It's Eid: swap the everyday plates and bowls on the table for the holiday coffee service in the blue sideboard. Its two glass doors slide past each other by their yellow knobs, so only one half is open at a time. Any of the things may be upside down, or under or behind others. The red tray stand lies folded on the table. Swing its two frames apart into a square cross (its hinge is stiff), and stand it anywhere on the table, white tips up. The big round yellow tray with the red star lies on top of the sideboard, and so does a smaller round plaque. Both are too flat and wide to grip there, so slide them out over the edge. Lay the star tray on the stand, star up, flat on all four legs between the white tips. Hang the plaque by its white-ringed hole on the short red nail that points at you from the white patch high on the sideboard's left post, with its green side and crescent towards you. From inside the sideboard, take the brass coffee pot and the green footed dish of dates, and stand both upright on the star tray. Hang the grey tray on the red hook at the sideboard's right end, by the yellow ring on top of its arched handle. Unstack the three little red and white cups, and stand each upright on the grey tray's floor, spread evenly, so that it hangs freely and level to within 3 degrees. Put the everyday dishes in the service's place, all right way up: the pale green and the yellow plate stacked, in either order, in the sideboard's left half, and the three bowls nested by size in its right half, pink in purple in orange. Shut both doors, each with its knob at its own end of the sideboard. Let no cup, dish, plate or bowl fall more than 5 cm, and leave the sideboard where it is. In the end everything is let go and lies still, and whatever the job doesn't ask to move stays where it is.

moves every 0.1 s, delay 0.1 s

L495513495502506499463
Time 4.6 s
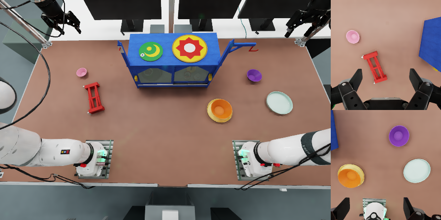C571 R653620379501596472600500503089e642565282 L375631403504600501600496501089e377566282

L489526491505512498463
L488529489506513498465
L485533482507515497483
L485533477508517496500
L488525478508515496500
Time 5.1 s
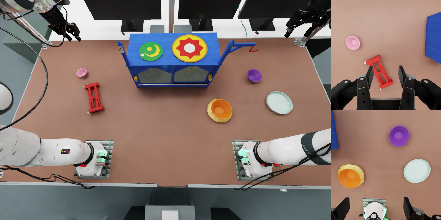C571 R653620379501596472600500503089e642565282 L371641403505600505599496488052e376565280

L488527476508516496500
L488530476509517496500
L491524479508515496500
L489528479508516496500
L488530479509517495500
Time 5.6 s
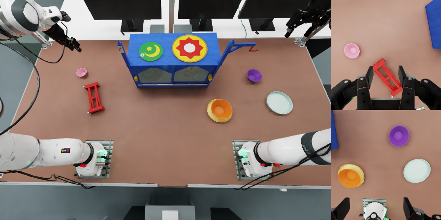C571 R653620379501596472600500503089e642565282 L366653398510599512594494468052e375563273

L490523483508514496500
L488526481509515495500
L488527481510517495500
L491519484509514496500
L489523483509515496500
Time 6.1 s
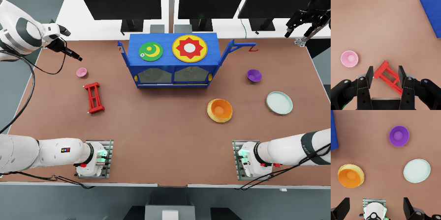C571 R653620379501596472600500503089e642565282 L361666393519597517586492449052e374562270

L489525482510517495500
L492518486508514496500
L488523485509514497500
L487528486509516497500
L489523490508513497500
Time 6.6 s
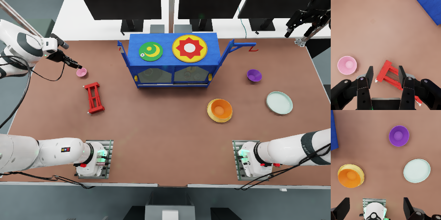C571 R653620379501596472600500503089e642565282 L358675387528594521574493433052e373562270

L486530488508514498500
L485533489509516498500
L487529491508514499500
L484533490508514499500
L483536490508516500500
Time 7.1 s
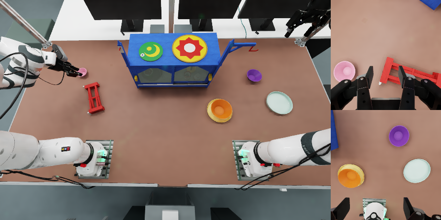C571 R653620379501596472600500503089e642565282 L353687382536590524559498419052e371563274

L485532491508514500500
L484535489508515500500
L484534490508514500500
L485532490508514500500
L489522493506509500500
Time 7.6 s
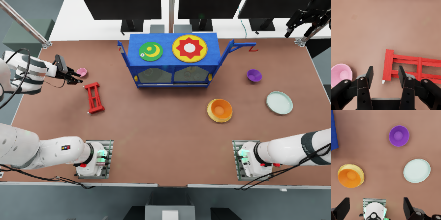C571 R653620379501596472600500503089e642565282 L348699378541588524542505410052e368566281

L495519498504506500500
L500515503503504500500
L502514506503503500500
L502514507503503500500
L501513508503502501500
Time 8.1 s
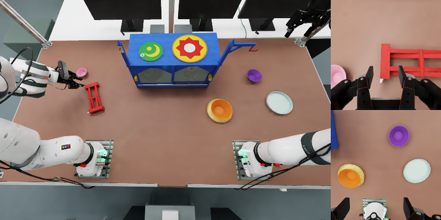C571 R653620379501596472600500503089e642565282 L347707375543587523536507407052e366568286

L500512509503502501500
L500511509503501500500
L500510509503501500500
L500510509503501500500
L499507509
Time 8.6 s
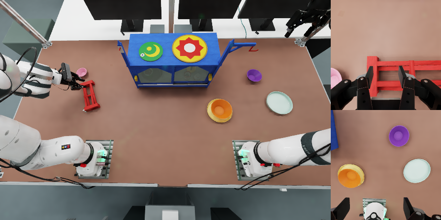C571 R653620379501596472600500503089e642565282 L348711375543587523534508406052e366570289

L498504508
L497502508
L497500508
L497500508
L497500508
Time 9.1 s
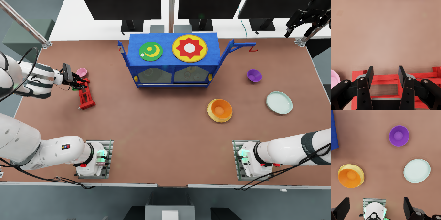C571 R653620379501596472600500503089e642565282 L349712376544587523533509406052e365571290

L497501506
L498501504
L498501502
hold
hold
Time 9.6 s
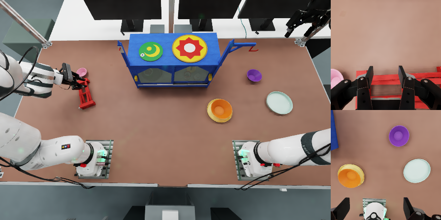C571 R653620379501596472600500503089e642565282 L348713378543587525533510406052e365571291

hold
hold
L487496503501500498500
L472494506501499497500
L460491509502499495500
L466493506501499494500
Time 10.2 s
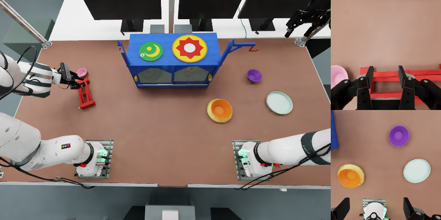C571 R653620379501596472600500503089e642565282 L344712379543586527535512407052e363572291

L465494506500500494500
L467495506500500494500
L469495506500501495500
L472496505499501495500
L477497502499501496500
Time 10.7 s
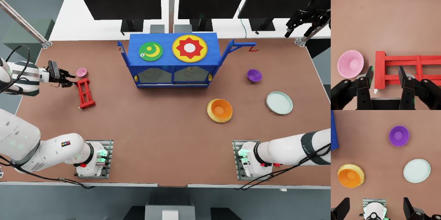C571 R653620379501596472600500503089e642565282 L330709383548582531538513408052e357575294

L487502502498502496500
L494506502498502497500
L499509502498502498500
L501510502498502498500
L502508503499502498500
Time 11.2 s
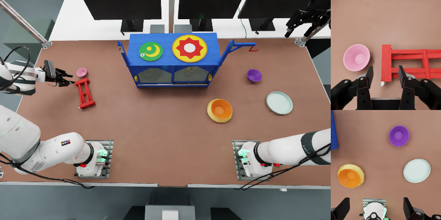C571 R653620379501596472600500503089e642565282 L325710385549581532539512409052e354578297

L502507504499501497500
L502506505500501497500
L502504503
L503502502
L503499500
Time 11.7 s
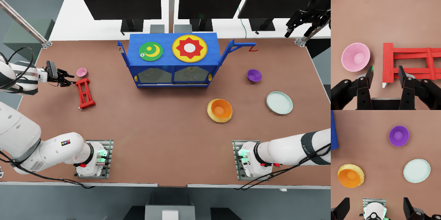C571 R653620379501596472600500503089e642565282 L325714386550581531539512408052e353580300

L503497500
L502497499
L502497499
L502497498
L501499499
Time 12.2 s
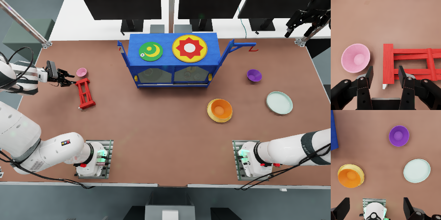C571 R653620379501596472600500503089e642565282 L325714387551580531538511408052e353581300

hold
hold
hold
hold
L504508502
L509515505500500499500
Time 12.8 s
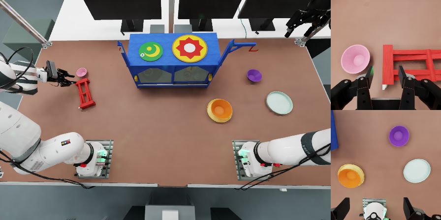C571 R653620379501596472600500503089e642565282 L325713386552579531538511408052e352581300

L512520507
L514522510
L512521510
L509518510
L507516510
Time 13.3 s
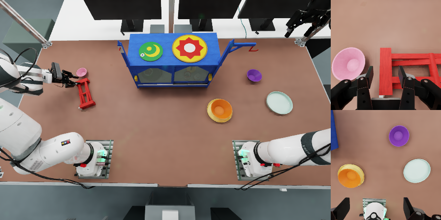C571 R653620379501596472600500503089e642565282 L330719388555578530538509408052e352584303

L506515509
L504511508
L502508506
L500504505
L499503504
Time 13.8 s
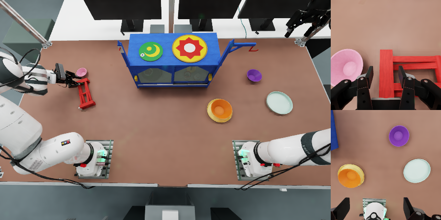C571 R653620379501596472600500503089e642565282 L332723389555578530538509408052e351586306

L499502504500499503460
L501502503500499502460
L502501501500500501460
L501501500500500501468
L500501499500499500473
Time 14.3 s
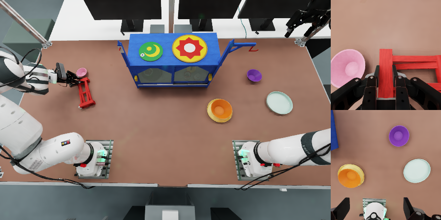C571 R653620379501596472600500503089e642565282 L332723391553579531538510408027e352586306

L500501498500499500473
L500501498500500500473
L500501498
L501501498
L501501498
L500501498
L500486498
L500470498
L500455497
L500441496
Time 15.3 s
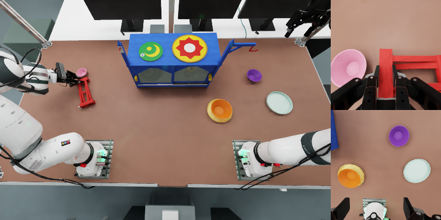C571 R653620379501596472600500503089e642565282 L332722391553579532538511408027e352585305

L502448493
L505461489497500498490
L506476487496500498490
L506486487495501498490
L505489488495501498490
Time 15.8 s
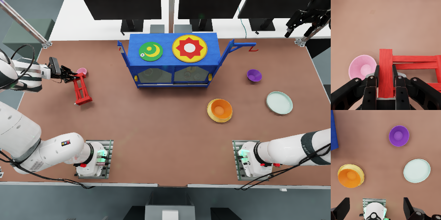C571 R653620379501596472600500503089e642565282 L331711393551579534539515409027e354580300

L504489490496501498490
L503488493497500498490
L502489495
L502493497
L502497498
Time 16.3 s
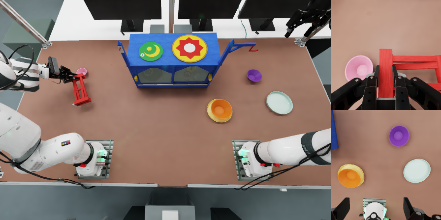C571 R653620379501596472600500503089e642565282 L331709390553579531538511408027e355579299

hold
L501502500
L499502501
L498502502
L498502502
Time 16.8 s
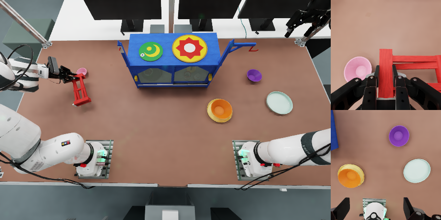C571 R653620379501596472600500503089e642565282 L332708390553579531538510408027e355578298

L498502502
L498502502
L498502502
L498502502
L498502502
L498502502
L498502502
L498502502
L498501502
L498501502
L498501502
L499501502
R488502491499495498463 L512500495498499502490
R476503483499490497463 L525499487495497504490
R466504475498485495463 L539498480493496506490
R473501475499487495481 L537495479494496505490
R473500471500486495500 L542490473493496505490
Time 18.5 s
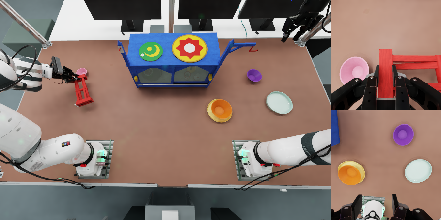C571 R646622376504595470599499511053e641565281 L336710389550582529540508409027e358577298

R474499468501485495500 L542487468493495506490
R471501465501483494500 L545487464492494507490
R478500471501487495500 L537488469494495505490
R477501471501486495500 L539488467494496505490
R476502471501485495500 L540489466493495506490
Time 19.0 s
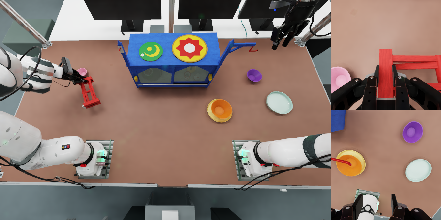C571 R633623368514594469596494527051e638562274 L349709383542588523544503410027e366571292

R472503469501483494500 L543490464492495507490
R480502475501486495500 L536490470495496505490
R478502474501486495500 L538490469495496505490
R478502473501485495500 L537490466494495506490
R474502470501483495500 L541491463493495507490
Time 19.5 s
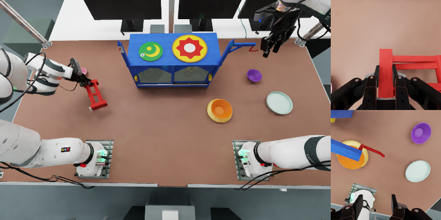C571 R622624359524592470590491543051e636561267 L362708376535592517548498413027e372567284

R481501476502486496500 L533491470495496505490
R480502475502485495500 L534491468495496505490
R479503474502484495500 L534492466495496505490
R474505471501483495500 L538492462494495506490
R482503478502486496500 L530492469496496505490
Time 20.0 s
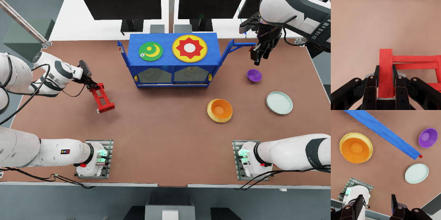C571 R610626351533591473581488558051e634560262 L374708368528596510553493416027e375564278

R481504477502486496500 L531492467496496505490
R481506476502485496500 L531493464495496506490
R476507473502482496500 L535494461494496507490
R484505479502486497500 L528494467496497505490
R483506478503485496500 L528493466496497505490
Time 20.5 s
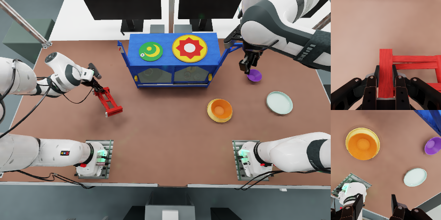C571 R599630342541589478569486571051e633560259 L387707360520598503558491419027e378562272

R482507478502484497500 L528494463495497505490
R477510475502482496500 L532495458494496506490
R484507480502486497500 L525494464495498504490
R483508480503485497500 L525494462495498504490
R482509479503484497500 L524494459494497505490
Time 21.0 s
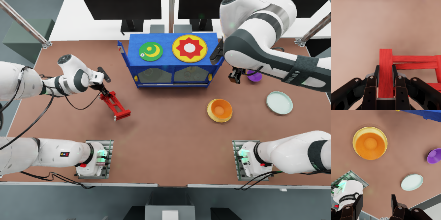C571 R588634334547587485555484582051e632560256 L398708351515599498561489422027e381561267

R478512476503482497500 L528495455493497506490
R485508481503486498500 L522495462495498505490
R484510481503485498500 L522495461495498505490
R483511481503484498500 L520496459494498506490
R479514479502482498500 L523497455493498507490
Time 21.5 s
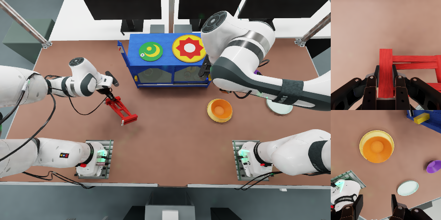C571 R578640326551586493540483590051e630560254 L409708341510599490565486425027e383561263

R485510483502486498500 L517496462495498506490
R484513483502485498500 L518496461496498506490
R481515483502484498500 L517497459495498506490
R476520481502482498500 L520498455494498507490
R481516485502486498500 L514497462496499506490
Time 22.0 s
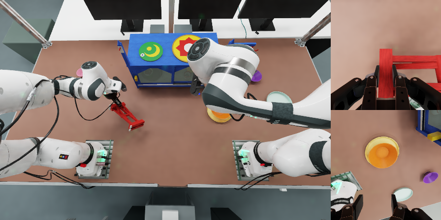C571 R570646317553585503523482596051e629560253 L419709330504598483568484428027e385561261

R479518485502485498500 L515497462496499506490
R477520485501484498500 L516497460495498506490
R472523483501483497500 L519498456494497506490
R478519487501486497500 L515497464495498505490
R476520485501485498500 L518497464494497505490
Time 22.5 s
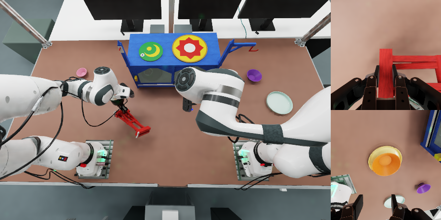C571 R561653309553584514504481598051e627560252 L428710318498597477570485431027e387561260

R473521485501485498500 L521497463493496505490
R470523481501483498500 L527498459492496506490
R476518485501486498500 L524498467493497504490
R475519484501486498500 L527499466492496504490
R473519484501485498500 L528501464490495505490
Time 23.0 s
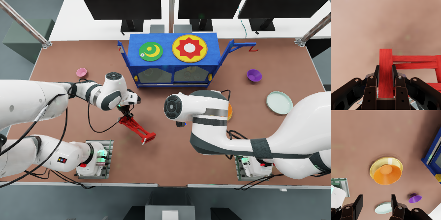C571 R552661301552582523486482597051e623561255 L435709307492595472573487433027e389561259

R468522481501483498500 L532501460489494506490
R474517485501487498500 L527501467490495504490
R472517483500486498500 L529501466490494505490
R468517482501486498500 L530501464489493506490
R463518478501484498500 L533500460488493507490
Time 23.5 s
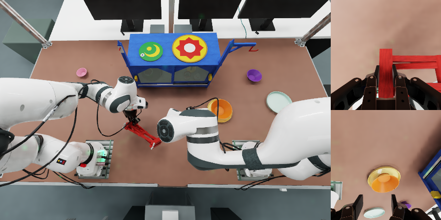C571 R544668294549581532468483593051e617563258 L444710297487592463578487439027e392562263

R469514483500488499500 L527500467490495505490
R468516481500488499500 L529500466489494506490
R466516481500487498500 L530499464488493507490
R462518477501484498500 L533498460486492508490
R459520472500483498500 L537498457485491509490
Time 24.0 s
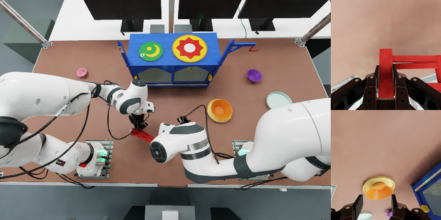C571 R534674286545580541451484586051e610566262 L453710287482587454583489446027e398565271

R458521470500482497500 L539498456485490510490
R459520471500483497500 L539498456485490510490
R459519471500483496500 L540497456484490510490
R460518471500483496500 L540496456484490510490
R462516472500482495500 L539496457484491511490
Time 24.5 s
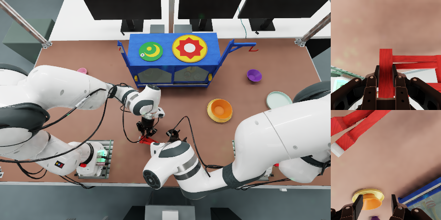C571 R521682275536579550432485572051e599572265 L466711274478577441590493457027e405571281

R462515471500482494500 L537496458485491510490
R462514471500482494500 L536497459485491510490
R462513471500482494500 L534497461485492509490
R462513471501482495500 L525502470488494507490
R462513471501482495500 L518506478491496504490
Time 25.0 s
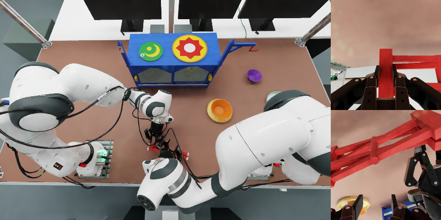C571 R508689264527578557417489555051e587580264 L478712262476566429595499467027e414579290

R463513472501482495500 L511509484493497502490
R462514472501482494500 L506511488495498501490
R461514472501482494500 L505513491496498501490
R462514473502483494500 L505515492
R462514472502483495500 L505510492
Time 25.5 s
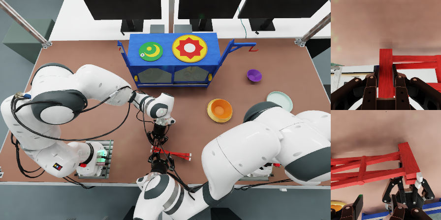C571 R496695252517577562406494533051e578589261 L480717259476561424595501470027e419586295

R464513473502484495500 L504505492
R467511476502485495500 L503501493
R472508481502488496500 L503498494
R478509492502491497500 L502498494
R483510500502494498500 L502498494
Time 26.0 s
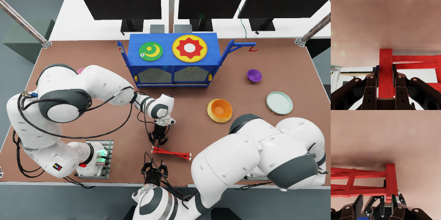C571 R485701242508576564401498515051e571597255 L481720259476560424596501471027e420588297

R487510505502495498500 L502498494
R488509506501496498500 L502498495
R489508504501496499500 L502498497
R488508503501496500500 L502498498
R488508502501496500500 L501498499
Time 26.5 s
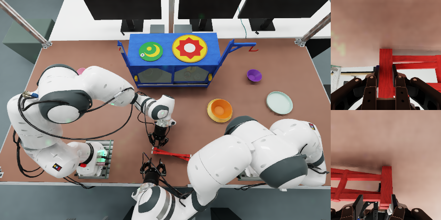C571 R483705243507575565401500511051e569600255 L481720257476560424595501470027e421588296

R489508502500496500500
R489506501500497500500
R490503500
R491500500
R491499499
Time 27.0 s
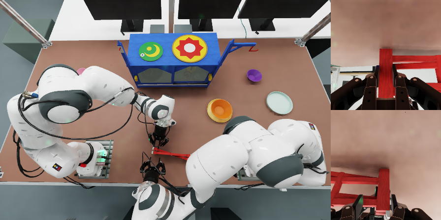C571 R483708244507576565400501509051e569602255 L482720257476560423596501471027e421588296

R491499499
R493499499
R495500499
R498501499
hold
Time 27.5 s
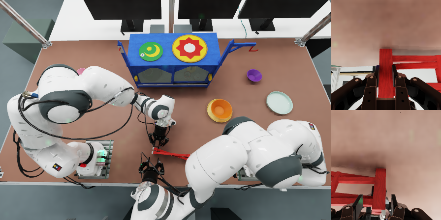C571 R480708244505575565400500507051e568602255 L482720257476559423596500471027e421588296

hold
hold
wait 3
R500506507
R500512512501502500500
R500512512
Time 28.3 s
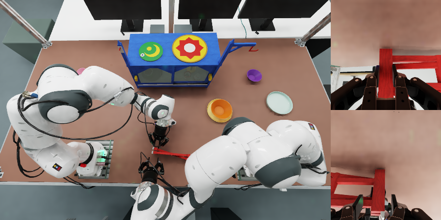C571 R480708245505575566400500507051e568603254 L482719257477560423596500471027e420588296

R500515512
R500515510
R500512507500502500500
R501510507
R500509506
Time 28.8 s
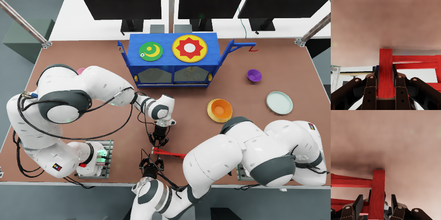C571 R480713249507574567400501508051e567605255 L482720257476560423596500471027e420588296

R500509506
R501509506
R501509506
R501510507
R501508506
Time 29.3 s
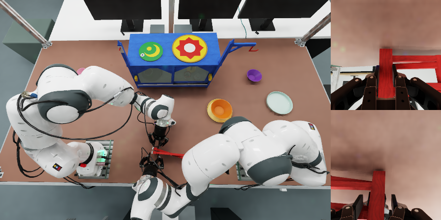C571 R480715251507573567400502509051e566606256 L481719257476560423596500471027e420588296

R502506504
R502504502
R502503501
R502503501
R502503501499501501460
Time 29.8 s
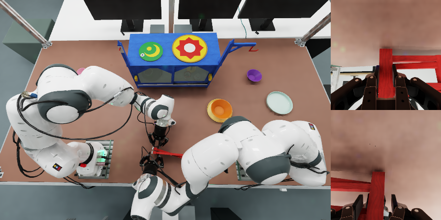C571 R480716252507574567400502509051e566607256 L481719257476560423596500471027e420588296

R502502501499501501460
R503502500499501501460
R503501499499501501466
R503501500499501501473 L502500500
R503501500499501501473 L502500500
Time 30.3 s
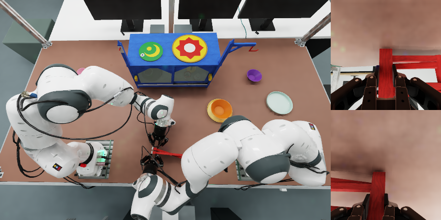C571 R480717252507574567400501509027e566607257 L481720257476560423596500470027e420588296

R502501500500501501473 L502500501
R502501500 L502499500
R502500500
hold
hold
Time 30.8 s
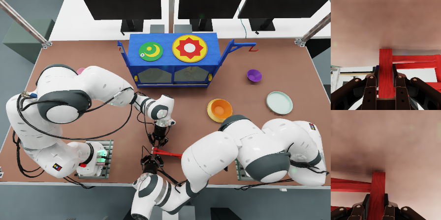C571 R480717253507574566400501510027e566607257 L481720257477560423596500471027e420588296

hold
hold
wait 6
R501500495500494500490 L503499505500506500490
R501500490500489500490 L504499510500511500490
R501500485500484500490 L506499514500516500490
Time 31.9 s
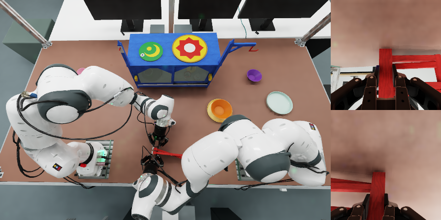C571 R480717252506574567400500509027e567606257 L481720258476560424595500470027e421588296

R502501482499481499490 L508501516500520500490
R503501482498479498490 L509503518499521501490
R504502482498479498490 L510505519499521501490
R504501484499479498490 L510506520499521501490
R504501485499479498490 L510506520498521501490
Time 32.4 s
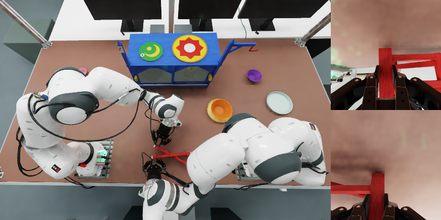C571 R481717246492574567401499489027e569601257 L484718262461561431587500451027e425592296

R505500485499478498490 L510506520498522500490
R505499485499478498490 L511507520498522500490
R506498485500478498490 L511507519499522500490
R506498486500479499490 L512507519499522500490
R507497487500480499490 L512508518499522500490
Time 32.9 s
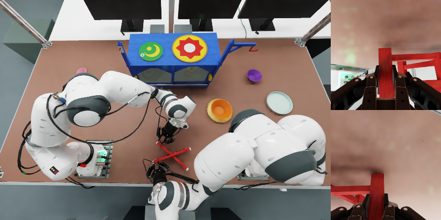C571 R483717240477574563406499465027e573596259 L488718266447561441574500433027e433600296

R506497489500481499490 L511508517499521500490
R504497492500484499490 L508509515499518501490
R503498494500486500490 L507510514499516501490
R502498495500487500490 L506511513499516501490
R501498496500488500490 L505511512499515500490
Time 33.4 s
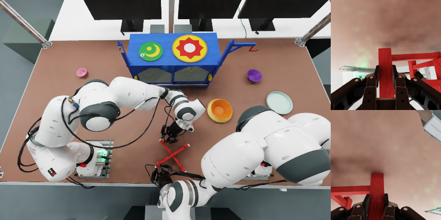C571 R486718235465575557414499448027e576591260 L492717270437561451561500421027e439607293

R500501498501491500490 L502513511499512501490
R498503500501493500490 L500515509500510501490
R496503501501495500490 L499515508500508501490
R496503501501496499490 L498516508500507500490
R496503501501496499490 L499515508501507500490
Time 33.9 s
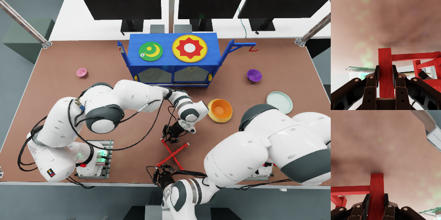C571 R487718234462575554418499443027e577589260 L493718270434560455556499417027e441610292

R496503501500497499490 L499515508501507500490
R496503501500497499490 L498515508501507500490
R496503501500497499490 L498515508501507500490
R496503501500497499490 L498514508501506500490
R496502500501497499490 L497512507501504501490
R496502499501496499490 L497509506
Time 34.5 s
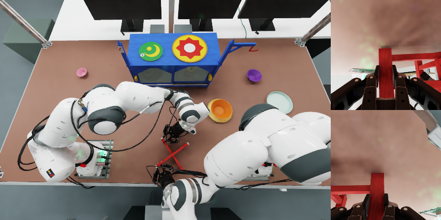C571 R487718234462575554418499443027e577589260 L494719271433560457552497415027e443612291

R496502499501496499490 L496507506
R496502498501496499490 L496506505
R496502498501496499490 L496506505
R496502498501496499490 L496505505
R496502498501496499490 L496505505
R496502498500496499527 L496505505503500500526
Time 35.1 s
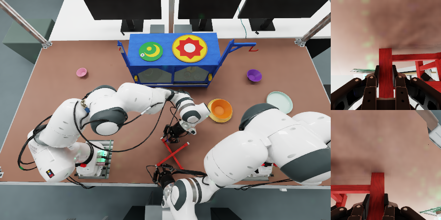C571 R487718234461574554418499443027e577589260 L494720271432559458551497414027e444614291

R496502498500496499527 L496505505503500500526
R496502498500496499527 L496505505503500500526
R496501500501497499519 L498503501501498500517
R493497503502498499505 L501499495
R493495502 L502498494
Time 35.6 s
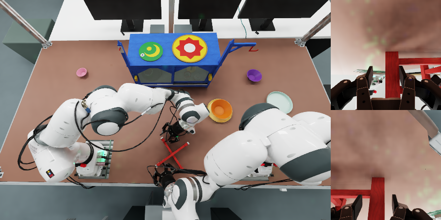C571 R487720233461576552419498441054e577589261 L492722274430560461549500413053e444614291

R493495501 L503497493
R493495500 L502496493
R495496500 L501496493
R497497500 L500495494
L499496496
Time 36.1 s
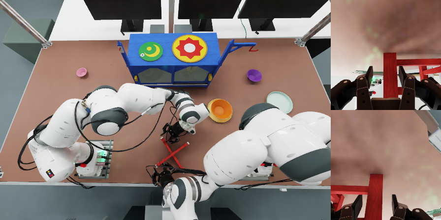C571 R486718234460575553420499440053e577589261 L493722273431561460550499413053e444614291

L499496499
L499497500
L499497501
R504496497 L503495503
R506491495 L507493505
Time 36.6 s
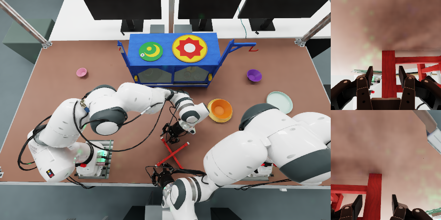C571 R485718234460575553420500440053e577589260 L493721273432560459551499414053e443613291

R509486492 L512490507
R512481490 L516487509
R516470486 L523480513
R520462484 L528475517
R519456500501504500536 L520475523503498500500
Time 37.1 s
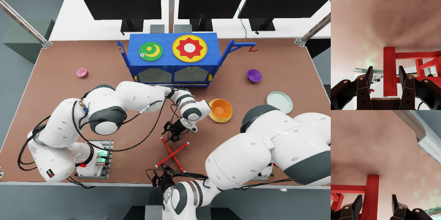C571 R486715229460576552420499440053e579588259 L496717276433562459552499415053e443612291

R516454518501506500536 L509479526506495498500
R513460529501506500535 L499486524507494498500
R511464539500507499521 L487486527509493497500
R510468543499507499507 L480485528510492496500
R509469544497507499500 L473483529511491495500
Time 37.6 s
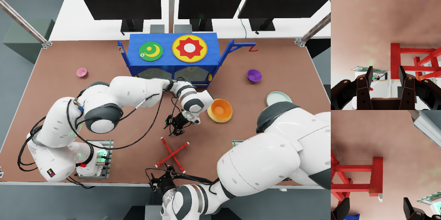C571 R487702233464575555416499446089e586581258 L500709284439567458558503419053e440608292

R509476532497505499500 L476486521509494496500
R509475532497505499500 L474485520510494496500
R510474532497506499500 L474485520510493496500
R509471536497507499500 L474485523511492495500
R508475529497505499500 L479487518509494496500
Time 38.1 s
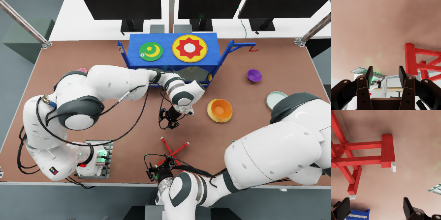C571 R486693247470577556412499453089e592576261 L492704293447576461567508426053e429593292

R507474531498505500500 L477485519508494496500
R507474533497506500500 L476483519509493495500
R507472537497507499500 L474482521509493495500
R507477529497505500500 L479484517507495496500
R506476531497505500500 L477481516507495496500
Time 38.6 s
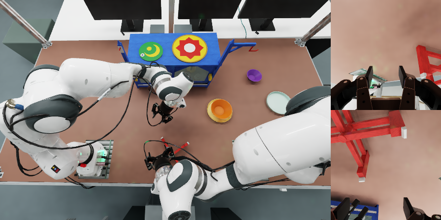C571 R486684259475579557408499461089e598572263 L483699301455582465574512434053e418581288

R506476532497506500500 L476480516507495495500
R506473537497507499500 L473478518507494495500
R505478529498505500500 L479482514505496496500
R506478531498505500500 L476479514505496496500
R508479534498506500500 L475478513505497495500
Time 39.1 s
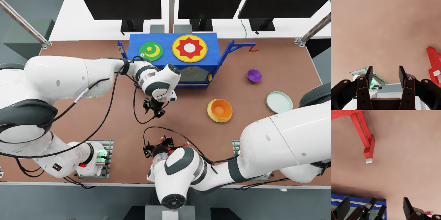C571 R486677271480580557405499468089e603569264 L473693307461586467581515443053e408572281

R508477539497507500500 L471475515505497495500
R507481532498505500500 L478479512503499495500
R508481534498505500500 L476477511502500495500
R509481536498506500500 L474475511502500495500
R510479541498507500500 L470473512502500495500
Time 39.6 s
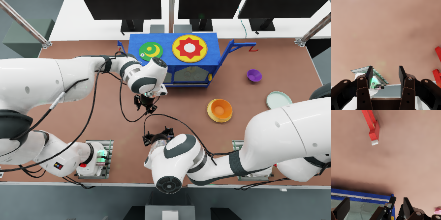C571 R488671283484581556403499475089e606568264 L462686311466589469585515450053e399566272

R509483533499506500500 L478477510502501495500
R510483535499506500500 L476475510502501495500
R513484537498506499500 L473474509502500495500
R515482543498507499500 L469471511502500495500
R513484535499506499500 L476476509501501495500
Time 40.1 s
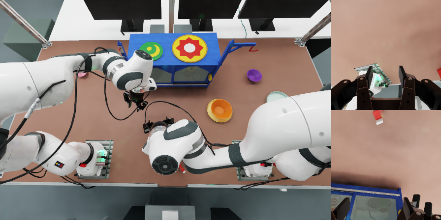C571 R489666296489582556402499482089e608567265 L450680314470591471588515455053e392562263

R514485536499506499500 L474474509502501495500
R516486537499507499500 L472473508502501495500
R518485542499508499500 L468471510502500495500
R516486535499506499500 L475475508501501496500
R517486536499506498500 L473474508502501496500
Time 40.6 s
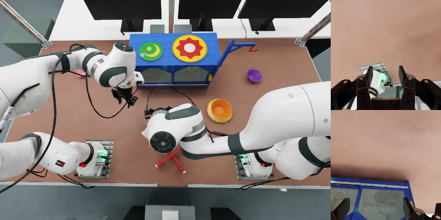C571 R492661310493583556401499489089e610566267 L438674318475593473591513460053e385560252

R518486537499507498500 L471473508502501496500
R520485542499508498500 L466471509503501495500
R517488534499506499500 L473474508502502496500
R518488535499506499500 L470474509503502496500
R519489537498507499500 L467473510504501496500
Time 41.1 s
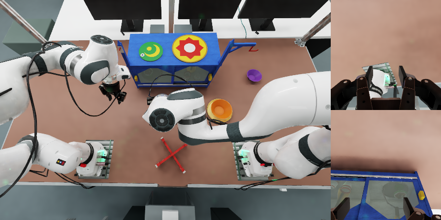C571 R496657324497583556400500496089e611566269 L426668321480595476593511466053e379561243

R520488542498507498500 L462472512505501496500
R517490533498506498500 L469476511504502497500
R518491534498506499500 L466476512505502498500
R518493535497506499500 L463476514506502498500
R520493541497507499500 L457474517507502498500
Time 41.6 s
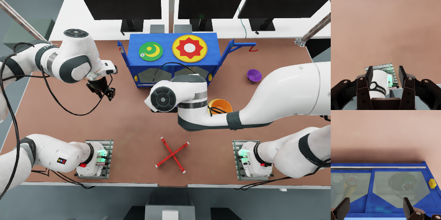C571 R500653337501583556400500503089e612567271 L415663323487597480596507472053e375562233

R516495533497506499500 L465477515506503498500
R516496534497506499500 L464477516507503498500
R516498535496505499500 L462477517508502498500
R518499540495506499500 L457476520509502498500
R514501533496505499500 L465479517508503499500
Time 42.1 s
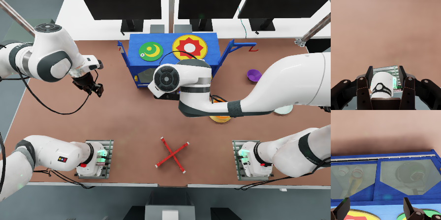C571 R507649350505583555400500509089e613567274 L402658327491599485597505478053e372565226

R514503535495505499500 L463478517508502499500
R514504536495505499500 L461477518509502499500
R516503541495506500500 L455476520509501499500
R512504533495505500500 L464479517507502499500
R514505535495505500500 L462478517508502499500
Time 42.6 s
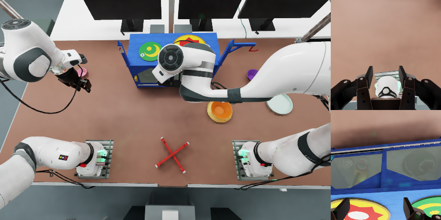C571 R513647364508584554401501514089e614568277 L389654331496600493599503483053e371567219

R515505536495505500500 L460477518508502499500
R518504541495505500500 L454476520509501499500
R514505533495504500500 L462478516507502500500
R515506535495504501500 L474482512505503501500
R516506536494504501500 L485485509503505503500
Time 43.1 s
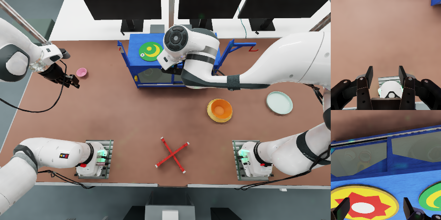C571 R519646377511585552402501519089e614570282 L376650335501600500599499489053e371569216

R519506541494505501500 L491487508503505504500
R515506533495504501500 L492488508502506504500
R516507535495504501500 L492488508502506504500
R517508536495504501500 L492488508502506504500
R520507541494504501500 L495488507502504503500
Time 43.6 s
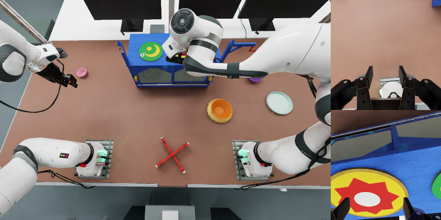C571 R525646389512586549403501523089e614572287 L375649336500600502599500487053e371569215

R516507533495504501500 L498489505501503501500
R516507536495504502500 L500492504
R516507537494504502500 L501495501
R520506541494504502500 L500499499
R516506534495504501500 L500501498
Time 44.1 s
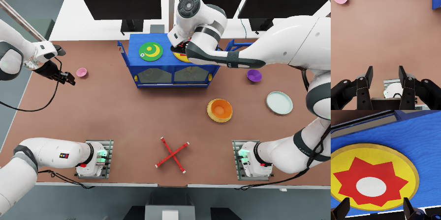C571 R532646402513587547404500527089e614575293 L374646338498600505599502484053e370569215

R516507536495504502500 L500502498
R517508538495504502500 L500501498
R519507542494505502500
R516507535495504502500
R516508537495504502500
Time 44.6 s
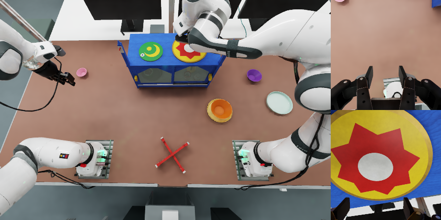C571 R539645415515589544405501531089e614580300 L374646337499600503599502484053e370569215

R517508539494504502500
R520508542494504502500
R516507536495504503500
R514511534495504503500
R512513529495504503500
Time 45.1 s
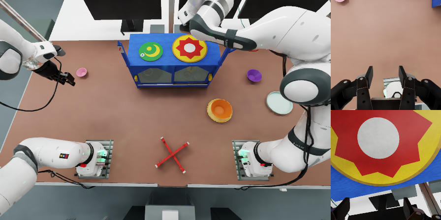C571 R545645427516590541406501534089e612588307 L374646337499600503599502484053e370569215

R512514526496503503500
R511513524496503503500
R508512517496502502500
R506513511497502502500
R503515507497501502500
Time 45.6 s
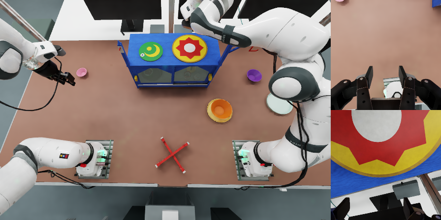C571 R549647435516591539407501536089e610594312 L374647338499600503599502484053e370569215

R503516503497501501500
R503517503498501501500
R503517503
R503518503
R503516503
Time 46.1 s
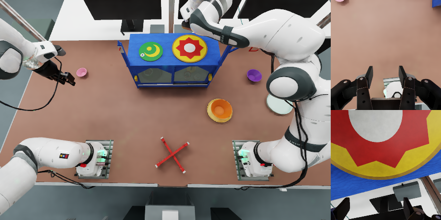C571 R549650435516591538407501536089e610596313 L374647338499600503599502484053e370569216

R503514503
R504511504
R504510504
R504509504
R504509503
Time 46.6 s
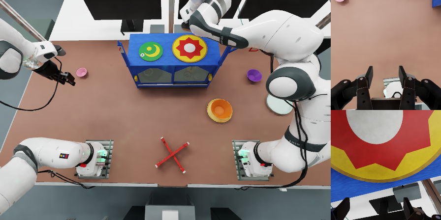C571 R549652435516591538407501536089e610596313 L374647338499600503599502484053e370569216

R503507502
R502504501
hold
hold
R498498498
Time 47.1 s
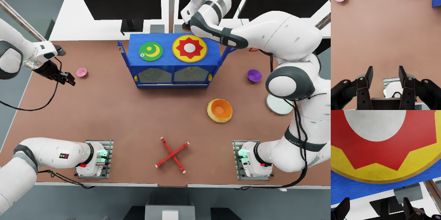C571 R550655437516591537407501537089e611597314 L374647338499600503599502484053e370569216

R499498498
R499498498
R499498499
hold
hold
hold
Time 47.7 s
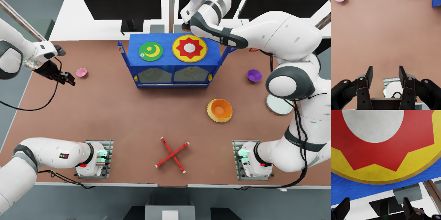C571 R549654436515592537407500537089e611597314 L374647338499600503599502484053e370569216

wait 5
R501504499
R501510499
R501516498
R501520498
R501520499
R501518500
R501515500
R501513501
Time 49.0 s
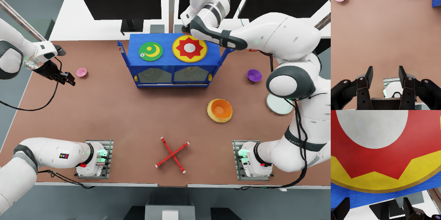C571 R550659436515592536407500537089e611597314 L374647338499600503599502484053e370569216

R500510498
R498508495
R498505492
R497503489
R497503484
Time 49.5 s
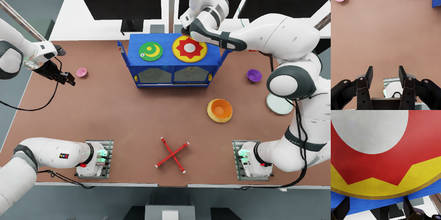C571 R549662435514592536407500537089e612596314 L374647338499600503599502484053e370569216

R497504481
R498504478
R498504476
R498505475
R498506474
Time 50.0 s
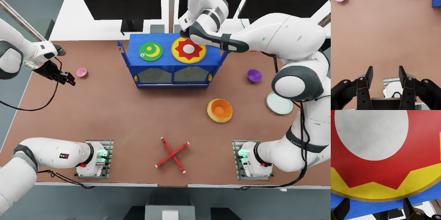C571 R547661430514592537407499537089e612592312 L374647338499600503599502484053e370569216

R499507474
R499508474
R499509473
R499510473
R499509473
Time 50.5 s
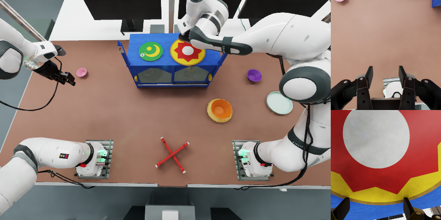C571 R545660424515591538407500537089e613588308 L374647338499600503599502484053e370569216

R500509474
R500509474
R500509475
R501509480
R502509485
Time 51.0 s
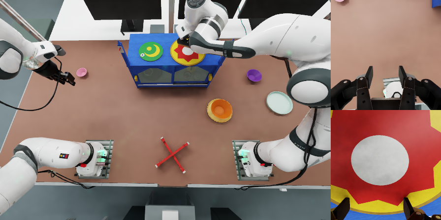C571 R543660417515591538407500537089e614584304 L374646338499600503599502484053e370569215

R503509490
R504509493
R505493500499499499460
R507477507499498497460
R502474498500493491460
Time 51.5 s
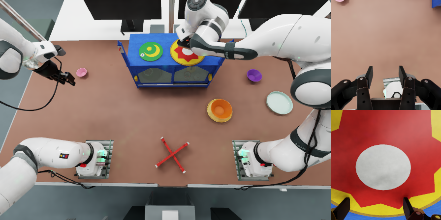C571 R543659415515591538407500537080e615582302 L374646338499600503599502484053e370569215

R496475489501487485466
R490475480503483481483
R487474475505481478489
R489473473506481477500
R492472473506481477500
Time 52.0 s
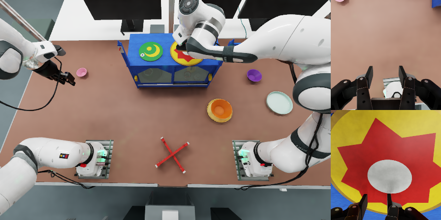C571 R541655408523588541404515522037e613580299 L374646338499600503599502484053e370569215

R494471474506481477500
R495471475506480477500
R495472474507480476500
R494472473507481476500
R493474470508482476500
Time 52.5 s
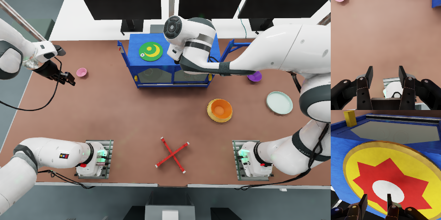C571 R536650395534578552408539501037e610576291 L374646338499600503599502484053e370569215

R492474468508482476500
R490476466509482476500
R490476465510483475500
R489478463511484475500
R488479462511485476500
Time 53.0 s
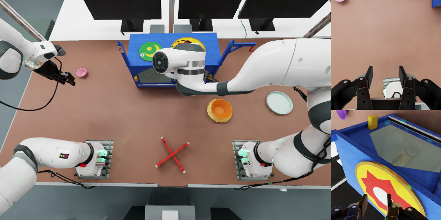C571 R532648380541564565424563487037e608573284 L374646338499600503599502484053e370569215

R490480475509489482500
R490481476509489482500
R490482477510488481500
R490486475511487478500
R490490472512486476500
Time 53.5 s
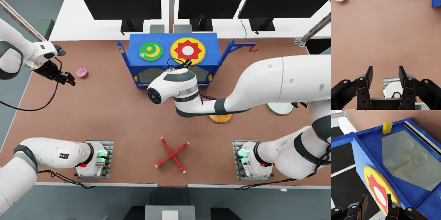C571 R529648366544547576443580483037e605572279 L374647337499600503599502484053e370569215

R491495474513486476500
R492499478513486476500
R493504483513487476500
R494509487513488476500
R493512490513488476500
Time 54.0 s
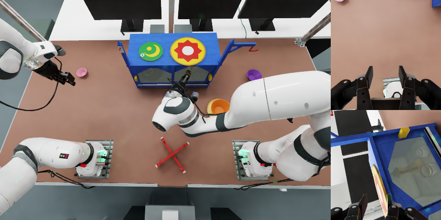C571 R531652355541524588471595487037e602573275 L374647337499600503599502484053e370569215

R491513492512489478500
R488508496510491482500
R488501505508494488500
R487494512507496492500
R487490516506497494500
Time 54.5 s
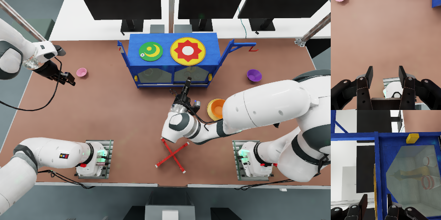C571 R534660351535507594493600495037e598575276 L374647337499600503599502484053e370569215

R487488516505497495500
R487490515504497496500
R486491514504497496500
R486492514504497496500
R486492514504497497500
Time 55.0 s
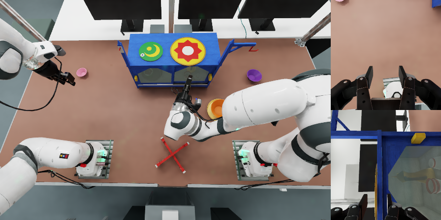C571 R535660355534503594497600497037e598576277 L374647337499600503599502484053e370569215

R485493512503498497500
R483493510502498498500
R482493509502498498500
R481492508502498499500
R481492508502498499500
R481492508502498499500
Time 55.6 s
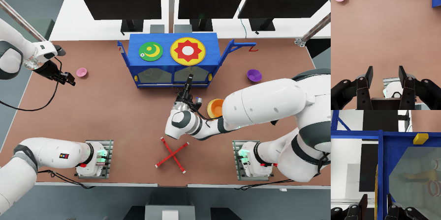C571 R536660356533502594499600498037e598576277 L374647337499600503599502484053e370569215

R484494507
R487497506
R491500503
R495501500
R498500498
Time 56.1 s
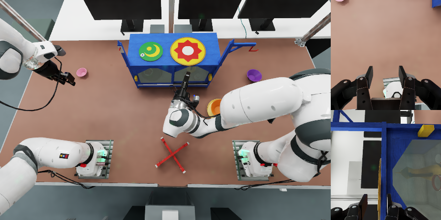C571 R532658359532501595500600499037e596577278 L374647337499600503599502484053e370569215

R500498498
R502497498
R503496499
R503497499
R502498499
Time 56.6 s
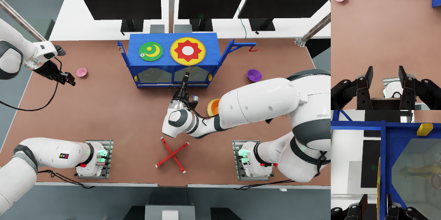C571 R531659358532500595500600500037e596578278 L374647337499600503599502484053e370569215

R502498499
R502499499
R502499499
R502499499
R502499499
R502499499
R502499499
R502499499
R502499499
R506493503499504506540
R511487506498509512540
R515482510497514519540
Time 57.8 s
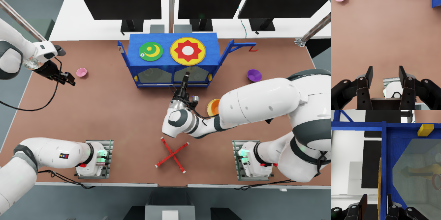C571 R532658358533500594499600500044e596577278 L374647337499600503599502484053e370569215

R516479513496517522537
R515479515496518524524
R514482515495517524511
R513486516495517525500
R511489517495517525500
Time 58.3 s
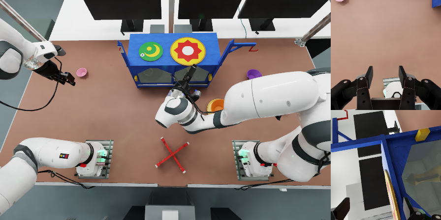C571 R538649362549512586475597501089e599575277 L374647337499600503599502484053e370569215

R508491520495517525500
R506493522495516526500
R503496525494516526500
R502498527494516526500
R500500530494517526500
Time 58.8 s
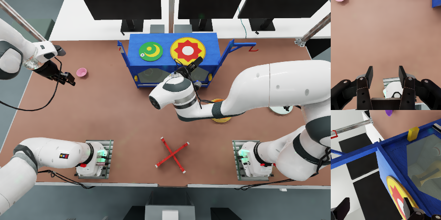C571 R542643369560530574450587505089e603574279 L374647337499600503599502484053e370569215

R498502532495517526500
R495505535495517526500
R492509537495517526500
R490514540494517526500
R489517543494517526500
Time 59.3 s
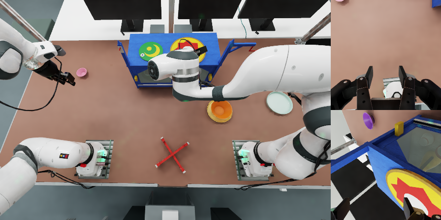C571 R545639379561550561429570513089e604574283 L374647337499600503599502484053e370569215

R490518544494517526500
R491518545495518526500
R493518545495518526500
R495517545495519526500
R498517545495519526500
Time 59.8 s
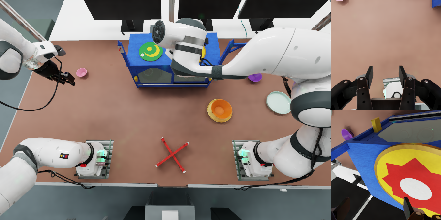C571 R545641392554569547416549525089e605579291 L374647337499600503599502484053e370569215

R500517545495519526500
R503517545495519525500
R506517545495519525500
R508517546495519525500
R509517546495520525500
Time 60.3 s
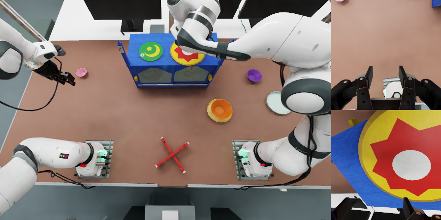C571 R549643406542585533413527541089e607584300 L374647337499600503599502484053e370569215

R510517546495520525500
R509516544495519524500
R504515536496515519500
R502517531497512516500
R498518525498511514500
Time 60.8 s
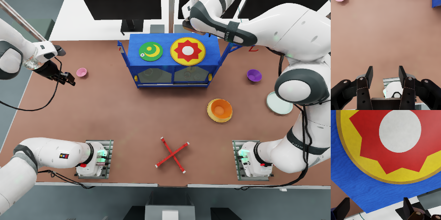C571 R556646418526594522418510557089e610590308 L374647337499600503599502484053e370569215

R497519522498510513500
R497515517498508511500
R497516514498506509500
R496516511499505507500
R495517509499504506500
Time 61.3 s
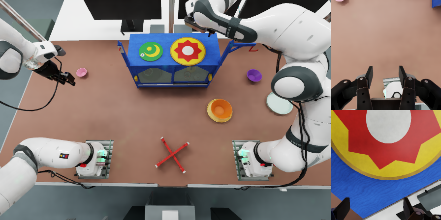C571 R557649423521596520422504562089e611593312 L374647337499600503599502484053e370569215

R496519508499504506500
R497520507499504506500
R498520506499504505500
R499517505498503505500
R499514505498503505500
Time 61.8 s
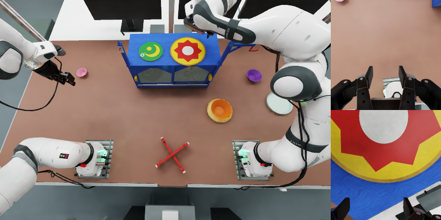C571 R556652424520596520422503563089e612594312 L374647337499600503599502484053e370569215

R499511505498503505500
R498510506499503505500
R498510506499503505500
R498510505499503505500
R499510505499503504500
R500507503499502503500
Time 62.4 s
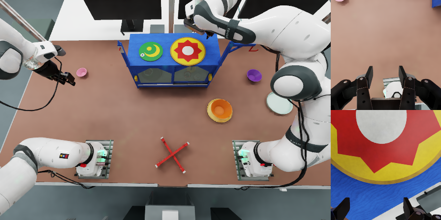C571 R556654424518597519423501564089e612594313 L374647337499600503599502484053e370569215

R499504502
hold
R498498499
R498497499
R500497500
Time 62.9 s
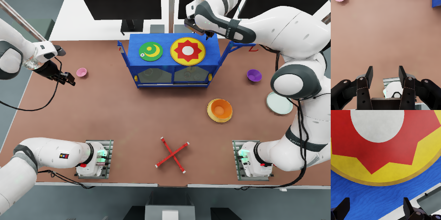C571 R556656425516597518424500565089e613595314 L374647337499600503599502484053e370569215

R501497500
R501498500
R501498500
R501498500
R501498500
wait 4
R501505499
R501511499
R501516498
R501521498500501499500
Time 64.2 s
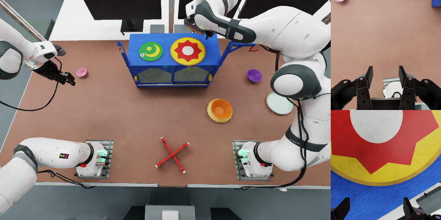C571 R556656425515597518424500565089e613595314 L374647337499600503599502484053e370569215

R500520499
R501518500
R501516501
R501515501
R498512499
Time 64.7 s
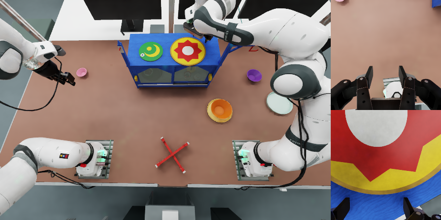C571 R556661424516597518424501565089e613595314 L374647337499600503599502484053e370569215

R496509496
R494507494
R493506491
R491506487
R490506483
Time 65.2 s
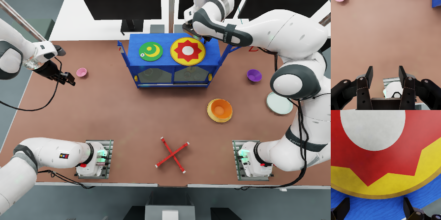C571 R554662424516597518424500565089e613595314 L374647337499600503599502484053e370569215

R489506480
R489506478
R488506477
R488506476
R487507475
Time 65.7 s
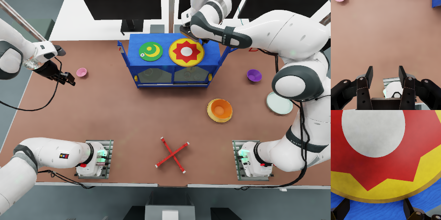C571 R551662420517597519424500565089e612593312 L374647337499600503599502484053e370569215

R488507475
R488506475
R488506475
R488507475
R488506475
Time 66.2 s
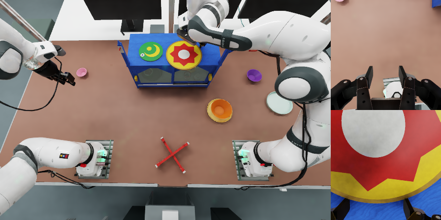C571 R546662415517597519424500565089e612591310 L374647337499600503599502484053e370569215

R492506479
R495506483
R497507487
R499507489
R500503491
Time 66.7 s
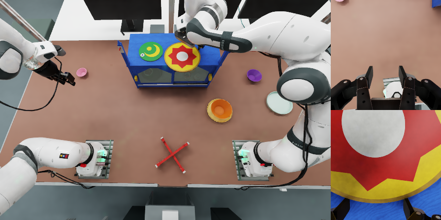C571 R544662412517597519424500565089e612589308 L374647337499600503599502484053e370569215

R502498494
R505493497
R506489501
R505478498502502502460
R503467495506504504460
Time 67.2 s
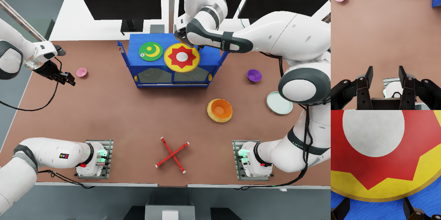C571 R544661411516597519425499566088e612587307 L374647337499600503599502484053e370569215

R497465487511508507460
R493469479515510508467
R493476471517512509483
R495480468519513508489
R498483467520512507500
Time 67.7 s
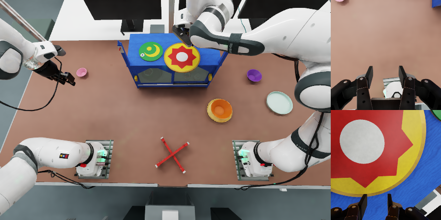C571 R537650407508594532434481573038e615579298 L374647337499600503599502484053e370569215

R501483468521512506500
R501485466522511506500
R501486465523511506500
R502488463523510506500
R503488461524509507500
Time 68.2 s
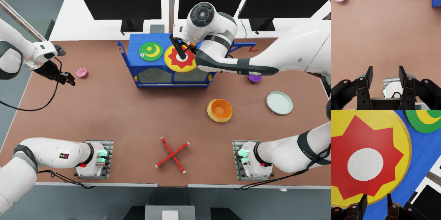C571 R533646394505584554451455575037e620568282 L374647337499600503599502484053e370569215

R505490459524509507500
R506491457525508507500
R507492455525507506500
R506492453525507506500
R506491467518504504500
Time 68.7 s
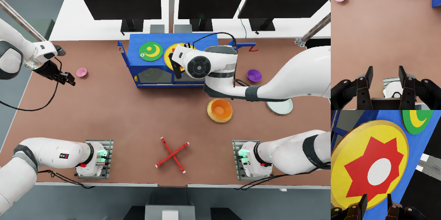C571 R532646378506566575466431564037e623563268 L374647337499600503599502484053e370569215

R506491470519505504500
R504490472521505504500
R501493470524507506500
R497497467526506506500
R493500470526506507500
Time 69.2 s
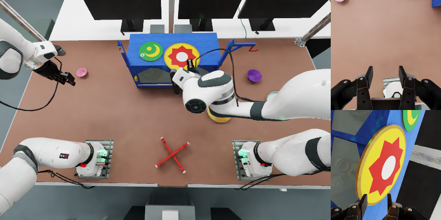C571 R534648364510548587477416549037e623561261 L374647337499600503599502484053e370569215

R489504475526505508500
R484511482525505509500
R479518487524505510500
R475523490523505510500
R473524493521504510500
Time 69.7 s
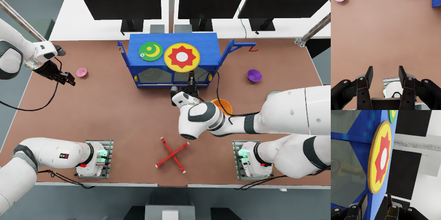C571 R536651353515519597490403521037e617564264 L374647337499600503599502484053e370569215

R473520496516503508500
R475513506510502506500
R479505514507501504500
R483498519505500503500
R486494519505500503500
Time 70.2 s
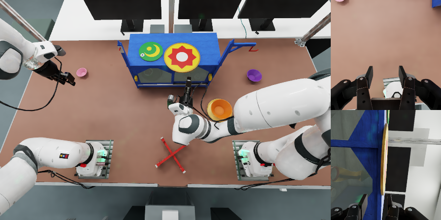C571 R533659351518505598497400506037e605571275 L374647337499600503599502484053e370569215

R487495517505499502500
R487496515505499502500
R487498515504499502500
R487500514504500502500
R486499511503500501500
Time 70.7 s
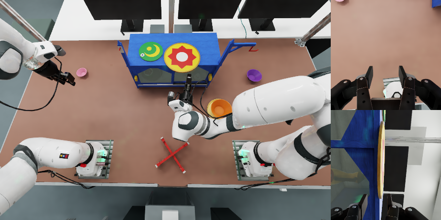C571 R533658356519503598499400503037e604572277 L374647337499600503599502484053e370569215

R485499509503499501500
R485498508503499501500
R486498507503499501500
R486498507503499501500
R488499506
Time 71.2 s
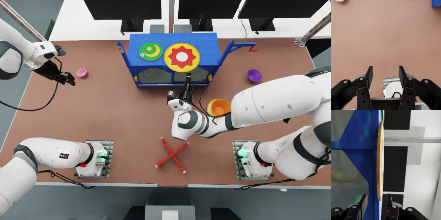C571 R532658357519501598500400502037e603573278 L374647337499600503599502484053e370569215

R491501504
R495501502
hold
R500498498
R501497497
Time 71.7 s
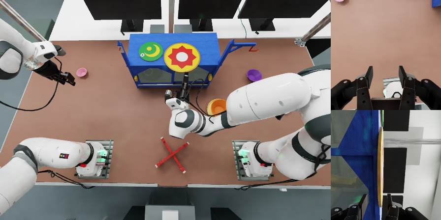C571 R529659359519500598500400500037e601575280 L374647337499600503599502484053e370569215

R501497498
R502497499
R502497499
R503497500
R502497499
R502497499
R502498499
R502497499
R502498499
R502498499
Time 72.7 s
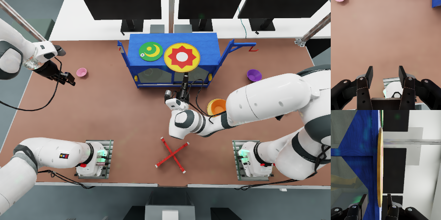C571 R529659358519500598500400500037e601575280 L374647337499600503599502484053e370569215

R502499499
R502500499
R502501499
R502501499
hold
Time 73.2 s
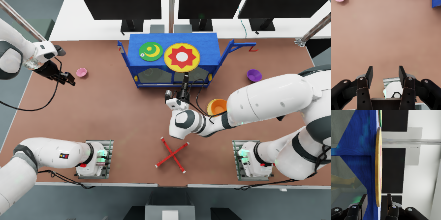C571 R530658358518500598500400500037e601574279 L374647337499600503599502484053e370569215

hold
hold
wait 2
R497502511
R495501521
R496501526
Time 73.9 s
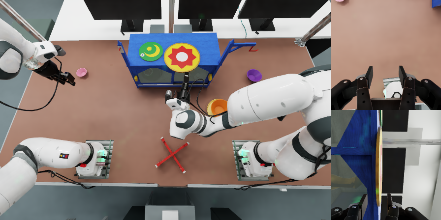C571 R530658359518500598500400500037e602574279 L374647337499600503599502484053e370569215

R495499528
R495499527
R495500526
R494501520
R494501514
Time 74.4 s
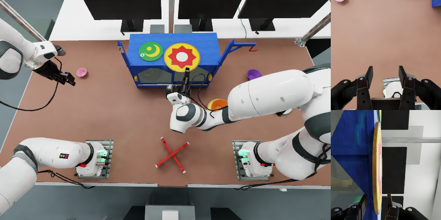C571 R531658366519500598501400500037e602574281 L374647337499600503599502484053e370569215

R492501509
R492501507
R492501507500499498463
R492501507500499498463
R493502506500499498464
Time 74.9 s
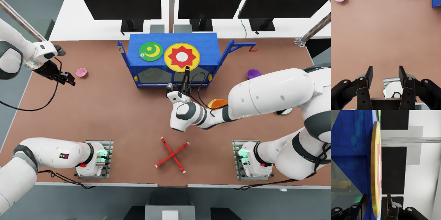C571 R531657368519500598501400500028e602575281 L374647337499600503599502484053e370569215

R495504505499500498481
R496504503499500499493
R496504502499500499493
R497504501500500500493
R498504500
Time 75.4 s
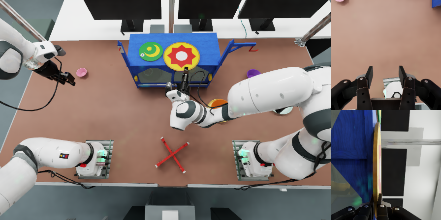C571 R530657369518500598500400500007e602575282 L374647337499600503599502484053e370569215

R499502499
hold
hold
R501493498
R501487498
R501481497
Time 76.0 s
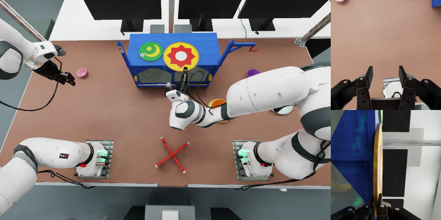C571 R529658369518501598500400501007e602576283 L374647337499600503599502484053e370569215

R502475497
R503476498
R505478498
R507480498
R508482497
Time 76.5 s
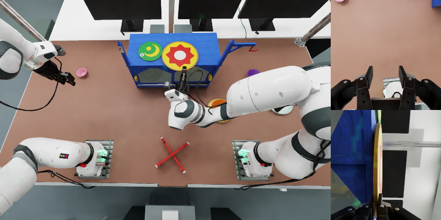C571 R527657369517501598500400501007e602575283 L374647337499600503599502484053e370569215

R508482497
R508484496
R508488496
R506493496
R504498497
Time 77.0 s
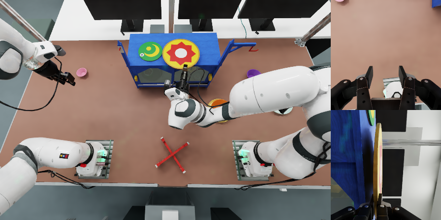C571 R529652369518500598500400500007e604574281 L374647337499600503599502484053e370569215

R502501499
R501503500
R499503502
R499502502
R499502502
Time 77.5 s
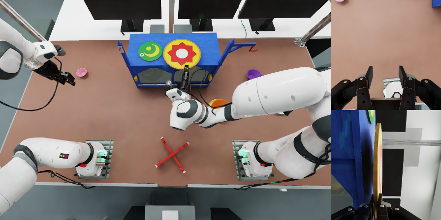C571 R530652368518500598500400500007e605572279 L374647337499600503599502484053e370569215

R498501502
R498501501
R497501501
R497501501
R497501501
R497501501
R497501501
R498501501
R498502500
R498502500
R498502500
R500497486
R502492472
R504487459
R507485464
R511479460
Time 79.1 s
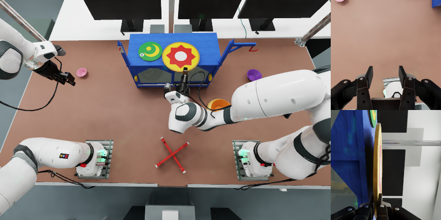C571 R528652363518502598501400502007e604572278 L374647337499600503599502484053e370569215

R516477458
R519475454502499498493
R518478449503497498493
R518481446503495498493
R518484449503495498493
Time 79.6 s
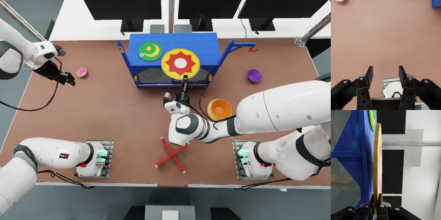C571 R527649348516503599502400503007e606569271 L374647337499600503599502484053e370569215

R518491450504493499493
R517496452504491499493
R516500454504490499493
R515505455504489499493
R514507455503488499493
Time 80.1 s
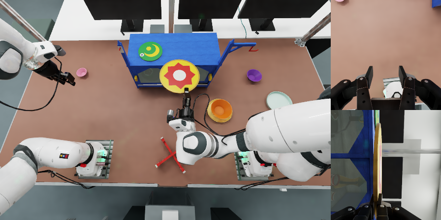C571 R527651330505503600501400503007e609566264 L374647337499600503599502484053e370569215

R513509455503487499493
R513503469503490499493
R512503469503489500493
R510504468503488500493
R508507462503486500493
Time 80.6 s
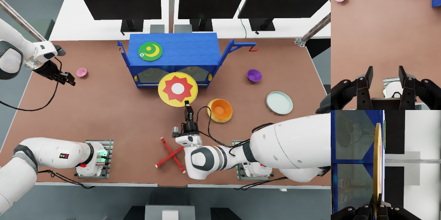C571 R527659316492503600500400503007e609566260 L374647337499600503599502484053e370569215

R508501471504489500493
R507502469504488500493
R505504468504487500493
R504507463504485500493
R504504472504487500493
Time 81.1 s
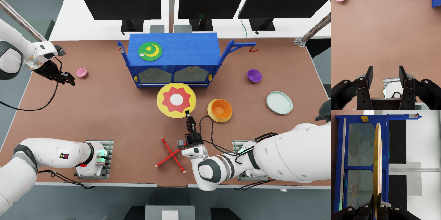C571 R528665303480504598500400504007e609565257 L374647337499600503599502484053e370569215

R503507470504487500493
R502510468504486500493
R502515462504484501493
R503511470504488500493
R504512469504487500493
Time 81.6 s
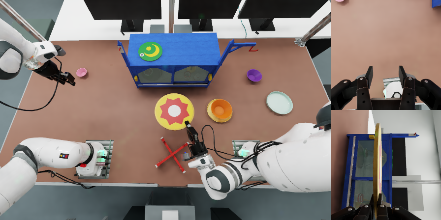C571 R527670290465504594500400504007e608566255 L374647337499600503599502484053e370569215

R503513467504486501493
R503515461504484501493
R506517457504483501493
R507518454504482501493
R507517454503482501493
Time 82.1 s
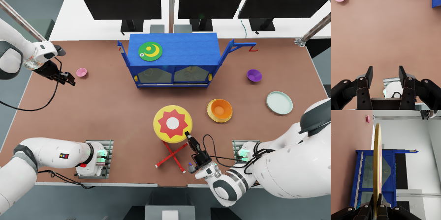C571 R527677277450503587499400503007e602569254 L374647337499600503599502484053e370569215

R508517455503481502493
R508516455503481502493
R509515455503481502493
R510516455503481502493
R510516456502481502493
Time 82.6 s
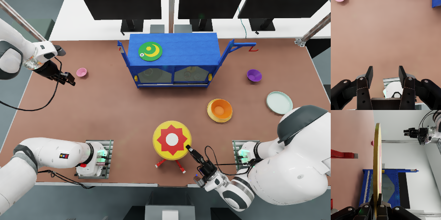C571 R528685259433503574499400502007e593574252 L374647337499600503599502484053e370569215

R510515461502482502493
R509517471502486502493
R508517481502490502493
R506512491502493502493
R504512496502496502493
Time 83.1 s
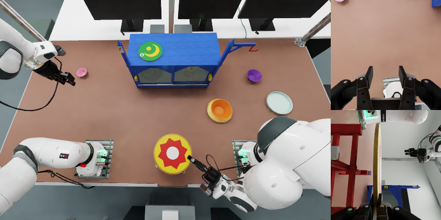C571 R530693246421502561498400502007e584582249 L374647337499600503599502484053e370569215

R502510498502497502493
R501509499501498502493
R501505498
R501504498
R501502497501498502493
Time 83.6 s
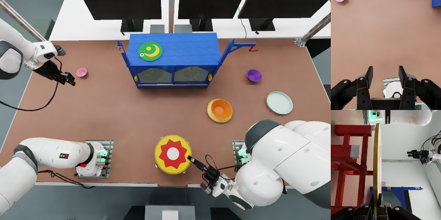C571 R531699246420503560498400501007e579587248 L374647337499600503599502484053e370569215

R501503498501498503493
R501504498501498503493
R502505498501498502493
R502503497501498502493
R502499497501498502493
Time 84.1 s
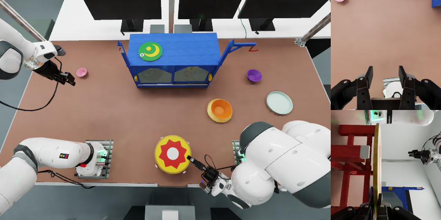C571 R530702246420502560498400501007e576590248 L374647337499600503599502484053e370569215

R501496497501498502493
R501494498501498502493
R501493498501498503493
R502493498501498502493
R502495498501498502493
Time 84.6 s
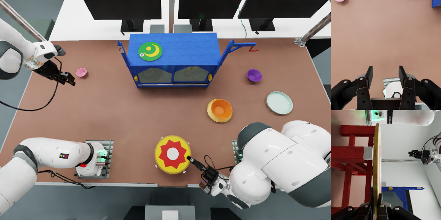C571 R530702246420502560499400501007e575592247 L374647337499600503599502484053e370569215

R503497499
R503498499
R503499500
R503499500
hold
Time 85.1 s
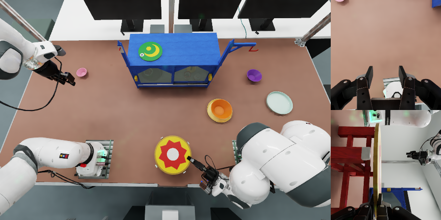C571 R531701246420500559500400500007e575592247 L374647337499600503599502484053e370569215

hold
hold
hold
hold
hold
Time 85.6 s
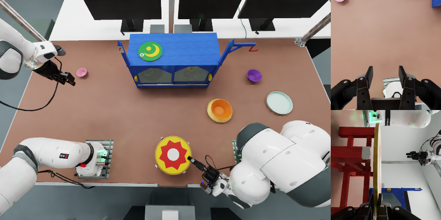C571 R531701245419500559500400500007e575592247 L374647337499600503599502484053e370569215

hold
hold
R498499502
R497499503
R497499503
R497499503
R497499503
R497499503
R498499503
R498499503
R498499502
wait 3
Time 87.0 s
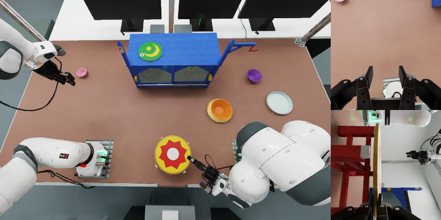C571 R531701246419500559500400500007e575592248 L374647337499600503599502484053e370569215

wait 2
R499498500
R499501500
R500505500
R500508500
R500511499
R501513498
R502516497
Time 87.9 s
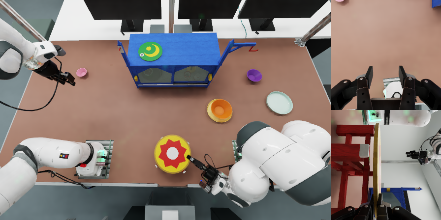C571 R530701247419499559501400500007e575592248 L374647337499600503599502484053e370569215

R502515496
R503514495
R503514494
R503514494
R503514494
R503514494
R503514495
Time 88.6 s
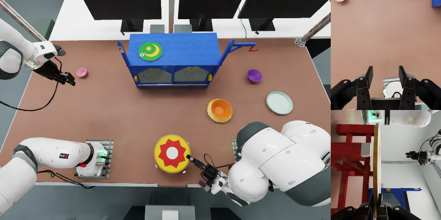C571 R530702247419499559501400499007e574593248 L374647337499600503599502484053e370569215

R504513496
R504511498
R503506501
R501501503
R501500503
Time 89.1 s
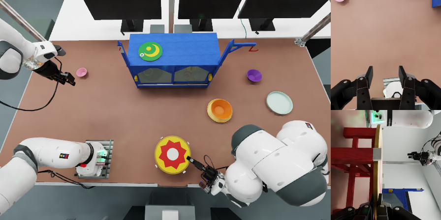C571 R530705245419500559500400500007e572596247 L374647337499600503599502484053e370569215

R501500503
R501500503
R501500503
R501500503
R501500503
R501500503
R501500503
R501500503500501499525 L509499507500508501536
R501500503500501499525 L519498514500515502536
R501500503500501499525 L528497520499523503534
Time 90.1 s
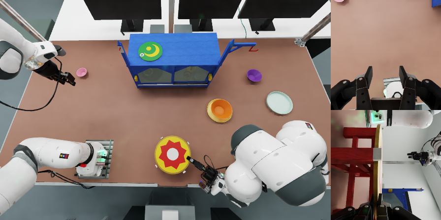C571 R530705246419500559500400500013e572597247 L374646338499600503598502482061e370569216

R500499502500501499513 L534497526499526504520
R505498496 L535496530498528504507
R510497492 L534496533498528505500
R515497488 L533496535497528505500
R520497483 L533496535497528505500
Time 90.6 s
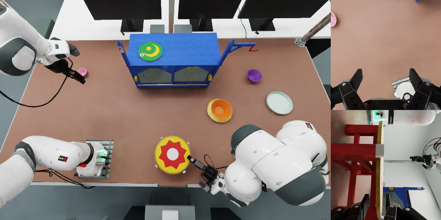C571 R531706246420501560499400500032e572597246 L386645343496600505588505453088e368567221

R528497476 L533496537497528505500
R536496471 L533496538497528505500
R536492474501501502505 L533496539498528505500
R533489480501503501505 L534496541498528504500
R520482501500510498505 L533495542498528504500
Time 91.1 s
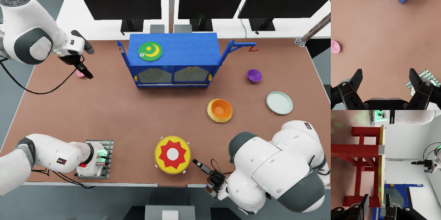C571 R541706240421502561498400501034e571598243 L397644353493600506567509426088e369563233

R508475519500516497500 L532495542498527504500
R500475523500515497500 L524497535498520504500
R493470531500517496500 L524497536498520504500
R491467535500518495500 L525497538498521504500
R492469528500515495500 L522497534498519504500
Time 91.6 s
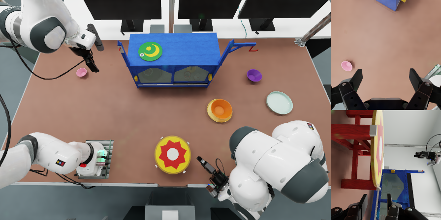C571 R546702247433506574493400503037e573596248 L406642363492599507543510410088e373561245

R491465529500516495500 L524497538498519504500
R491463531500517494500 L526498540498521504500
R492467526500515495500 L523498536498518504500
R490466529500516495500 L524498539498519504500
R490465531500517494500 L526498542498521504500
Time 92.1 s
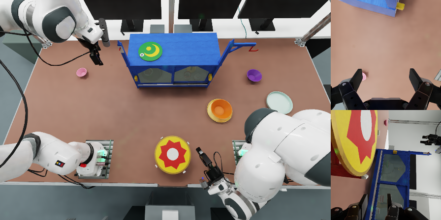C571 R544694259453512587488401507037e581585259 L414640373491599509521510403088e377560255

R491469526500514495500 L523499537498518504500
R487469528501514495500 L525500538498519504500
R484469530501514496500 L527501539498521504500
R486473525501512496500 L524501534498518504500
R481474527501512497500 L526502535498519504500
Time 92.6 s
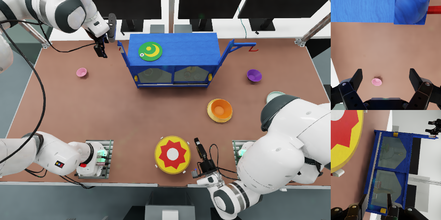C571 R541686272472514595484402510037e589578264 L421639384490599511498511401088e382561265

R478475529501512498500 L528503535498520505500
R478477527501511498500 L526503532498518504500
R474479529501510499500 L528504531498518504500
R470480530501509499500 L528505531497519505500
R468481529501508500500 L527506530497519505500
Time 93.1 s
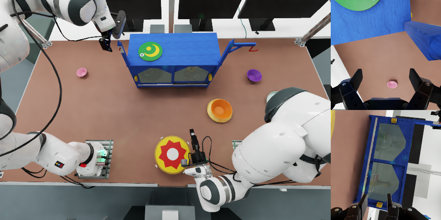C571 R535681283486514598484402512037e591577268 L429638393490599513476511403088e387564274

R463483530502506501500 L528507529497519505500
R459485530502505501500 L528508528497518505500
R457488530503505501500 L528508527497518505500
R466493520502503500500 L522507520497514504500
R465497519501503500500 L522508519497514504500
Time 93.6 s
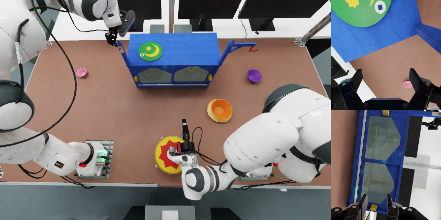C571 R524676296496511599489401510037e590579270 L437639401490598515456510411088e392567282

R463499519502503500500 L523509519497515504500
R458497523502504501500 L526510521498517504500
R465498517502503500500 L522509518498514504500
R465497519502504500500 L524511518498514504500
R464495521503504500500 L525512519498515504500
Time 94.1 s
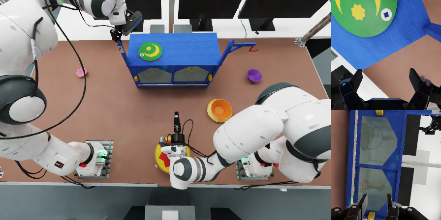C571 R514674306501510600492401510037e587583274 L444641407491598517441508419088e396570288

R461492526504505500500 L528513520497517504500
R468493519503505500500 L523512517498514504500
R468492521503506499500 L524513518498514504500
R467491522504506499500 L526513518498515504500
R465487527505507499500 L529513519497517505500
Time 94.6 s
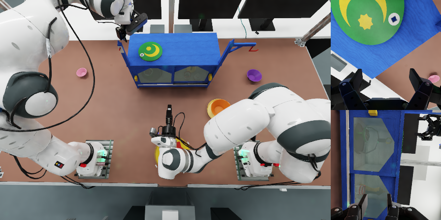C571 R504672316506509599495400509037e583588276 L452643411492598518429507430088e400575293

R472490520504506499500 L523512516497513504500
R473490522504507499500 L525513517498514504500
R472488524504507499500 L526514519498515504500
R469485529504508499500 L528514519498517504500
R474487522504507499500 L523513516498513504500
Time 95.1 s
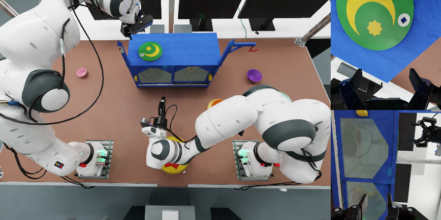C571 R496669327513506599498400506037e579594278 L459645416492598519417504444088e403580298

R474487523504508499500 L521516514498512504500
R474486525504508499500 L519518513498511503500
R473485527504509499500 L519519512498511503500
R477487522503508499500 L515517510498509503500
R479489520503507499500 L512518508498506503500
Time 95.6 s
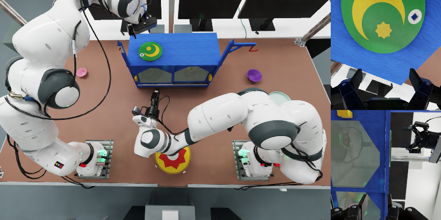C571 R488664339521504598500400504037e575600279 L465648420493598520411503455088e407585303

R480491516503507498500 L509518506498504502500
R482491514503506498500 L507517504498503502500
R484492511503506498500 L506516503498503502500
R486493508503505498500 L506515503499503502500
R488493506503504498500 L506514503499503502500
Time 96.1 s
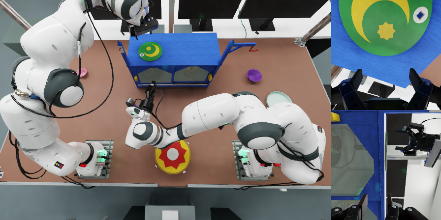C571 R483661347527503596502400503037e571607279 L466651421493598519410502457088e408587305

R489493504503504498500 L506514503499503502500
R490493503503504498500 L506514503499503501500
R491493503503504497500 L506515503499503501500
R491494503502504497500 L506515503499503501500
R493495501502503497500 L506514503
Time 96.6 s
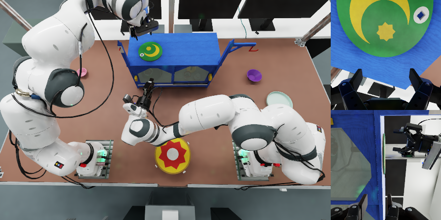C571 R481660350530503595502400502037e569611279 L466652421492598519410501457088e408588305

R494496499502503498500 L506513503
R495496497502502498500 L506512503
R496496496503502497500 L506512503
R496495495503501497500 L506510504
R496495495503501497500 L504507504
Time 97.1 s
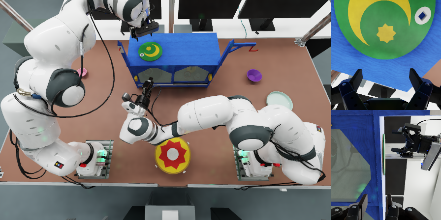C571 R480659352531503595502400502037e568614278 L467654420492598518409500459088e409588306

R497497496502501498500 L503502503
R498499497 L502498503
L501497501
L500497500
R501499502
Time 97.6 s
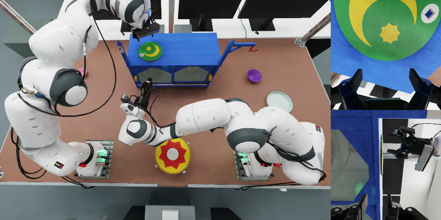C571 R479659350532500595500400500037e567616277 L468656422492598519408500460088e409590307

R501499501 L499500498
L498501498
L498501498
L498501498
L498501498
L499500498
hold
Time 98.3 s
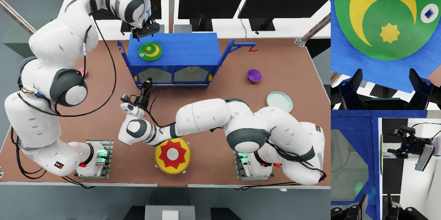C571 R479659350532500595500400500037e566616277 L468656422492598519408500460088e409590307

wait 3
R497499503500504500500 L500505500
R493499507500508500500 L499511500
R498499518500508500500 L499516500
R503503528500508500500 L499519500
R505506523500506500500 L500518501
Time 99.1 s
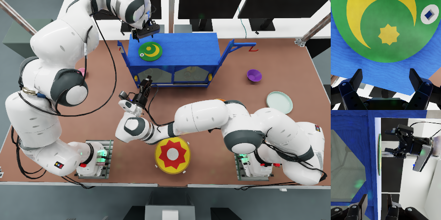C571 R479657353536500593500400500037e565619276 L468658421491598517408499460088e410591307

R503506515500503500500 L500516502
R499505507 L500514502
R497504502 L500512501
R496503502 L501509498
R496503502 L502508494
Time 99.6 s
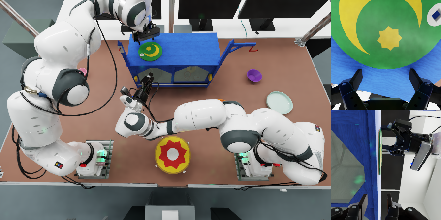C571 R481658358539500592499400500037e565623277 L468662421491598517408498460088e410591308

R496503502 L503508491
R497503501 L504508487
R497503500 L506508482
R498502499 L507508477
L508508473
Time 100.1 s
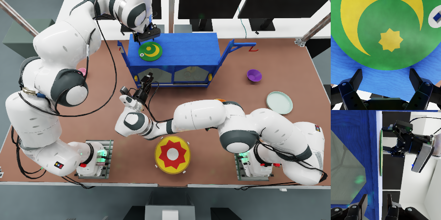C571 R480658358539500592500400501037e564624277 L469662421491598518408499461089e410590307

L508508471
L507508471
L506508471
L506508471
L506508471
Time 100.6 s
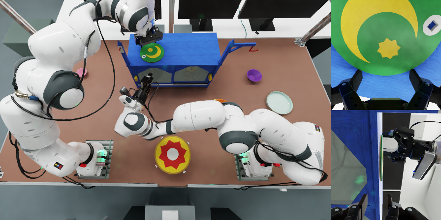C571 R479659358539501592500400501037e564625276 L472662415491598519408499461089e409586303

L506508470
L506508470
L505508470
L505508470
L505508470
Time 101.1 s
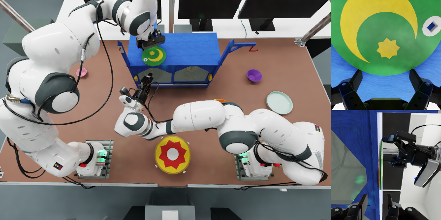C571 R479659358539501592500400501037e564625276 L475662408491598518408499461089e409583299

L505508470
L505508470
L505508470
L502508476
L500508481
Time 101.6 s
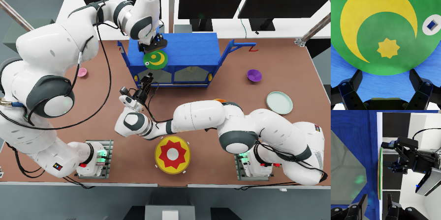C571 R480659358539500592500400501037e564625276 L477662402491598518408499461089e408580296

L498508485
L498508488
L497499490
L497492492
L496490494
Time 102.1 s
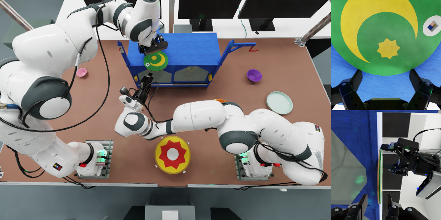C571 R480659358539500592500400501037e564625276 L478661400491598519408500461089e408579294

L492490499
L488492501
L486495502
L485496503
L485496503
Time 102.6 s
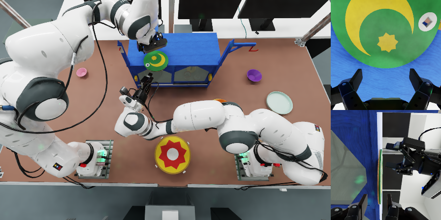C571 R480659358539500592500400501037e564625276 L477658400492598521408501460089e407577293

L486496503
L487496503
L488496503
L490497502
L492498501
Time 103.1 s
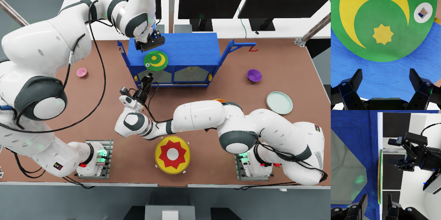C571 R480659358539500592500400501037e564625276 L474656402492598521409501458089e406577293

L494499500497501501500
L495499500497501501500
L497499500
hold
hold
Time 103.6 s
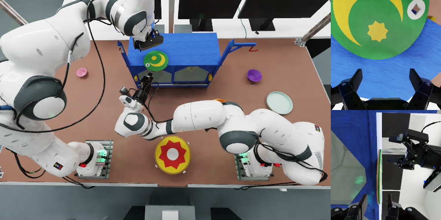C571 R480658358539500592499400500037e564624276 L472655402491598519409499459089e405577294

L502502500
L502503501
L502502501
L502502501
L502502502
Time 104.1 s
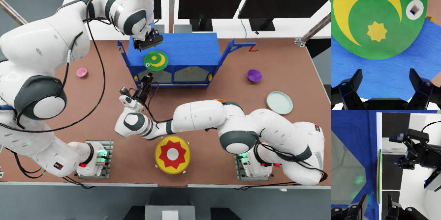C571 R480658358539500592499400500037e564624276 L472655402491598518409499459089e405577294

L501501501
hold
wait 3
R504500509500503501500
R508500518500506501500
R511500524500507501500
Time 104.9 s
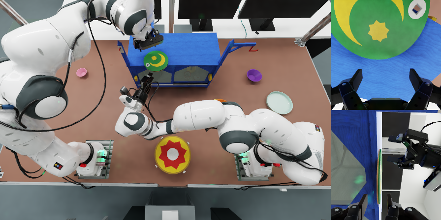C571 R480658359539500592499400500037e564624277 L472656402491598518409499459089e406578294

R512502526500507500500
R510507523499506501500
R507510519499504501500
R505511516498503501500
R504510515
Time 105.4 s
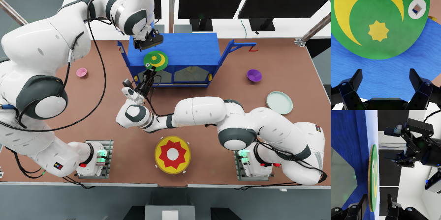C571 R485656367544498590499400499037e565626279 L472656402491598518409499459089e406578294

R502509510
R500509506
R499508503
R498508501
R498508500499501501463
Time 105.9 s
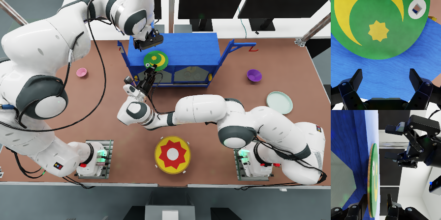C571 R486656370545499589499400499037e565626281 L472656402491598518409499459089e406578294

R498508500499501501463
R498507500499501501464
R498504500499501501481
R499501500499501501493
R499500500499501501493
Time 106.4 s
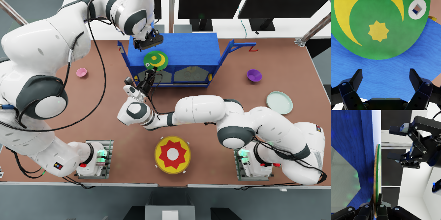C571 R486658370545499589499400500007e565627280 L472656402491598518409499459089e406578294

R499500500499500501493
hold
hold
hold
hold
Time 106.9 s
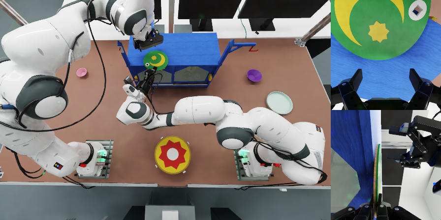C571 R486658371546501589500400500007e565628280 L472656402491598518409499459089e406578294

R500494499
R500488499
R499481498
R499475498
R500476498
R501479499
R502483500
R502486500
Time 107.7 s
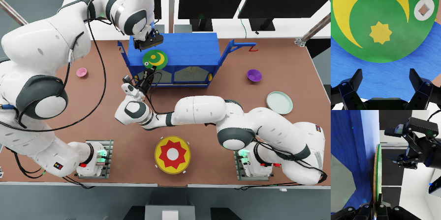C571 R485655370546502589501400502007e565627279 L472656402491598518409499459089e406578294

R502487500
R502487500
R502488500
R503490500
R503494500
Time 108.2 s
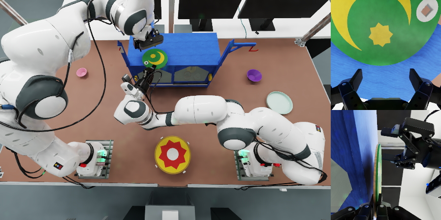C571 R485653370546502589501400502007e565626279 L472656402491598518409499459089e406578294

R503498500
R503501500
R503502501
R503501501
hold
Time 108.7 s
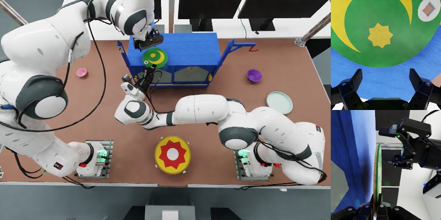C571 R485652370545501589499400501007e565624280 L472656402491598518409499459089e406578294

hold
hold
hold
hold
R499501499
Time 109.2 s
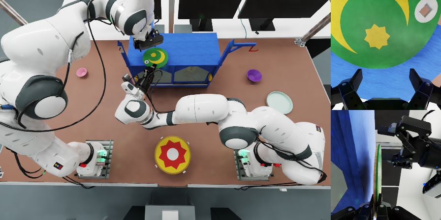C571 R486652370545500589500400501007e566624280 L472656402491598518409499459089e405577294

R499501499
hold
hold
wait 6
R499494487496500494493 L511495493497502495460
R499488473492499488493 L521489486494505490460
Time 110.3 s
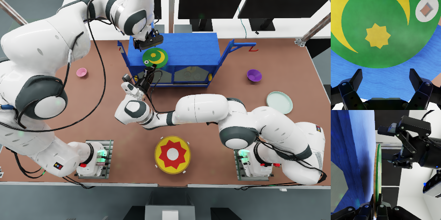C571 R486652370545501589500400501007e566623280 L472656402492598518409500459088e405577294

R499486470491498487493 L522488485493505489460
R498480463489496484493 L522483483492507488468
R499476462487495481493 L522481480491508487484
R501480471489496484493 L517485484492506489492
R501481475489494482493 L509481481492506492500
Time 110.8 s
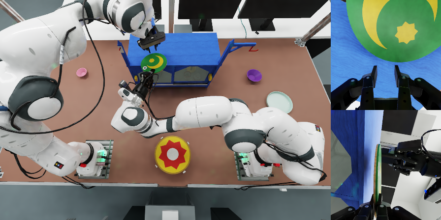C571 R484647358543504590485402512007e566617277 L481651395506599509407509464037e404576293

R499483477489493480493 L502477477491506494500
R497486483489491478493 L492473472491505497500
R494488487490489479493 L483469471492504499500
R494492492491489482493 L480472475494504501500
R493494497492489483493 L476473475495503502500
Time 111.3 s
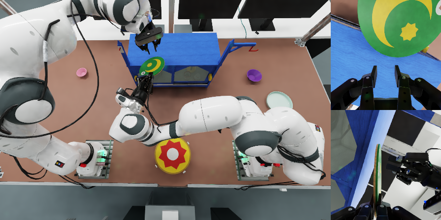C571 R482641349537505593463409520007e569608275 L481643385511599499406510467037e401573289

R492495500492488483493 L473476474495503503500
R492496502491488483493 L472477473495503504500
R491496502491488483493 L471476471495503503500
R491495501491488483493 L471475470496503503500
R491495500492488484493 L473475471496503502500
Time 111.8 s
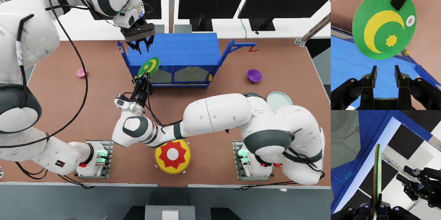C571 R478640348527507596444420521007e573601275 L471633375505600493405503468037e397568283

R491495500492487483493 L476474469497504500500
R491495499492487483493 L478473468498505498500
R492494500492488483493 L481474469499506497500
R492494499492488483493 L482473467501507495500
R492494499491488483493 L485472465502507493500
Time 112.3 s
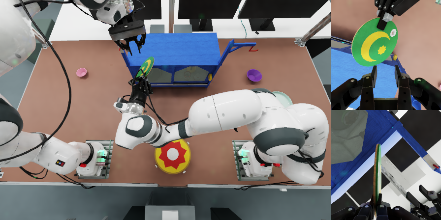C571 R474638346516510598428433519007e577595275 L464622364504599491404501472037e392564273

R492495499491488484493 L486472465502507492500
R491495498491487482493 L489492469502506493500
R491495497491486481493 L492510476502505494500
R494496498492488484493 L496519486501504496500
R494495497491488483493 L499517496501503497500
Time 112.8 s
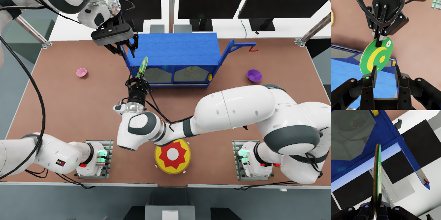C571 R470636345505517598414450513007e581590276 L460616351510599492403508479037e385561259

R494495496490487480493 L501510502501502497500
R493494495489485478493 L503503506501502497500
R493493495488485477493 L503499506502501497500
R494493495488484477493 L503497507502501497500
R494493494488485477493 L503497506502501497500
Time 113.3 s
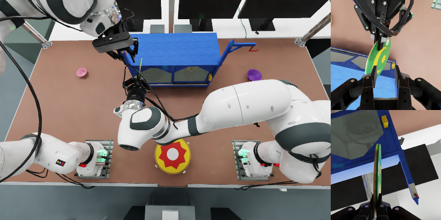C571 R467635343497529596404473505007e585586277 L459620349510599492402508480037e384560257

R496495496491488484493 L501498505
R496496496492489485493 L500499503
R495497496491488483493 L499499502
R496497497492490485493
R495494497491489485493
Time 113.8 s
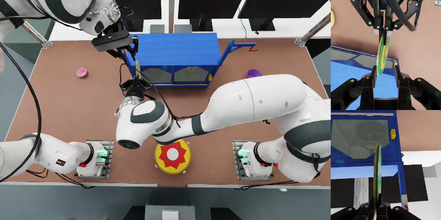C571 R466634340492540591400495494007e588583277 L460619351512599493402511481037e384560257

R493492497490488484493
R492492498491489486493
R493492501494492491493
R494494502496495496493
R495496503497497498493
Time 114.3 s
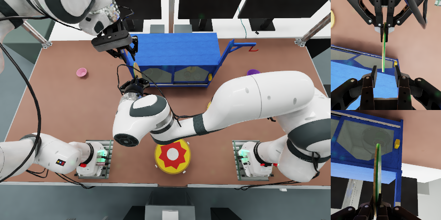C571 R465633338491549587402510484007e590582278 L460619351512599493402511481037e384560257

R495497503497497499493
R495497503497497499493
R496496503498498499493
R497497503
R498498501
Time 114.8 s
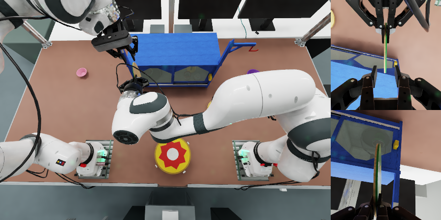C571 R464632339490551586402511482007e590582278 L460619351512599493402511481037e384560257

hold
R499502499
R500502499
R500502500
R500502500
R500502500
R500502500
R500502500
R500502500
R500502500
R500502500
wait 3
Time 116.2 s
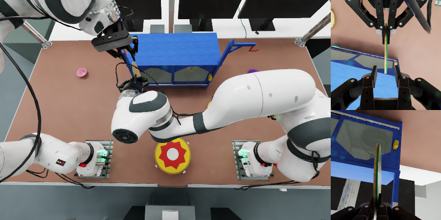C571 R464632339490551585402511481007e590582278 L460619351512599493402511481037e384560257

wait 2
L502509497496500499500
L504516494493501499500
L504520493491501499500
L504521496492501499500
L503519498494501499500
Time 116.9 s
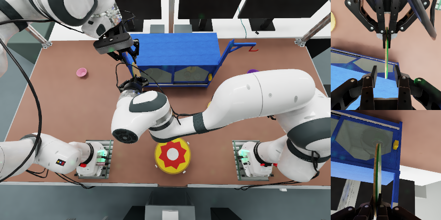C571 R464632339490551585402511481007e590582278 L461623349514598489403511480037e384560257

L502516499496502500500
L502511501
L502510501
L503510501
L504512501
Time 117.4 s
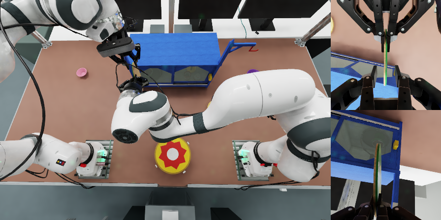C571 R464632339490551585402511481007e590582278 L461627348513598485402510480037e385561258

L504512500
L504510500
L504507500
L504504501
L504502501
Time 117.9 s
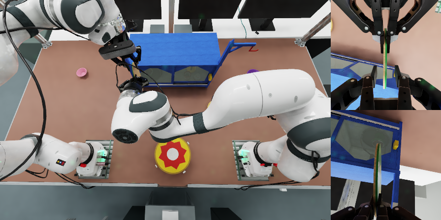C571 R464632339490551585402511481007e590582278 L461630347513598485402510480037e385561258

L504502501499501499462
L503502501499501499462
L503502501499500500465
L502502502500500500482
L502501501500500500493
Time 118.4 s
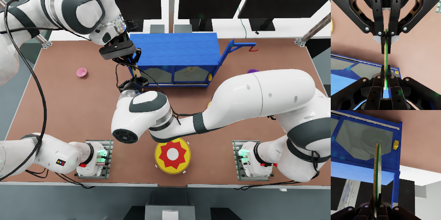C571 R464632339490551585402511481007e590582278 L462631347514598484402511481007e385561259

L502500502500500500493
L501500502500500500493
L501500502
L501500502
hold
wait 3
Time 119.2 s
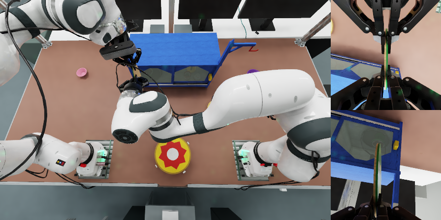C571 R464633339490551585402511482007e590582278 L462631347514598484402511481007e385561259

R499498500
R499498500
R499498500
R499498499
R498498499
R498498499
R498498499
R498498499500499501525
R498498499500499501525
R498499499500499500525
R501501500499500500514
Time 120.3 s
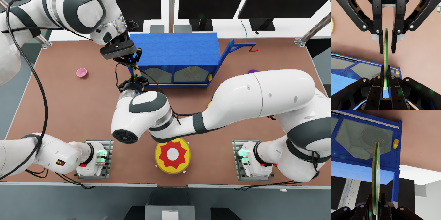C571 R463632339489550586402511481025e590582278 L462631348514598484402511481007e385561259

R503504502 L498498497
R504505504 L498497497
R504505504 L498497496
R504505503 L497498496
R504505502 L497498496
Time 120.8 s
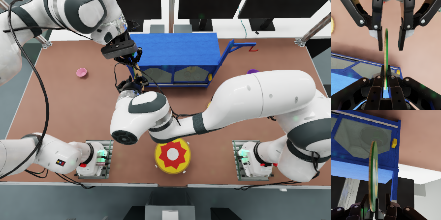C571 R463631339489550586402510481032e590582278 L463631349514598484402511481007e385561260

R503505501 L497498496
R502505499 L497499496
R501504498 L497499496
R500503498 L497499497
R502494486 L498499498
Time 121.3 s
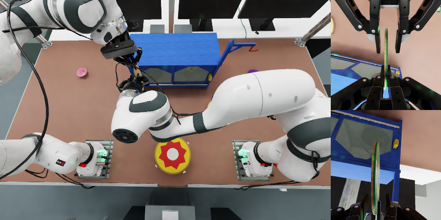C571 R464632339490551586402511482032e590582278 L463631348514598484402511481007e385561260

R503486475 L498500499
R504480469502498498540 L499501499
R506476467504498496540 L499502500
R509480476508496491540 L494503499496494496493
R509485485511494487540 L489504499492489492493
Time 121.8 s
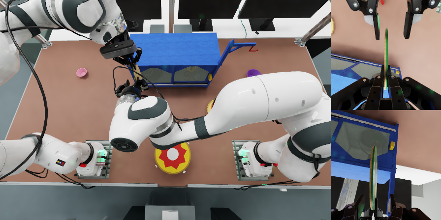C571 R463629332487551585403511479053e590581276 L462630348514598484402511481007e385561259

R507489494514492484528 L485505498488484487493
R505490502518490483516 L483505498486481485493
R503490505519489482500 L482505497485480484493
R503489505520489481500 L483504495485480484493
R502487504520488481500 L485503495485479484493
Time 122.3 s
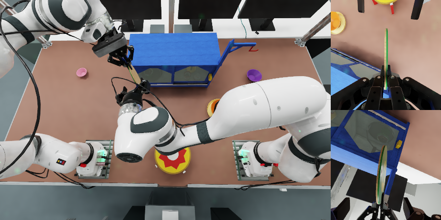C571 R464629329486542590410532471088e591579274 L456632349531592474410520461007e382560259

R501485502520488482500 L486503495485479484493
R500485501520487482500 L486502495485479484493
R499485501520487482500 L486502495485479483493
R498486501519486482500 L485502496485479483493
R498486500519486482500 L485501496486479484493
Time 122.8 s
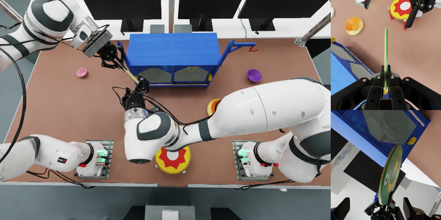C571 R464628331481528594425558468088e592578273 L450634348554578468426525437007e379560256

R498485500519486483500 L485501497485479484493
R499485500519486483500 L486500497485478484493
R499485499519486482500 L485500498485478484493
R499486499519486482500 L485500498485478484493
R499486499519486482500 L484499498485478484493
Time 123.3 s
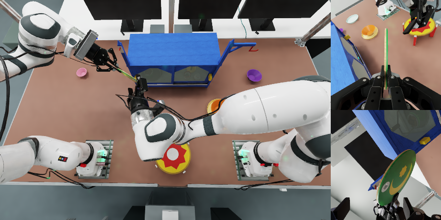C571 R463628332470515594445578470088e595576272 L444635348574561471449523417007e376560254

R499486499519486482500 L484498499485478484493
R499486500519486482500 L484498499485478484493
R498486499519486482500 L484498499485478483493
R498486499519486482500 L483498499485478483493
R498487498518486482500 L482498500485478483493
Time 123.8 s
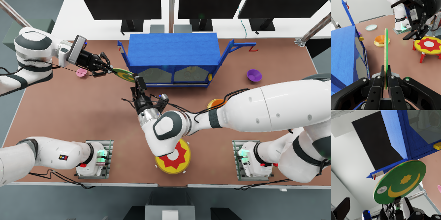C571 R462628333458505590469593480088e599573272 L438637348589541482474514404007e373560251

R499487497514490488500 L483498504487479485493
R500487496510494493500 L485497508488481487493
R499486494507496497500 L490496512491486491493
R497486493505496498500 L494495514494491494493
R497486494505497499500 L496494516497494496493
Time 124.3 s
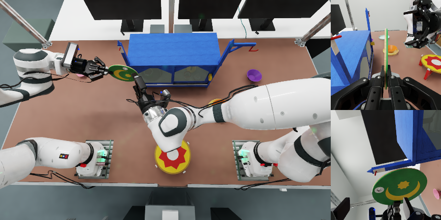C571 R462628334451502587482598488088e601572271 L433637349597525495494502400007e372560248

R497486494505497499500 L497495517498495497493
R498489495504498500500 L497497519498495497493
R499493496 L497498521498496498493
R499497498 L497499523498496498493
L497499522498496498493
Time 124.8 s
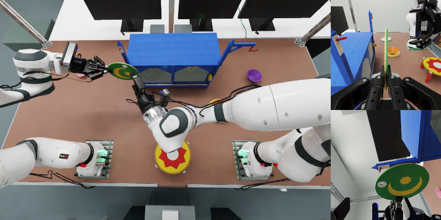C571 R462624333449499586483598491088e602571271 L433636350597524497496502400007e372560249

L497500519498496498493
L497500517498497498493
L497499515498497499493
L497499515498497498493
L497499514498497498493
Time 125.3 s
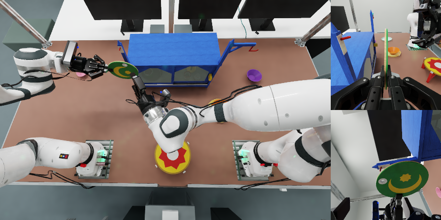C571 R462624332449499586484598492088e602571270 L433636352597523497497501400007e372560250

L498500512499497499493
L498501508
L499500505
hold
hold
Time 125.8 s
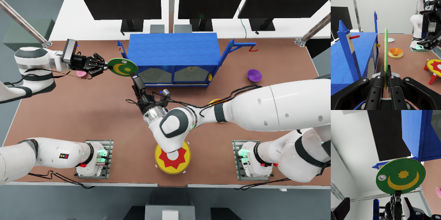C571 R462624332449499586484598492088e602571270 L432636356597522499499500400007e372560253

hold
L501500498
L501500498
L501500498
hold
hold
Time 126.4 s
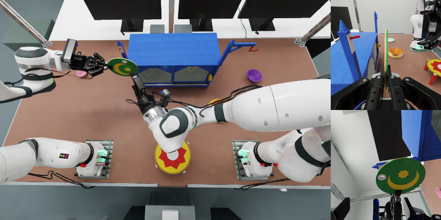C571 R462624332449499586484598492088e602571270 L432636356597522499499500400007e373560253

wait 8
L493497503
L485495508
L480494512
L477492515
L482494512
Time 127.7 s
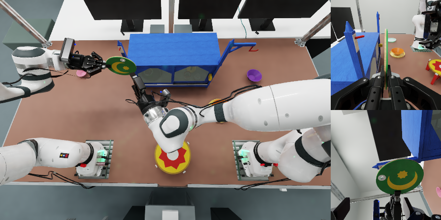C571 R461624332449498586483598492088e602571270 L429635358598522502502501400007e372560253

L488498513499504501493
L492503515498505501493
L495506512498505501493
L495508514498505502493
L496509514498505502493
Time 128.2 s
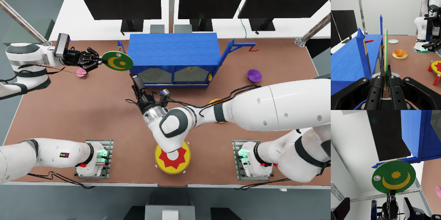C571 R461625333449499586483598492088e602571270 L426632362598521503503501400007e372560255

L496507514498504501493
L497507514499504501493
L497506514499504501493
L498505515499504501493
L498505514499504501493
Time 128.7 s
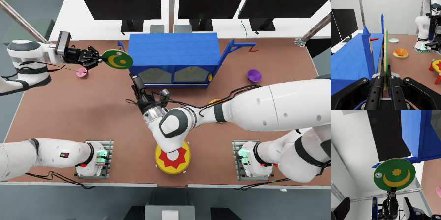C571 R461625333449499586483598492088e602571271 L426633365598522503503501400007e373560258

L499505511499504500493
L499506508498504500493
L499506506498504500493
L499505505498504500493
L499504505499504500493
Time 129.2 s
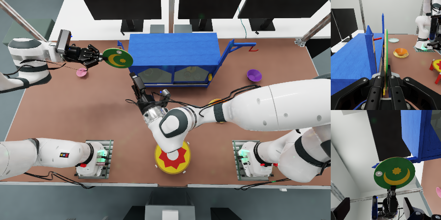C571 R461624333449499586483598492088e602571271 L426633367598522502502501400007e373561261

L499505505499503501493
L499505504
L500504501
L500503498
L500501496
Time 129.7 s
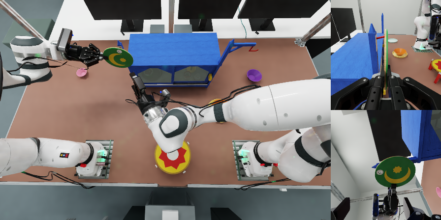C571 R461624333449499586483598492088e602571271 L425634369598522500500499400007e373561265

L500499496
L500498497
L500498497
L500498498
L500498498
L500498498
L500498498
L500499498
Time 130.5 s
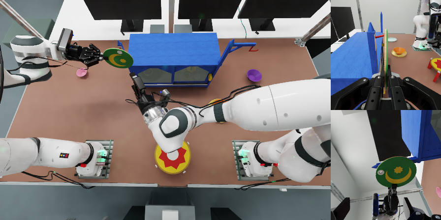C571 R461624333449499586483598492088e602571271 L425634369597523499499500400007e373561265

L500500498
hold
L500501498
L500502498
L500501499
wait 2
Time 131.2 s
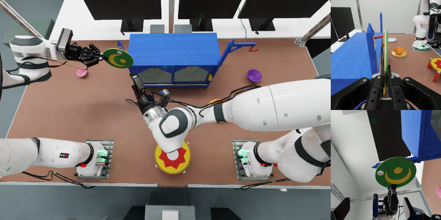C571 R461624333449499586483598492088e602571271 L425634368597523499499500400007e373561265

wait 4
L500501503
L499501505
L499500507
L499500509
L500500509
L500500508
L500500508
L500500508
L500500508
L500500508
L500500507
L501501506
L501502505
L501502503
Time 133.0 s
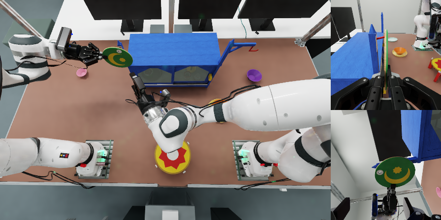C571 R461624333449499586483598492088e602571271 L425634369597523500499500400007e373561265

L501501502
hold
L502499499
L502499498
L502499498
L502499498
L501499498
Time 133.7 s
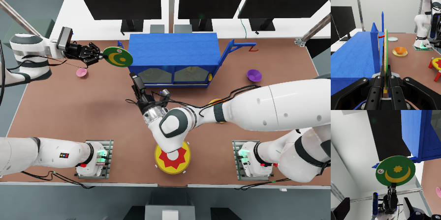C571 R461624332449499586483598492088e602571271 L425634371597523499499500400007e373561266

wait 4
L499500501
L499500504
L499501506
L499501508
L499502509
L499501511
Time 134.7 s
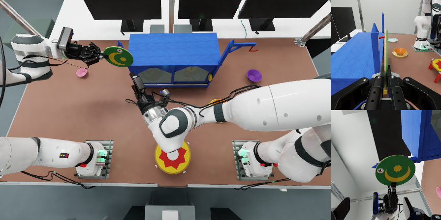C571 R461624332449499586483598492088e602571271 L425634371598522499500499400007e373562267

L499502511
L499502511
L499502508
L499501506
L499500505
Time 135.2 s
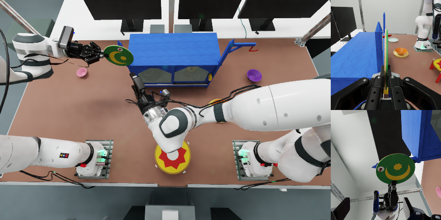C571 R461624332449499586483598492088e602571271 L425635373598522500500499400007e374562269

L499500504
L499500503
L500500503
hold
hold
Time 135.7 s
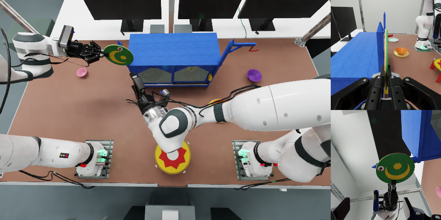C571 R461624332449499586483598492088e602571271 L425635374597522500500499400007e374562270

hold
hold
hold
hold
R500503501497499508478 L499501500500500500524
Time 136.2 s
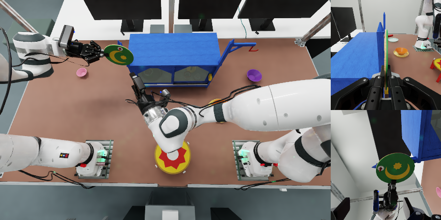C571 R461624332449499586483598492088e602571271 L425635374598522499499500400007e374562271

R499507503495498515478 L499501500500500500524
R498511504493497522478 L499501500500500500523
R497516506493497525495 L499501499500500500510
R496519507492497527500 L494504499
R495520506492497527500 L489507499
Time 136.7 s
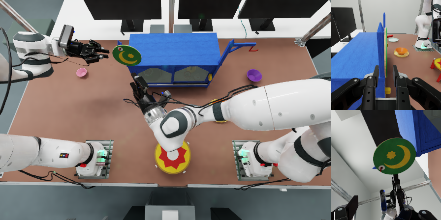C571 R461626334449493585464592486066e600572272 L425635374597522499499500400030e374562271

R495519506492497527500 L484509499
R495518505492497527500 L480510499
R494517504492496528500 L478511497
R493516503492496528500 L477511495
R492516503492496528500 L475512487
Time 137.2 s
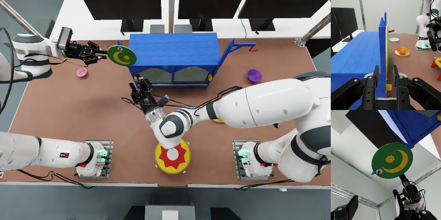C571 R462631336450483585436574477066e595577276 L421637375598521501500500400030e373563273

R491516503492496528500 L473513479499501502500
R490516503492496528500 L472511475496496506500
R489517504492496528500 L474509473493492509500
R488517505492496528500 L476505471490487512500
R488517505492497528500 L479501469487483515500
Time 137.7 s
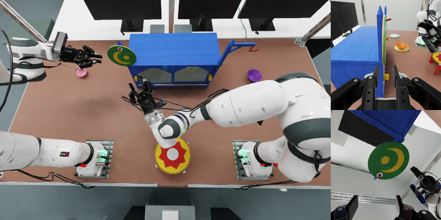C571 R462636338454475585417546469066e590583279 L412642372597526502503497400030e372563271

R488518505492497528500 L480498467486481516500
R488518504492497528500 L481497466486480516500
R488518504492496528500 L481499466486480517500
R488518505492496528500 L481502466486479517500
R489518505492496528500 L480503468486479517500
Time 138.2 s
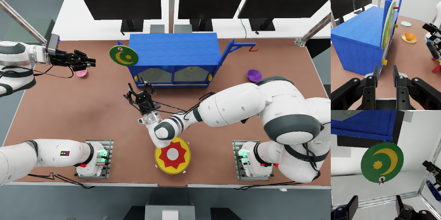C571 R461641340462469587408513464066e584591282 L404642366588545516525484405030e372560251

R489518505493497528500 L480505469487479517500
R489518504493497528500 L479505470487479517500
R489519504493497528500 L478506471487479518500
R489519504493497528500 L477506471487479518500
R490519504493497528500 L476507472488479518500
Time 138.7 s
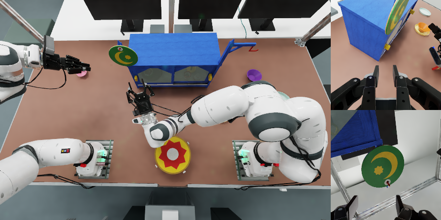C571 R460645342470465589410478461066e578599285 L398643359572565524549476416030e376563232

R490519504493497528500 L475507473488478518500
R490519504493497528500 L474507473488478518500
R490519504493497528500 L473507474488478519500
R491519504493497529500 L473507475488478519500
R491519503493497529500 L473507475488478519500
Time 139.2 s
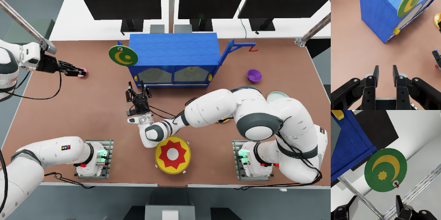C571 R459650345479465591424447462066e573608286 L391644352552582525571475434030e384567221

R491520503493497529500 L473507474488478519500
R491520503493497528500 L472507473488478519500
R492520503493498528500 L472506472488478519500
R492520503494498528500 L471505472488478519500
R492520502494498529500 L471503472488478519500
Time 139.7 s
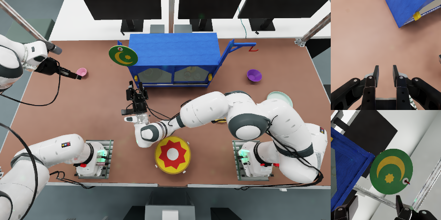C571 R458655347487469594448421467066e570617286 L384646346527594520588484456030e394570216

R493521502493498529500 L471501473488479519500
R493521502493498529500 L471499474488479519500
R493521502493498528500 L476497481491484514500
R494521502493498528500 L482496487495489510500
R494521501493498528500 L486496491498493506500
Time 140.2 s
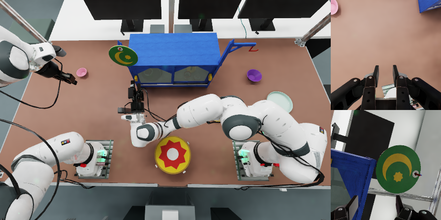C571 R457660350494474596478406473066e568624286 L377648340507599509597496476030e401572216

R494522501493498529500 L489497492499494505500
R493521500493498527500 L490497492499495504500
R493521500493498524500 L490497492500495504500
R493519499494498521500 L492497494500496504500
R492519499494498520500 L495497495501498503500
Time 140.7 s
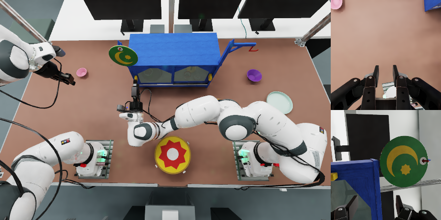C571 R457664352500480598510402480066e567630285 L375647339504600508598498480030e402572217

R492519499494498520500 L497499496
R491520500494497519500 L499500498
R492517498495498514500 L499502499
R492515497496498509500 L500504499
R493513496497498505500 L500505499
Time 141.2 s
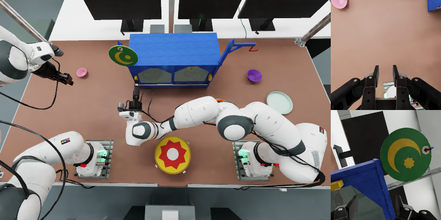C571 R457667353502485599529405485066e566632285 L374646338501600509598501481030e404574215

R493512496497498504500 L500504500
R493512495498498503500 L500502501
R493512496498498503500 L500500502
R495510496498499502500 L500499503
R497507497 L500499503
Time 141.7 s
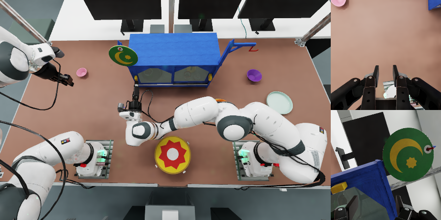C571 R455669352501486599532406487066e566633285 L374647337501600508598500482030e404574215

R498503498 L500499503
L500500502
hold
R500498501
hold
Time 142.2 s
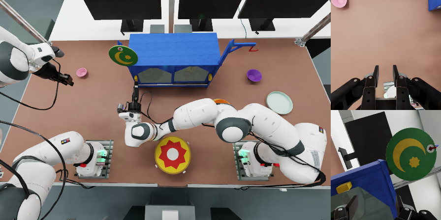C571 R455670352501488599533406488066e565635283 L374647337501600509598501482030e404574215

hold
hold
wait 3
R500503501498499508500
R499507503496499515500
R499511505494498522500
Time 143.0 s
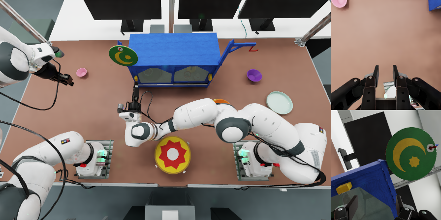C571 R455670352501488599536408488066e565635283 L374647337501600509598501482030e404574215

R498513506492498524500
R499515507491498526500
R499517509490498526500
R500518510490498526500
R500519510490498526500
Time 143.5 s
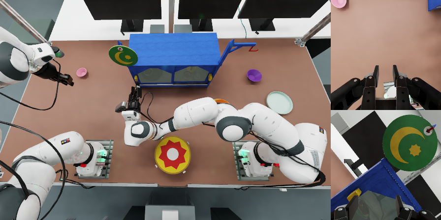C571 R453674353500495600563423496066e566635284 L374647337501600509598500481030e404574215

R500520509490498526500
R500519508490498526500
R501519506490498526500
R501518506490498526500
R501518505491497526500
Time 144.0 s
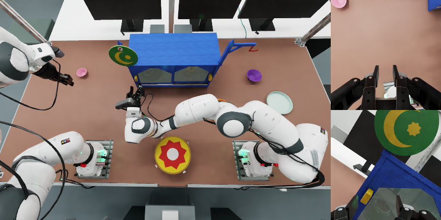C571 R452679356497504600585448505066e567635288 L374647337501600509598500481030e404574215

R500517505491497526500
R500516505491497526500
R500515504491496526500
R500514506492496525500
R499513508492496525500
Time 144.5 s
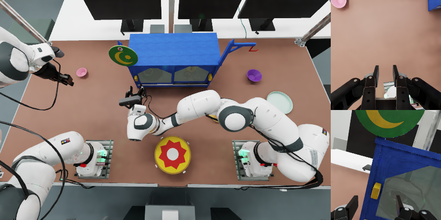C571 R451686358492513599597480510066e570635292 L374647337501600509598500481030e404574215

R497509521495496518500
R495506533497497511500
R495503533499498506500
R494503534500499504500
R493503532501499503500
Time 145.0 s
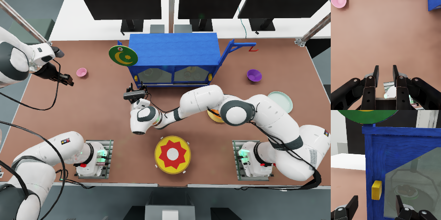C571 R451690367487518598599498513066e573636297 L374647337501600509598500481030e404574215

R494503522
R496501514
R497499506503499500460
R496497502503499500460
R496496501503499500460
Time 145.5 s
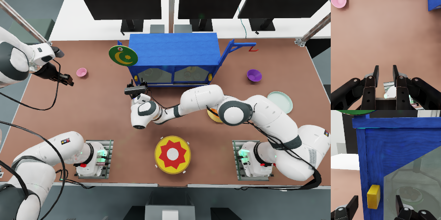C571 R450692374487519597599501513057e573639298 L374647337501600509598500481030e404574215

R496496501503499500460
R498498502502500499468
R499500502501500499474
R501500502500500499481
R501500502500500499481
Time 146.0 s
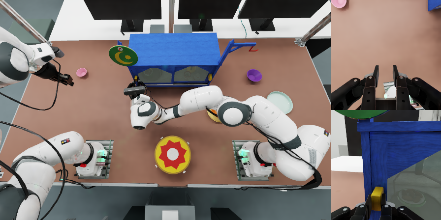C571 R449690373486516598599501514019e572639297 L374647337501600509598500481030e404574215

R502500502500500499481
R502500502
R502500502
R502500502
R502500502
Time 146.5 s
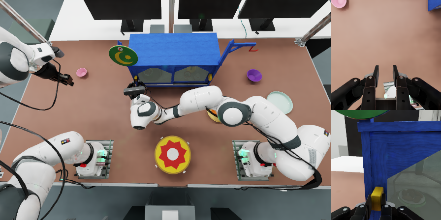C571 R449690373486516598599501514019e572640297 L374647337501600509598500481030e404574215

R517500502
R532500502
R545500502
R556500502
R564500502
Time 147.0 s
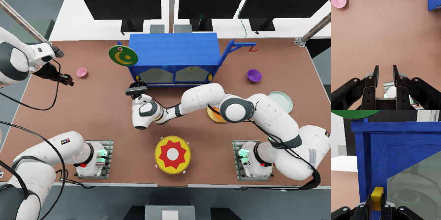C571 R453690373486516598599500514019e575637301 L374647337501600509598500481030e404574215

R567500502e540442531
R570500502e541441526
R572500502
R572500502
R574500502
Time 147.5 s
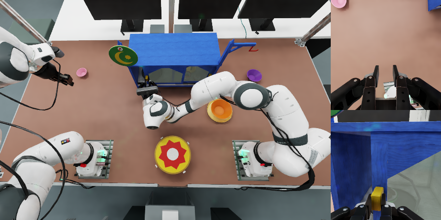C571 R469690373485516598599500515019e586624311 L374647337501600509598500481030e404574215

R575500502
R574500502
R576500502
R577500502
R564500502
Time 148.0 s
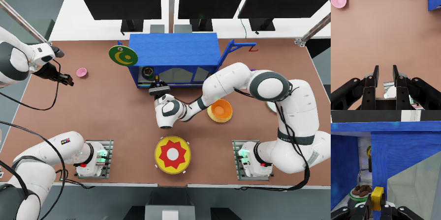C571 R486690373484516597599500516019e597614316 L374647337501600509598500481030e404574215

R556500502e522461493
R549500502500503500490e517465491
R547500502500503500490
R547499502500503500490
R548499502500503500490
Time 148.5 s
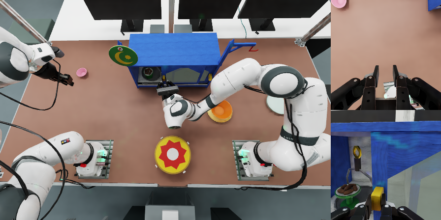C571 R497690373483516597599500517019e604607317 L374647337501600509598500481030e404574215

R550499502500503500490
R550499502499503500490
R551499502499503499490
R544499502499503499490
R538499502499503499490
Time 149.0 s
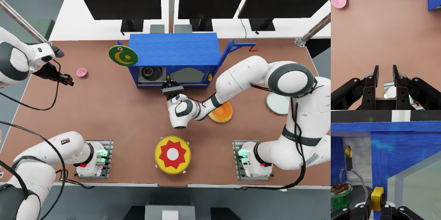C571 R504690373483516597599500517019e608603317 L374647337501600509598500481030e404574215

R532499502499503499490
R528499502499503499490
R517499502499503499490
R508499502499503500490
R507499502500503500540
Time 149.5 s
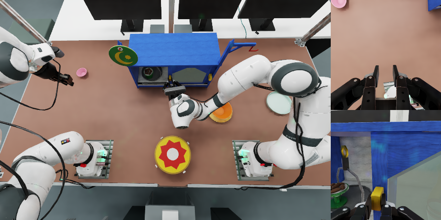C571 R507690373484516597599500517019e609601316 L374647337501600509598500481030e404574215

R507499502500503500540
R507499502500503500540
R506499502500502500533
R505498502500502500519
R505497502500502500506
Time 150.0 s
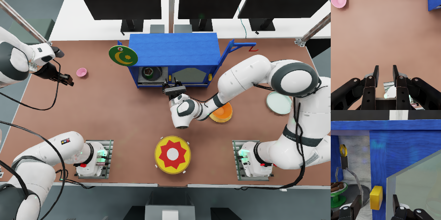C571 R507691373484517597599500516059e609601316 L374647337501600509598500481030e404574215

R503495501
R502494501
R501494500
R501497500
hold
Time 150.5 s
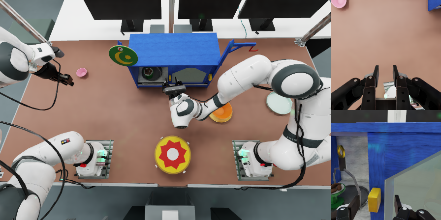C571 R508690374486516598599500514062e608599314 L374647337501600509598500481030e404574215

R502503499
R502505498
R503502484
R504499469
R495498463497502500527
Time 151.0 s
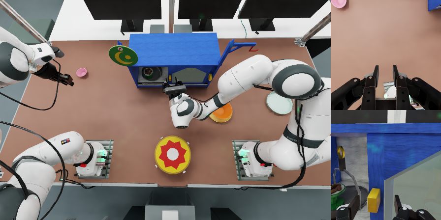C571 R508690372486517598599500514062e607598313 L374647337501600509598500481030e404574215

R487495463495504500527
R474496470493506499526
R464500478492508499512
R460505486491509498500
R467509493492508497500
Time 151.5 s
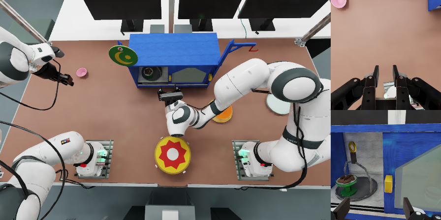C571 R501689359489524596599502511088e602598310 L374647337501600509598500481030e404574215

R472517496492508497500e476534505
R478522499491508496500
R480523500492508496500
R482521501493507496500
R485519501493506496500
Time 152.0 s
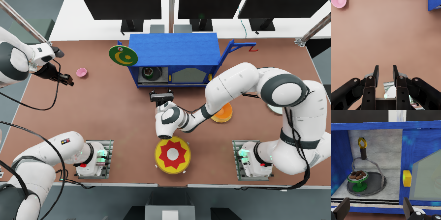C571 R491690356494531595600504506088e595603308 L374647337501600509598500481030e404574215

R489518502494506495500
R492517502494506495500
R493516502495505495500
R493516501495505495500
R493516501495505495500
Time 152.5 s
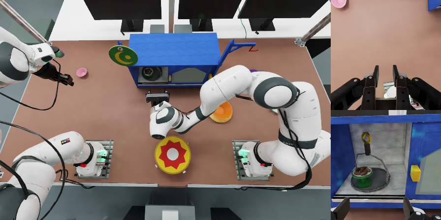C571 R486692355496535593600504503088e591607307 L374647337501600509598500481030e404574215

R496516502495505495500
R499515503496505495500
R502515504497504496500
R504514504497504496500
R504514504497504495500
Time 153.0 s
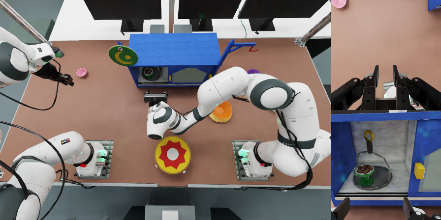C571 R483692354497537593600504501088e589609307 L374647337501600509598500481030e404574215

R504513505497504496500
R503514503497503496500
R502515502497502497500
R502513500498501498500
R501508500
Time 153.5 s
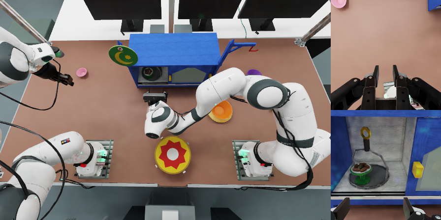C571 R484695355502539592600500498088e588612308 L374647337501600509598500481030e404574215

hold
R499496501
R499494501
R499494501
R500496501
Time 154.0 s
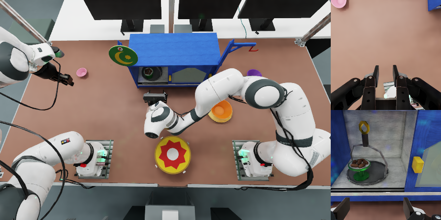C571 R484697355503540592600500497088e588614309 L374647337501600509598500481030e404574215

R501497500
R501498500
R502498499
R502499499
R502499499
R502498500
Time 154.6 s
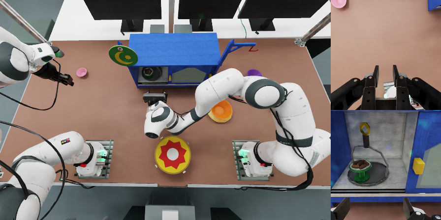C571 R484696355503540592600500497088e588614309 L374647337501600509598500481030e404574215

R501498500
R501497501
R501497501
R500497500
R500498500
hold
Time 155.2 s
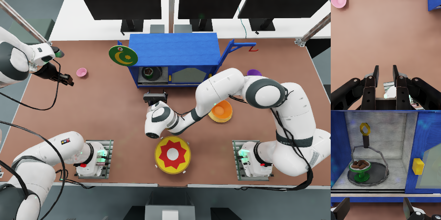C571 R484696355502539592600499498088e588614309 L374647337501600509598500481030e404574215

hold
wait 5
R492502512503498501500
R485503526507495501500
R478504537511493501500
R479505533509495501500
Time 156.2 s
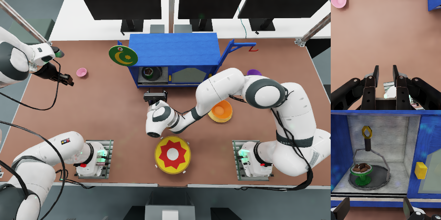C571 R483696359499535594600500501088e588614309 L374647337501600509598500481030e404574215

R476507534509495501500
R471508533509495501500
R468511535510494501500
R473515530508496501500
R477520526504497501500
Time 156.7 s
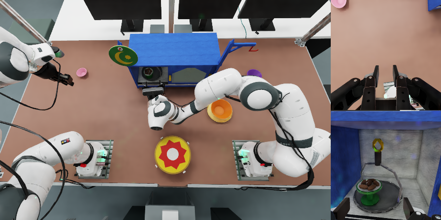C571 R477694373490520597599500510088e587617309 L374647337501600509598500481030e404574215

R480522522
R482521520499498500500
R484519519
R486518516
R488517514500499499500
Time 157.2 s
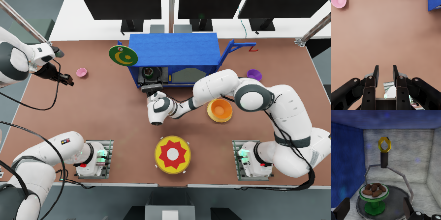C571 R473696380486518597599501514088e586621309 L374647338501600509598500481030e404574215

R488518512
R489518511
R489518511
R489518510499500498500
R490517508
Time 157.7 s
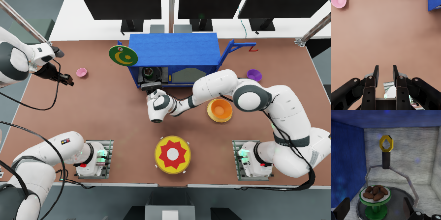C571 R471697384484517597599502516088e585623310 L374647338501600509598500481030e404574215

R492516506
R493515504
R493515503
R493515503
R493515503
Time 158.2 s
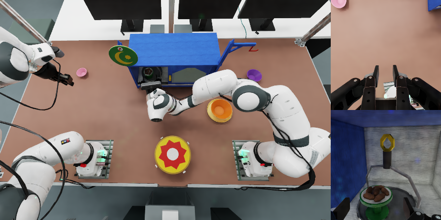C571 R471698385484517597599502516088e585625310 L374647338501600509598500481030e404574215

R495514503
R497511504
R499506505
R500500504
R500497502
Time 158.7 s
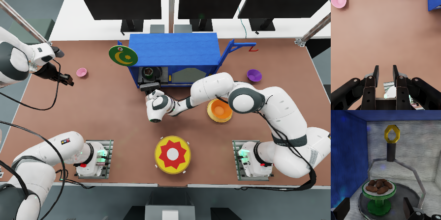C571 R469702385484518597599500516088e583629309 L374647338501600509598500481030e404574215

R500495500
R501496499
R502498498
R503499499
R503500499
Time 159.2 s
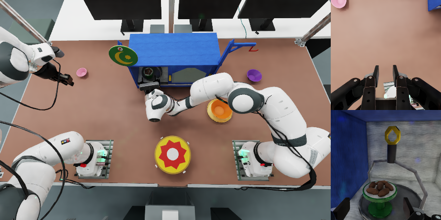C571 R468701386485518597599500516088e583630309 L374647338501600509598500481030e404574215

R503500499
R503500499
R503500499
R503500499
R503499499
R502498499
R502497499
R501497499
R501496500
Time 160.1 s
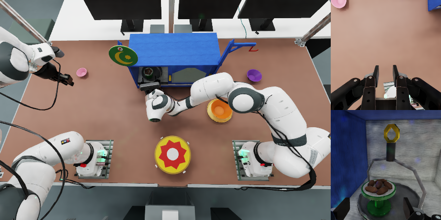C571 R469702386485519597599500516088e584630310 L374647338501600509598500481030e404574215

R500496500
R500497500
hold
hold
hold
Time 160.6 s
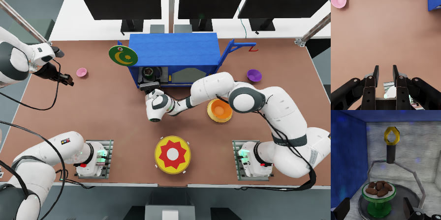C571 R469701385484518597599500516088e584629310 L374647338501600509598500481030e404574215

hold
R499503511
R497504520
R496504520
R493506523
R490509523
R489510521
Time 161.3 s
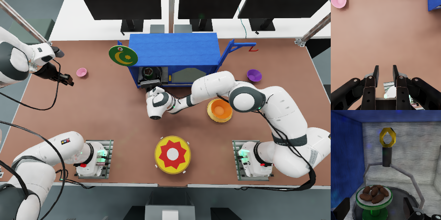C571 R470700390485518597599500515088e584629310 L374647338501600509598500481030e404574215

R489512520
R488514518
R488514517
R489513513
R489512512
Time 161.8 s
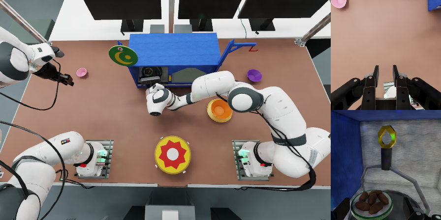C571 R470701395485518597599501515088e584631311 L374647338501600509598500481030e404574215

R489512512
R488512512
R489512512
R489512510
R490511507
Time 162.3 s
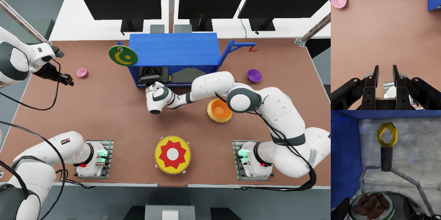C571 R469701398485519597599502515088e584634311 L374647338501600509598500481030e404574215

R490510505
R490510504
R491509504
R491509504
R493507506
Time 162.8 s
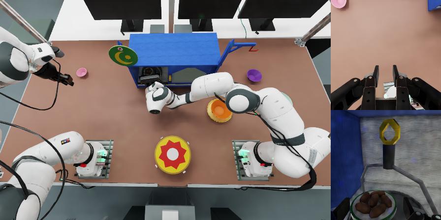C571 R468703398484519597599501516088e583635310 L374647338501600509598500481030e404574215

R497500510
R500493513
R502488514
R502488511
R501492506
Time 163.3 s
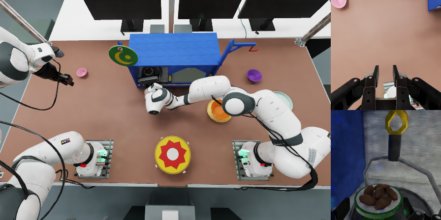C571 R466706399484519597599500516088e581639309 L374647338501600509598500481030e404574215

R501496501
R501499498
R501500497
R501500497
R501500497
R501500497
R501500497
R501499498
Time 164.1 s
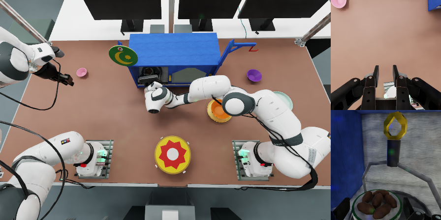C571 R466704400485518597599500516088e581639309 L374647338501600509598500481030e404574215

R501498499
R502497500
R502497500
R502497500
R502498501
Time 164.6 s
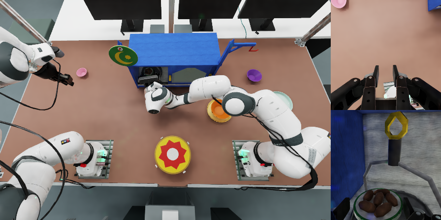C571 R466704400484518597599500516088e582639309 L374647338501600509598500481030e404574215

R503500501
R503501501
R502501501
hold
hold
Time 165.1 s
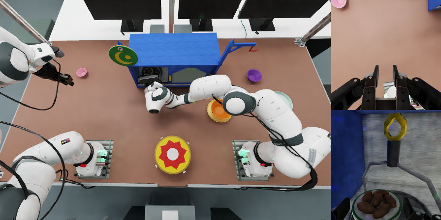C571 R467704400484518597599500516088e582639309 L374647338501600509598500481030e404574215

hold
hold
R500500499500500500460
R500500499500500500460
R500500499500500500460
R500500500500500500460
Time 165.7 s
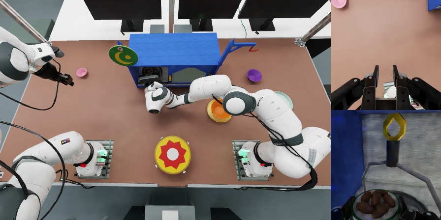C571 R467704400484518597599500516074e582638309 L374647338501600509598500481030e404574215

R500500500500500500460
R500500500500500500460
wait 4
R500489500
R500478500
R500479500
R501484500
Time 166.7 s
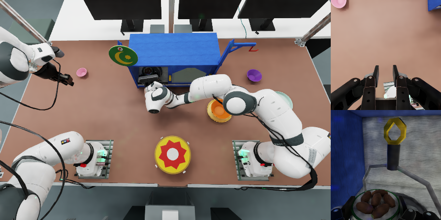C571 R466702400484517597599500516074e582637309 L374647338501600509598500481030e404574215

R502492500
R503499500
R503502500
R502502501
hold
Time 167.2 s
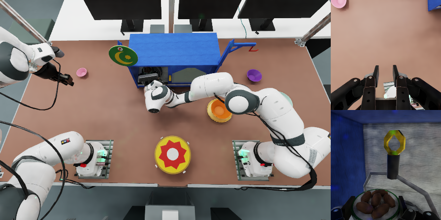C571 R466699400484517597599500516074e583635310 L374647338501600509598500481030e404574215

hold
hold
hold
hold
hold
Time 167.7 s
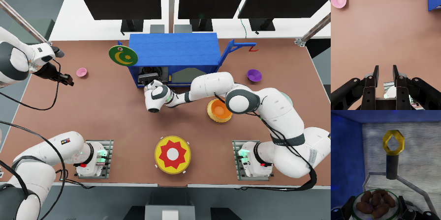C571 R467698400484518597599501516074e583635310 L374647338501600509598500481030e404574215

hold
R500496489500502500490
R499491478500504500490
R498487467500505500490
R496483460501505500490
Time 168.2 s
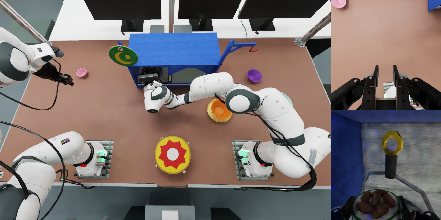C571 R467698397487519597599500513074e583634309 L374647338501600509598500481030e404574215

R498481455502504500490
R500481454502503500490
R505484453
R509486453
R510488461
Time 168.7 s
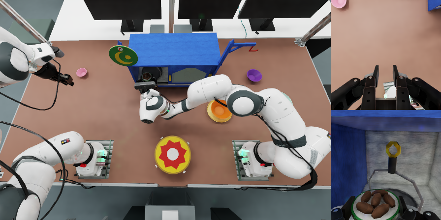C571 R467693380493519598600498508074e580628306 L374647338501600509598500481030e404574215

R513490461502497502490e506466496
R515491460501496502490e508464496
R517491458502495502490
R519490457502495503490
R520490456502495503490
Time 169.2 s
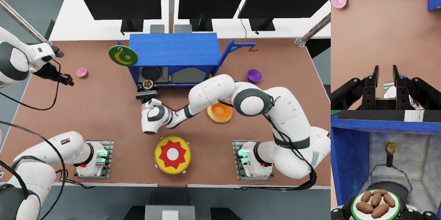C571 R470692364491520598599497510074e581620304 L374647338501600509598500481030e404574215

R520490456502495503490
R515491468501496503490
R514490468501496504490
R514490466501496504490
R515490461501496504490
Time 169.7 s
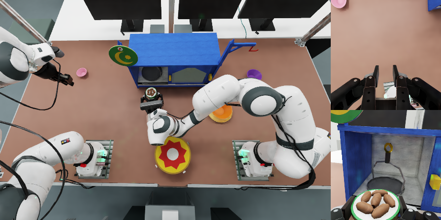C571 R475691349486519597599495515074e584612303 L374647338501600509598500481030e404574215

R511490469500497504490
R511489467500497504490
R511488465500497504490e502477486
R513488460501497504490e501476484
R509488469501497505490
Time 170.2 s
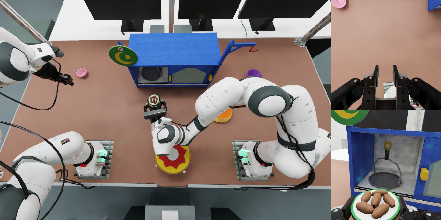C571 R480690335483520596598494519074e584607301 L374647338501600509598500481030e404574215

R508486466502497505490
R508486463502497505490
R509486457501497505490
R505487466501497505490
R505486465501497505490
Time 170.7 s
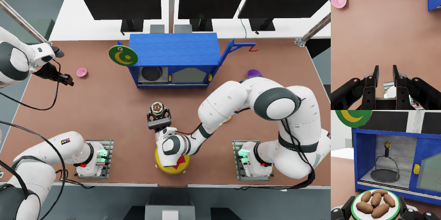C571 R485690322480520596597494522074e584603298 L374647338501600509598500481030e404574215

R506486463501497505490
R508486458501497505490
R505487466501497506490
R505486464502497506490
R506486463501497506490
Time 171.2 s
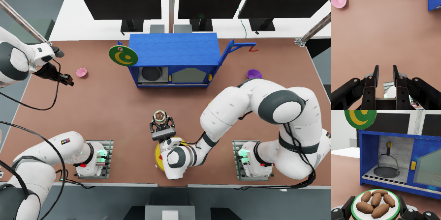C571 R489689308477520595597493525074e583600294 L374647338501600509598500481030e404574215

R508486458501496505490
R504487466501497505490e498484478
R505486465501496506490e498483477
R506485463501496506490
R508484458501495506490
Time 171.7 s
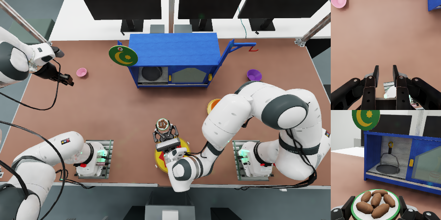C571 R494688295473520594595492529074e582598290 L374647338501600509598500481030e404574215

R505485466501496506490
R505486464501496506490
R506487462500495506490
R508487457500495506490
R505487465500496506490
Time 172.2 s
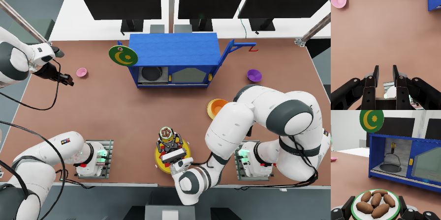C571 R499687282468520593594492534074e580597285 L374647338501600509598500481030e404574215

R505487463500496506490
R505488463500496506490
R505489462499496506490
R502490469499496506490
R499496477499497506490
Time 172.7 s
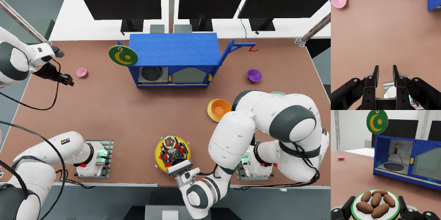C571 R503686269463519591592491539074e578596280 L374647338501600509598500481030e404574215

R497503484499498506490
R496508490499500506490
R495512493499500506490
R494513494498501506490
R493511494498501505490
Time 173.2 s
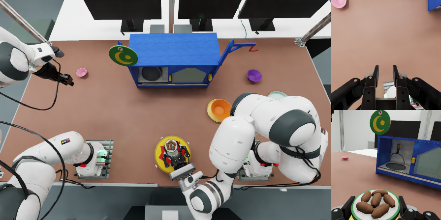C571 R505687265461518590591492541074e577596278 L374647338501600509598500481030e404574215

R492511493497501505490
R491512492497501505490
R491513492497500505490
R490515492497500505490e487521501
R489514492497500505490e487522502
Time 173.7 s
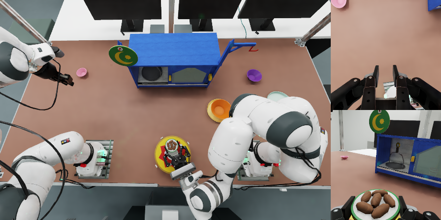C571 R506690266461518590591491541074e576597277 L374647338501600509598500481030e404574215

R488511492497500506490
R487509492497500506490
R487507493497500506490
R486505493497500506490
R486504493497500506490
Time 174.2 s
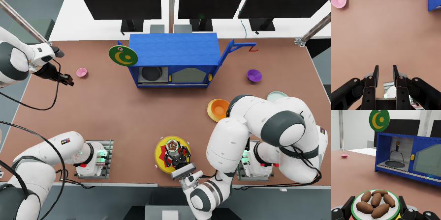C571 R506692265461518590591491541074e575600278 L374647338501600509598500481030e404574215

R488505494498501505490
R492504495499501503490
R496503496
R498503497
R500503499
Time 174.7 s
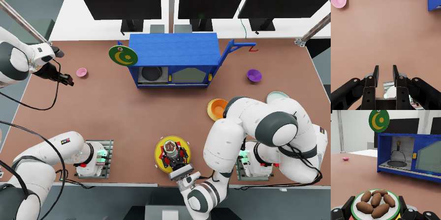C571 R503692264461517591592497540074e573603278 L374647338501600509598500481030e404574215

R500503500
R501503500
R501503500
R501503500
R501503500
R501503500
R501503500
R501503500
R501503500499499499515
R501503500499499499515
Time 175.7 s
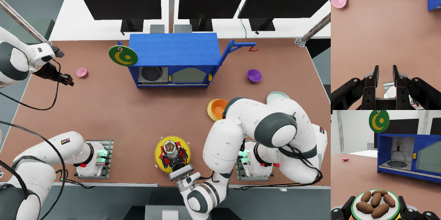C571 R503692264461517591592497540074e572603277 L374647338501600509598500481030e404574215

R501503500499499499515
R501502500499499499511
R501496501
R501493501
R500493501
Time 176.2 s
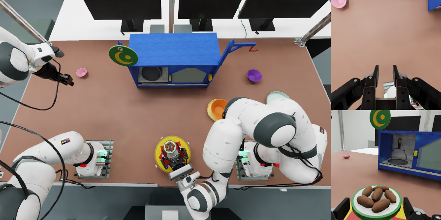C571 R503695263460519590591496541089e572603278 L374647337501600509598500481030e404574215

R500493501
R500493501
R500493502
R501494503
R501495503
R501496502
R503496496
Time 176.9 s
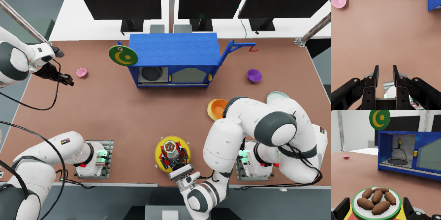C571 R503694263461519590591497540089e573603278 L374647337501600509598500481030e404574215

R504495490
R507494484
R509495479
R512494472
R516495466501502498500
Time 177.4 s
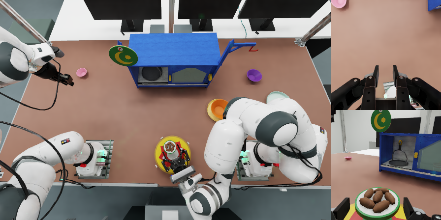C571 R504692260459518589591497542089e573603277 L374647337501600509598500481030e404574215

R510494474502501493487e492506486
R502494485503501488487e496503492
R491495503504501481487
R483495517505502476500
R477494525505501474500
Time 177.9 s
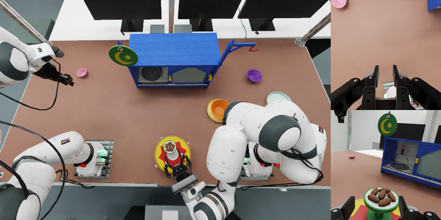C571 R505687254458517589588485545075e572602275 L374647337501600509598500481030e404574215

R473492527504500473500
R471490526504499473500
R470487524505498473500
R470487523505497474500
R471487523505497474500
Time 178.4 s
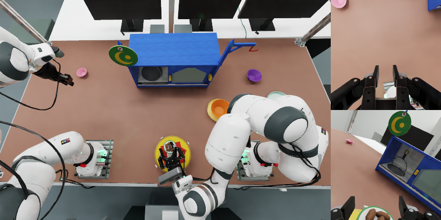C571 R497684264464523590577453543075e576599280 L374647337501600509598500481030e404574215

R472489525505497474500
R473490527505498474500
R474492530505498474500e507489497
R475493532505498474500e506489496
R477494534505498474500
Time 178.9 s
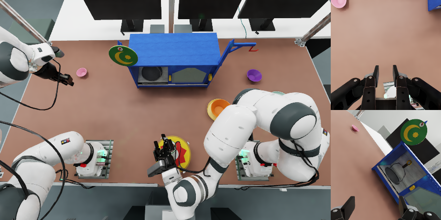C571 R488679275468526591555427540075e579596282 L374647337501600509598500481030e404574215

R480493534505498474500
R482494535504499474500
R483496537504499473500
R484498539504499473500
R485499540504499474500
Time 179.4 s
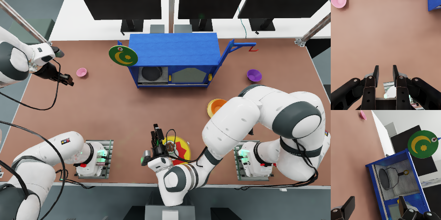C571 R482676288473527592526410534075e581594284 L374647337501600509598500481030e404574215

R487500541504499474500
R488500542504499474500
R488500543504498474500
R488501544504498474500
R488501545504498474500
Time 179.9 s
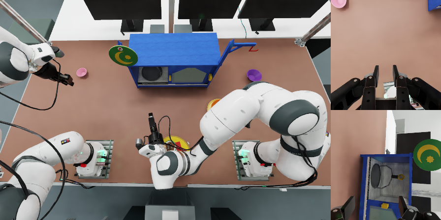C571 R479675304480527594493404526075e583594286 L374647337501600509598500481030e404574215

R488501545504497475500e499500498
R488502545505497475500e498501498
R488501544505497475500
R488501543506497475500
R486501541506496475500
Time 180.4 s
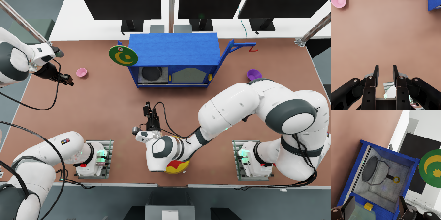C571 R477675321486526595461410519075e583595288 L374647337501600509598500481030e404574215

R486503541506496475500
R486505540506496475500
R486507540505496475500
R485509539505496475500
R485511539505497475500
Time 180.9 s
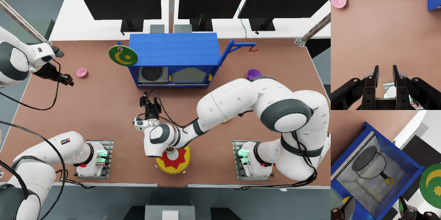C571 R476674337489522597433427509075e584596290 L374647337501600509598500481030e404574215

R484514539506497475500
R484517538506497475500
R483520537505497474500
R484521537505497474500
R483520537505497474500
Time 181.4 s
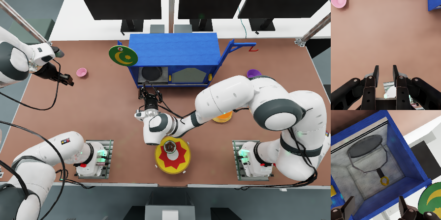C571 R476674352491517598412452500075e583599292 L374647337501600509598500481030e404574215

R484519538506497475500
R484519538506497475500e482528499
R484519538506497475500e482529498
R483518538506497475500
R483515541505502480500
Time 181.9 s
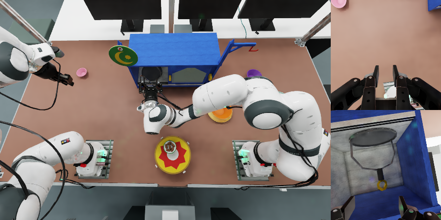C571 R475677367492512599401484494075e581604294 L374647337501600509598500481030e404574215

R485514543503507486500
R485514538502509491500
R486516534501508495500
R488518528500507497500
R490517524500506499500
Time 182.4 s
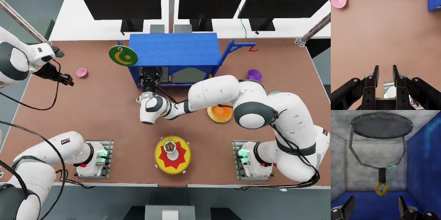C571 R474677381500509600400499500075e577612295 L374647337501600509598500481030e404574215

R491516520500504499500
R491514516500503499500
R490514513
R490513511500502499500
R490513510
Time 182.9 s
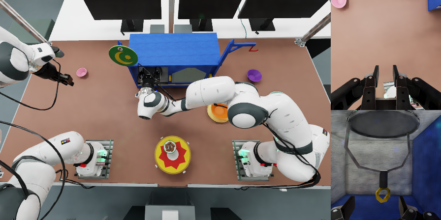C571 R474678388504509599400500504075e576618297 L374647337501600509598500481030e404574215

R491513509
R491514509500502499500
R491513506
R491513503
R491513501
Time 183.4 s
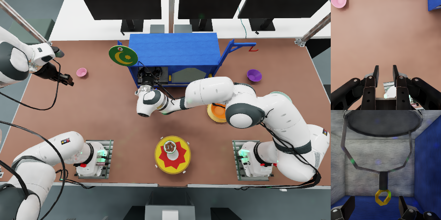C571 R474678392506510599400499506075e575621297 L374647337501600509598500481030e404574215

R491513500
R491512500
R492512500
R493510500
R496504502
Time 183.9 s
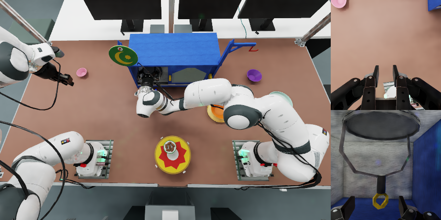C571 R473681391505510599400501505075e574623296 L374647337501600509598500481030e404574215

R498497505
R500492506
R502492505
R502495502
hold
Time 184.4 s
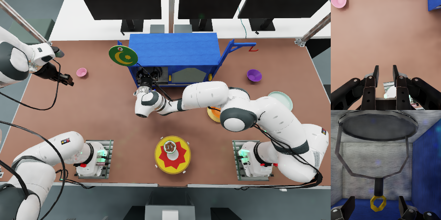C571 R471682392507509599400500507075e572627295 L374647337501600509598500481030e404574215

R501501498
R501501498
R501500498
R501500498
R501500498
R501500499
hold
R501499499
R501498500
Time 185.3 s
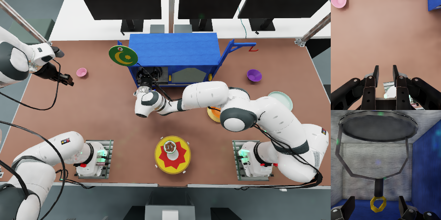C571 R471682392507510599400501507075e572627295 L374647337501600509598500481030e404574215

R501497500
R501497500
R502497500
R502499501
R502500501
R502501501
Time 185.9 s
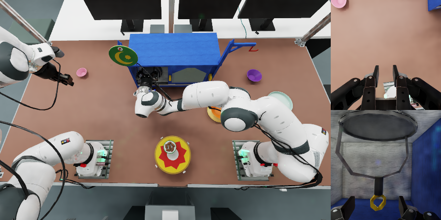C571 R471681392507509599400501507075e573626295 L374647337501600509598500481030e404574215

hold
hold
hold
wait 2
R500501510
R501502520
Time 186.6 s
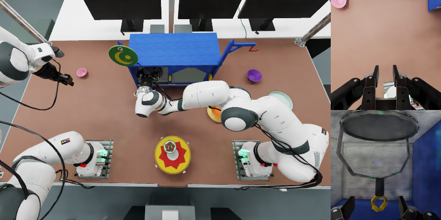C571 R472682392507510599400501507075e573626296 L374647337501600509598500481030e404574215

R500502520
R499502525
R497502524
R495503522
R494505520
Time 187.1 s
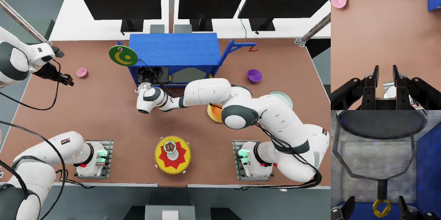C571 R474681398507510599400499507075e574626297 L374647337501600509598500481030e404574215

R493507518
R493507517
R493507514
R494506514
R494506514502499497500
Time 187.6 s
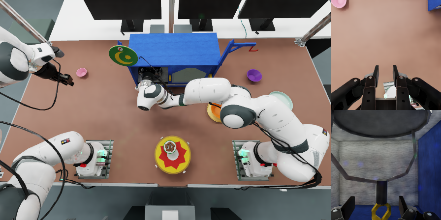C571 R474682402507511599400498507075e574628298 L374647337501600509598500481030e404574215

R494505516502499497500
R494505516502499497500
R494504513502499498500
R494504510502499498500
R494504508502499497500
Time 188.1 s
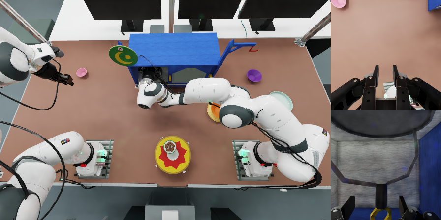C571 R474682405507511599400498507075e574630299 L374647337501600509598500481030e404574215

R494504507502499497500
R494504507502499497500
R495503507
R497499507
R498493506
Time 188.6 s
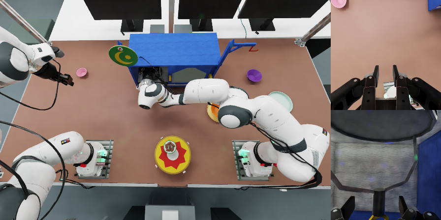C571 R473685405505511599400502505075e574633299 L374647337501600509598500481030e404574215

R498488505502502502500
R499487504501502502500
R500490502
R501496500
R502500499
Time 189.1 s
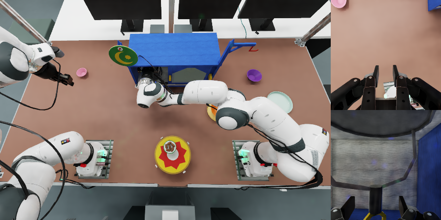C571 R472683407506509599400501506075e573636298 L374647337501600509598500481030e404574215

R503503498
R503503498
R503502499
R502501499
R502500499
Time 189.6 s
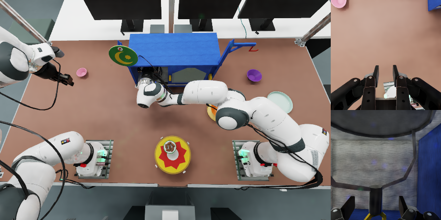C571 R472683407506509599400501506075e573636298 L374647337501600509598500481030e404574215

R502500499
hold
hold
hold
hold
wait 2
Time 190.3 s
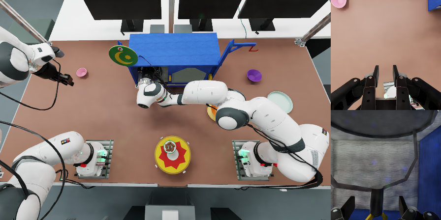C571 R473683407507509599400501507075e573636298 L374647337501600509598500481030e404574215

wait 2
R500498500500500501460
R500498500500500501460
R500498500500500501460
R500498500500500500460
R500499500500500500460
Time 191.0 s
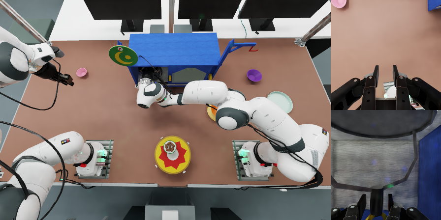C571 R473683407507509599400501507038e573636298 L374647337501600509598500481030e404574215

R500499499500500500465
R500500499500499500478
R500500500500499500478
R500500500500500500478
hold
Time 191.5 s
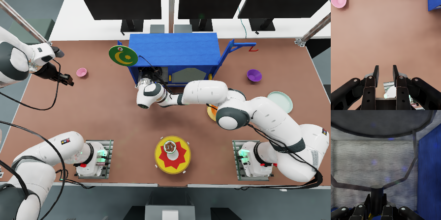C571 R472683406506509599400500506022e573636298 L374647337501600509598500481030e404574215

R501500502
R501500502
R501500502
R501494502
R501488502
R500488501
R500490500
R499495499
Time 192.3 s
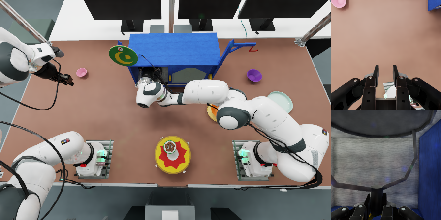C571 R473681407507509599400499507022e573635298 L374647337501600509598500481030e404574215

R500499499
R500500499
hold
hold
hold
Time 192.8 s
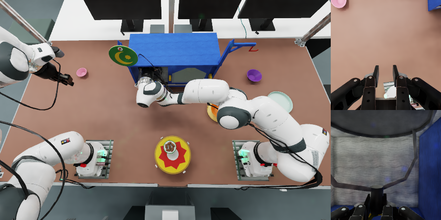C571 R473681407507509599400500507022e573634298 L374647337501600509598500481030e404574215

hold
hold
hold
hold
hold
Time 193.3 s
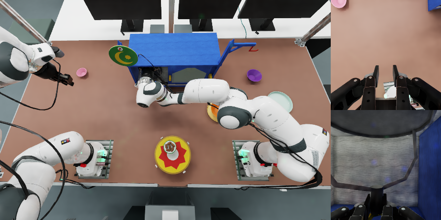C571 R473680407507509599400500507022e573633298 L374647337501600509598500481030e404574215

hold
R500501487500501500490
R500502475500502500490
R499502463500504500490
R498501456500504501490
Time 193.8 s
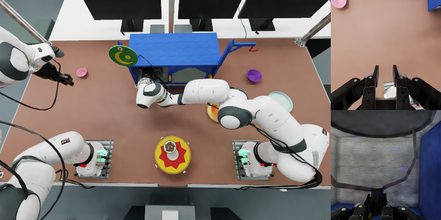C571 R474681404508509599400502508022e573632297 L374647337501600509598500481030e404574215

R497500454500504502490
R498501455501504503490
R499501457501505503490
R500502458501505503490
R500502459501505503490
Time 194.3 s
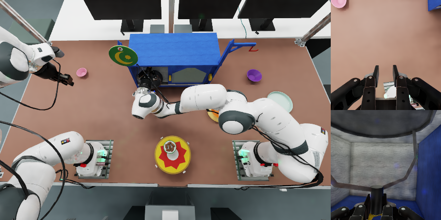C571 R473681388514509599401503514022e570629292 L374647337501600509598500481030e404574215

R499502459501504504490
R499502459501504504490
R499502458501505504490
R499502458500505503490
R499502458500505503490
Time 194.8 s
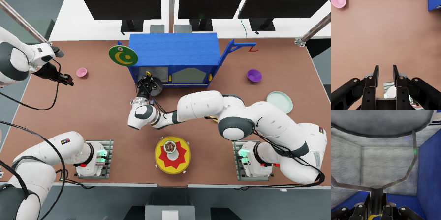C571 R473682372520509598402504520022e568628287 L374647337501600509598500481030e404574215

R501496462500504504490
R503491465501503504490
R507478472501500504490e504468491
R510465477501498504490e511452495
R514447483501495503490
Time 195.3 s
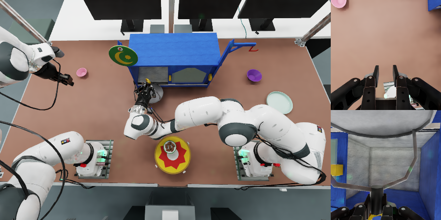C571 R474679358524510597403503524022e567624282 L374647337501600509598500481030e404574215

R518433487502493503490
R522427491502491503490
R525427493501490503490
R524429492500488503490
R522431491499488503490
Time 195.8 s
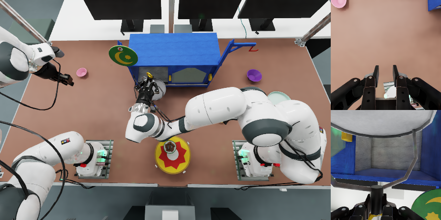C571 R480654354518508598402503518022e576600281 L374647337501600509598500481030e404574215

R519433491499486503490
R516434492499485502490
R511439498499482502490
R507443503499480501490
R504451513499477501490
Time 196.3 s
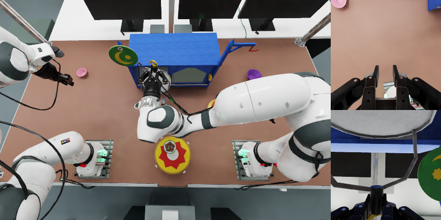C571 R487629353503508600400501503022e595578277 L374647337501600509598500481030e404574215

R501457520499476501490
R501467530500479501490
R500475536502482501490
R497483532502486501490
R495491534501488502490
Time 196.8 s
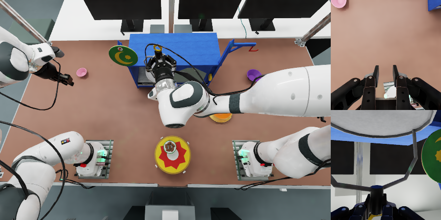C571 R492618364481510598402502480022e612567271 L374647337501600509598500481030e404574215

R493494535501490504490
R493494539501490505490
R491492529501492505490
R490493531500492505490
R488493534500492505490
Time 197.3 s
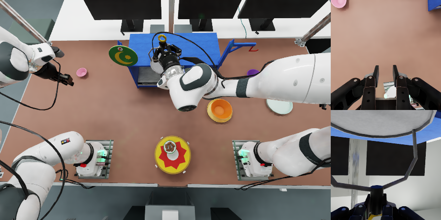C571 R497619378474510596404504473022e616566274 L374647337501600509598500481030e404574215

R487494541500491505490
R485493534500492505490
R484495538500492505490
R481496538500492505490
R480497538500492505490
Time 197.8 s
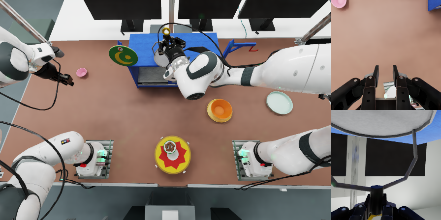C571 R501620389469509595405504468022e617567277 L374647337501600509598500481030e404574215

R480498537499493505490
R479497529499494505490
R477500523499494505490
R477502517500494505490
R477503515500494505490
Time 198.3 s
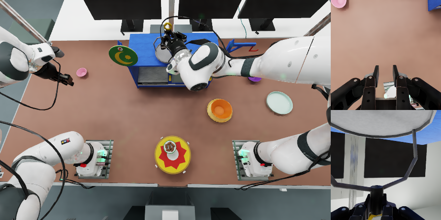C571 R503622398466509594406504466022e617569282 L374647337501600509598500481030e404574215

R478502513500495504490
R478501512500495504490
R478501510500495504490
R478501509500496505490
R479503509500496505490
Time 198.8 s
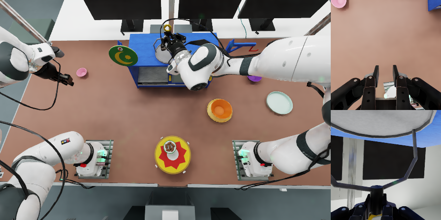C571 R502625399465510593407504464022e616570284 L374647337501600509598500481030e404574215

R479502509500496505490
R479501509500496504490
R479501508500496504490
R480501508500496504490
R480501508500497504490
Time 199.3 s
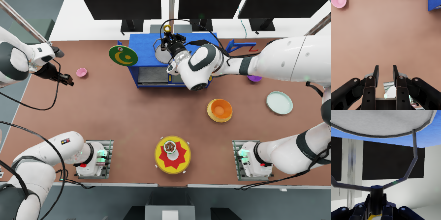C571 R502626400464509593407503464022e616570284 L374647337501600509598500481030e404574215

R480501508500497504490
R481501508499497503490
R483500506499498502490
R486500503
R489499500
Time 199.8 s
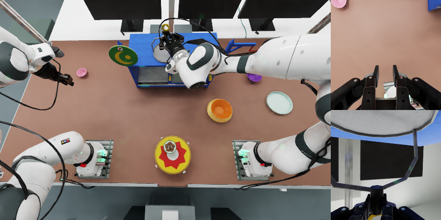C571 R499626402463508592407501463022e615572287 L374647337501600509598500481030e404574215

R493499500
R495499499
R497499499
R498499499
hold
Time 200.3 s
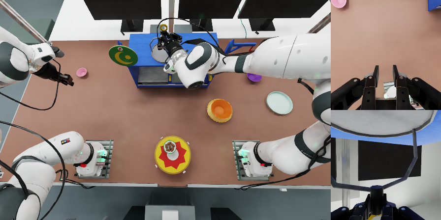C571 R497626402462508592408500462022e614572288 L374647337501600509598500481030e404574215

hold
hold
hold
R501499500500500500540
R501499500500500500540
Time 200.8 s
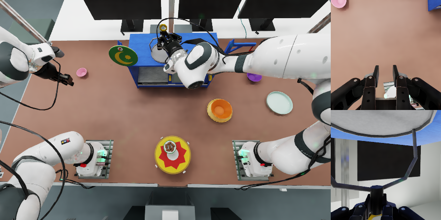C571 R497626402461508592408500461022e614572288 L374647337501600509598500481030e404574215

R501499501500500500540
R502498501501500500540
R502496502501501500530
R502496502501501500516
R502496502
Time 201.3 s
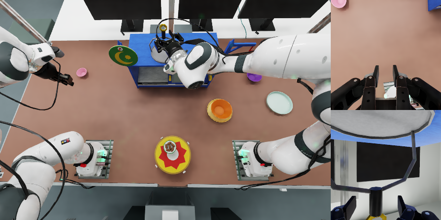C571 R496627401461509592408500461074e614573288 L374647337501600509598500481030e404574215

R502497501
R502498501
R503499501
R503499501
R502499500
R502500500
hold
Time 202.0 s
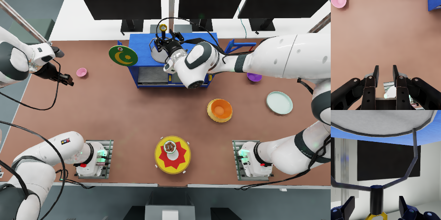C571 R497626402461508592408500461076e614573288 L374647337501600509598500481030e404574215

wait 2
R503500493
R506500488
R509499481
R512497475
R518494464500500502500
R523492456
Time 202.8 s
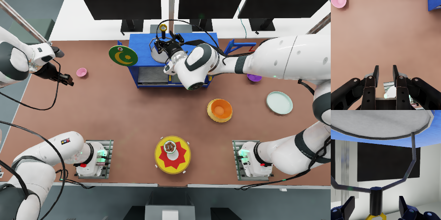C571 R497627400461509592408501461076e614572287 L374647337501600509598500481030e404574215

R528495458499503509491
R531498462498506515491
R532504470497508520491
R530509476496509523500
R529511481495509525500
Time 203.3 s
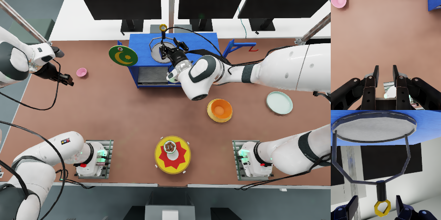C571 R504628389465506594407488466066e617567279 L374647337501600509598500481030e404574215

R528511483495509527500
R527510483495509527500
R526508483495509527500
R526508482495508527500
R525507482496508527500
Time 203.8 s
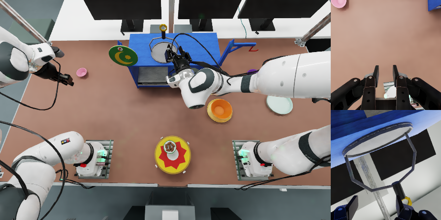C571 R512634386476503597412457480066e617567277 L374647337501600509598500481030e404574215

R526508483496508527500
R526508483496509528500
R526508483496509528500
R525508483496509528500
R524509483496508527500
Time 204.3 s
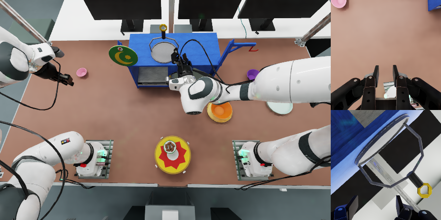C571 R520640383488503599429430494066e616567276 L374647337501600509598500481030e404574215

R524509484496508527500
R525509484496508527500
R525509484496509528500
R525509484497509528500
R525508483497509528500
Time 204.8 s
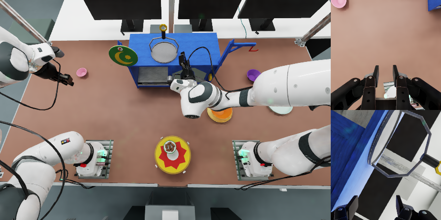C571 R528646380499508600456411507066e616567275 L374647337501600509598500481030e404574215

R525508483497508528500
R526508483497508527500
R527510483496509527500
R529513483496509527500
R528514484496509528500
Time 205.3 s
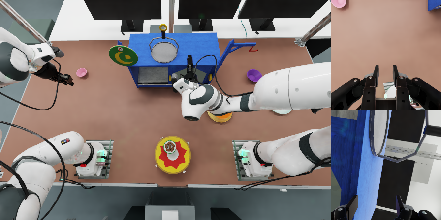C571 R535651376508514599488402515066e616566274 L374647337501600509598500481030e404574215

R527512485496508528500
R526510486496508528500
R527509486496508528500
R528509487496508528500
R528509487496508528500
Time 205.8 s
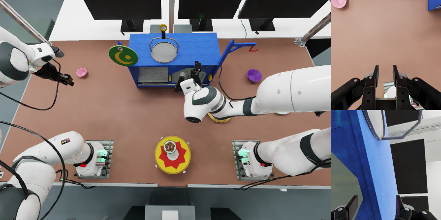C571 R543659373514523596522405520066e618565272 L374647337501600509598500481030e404574215

R528510488496508528500
R528509488496508528500
R529509488496508529500
R529509487496509529500
R529509487496509528500
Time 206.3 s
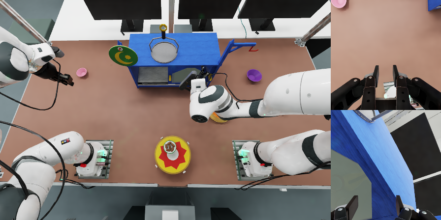C571 R551666370516534593554419521066e621563268 L374647337501600509598500481030e404574215

R529509486496509528500
R528509486496509528500
R529509486496510528500
R529509486496510528500
R528509486496510528500
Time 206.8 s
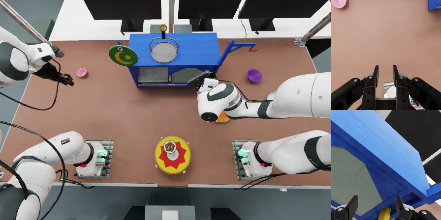C571 R559672367514545588580442517066e625561263 L374647337501600509598500481030e404574215

R528509486496509528500
R528509486496509528500
R527508486497509528500
R527508487497509527500
R526509489497508526500
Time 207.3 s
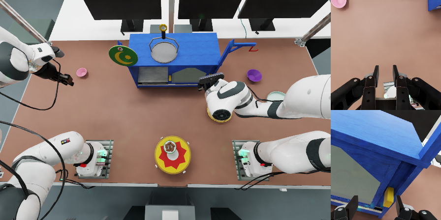C571 R567679363509555583596473508066e628560259 L374647337501600509598500481030e404574215

R525510491497508526500
R520512501498505519500
R514512509499503512500
R508512514500501507500
R502515514499500505500
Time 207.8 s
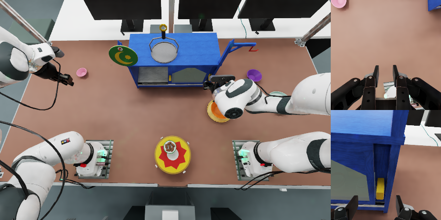C571 R575683364503558582600495500066e630560259 L374647337501600509598500481030e404574215

R499516513498500504500
R497516513498500504500
R496514513499499503500
R496512513499499503500
R497511512
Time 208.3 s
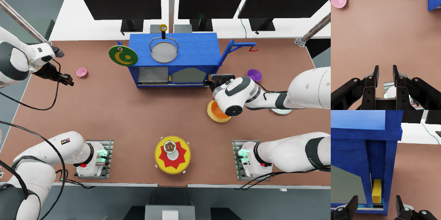C571 R575687368502558581600497499066e629561264 L374647337501600509598500481030e404574215

R497510512
R497510512
R497508510
R498507508
R498505506
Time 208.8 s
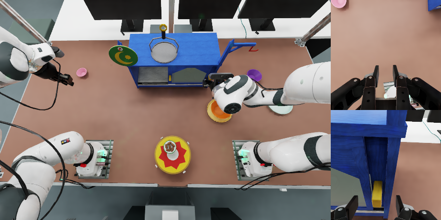C571 R575689371502559581600498500066e628562268 L374647337501600509598500481030e404574215

R498504505
R499503504
R499503504
R499503503
R499503502
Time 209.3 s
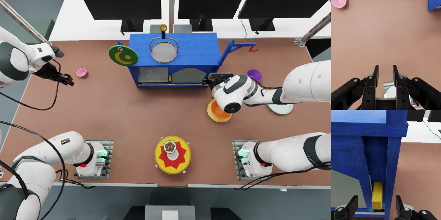C571 R575690372501559581600499500066e628562269 L374647337501600509598500481030e404574215

R498502500
hold
hold
R499499499
R499499499
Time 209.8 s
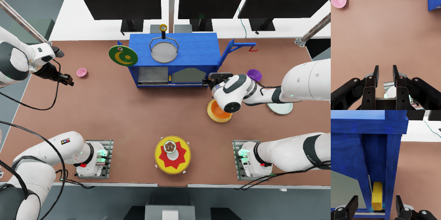C571 R575691372500559581600500500066e628562271 L374647337501600509598500481030e404574215

R499499499
R499499499
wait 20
R501499499500500500460
R501499499500500500460
R501499500500500500460
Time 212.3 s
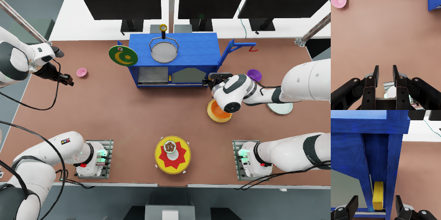C571 R575691372500559581600500500057e628562270 L374647337501600509598500481030e404574215

R501498500500500500460
R501498500500500500468
R500498500500500500474
R500498500501500500483
R500498500501500500483
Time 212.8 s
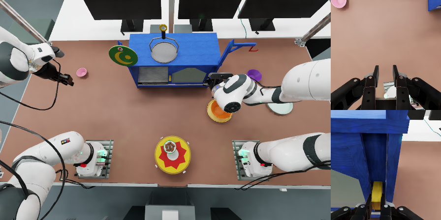C571 R575691372500559581600500500017e628562271 L374647337501600509598500481030e404574215

R500498500501500500483
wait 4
R485498500
R470498500
R457498500
R443498500
R435498500
R431498500
R430498500
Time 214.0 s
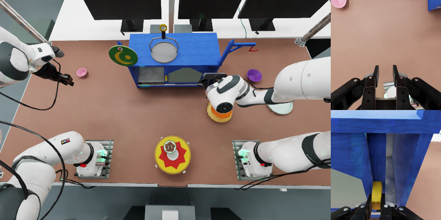C571 R565691372501559581600500499017e625564274 L374647337501600509598500481030e404574215

R429498500
R431498500
R430498500
R430499500
R430499500
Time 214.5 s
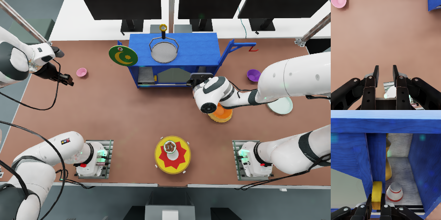C571 R547691372501559581600500499017e618568281 L374647337501600509598500481030e404574215

R430499500
R429499500
R444499500
R452499500
R460499500
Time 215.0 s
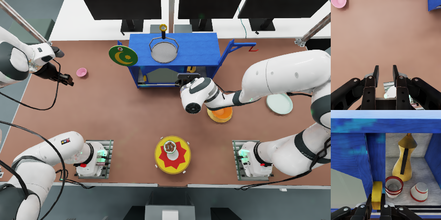C571 R529691372500558581600501499017e612573287 L374647337501600509598500481030e404574215

R463499500
R463499500
R462499500
R461499500
R461499500
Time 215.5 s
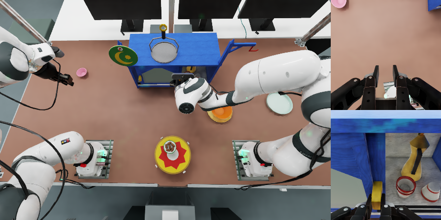C571 R522691373500558581600501500017e608576289 L374647337501600509598500481030e404574215

R461499500
R467499500
R474499500
R478499500
R478499500
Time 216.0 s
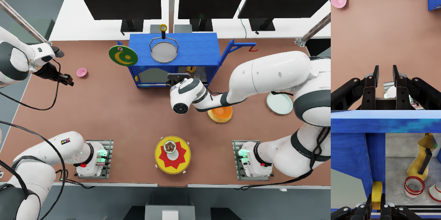C571 R517691373500558581600501499017e605578291 L374647337501600509598500481030e404574215

R488499500
R497499499
R497499499499499498540
R497499499499499498540
R497499499499499498540
R499502499499499498534
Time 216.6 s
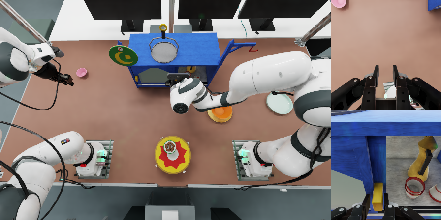C571 R516689373500558582600502499034e606578291 L374647337501600509598500481030e404574215

R502509498498500497521
R503514497497500497507
R503514497497500497500
R503514498497501498500
R502512499
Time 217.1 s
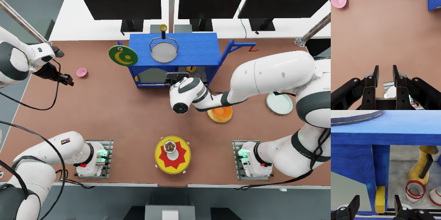C571 R515688373499557582600500501062e606577290 L374647337501600509598500481030e404574215

R501509500
R500505501
R499501502
R498498503
R498489492
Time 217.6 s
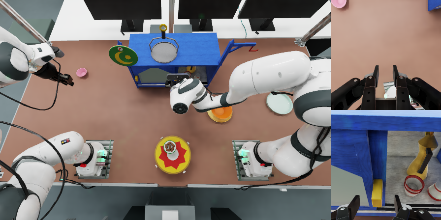C571 R516691372501559581600499500062e605578291 L374647337501600509598500481030e404574215

R499482480
R505481471503500500527
R512480465506499500527
R529485466511500500526
R540490470513501500512
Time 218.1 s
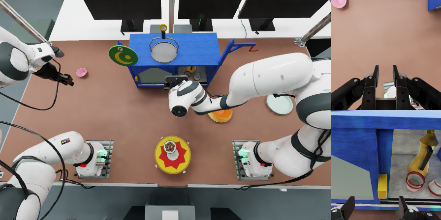C571 R515690366500560580600499500082e605577289 L374647337501600509598500481030e404574215

R543491476515500501500
R538491482514499501500
R532489486514498502500
R526487489513498502500
R521486490513498503500
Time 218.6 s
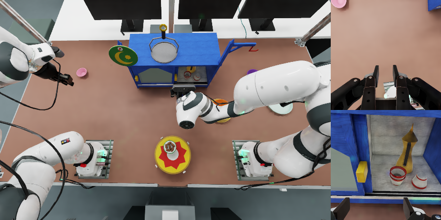C571 R526693359502550586600497499088e607573284 L374647337501600509598500481030e404574215

R517486491512498503500
R514486492511498503500
R513486492510498503500
R512486493510498503500
R512486493510497503500
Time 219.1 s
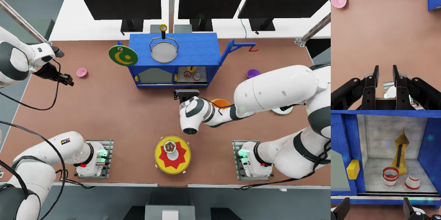C571 R531693357503543590600497498088e606573282 L374647337501600509598500481030e404574215

R509486495509497503500
R506486496507497503500
R504486497506497503500
R503486497505497503500
R503486497505497503500
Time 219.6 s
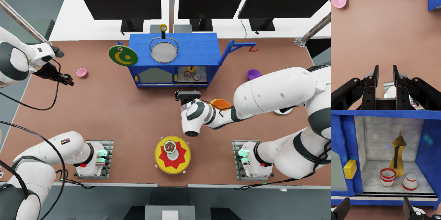C571 R533693356503540592600497498088e606573282 L374647337501600509598500481030e404574215

R503486497505497503500
R504487497504498502500
R504489498503499502500
R502492499
R501496500
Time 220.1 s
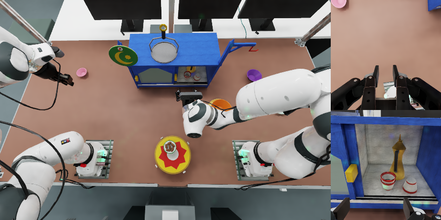C571 R534690355500536593600500500088e607572280 L374647337501600509598500481030e404574215

hold
R499503501
R498504501
R498504501
R498504500
R498504500
R498504500
R498504500
R498504500
R498504500
R498504500
R498504500
R498503501
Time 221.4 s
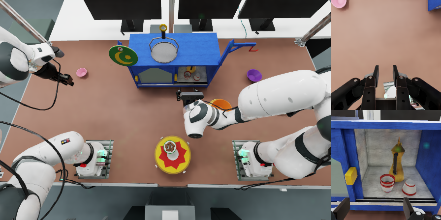C571 R534689355500536593600500500088e608571279 L374647337501600509598500481030e404574215

R498502501
R497501501
R498500501
hold
hold
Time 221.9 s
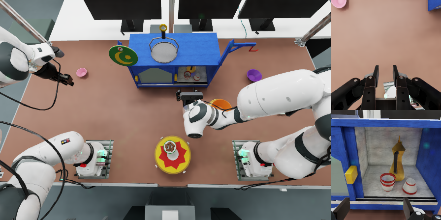C571 R534690355500536593600500500088e607571280 L374647337501600509598500481030e404574215

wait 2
R503504514502499500500
R505509528504499500500
R509514540506500500500
R509514533504501500500
R508513532505501499500
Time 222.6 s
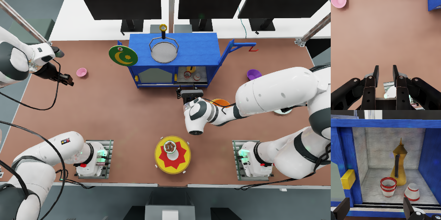C571 R535691362498532595600500502088e606573282 L374647337501600509598500481030e404574215

R506509529505500499500
R506506528505500499500
R506504522504501500500
R507504518504501500500
R506503515504501501500
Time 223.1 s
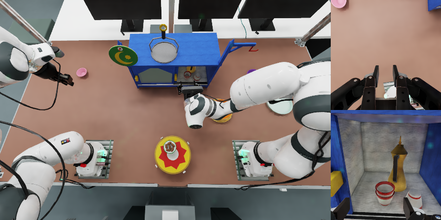C571 R537695371498528596600499502088e604578289 L374647337501600509598500481030e404574215

R507504513503501501500e502508514
R507504512e503507515
R507504511502501500500
R506503510
R505503509503501501500
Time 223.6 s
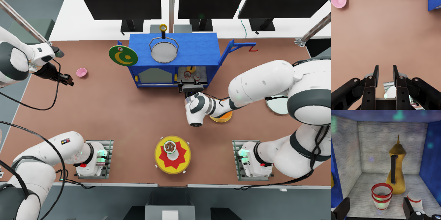C571 R539698376498526597600499502088e604580292 L374647337501600509598500481030e404574215

R504502508503501501500
R503501506
R503500504
R503498503
R503497503e505501506
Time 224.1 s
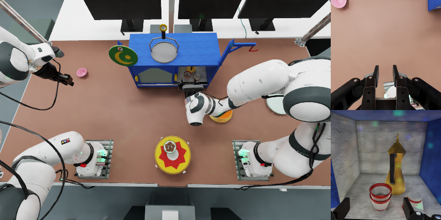C571 R539699377498524597600499502088e603582294 L374647337501600509598500481030e404574215

R503496503e506501506
R503497502
R503499501
R502500500
R501499499
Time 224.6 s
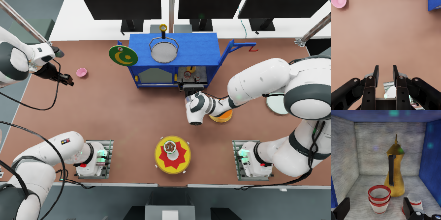C571 R540699378499523597600500501088e604582296 L374647337501600509598500481030e404574215

R501499498
R501499498
hold
hold
hold
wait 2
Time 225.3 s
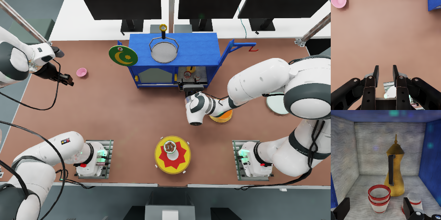C571 R540699378499523597600500501088e604582296 L374647338501600509598500481030e404574215

hold
hold
R500498500
R500498500
R500498500
R500498500
R500498500
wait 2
R499501511
R499503520501498500500
R499504520
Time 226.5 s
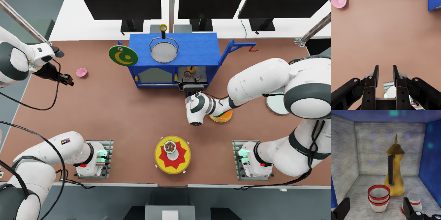C571 R540698379498523597600500502088e605582296 L374647338501600509598500481030e404574215

R499507524
R497511524
R495514521e502515519
R494516520e502517521
R494518519
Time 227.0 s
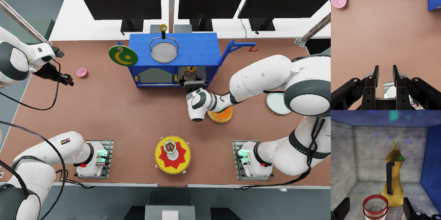C571 R541697385497520598600499504088e606583298 L374647338501600509598500481030e404574215

R494518517
R492516513
R491515511
R491514511e501515517
R492514513e503515518
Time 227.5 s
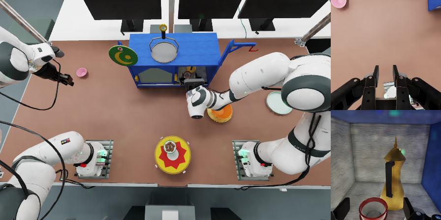C571 R541698389497520598600499503088e608585302 L374647338501600509598500481030e404574215

R494515513
R496515512
R495515508
R493514505
R493512504
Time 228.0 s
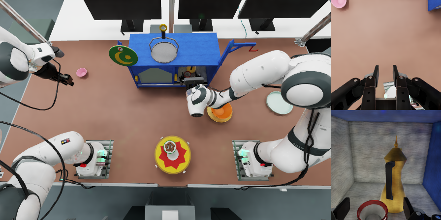C571 R541699392497521598600499503088e609586305 L374647338501600509598500481030e404574215

R493511504
R494511504
R494511504
R496510503
R497506501
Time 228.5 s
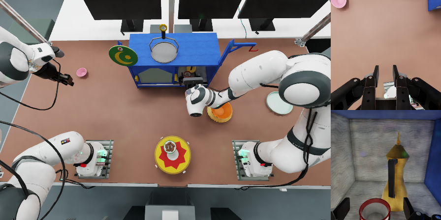C571 R540701392497522598600500503088e609588306 L374647338501600509598500481030e404574215

R498502500
hold
R500497499
R501497499
R501497499
R501497499
R501497499
R501497499
R501497499
R501497499
R501497499
R501497499
R501497499
R501497499
R501498498
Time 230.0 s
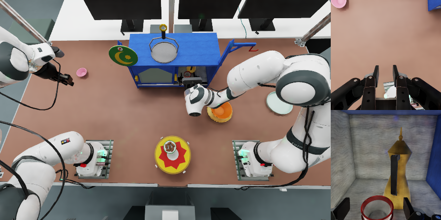C571 R539702393497523597600500503088e608589307 L374647338501600509598500481030e404574215

R502499498
R502499498
R502500498
hold
hold
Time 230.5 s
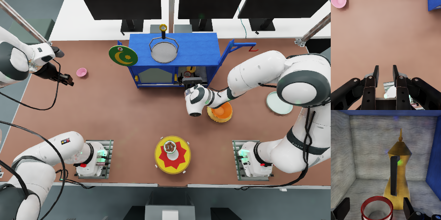C571 R539702393497523597600499503088e609589306 L374647338501600509598500481030e404574215

hold
hold
hold
R500500501501500500460
R500500501501500500460
R500500501501500500460
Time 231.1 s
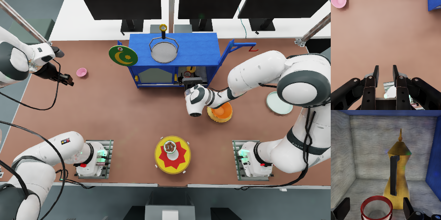C571 R540702392497523597600499503080e609589306 L374647338501600509598500481030e404574215

R500500501501500500460
R500500500501500500460
R500500500501500500460
R499500500501500500460
R500500500501500500460
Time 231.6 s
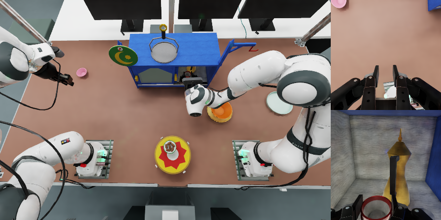C571 R540702393497522597600499503052e609589306 L374647338501600509598500481030e404574215

hold
hold
hold
hold
R499492500
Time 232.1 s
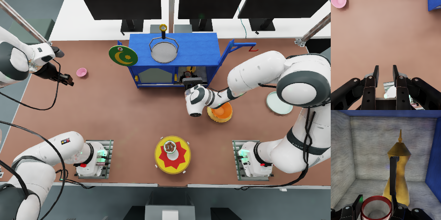C571 R540702393497522598600499504052e608589306 L374647338501600509598500481030e404574215

R499483500
R499474500
R500467499
R501474498
R503484496497500500490e512486492
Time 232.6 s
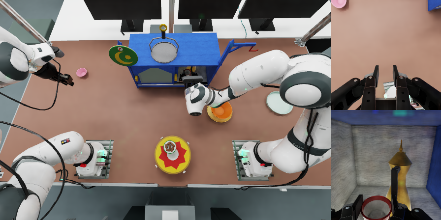C571 R539696394496519598600500504052e609587304 L374647338501600509598500481030e404574215

R505493496496501499490
R506500496495502499490
R506502498495502499490
R505502499496502499490
R504500499497501499490
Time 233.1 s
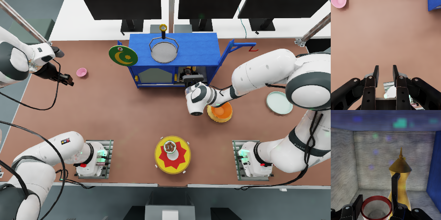C571 R539693393496519598600501504052e611584303 L374647338501600509598500481030e404574215

R503499499
R502498499
R501498499
hold
hold
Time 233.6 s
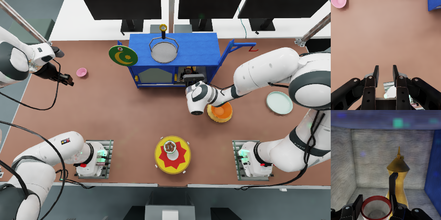C571 R540693393496522598600500504052e612583303 L374647338501600509598500481030e404574215

hold
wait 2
R504491494500504500490
R508482486500507500490
R507472478501509500490
R505463473502510499490
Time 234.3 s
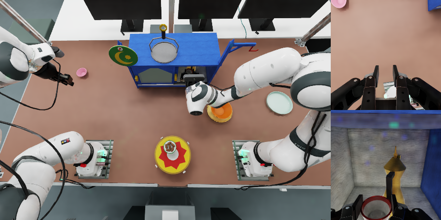C571 R541692391501524597600500499052e612582301 L374647338501600509598500481030e404574215

R497458467503509499490
R489456463503508499490
R477455458504506499490
R470454455504506499490
R465454457504505499490
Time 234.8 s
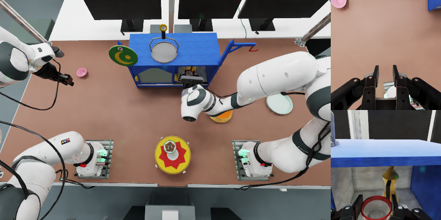C571 R538678377512524596599500488052e611575291 L374647338501600509598500481030e404574215

R462453461503505500490
R462451474502505500490
R463448485502504500490
R465445502502503500490
R467442514502503500490
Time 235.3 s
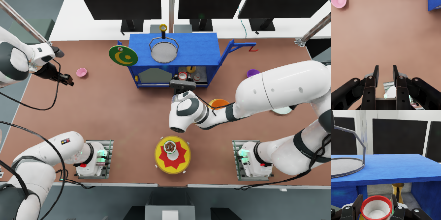C571 R524660363515521597599499485052e608572283 L374647338501600509598500481030e404574215

R469443526501502501490
R470444533
R469459537
R468474541500502501490
R471490540
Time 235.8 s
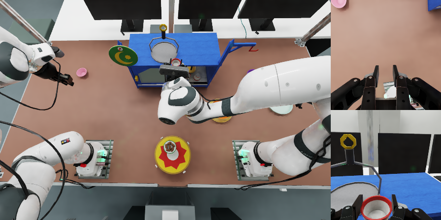C571 R514638370515519597599500485052e608572282 L374647337501600509598500481030e404574215

R468507544
R464518548
R461523550500502500490
R465525552
R469524553
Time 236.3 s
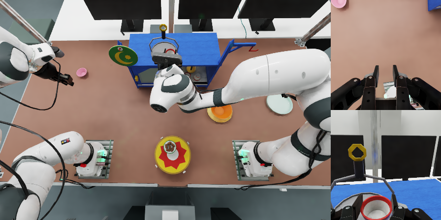C571 R506636382516519597599500484052e604578289 L374647337501600509598500481030e404574215

R479522551
R487519548
R493517545
R495515543
R497515542
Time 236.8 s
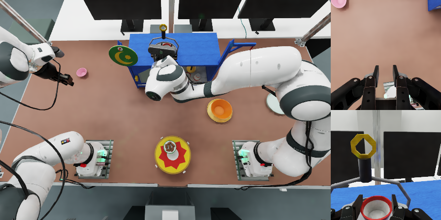C571 R502640396517520596598501482052e599586296 L374647338501600509598500481030e404574215

R498515541
R497515535
R497516532
R497516529
R497516528
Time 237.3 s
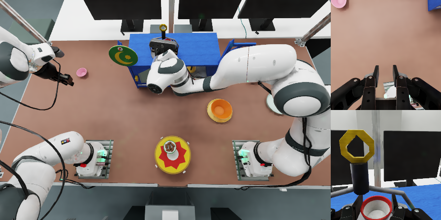C571 R503641404517520596598501482052e599589299 L374647338501600509598500481030e404574215

R497516527
R496518523
R496520520
R496522518
R496523517
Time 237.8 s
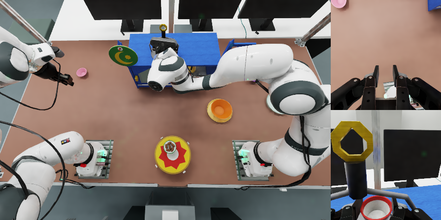C571 R504643408517520596598501482052e599591301 L374647338501600509598500481030e404574215

R496520516
R496517515
R495514515
R495512515
R495512514
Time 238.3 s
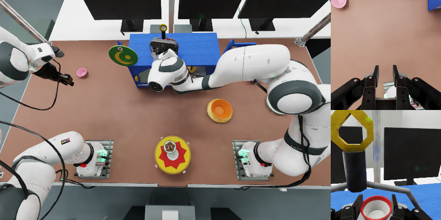C571 R504645409517521596598500482052e598592302 L374647338501600509598500481030e404574215

R496513514
R496514512
R497513509
R497508504
R498502500
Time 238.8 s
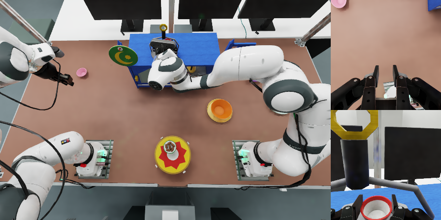C571 R503648412517519597598500482052e597595304 L374647338501600509598500481030e404574215

R499501497
R500501496
R501501497
R502501497
R503501498
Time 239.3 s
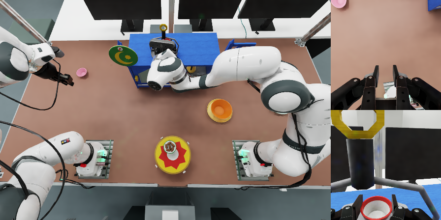C571 R502648413517518597598500482052e596596304 L374647338501600509598500481030e404574215

R503501498
R503501498
R503501498
R503501498
R503502498
R503501498
R503501498
R503501498
R503502498
R503502498
R502501498
R502502498499501500514
R502502499499501500514
R502502499499500500514
R501500500500500499510
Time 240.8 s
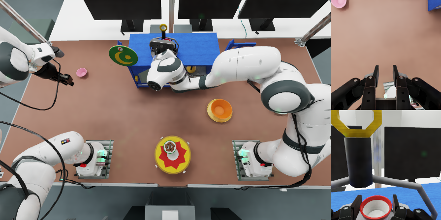C571 R503649412518519596598500481061e596596304 L374647338501600509598500481030e404574215

R499494502
R499492503
R499492503
R498492503
R498492503
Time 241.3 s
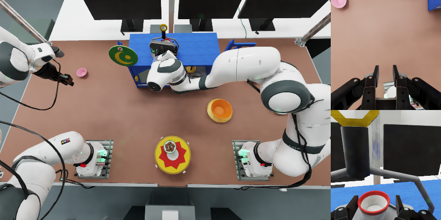C571 R503650411519520596598500481066e596596304 L374647338501600509598500481030e404574215

R498493503
R498495503
R498498502
R498500501
R497500495
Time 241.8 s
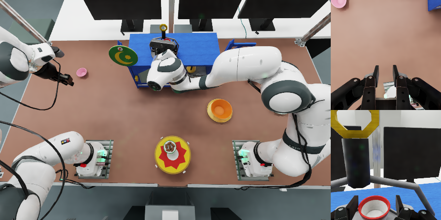C571 R503648412519519596598500481066e596596304 L374647338501600509598500481030e404574215

R496500489
R495498483
R496497478
R496495467
R497494458
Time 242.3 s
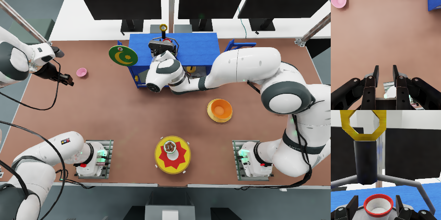C571 R501647409518518597598500482066e595595302 L374647338501600509598500481030e404574215

R497494451
R499494447
R505498445496502502522
R511502444495503503522
R513503459495503503522
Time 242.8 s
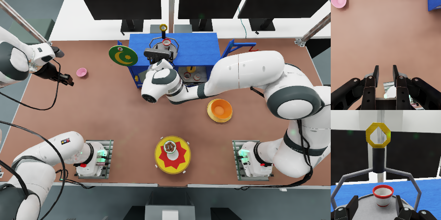C571 R497644394518518597598499482073e595591298 L374647338501600509598500481030e404574215

R522509463494504503508
R529515464492504504500
R534520462490505505500
R537523460492502504500
R539524461495498502500
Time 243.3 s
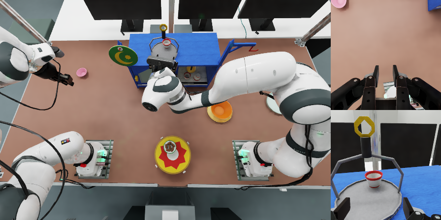C571 R502648381520526594598501479088e598585293 L374647338501600509598500481030e404574215

R535521468498497501500
R534526471502491498500
R533530473505486496500
R533533474509482495500
R534534475511480494500
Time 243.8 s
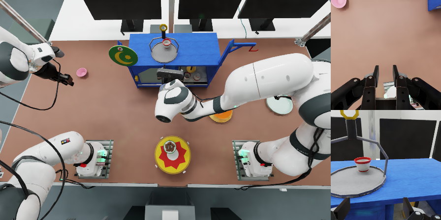C571 R511657371513524596599499487088e604578290 L374647338501600509598500481030e404574215

R536536478510481495500
R535536482508483496500e513486484
R527525487505488498500
R525524491502491499500
R522524493500493500500
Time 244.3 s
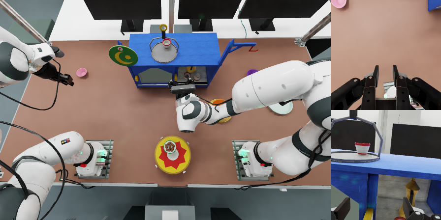C571 R523672366495512599600492506088e607575288 L374647338501600509598500481030e404574215

R518523494499494501500
R520528497497496502500
R521533501495498504500
R521538503493500504500
R522543506492501505500
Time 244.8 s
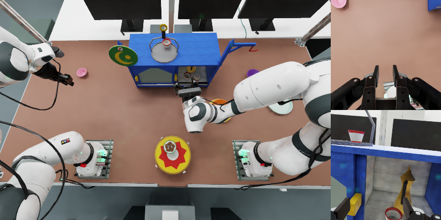C571 R531681367492513599599492510088e608576289 L374647338501600509598500481030e404574215

R521547507491502505500
R519547507491502505500
R514541506492502504500
R508534509493501504500e506516527
R503527511494501503500e507515526
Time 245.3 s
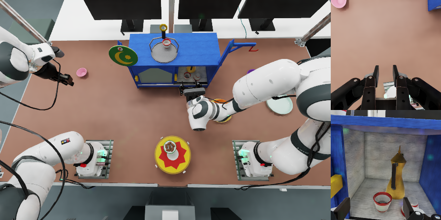C571 R539693370494520598600496507088e608579294 L374647338501600509598500481030e404574215

R500522513495501503500
R497519512495501503500
R495517510496500503500
R493516507496500503500
R494516507496500503500e507513520
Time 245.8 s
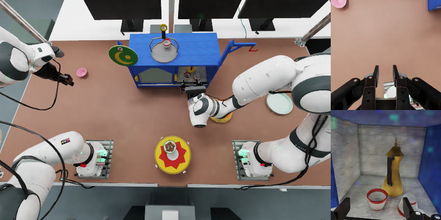C571 R542697375495522598600497506088e610582299 L374647338501600509598500481030e404574215

R495516507496500503500e508514521
R495516507496500502500
R496515506496500502500
R494512503497500501500
R493510500497500501500
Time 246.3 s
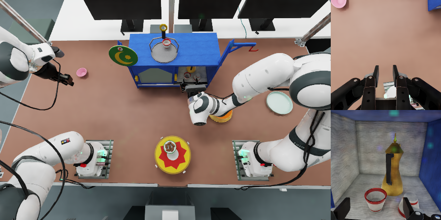C571 R542700378495523597600498506088e611584303 L374647338501600509598500481030e404574215

R492508498497500501500
R493507498
R493507498
R494508498
R495508499
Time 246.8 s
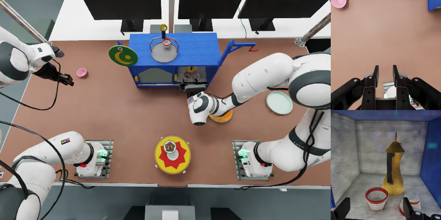C571 R541700378495523597600499506088e612584304 L374647338501600509598500481030e404574215

R497507500
R499504501
R499502500
hold
R499498499
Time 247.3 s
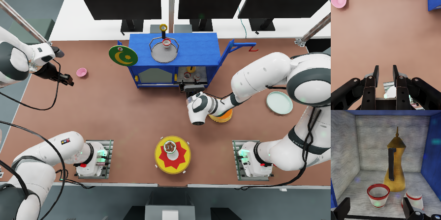C571 R541703378495526597600500505088e612586306 L374647338501600509598500481030e404574215

R500498499
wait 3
R501498500
hold
R501498500
R501498500
R501498500
R501498500
hold
R501498500
hold
R500501510
R500503520
R500504520
R499506523
R497508522e506515517
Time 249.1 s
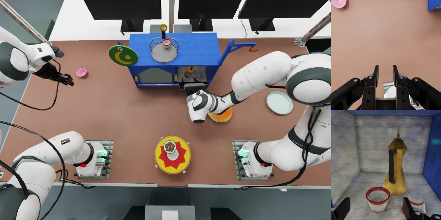C571 R541702382494525597600499506088e613586306 L374647338501600509598500481030e404574215

R496509519e506516518
R496513518
R495516515
R494516513
R493515509
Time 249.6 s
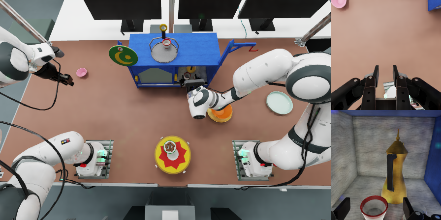C571 R541702388494524597600499507088e615588309 L374647338501600509598500481030e404574215

R494514509e505519518
R494514510e506519519
R495514511
R496514511
R496513508
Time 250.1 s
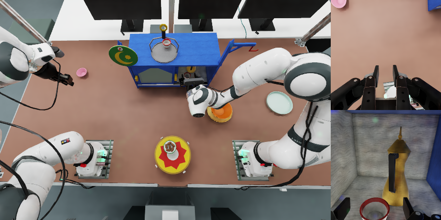C571 R541703391493524597600499507088e616590311 L374647338501600509598500481030e404574215

R495512505
R495511503
R495510502
R495510502
R495510502
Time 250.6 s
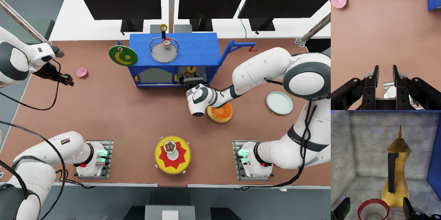C571 R541703392494524597600499507088e616591312 L374647338501600509598500481030e404574215

R496510502
R498508502
R500504502
hold
R501497500
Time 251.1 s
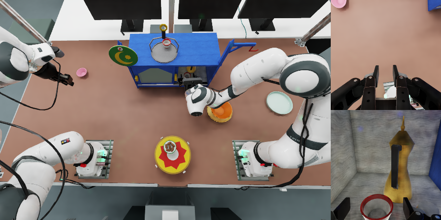C571 R539707393495526596600500506088e616594315 L374647338501600509598500481030e404574215

R500496499
R500496498
R501497498
R501498499
R502498499
R502498499
R502498499
R502498499
R502498499
R502498499
R502498499
R501498499
R501498499
R501498499
R501498499
R501498500501499500460
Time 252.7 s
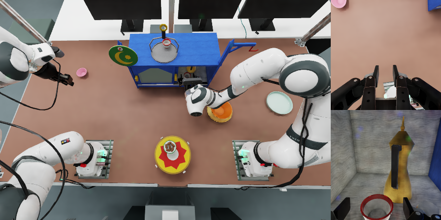C571 R539707393495526597600500505088e616594315 L374647338501600509598500481030e404574215

R501498500501499500460
R500498500500500500460
R499499500500500501460
R499500500500500501460
R499501499500500501460
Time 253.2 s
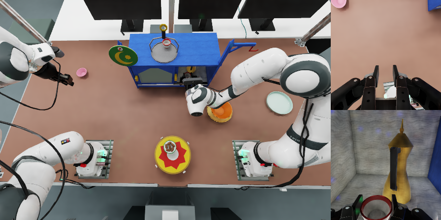C571 R540706393495525597600499506052e616594314 L374647338501600509598500481030e404574215

R498501499500500501460
R498501500500500501460
hold
hold
hold
hold
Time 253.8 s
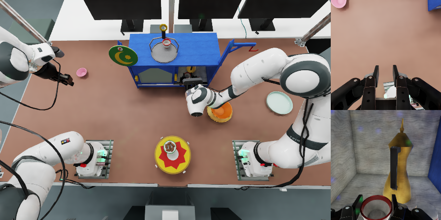C571 R540706393494525597600499506052e616594314 L374647338501600509598500481030e404574215

R500492501
R500484501
R500485501
R500488500
R501494497
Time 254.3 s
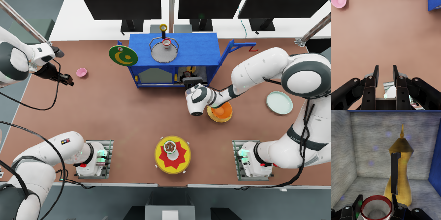C571 R539703394494523597600500506052e616593313 L374647338501600509598500481030e404574215

R502498496
R502500495
R502500496
R503500498
R503500500
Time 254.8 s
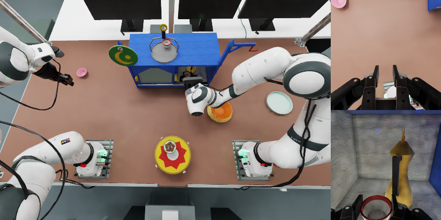C571 R539702393494524597600500507052e617591313 L374647338501600509598500481030e404574215

R503500501
R503500502
R502501501
hold
hold
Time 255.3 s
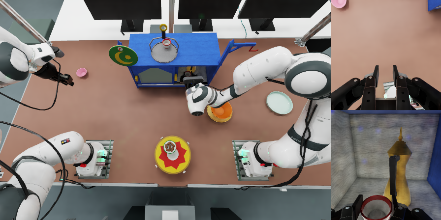C571 R540702393494525597600501506052e617591312 L374647338501600509598500481030e404574215

hold
hold
hold
hold
R500495490
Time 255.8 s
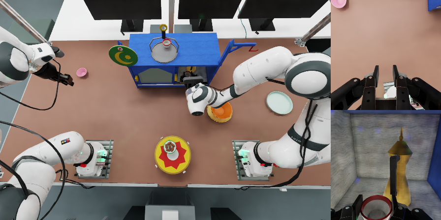C571 R540702393494525597600500506052e617591312 L374647338501600509598500481030e404574215

R501491478
R501483469
R502475464501499500490
R499461465502498500490
R496452466503497500490
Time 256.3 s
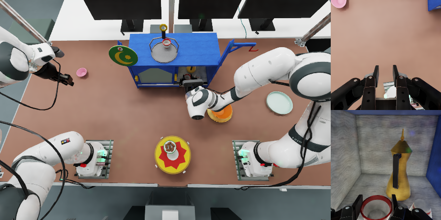C571 R538700384494528596600500507052e617587309 L374647338501600509598500481030e404574215

R488441469503496500490e510461459
R482436471502495500490e511461453
R473435474502494500490
R467437477502494500490
R460440479502493501490
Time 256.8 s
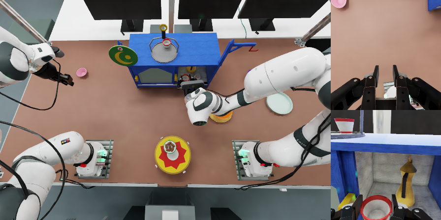C571 R531680372489527596599499512052e620575296 L374647338501600509598500481030e404574215

R454443480502493501490
R450444487501493502490
R447443494501493502490
R448443508500493502490
R450442518500493502490
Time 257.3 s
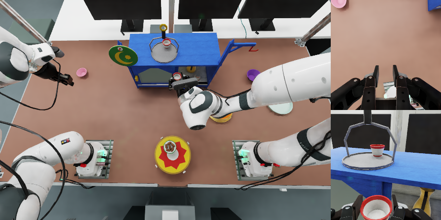C571 R514662363479526594597498522052e620569284 L374647338501600509598500481030e404574215

R453442532500493502490
R456442541500493503490
R463453545499494503490
R468465547499495503490
R474484546499497502490
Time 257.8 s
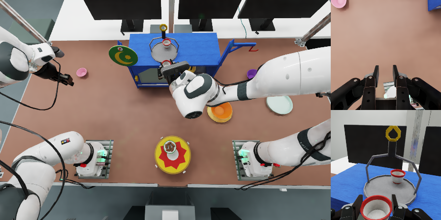C571 R499642371470525592595498532052e620569285 L374647338501600509598500481030e404574215

R476500545499498502490
R477510545
R476515544498499502490
R475516544498499502490
R475514543
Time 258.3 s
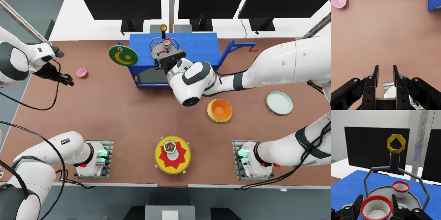C571 R495640382468525591594498533052e620573292 L374647338501600509598500481030e404574215

R476513543
R477513542
R480511535
R482512532
R483511530
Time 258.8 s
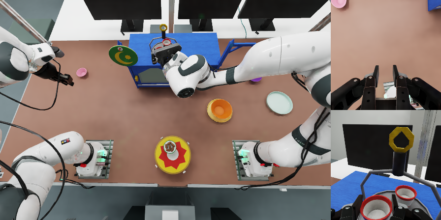C571 R491643392468527591594499534052e618579301 L374647338501600509598500481030e404574215

R484511528
R486510527
R487513523
R489515520
R490517518
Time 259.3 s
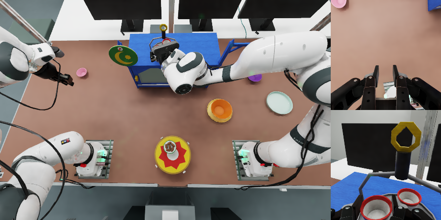C571 R489644396467527591594499534052e616583304 L374647338501600509598500481030e404574215

R491517517
R491515516
R491512516
R492509516
R492508515e489513508
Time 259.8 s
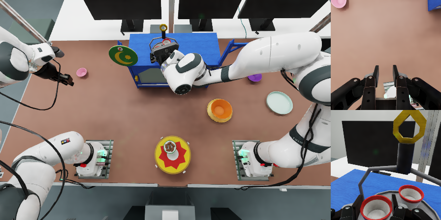C571 R488647396467527590594499535052e615585306 L374647338501600509598500481030e404574215

R492507515e490512507
R492507515
R493506512
R494506509
R497504506
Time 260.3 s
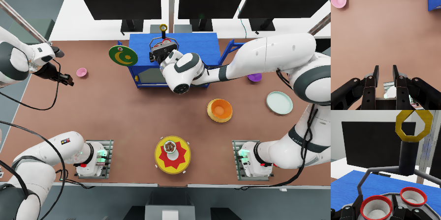C571 R487648399467526591594498534052e614586307 L374647338501600509598500481030e404574215

R499501502
hold
R502501498
R502501498
R502501498
R502501498
R502501498
R502501498
R502501498
R502501498
R502501498
R502501498
R502501498
R502501498
R502501498
R502501498
R502501498500500500514
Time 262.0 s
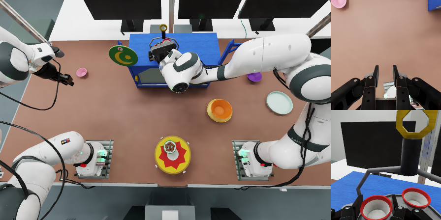C571 R486648401467525591594500534052e613588308 L374647338501600509598500481030e404574215

R502501498500500500514
R502501498500500500514
R502500498500500500510
R502494502
R501489505
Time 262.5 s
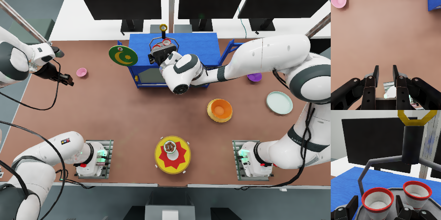C571 R486652399466527590594500535066e613588308 L374647338501600509598500481030e404574215

R501489505
R501491504
R500494503
R499498502
R498501501
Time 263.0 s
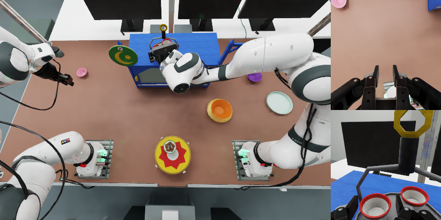C571 R487649400467526591594500534066e613587307 L374647337501600509598500481030e404574215

R498501501
R498501501
R500500496
R502499491
R504497485
R507496480
R513493470
R520491462
R525489456
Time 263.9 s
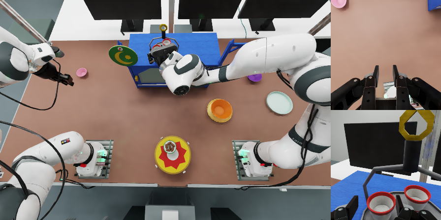C571 R486647395465525590593501535066e614585305 L374647337501600509598500481030e404574215

R528487452
R533491454501505498517
R537495456501507498517
R544506465500512498517
R549515472499516499500
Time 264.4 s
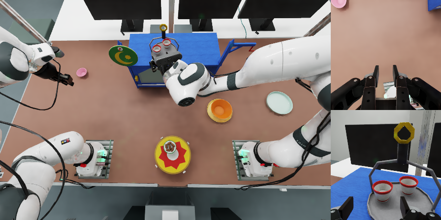C571 R492644380468526591595502532081e617576295 L374647337501600509598500481030e404574215

R545517481498516499500
R544521484498516499500
R542522486498516500500
R539522487499515500500
R538524486499514499500
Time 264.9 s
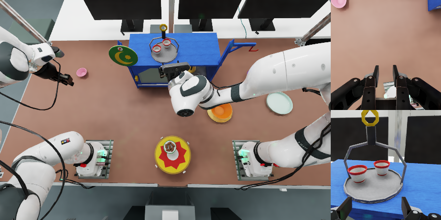C571 R508652375487529595599502513083e618572290 L374647337501600509598500481030e404574215

R538526487499513499500
R538528488499513499500
R537532490499513499500
R537535491499512499500
R535538492499512499500
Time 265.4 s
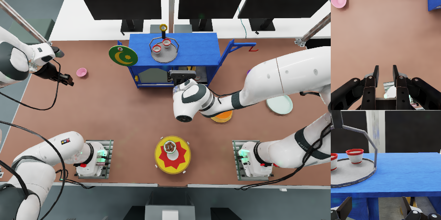C571 R522661372503530595600502496083e617572290 L374647337501600509598500481030e404574215

R533542493498512499500
R531546494497512499500
R529548495496512499500
R528549496496512499500
R527550497496513499500e483523522
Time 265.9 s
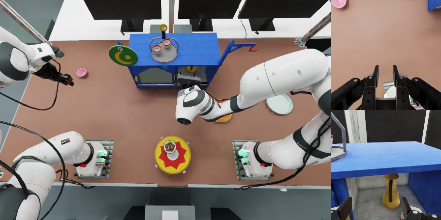C571 R535674372517530594598502482083e615575294 L374647337501600509598500481030e404574215

R527550497496513499500e482524522
R525550497497513499500
R523548498497512499500
R519546499497512499500
R514539498496510499500
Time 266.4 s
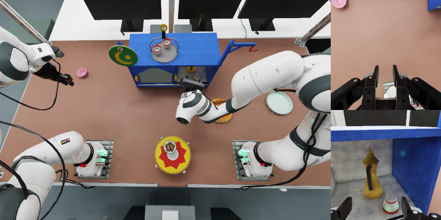C571 R547689372530531590595502468083e611582300 L374647337501600509598500481030e404574215

R510532503497507499500
R507526506497505499500
R506521508498504499500
R504518507498503499500
R502517506498502499500
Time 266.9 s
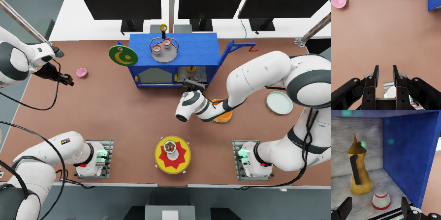C571 R553697375537532587592501461083e610587305 L374647337501600509598500481030e404574215

R500516505
R499516505
R498517505498501500500
R498517505
R497517505
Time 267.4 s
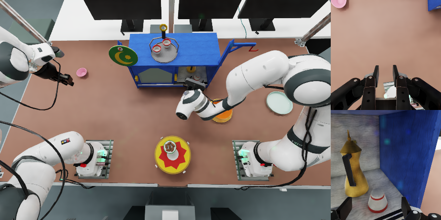C571 R556699377539532586591500459083e610588306 L374647337501600509598500481030e404574215

R496516503
R494514502
R493513501
R493512500
R493512500
R493512500
R494511500
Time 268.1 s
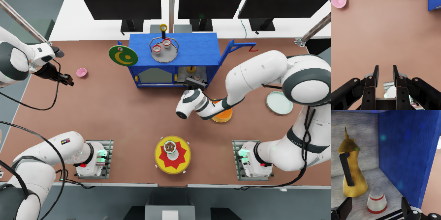C571 R556700378540533586591500458083e609589307 L374647337501600509598500481030e404574215

R495509500
R496505500
R498501500
R499498500
R499496499
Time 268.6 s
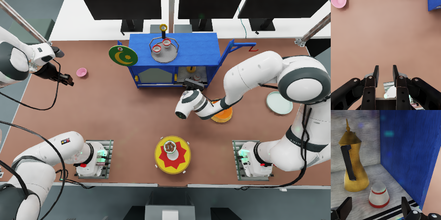C571 R555704379539534585591500458083e609591309 L374647337501600509598500481030e404574215

R499496499
R500497499
R500497499
R501497500
R501497500
R501497500
R501497500
R501497500
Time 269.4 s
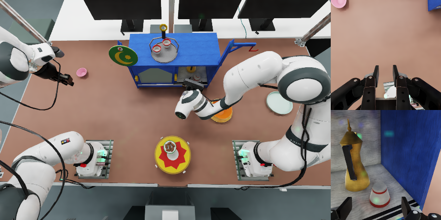C571 R555704378539534586591500459083e609591309 L374647337501600509598500481030e404574215

R501497500
R501497500
R501497500
R501497500
R501498499
R502499499
R502500498
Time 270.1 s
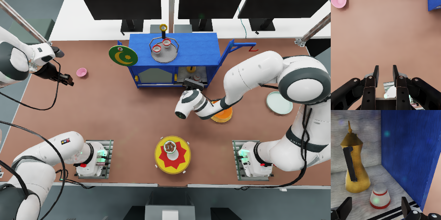C571 R555703379539534586591500459083e609591309 L374647337501600509598500481030e404574215

R502501498
R502501498
R506504507
R509507516
R509507517
R509509521
R507509522
R505508521
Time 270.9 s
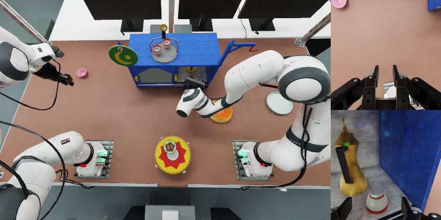C571 R558704382539533586591499458083e609591309 L374647337501600509598500481030e404574215

R504509520
R502509518
R501510517
R500509514
R500510514
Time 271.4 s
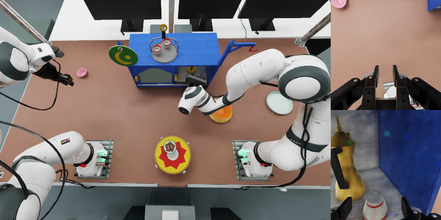C571 R560705386539533586591499459083e611592310 L374647337501600509598500481030e404574215

R500511514
R500512515
R500512514
R499512512e505515514
R498512510e505514514
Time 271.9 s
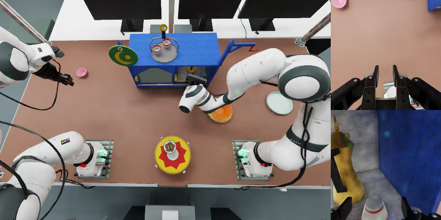C571 R561705389539533586591499459083e611592310 L374647337501600509598500481030e404574215

R498512508
R497513506
R496514505
R497513505
R498511504
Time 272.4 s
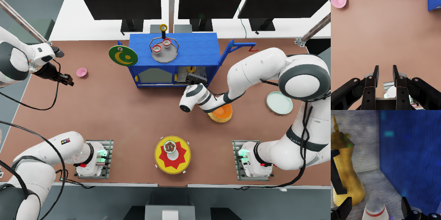C571 R561705390538533586591500460083e612593312 L374647337501600509598500481030e404574215

R499507503
R500502501
R500498499
R500496498
R500495498
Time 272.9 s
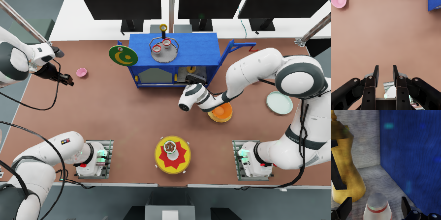C571 R561709392539535585591500459083e613596314 L374647337501600509598500481030e404574215

R501496499
R501497499
R502498499
R501498499
R501498499
R501498499
R501498499
R501498499
R501498499
R501498499
R501498499
R501498499
R501498499
R501497500
R501497500
R501498500
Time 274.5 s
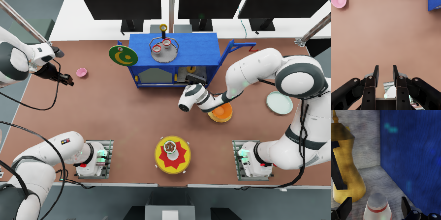C571 R561708391539534586591499459083e613596314 L374647337501600509598500481030e404574215

hold
hold
hold
hold
hold
R500501500500500500460
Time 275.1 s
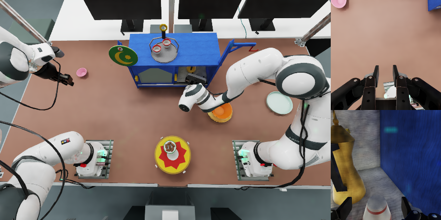C571 R561707391539533586591499459083e613595314 L374647337501600509598500481030e404574215

R500501500500500500460
R500501500500500500460
R500501500500501501460
R500501500500501501460
R500501500500501501460
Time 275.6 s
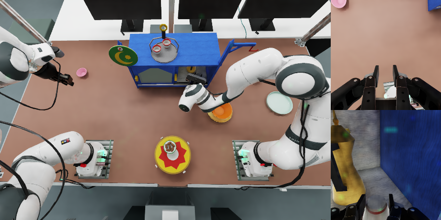C571 R561707391539533586591499459040e613595314 L374647337501600509598500481030e404574215

R500501500500501501463
R500501500500501501463
R500501500500500500463
hold
hold
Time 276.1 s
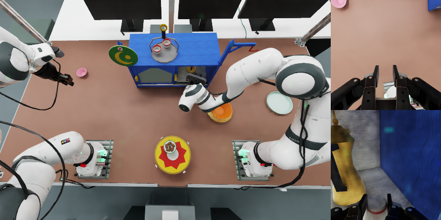C571 R561707391539533586591500459037e613595314 L374647337501600509598500481030e404574215

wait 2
R500493500
R499485500
R499485500
R499486499
R499490499
R500494498
R500496498
R500496498
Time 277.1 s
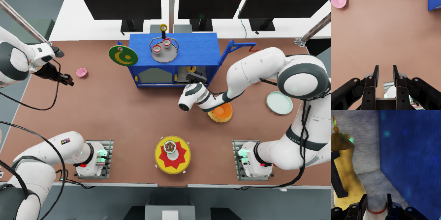C571 R561705392539533586591501458037e613594313 L374647337501600509598500481030e404574215

R500496498
R500496499
R501497500
R502499501
R502501501
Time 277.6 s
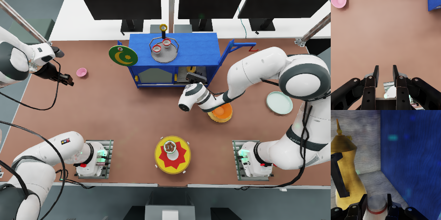C571 R560703391539533586591499459037e613593312 L374647337501600509598500481030e404574215

R502502501
hold
hold
hold
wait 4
R502500489 L516498501498492498540
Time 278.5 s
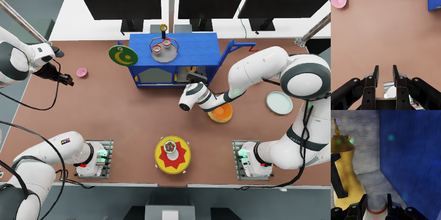C571 R561703391539533586591499459037e614592312 L374647337501600509598500481030e404574215

R504498477 L531497501497484496540
R505498477 L531497501497486496540
R506492473500501502490 L540496503496483495540
R507486471501502504490 L546495503496480494530
R507485478501503503490 L538495503497484494516
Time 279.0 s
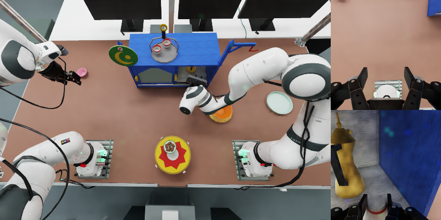C571 R560705384538536585592498460037e614591311 L381647337502600506600498497079e405574215

R501479479499504507490 L541495504496483494500
R495476479497505510490 L545495504496480492500
R495480485498504509490 L537495503496484493500
R487475487496505513490 L540495504496482493500
R482473486493507516490 L545495504495479492500
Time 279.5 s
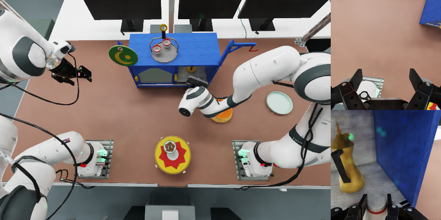C571 R558700376538543582590502457037e616585306 L394646337505600504598494519089e407575216

R485477490494506514490 L537496505496484493500
R480472492493507515490 L540497505495482493500
R476470492491507517490 L543497505494480492500
R470469489489509520490 L550496505493476491500
R467466489488509521490 L553496506493474491500
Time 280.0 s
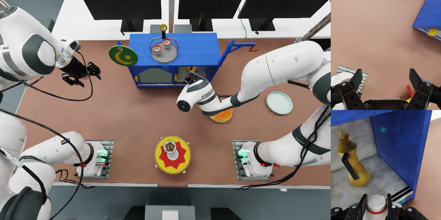C571 R551693370534559573585514449037e621579301 L408645337510599502590490542089e408575216

R466467489488509521490 L554496507493474491500
R467470489488509521490 L553496507493474491500
R468475489488509521490 L552496507492474491500
R469478488487509521490 L552496507492473491500
R470481488487509521490 L552495507492473490500
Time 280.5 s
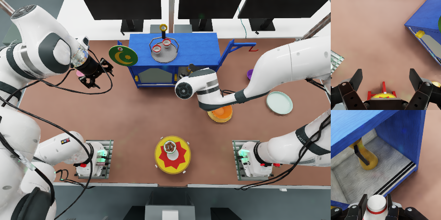C571 R538684363522578558574525437037e626574297 L426644337517599501570487570089e411576217

R470483488487509521490 L553495507492473490500
R470483488488509521490 L553494507492474490500
R469482488487510521490e510497498 L554494507492474491500
R477486494491509515490e505497497 L539494508494481493500
R476483496491509515490 L540494509495481493500
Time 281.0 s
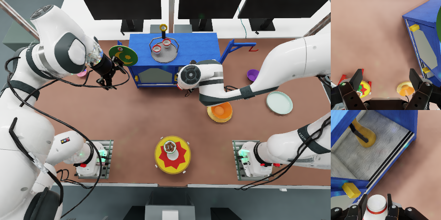C571 R527680356505591541561530427037e630573296 L444643337524597501543488590089e414577218

R474480495491510517490 L543493510495479492500
R478481498493508514490 L535494510496483493500
R477477498492509515490 L539494511496482493500
R473476497490510517490e506500501 L543493513496480492500
R476479498491509515490e504500500 L536494513497483493500
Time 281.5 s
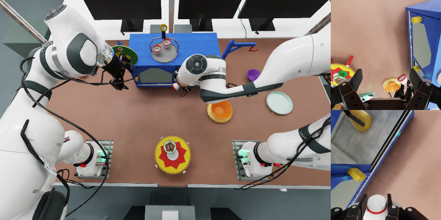C571 R519676352492595531551531420037e633572296 L457642337529596502522492597089e416578218

R473475499490510516490 L540493513497482493500
R471471499489510517490 L543492513496479493500
R475473501491509514490 L536493512497482493500
R473472501490509515490e504503506 L538493512497482493500
R471473500489509515490e504505507 L537493512497482493500
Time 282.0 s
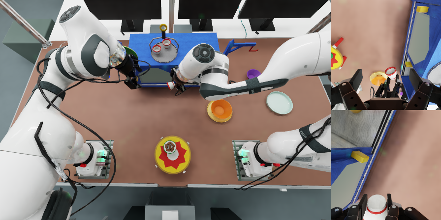C571 R511669348477595522539530413037e634572296 L470641338533594505499495600089e418579219

R472474500489508515490 L536493512497482494500
R475475501490507513490 L531499512498486495500
R478478502491506512490 L525504512499490496500
R481480502491506511490e503505508 L519507512499493496500
R483483503492505510490e502505507 L515507511499494496500
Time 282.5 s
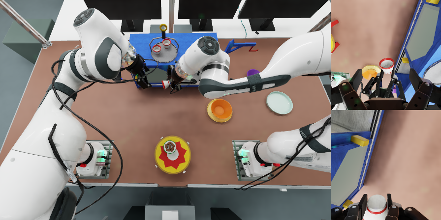C571 R503663346465592516530527408037e635572296 L481642339535594507483499599089e421580220

R485485504493505508490 L513506511500495496500
R488486505494503507490 L513504511500495496500
R488486505495503506490 L513504510500496496500
R488486506495503506490e500503505 L512504510500496496500
R488486505495503506490 L512504510500496496500
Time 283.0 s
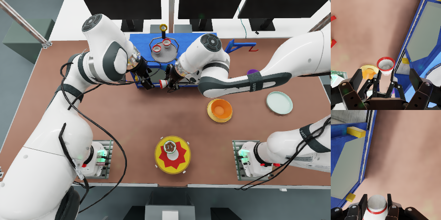C571 R500660345459591512525524406037e635572296 L484645340535593508481499598089e422581221

R490487506496502505490 L510501509500496496500
R492489507497502504490 L508500509500496496500
R493490508497501503490 L506498509500497496500
R494490508498501503490 L506497509500497497500
R494491508498501503490 L506498508500497497500
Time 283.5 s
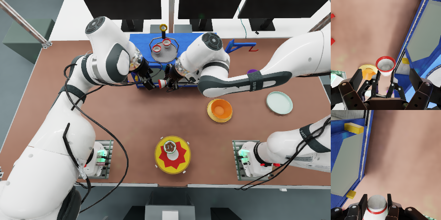C571 R499659345457590511523523405037e635572296 L485646340535593508479499598089e423581221

R494491508498501503490 L506497508500497497500
R495492507498501502490 L505498507500498497500
R496495505 L504498505
R497499502 L502498503
R498502499 L501499501
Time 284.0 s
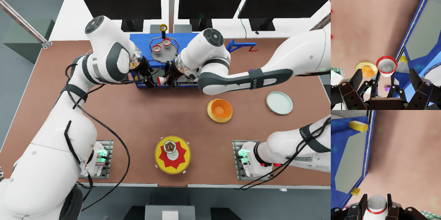C571 R498656347455589511521523405037e635572296 L486646342538592509477500597089e424581222

R499503498
R499503497
R500501498
hold
hold
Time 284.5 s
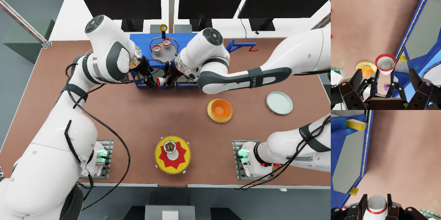C571 R497657346455589509522521405037e635573298 L486646342538592509477500597089e424581222

hold
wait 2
L504509500499500501500
L506516501499501502500
L508519502
L507518503
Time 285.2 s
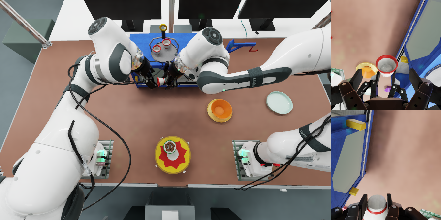C571 R497657346455589509522521405037e635573298 L487648342537593509477500597089e424582222

L506514504
L505511503
Re496495492 L504507503
Re496495491 L503506502
L503506502
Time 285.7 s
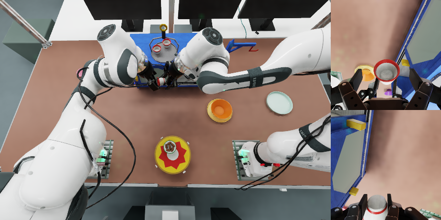C571 R497657346455589509522520405037e635573297 L489654343535593509477499597089e426583224

R501500502 L504507502
L504509502
L503507502
L501504501
hold
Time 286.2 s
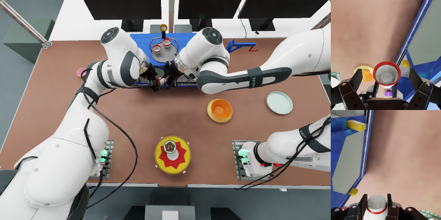C571 R498657346456589509522521405037e634572296 L490656343535593509477500597089e427583224

hold
L500500501499501500460
R500502499 L500500501499501500460
R500502498 L500500501499501500460
R500502498 L500500501500501500460
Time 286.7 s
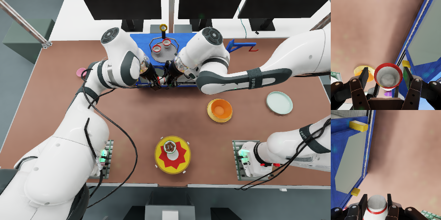C571 R498656347456589511521522405037e634572295 L490656343536593509476500597061e427583225

L501500498499502500460
L501499498500501500460
L501499498500501500460
L501499498
L501499498
L501499498
L501499498
L501499498
L501499498
L501499498
L501499498
L501499498
L501499498
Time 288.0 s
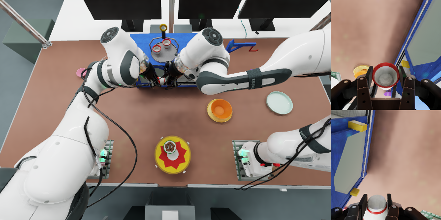C571 R498657347456589510521522405037e634572295 L490657344536593509477500597052e427582225

L501499498
L501499498
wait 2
R499500500499500500529
R499500500499500501529
R499500500499500501529
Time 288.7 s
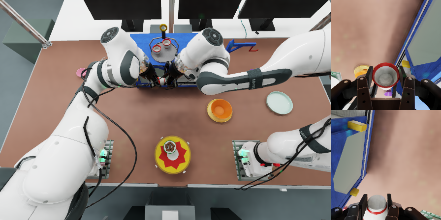C571 R498657346456589510521522405041e634572295 L490656343536593508477500597052e426582225

R499500500499500500521
R500501500500500500508 L494502505
L491503507500497501490
L491504507500497501490
L492504506
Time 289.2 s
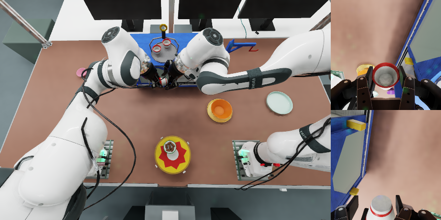C571 R497657346455589509521521405065e634572296 L492655342537593508479500598052e426581225

L493505504
L496504502
L498503500
hold
hold
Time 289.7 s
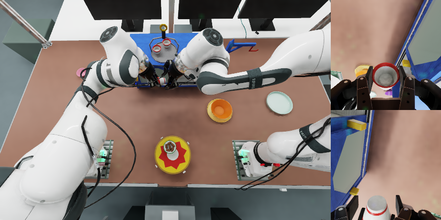C571 R497657346455589510522521405065e635572295 L490656343536593508478501597052e426581226

hold
R507487499
R513474498
R522469497500498498500
R530471496499495496500
R536484495499489493500 L502499506504504507490
R539494495498484491500 L504498512507509513490
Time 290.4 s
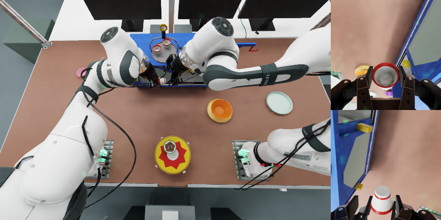C571 R502647347455589511524523406065e640570293 L490657343536593507478500598052e426582226

R540502493496479490500 L509495517509513517490
R539505492495476490500 L512492522511516518490
R538503492494475490500e518510514 L512492524511517519490
R537500493495475491500e516509512 L510492524511518520490
R537499493495475491500 L509492523510519520490
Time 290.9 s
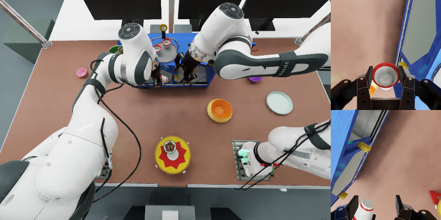C571 R518648347467594501550518415065e648572295 L492656348518597515494486599052e431584229

R538499493496475490500 L509492522510519521490
R538499492496475490500 L509491522510519521490
R538499493496475490500 L509490522510519521490
R539500494497474489500 L509488522510519521490
R540501495498474489500 L509487523510519521490
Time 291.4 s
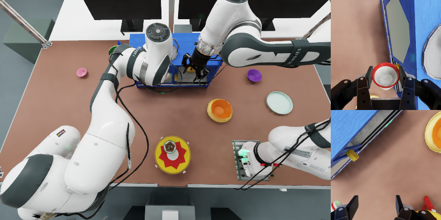C571 R533649347482598491575508434065e652574298 L495654355498596527519474595052e438590232

R540501495498474489500 L510486523510519521490
R539501495498475490500 L510485524510519521490
R540501495498475490500 L510484524510519522490
R540501494497475489500e503499498 L510484524510519522490
R541501494497474489500e503498497 L511484525511519522490
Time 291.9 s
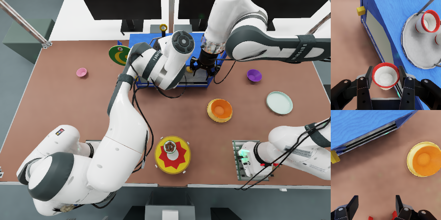C571 R548650347499599487592496461065e654575299 L499651362482589542546470584052e444597234

R541501495498474489500 L511484526511519521490
R541501495499474489500 L512484527511519521490
R542501495499475489500 L512484527511519522490
R542503493498475488500 L512484527511518522490
R543506492498475488500 L512484527511518522490
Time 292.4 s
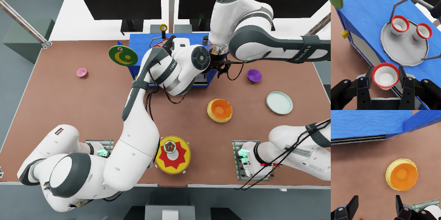C571 R562650347517598489598482491065e656575298 L502648369471576558569475567052e448605234

R542507492497474488500 L512484527511518522490
R542507492497474489500 L511484526511518523490
R542507492497474489500 L510485526511517522490
R543506492497474489500 L510485526511516522490
R543506492497474489500 L507488527509514519490
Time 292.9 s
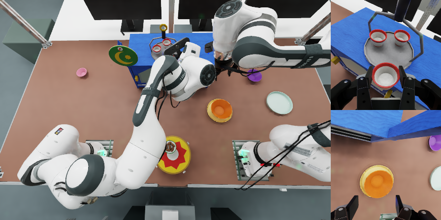C571 R578651347534594497592468521065e660575296 L506644376467559574586487549052e452613234

R542507492497474489500 L503491528508512516490
R542507492497474489500e525505493 L498496530506508512490
R540508492496476489500e526506493 L493499530504506509490
R531507492497482492500 L492499524502504506490
R527506492497484493500 L492499521501503504490
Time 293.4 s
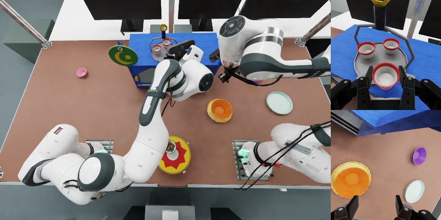C571 R592652347545589508577456546065e667576294 L507645385468548582592497538052e454619236

R524505493497485493500 L493499518501502503490
R523504493497486494500 L494499516501502502490
R520505493497487494500 L495498514
R516505492497490495500 L496497512
R511504492497493497500 L497498509
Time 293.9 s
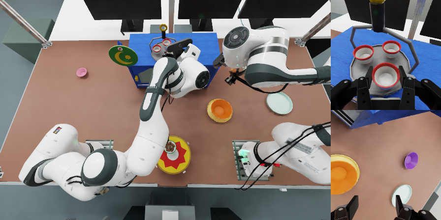C571 R599653347549586515566452558065e673577292 L505648390467547582593498538052e455620239

R508503493497495497500 L498500508
R506502494497496498500 L498502507
R505502494498497498500 L498503507
R505502494498497498500 L498502506
R505502494498498498500 L497500506
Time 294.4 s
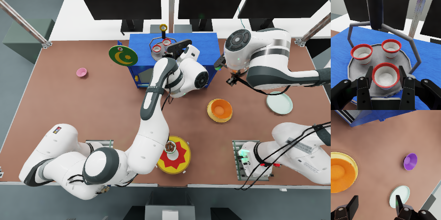C571 R601653347550585517564451560065e674578292 L505650391467547582593499537052e456621239

R505502495498498498500 L497500505
R503502497 L497500505
R501501498 L497500505
L497500505
L497500505
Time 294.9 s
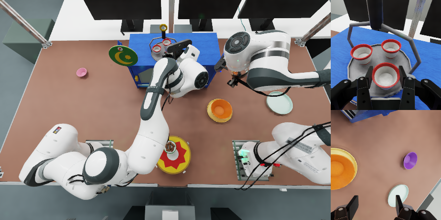C571 R602654345551585516561451562065e675579292 L505650391467546582593499537052e456621240

L497500505
L497500504
L497500502
hold
hold
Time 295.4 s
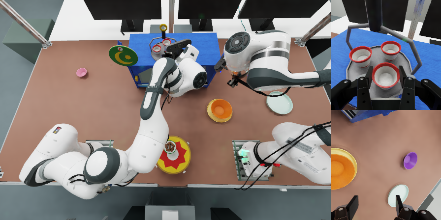C571 R602654345551585516561451562065e675579292 L504650393468545583593500536052e456622240

hold
hold
hold
hold
R492506505506500505514 L500500499500500500514
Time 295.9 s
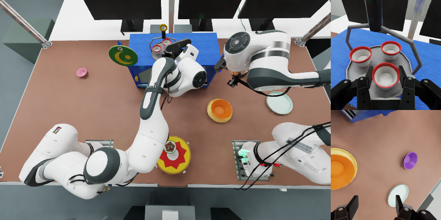C571 R602654345551585516561451562065e675579292 L504650393468546583593499536052e456622240

R484513510513499509514 L500500499499500500514
R477519514519499514514 L500500498499500500514
R475525513521499517500 L500500498500500500507
R474527512521499518500 L503496493
R474527512521499519500 L506493488
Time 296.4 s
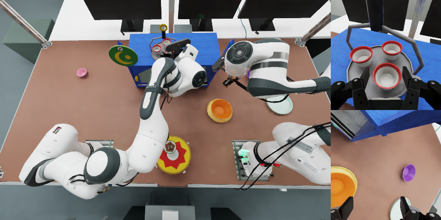C571 R596657350542585532565447555080e678580291 L503650393468546583593500536066e456622239

R473527512521499519500 L508490483
R473526511521499519500 L508487479
R472527510521500519500 L509483471
R472528511520500519500 L511479465
R472528511520501519500 L512477460
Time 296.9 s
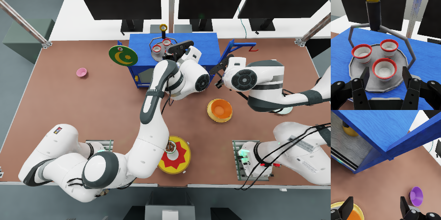C571 R586665357523579557575448541080e684583291 L507647387469546583594500535066e455621236

R473528511519501518500 L513476457
R473528511519501518500 L502479460498499500500
R472528511519501517500 L490482464496500500500
R473526510518502515500 L471489474493501500500
R475523510516502512500 L457496480490503499500
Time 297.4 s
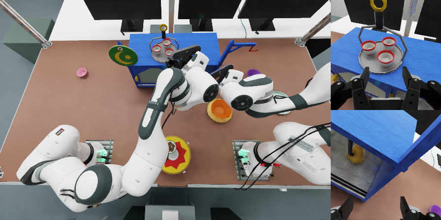C571 R577673362507565576587459528080e683585293 L510639373470546584594500534066e452619227

R477520510516502510500 L449503484487504499500
R483514509512501506500 L461507488488504498500
R484514509513501506500 L462510488487505497500
R485513511514501507500 L463512487487506497500
R484514513515501508500 L460511486487507497500
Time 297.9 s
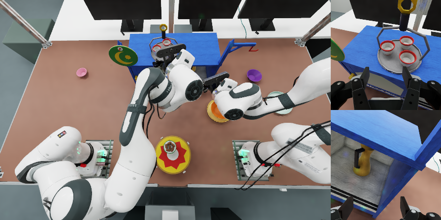C571 R570679364500554584592467521080e675583299 L494637368471553580594503533066e445611217

R488511511512502505500 L470511487489506498500
R487509512513502506500 L469513486488507497500
R485506515515502507500 L468515485488507498500
R483508516517501509500 L463515485487508498500
R487506513514501506500 L473515488488507498500
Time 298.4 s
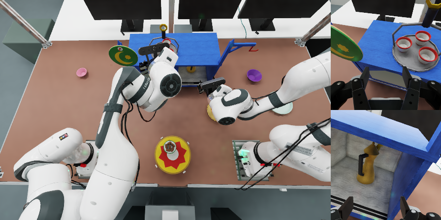C571 R566684367497542590595474516080e664582304 L479637365475561575596505528066e436602212

R487504513515500507500 L472516487488507497500
R486502515516500508500 L471517487487507497500
R486504516517500509500 L466517487486508498500
R489503513513500507500 L476517489488507498500
R486504511513500507500 L475519489488508498500
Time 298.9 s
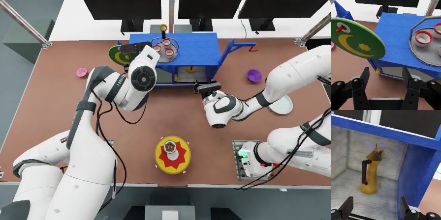C571 R561688370495527596598481511080e651585311 L464638362479569569597507523066e427594208

R485504512514500509500 L474520489488508498500
R484509513515500510500 L468520489487508498500
R487512509510500508500e463514512 L478518491489507498500
R486516509508500508500e462519513 L477519491488508498500
R485514511509501509500 L475520491488508498500
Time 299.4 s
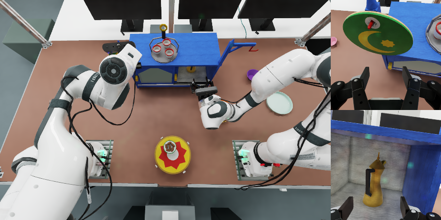C571 R557690373493511599599488508080e638590316 L449640359484576562598507517066e417587206

R483512514512501510500 L469521491487509498500
R487512511509501508500e465522510 L478519492489507499500
R488515513507504506500e466524509 L477520491488507499500
R488513517506506505500 L476519491488507499500
R487509521507508505500 L469519489487508500500
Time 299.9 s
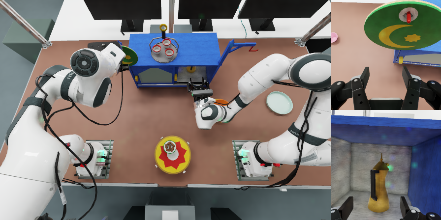C571 R552693377495499600600495505080e627598320 L436642357489583555599506510066e408582206

R491509517504507505500 L478517491488506500500
R493511519502510504500 L477517489488506500500
R495511522501514503500e474522503 L475516488487507500500
R494509526501517501500e471524502 L468515487486508500500
R493507520501513500500 L477513490489506500500
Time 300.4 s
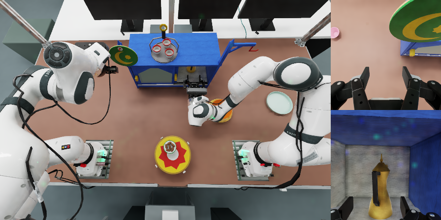C571 R548694384506494600600499494080e620606323 L422645354493588547600505504066e402579206

R495505525501510500500 L475512489489506501500
R501505531500508499500 L472512488488506502500
R506504539500508499500 L465510486487507502500
R506505532499506499500 L472508490489506503500
R502506521498504499500 L469507489490506503500
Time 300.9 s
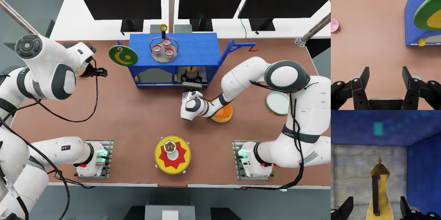C571 R547694393517492598598501483080e616611324 L410646350500593537600502497066e397577206

R500507510498502499500 L465506487489506504500
R500507504 L459506485488507505500
R500507502 L467505488490505505500
R499506502 L465504488490505505500
R499505503 L461503487489505505500
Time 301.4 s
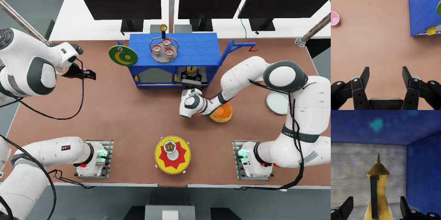C571 R548694396520493598598501480080e616612324 L398647345504596528600499491066e394576206

R499503503 L456503486488506505500
R499501502e493496496 L461502489489504505500
Re494496496 L464500492490504506500
R499498499 L467500494490503506500
R499496499 L469499495490503506500
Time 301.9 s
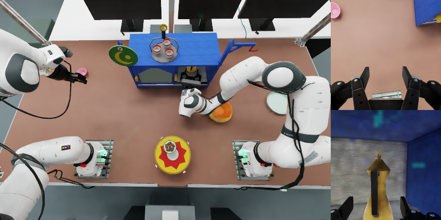C571 R547696397520494598598499480080e614612324 L386647340506598520599497486066e392575206

R501496500 L471498497491503506500
R502496500 L473498499491502506500
R503496500 L476498500492502506500
R502496500 L478498501492502506500
R502496500 L479499501492502506500
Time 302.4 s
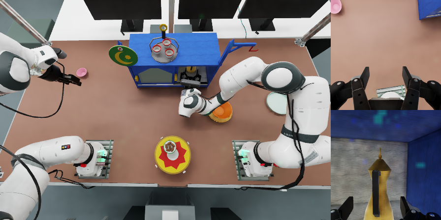C571 R547696397520494598598499479080e614612324 L380647338507598516599496483066e391575207

R501497499 L478499501492502506500
R501498498 L478499501492502506500
R500499498 L480498502492501506500
R501500497 L483498503493501506500
R501501498 L485498503493501507500
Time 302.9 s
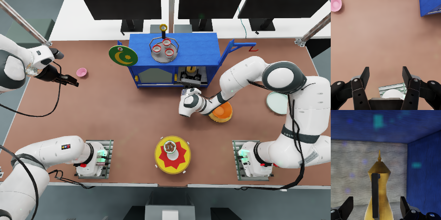C571 R547695398520493598598500480080e614611323 L377647337507599514598495482066e391574208

L486499503494501507500
L487499503494500507500
L487499503494500506500
L490499504494500505500
L494500504496500504500
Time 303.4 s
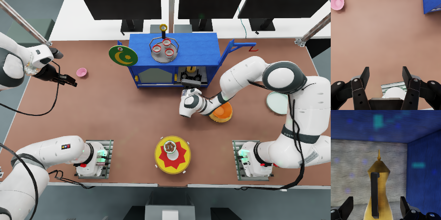C571 R548695397520493598598500480080e614611323 L375647337504599512598498481066e391573210

L497501504497500502500
L500502502
hold
L500500498
L500499497
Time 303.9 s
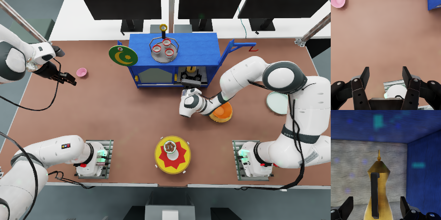C571 R548695397520493598598500480080e614611323 L374647338502600507598500480066e391570214

L500498497
L500498497
L500498497
L500499497
L500499497
L500500497
L500501498
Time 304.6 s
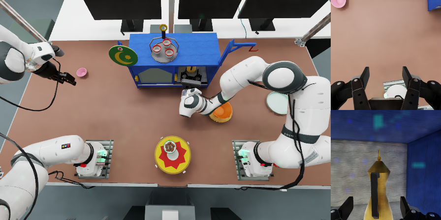C571 R548695397520493598598500480080e614611323 L374646338502600508598500481066e391571214

L500503498
L500504499
L500504499
L500502500
hold
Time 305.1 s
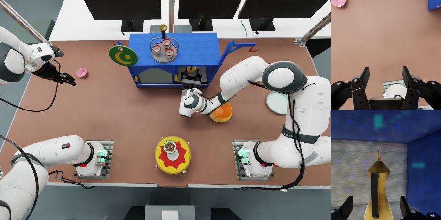C571 R548695397520493598598500480080e614611323 L374647337502600508598500481066e391571213

L501500502
L501499502
R502499510 L501500502
R503498520 L501500502
R503498520 L501500502
R502498524 L501500502
R501498523
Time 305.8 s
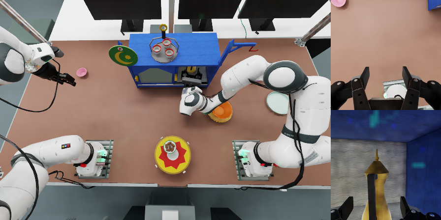C571 R549695400521494598598500479080e615611324 L374647337502600508598500482066e391571213

R499498520
R499498519e498499499
R498498517e497498498
R497498515
R496497511
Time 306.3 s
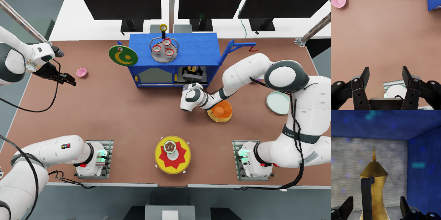C571 R551695407521495598598501479080e616610324 L374647338502600508598500481066e391571213

R495498510
R495498510
R495499511
R495499511
R495499509
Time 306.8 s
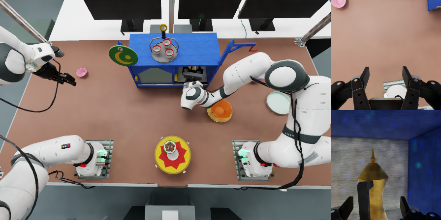C571 R552695410521495598598501479080e616610324 L374647338502600508598500481066e391571213

R494499506e494500498
R494499504501498498500e493499497
R494499503501498498500
R494498503
R495498502
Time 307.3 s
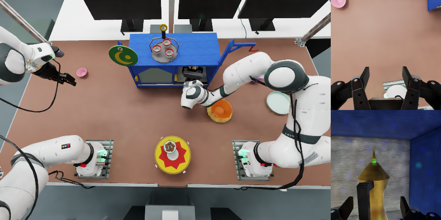C571 R551695411520494598598500480080e616610323 L374647338502600508598500481066e391571213

R497499501
hold
hold
hold
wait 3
R500500500500500499460
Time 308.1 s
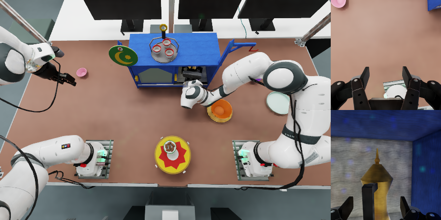C571 R550694412520493598598500480080e615609323 L374647338502600508598500481066e391571213

R500500500500500500460
R500501500500500500460
R501501500500501500460
R501501500500501500460
R501501500500501500460
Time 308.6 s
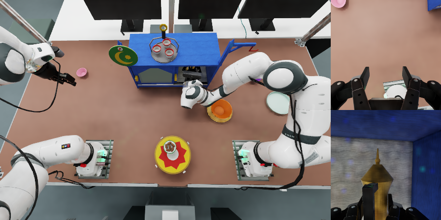C571 R550694412519493598598500480037e615609323 L374647338502600508598500481066e391571213

R501501500500501500466
R501501500500501500466
R501501500500501500466
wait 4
R501494500
R501487500
R501487500
R501487499
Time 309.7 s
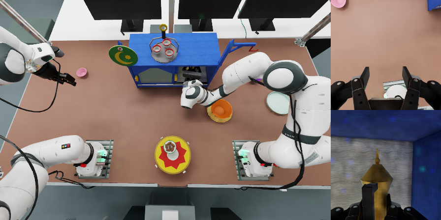C571 R550694412520493598598499480034e615609323 L374647338502600508598500481066e391571213

R501488499
R502489499
R502489499
R502489499
R502490499
R503492499
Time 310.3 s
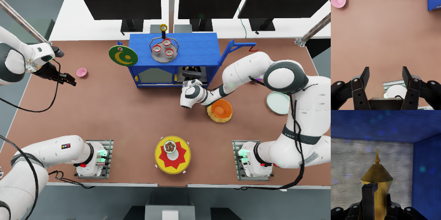C571 R550692412520493598598499480034e615609323 L374647338502600508598500481066e391571213

R503495498
R503499498
R502501497
R501502497
R500501498
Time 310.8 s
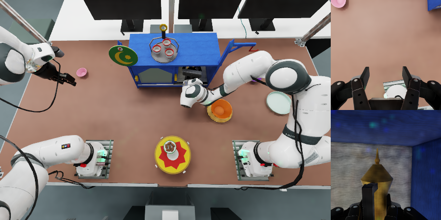C571 R550691412521493598598499479034e615608322 L374647338502600508598500481066e391571213

hold
hold
hold
hold
hold
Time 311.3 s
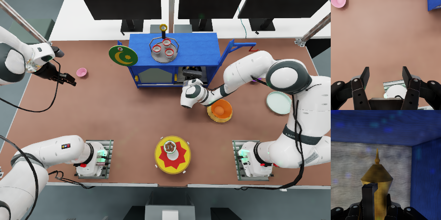C571 R550691411520493598598499479034e615607322 L374647338502600508598500481066e391571213

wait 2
R499500488500498500490
R499500475500496500490
R499499464500495501490
R501497458501495501490
R502495456501495501490
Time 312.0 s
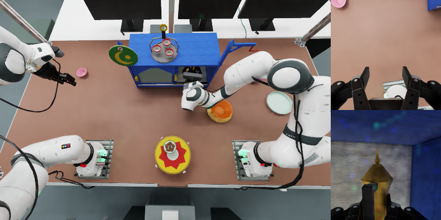C571 R549692405517494598599499483034e616606321 L374647338502600508598500481066e391571213

R503494457501495501490
R503493457501495501490
R503493458502496501490
R503492458502496501490
R502492458502496501490e503492496
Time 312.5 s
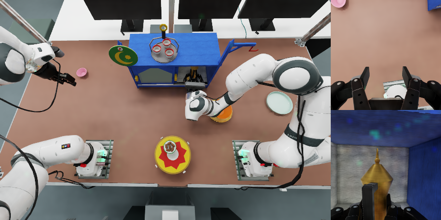C571 R549692389510495599599498490034e616601319 L374647338502600508598500481066e391571213

R501492458502495502490e503494497
R500492459501495502490
R500493460501495502490
R499492460502495502490
R497489458502495502490e500497498
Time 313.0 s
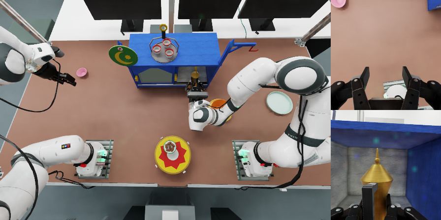C571 R549692373503495600600497496034e616599318 L374647338502600508598500481066e391571213

R495486455502494502490e499498498
R494487465502495503490
R493488465501495503490
R491487465501495503490
R490486464501495503490e499504502
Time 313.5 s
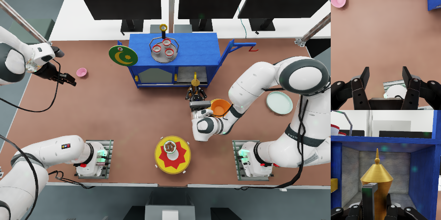C571 R547690358495495600600497505034e615598317 L374647338502600508598500481066e391571213

R488484460501495503490e497506502
R487484458501495503490
R485486456501495502490
R489491468500497501490
R487492466500497501490e492515506
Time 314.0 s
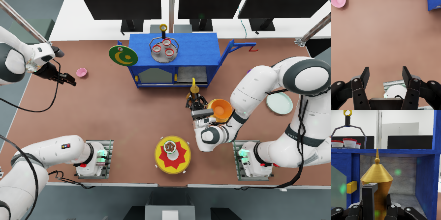C571 R543684343486494599599498514034e614597316 L374647338502600508598500481066e391571213

R486492463500496501490e490517507
R484491457500495501490
R485494465500497501490
R485493463500497501490
R485492460500497501490
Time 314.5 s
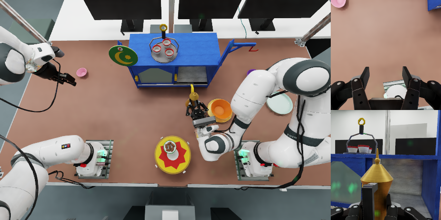C571 R540681330478493597598498522034e612598315 L374647338502600508598500481066e391571213

R485491454499496501490
R488493464499497501490e484520505
R489493462499497501490e483521504
R491493461499497501490
R490493455499496501490
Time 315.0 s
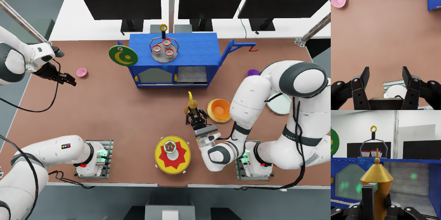C571 R537678317471493595596498529034e607599314 L374647338502600508598500481066e391571213

R491495463499497501490
R491494461499497501490
R492493459499497501490
R492492453499496501490
R493494462498498501490
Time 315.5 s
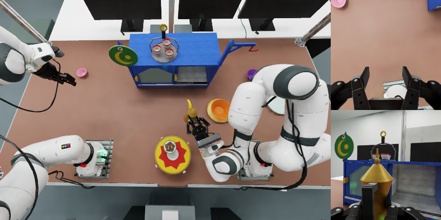C571 R536676303463492593593498537034e601602312 L374647338502600508598500481066e391571213

R494494460498497501490
R495494458498497501490
R495493453498496500490
R496495462
R495495459498497500490
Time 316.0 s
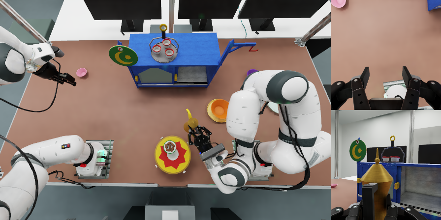C571 R534673289455492589590498545034e593604308 L374647338502600508598500481066e391571213

R496495457498497500490
R496494452498497500490
R496495461
R496496459498498500490
R495496458498498500490
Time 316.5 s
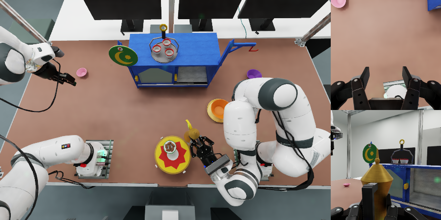C571 R534671274448492585585499552034e585608302 L374647338502600508598500481066e391571213

R494495453498497499490
R493496463
R486499462498498499490
R480502461498497499490
R477504462498496499490
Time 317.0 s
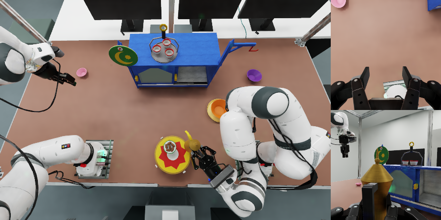C571 R533669261441492580580499560034e578610295 L374647338502600508598500481066e391571213

R468509461498494499490
R461513464498493499490
R458514469498493500490
R464509478499495500490
R471509484501497501490
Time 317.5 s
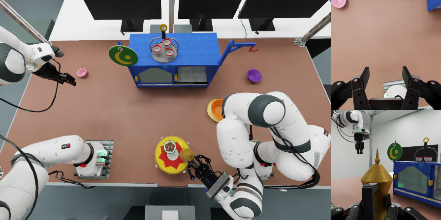C571 R525673249433495574574499567034e574611289 L374647338502600508598500481066e391571213

R477510487501497502490
R481507488502498502490
R483508489501498502490
R485507490501499503490
R486508491500499503490
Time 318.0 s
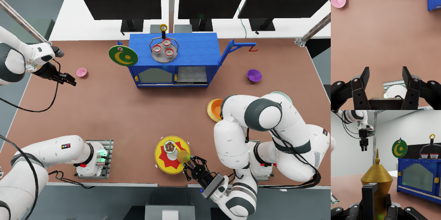C571 R521678248431496573573497569034e573612287 L374647338502600508598500481066e391571213

R487506492500500503490
R488507492499500503490
R488507492499500503490
R488509492498500503490
R488511492498500503490
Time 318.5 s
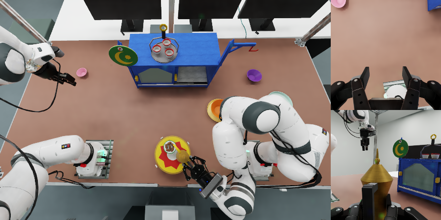C571 R521680248431495572572496569034e572612286 L374647338502600508598500481066e391571213

R489510492498500503490
R489508491498500503490
R490506491498500503490
R490505491498500503490
R490505492498500503490
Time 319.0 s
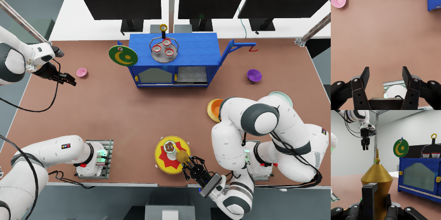C571 R520682248431494572572496569034e571613285 L374647338502600508598500481066e391571213

R490505492498500503490
R492505493
R495505495
R499505497
R501503500
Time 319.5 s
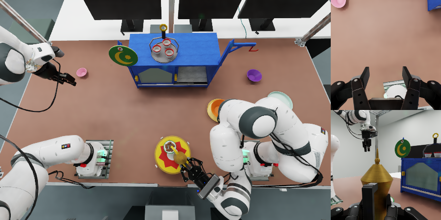C571 R518682245430493571572499570034e570614283 L374647338502600508598500481066e391571213

R502503502
R503503502
R503503502
R503503502
R503503502
R503503502
R502503502
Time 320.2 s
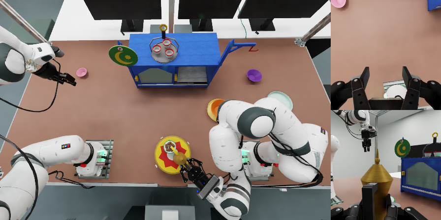C571 R517682245431493572572500569034e569615283 L374647338502600508598500481066e391571213

R502503502
R502503502
R502503502500501499524
R502503502500501499524
R502503501500500499524
R501501501500500499518
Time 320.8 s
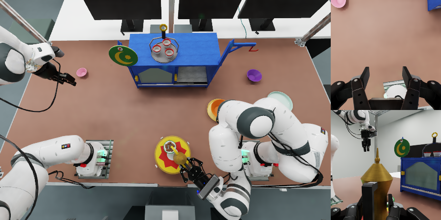C571 R518683245431493572572499569047e569616283 L374647338502600508598500481066e391571213

R499496500
R498492500
R498491499
R498491499
R498492499
R498493499
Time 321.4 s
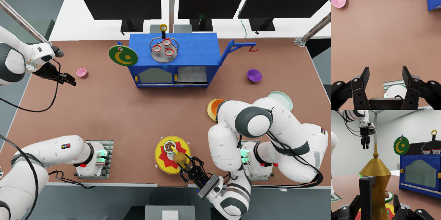C571 R518684246431495573573499569058e569617284 L374647338502600508598500481066e391571213

R499495500
R499495500
R499496500
R499496500
R503497496
R508499491
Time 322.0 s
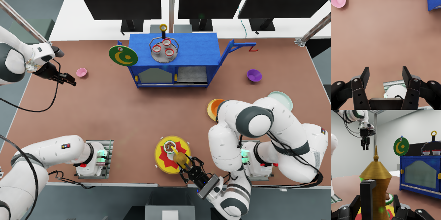C571 R518683246431494573573500569058e569616283 L374647338502600508598500481066e391571213

R513500485
R517502480
R524505474500501498500
R531510470499502497500e481539477
R534520479500504492468e483545486
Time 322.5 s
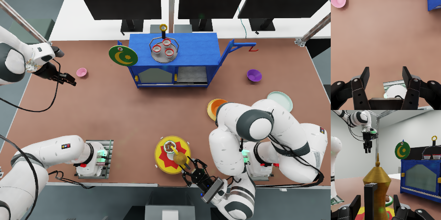C571 R522680241430491571571498570058e568617280 L374647338502600508598500481066e391571213

R536531490500506485468
R535540504502509478469
R533542514503511474486
R532541519504512473500
R531540522504512472500
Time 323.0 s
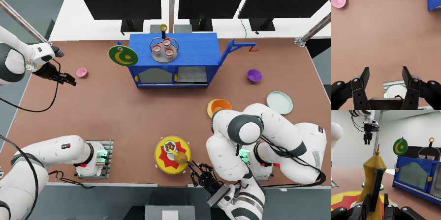C571 R532687240433498574573481566027e565624278 L374647338502600508598500481066e391571213

R532540523504512471500
R533540522503511471500
R533539521501511471500e506528523
R532538521499511472500e508524524
R531534521496511473500
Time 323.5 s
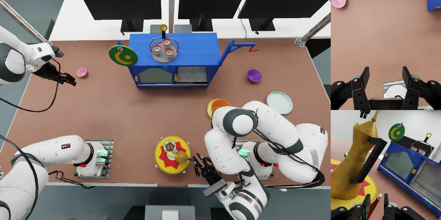C571 R542696250444510582570453554027e566630285 L374647338502600508598500481066e391571213

R529530523494512475500
R529528525490512476500
R530526527487513477500e530507549
R530524529483514478500e539503557
R529519530481514480500
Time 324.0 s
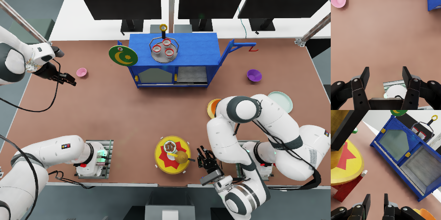C571 R550703261461527588561437547027e574630297 L374647338502600508598500481066e391571213

R526514532480514482500
R526511534478515484500
R526509534477516485500e579498560
R525508533477516486500e584499553
R524506532477517487500
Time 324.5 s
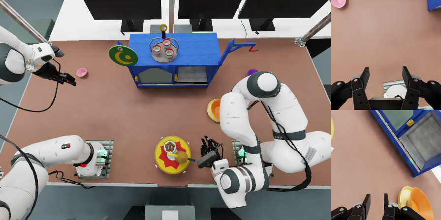C571 R560706276486552584557434550027e597627319 L374647338502600508598500481066e391571213

R522505532478517487500
R521504531479517487500
R520504530479517486500e570507518
R518505528478518486500e561508512
R515504529478519486500
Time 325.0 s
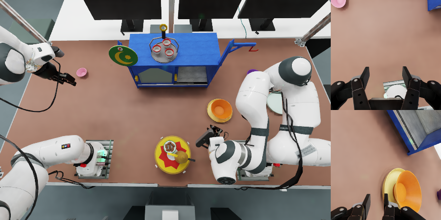C571 R571706292514568572555434551027e626624331 L374647338502600508598500481066e391571213

R512502530480519486500
R509501528482518487500
R504502519484515490500e520507502
R501508512487511494500e514507501
R500512507489508497500
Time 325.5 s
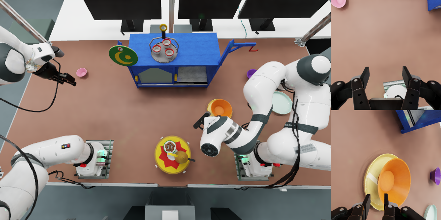C571 R579705305540574555553433551027e643624332 L374647338502600508598500481066e391571213

R501515506492505499500
R502516505493505499500
R500514505494504499500
R498513506494503500500
R496512506495503501500
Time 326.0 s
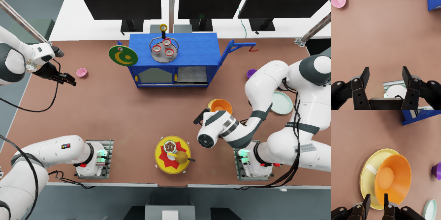C571 R583708308545574549553433552027e647624332 L374647338502600508598500481066e391571213

R495513507495503501500e506504500
R494513508495503501500e506504500
R493511507496502501500
R491509507497502502500
R490507506
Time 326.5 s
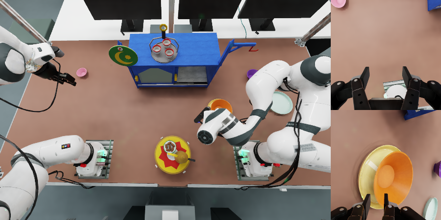C571 R585710308547575546553434553027e649625332 L374647338502600508598500481066e391571213

R489506506
R489506506
R489506506
R491505505
R495503503
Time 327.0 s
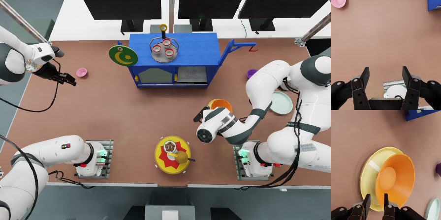C571 R583711309546576545555436553027e649625332 L374647338502600508598500481066e391571213

R497502501
hold
hold
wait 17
R504508504
R507515508
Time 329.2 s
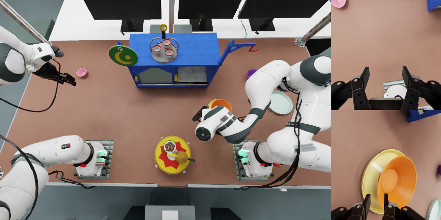C571 R582712310546577544555436554027e649625332 L374647338502600508598500481066e391571213

R510520510
R512521510
R512518509
R512514508
R511512507
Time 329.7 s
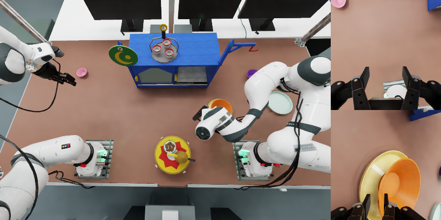C571 R585719314547576546554435553027e651627332 L374647338502600508598500481066e391571213

R510512506
R508508504
R506505502
R504502501e506496498
R502501500e505496498
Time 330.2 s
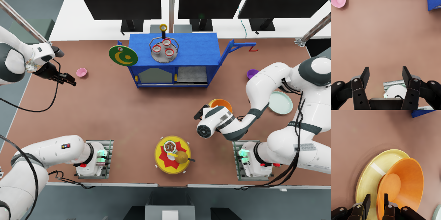C571 R587722316547576545555435553027e654627331 L374647338502600508598500481066e391571213

R503500501499500500473
R503500501499500500473
R504500501500500500474
R503500501500500500490
R502500500
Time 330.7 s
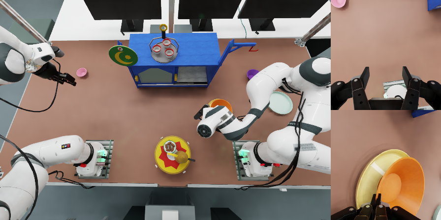C571 R587722316546577545555436553004e655627331 L374647338502600508598500481066e391571213

R502500500
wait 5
R501487500
R501474499
R500462498
R500452498e507475493
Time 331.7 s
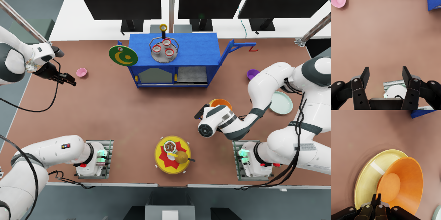C571 R587720316545577544555437554004e656627331 L374647338502600508598500481066e391571213

R502461500e503478494
R503473502502500497496
R505484503503500496496
R506489503503500496496
R506489503503501496496
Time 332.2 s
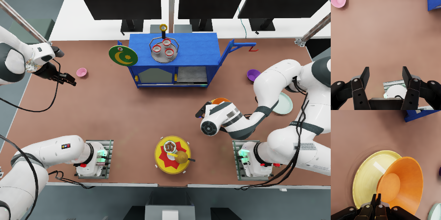C571 R586712315543579542557439556004e659624330 L374647338502600508598500481066e391571213

R506489504503501496496
R504489504503501497496
R501491504503500498496
R499494503
R498497501
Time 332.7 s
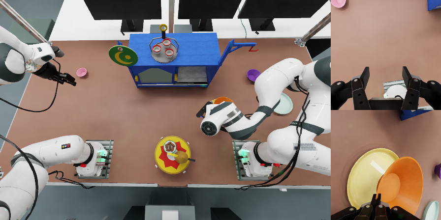C571 R588709315546577544555437554004e659622329 L374647338502600508598500481066e391571213

R497500500
R497501499
R497502499
R498502499
R499502499
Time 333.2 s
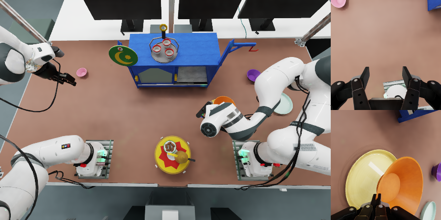C571 R587708316546576545554435554004e658620329 L374647338502600508598500481066e391571213

R500502499
R500502499
R500502498
R500502498
R500502498
R500502498
R500502499
R500502499
R499502499
R499501499
R499501499
hold
R487500510499495501496
R476499520499490501496
R466498530499485501496
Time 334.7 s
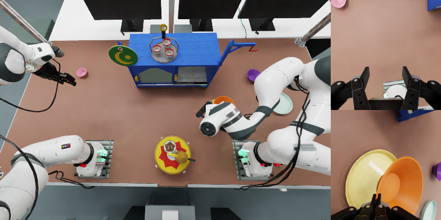C571 R587708316546576545554435554004e657620329 L374647338502600508598500481066e391571213

R460498535499481501496
R459499537500478501496
R465499533500480501496
R466499533500479500496
R465498535500478500496e503488496
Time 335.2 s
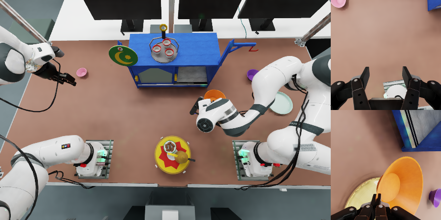C571 R574708327535577553543436564004e656620330 L374647338502600508598500481066e391571213

R469497531501480500496e504487495
R469495535502480500496
R469493538503479500496
R473493537503480499496
R478492540503482499496
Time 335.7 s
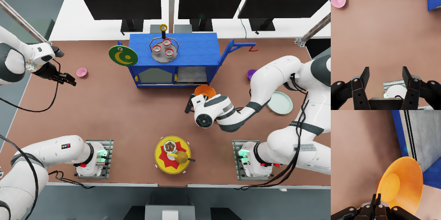C571 R561708337522579557528439574004e656621330 L374647338502600508598500481066e391571213

R482491542504482499496
R488491544504484499496
R495491544504486499496
R499491543504488499496e520479489
R500490542505488499496e519479489
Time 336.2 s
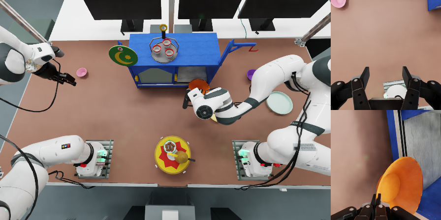C571 R555708348512580559517440578004e659621329 L374647338502600508598500481066e391571213

R500489541505488499496
R501488543506488498496
R501488552507488498496
R502488560508488498496
R505488568508489498496
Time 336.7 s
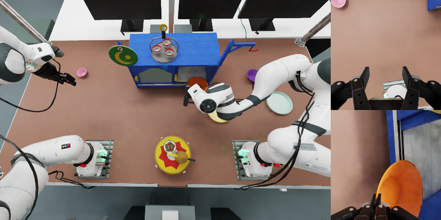C571 R551707352504582558510442581004e664621328 L374647338502600508598500481066e391571213

R509489576509490497496
R513490573510493496496e513483490
R516490570511496496496e509483491
R516490574512495495496
R517489570512496495496
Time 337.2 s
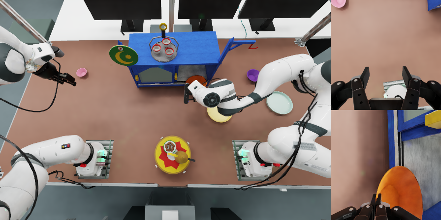C571 R548707357497583555504445583004e667621327 L374647338502600508598500481066e391571213

R517489577512495495496
R518488574513496495496
R500500500500500500496
R500500500
R501498501
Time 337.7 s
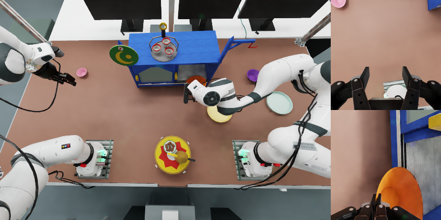C571 R547707356496584554504446584004e667621327 L374647338502600508598500481066e391571213

R504497505
R504497504
R503497503
R503497503
R503486502
R503475500503499501496
R502472499507500505496
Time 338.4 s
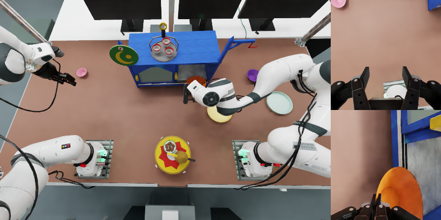C571 R547707356496584554504446584004e666621327 L374647338502600508598500481066e391571213

R503473496509502510496
R505482496513503514496
R506488496516504517496
R506493500515503517496
R505496502512501515496
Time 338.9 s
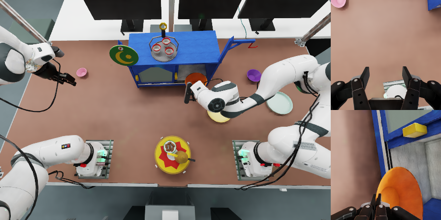C571 R546700357488575565516437576004e670620325 L374647338502600508598500481066e391571213

R504498511508498511496
R503499518506496508496
R502499525504495506496e517494490
R501500528503494504496e515494491
R500500532502493502496
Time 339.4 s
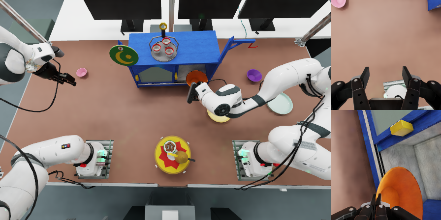C571 R547701362480568570524434571004e676622323 L374647338502600508598500481066e391571213

R500500535503492500496
R500500536503491500496
R500500536503491499496
R500501535503491499496
R500501534503491500496
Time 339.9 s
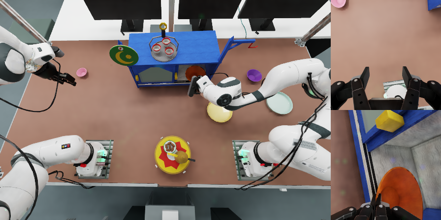C571 R548703374475568569521434572004e679623322 L374647338502600508598500481066e391571213

R499501534503490500496
R499501532502491500496
R500500524502492500496e503501498
R498500520502493500496e502502500
R497501516502494500496
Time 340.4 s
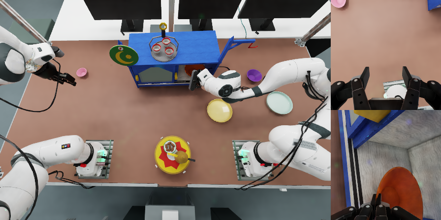C571 R548705385471567568516433573004e679624322 L374647338502600508598500481066e391571213

R496501515502494500496
R495501512502494500496
R493502510502495500496
R492503508502495500496
R490504507502495500496
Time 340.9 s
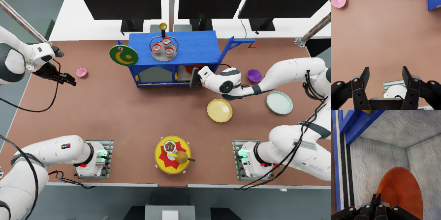C571 R549706390469567567514433573004e679624322 L374647338502600508598500481066e391571213

R490505507502495500496
R490505507502496501496
R491503506501496501496
R492501504501496501496
R493500502501496501496
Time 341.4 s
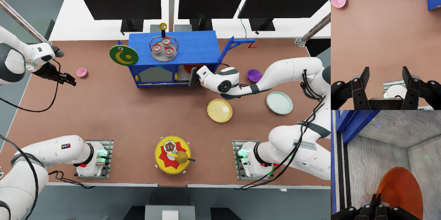C571 R548707392469567567514433573004e678625323 L374647338502600508598500481066e391571213

R494500501501496501496
R494500500501496500496
R494500500501496500496
R495500501501497500496
R496500501
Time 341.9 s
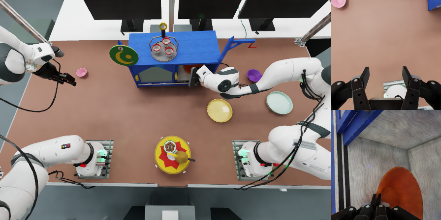C571 R547707392468567567512433573004e677626323 L374647338502600508598500481066e391571213

R498500500
hold
hold
hold
hold
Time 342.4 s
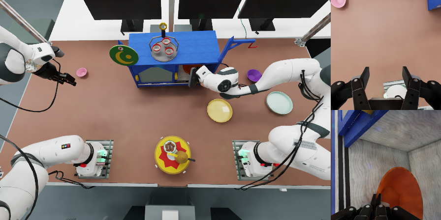C571 R546708392467567567511433573004e678627323 L374647338502600508598500481066e391571213

hold
R502499502
R503499504
R503499504501500500524
R503499503501500500524
R503500501500500500524
R503501500500500500512
R503501499
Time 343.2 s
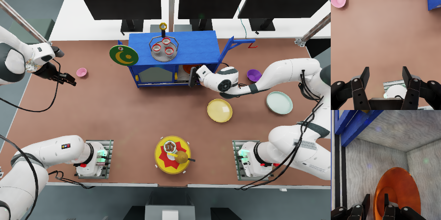C571 R546707394467566567511432572028e678627323 L374647338502600508598500481066e391571213

R503501499
R503501499
R503501499
R503501499
R503500499
R502499499
R502499499
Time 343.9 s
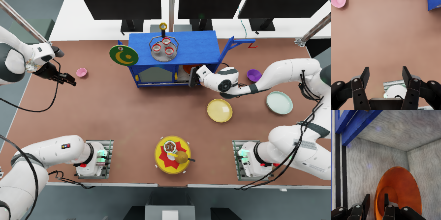C571 R547708394467566567511432573028e678627323 L374647338502600508598500481066e391571213

hold
R503495495
R504491491
R507486486
R509482483
R513477473
R517474465
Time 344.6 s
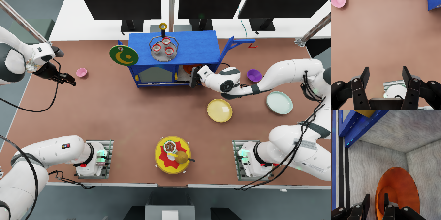C571 R547705391465566567512432573028e680627322 L374647338502600508598500481066e391571213

R518481461501500495521
R520490460502499491521
R521500479504496484520
R521504498506493478507e485452494
R521504516508491475500e477450497
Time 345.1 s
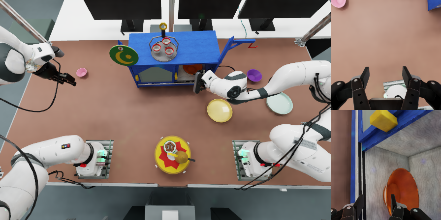C571 R550700379464566566505430572049e686623317 L374647338502600508598500481066e391571213

R521504525509490474500
R519503526509489474500
R515501524509488474500
R514497517508488475500
R515494511508488475500
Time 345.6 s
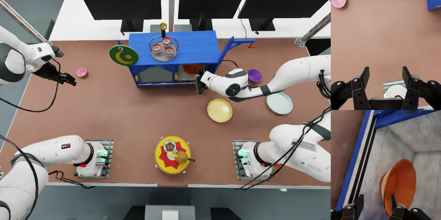C571 R558703385473568568473427563049e683613316 L374647338502600508598500481066e391571213

R517490503509487475500
R520487498509487474500
R523485488509488474500
R527482480509488474500
R529478474509488474500e474430459
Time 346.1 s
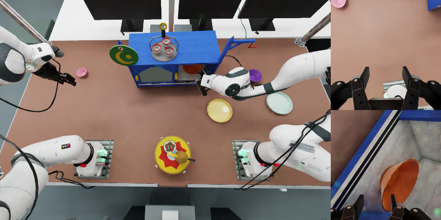C571 R563701386479568570444433548049e678602313 L374647338502600508598500481066e391571213

R533476472509489473500e475430453
R533478473509489473500
R532479475510489473500
R529482479510489473500
R527484482510489473500
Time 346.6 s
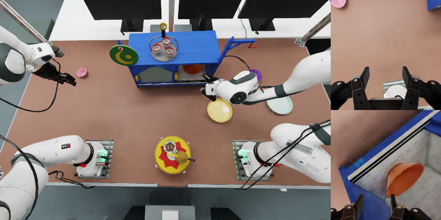C571 R571695376485565574420448529049e675586301 L374647338502600508598500481066e391571213

R524485486510490473500
R521486489510490473500
R519486493510490474500
R517486495510490474500
R517487497511491474500
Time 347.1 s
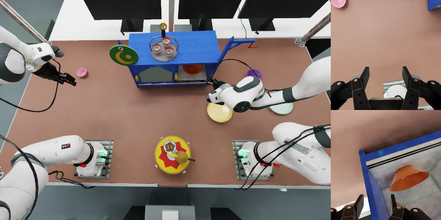C571 R577691370490561579404472509049e670575291 L374647338502600508598500481066e391571213

R516487498511491474500e465474471
R513497514509494479500
R509506527508497485500
R504507532506499490500
R496504537506499494500
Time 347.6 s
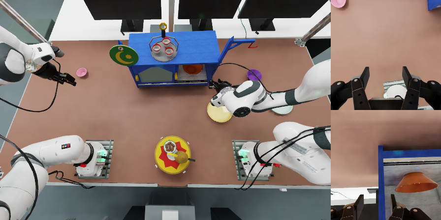C571 R583693370496557582400496498049e663570286 L374647338502600508598500481066e391571213

R490499537506499498500
R489497533505500500500
R490497529504500501500
R490496525504500502500
R490497521503500502500
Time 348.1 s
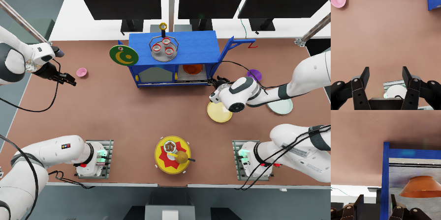C571 R584697379499555583400502497049e656571292 L374647338502600508598500481066e391571213

R490497516502501503500
R489498515502501503500
R488499515502500504500
R489500516502500504500
R489501517501501504500
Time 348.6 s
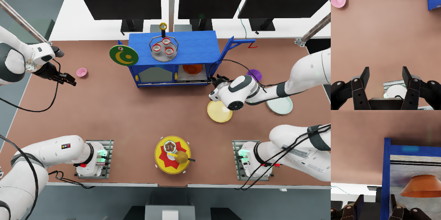C571 R584697382498554584400503496049e655572294 L374647338502600508598500481066e391571213

R490500514501501503500
R489499512501501503500
R489497510
R489497509
R490496509502501502460
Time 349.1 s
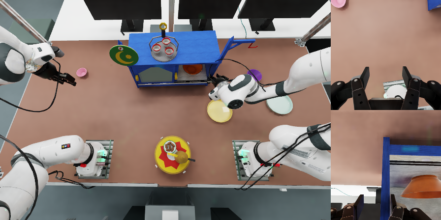C571 R584699384498555584400501497049e656574296 L374647338502600508598500481066e391571213

R490496509502501502460
R491497508502501501460
R496498506501501501469
R504499507501502500485
R504499507500501500485
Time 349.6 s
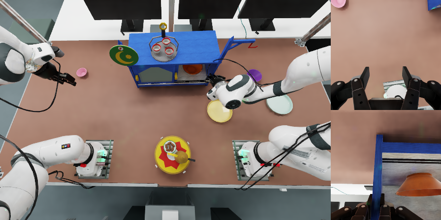C571 R581698384497553584400500496015e656575297 L374647338502600508598500481066e391571213

R504499507500501500485
R504499507
R504499507
R504499507
R504499507
R504499507
R504499507
R504499507
R504499507
R504499507
R504499507
R504499507
R504499507
R504499504
R503499501
R503499498
R503499495
R503499492
R503499489
R502499487
R502499484
R502499481
R502499478
R502499478
R502499478
R502499478
R502499479
R502499479
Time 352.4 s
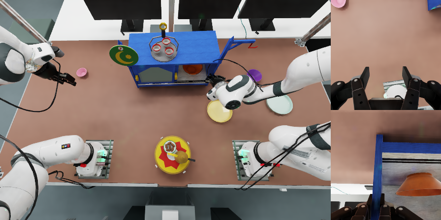C571 R581698384497553585400500496015e656575297 L374647338502600508598500481066e391571213

R502499479
R502499479
R502499479
R502499476
R502499473
R502499471
R502500469
R502500471
R502500470
R502500469
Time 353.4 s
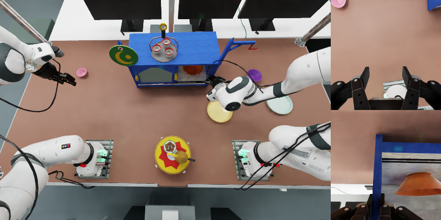C571 R580698382497553585400499497016e656574297 L374647338502600508598500481066e391571213

R502500470
R502500472
R503500474
R503500475
R503500475
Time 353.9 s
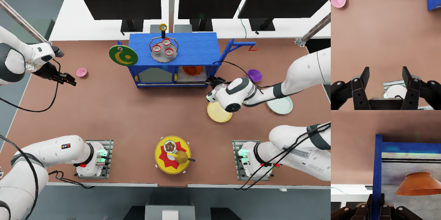C571 R580698380497553585400499497016e656574297 L374647338502600508598500481066e391571213

R503500475
R503500475
R503500475
R503500475
R503499481
R503498487
R503498487500500499534
R503498487500500499533
R503498487500500499533
R504498488500500499523
R505498489500501499510
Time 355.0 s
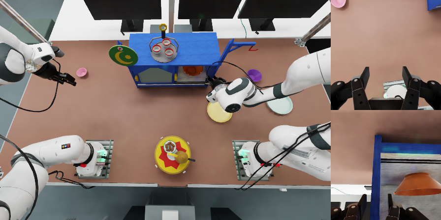C571 R579698380496553585400499496044e656574297 L374647338502600508598500481066e391571213

R507498492
R508497495
R508496499
R505495501
R502496501
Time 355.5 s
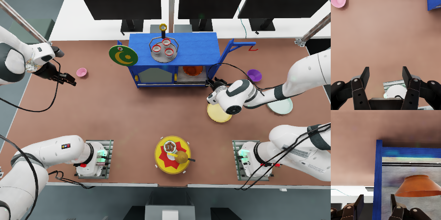C571 R581698377497554584400499497049e655573295 L374647338502600508598500481066e391571213

R499498501
R498500500
R498501500
R497502500
R498498489
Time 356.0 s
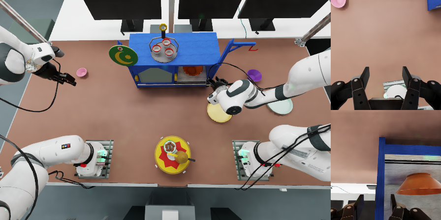C571 R581697377498552585400500498049e653571292 L374647338502600508598500481066e391571213

R498494478
R504493473500503502478
R514494472502506503478
R527499480504513505478e487488479
R537503489506519508495e487493489
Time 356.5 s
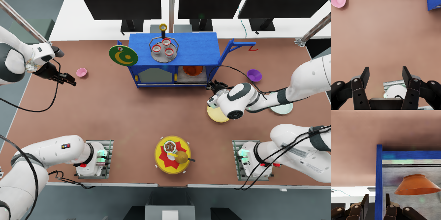C571 R582696369499554584400497501029e652569288 L374647338502600508598500481066e391571213

R540504495508522510500
R539504497509523511500
R537505498508523511500
R535507499507523511500
R534508501507523512500
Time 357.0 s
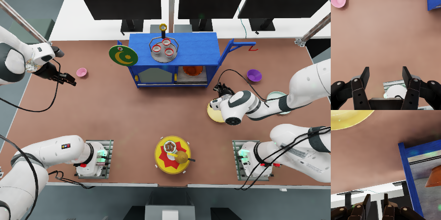C571 R598699365518548586406483529026e649567286 L374647338502600508598500481066e391571213

R533509502506523512500
R533512503505523513500e510514524
R532515504504523513500e515516527
R531516507503523513500
R530517510503523513500
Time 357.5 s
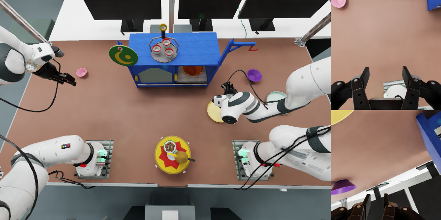C571 R614700366536543583422465553026e648568289 L374647338502600508598500481066e391571213

R529519511502523514500
R530522511501524515500
R531524510500524515500
R532525510500525515500
R534526509500525515500
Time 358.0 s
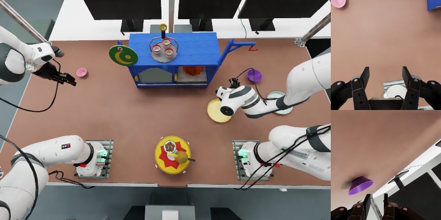C571 R627700371552543574448448567026e651571292 L374647338502600508598500481066e391571213

R535526508500525515500e534525526
R536527507499525515500e534524523
R537527506499525515500
R536527506499524515500
R536529505499524516500
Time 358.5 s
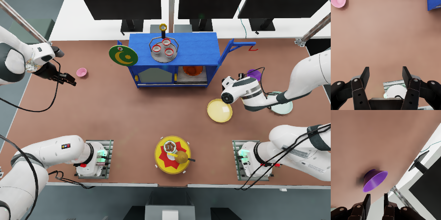C571 R642701376565547559480436574026e657573295 L374647338502600508598500481066e391571213

R536530504499524516500
R534531503499523516500
R523530501497517513500
R517533501495511510500
R513535501494506508500
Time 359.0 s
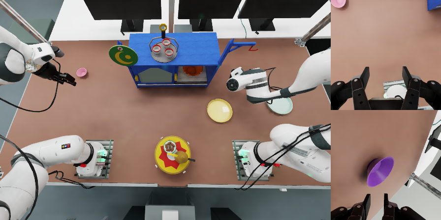C571 R656703379572553544509429570026e663575295 L374647338502600508598500481066e391571213

R511536500494504507500
R509535500494503506500
R507533501495502505500e522522516
R506532502495501505500
R505532502495500505500
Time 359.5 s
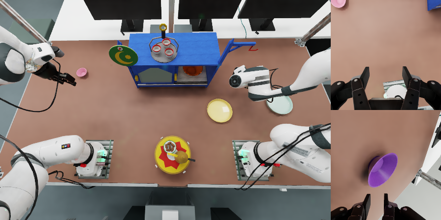C571 R661706380573556540516430569026e666577296 L374647338502600508598500481066e391571213

R504531503495500504500
R503531503495499504500
R501530502495499503500
R499530501495498503500
R498529500495498503500
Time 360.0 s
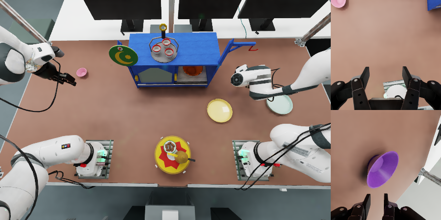C571 R664707381573557538519430569026e668578297 L374647338502600508598500481066e391571213

R497528499495498503500
R496527499495498503500
R496526499495498503500
R496526498495498503500
R494524497495499503500
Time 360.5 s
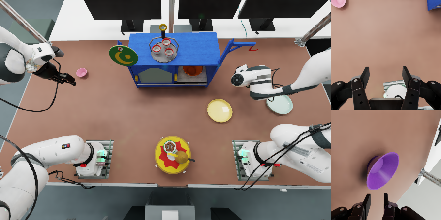C571 R665709382572557538519430569026e669580298 L374647338502600508598500481066e391571213

R493520495495499502500
R493513496496499501500
R495507497
R497501498
R499497499
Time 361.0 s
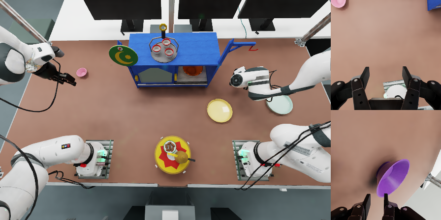C571 R663716381570561536520434572026e673584301 L374647338502600508598500481066e391571213

R501495500
R502495500
R502496500
R502496499
R501496499
R501496499
R501496499
R501496499
R501496499
R501496499
R501497499
R500498498
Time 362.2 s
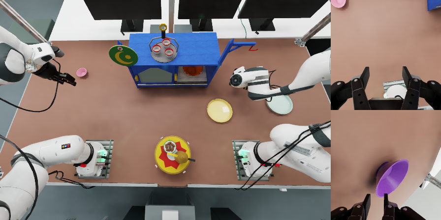C571 R663715381571560537520433572026e673584301 L374647338502600508598500481066e391571213

R499500497
R499501497
R498501497
R499501498
hold
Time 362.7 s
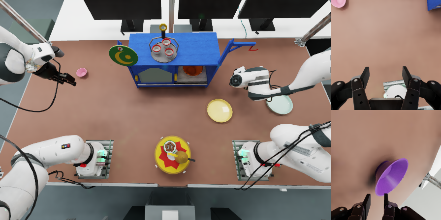C571 R664714381571560537519433572026e673584301 L374647338502600508598500481066e391571213

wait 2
R504508501
R509514502
R510515502
R511518505
R510519507
R506518508
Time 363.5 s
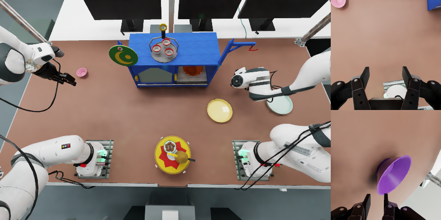C571 R667716380572560536519434573026e673584301 L374647338502600508598500481066e391571213

R505519509
R504519510
R503520511
R504521511501501503500
R503523512501501503500
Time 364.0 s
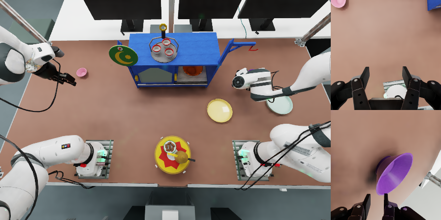C571 R670717381572559537517434573026e673584301 L374647338502600508598500481066e391571213

R503524512501501503500
R501523511501501503500
R499523509501501504500
R497521508500500504500
R497520508500500503500
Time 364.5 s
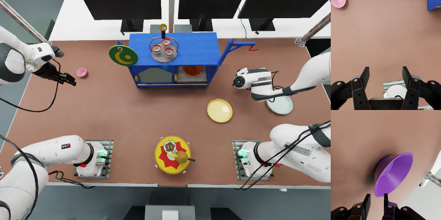C571 R672718382572559537517433572026e674586302 L374647338502600508598500481066e391571213

R497519507501501503500
R498518507
R497519505500501503500
R496517502
R495514499
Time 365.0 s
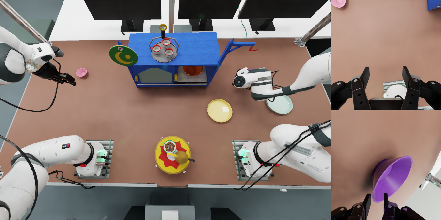C571 R672721384571559538518433572026e676588303 L374647338502600508598500481066e391571213

R496508498
R498502498
R500497499
R501495499
R501494499
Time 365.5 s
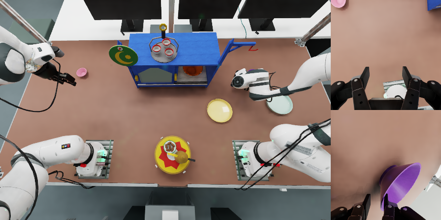C571 R671725384570561536520434572026e678591305 L374647338502600508598500481066e391571213

R501495499
R501495499
R501495499
R501495499
R501495499
R501495499
R501496499
R501496498
R501498498
R500499497
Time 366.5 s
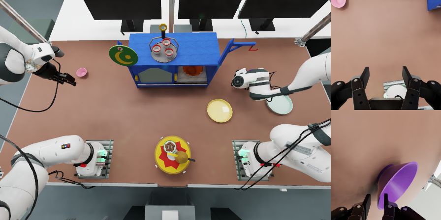C571 R671723384571560537520433572026e678591305 L374647338502600508598500481066e391571213

R500500497
R499501497
R499501498
hold
hold
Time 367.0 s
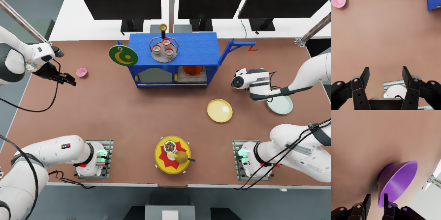C571 R671723384571560537519433572026e677590304 L374647338502600508598500481066e391571213

hold
R500501500500501501474
R500501500500500501474
R500501500500500501474
R500501500500500501491
hold
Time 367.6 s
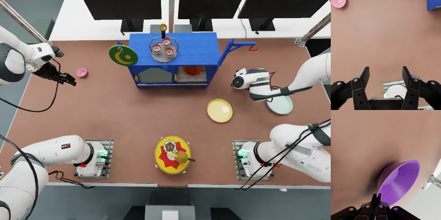C571 R671723384571560537519433572004e677590304 L374647338502600508598500481066e391571213

hold
hold
hold
hold
hold
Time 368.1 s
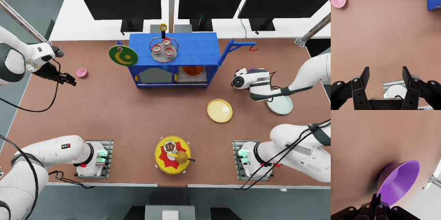C571 R671723384570561537520433572004e677590304 L374647338502600508598500481066e391571213

hold
R500488499
R500476499
R501464499
R502454500
R503462499499499497496
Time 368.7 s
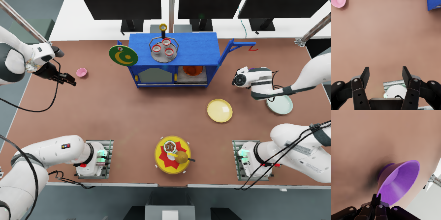C571 R670719384569562537522433571004e677587301 L374647338502600508598500481066e391571213

R504474499499499496496
R503486499498499496496
R502494499498499498496
R501497501
R501496503
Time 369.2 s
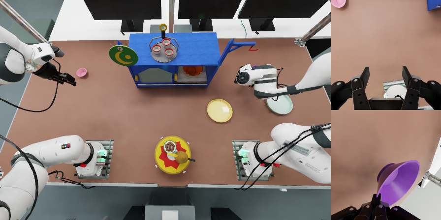C571 R671712383570561537521433571004e674581296 L374647338502600508598500481066e391571213

R501496503
R501496503
R501496504
R501497504
R501498503
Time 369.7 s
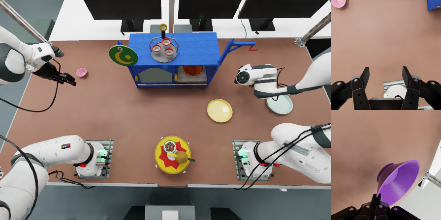C571 R671711383570561537520434572004e674581296 L374647338502600508598500481066e391571213

hold
hold
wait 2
R486500494500497500496
R472500488500495500496
R460499482499493499496
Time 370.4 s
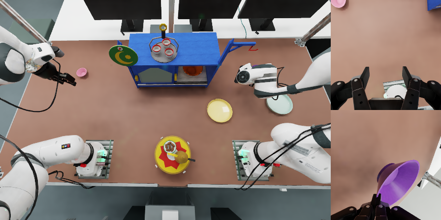C571 R670711384570561537519434572004e673580296 L374647338502600508598500481066e391571213

R467499482500494499496
R467497481500493498496
R467494481501493497496
R462493479502493497496
R470493483502495497496
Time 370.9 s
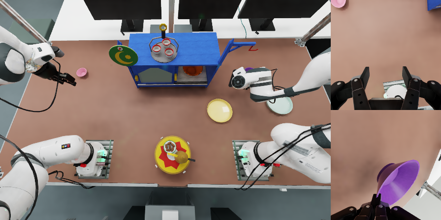C571 R656711378565564542514436576004e670579296 L374647338502600508598500481066e391571213

R469493483503495497496e473487497
R468492482504494497496e471487496
R462492481504493497496
R470492484504495498496
R470491483504494498496
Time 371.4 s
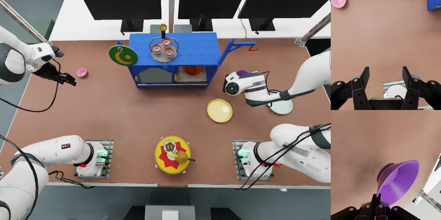C571 R642711372561564546506438578004e664576296 L374647338502600508598500481066e391571213

R469491482504494498496
R463491479504493498496
R472492484504495498496
R471491483505494498496
R470490481505493498496
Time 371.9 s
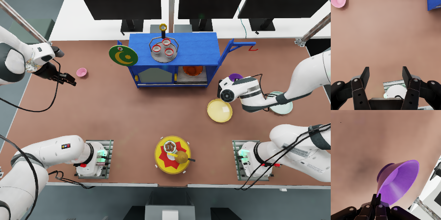C571 R629710366556565551499439579004e659574295 L374647338502600508598500481066e391571213

R465489477505492498496e473487489
R474490483505494498496e475488489
R473488482505494498496
R471487481505493499496
R465487476505491500496
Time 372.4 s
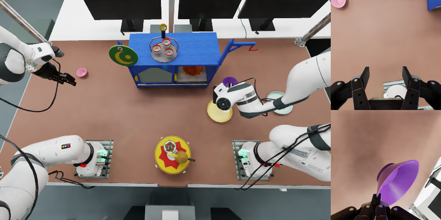C571 R618709358552565556491439579004e654572294 L374647338502600508598500481066e391571213

R473490482505493500496
R473491480505493500496
R471490479504492500496
R465489475504491501496
R472490482504493501496
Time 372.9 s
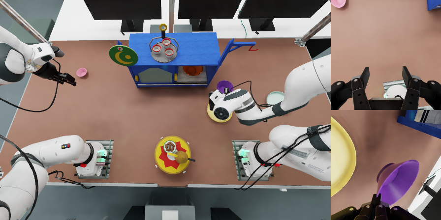C571 R607707349546565561483440578004e650569290 L374647338502600508598500481066e391571213

R470489486504492501496
R466487488504491501496
R462487489504490501496
R456485492503488501496
R452483497503487500496
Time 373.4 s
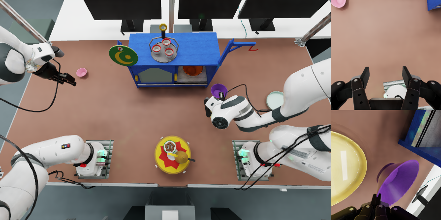C571 R596704342537565566474439575004e647568288 L374647338502600508598500481066e391571213

R454483501503488500496
R451481509502488501496
R448479516502487501496
R446478521502487502496
R445477525503487502496
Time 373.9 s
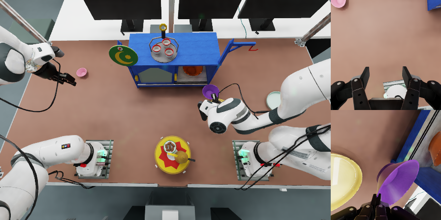C571 R582700341528566570462441571004e644568288 L374647338502600508598500481066e391571213

R445477528503486502496
R448478530503487502496
R453480534503488502496
R457482538503490502496
R467486540504493502496
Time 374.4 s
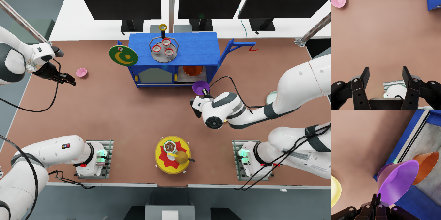C571 R566695347517567572452442565004e642568289 L374647338502600508598500481066e391571213

R475490541504496502496
R480493540503498502496
R483495539502498503496
R483496539502499503496
R484498539501499503496
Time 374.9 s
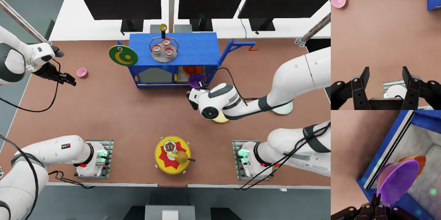C571 R561692360514566574450440563004e640570292 L374647338502600508598500481066e391571213

R484501538
R484504537500499503496
R484507536499499503496
R484509536499499503496
R485511535498499503496
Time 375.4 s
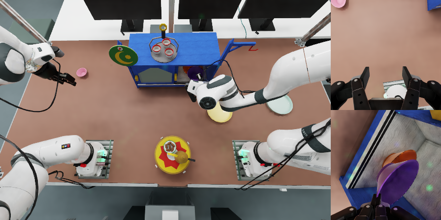C571 R559689372514564576450439561004e639572296 L374647338502600508598500481066e391571213

R486514534498499503496
R489518530e502525532
R491522526e500525531
R492525524
R493526522
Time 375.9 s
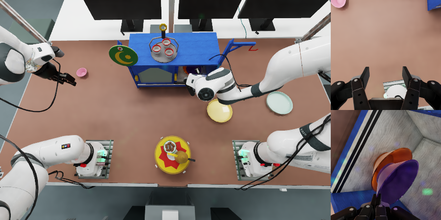C571 R558691382514565575451439562004e640576302 L374647338502600508598500481066e391571213

R493527522
R493528522
R493528521
R493527519
R493525517
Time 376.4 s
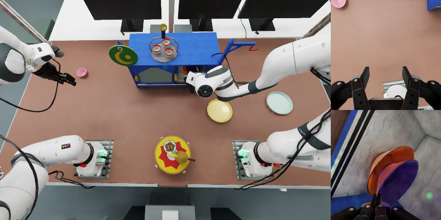C571 R559695388513565575451439562004e640580307 L374647338502600508598500481066e391571213

R492522513
R492521511
R493521511
R493521512
R494522512
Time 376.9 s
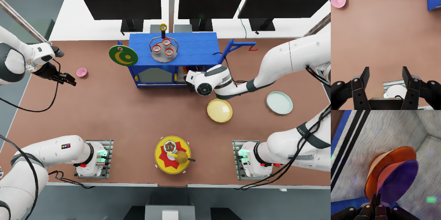C571 R559698391513565575451439562004e641583310 L374647338502600508598500481066e391571213

R494522511
R493521509
R493519507
R492518505
R493517505
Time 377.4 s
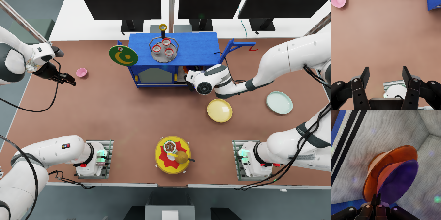C571 R559699393513565575451439562004e641585311 L374647338502600508598500481066e391571213

R493516505
R494516505
R494516504
R496514501
R498510500
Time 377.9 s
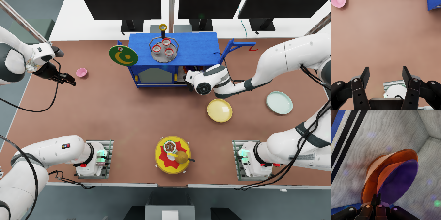C571 R558702394512565575450439561004e640587313 L374647338502600508598500481066e391571213

R500504499
hold
R501495500
R501495499
R501495498
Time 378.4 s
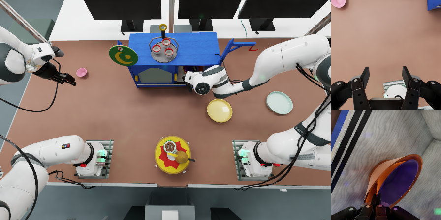C571 R557705395512566574451439562003e641590316 L374647338502600508598500481066e391571213

R502495498
R502495499
R502496499
R503497499
R503497499
R503497499
R503497499
R503497499
R503498498
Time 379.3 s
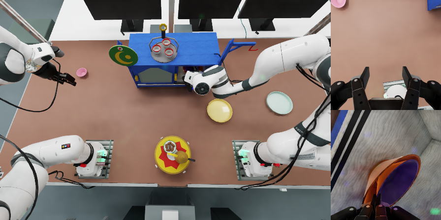C571 R557704395512566575451439562003e640589315 L374647338502600508598500481066e391571213

R503499498
R503500497
R502501497
R502501498
R501501499
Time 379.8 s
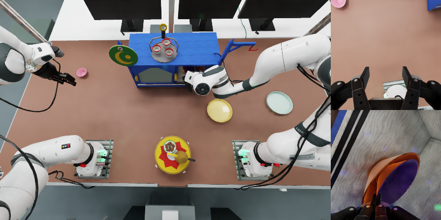C571 R557703395512565575451438561003e640589315 L374647338502600508598500481066e391571213

hold
hold
hold
hold
hold
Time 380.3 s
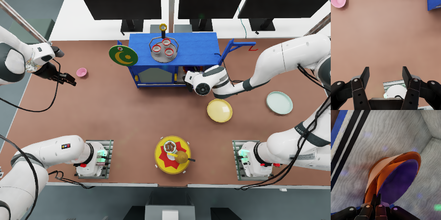C571 R558703394512565575451438562003e641588315 L374647338502600508598500481066e391571213

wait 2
R499501500500500500514 L498508506496501506461
R499501500500500500508 L495515512491502512461
R499501500500500500508 L493522519487502518463
L493524525484501520480
R498497497 L494524530484501520500
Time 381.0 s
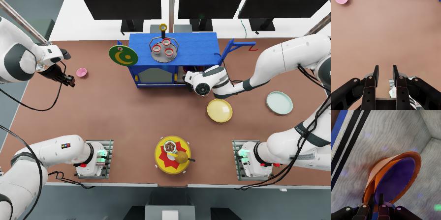C571 R558703394512565575451438562012e640588315 L372651338489599501597511478028e392569219

R497492494 L494523532484501519500
R496488490 L492524534485502517500
R497484488 L491524534486502516500
R498479481 L489526535488502513500
R499475474 L488527536490501511500
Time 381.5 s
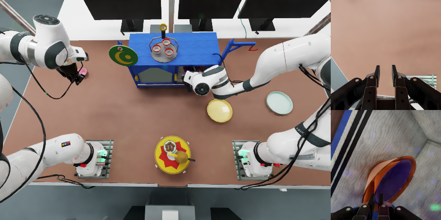C571 R555701392511566574452438563011e640587313 L369662348465593486590530469026e391562242

R501479478 L491519528493500507500
R504484471502500497500 L491519528496500504500
R507489465502500497500 L490518529498501503500
R508492461 L489518530499502503500
R514489461501505499500 L488523534501502502500
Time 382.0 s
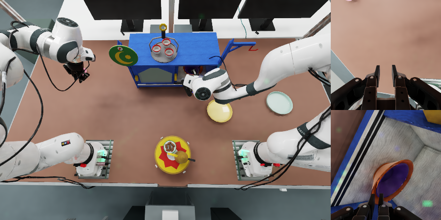C571 R553696380511567573451439563011e640580307 L365671358458589481587533463026e384561262

R520484464500508499500 L488527538502503500500
R523480468499510500500e496471460 L487530539502503499500
R527475472499512500500e497469454 L486531540503503500500
R531472475498514500500 L485532541503503501500
R529472478498514501500 L487530539503503502500
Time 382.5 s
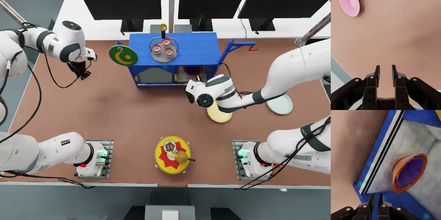C571 R560693365519572567459444572011e640573297 L359681369457589485584534458026e379563274

R530471479497515501500 L487531539503504504500
R530472478496515501500 L487531540503505506500
R527473481496514501500 L489528537503504506500
R527472482495514501500 L490529537503504508500
R527471482494515502500 L490530539503505511500
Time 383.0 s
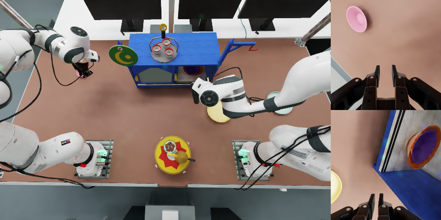C571 R572685354532576557475448582011e645566285 L353693381452587490579539453026e372568287

R521472484494514503500 L493526536503505511500
R520470483492515506500 L494528536503505514500
R522469481491517508500 L492529537503506517500
R518471485492515508500 L492523532503505516500
R520469485492516509500 L491525533502505517500
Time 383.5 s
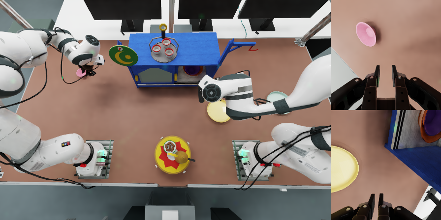C571 R584679345544578544491455589011e653566282 L349703392439579498568551447026e370576300

R523467485492518509500 L489526535503505519500
R518469489493516508500 L490520531503504517500
R519468491494516508500 L485523526503503514500
R520468492493517508500 L478525523503502511500
R519468494494516508500 L474522519503501510500
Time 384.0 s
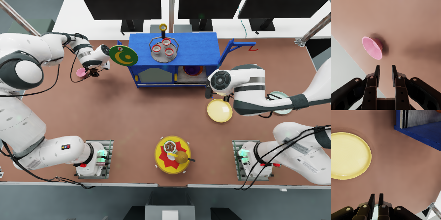C571 R594673338550582528511462592011e664569283 L345714401427568504554562443026e371586312

R524467493492517508500 L480514514502500507500
R529466492491519509500 L490506511502499505500
R522470495493515509500 L498498510503500504500
R524471495492516510500 L502494509503500504500
R529471493491518510500 L502493508503500504500
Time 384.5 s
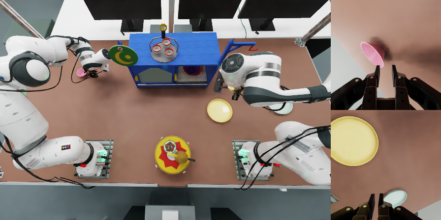C571 R605667332552585510531471591011e673572281 L339720403424565504551564442026e370592316

R522474496493515509500 L502494506503500504500
R526474497491516510500 L501495505502500503500
R530475496490517510500 L500497502
R537474494487520511500
R542474494486521512500 L498500500
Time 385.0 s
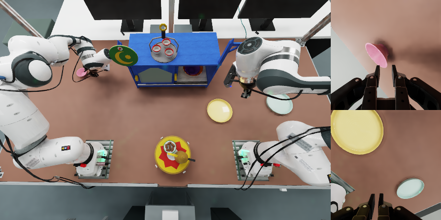C571 R616663327548587489550483585011e683576278 L340718405423563506549566444026e372592317

R530479499490516511500 L498501500
R528481499491515511500
R525482499491513510500
R525482498491513509500
R518483502494510508500
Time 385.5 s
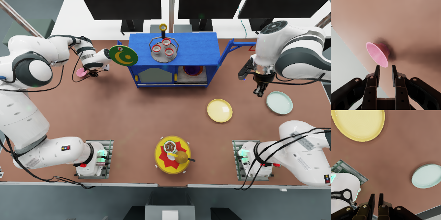C571 R628659324538587469567497575011e691581273 L339718405422563506549567444026e372592317

R516484503495509508500
R515485502495508508500e522521499
R515485502495508508500
R514486503496507508500
R513486503496507508500
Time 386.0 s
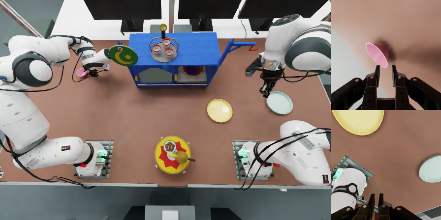C571 R634658322533586460573504568011e694583270 L339718405422563506549567444026e372592317

R513486503496506507500
R513486503497506507500
R513487503497506507500
R510488504498505507500
R508488505498504506500
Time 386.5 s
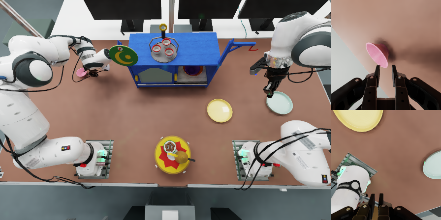C571 R637657321529585455577508563011e696584269 L339718405422563506549567444026e372592317

R505489505499503506500
R504489506499502506500
R504489506499502506500
R504489506500502506500
R503491505500502506500
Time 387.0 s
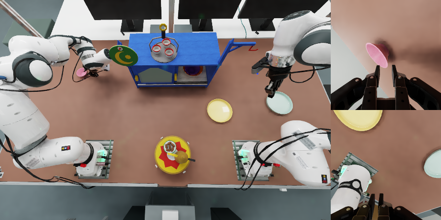C571 R638656321527584454578509562011e697585268 L339718405422563506549567444026e372592317

R501494504500501505500
R500498501500500503500
hold
R498501500
R498501501
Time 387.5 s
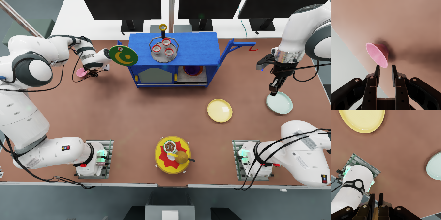C571 R639654322521586453579514560011e701589268 L339718405422563506549566444026e372592317

hold
hold
R502501501
R503501501
R504501501
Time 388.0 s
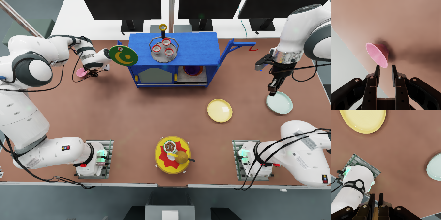C571 R638654322522586453578513561011e701589270 L339718405422563506549566444026e372592317

R503501501
R503501502
R503501502
R503501502
R503501501
R502501501
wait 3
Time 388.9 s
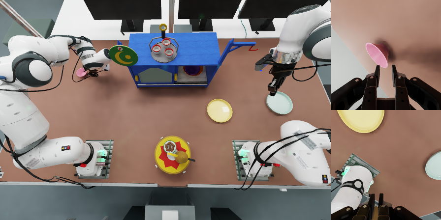C571 R639654322523585453579512561011e700588270 L339718405422563506549566444026e372592317

hold
hold
hold
hold
hold
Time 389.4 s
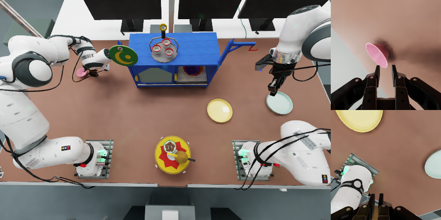C571 R639654322524585453579511560011e700588269 L339718405422563506549566444026e371592317

L493506500
L486511500
L486511501
L484513502
L485512503
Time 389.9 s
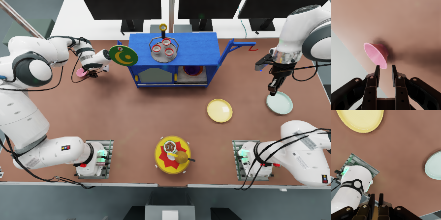C571 R639654322523585453578512561011e700588269 L337720404423563505550566443026e370593317

L488509504
L489508505
L491506506
L491506506
L491506506
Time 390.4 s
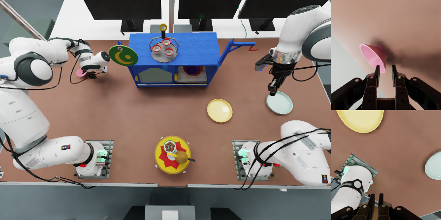C571 R639654322523585454578512561011e700588269 L333724404423563505550565443026e369595318

L491506506
L490507505
L492505505
L494503505
L496501505
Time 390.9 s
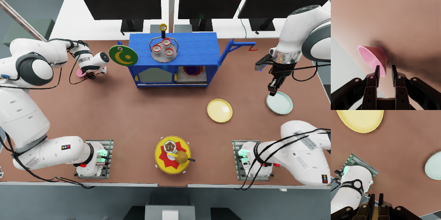C571 R639654322523585454578512561011e700588269 L330726404423563505550565443026e368596319

L498500505
L498500504
L499500502
hold
hold
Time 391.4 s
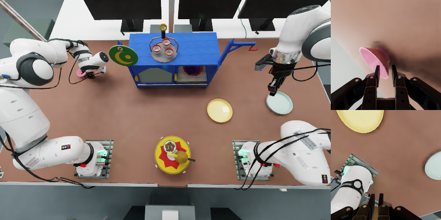C571 R639654322523585454578512561011e700588269 L329726405423563506549566443026e368597320

hold
hold
hold
hold
hold
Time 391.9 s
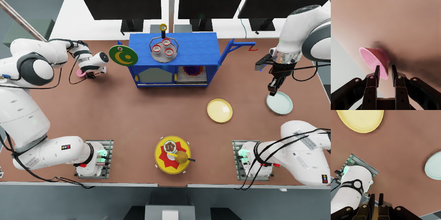C571 R639654322523586454578512561011e700588269 L329726405423563506550566444026e368597320

hold
hold
hold
hold
L500500500500500500474
L500500500500500500474
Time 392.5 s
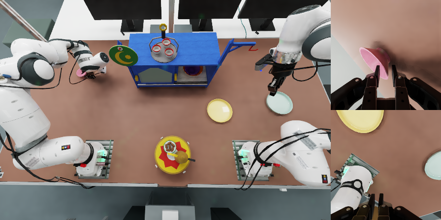C571 R639654322523586454578512561011e700588269 L329726405422563506549566444025e368597320

L500500500500500500476
L500500500500500500493
hold
hold
hold
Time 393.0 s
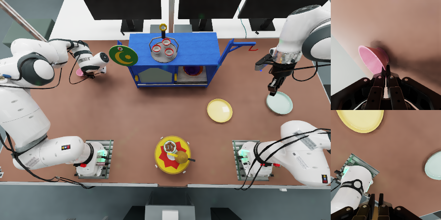C571 R639654322523586454578512561011e700588269 L329726406422563506549566444004e368597319

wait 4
L500487500
L500475500
L500463499
L501453497
L501461493
L503474488497499500496
L503487483496499499496
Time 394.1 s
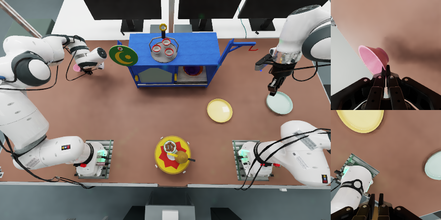C571 R639654322523586454578512561011e700588269 L329716410422562510548569446004e369593317

L503495482495498499496
L503498482495498499496
L503497484495498499496
L503495487496499499496
L502494492
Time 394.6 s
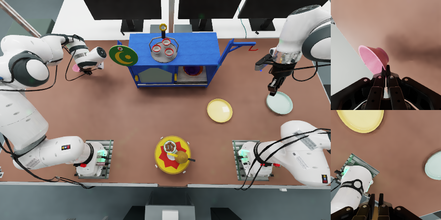C571 R639654322523585454578512561011e700588269 L329715407422562507549568445004e369591316

L500494495
L499497497
hold
L499502500
L499503501
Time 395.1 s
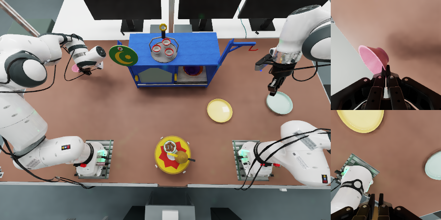C571 R639654322523585454578512561011e700588269 L330713405422562506549567444004e369589314

L500503502
L500503502
L500502503
L500502503
L500502503
L500502503
L500502503
L500502503
L500502503
L500502503
L500502503
L500502503
L500501503
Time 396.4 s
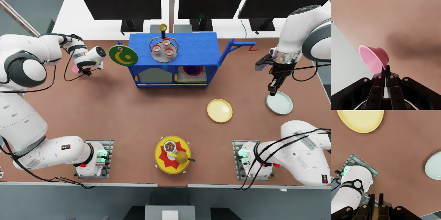C571 R639654322523585454578512561011e700588269 L329713405422563506549566444004e369589314

L500501503
hold
hold
hold
hold
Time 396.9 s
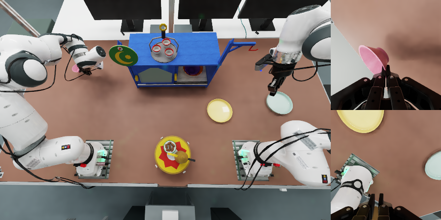C571 R639654322523585454578512561011e700588269 L329714406422563506549566444004e369590314

hold
L513500492500506500496
L525501484500511500496
L535500476500516501496
L540496468501518502496
L541491464502519503496
L540488462503518503496
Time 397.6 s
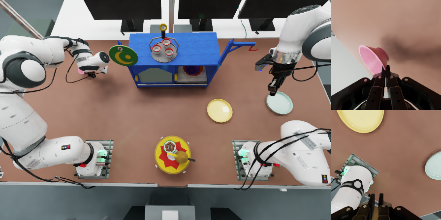C571 R639654322523586454578512561011e700588269 L340718403425565516542564436004e370587313

L540487461503518502496
L539488461503518502496
L538489462504518502496
L537489463504518501496
L538490463504518501496
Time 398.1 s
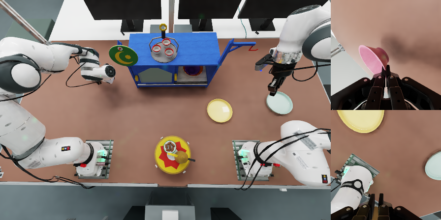C571 R639654322523586454578512561011e700588269 L356718393431564533525564428004e375580306

L537490463503517501496
L538489463503517501496
L538489464504518501496
L538489465504518500496
L537490464504518500496
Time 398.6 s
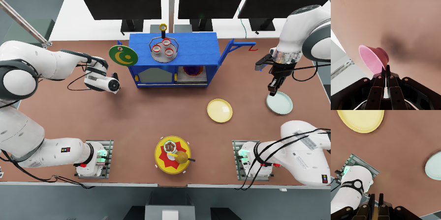C571 R639654322523586454578512561011e700588269 L371719384440564548508564424004e380575300

L537490463504518500496
L536490464504518500496
L537490464504518500496
L537490465503518500496
L537490466503517499496
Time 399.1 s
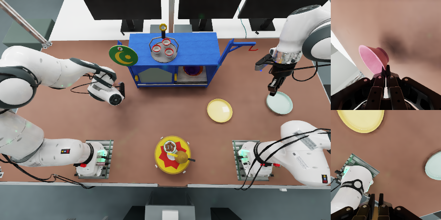C571 R639654322523586453578512561011e700588269 L387720374452564560490564424004e384572294

L537489467504517499496
L538489468504517499496
L537489469504516499496
L537489470504515499496
L538489472504515499496
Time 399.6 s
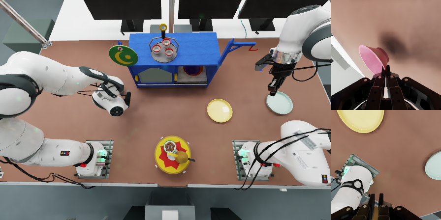C571 R639654322523586453578512561011e700588269 L404720365466564569474564427004e388570290

L537488474504514499496
L538488475504513499496
L538488477504512499496
L537488478504512499496
L537488480505511499496
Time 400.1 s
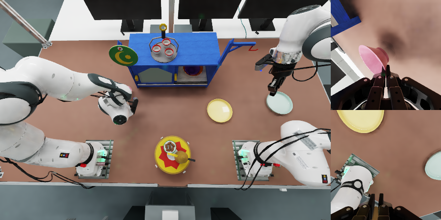C571 R639654322523586453578512561011e700588269 L421720357479565573463564432004e392570287

L537487482505510500496
L538488484505508500496
L540488487504507500496
L541489489503506500496
L542491490503505501496
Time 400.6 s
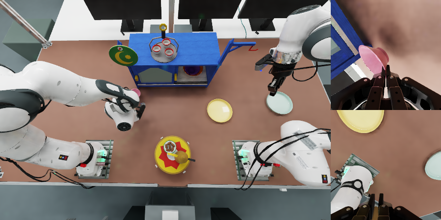C571 R639654322523586453578512561011e700588269 L438718351490564576455565439004e396570285

L542493492502504502496
L543496493502503502496
L544499493501502502496
L530501495
L530502496501501502496
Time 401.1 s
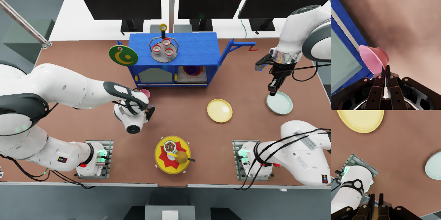C571 R639654322523586453578512561011e700588269 L456715349495563577452566443004e401571285

L532501497
L538499496
L530499496
L533499496501501501496
L534500496
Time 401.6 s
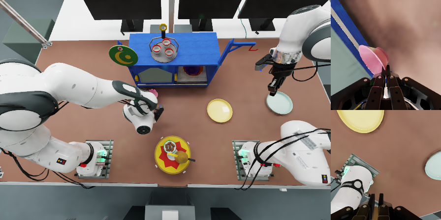C571 R639654322523586453578512561011e700588269 L470714348496563577450566444004e405574289

L539499496501501502496
L530499496
L533499496
L535499497501500502496
L540498498
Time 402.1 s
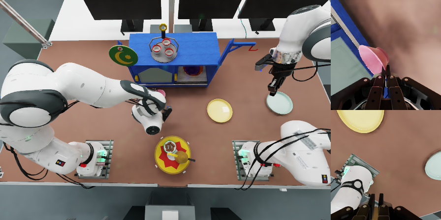C571 R639654322523586453578512561011e700588269 L484713347499564577449566445004e410578292

L530499499
L531498501502500502496
L533497503
L538495504501500502496
L542493507
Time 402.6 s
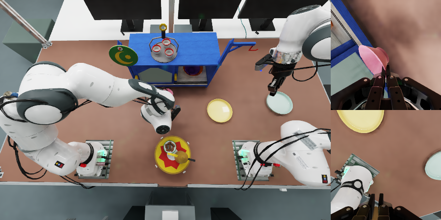C571 R639654322523586453578512561011e700588269 L497711348500563577448566446004e415583294

L544491509501500502496
L542492511
L541491514
L540491516501500503496
L540490518
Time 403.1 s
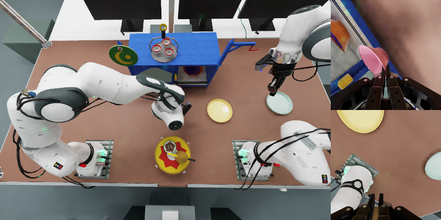C571 R639654322523586453578512561011e700588269 L514707353502563577447566447004e420589297

L539489520
L538488522
L538488523
L528493516
L528493516501499502496
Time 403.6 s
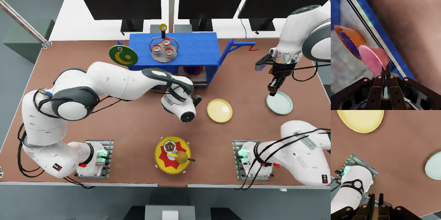C571 R639654322523586453578512561011e700588269 L528701362502563577446566448004e425595299

L530491516
L535488519
L528490514500499502496
L528491517
L528492521500500502496
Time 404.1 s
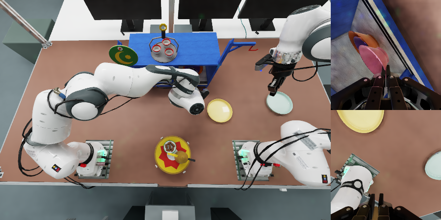C571 R639654322523586453578512561011e700588269 L539696369503563577445565448004e430602301

L522494518
L517498520
L512501520501501501496
L508502523
L506502525501503501496
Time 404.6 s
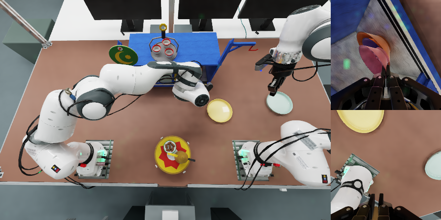C571 R639654322523586453578512561011e700588269 L543694379502563577444565448004e433609302

L506502525501503500496
L506503525500504500496
L506507522500503500496
L507510519
L508513516
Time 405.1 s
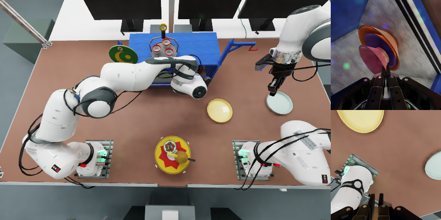C571 R639654322523586453578512561011e700588269 L543695390503563577442564450004e433613305

L510515514
L511514512
L511512511
L511509509
L511504504
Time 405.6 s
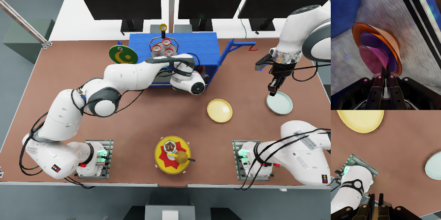C571 R639654322523586453578512561011e700588269 L542700396503565576442564449004e434619307

L512503503502502500496
L512502502503502500496
L512502503503502500496
L512503503503502500496
L511503502503502500496
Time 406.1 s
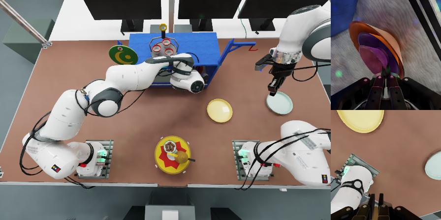C571 R639654322523586453578512561011e700588269 L543703399503565576443563448004e434622307

L511502500503502500496
L511500498503502500496
L511498497503502500496
L511497497503502500496
L511496496503502500496
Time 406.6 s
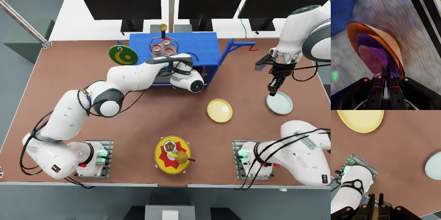C571 R639654322523586453578512561011e700588269 L543704400504565576443564448004e435624307

L510497497503502500496
L507498498
L503500500
hold
L498501502
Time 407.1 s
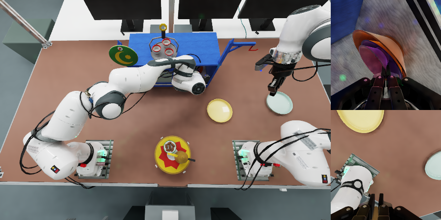C571 R639654322523586453578512561011e700588269 L546703399505563578441565451004e437625306

L498500502
hold
hold
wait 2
R489499505507497502540 L499500499499500500514
R478497510514493504540 L499500499499500500507
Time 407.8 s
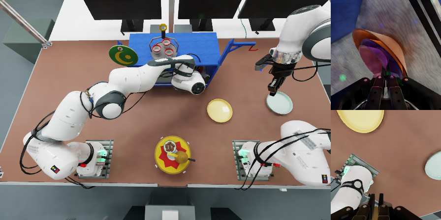C571 R639654322523586454578512561012e700588269 L546703400505563578441565452004e436625306

R468497515521491505540 L499500498499500500507
R463499517525489506540 L500500498499500500495
R462501518526489507536 L500496494
R462502518526489507523 L501491491
R463502518525489508510 L501487487
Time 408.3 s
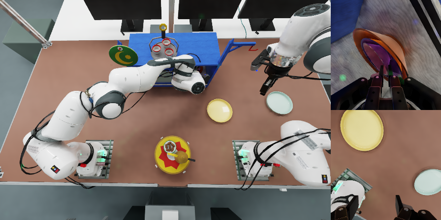C571 R627651327523595479570499571070e701589267 L546703399505563577442565451011e436625306

R462501518525489508500 L499483485
R462500518525489508500 L496477476
R461499518525489508500 L493473467
R464499516522489508500 L490478455500498502500
R466499514520490508500 L486484448500497503500
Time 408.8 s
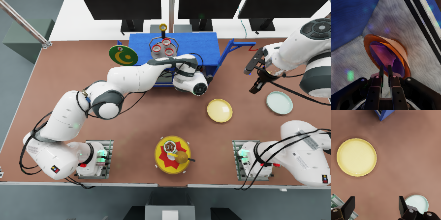C571 R614650334517598512561480577075e705593266 L550697394509563577442566452011e436620305

R470499513517491508500 L483491446500497503500
R468497514517491509500 L475492447499494502500
R465496515518490510500 L467490450498491501500
R472497511514492509500 L467489463498491501500
R471497510513492509500e510519507 L458482473497487499500
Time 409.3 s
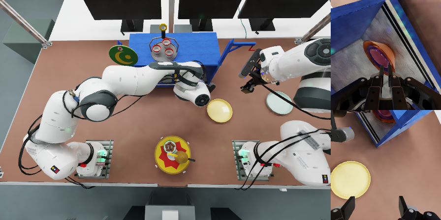C571 R603649339506594535554468578075e708597266 L549694377508564577445567450011e434609301

R470495511513492510500e510520508 L450478481495483497500
R471495511512493510500 L451480487495484497500
R469497511511492512500 L447477488494483496500
R467498512511492513500 L444476487494482495500
R470499511510492512500 L447479487494483496500
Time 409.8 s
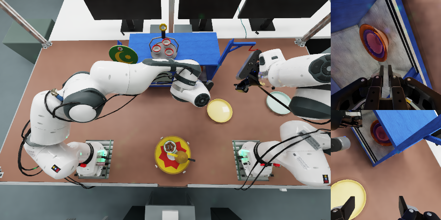C571 R594646343493587549552461576075e710601267 L539686372501567574459568439011e429598299

R469498510509492513500 L445478486494482496500
R467496510509491514500 L443477484494481496500
R469496509508492513500 L447480485495483496500
R468496509508492514500 L445480484495482496500
R466495510508491516500 L442480483495481496500
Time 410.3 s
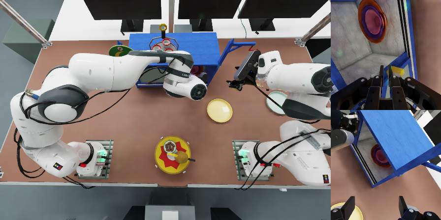C571 R584645348476578558552460575075e712607269 L526678369494573568478566428011e420588296

R469496508507492515500e506523515 L445483484495482496500
R468496508506491516500 L442482483496482496500
R467494508505491517500 L440482482496481496500
R468494507505491516500 L443485482496482496500
R468493508504491516500 L441485482496482496500
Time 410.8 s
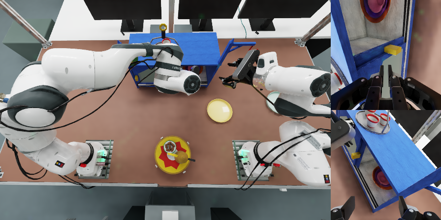C571 R573642352457566562553462576075e714613274 L511672366487578562499562422011e412579291

R467492509504492517500 L440485481496481495500
R468491510504492516500e496510520 L443487481497482495500
R468490512504494516500e492505524 L442488481497482494500
R467490514504495515500 L440489480498482494500
R469490514504496513500 L441489480498482494500
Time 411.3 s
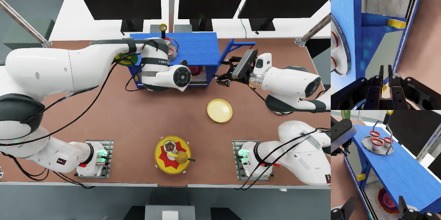C571 R563640355441552561554469578075e714620281 L496667362481581555520558421011e404571283

R467491514503497512500 L440489480498482494500
R466490514503498512500 L439490479498481494500
R466489514503499512500e482502534 L440490479499481494500
R466489513502500511500e480501534 L439490480499481494500
R467489513502501510500 L438490481499482494500
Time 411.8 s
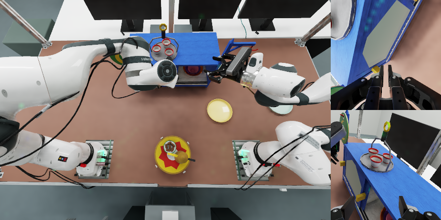C571 R552637359433540563558475577075e709622292 L479664357477585547540553425011e397564269

R468490514502502509500 L439490482499482494500
R469491515502504508500 L438489482499482493500
R469492516501506507500e472493531 L439489482499483493500
R468491515501507507500e470491530 L440489483499484493500
R468491515501509506500 L440488483498485492500
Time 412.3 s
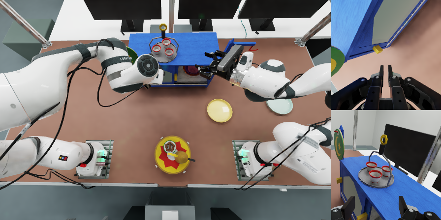C571 R541632363433532567565482574075e701623304 L461662352474588540559548435011e391561253

R468491516501510504500 L440488483497486492500
R468491516501511503500 L441488483497486492500
R467489516501513503500 L443489482497487491500
R467486516501515502500 L445489481497488491500
R467484516501515501500 L446490480496489491500
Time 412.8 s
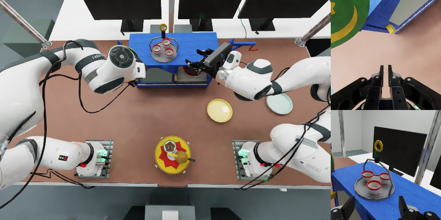C571 R530630368440530574576491565075e688623315 L441658350474591533573541446011e386562239

R476486513502511500500 L461492483497493492500
R476485514502512499500 L462493482497493492500
R478485516502514498500 L461493481496492491500
R475484517501517498500 L456492480495491490500
R479486512501513497500 L465493481495494492500
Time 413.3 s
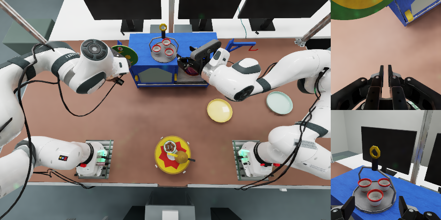C571 R521628372451531582585496552075e673620324 L426656348477593528582534454011e381563229

R475484511501514498500 L464493479495494492500
R476483513501515498500 L462492478494494491500
R475483516500517498500 L457492478494492490500
R480485513501514498500 L466493480495494491500
R478484514501514498500 L465493480495494490500
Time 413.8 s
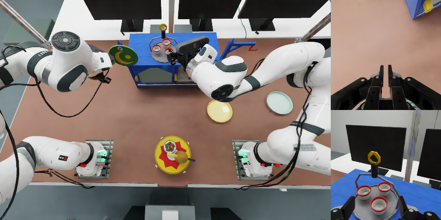C571 R512625375465535587593500538075e655613327 L411653346481595523588527462011e377566222

R478484515501516498500 L463493480495494490500
R476483518500518498500 L457492480494493489500
R481483514501514498500 L467494482495495490500
R483486521502511498500e460469483 L467494481495495489500
R489490529502509498500e470473485 L467494480495494489500
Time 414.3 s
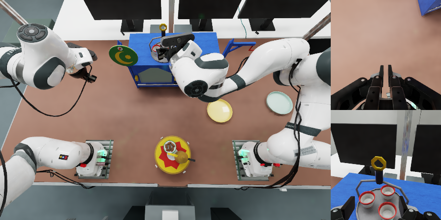C571 R502623378478539590597502522075e637609327 L396651344486597518593519469011e374568217

R494494536502509497500 L464493480494494489500
R496493532503507497500 L471494481495495489500
R497491521503504498500 L476494482496496490500
R497488511503502498500 L482494484496497490500
R499487506504501498500 L485494484497497491500
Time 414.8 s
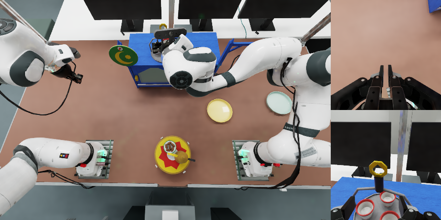C571 R500625387486540590599503514075e629608326 L382649342491599513596512476011e373569214

R501487504504501498500 L488494485497498491500
R501488504504501497500 L491494486497498491500
R501489504504501497500 L494494487497499492500
R501488503504500498500 L496493488497499492500
R501487501504500498500 L497493489497500492500
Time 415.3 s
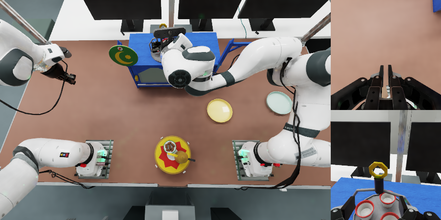C571 R499625388487540591599502514075e628606325 L376649340494599511598508481011e373570213

R501488499503500499500 L497492489498500492500
R501491499 L497492489498500492500
R500496499 L500493490498500493500
L503493490498501493500
R500504500 L506494490498501494500
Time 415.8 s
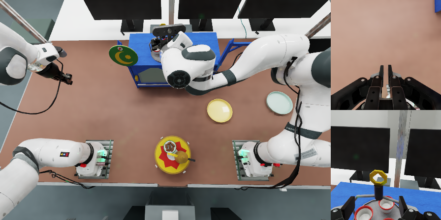C571 R500620388488537592599500513075e628602323 L372648340496599510598506483011e373570213

R500505501 L507494490498502494500
R500504500 L507494490498502494500
R500503500 L507494491498502494500
R500502499 L505494493499501495500
R500502499 L503496495500501496500
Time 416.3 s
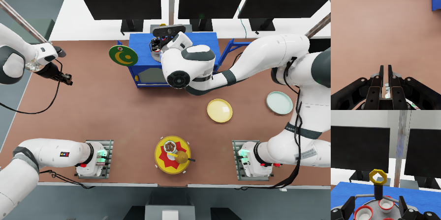C571 R500621388488537592599500513075e628602323 L373648339499600508598502482011e373570213

R500502499 L501498497
R500502500
R500502500
R500502499 L501503500
R500502499 L501503500
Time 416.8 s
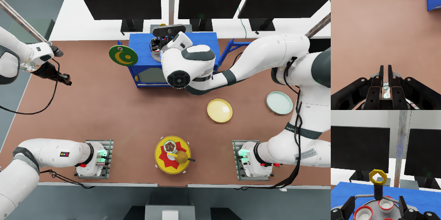C571 R500621388488537592599500513075e628602323 L374646338502600509598500481011e372571211

R499502499 L501503500
R500501499 L501503500
R500501499 L501503500
L501503500
L501502501
hold
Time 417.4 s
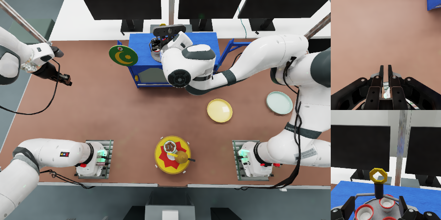C571 R499622388487539591599501514075e628603323 L374647337502600508598499481011e372571211

hold
hold
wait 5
R499502511
R497506520
R497507520
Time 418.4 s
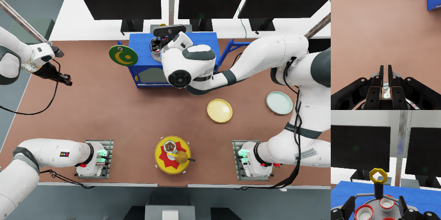C571 R500621389487538592599500514075e629603324 L374647337502600508598500481011e373571211

R493510523
R491510524
R490509522
R490508520
R489507518
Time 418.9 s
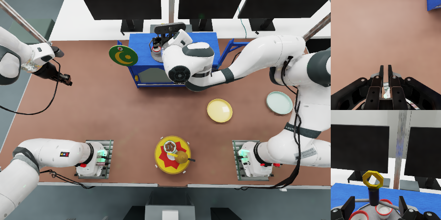C571 R501624395488537592599500513075e629605325 L374647338502600509598500481011e373571211

R488506516
R488504512
R488504511
R488504511
R488505512
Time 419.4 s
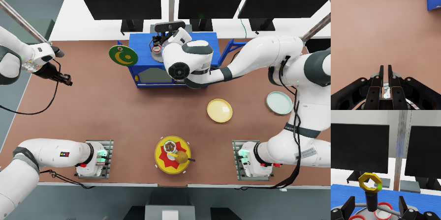C571 R500626399488538592599500513075e629607325 L374647338502600508598500481011e373571212

R488505513
R489504510
R489503508e488500498
R489502506
R489501505
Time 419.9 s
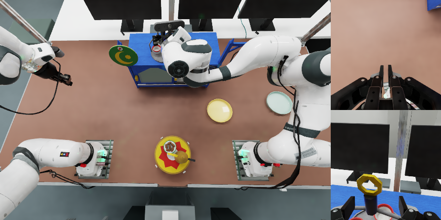C571 R500627401487538592599500514075e628608326 L374647338502600508598500481011e373571212

R490500504
R491500504
R492500504
R495499503
R498499501
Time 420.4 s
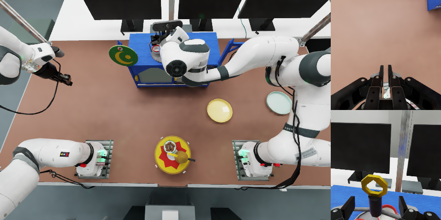C571 R498627402487538592599500514075e626608325 L374647338502600508598500481011e373571212

hold
R502499500
R503499499
R503499499
R503499499
R503499499
R503499499
R503499499
R503499499
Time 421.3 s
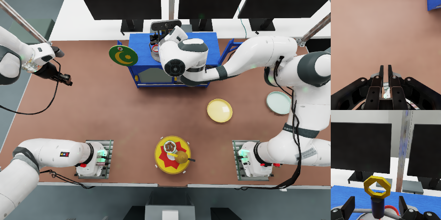C571 R497627403487538591599500514075e625608325 L374647338502600508598500481011e373571212

R502499499
R502499499
hold
hold
R501501499
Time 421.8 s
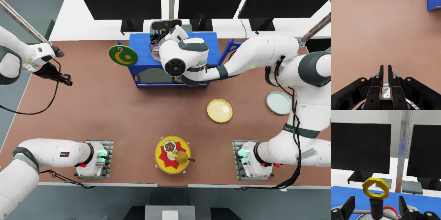C571 R497627403487538592599500513075e625607325 L374647338502600508598500481011e373571212

hold
hold
hold
hold
hold
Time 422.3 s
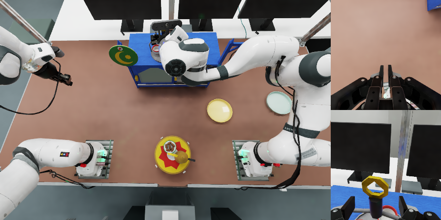C571 R498627403487538592599500514075e626607325 L374647338502600508598500481011e373571212

hold
R499500500501500501460
R499500500500500501460
R500500500500500501460
R500500500500501500460
R500500500500501500460
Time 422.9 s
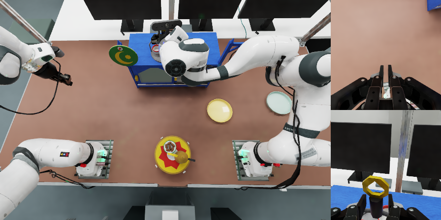C571 R497627402487538592599500514038e626607325 L374647338502600508598500481011e373571212

R500500500500501500465
R500500500500501500478
R500500500500501500478
R500500500500501500478
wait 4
R500485500
R500470500
R499470500
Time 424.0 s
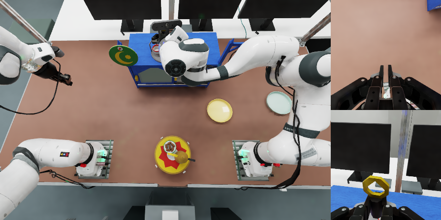C571 R498627402488538592599500513022e625607325 L374647338502600509598500481011e373571212

R499474501
R499482501
R499490502
R499493503
R498494503
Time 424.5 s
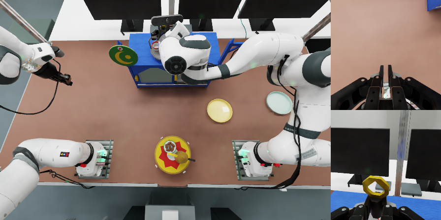C571 R498621402488537592599501512022e625605324 L374647338502600509598500481011e373571212

R498494502
R498495501
R498498500
hold
R500503500
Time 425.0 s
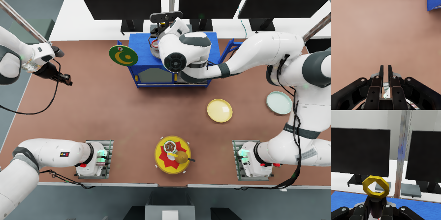C571 R497619402488538592599500513022e624605323 L374647338502600509598500481011e373571212

R500503500
R500503500
R500503500
R500503500
R500503500
R500503500
R500503500
R500503500
R500502500
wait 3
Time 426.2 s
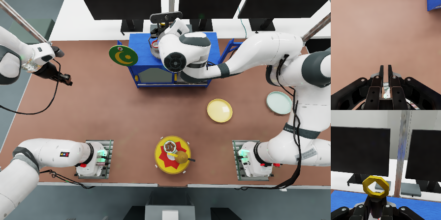C571 R497620403488538592599500513022e625605324 L374647338502600509598500481011e373571212

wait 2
R507497491501491501490
R515495483501483501490
R523495476501476501490
R531496473500473501490
R535498469500472500490
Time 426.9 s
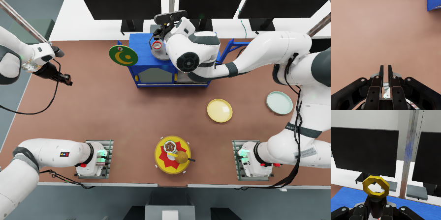C571 R499617399475537589596500527022e635605325 L374647338502600509598500481011e373571212

R533500466499472500490
R529500463499472501490
R526500462499472501490e567522493
R524500462498472501490e560526491
R525499463498472501490
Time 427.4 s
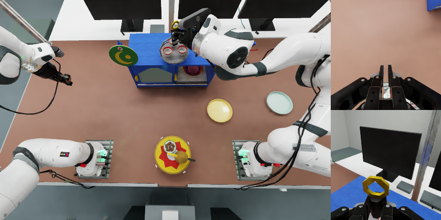C571 R511615389447537576581498558022e663609324 L374647338502600509598500481011e373571212

R525497464498473501490
R525496464498473502490
R525495464498473503490
R525495463498472503490
R526494463498472503490e537525484
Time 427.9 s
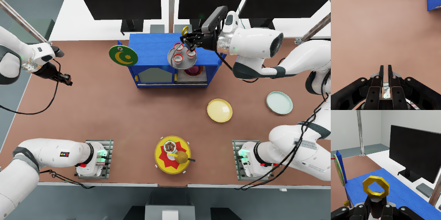C571 R521614378425539553557497582022e681618319 L374647338502600509598500481011e373571212

R526493463498473504490e534523483
R527491464498474504490
R527491464499474503490
R526490463498474504490e523531487
R526491463498473504490e519534490
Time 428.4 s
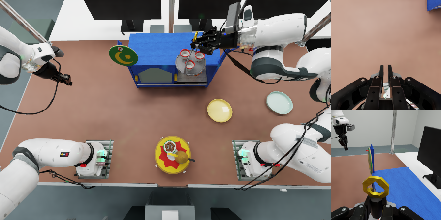C571 R531612367412540524525498597022e692626314 L374647338502600509598500481011e373571212

R527492464497474504490
R528493465497474503490
R530493466497475503490e511528493
R531493469496476504490e510522492
R535497477496480504490
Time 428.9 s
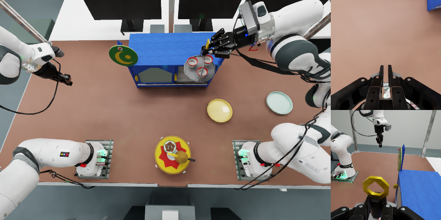C571 R541611354409540492490498600022e697636310 L374647338502600509598500481011e373571212

R538500482497483502490
R542503485497485502490e517506481
R544504487496487503490e520502477
R533503493496492502490
R533507497497495501490
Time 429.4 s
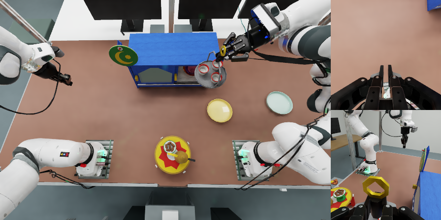C571 R557612346413539472468498595022e703641304 L374647338502600508598500481011e373571212

R533510496496495501490e519491474
R529509495496495501490e517487475
R534513499496497501490
R537517502496500499490
R537518501496500499490e521481462
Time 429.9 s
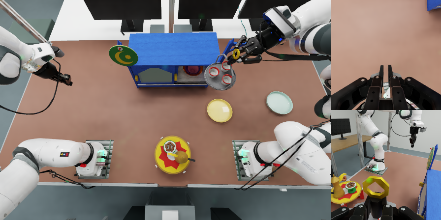C571 R570615345414538465461497592022e709641296 L374647338502600508598500481011e372571212

R539519501496501500490e521478458
R540521501497502500490
R541525503497503497490
R528519503497503497490e513465463
R527518503496503498490e511461463
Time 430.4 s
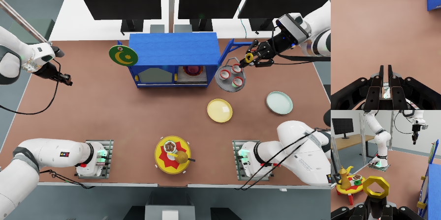C571 R587621345414537464460496592022e716641283 L374647338502600508598500481011e372571212

R528520505496503497490
R535526507497504495490
R527521506496504495490e505455467
R529519510496504497490e503455469
R531521515496505497490
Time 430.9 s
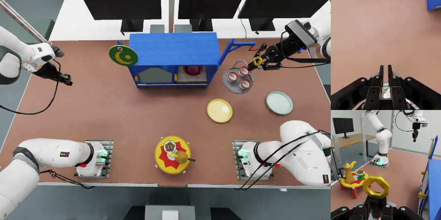C571 R599626344413536465461496592022e719637272 L374647338502600508598500481011e372571212

R533524519496506495490
R535523526496507496490e498458481
R535520531496508497490e496460487
R533519533496508497490
R531519539496509496490
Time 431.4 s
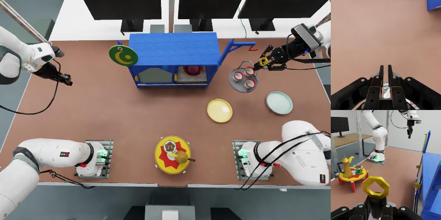C571 R611633350412536470467496594022e721632264 L374647338502600508598500481011e372571212

R528517542496509497490
R527517545496509497490e493467508
R526517548496510497490e492469512
R523516550496510497490
R518513548496510497490
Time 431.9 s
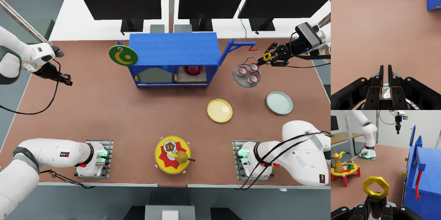C571 R621639362409536479476497597022e720629264 L374647338502600508598500481011e372571212

R514510543497509497490
R504509538497508497490
R498508532497507497490
R495508526497506497490
R492507520497505497490
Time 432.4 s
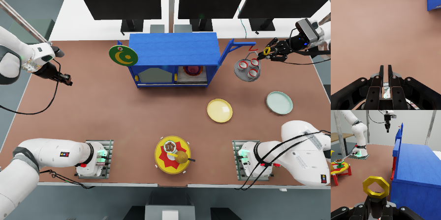C571 R625641373408536485483497598021e719628268 L374647338502600508598500481011e372571212

R492507516497505497490
R492506513497504497490
R491506511497504497490
R490507510496504496490
R489507509496504496490e494475503
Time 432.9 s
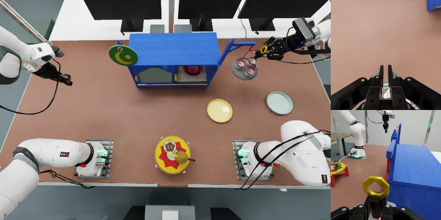C571 R622641375408535485483497599021e719627270 L374647338502600508598500481011e372571212

R491507509496504496490
R494507508496504497490
R497507508496505497490
R498506508496505498490
R498506507496504498490
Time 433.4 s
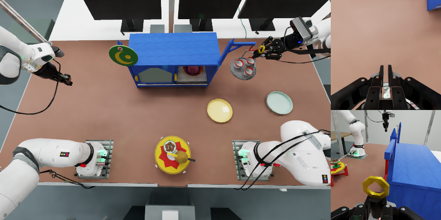C571 R620641376408536485483496598021e718626271 L374647338502600508598500481011e372571212

R498506506496504498490
R499506505497503497490
R500505503498502496490
R500503501499501497490
hold
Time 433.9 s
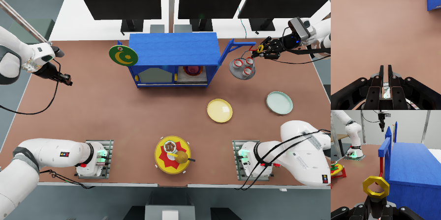C571 R619642377408536487486500599021e718623271 L374647338502600508598500481011e372571212

hold
hold
hold
R501499499
R501498499
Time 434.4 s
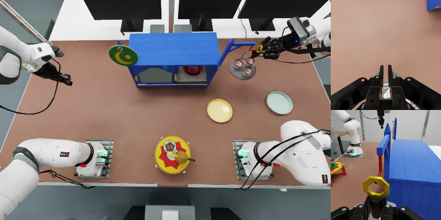C571 R619643378409539487487501599021e717620271 L374647338502600508598500481011e372571212

R500498499
R500497499
R499497499
R499497499
R499497499
R499497499
R499497499
R499497499
R500498499
R500498500
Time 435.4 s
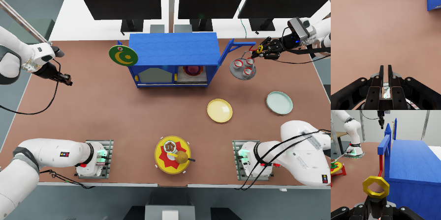C571 R619643377408538487487500599021e717621271 L374647338502600508598500481011e372571212

hold
hold
hold
hold
hold
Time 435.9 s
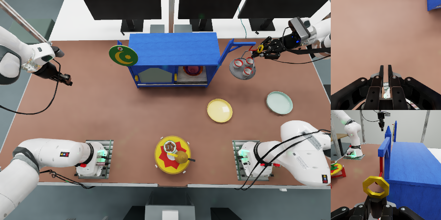C571 R619642377408537488486500599022e717622271 L374647338502600508598500481011e372571212

hold
R496502500
R491503500
R487504501
R484504502
R482504505
R482504506
R482505507
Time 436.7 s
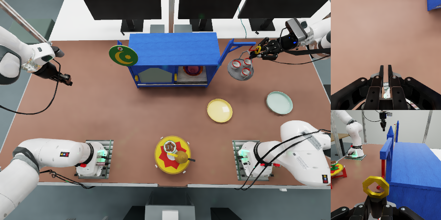C571 R615643376408537486485499599022e717622272 L374647338502600508598500481011e372571212

R483506507499502498490
R487506507499502498490
R491509506499503498490
R494512507499503498490
R496512506499503498490
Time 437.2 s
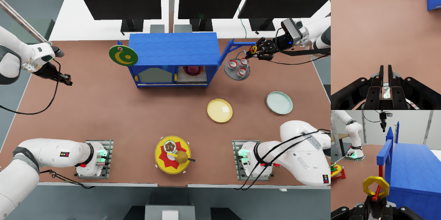C571 R611643376408536486485499599022e717622274 L374647338502600508598500481011e372571212

R498514506499502498490
R498515506499502497490
R499515506499502497490
R498513506500502498490
R498510507
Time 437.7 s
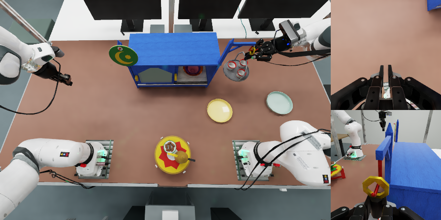C571 R611645376408536486485500599022e717622274 L374647338502600508598500481011e372571212

R498509507
R498508506
R498508506
R498507505
R498504504
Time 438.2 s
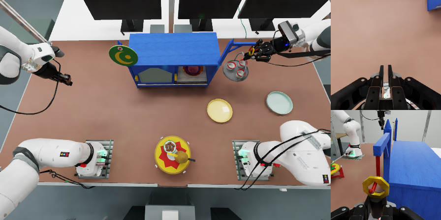C571 R610646377408537487486500599022e717623274 L374647338502600508598500481011e372571212

R499503503
R501503503
R501503503
R501503503
R501503503500501499540 L513506503503498502540
R501503503500501499540 L525512507505496503540
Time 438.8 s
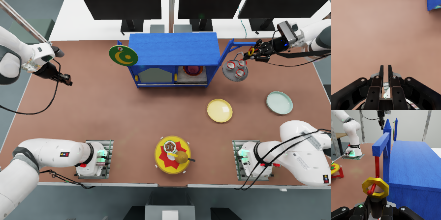C571 R610647377408537487486500599022e717623274 L374647338502600508598500481012e373571212

R501503503500501499540 L537519511508495505540
R501502500499500499540 L543525513510495505539
R500500497499499499530 L545528513511494505526
R501498497499499499516 L544529513511494504513
R504497497 L543528514512494503500
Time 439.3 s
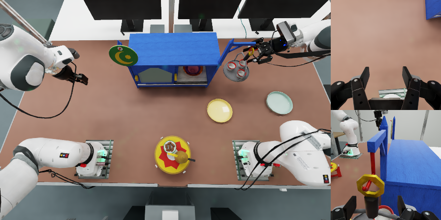C571 R610648379408538489488500599073e717623274 L387651342494598517599508486066e374571212

R508495498 L543528515512494503500
R511494498 L542528516512495502500
R515492498 L543529517512495502500
R518491498 L542530519512495503500
R519491498 L541530519513496503500
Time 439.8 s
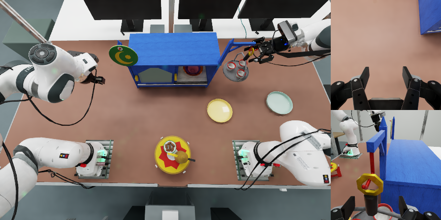C571 R611647379408538489488500599075e717623274 L404658346488594532599515493066e378570212

R525489498 L539530521513496503500
R529486498 L536530522514497503500
R532485498 L532528522514497502500
R531485495498499499500 L532529521514497500500
R529486492496499497500 L533530519515498498500
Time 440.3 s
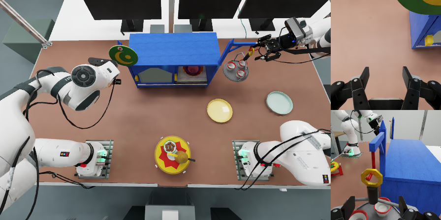C571 R619645381408539489488500599075e717622273 L421665352483585549598520499066e387568217

R524488490495499497500 L528528516513499497500
R518492484492500492500 L529529514514500494500
R514497478488500488500 L530529513515501492500
R511500479489500488500 L522525510512501492500
R510503476488500484500 L521526509513501492500
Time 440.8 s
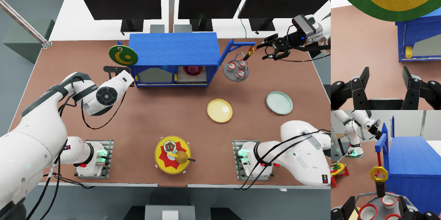C571 R625642378410541486489509599075e717621271 L436672357487575565599515501066e402571221

R510505474486501482500 L523524510516501491500
R509505476488500484500 L515518509515501493500
R510506473487501483500 L512519513517500494500
R511507470485501482500 L512519518519500494500
R509505474488501485500 L505514517516499495500
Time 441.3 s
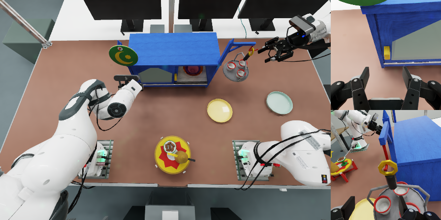C571 R627643372417552480493526596075e714612270 L450681358499566575600503498066e420580222

R509505473488501485500 L496516529512498498500
R509505471486501484500 L492515539509498499500
R508504473488501486500 L494512538506498498500
R509504471486501485500 L494513538504498497500
R509504468484501483500 L495513535503498496500
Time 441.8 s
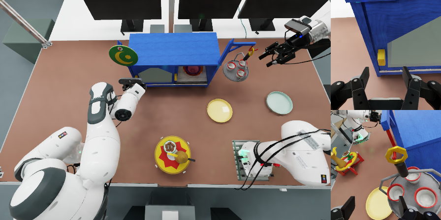C571 R629645365426561472500541591075e711603269 L452688366500558582600504498066e438595222

R510504464482502481500 L496509525502498496500
R510504463481502480500 L496505518502498496500
R510503462481502479500 L496501511503499496460
R510503462481502479500 L496499507503499496460
R509502465482502481500 L510499506503499497460
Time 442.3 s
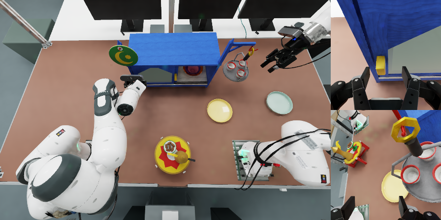C571 R631648354440569459513559580075e706595269 L452691372500558581600503498056e443598230

R509501468483502483500 L524499507503498497460
R508501471485502486500 L537499506503499498469
R508501473485502487500 L549499506502499498477
R507501473485502488500 L554499505502499498483
R507501474485502488500 L554499505502499498483
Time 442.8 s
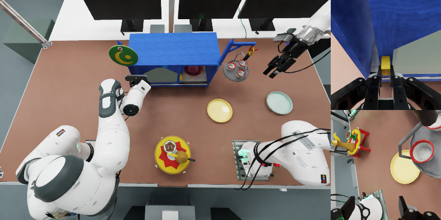C571 R633649345453571448528568568075e699587269 L461691372500557582600502499017e443599229

R506500475484502489500 L553499505502499498483
R505499475484502488500 L552499505
R504499477484501489500 L551499505
R503498477484501489500 L552499505
R503498477484501489500 L553499505
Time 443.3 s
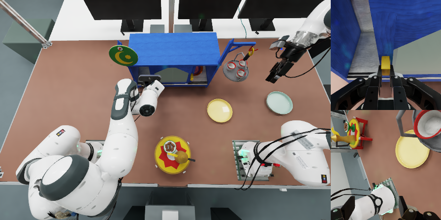C571 R635651337462568437540574555075e695583271 L479691372499557582600502499017e444601228

R503497478484502489500 L553499505
R504497475483502487500 L554499505
R505497472481503486500 L554499505
R505497469479503484500 L546499505
R505497468478503484500 L539499505
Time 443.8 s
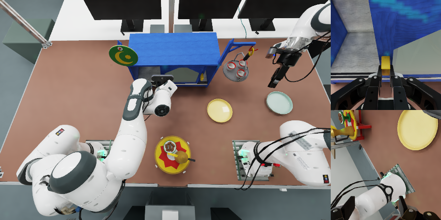C571 R637653329470560426553575539075e690580275 L496691372499557582600502500017e446603230

R503496476484502489500 L532500505
R500494485490501494500 L528500505
R499492491494501498500 L527500505
R499490493496501499500 L527500505
R499490494496501500500e481486498 L528500505
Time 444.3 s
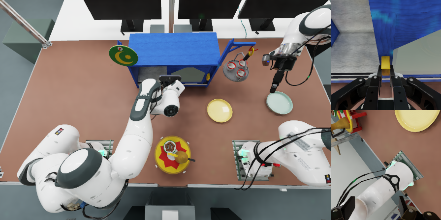C571 R638655324476552418563573528075e686578278 L505691372499556583600502499017e448606232

R499491494497501501500 L529500505
R500493496 L525500505
R501495498 L525500505500502497490
R502497499 L525500505500503496490
R502498500 L525500505501503496490
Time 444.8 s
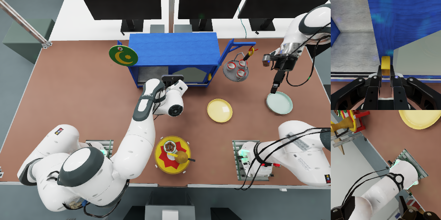C571 R637653322475550417563574525075e683576277 L507691372496556583600503502017e449606233

R502499500 L515500505501503496490
L506500505501503496490
L506500505501503496540
L506500505501503496540
L506500505500503496540
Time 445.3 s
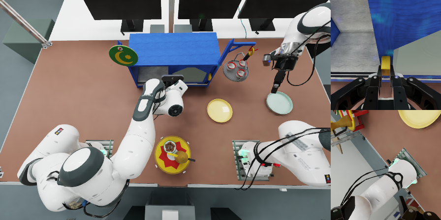C571 R638652322476550417563573526075e680574277 L508691372497556583600503502023e449607233

L501500506500501497533
L497500506500500498520
L496499505500500499507
L496499503
L497499501
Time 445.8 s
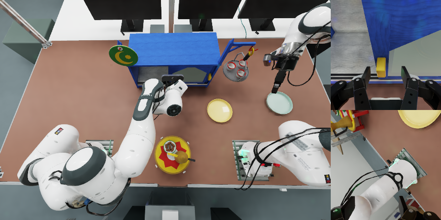C571 R638652322476550417563573526075e680574277 L509691373501556583600500500062e449608233

L498499499
L499499498
L500499498
L500499498
L500499498
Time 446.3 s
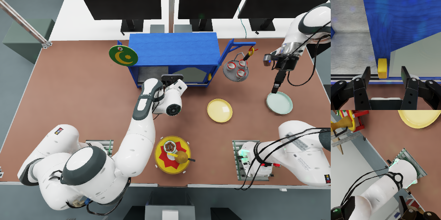C571 R638652322475550417563573526075e681574277 L509692373500556583600500500062e449608233

L499494491
L499490485
L498487480
L497489482
L495491483
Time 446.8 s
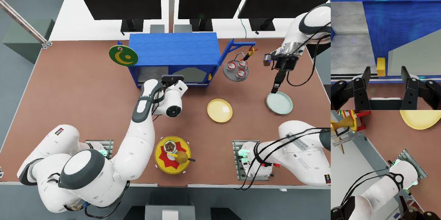C571 R638652322475550417561575526075e682575277 L510689371502555584600500498062e449607231

L494493485
L493494487498498501500
L493494487497497501500
L493494486497497501500
L494494486497498501500
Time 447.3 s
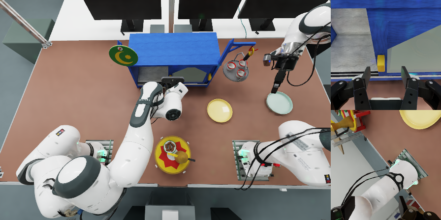C571 R638652322475550417562574526075e682575277 L510687367502554584600500498062e447606227

L494494486497498500500
L493496489497498501500
L493498492497498501500
L493500494497498501500
L494500495498498501500
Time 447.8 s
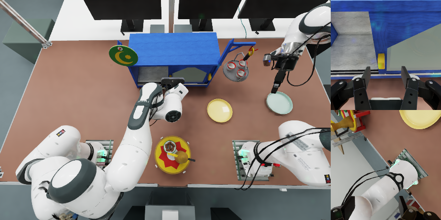C571 R638652322475550417562574526075e682575277 L510685365502554584600499497062e445605225

L494500495498498501500
L495500495498498501500
L496500495498498501500
L497500496
L498499498
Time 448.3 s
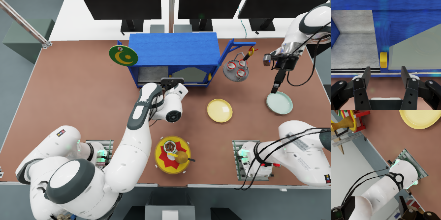C571 R638652322475550417562574526075e682575277 L508685364501555583600500499062e445604225

L499500499
hold
hold
hold
hold
R505508502504503500460 L487495498498500501500
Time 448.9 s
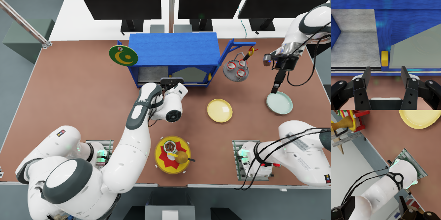C571 R638652322475550417563574526075e682575277 L508685363500556583600500500062e444602225

R511516503508506501460 L473490495495499501500
R516524505511509502460 L460486492492499501500
R513522502510508503469 L466489491492499500500
R514525501511508503486 L463490488490500500500
R513527501512508503492 L462490487490500501500
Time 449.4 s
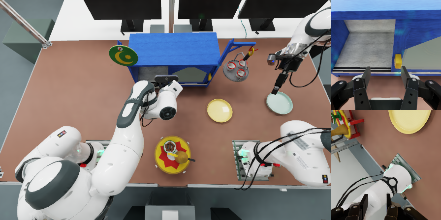C571 R643656324470556423565571527031e683574272 L498681363498559580600502501062e439596224

R513530502514508503500 L458488487490500501500
R509525500511506503500 L468491488492500501500
R509524500511506503500 L468491488491500500500
R509525501512506501500 L466490488491500501500
R511527503513506500500 L462487489490500501500
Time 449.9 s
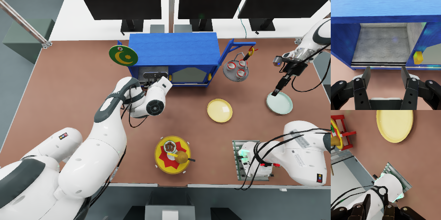C571 R648664326464566434568568530026e685574264 L484677360495567574600504503062e428584225

R508522501511504501500 L471489491492500500500
R507521500510503499500 L471491490492500500500
R507521501510503497500 L469490490491500500500
R508523502511503495500 L463487490491500501500
R506519501509503496500 L473488493493500500500
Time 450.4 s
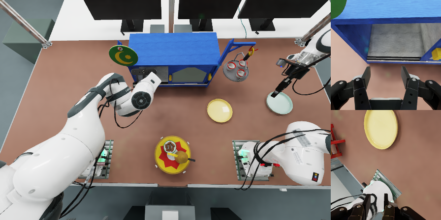C571 R653671327463574444572561534026e687574257 L469673356492574566600507504062e416575225

R506518500508502494500 L473489492493500500500
R506518501508502491500 L471488493493500500500
R506519502508502488500 L465485493493499500500
R503516500506502491500 L474486495495499499500
R504517499506502490500 L474485494495499499500
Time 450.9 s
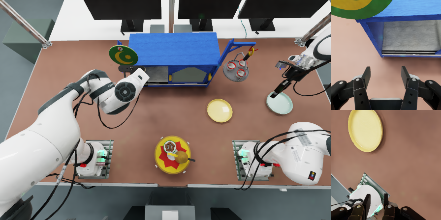C571 R656675328471583452578549539026e685573252 L454670353489581558599510505062e403569225

R507518500506502488500 L472484494495499499500
R509520501507502486500 L465481493494498500500
R506517499505502489500 L473480496496498499500
R506517499505501488500 L470477496497498499500
R509519499505501487500 L467475496498498500500
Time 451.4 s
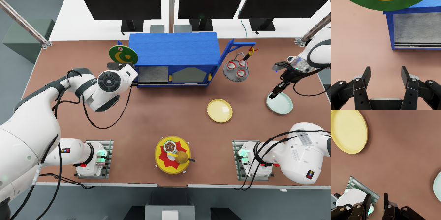C571 R658679330483589458584535541026e684572249 L441669350487587548599512505062e395567224

R511520500506501485500 L461472494497498501500
R509518499505502488500 L469473496
R510520498504501487500 L468472495500498500500
R512522499504501486500 L466472494499498500500
R515524500505501484500 L460471493497498500500
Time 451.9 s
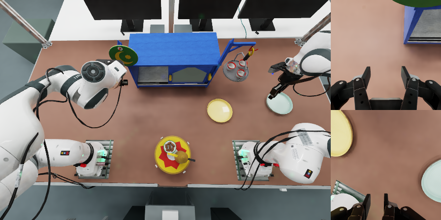C571 R661683331496593464588520543026e682571247 L427666348484591539599515505062e389567220

R513521499503501487500 L469473495
R516524498503501486500 L469472495499498499500
R520527499503500484500 L468473494498498499500
R523530500503500482500 L462471493497498499500
R519527498502500485500 L471473496
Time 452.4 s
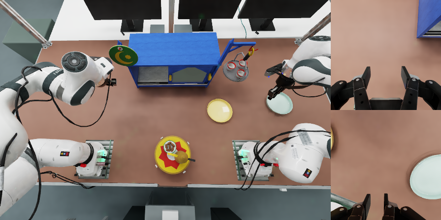C571 R665688332510595471590504543026e679569247 L413663345481593530598518505062e385569216

R521529498501500484500 L469472496499499499500
R526532499502499483500 L467472495498499499500
R530536499502499481500 L460470494497498500500
R525531497501499485500 L467471498
R528533497500500484500 L464469500499498501500
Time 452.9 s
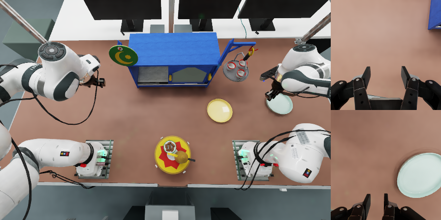C571 R670696334526593476589486544026e672566252 L400660341483596521598517504062e383570213

R531535498501499483500 L460467501499499502500
R533538499501499482500e437489551 L455465501498498503500
R529533497500499484500 L461466503499498503500
R526531496499500487500 L464467504500498503500
R525526497500500489500 L468468504501498503500
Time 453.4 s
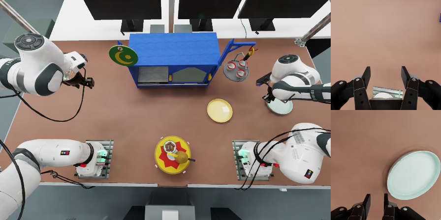C571 R677706334540589479585473545026e660562263 L387656338483598512599517503062e382571212

R524524496500500491500 L471469504501498503500
R522522493499501492500 L473470505501499503500
R519520492499501493500 L476471506502499503500
R518517492498501494500 L479473506502499503500
R517516492498500495500 L481474507503498503500
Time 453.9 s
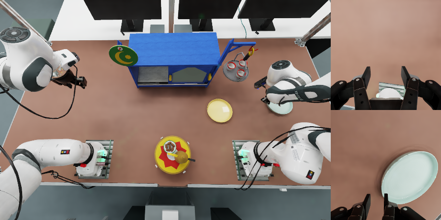C571 R682712334546587480583466544026e645562273 L380654336483598508599517502062e382571212

R515515492498500496500 L482475507503498504500
R515515492498500497500 L482475507503498504500
R515515491498500497500 L481474507502498503500
R515513491498500497500 L483475508503499503500
R514511491 L486476509503499503500
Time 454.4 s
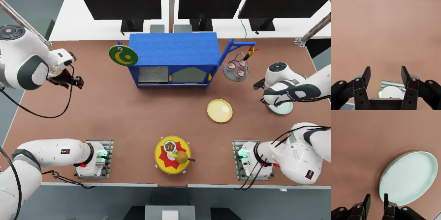C571 R684714335548585481582464545026e637563278 L376653335482598506598518503062e382571212

R512510491 L489477509504499503500
R510509491 L490478509504498503500
R510509491 L491478509504498503500
R510507492 L491478509504498503500
R509505494 L492480507503498503500
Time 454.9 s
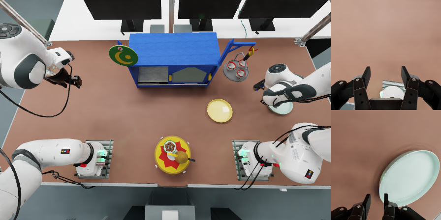C571 R685716333548585480582464545026e634564280 L375651336482598506598518503062e382571212

R506502497 L495486504502499502500
R503501499 L498493502
hold
L501502499
R498499502 L500502498
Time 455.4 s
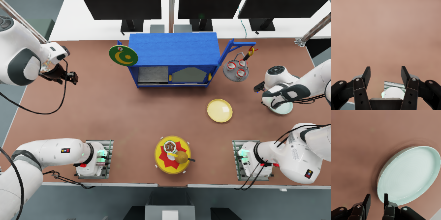C571 R687717332551584479581463546026e630566283 L373646338480598508598520504062e384571212

R498498502 L500502498
R498498502 L500502499
R498498502 L500502499
R498498502 L500502499
R498498501 L500502499
R498499501 L500502499
R498499500 L500502499
R498499500
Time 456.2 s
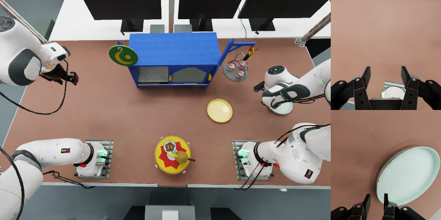C571 R687717332551584479581462545026e630566283 L373646338480598508598520504062e384571212

R498499500
R498499499
R498499499
R498499499
hold
R500499498
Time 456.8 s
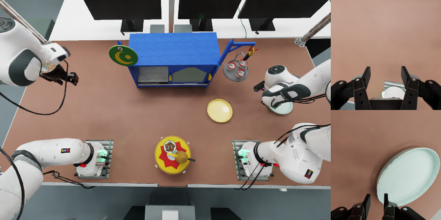C571 R687717333550584480581463545026e630566282 L373647337480598508598520504062e384571212

R500500498
R500500498
hold
hold
hold
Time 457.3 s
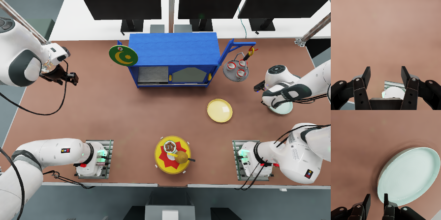C571 R687717332550584479581463545026e631565282 L373647337480598508598520504062e384571212

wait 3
R505508497
R509515495
R509516495
R512519496
R515520497
R515518498
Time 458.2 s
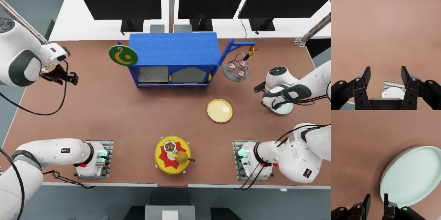C571 R687719331547586479582465545026e631566283 L373647337480598508598520504062e384571212

R515518498500500497500
R515518498500500497500
R513517499
R513517499
R513517499
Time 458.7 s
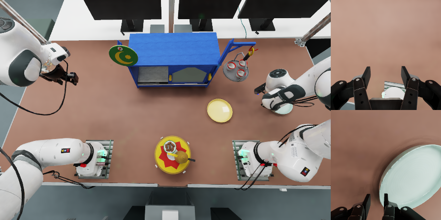C571 R689723330548585479582465545026e628568288 L373647337480598508598520504062e384571212

R513518499
R512516499
R511513500
R509511501
R508510502
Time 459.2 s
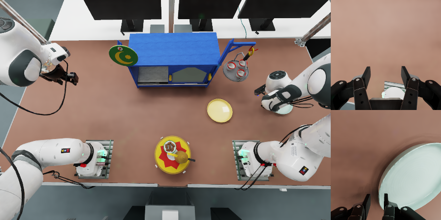C571 R691725329548585479582465545026e626570291 L373647337480598508598520504062e384571212

R507509502
R508509502
R509508501
R509506500499499497500
R508503500499499497500
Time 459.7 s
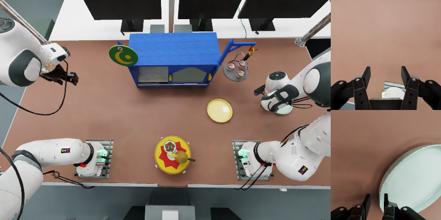C571 R691727329548586480582465544026e625572293 L373647337480598508598520504062e384571212

R505501501
R502499501
hold
R497498500
R497499499
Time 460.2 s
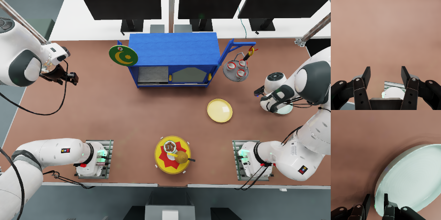C571 R693728330550584479581463546026e623574296 L373647337480598508598520504062e384571212

R497499499
R497499499
R497499499
R497499499
R497499499
R497499499
R497499499
R497499499
R497499499
R497499499
R498499498
R498499498
R499499497
R499499498
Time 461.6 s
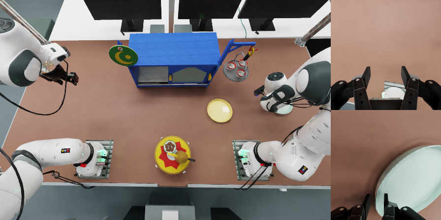C571 R693728330550584480581463545026e623574295 L373647337480598509598520504062e384571212

hold
hold
hold
hold
hold
hold
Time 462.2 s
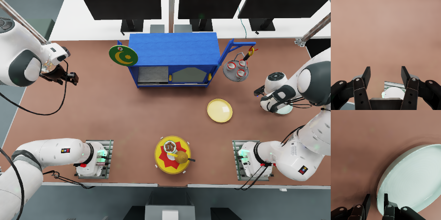C571 R692728329549585480581463545026e623573295 L373647337480598509598520504062e384571212

hold
hold
hold
R501500501500500500473
R501500501500500500473
R501500501500500500474
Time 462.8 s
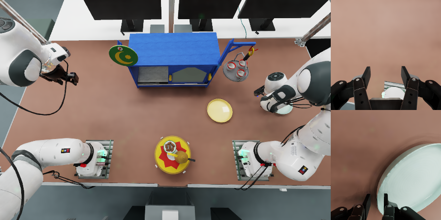C571 R692728329549584480581463545018e623573295 L373647337480598508598520504062e384571212

R501500501500500500491
hold
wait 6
R501488501
R501475501
R500464501
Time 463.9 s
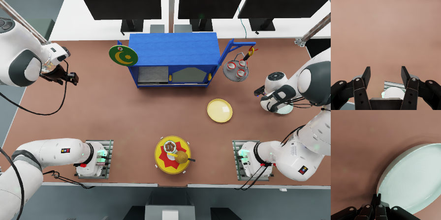C571 R693726329550584479581463545003e624572293 L373647337480598508598520504062e384571212

R494458500
R489471499501500503496
R485487498501501505496e529483469
R485500497500500505496
R491503496
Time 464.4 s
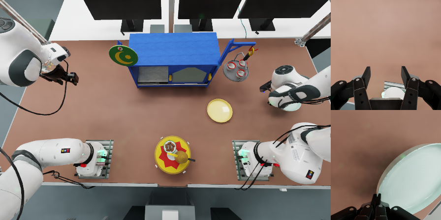C571 R694714330550584479581462544003e634564280 L373647337480598508598520504062e384571212

R495503495
R497503496
R498502497
hold
R502500500
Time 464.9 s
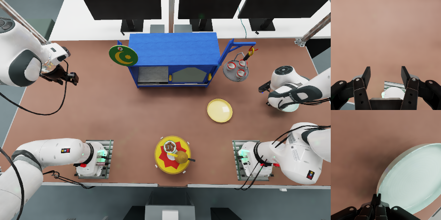C571 R692715329549585479582464545003e635564279 L373647337480598508598520504062e384571212

R503500501
R503500501
R503500501
R503500501
R503500501
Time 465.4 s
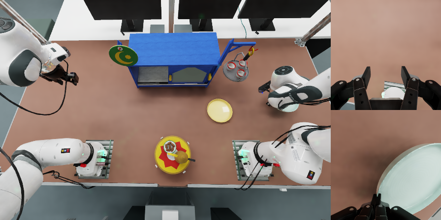C571 R692715329549585479582464545003e635564279 L373647337480598508598520504062e384571212

R502500501
R502500501
hold
hold
hold
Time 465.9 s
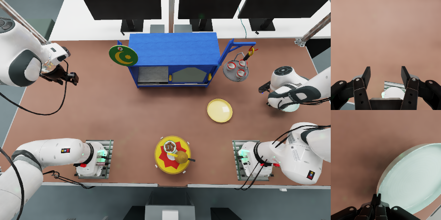C571 R693715329550584479581463546003e634564279 L373647337480598508598520504062e384571212

hold
hold
hold
R485500495
R471499490500501500496
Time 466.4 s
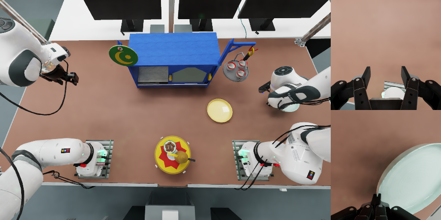C571 R693715329550584479581463546003e635564279 L373647337480598508598520504062e384571212

R457499485
R457502484500502502496
R448506483501503507496
R446507482502504509496
R446504481502504507496
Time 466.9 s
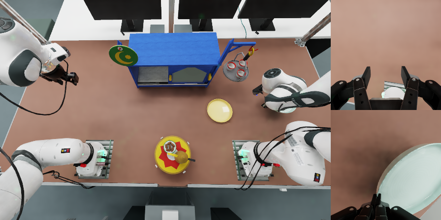C571 R683714325554581478579460546003e644562273 L373647338480598508598520504062e384571212

R457501487503503505496
R459498488503502503496e543505484
R459497487503502502496
R453496485503502502496
R459496487502502502496
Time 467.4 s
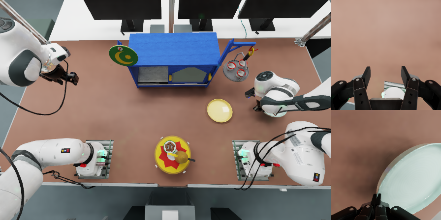C571 R668716320550583477582463545003e654562270 L373647338480598508598520504062e384571212

R455495487
R453494487502501502496
R449493486502500501496e522505500
R459493488e524505499
R457493488501498501496
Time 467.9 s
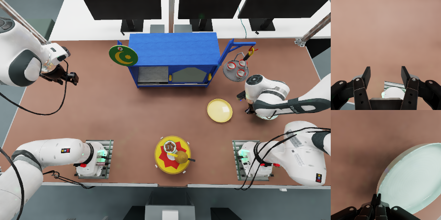C571 R653716316550584478581463545003e654562270 L373647338480598508598520504062e384571212

R454493487501497502496
R449492486501496502496
R460492489501497501496
R460491489501496501496
R458491490501494501496e508503506
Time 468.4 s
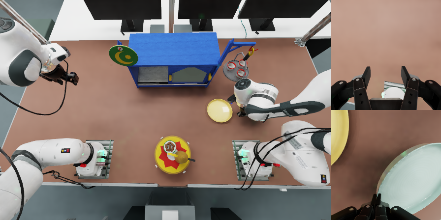C571 R639715312551584481579464550003e651562272 L373647338480598508598520504062e384571212

R454491490501493501496e502502507
R449489492502490500496
R447488494502488500496
R450487497502487499496
R451487500502486498496
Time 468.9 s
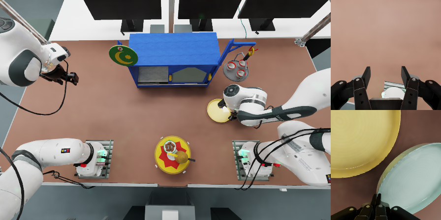C571 R622715308550585487573466560003e647562273 L373647338480598508598520504062e384571212

R453488502502484498496
R456488505502482497496e465498493
R456489506502481497496
R454489506502480497496
R455490507502481497496
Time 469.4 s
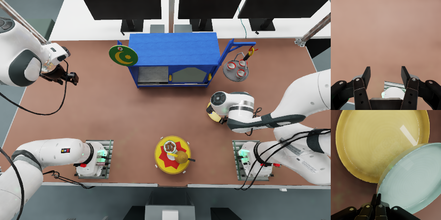C571 R604712306551586497560467573003e637562272 L373647338480598508598520504062e384571212

R453491508503480497496
R451491509503480498496
R452492508503480498496
R451492509503480498496
R450492510503480498496
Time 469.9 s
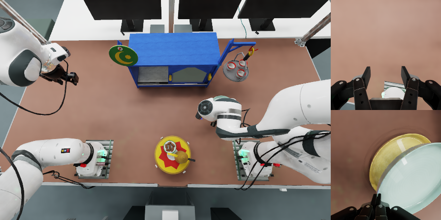C571 R587711306550586510541467585003e624562264 L373647338480598508598520504062e384571212

R451492510503481498496
R450492512503481498496e462510465
R449491512502481498496e463512466
R448491513502481498496
R448491516503482498496
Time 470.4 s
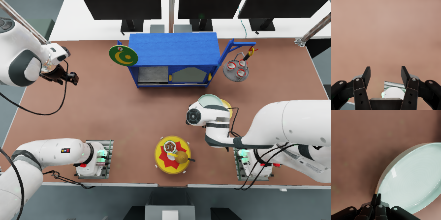C571 R570710307546586522518466592003e612564254 L373647338480598508598520504062e384571212

R448491517503482498496
R448492517502482498496
R447492517502482499496
R447492519501483499496
R448492520501483499496
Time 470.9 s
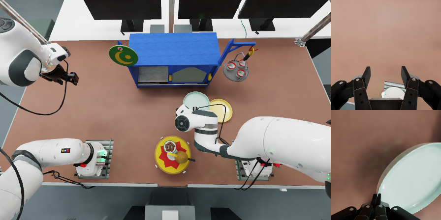C571 R551708311539585535495464593003e601569245 L373647338480598508598520504062e384571212

R461492517501489499496
R460492518500489500496
R457492519500488500496
R451491521500486501496e481514498
R459490518500490501496
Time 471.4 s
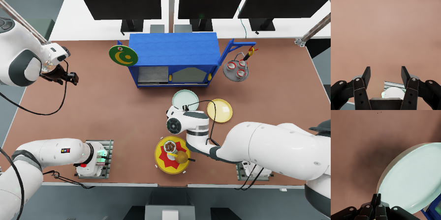C571 R537708316533585542476465590003e594574242 L373647338480598508598520504062e384571212

R458490519501489501496
R455490520501488500496
R449490522500486501496
R457490520500489501496
R456489521500489501496
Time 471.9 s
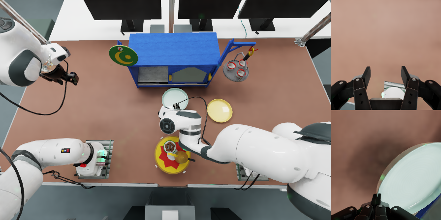C571 R523708320525585547460465585003e588579241 L373647338480598508598520504062e384571212

R453488522500488501496
R448486523500487502496
R455486520500490502496
R455485523500490502496
R453485525500489502496
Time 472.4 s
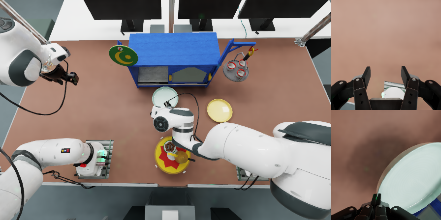C571 R510708326517585550446465577003e583584243 L373647338480598508598520504062e384571212

R452484526500489503496e486513513
R457484531500492503496e486514515
R463484536501494503496
R471485539501498503496
R477485541
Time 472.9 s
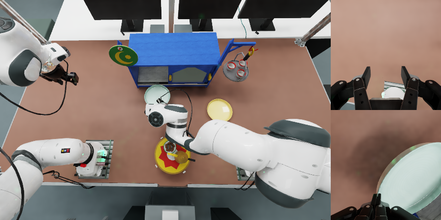C571 R499709333510585552436466569003e577589246 L373647338480598508598520504062e384571212

R480485542500502503496
R481484542500503503496
R482483542500503503496
R482482541500503503496
R483481541500504503496
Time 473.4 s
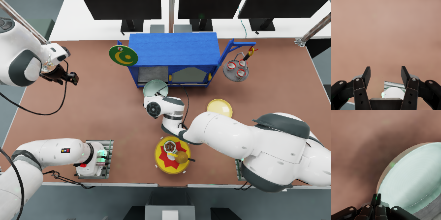C571 R496711346511585552436466569003e573595252 L373647338480598508598520504062e384571212

R483480541500504503496
R484480542500504503496
R485480542501504502496
R485480542501504502496
R485480542500504502496
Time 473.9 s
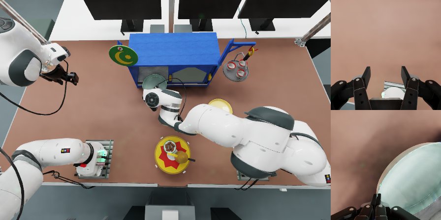C571 R494713358511585552437466569004e570600259 L373647338480598508598520504062e384571212

R485479543500504502496
R486479544500505502496
R487479545500505502496
R488481545500505502496
R488482546500504502496e497522527
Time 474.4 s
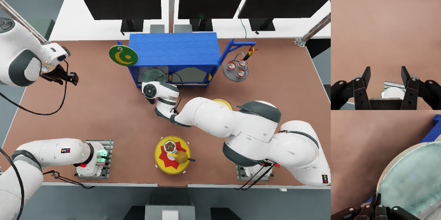C571 R491713369511585551438466571004e568606266 L373647338480598508598520504062e384571212

R490483544501504502496e497522526
R492483538501504502496
R493485536502504501496
R494486533502504501496
R495487532501504502496
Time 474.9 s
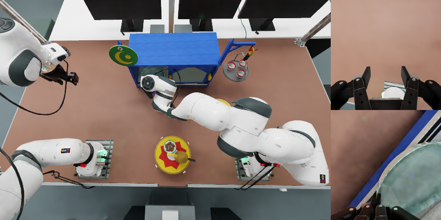C571 R489713378512585551439466571004e566612272 L373647338480598508598520504062e384571212

R496488529501504502496
R498490527501504502496
R499493526501503502496
R500495524501503502496
R501497524500503502496
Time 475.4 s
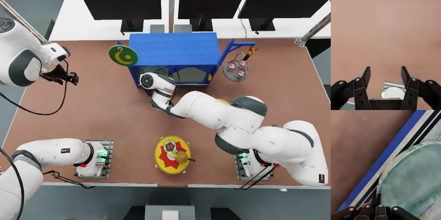C571 R488713381512585551439465571004e566615274 L373647338480598508598520504062e384571212

R500500500500500500496
hold
R500499500
R500498500
R501497500
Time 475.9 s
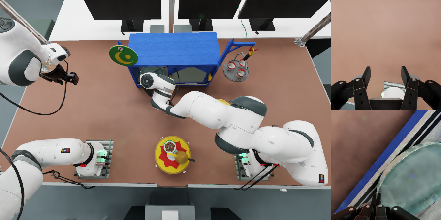C571 R488713382512585551438466571004e566616275 L373647338480598508598520504062e384571212

R501496500
R501495500
R501494501
R501493501
R501492501
R502491501
R502490501
R502489501
R502488501
R502482501
R502477501
R502472502
R502467502
R502467504
R503467506
R503468509
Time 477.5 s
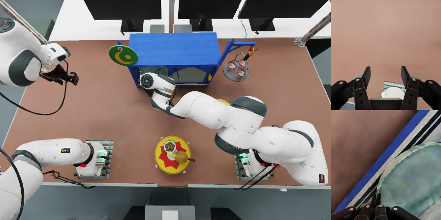C571 R488713382512585552437466570004e566616274 L373647338480598508598520504062e384571212

R503469512
R504470514500503502496
R504471517500503502496
R504472520500503502496
R504474522500503502496
R504475524500503502496
R503476525500503502496
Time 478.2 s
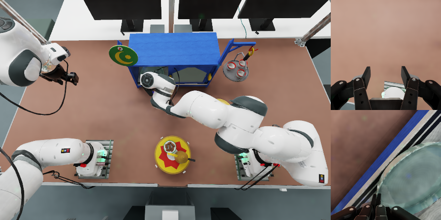C571 R489713383512585551436467570004e566616275 L373647338480598508598520504062e384571212

R501477525500503502496
R500478525501503502496
R499478523501503502496
R499478520501504502496
R499478518500504502496
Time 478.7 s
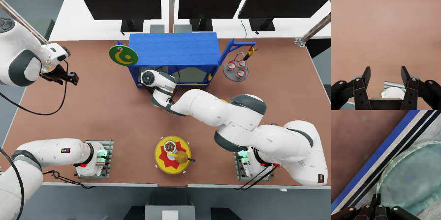C571 R490713385512585551436467569004e566616277 L373647338480598508598520504062e384571212

R499478517500504502496
R499478517500504502496
R499478516500503503496
R499478516500503503496
R500478516500503503496
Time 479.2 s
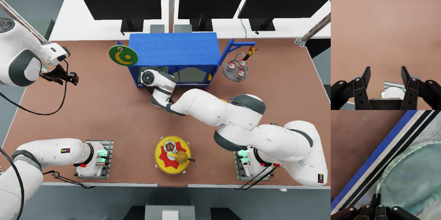C571 R490713386512585551436467569004e566617277 L373647338480598508598520504062e384571212

R500478518500503503496
R500479520500503503496
R500480523500503503496
R500480525500503503496
R499481526500504503496
R499482526501504502496
R499482523501504502496
R499482520501503502496
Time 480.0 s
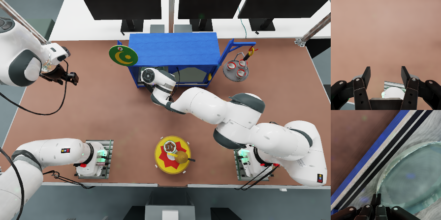C571 R490713389512585551436467570004e567618279 L373647338480598508598520504062e384571212

R500482518500503502496
R500482517500503502496
R500482517500503502496
R500482517500503502496
R500482517500503502496
R500482517500503502496
R501483507500504502496
R502484497500504502496
R502484497500504502520
R502484497500504502520
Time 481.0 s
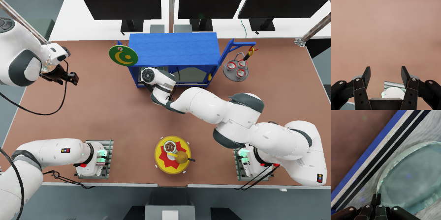C571 R490713389512585552436467569004e567619279 L373647338480598508598520504062e384571212

R502484497500504502520
R500500500500500500507
R500500500500500500500
R500499501
R500498501
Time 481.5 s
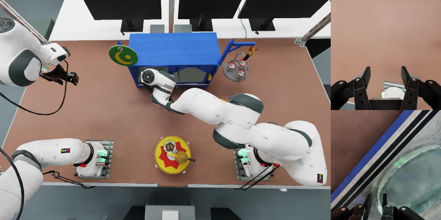C571 R489714389512585552433468567023e566619279 L373647338480598508598520504062e384571212

R500497501
R501496501500503502500
R501495501500503502500
R501494501500503502500
R501493501500503502500
R501492502500503502500
R501491502500503502500
R501490502500503502500
R502489502500503502500
R502488502500503502500
R502478499500503502500
R502469497500503502500
R501457490500503502500
R500446485500503502500
R500440474500503502500
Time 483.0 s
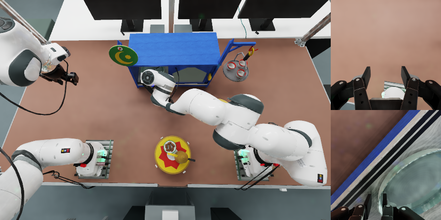C571 R488714387512584552432468566023e566618277 L373647338480598508598520504062e384571212

R503436467500504502500
R507440471500505502500
R517448468500510502500
R525456468501515502500
R525461478502514502500
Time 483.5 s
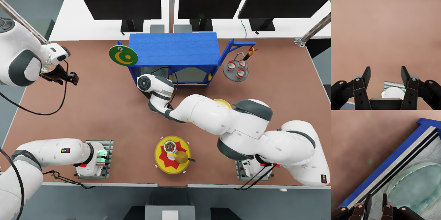C571 R486707374512585551432469566023e566611269 L373647338480598508598520504062e384571212

R532464483502519502500
R540466487503524502500
R546466488503529502500e510474482
R547466487503531503500
R546468484502532504500
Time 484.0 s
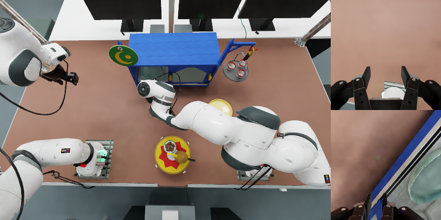C571 R496707365524584549448468579023e567607261 L373647338480598508598520504062e384571212

R545470481502533504500
R545473480501533504500
R545474479501533504500
R545475478501533504500
R545475477501533504500
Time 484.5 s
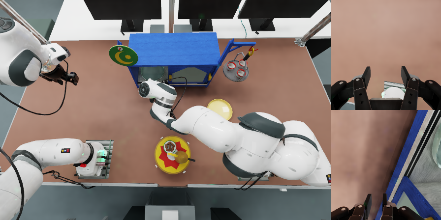C571 R511707358540582541478465591023e567606256 L373647338480598508598520504062e384571212

R545475476501533504500
R545476474501533504500
R545477473500533504500
R545478472500533504500
R545479471500533504500e515474493
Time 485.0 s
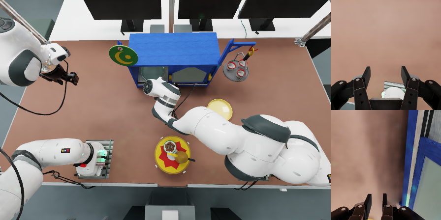C571 R526709351551582527512463592023e568604254 L373647338480598508598520504062e384571212

R544480471500533504500e515474493
R544480470501533503500
R543481469501533503500
R543482468500533503500
R543483467499533503500
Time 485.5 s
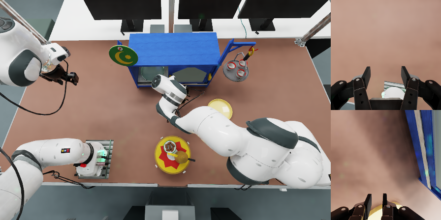C571 R541710343556582510544460580023e569601251 L373647338480598508598520504062e384571212

R543483467499533503500
R542483466499533503500
R541484465498532503500
R540484463498532504500
R539485462498532504500
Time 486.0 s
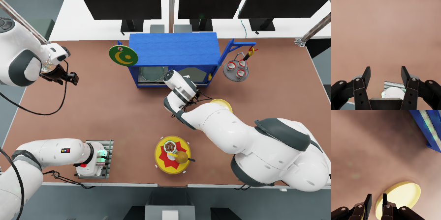C571 R556711336556583492570459559023e571598250 L373647338480598508598520504062e384571212

R536485463498531503500e524468498
R528485467497525503500e521471499
R521490471497518503500
R515495473496513502500
R511498475496510502500
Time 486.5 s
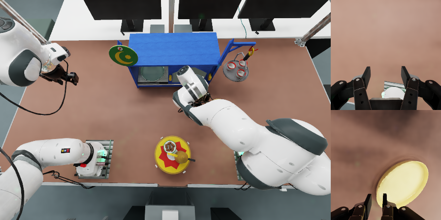C571 R567712329550584479583459537023e574593249 L373647338480598508598520504062e384571212

R509498478497508502500
R507498481498507503500
R505497483498507503500
R504497483498506503500
R504496483497506502500
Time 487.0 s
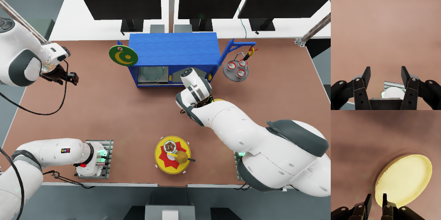C571 R571715326549584476585459533023e574593248 L373647338480598508598520504062e384571212

R504496483497506502500
R502495484497506502500
R500494485497505503500
R498493486497505503500
R497492486497505503500
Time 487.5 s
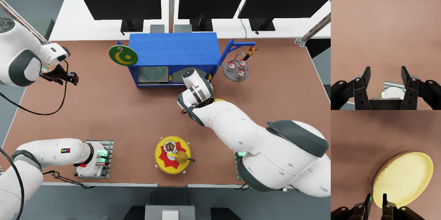C571 R573717326549584475586459532023e574593248 L373647338480598508598520504062e384571212

R496491486497504502500
R496491486497504502500
R496491487497504502500
R496491488497503503500
R497492491497502502500
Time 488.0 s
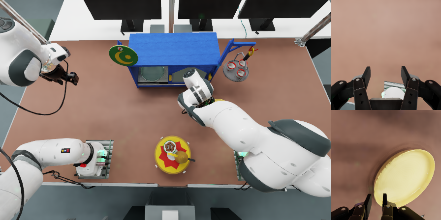C571 R573717324548584474587460529023e575592248 L373647338480598508598520504062e384571212

R498493494
R500495498
R502497502
R503500504
R503501504
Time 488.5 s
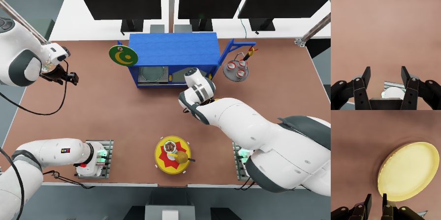C571 R572714321545584471588463529023e578588249 L373647338480598508598520504062e384571212

R502501504
R502502503
R501502503
R501502503
R501502503
R501502503
R501502503
R501502503
R500502503
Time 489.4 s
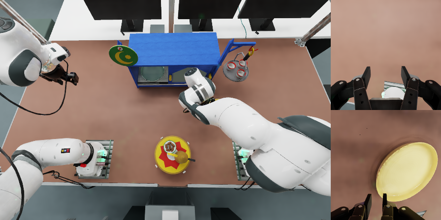C571 R573714321545584471588463529023e578588249 L373647338480598508598520504062e384571212

R499501502
R499501502
R498500502
R498499501
R498499501
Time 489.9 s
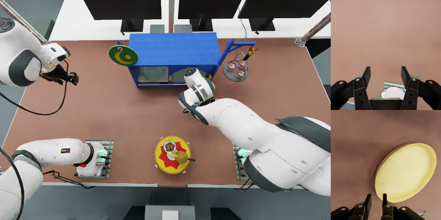C571 R573715322547584472588461529023e577589249 L373647338480598508598520504062e384571212

hold
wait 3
R502510497
R503519496
R503520496
R504524496
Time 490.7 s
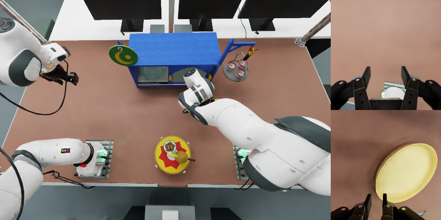C571 R573716321547583471587461530023e576590250 L373647338480598508598520504062e384571212

R504525497
R503522497502500503500
R504520497501499503500
R505518496501499503500
R505516496501499504500
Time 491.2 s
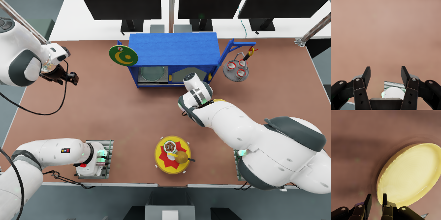C571 R575722320549582471587459529023e574593250 L373647338480598508598520504062e384571212

R503513497501500504500
R503512497501500504500
R503512497501500504500
R504513497501499504500
R504513497500499503500
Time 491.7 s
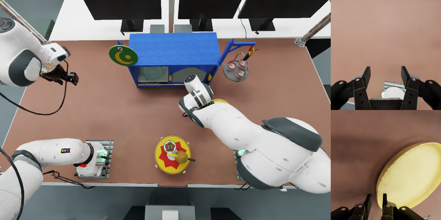C571 R576725319548583471587459529023e573594250 L373647338480598508598520504062e384571212

R503511497500499503500
R501509498501499503500
R500507499501499504500
R499507499501499504500
R499506499501499504500
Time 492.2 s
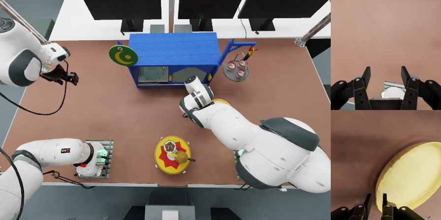C571 R577727319549582471587459529023e573595250 L373647338480598508598520504062e384571212

R499506499501499504500
R500505498501500503500
R500503497
R500500497
R499499497
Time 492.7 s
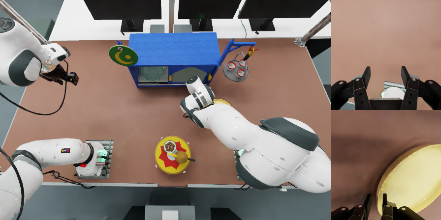C571 R577728319546584471588461529023e573595250 L373647338480598508598520504062e384571212

R498498497
R498498497
R498498497500500501477
R499498498500500501477
R499498498500500500478
R499499499499500500494
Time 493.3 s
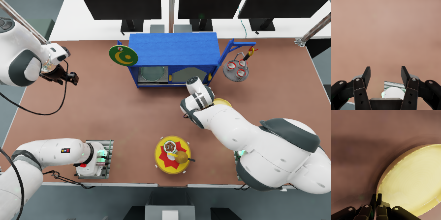C571 R577728319546584472588461529005e573595249 L373647338480598508598520504062e384571212

R499499499
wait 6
R499487499
R499474499
R499462500
R500453501
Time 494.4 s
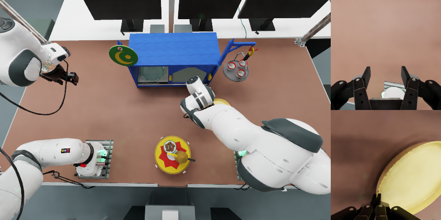C571 R577726318546584471588462530004e574593249 L373647338480598508598520504062e384571212

R500461501
R501474499
R504486498
R507492499503501497496
R508494499503501496496
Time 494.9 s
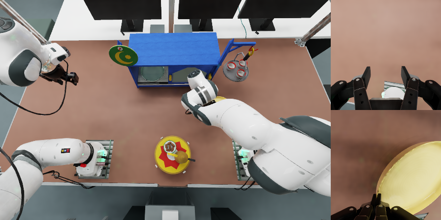C571 R575717319543585470589466531004e579587249 L373647338480598508598520504062e384571212

R508494500503500496496
R505495500503500497496
R503496500
R502498501
R501499502
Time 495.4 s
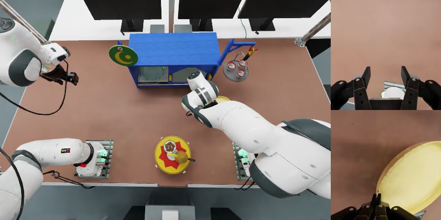C571 R577716318546584472588462530004e579587247 L373647338480598508598520504062e384571212

R501500502
hold
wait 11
R485498502500492500496
R470495503500483500496
R471495502500484500496
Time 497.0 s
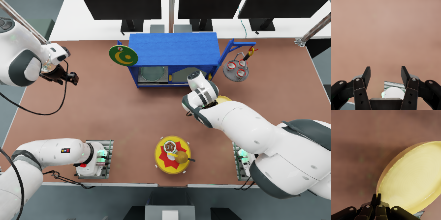C571 R576715319547584473587462531004e579587246 L373647338480598508598520504062e384571212

R462493501500481501496
R459491502500477501496
R469493502499482500496
R464492502500480500496
R461492503500477500496
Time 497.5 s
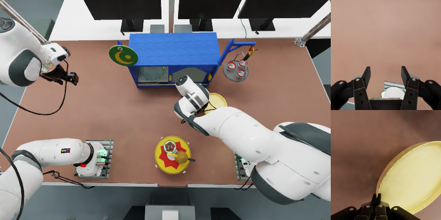C571 R564713319551585484578463550004e579587244 L373647338480598508598520504062e384571212

R469494503500482499496
R464495503500480499496
R460496503500477499496
R468498504500481499496
R463499504501479499496
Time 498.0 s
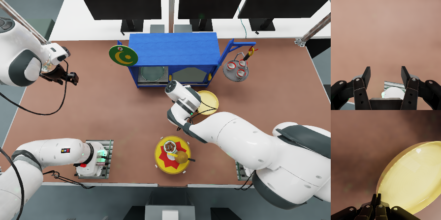C571 R552710319552585495565464567004e579588242 L373647338480598508598520504062e384571212

R459500506502477499496
R466502506502481499496e487520484
R461503506503479499496e485523483
R457504506503476498496
R464505507503480498496
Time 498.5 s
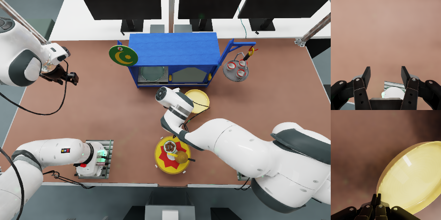C571 R540709319551586506548466580004e577590240 L373647338480598508598520504062e384571212

R459506505503479498496
R455506506503476499496
R462505506502480499496
R458503506502478499496
R455501508502476499496
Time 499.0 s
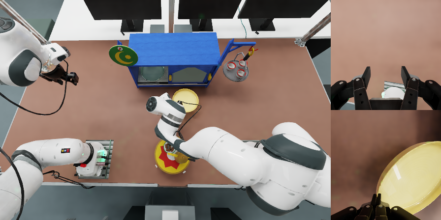C571 R527710319548586519527465590004e575595237 L373647338480598508598520504062e384571212

R449497511502473500496
R447495512502471500496
R448490515502471500496
R450487517502471500496
R453483520502471500496
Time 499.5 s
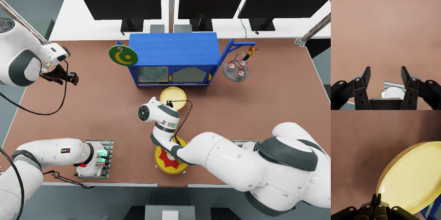C571 R511707321539586533498465593003e573597236 L373647338480598508598520504062e384571212

R455479522502471500496
R457477524501471500496
R459475525500472500496
R464476525500476501496e499499508
R468478525499479501496e499499510
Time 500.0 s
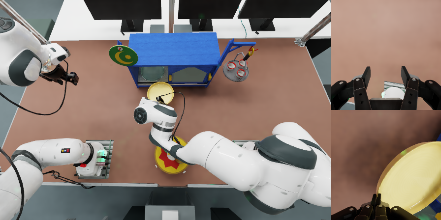C571 R498700330526585546465463586003e573597238 L373647338480598508598520504062e384571212

R474482526500484501496
R479487528500488501496
R483492530500492501496
R485497532500494501496
R485500532500496502496
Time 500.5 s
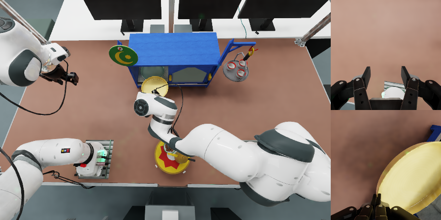C571 R493696340518585549452464580003e572597242 L373647338480598508598520504062e384571212

R484503533500496502496
R483504533501496501496
R482505534501496501496
R481506534502497501496
R480506535502497501496
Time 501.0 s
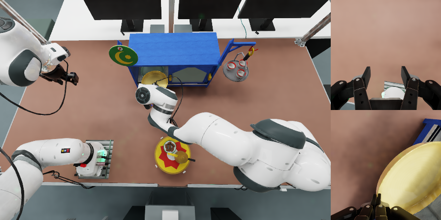C571 R493696352517586548451465580003e570599250 L373647338480598508598520504062e384571212

R480507535501497501496
R480507534501496502496
R480507534500496502496
R480507533500497502496
R479506533500497502496
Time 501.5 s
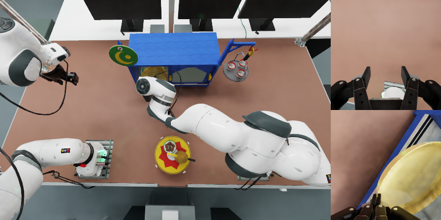C571 R492697364517585550449464578003e568604258 L373647338480598508598520504062e384571212

R479506533500497502496
R479507531500497502496
R481506527500497502496
R481506522500497502496
R482504513
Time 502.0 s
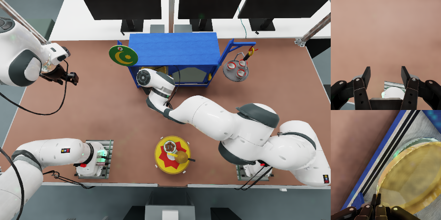C571 R490698377516585551448463577003e566609266 L373647338480598508598520504062e384571212

R483503509
R483503507
R484503508
R485503509
R486503510
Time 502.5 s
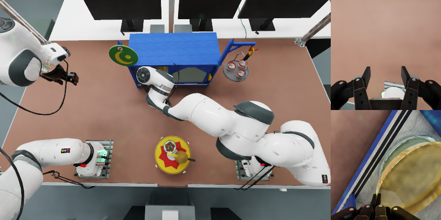C571 R489699381515584551448463577003e566612269 L373647338480598508598520504062e384571212

R486503510
R485502507
R485502504
R485502501
R486502499
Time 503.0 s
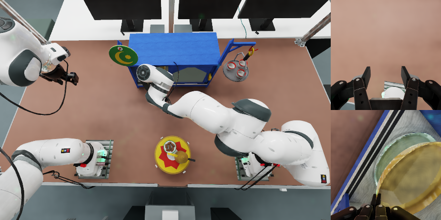C571 R489699384515584551448463577003e566614272 L373647338480598508598520504062e384571212

R487502499
R488501500
R492499502
R496498502
R499498502
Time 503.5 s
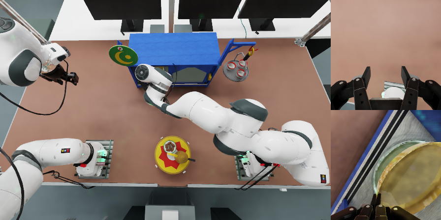C571 R486700383513585550447463576003e565616273 L373647338480598508598520504062e384571212

R501498501
R502498501
R502498500
R502498500
hold
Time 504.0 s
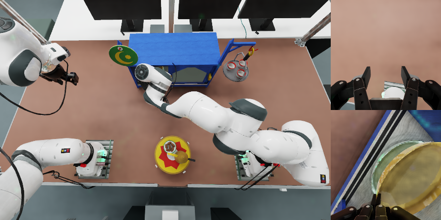C571 R485700384513585551447463576003e565617273 L373647338480598508598520504062e384571212

hold
hold
R501500498
R501500498
R501500498
R501500498
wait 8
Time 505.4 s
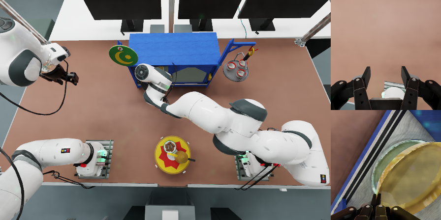C571 R486700384514585551447463576003e565617273 L373647338480598508598520504062e384571212

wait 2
R499501501
R499504502
R500506503
R500508504
R499510506
R498511507
R497512508
R496513509
R495514510
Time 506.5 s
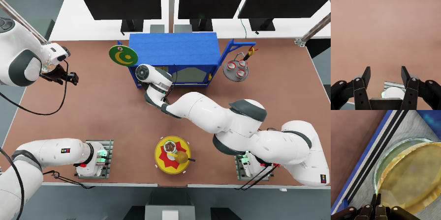C571 R487702384515585550447464577003e565617273 L373647338480598508598520504062e384571212

R494514511
R493513511
R492513511502498502496
R491511510502498502496
R491509509
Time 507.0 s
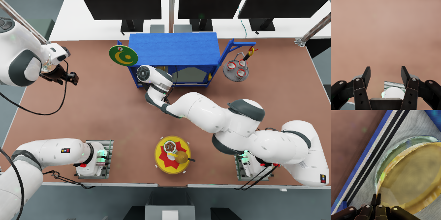C571 R488705385515585550447464577003e565619273 L373647338480598508598520504062e384571212

R492507508
R492506507
R492505507
R493505507
R494504505
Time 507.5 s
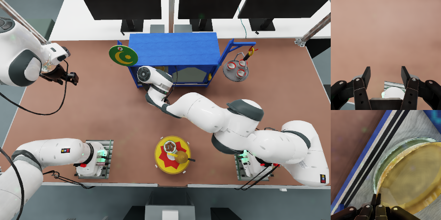C571 R487706386514585551447463576003e564620274 L373647338480598508598520504062e384571212

R495502504
R497501502
R498499500
hold
R501498498
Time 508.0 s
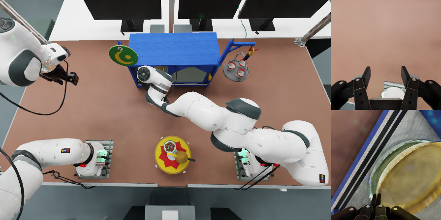C571 R486707388513585552446462575003e564622276 L373647338480598508598520504062e384571212

R502499499
R503499499
R503499499
R503499499
R503499499
R503499499
R503499499
R503499499
R503499499
R502499499
R502499499
R502499499
R502499499
R502499499
R501499499
R501498499
R501498499
R500498499
R501498498
R502498498
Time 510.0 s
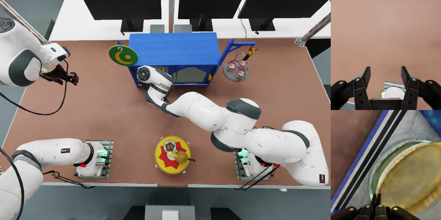C571 R486707387513585552447462576003e564622276 L373647338480598508598520504062e384571212

R502499498
R502500498
hold
hold
hold
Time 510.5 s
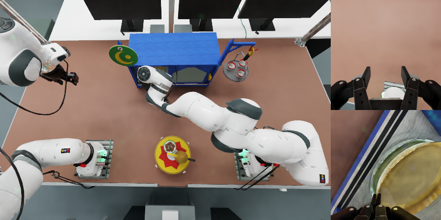C571 R487707387513585551447462576003e565621275 L373647338480598508598520504062e384571212

hold
hold
R499499501
R499499501
R498500501
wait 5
R501500500499500499496
R502499500
R502502500
R502504500
R502507500
R501509500
R500508500
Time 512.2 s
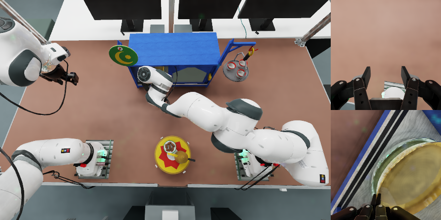C571 R487707387513585551447462576003e564621275 L373647338480598508598520504062e384571212

R499508500
R498507500
R498506500
R498506500
R498506500
R498506501
R499505502
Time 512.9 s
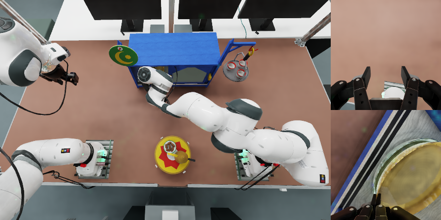C571 R487708386514585551447463576003e564621275 L373647338480598508598520504062e384571212

R499503502
R498501503
R497499503
R497499503
R498499502
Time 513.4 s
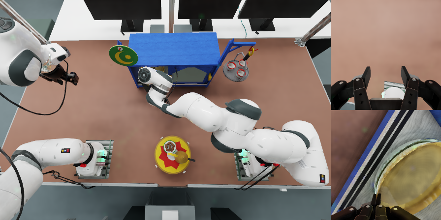C571 R487709386514585551446463576003e564621275 L373647338480598508598520504062e384571212

hold
hold
hold
hold
hold
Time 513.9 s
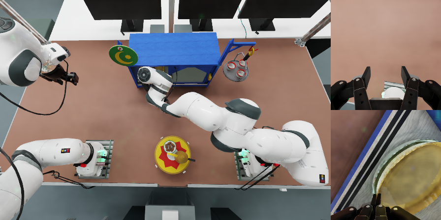C571 R487709387514585551446463576003e564622275 L373647338480598508598520504062e384571212

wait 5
R500500499500500500514
R500500500500500500512
R500500500500500500512
hold
hold
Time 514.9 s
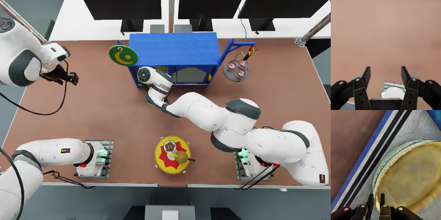C571 R487709387514585551446463576016e564622275 L373647338480598508598520504062e384571212

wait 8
R499496497
R499492494
R498487491
R498483489
R497474483
R498467478
R499470473
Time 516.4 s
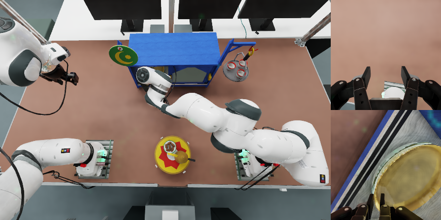C571 R485706385513585552446463575015e564621274 L373647338480598508598520504062e384571212

R503477472
R507486473
R511492477
R512495480
R512494482
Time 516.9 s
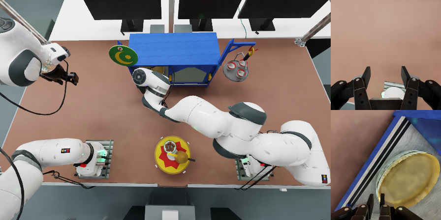C571 R482700378513585551445463575015e564617269 L373647338480598508598520504062e384571212

R510493483
R510493483
R509492484
R509493487
R509493490
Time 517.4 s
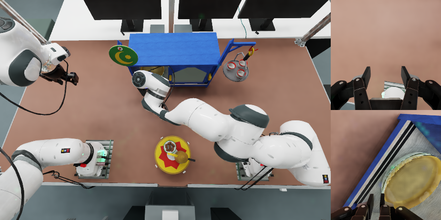C571 R483700375513585551445464575015e564615267 L373647338480598508598520504062e384571212

R510494492
R510495493
R509495494
R509496494
R509499496
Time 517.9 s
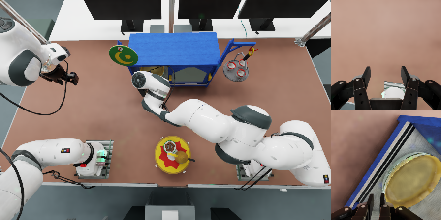C571 R483698373513585551446463575015e565613265 L373647338480598508598520504062e384571212

R510503499
R508505502
R504505503
R500503502
R497501501
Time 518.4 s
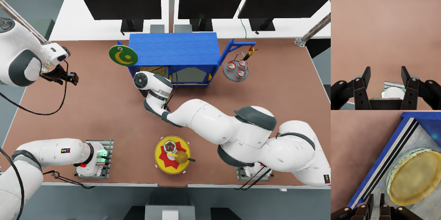C571 R486698372514585551447463576015e565610264 L373647338480598508598520504062e384571212

R496500501
R496500501
R496500501
R497500501
R497500501
R497501501
R498501502
R499502502
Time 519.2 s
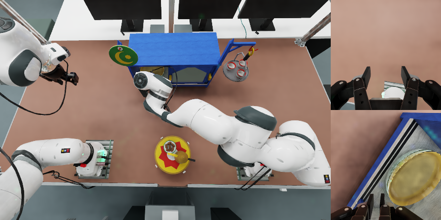C571 R485698372513585551446463576015e565610264 L373647338480598508598520504062e384571212

R500502502
R500503502
R500503502
R500502502
R500501502
hold
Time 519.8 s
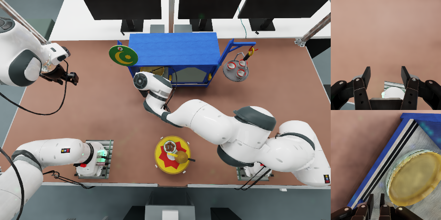C571 R485698372514585551446463576015e565611264 L373647338480598508598520504062e384571212

hold
hold
hold
hold
hold
R507498491500504502540 L514504503503500500505
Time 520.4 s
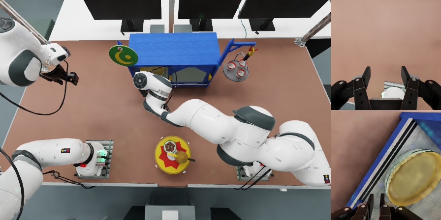C571 R485698373514585551446463576015e565611264 L373647338480598508598520504062e384571212

R513495483501508506540 L529508505505500499505
R519492476501511508540 L542512507508500499500
R520491476501509507536 L536512504507500499500
R524489472500509508523 L538513502507500499500
R527488469500510510511 L540513502508500498500
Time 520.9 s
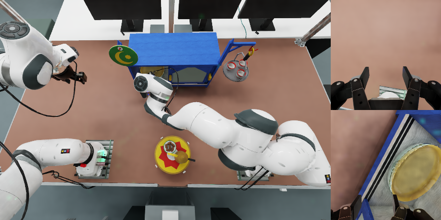C571 R487697370515584553456458579061e566609260 L383649341480597514598520504067e385571211

R531488467499512512500 L545514503509499497500
R528491471498510510500 L536511501507499498500
R530492469498510510500 L537511501507499498500
R530493468498511511500 L539512502508500498500
R532493467498512512500 L545514504509500497500
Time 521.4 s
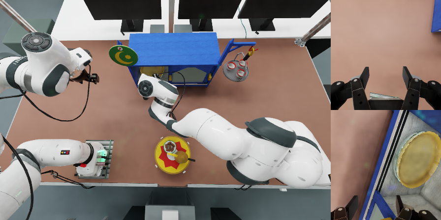C571 R493693363514583554471451582067e569602251 L397652343481595523598518505067e384571211

R528496470498509510500 L536513501507500498500
R530497471497509511500 L537513502507499498500
R532498472497511511500 L539513503507499497500
R535497472498512512500 L545515505508499497500
R530499475497510510500 L536513502506500497500
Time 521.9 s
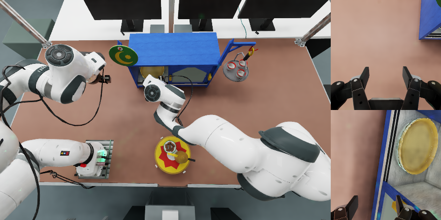C571 R499689356512583555488447584067e573596243 L411656345482593533598516506067e386571211

R531500476497510511500 L537514502506500497500
R533500478497510512500 L539514503507500497500
R537500480498512512500 L545515504508500497500
R533502481497509510500 L535512502506499497500
R535503482497510510500 L535512504506499498500
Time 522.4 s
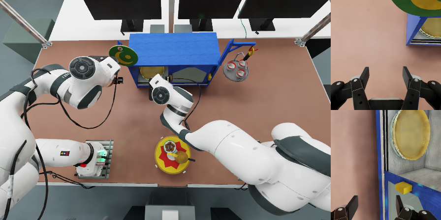C571 R506686353510583555505444583067e578591236 L426660347485590542599514506067e388570215

R536504485497510511500 L535510507507499498500
R540503487497512512500 L540510510509499498500
R535505487497509510500 L532507510507499499500
R536506489497510511500 L533507511507499500500
R538506491497510511500 L536506513507500500500
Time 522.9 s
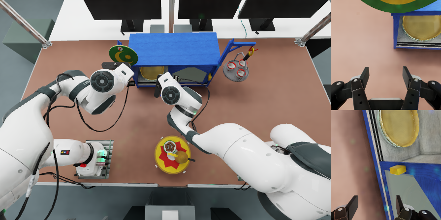C571 R514683353509582556522443579067e582588232 L440665348488586549599510507067e394569218

R542506494497512512500 L542508514509500500500
R537508493497509510500 L533506512507500500500
R538509495497509510500 L534507512507500499500
R540509498497510511500 L536506513508500499500
R544509502497512512500 L542507513509500499500
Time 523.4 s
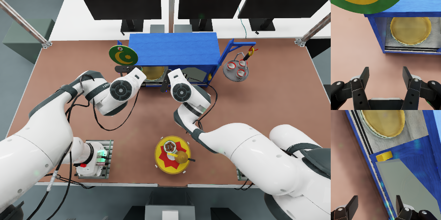C571 R523680356508582557538444574067e585586230 L454669350489582556599508507067e402569223

R538510499496510510500 L533505511507499499500
R539511499496510510500 L535505511507500499500
R539511499497510511500 L536505513508500499500
R542510502497512512500 L541507513510500499500
R537512498497509510500 L532505512508500500500
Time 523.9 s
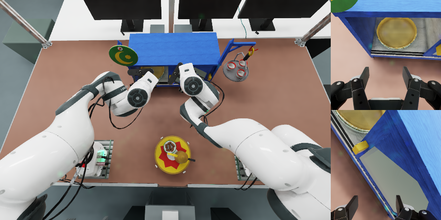C571 R533678362507581558554448566067e586584230 L469673353492577563600505507067e411572226

R537513497497509510500 L532503513510499501500
R536513496497510511500 L533501515512499501500
R539513497497512512500 L538502517514499502500
R534514494497510510500 L528500516513499503500
R534514492497510510500 L528502517514499503500
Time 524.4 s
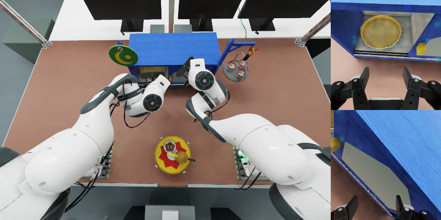C571 R542676368506580559567453557067e587582231 L484677354495575566600501507067e421577230

R534515491497510511500 L531502518515499503500
R536515492498512512500 L538504519515499502500
R532516490497509510500 L530503517514499502500
R532516489497510510500 L532505519514499502500
R532516487497511511500 L533508521514499501500
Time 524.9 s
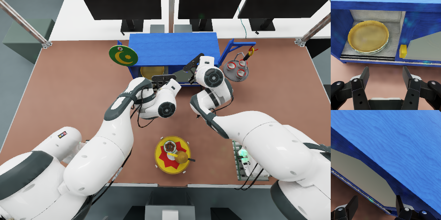C571 R550675371505580560579460547067e588581232 L497680356495568573600501506067e432586228

R534516487498513512500 L538509522514499500500
R536516485498514513500 L529515532512499501500
R537517483499516514500 L518521541510499501500
R534517482498514512500 L508520541508499501500
R535518480499515513500 L502519541507498501500
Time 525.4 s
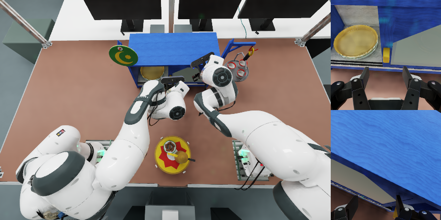C571 R556675372504579561590471532067e589581231 L508686363495561579600500506067e442597230

R537518478499517514500 L500517537506499500500
R540518476500520516500 L501510525505499500500
R542518475500521516500 L502505516505499500500
R542519478501521515500 L502501509504499500460
R543521481501520514500 L503499505504500500460
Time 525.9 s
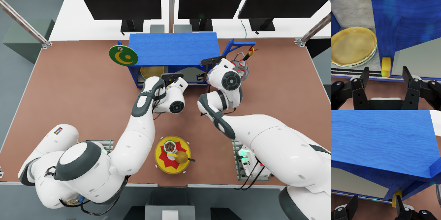C571 R563676369502579562599490510067e591580228 L507691372495560580600500507065e448603236

R538529491501515509500 L487499504504500501460
R533537500500510504500 L470499505504499501460
R527543507499506502500 L457499505504499501469
R523543508497504501500 L446498503504499501478
R518538508496502502500 L437497502503498501482
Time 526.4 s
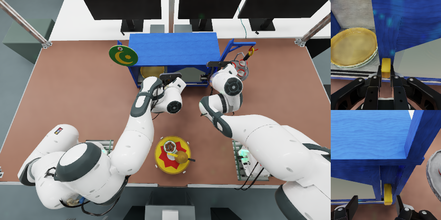C571 R569682370504576565600498496067e589581231 L504692373496559581600499505018e448604235

R513531506496501503500 L433497502503498501482
R510522499497500503500 L431497502502498501482
R509516494497499502500 L429497502501498502490
R509512489497499501500 L430497502501497502490
R510510488497498500460 L430497502501497502490
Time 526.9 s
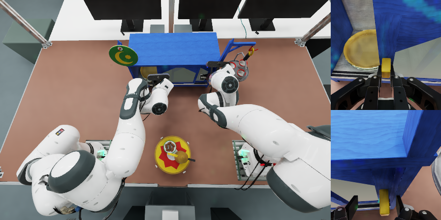C571 R571689376505577564600500493067e586580242 L487692373497557582600499505018e446602230

R511510488497498500460 L429497502500497502490
R511510488497498500460 L430497502500497502490
R519508487498498500460e515486507 L429497502500498502490
R529510486498499499468 L429497502
R529510486497499499474 L443497502500498502490
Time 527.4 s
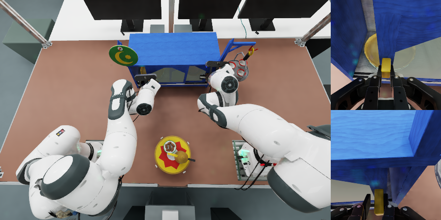C571 R570688376504577564600500494022e587580242 L469692373497557582600499505017e444601229

R532511485497499500483e522480513 L451497502500497502490
R537511485497500500483 L459496502500497502490
R535511485497500500483 L461496502499497502490
R531511485 L459496502499497502490
R527511485 L458496502499498502490
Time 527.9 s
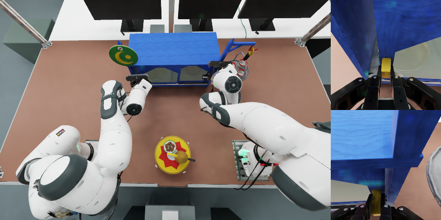C571 R573688376504577564600500494017e589578244 L459692373497557582600499505017e444600229

R525511485 L459496502
R525511485 L464496502
R521511485 L468496502
R518511486 L472496502
R515511486 L473496502
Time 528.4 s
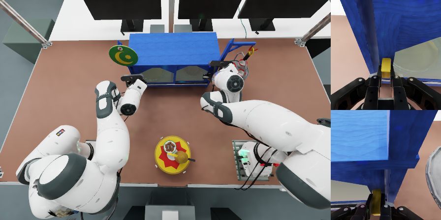C571 R574688376502578563600501495017e590576245 L452692373496557582600499505018e444600230

R512511486 L473496502
R509511486 L473496502
R506511486 L473496502
R506511486 L475496502
R506511486498501499540 L477496502
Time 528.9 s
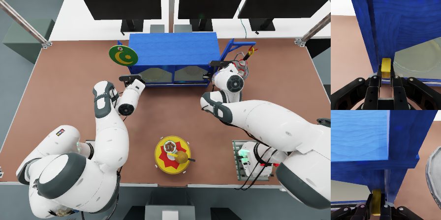C571 R574688376502578563600501495017e590576245 L449692373496557582600499505018e444599230

R506511486498501499540 L479496502
R506511486498501499540 L480496502
R510511487498502499534 L482496502
R514511489498503498521 L482496502
R515511489498503498507 L482496502
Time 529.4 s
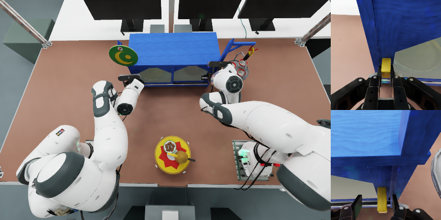C571 R572689374501578563600502496058e591576245 L449692373497557582600499505018e444598231

R513510490e500501496 L482496502
R508506492e500501496 L482496502501498502490
R503503495 L482496502501498502490
R500500498 L482496502501498502490
R499498500 L482496502501498502490
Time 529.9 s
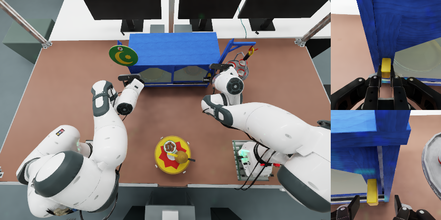C571 R575692372504579561600501493062e591576244 L449692373497558582600498505018e443598231

R500498502 L482496502501498502490
R501498502 L482496502501498502490
R501499502 L482496502501498502490
L482496502501498502490
L482496502501498502490
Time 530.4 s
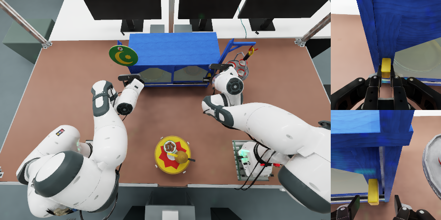C571 R575691372504579561600500494062e591576244 L449692373497558582600498505018e443598231

L482496502501498502490
L482496502501498502490
L482496502501498502490
L482496502501498502490
L482496502501498502490
L482496502501498502490
L482496502501498502490
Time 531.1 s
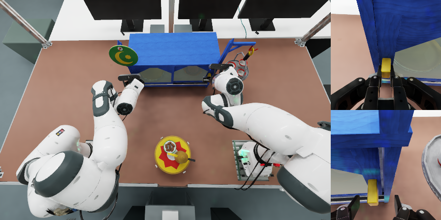C571 R575691372504579562600500494062e591577242 L449692373497558582600498505018e443598231

L482496502501498502490
R498490492 L482496502501498502490
R497480484 L482496502501498502490
R502474478 L491496502501498502490
R508474474 L501496502501498502490
R509484479 L501496502501498502540
R510494485 L501496502501498502540
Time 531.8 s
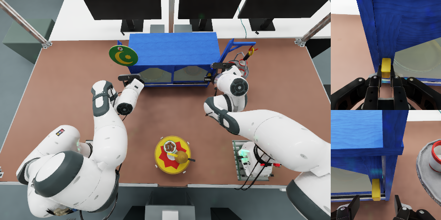C571 R575683368503578563600501495062e594576234 L449692373497558582600498505018e443598231

R509502491 L501496502501498502540
R508506495 L505498500500499502533
R507507495497501500500 L508501497500500502520
R506507495497501500500 L508502496500501501507
R505506496 L505502496
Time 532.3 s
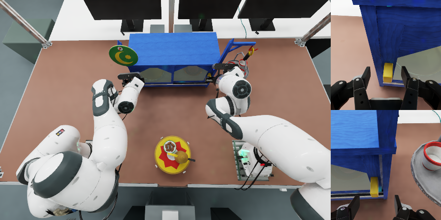C571 R576681366503577564600500494062e595577229 L448690375494557582600500508062e443598231

R502504497 L501502498
R500502498 L498502499
L497502500
L497502500
L497502500
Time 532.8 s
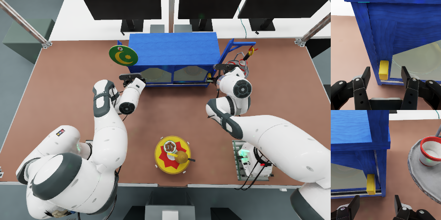C571 R577682365504578562600500493062e595577229 L449691374495557582600500507062e443598230

L497501501
L498493490
L500485479
L505475468
L508470462
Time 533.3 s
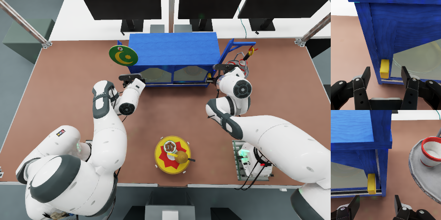C571 R577682365504578562600500494062e595577229 L449689372494557582600500507062e441597227

L508475465
L508481470
L506486477497500499500
L505489483496500499500
L505491486496500499500
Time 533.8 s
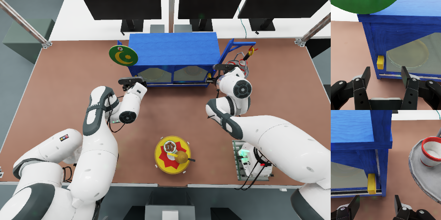C571 R577682365504578562600500494062e596577229 L453679362494554584600501507062e432595213

L505494487496500499500
L504496488495501499500
L504498488496501499500
L504498489496501499500
L503499489496500499500
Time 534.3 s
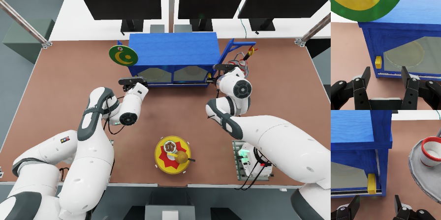C571 R577682365504578562600500494062e596577229 L455675359494554584600500507062e427593209

L503499490496500499500
L502500491496500500500
L501502493496501500500
L500503495496501500500
L500503496496501499500
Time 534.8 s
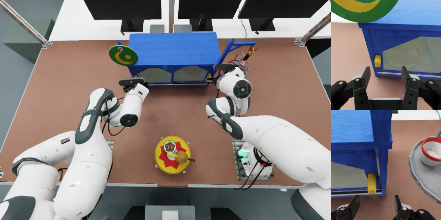C571 R577682365504578562600500494062e596577229 L456673358493554584600501508062e425592207

L499504496496501499500
L500504496496501499500
L500505496496500499500
L500504496497500499500
L500503497
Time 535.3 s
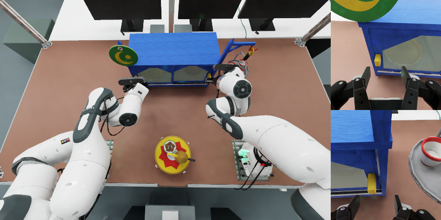C571 R577682365504578562600500494062e596577229 L456674357494556583600500507062e424591208

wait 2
L500498501
L500498501
L500498501
L500498501
L500497501
L500497502
L500497502
L500497502
L500497502
L500497502
L500498502
L500498501
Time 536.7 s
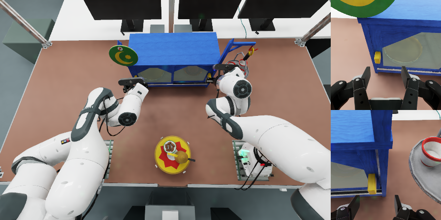C571 R577682365504578562600500494062e596577229 L456674356494557582600500507062e423589209

hold
hold
hold
hold
hold
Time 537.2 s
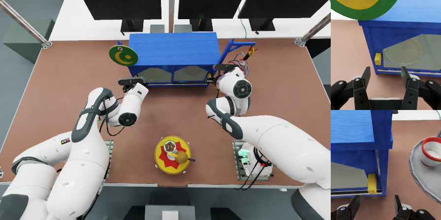C571 R577682365504578562600500494062e595577229 L456674357494556582600500507062e423590208

R489502503500500500460
R478504505500500500460
R468507507500500500460
R464509508499501500460
R475508507500502499473
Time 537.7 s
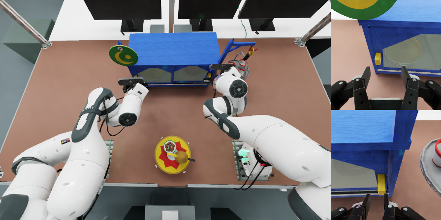C571 R570683365501578562600501496024e594577230 L456674357494556582600500507062e423590208

R488504506500503498478
R499502505501503498494
R504501503502503497500
R504506507502503498500
R505512511502503498500
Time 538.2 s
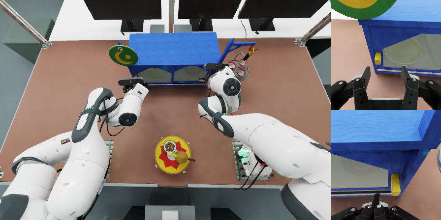C571 R565685366500579561600502497000e591579233 L456674356494557582600500507062e423590208

R505516515502503498500
R504516519502502498500
R505511516
R506506513
R508501508
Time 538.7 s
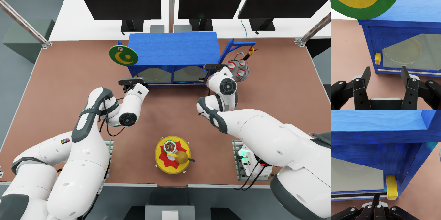C571 R567691370504580560600500494000e587580238 L456674356494557582600500507062e423590208

R509499504
R510498502
R514499500
R517499499
R519500499
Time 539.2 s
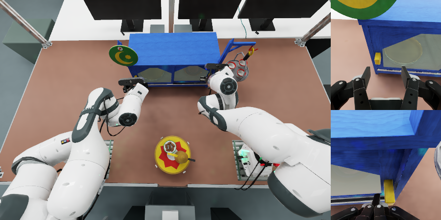C571 R570691372505578562600499493000e587581240 L456674356494556582600500507062e423590208

R519500498
R518501498
R519501499
R519501499
R510501498
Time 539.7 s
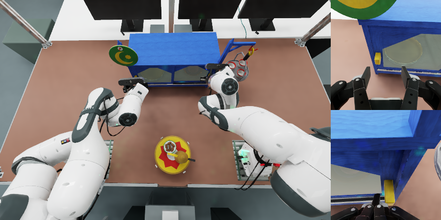C571 R570690372504578562600500494000e588579240 L456674356494556582600500507062e423590208

R502500498
R496498494
R490495491
R490488481
R491480472
R498475463504503499540
R507475456508506498540
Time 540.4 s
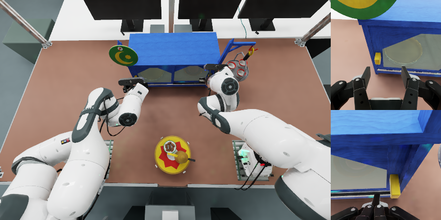C571 R566688368502580560600501495000e589580235 L456674356494556582600500507062e423590208

R512481465509506497540
R520481465513509496540
R525482467514510495540
R527482468515511495540
R523483477513509496535
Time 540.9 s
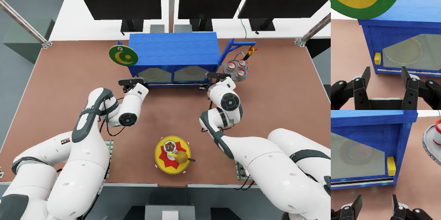C571 R567684353506576565599501489060e593588212 L456674356494556582600500507062e423590208

R522482480512508497521
R521483483511507497508
R520487484509507498500
R518488485508506498500
R516490486507505498500
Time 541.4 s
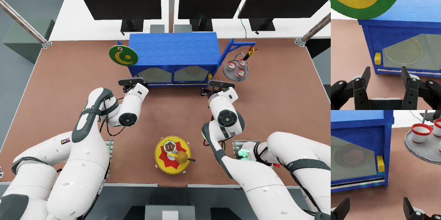C571 R570680346514568572598500481088e597603194 L456674356494556582600500507062e423590208

R516491488506504498500
R516492489505504498500
R516493489505504498500e516530477
R515493489505504498500e516531478
R514493492505503498500
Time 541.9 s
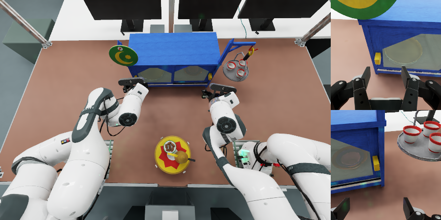C571 R572679342517565574597500477088e601611187 L456674356494556582600500507062e423590208

R513494494505503499500
R513496497504502499500
R512497498503502499500
R512498498
R511498497
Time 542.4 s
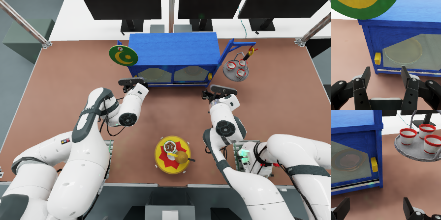C571 R572678341519562576597500476088e603615184 L456674356494556582600500507062e423590208

R509498497
R506498497
R503499498
hold
hold
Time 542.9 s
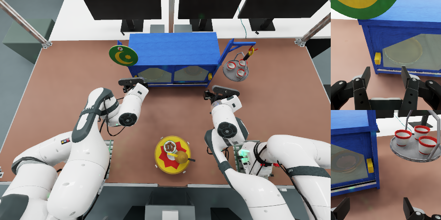C571 R575677340520561577597500475088e605617182 L456674356494557582600500507062e423590208

hold
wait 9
R499501501
R498501501
R498501500
R497501500
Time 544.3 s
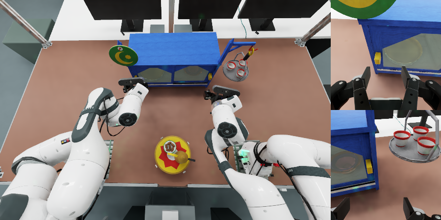C571 R576677340520561577597500474088e605618182 L456674356494557582600500507062e423590208

R497501500
R498501500
hold
hold
hold
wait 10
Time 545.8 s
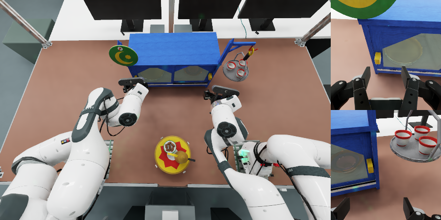C571 R575677340520561576597500475088e604617183 L456674356494557582600500507062e423590208

hold
hold
hold
hold
hold
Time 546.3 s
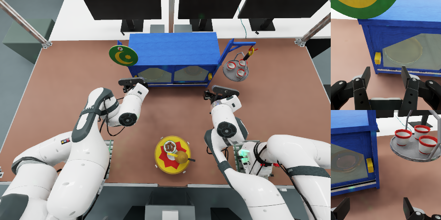C571 R575677340520561576597500475088e604617183 L456674356494557582600500507062e423590208

done
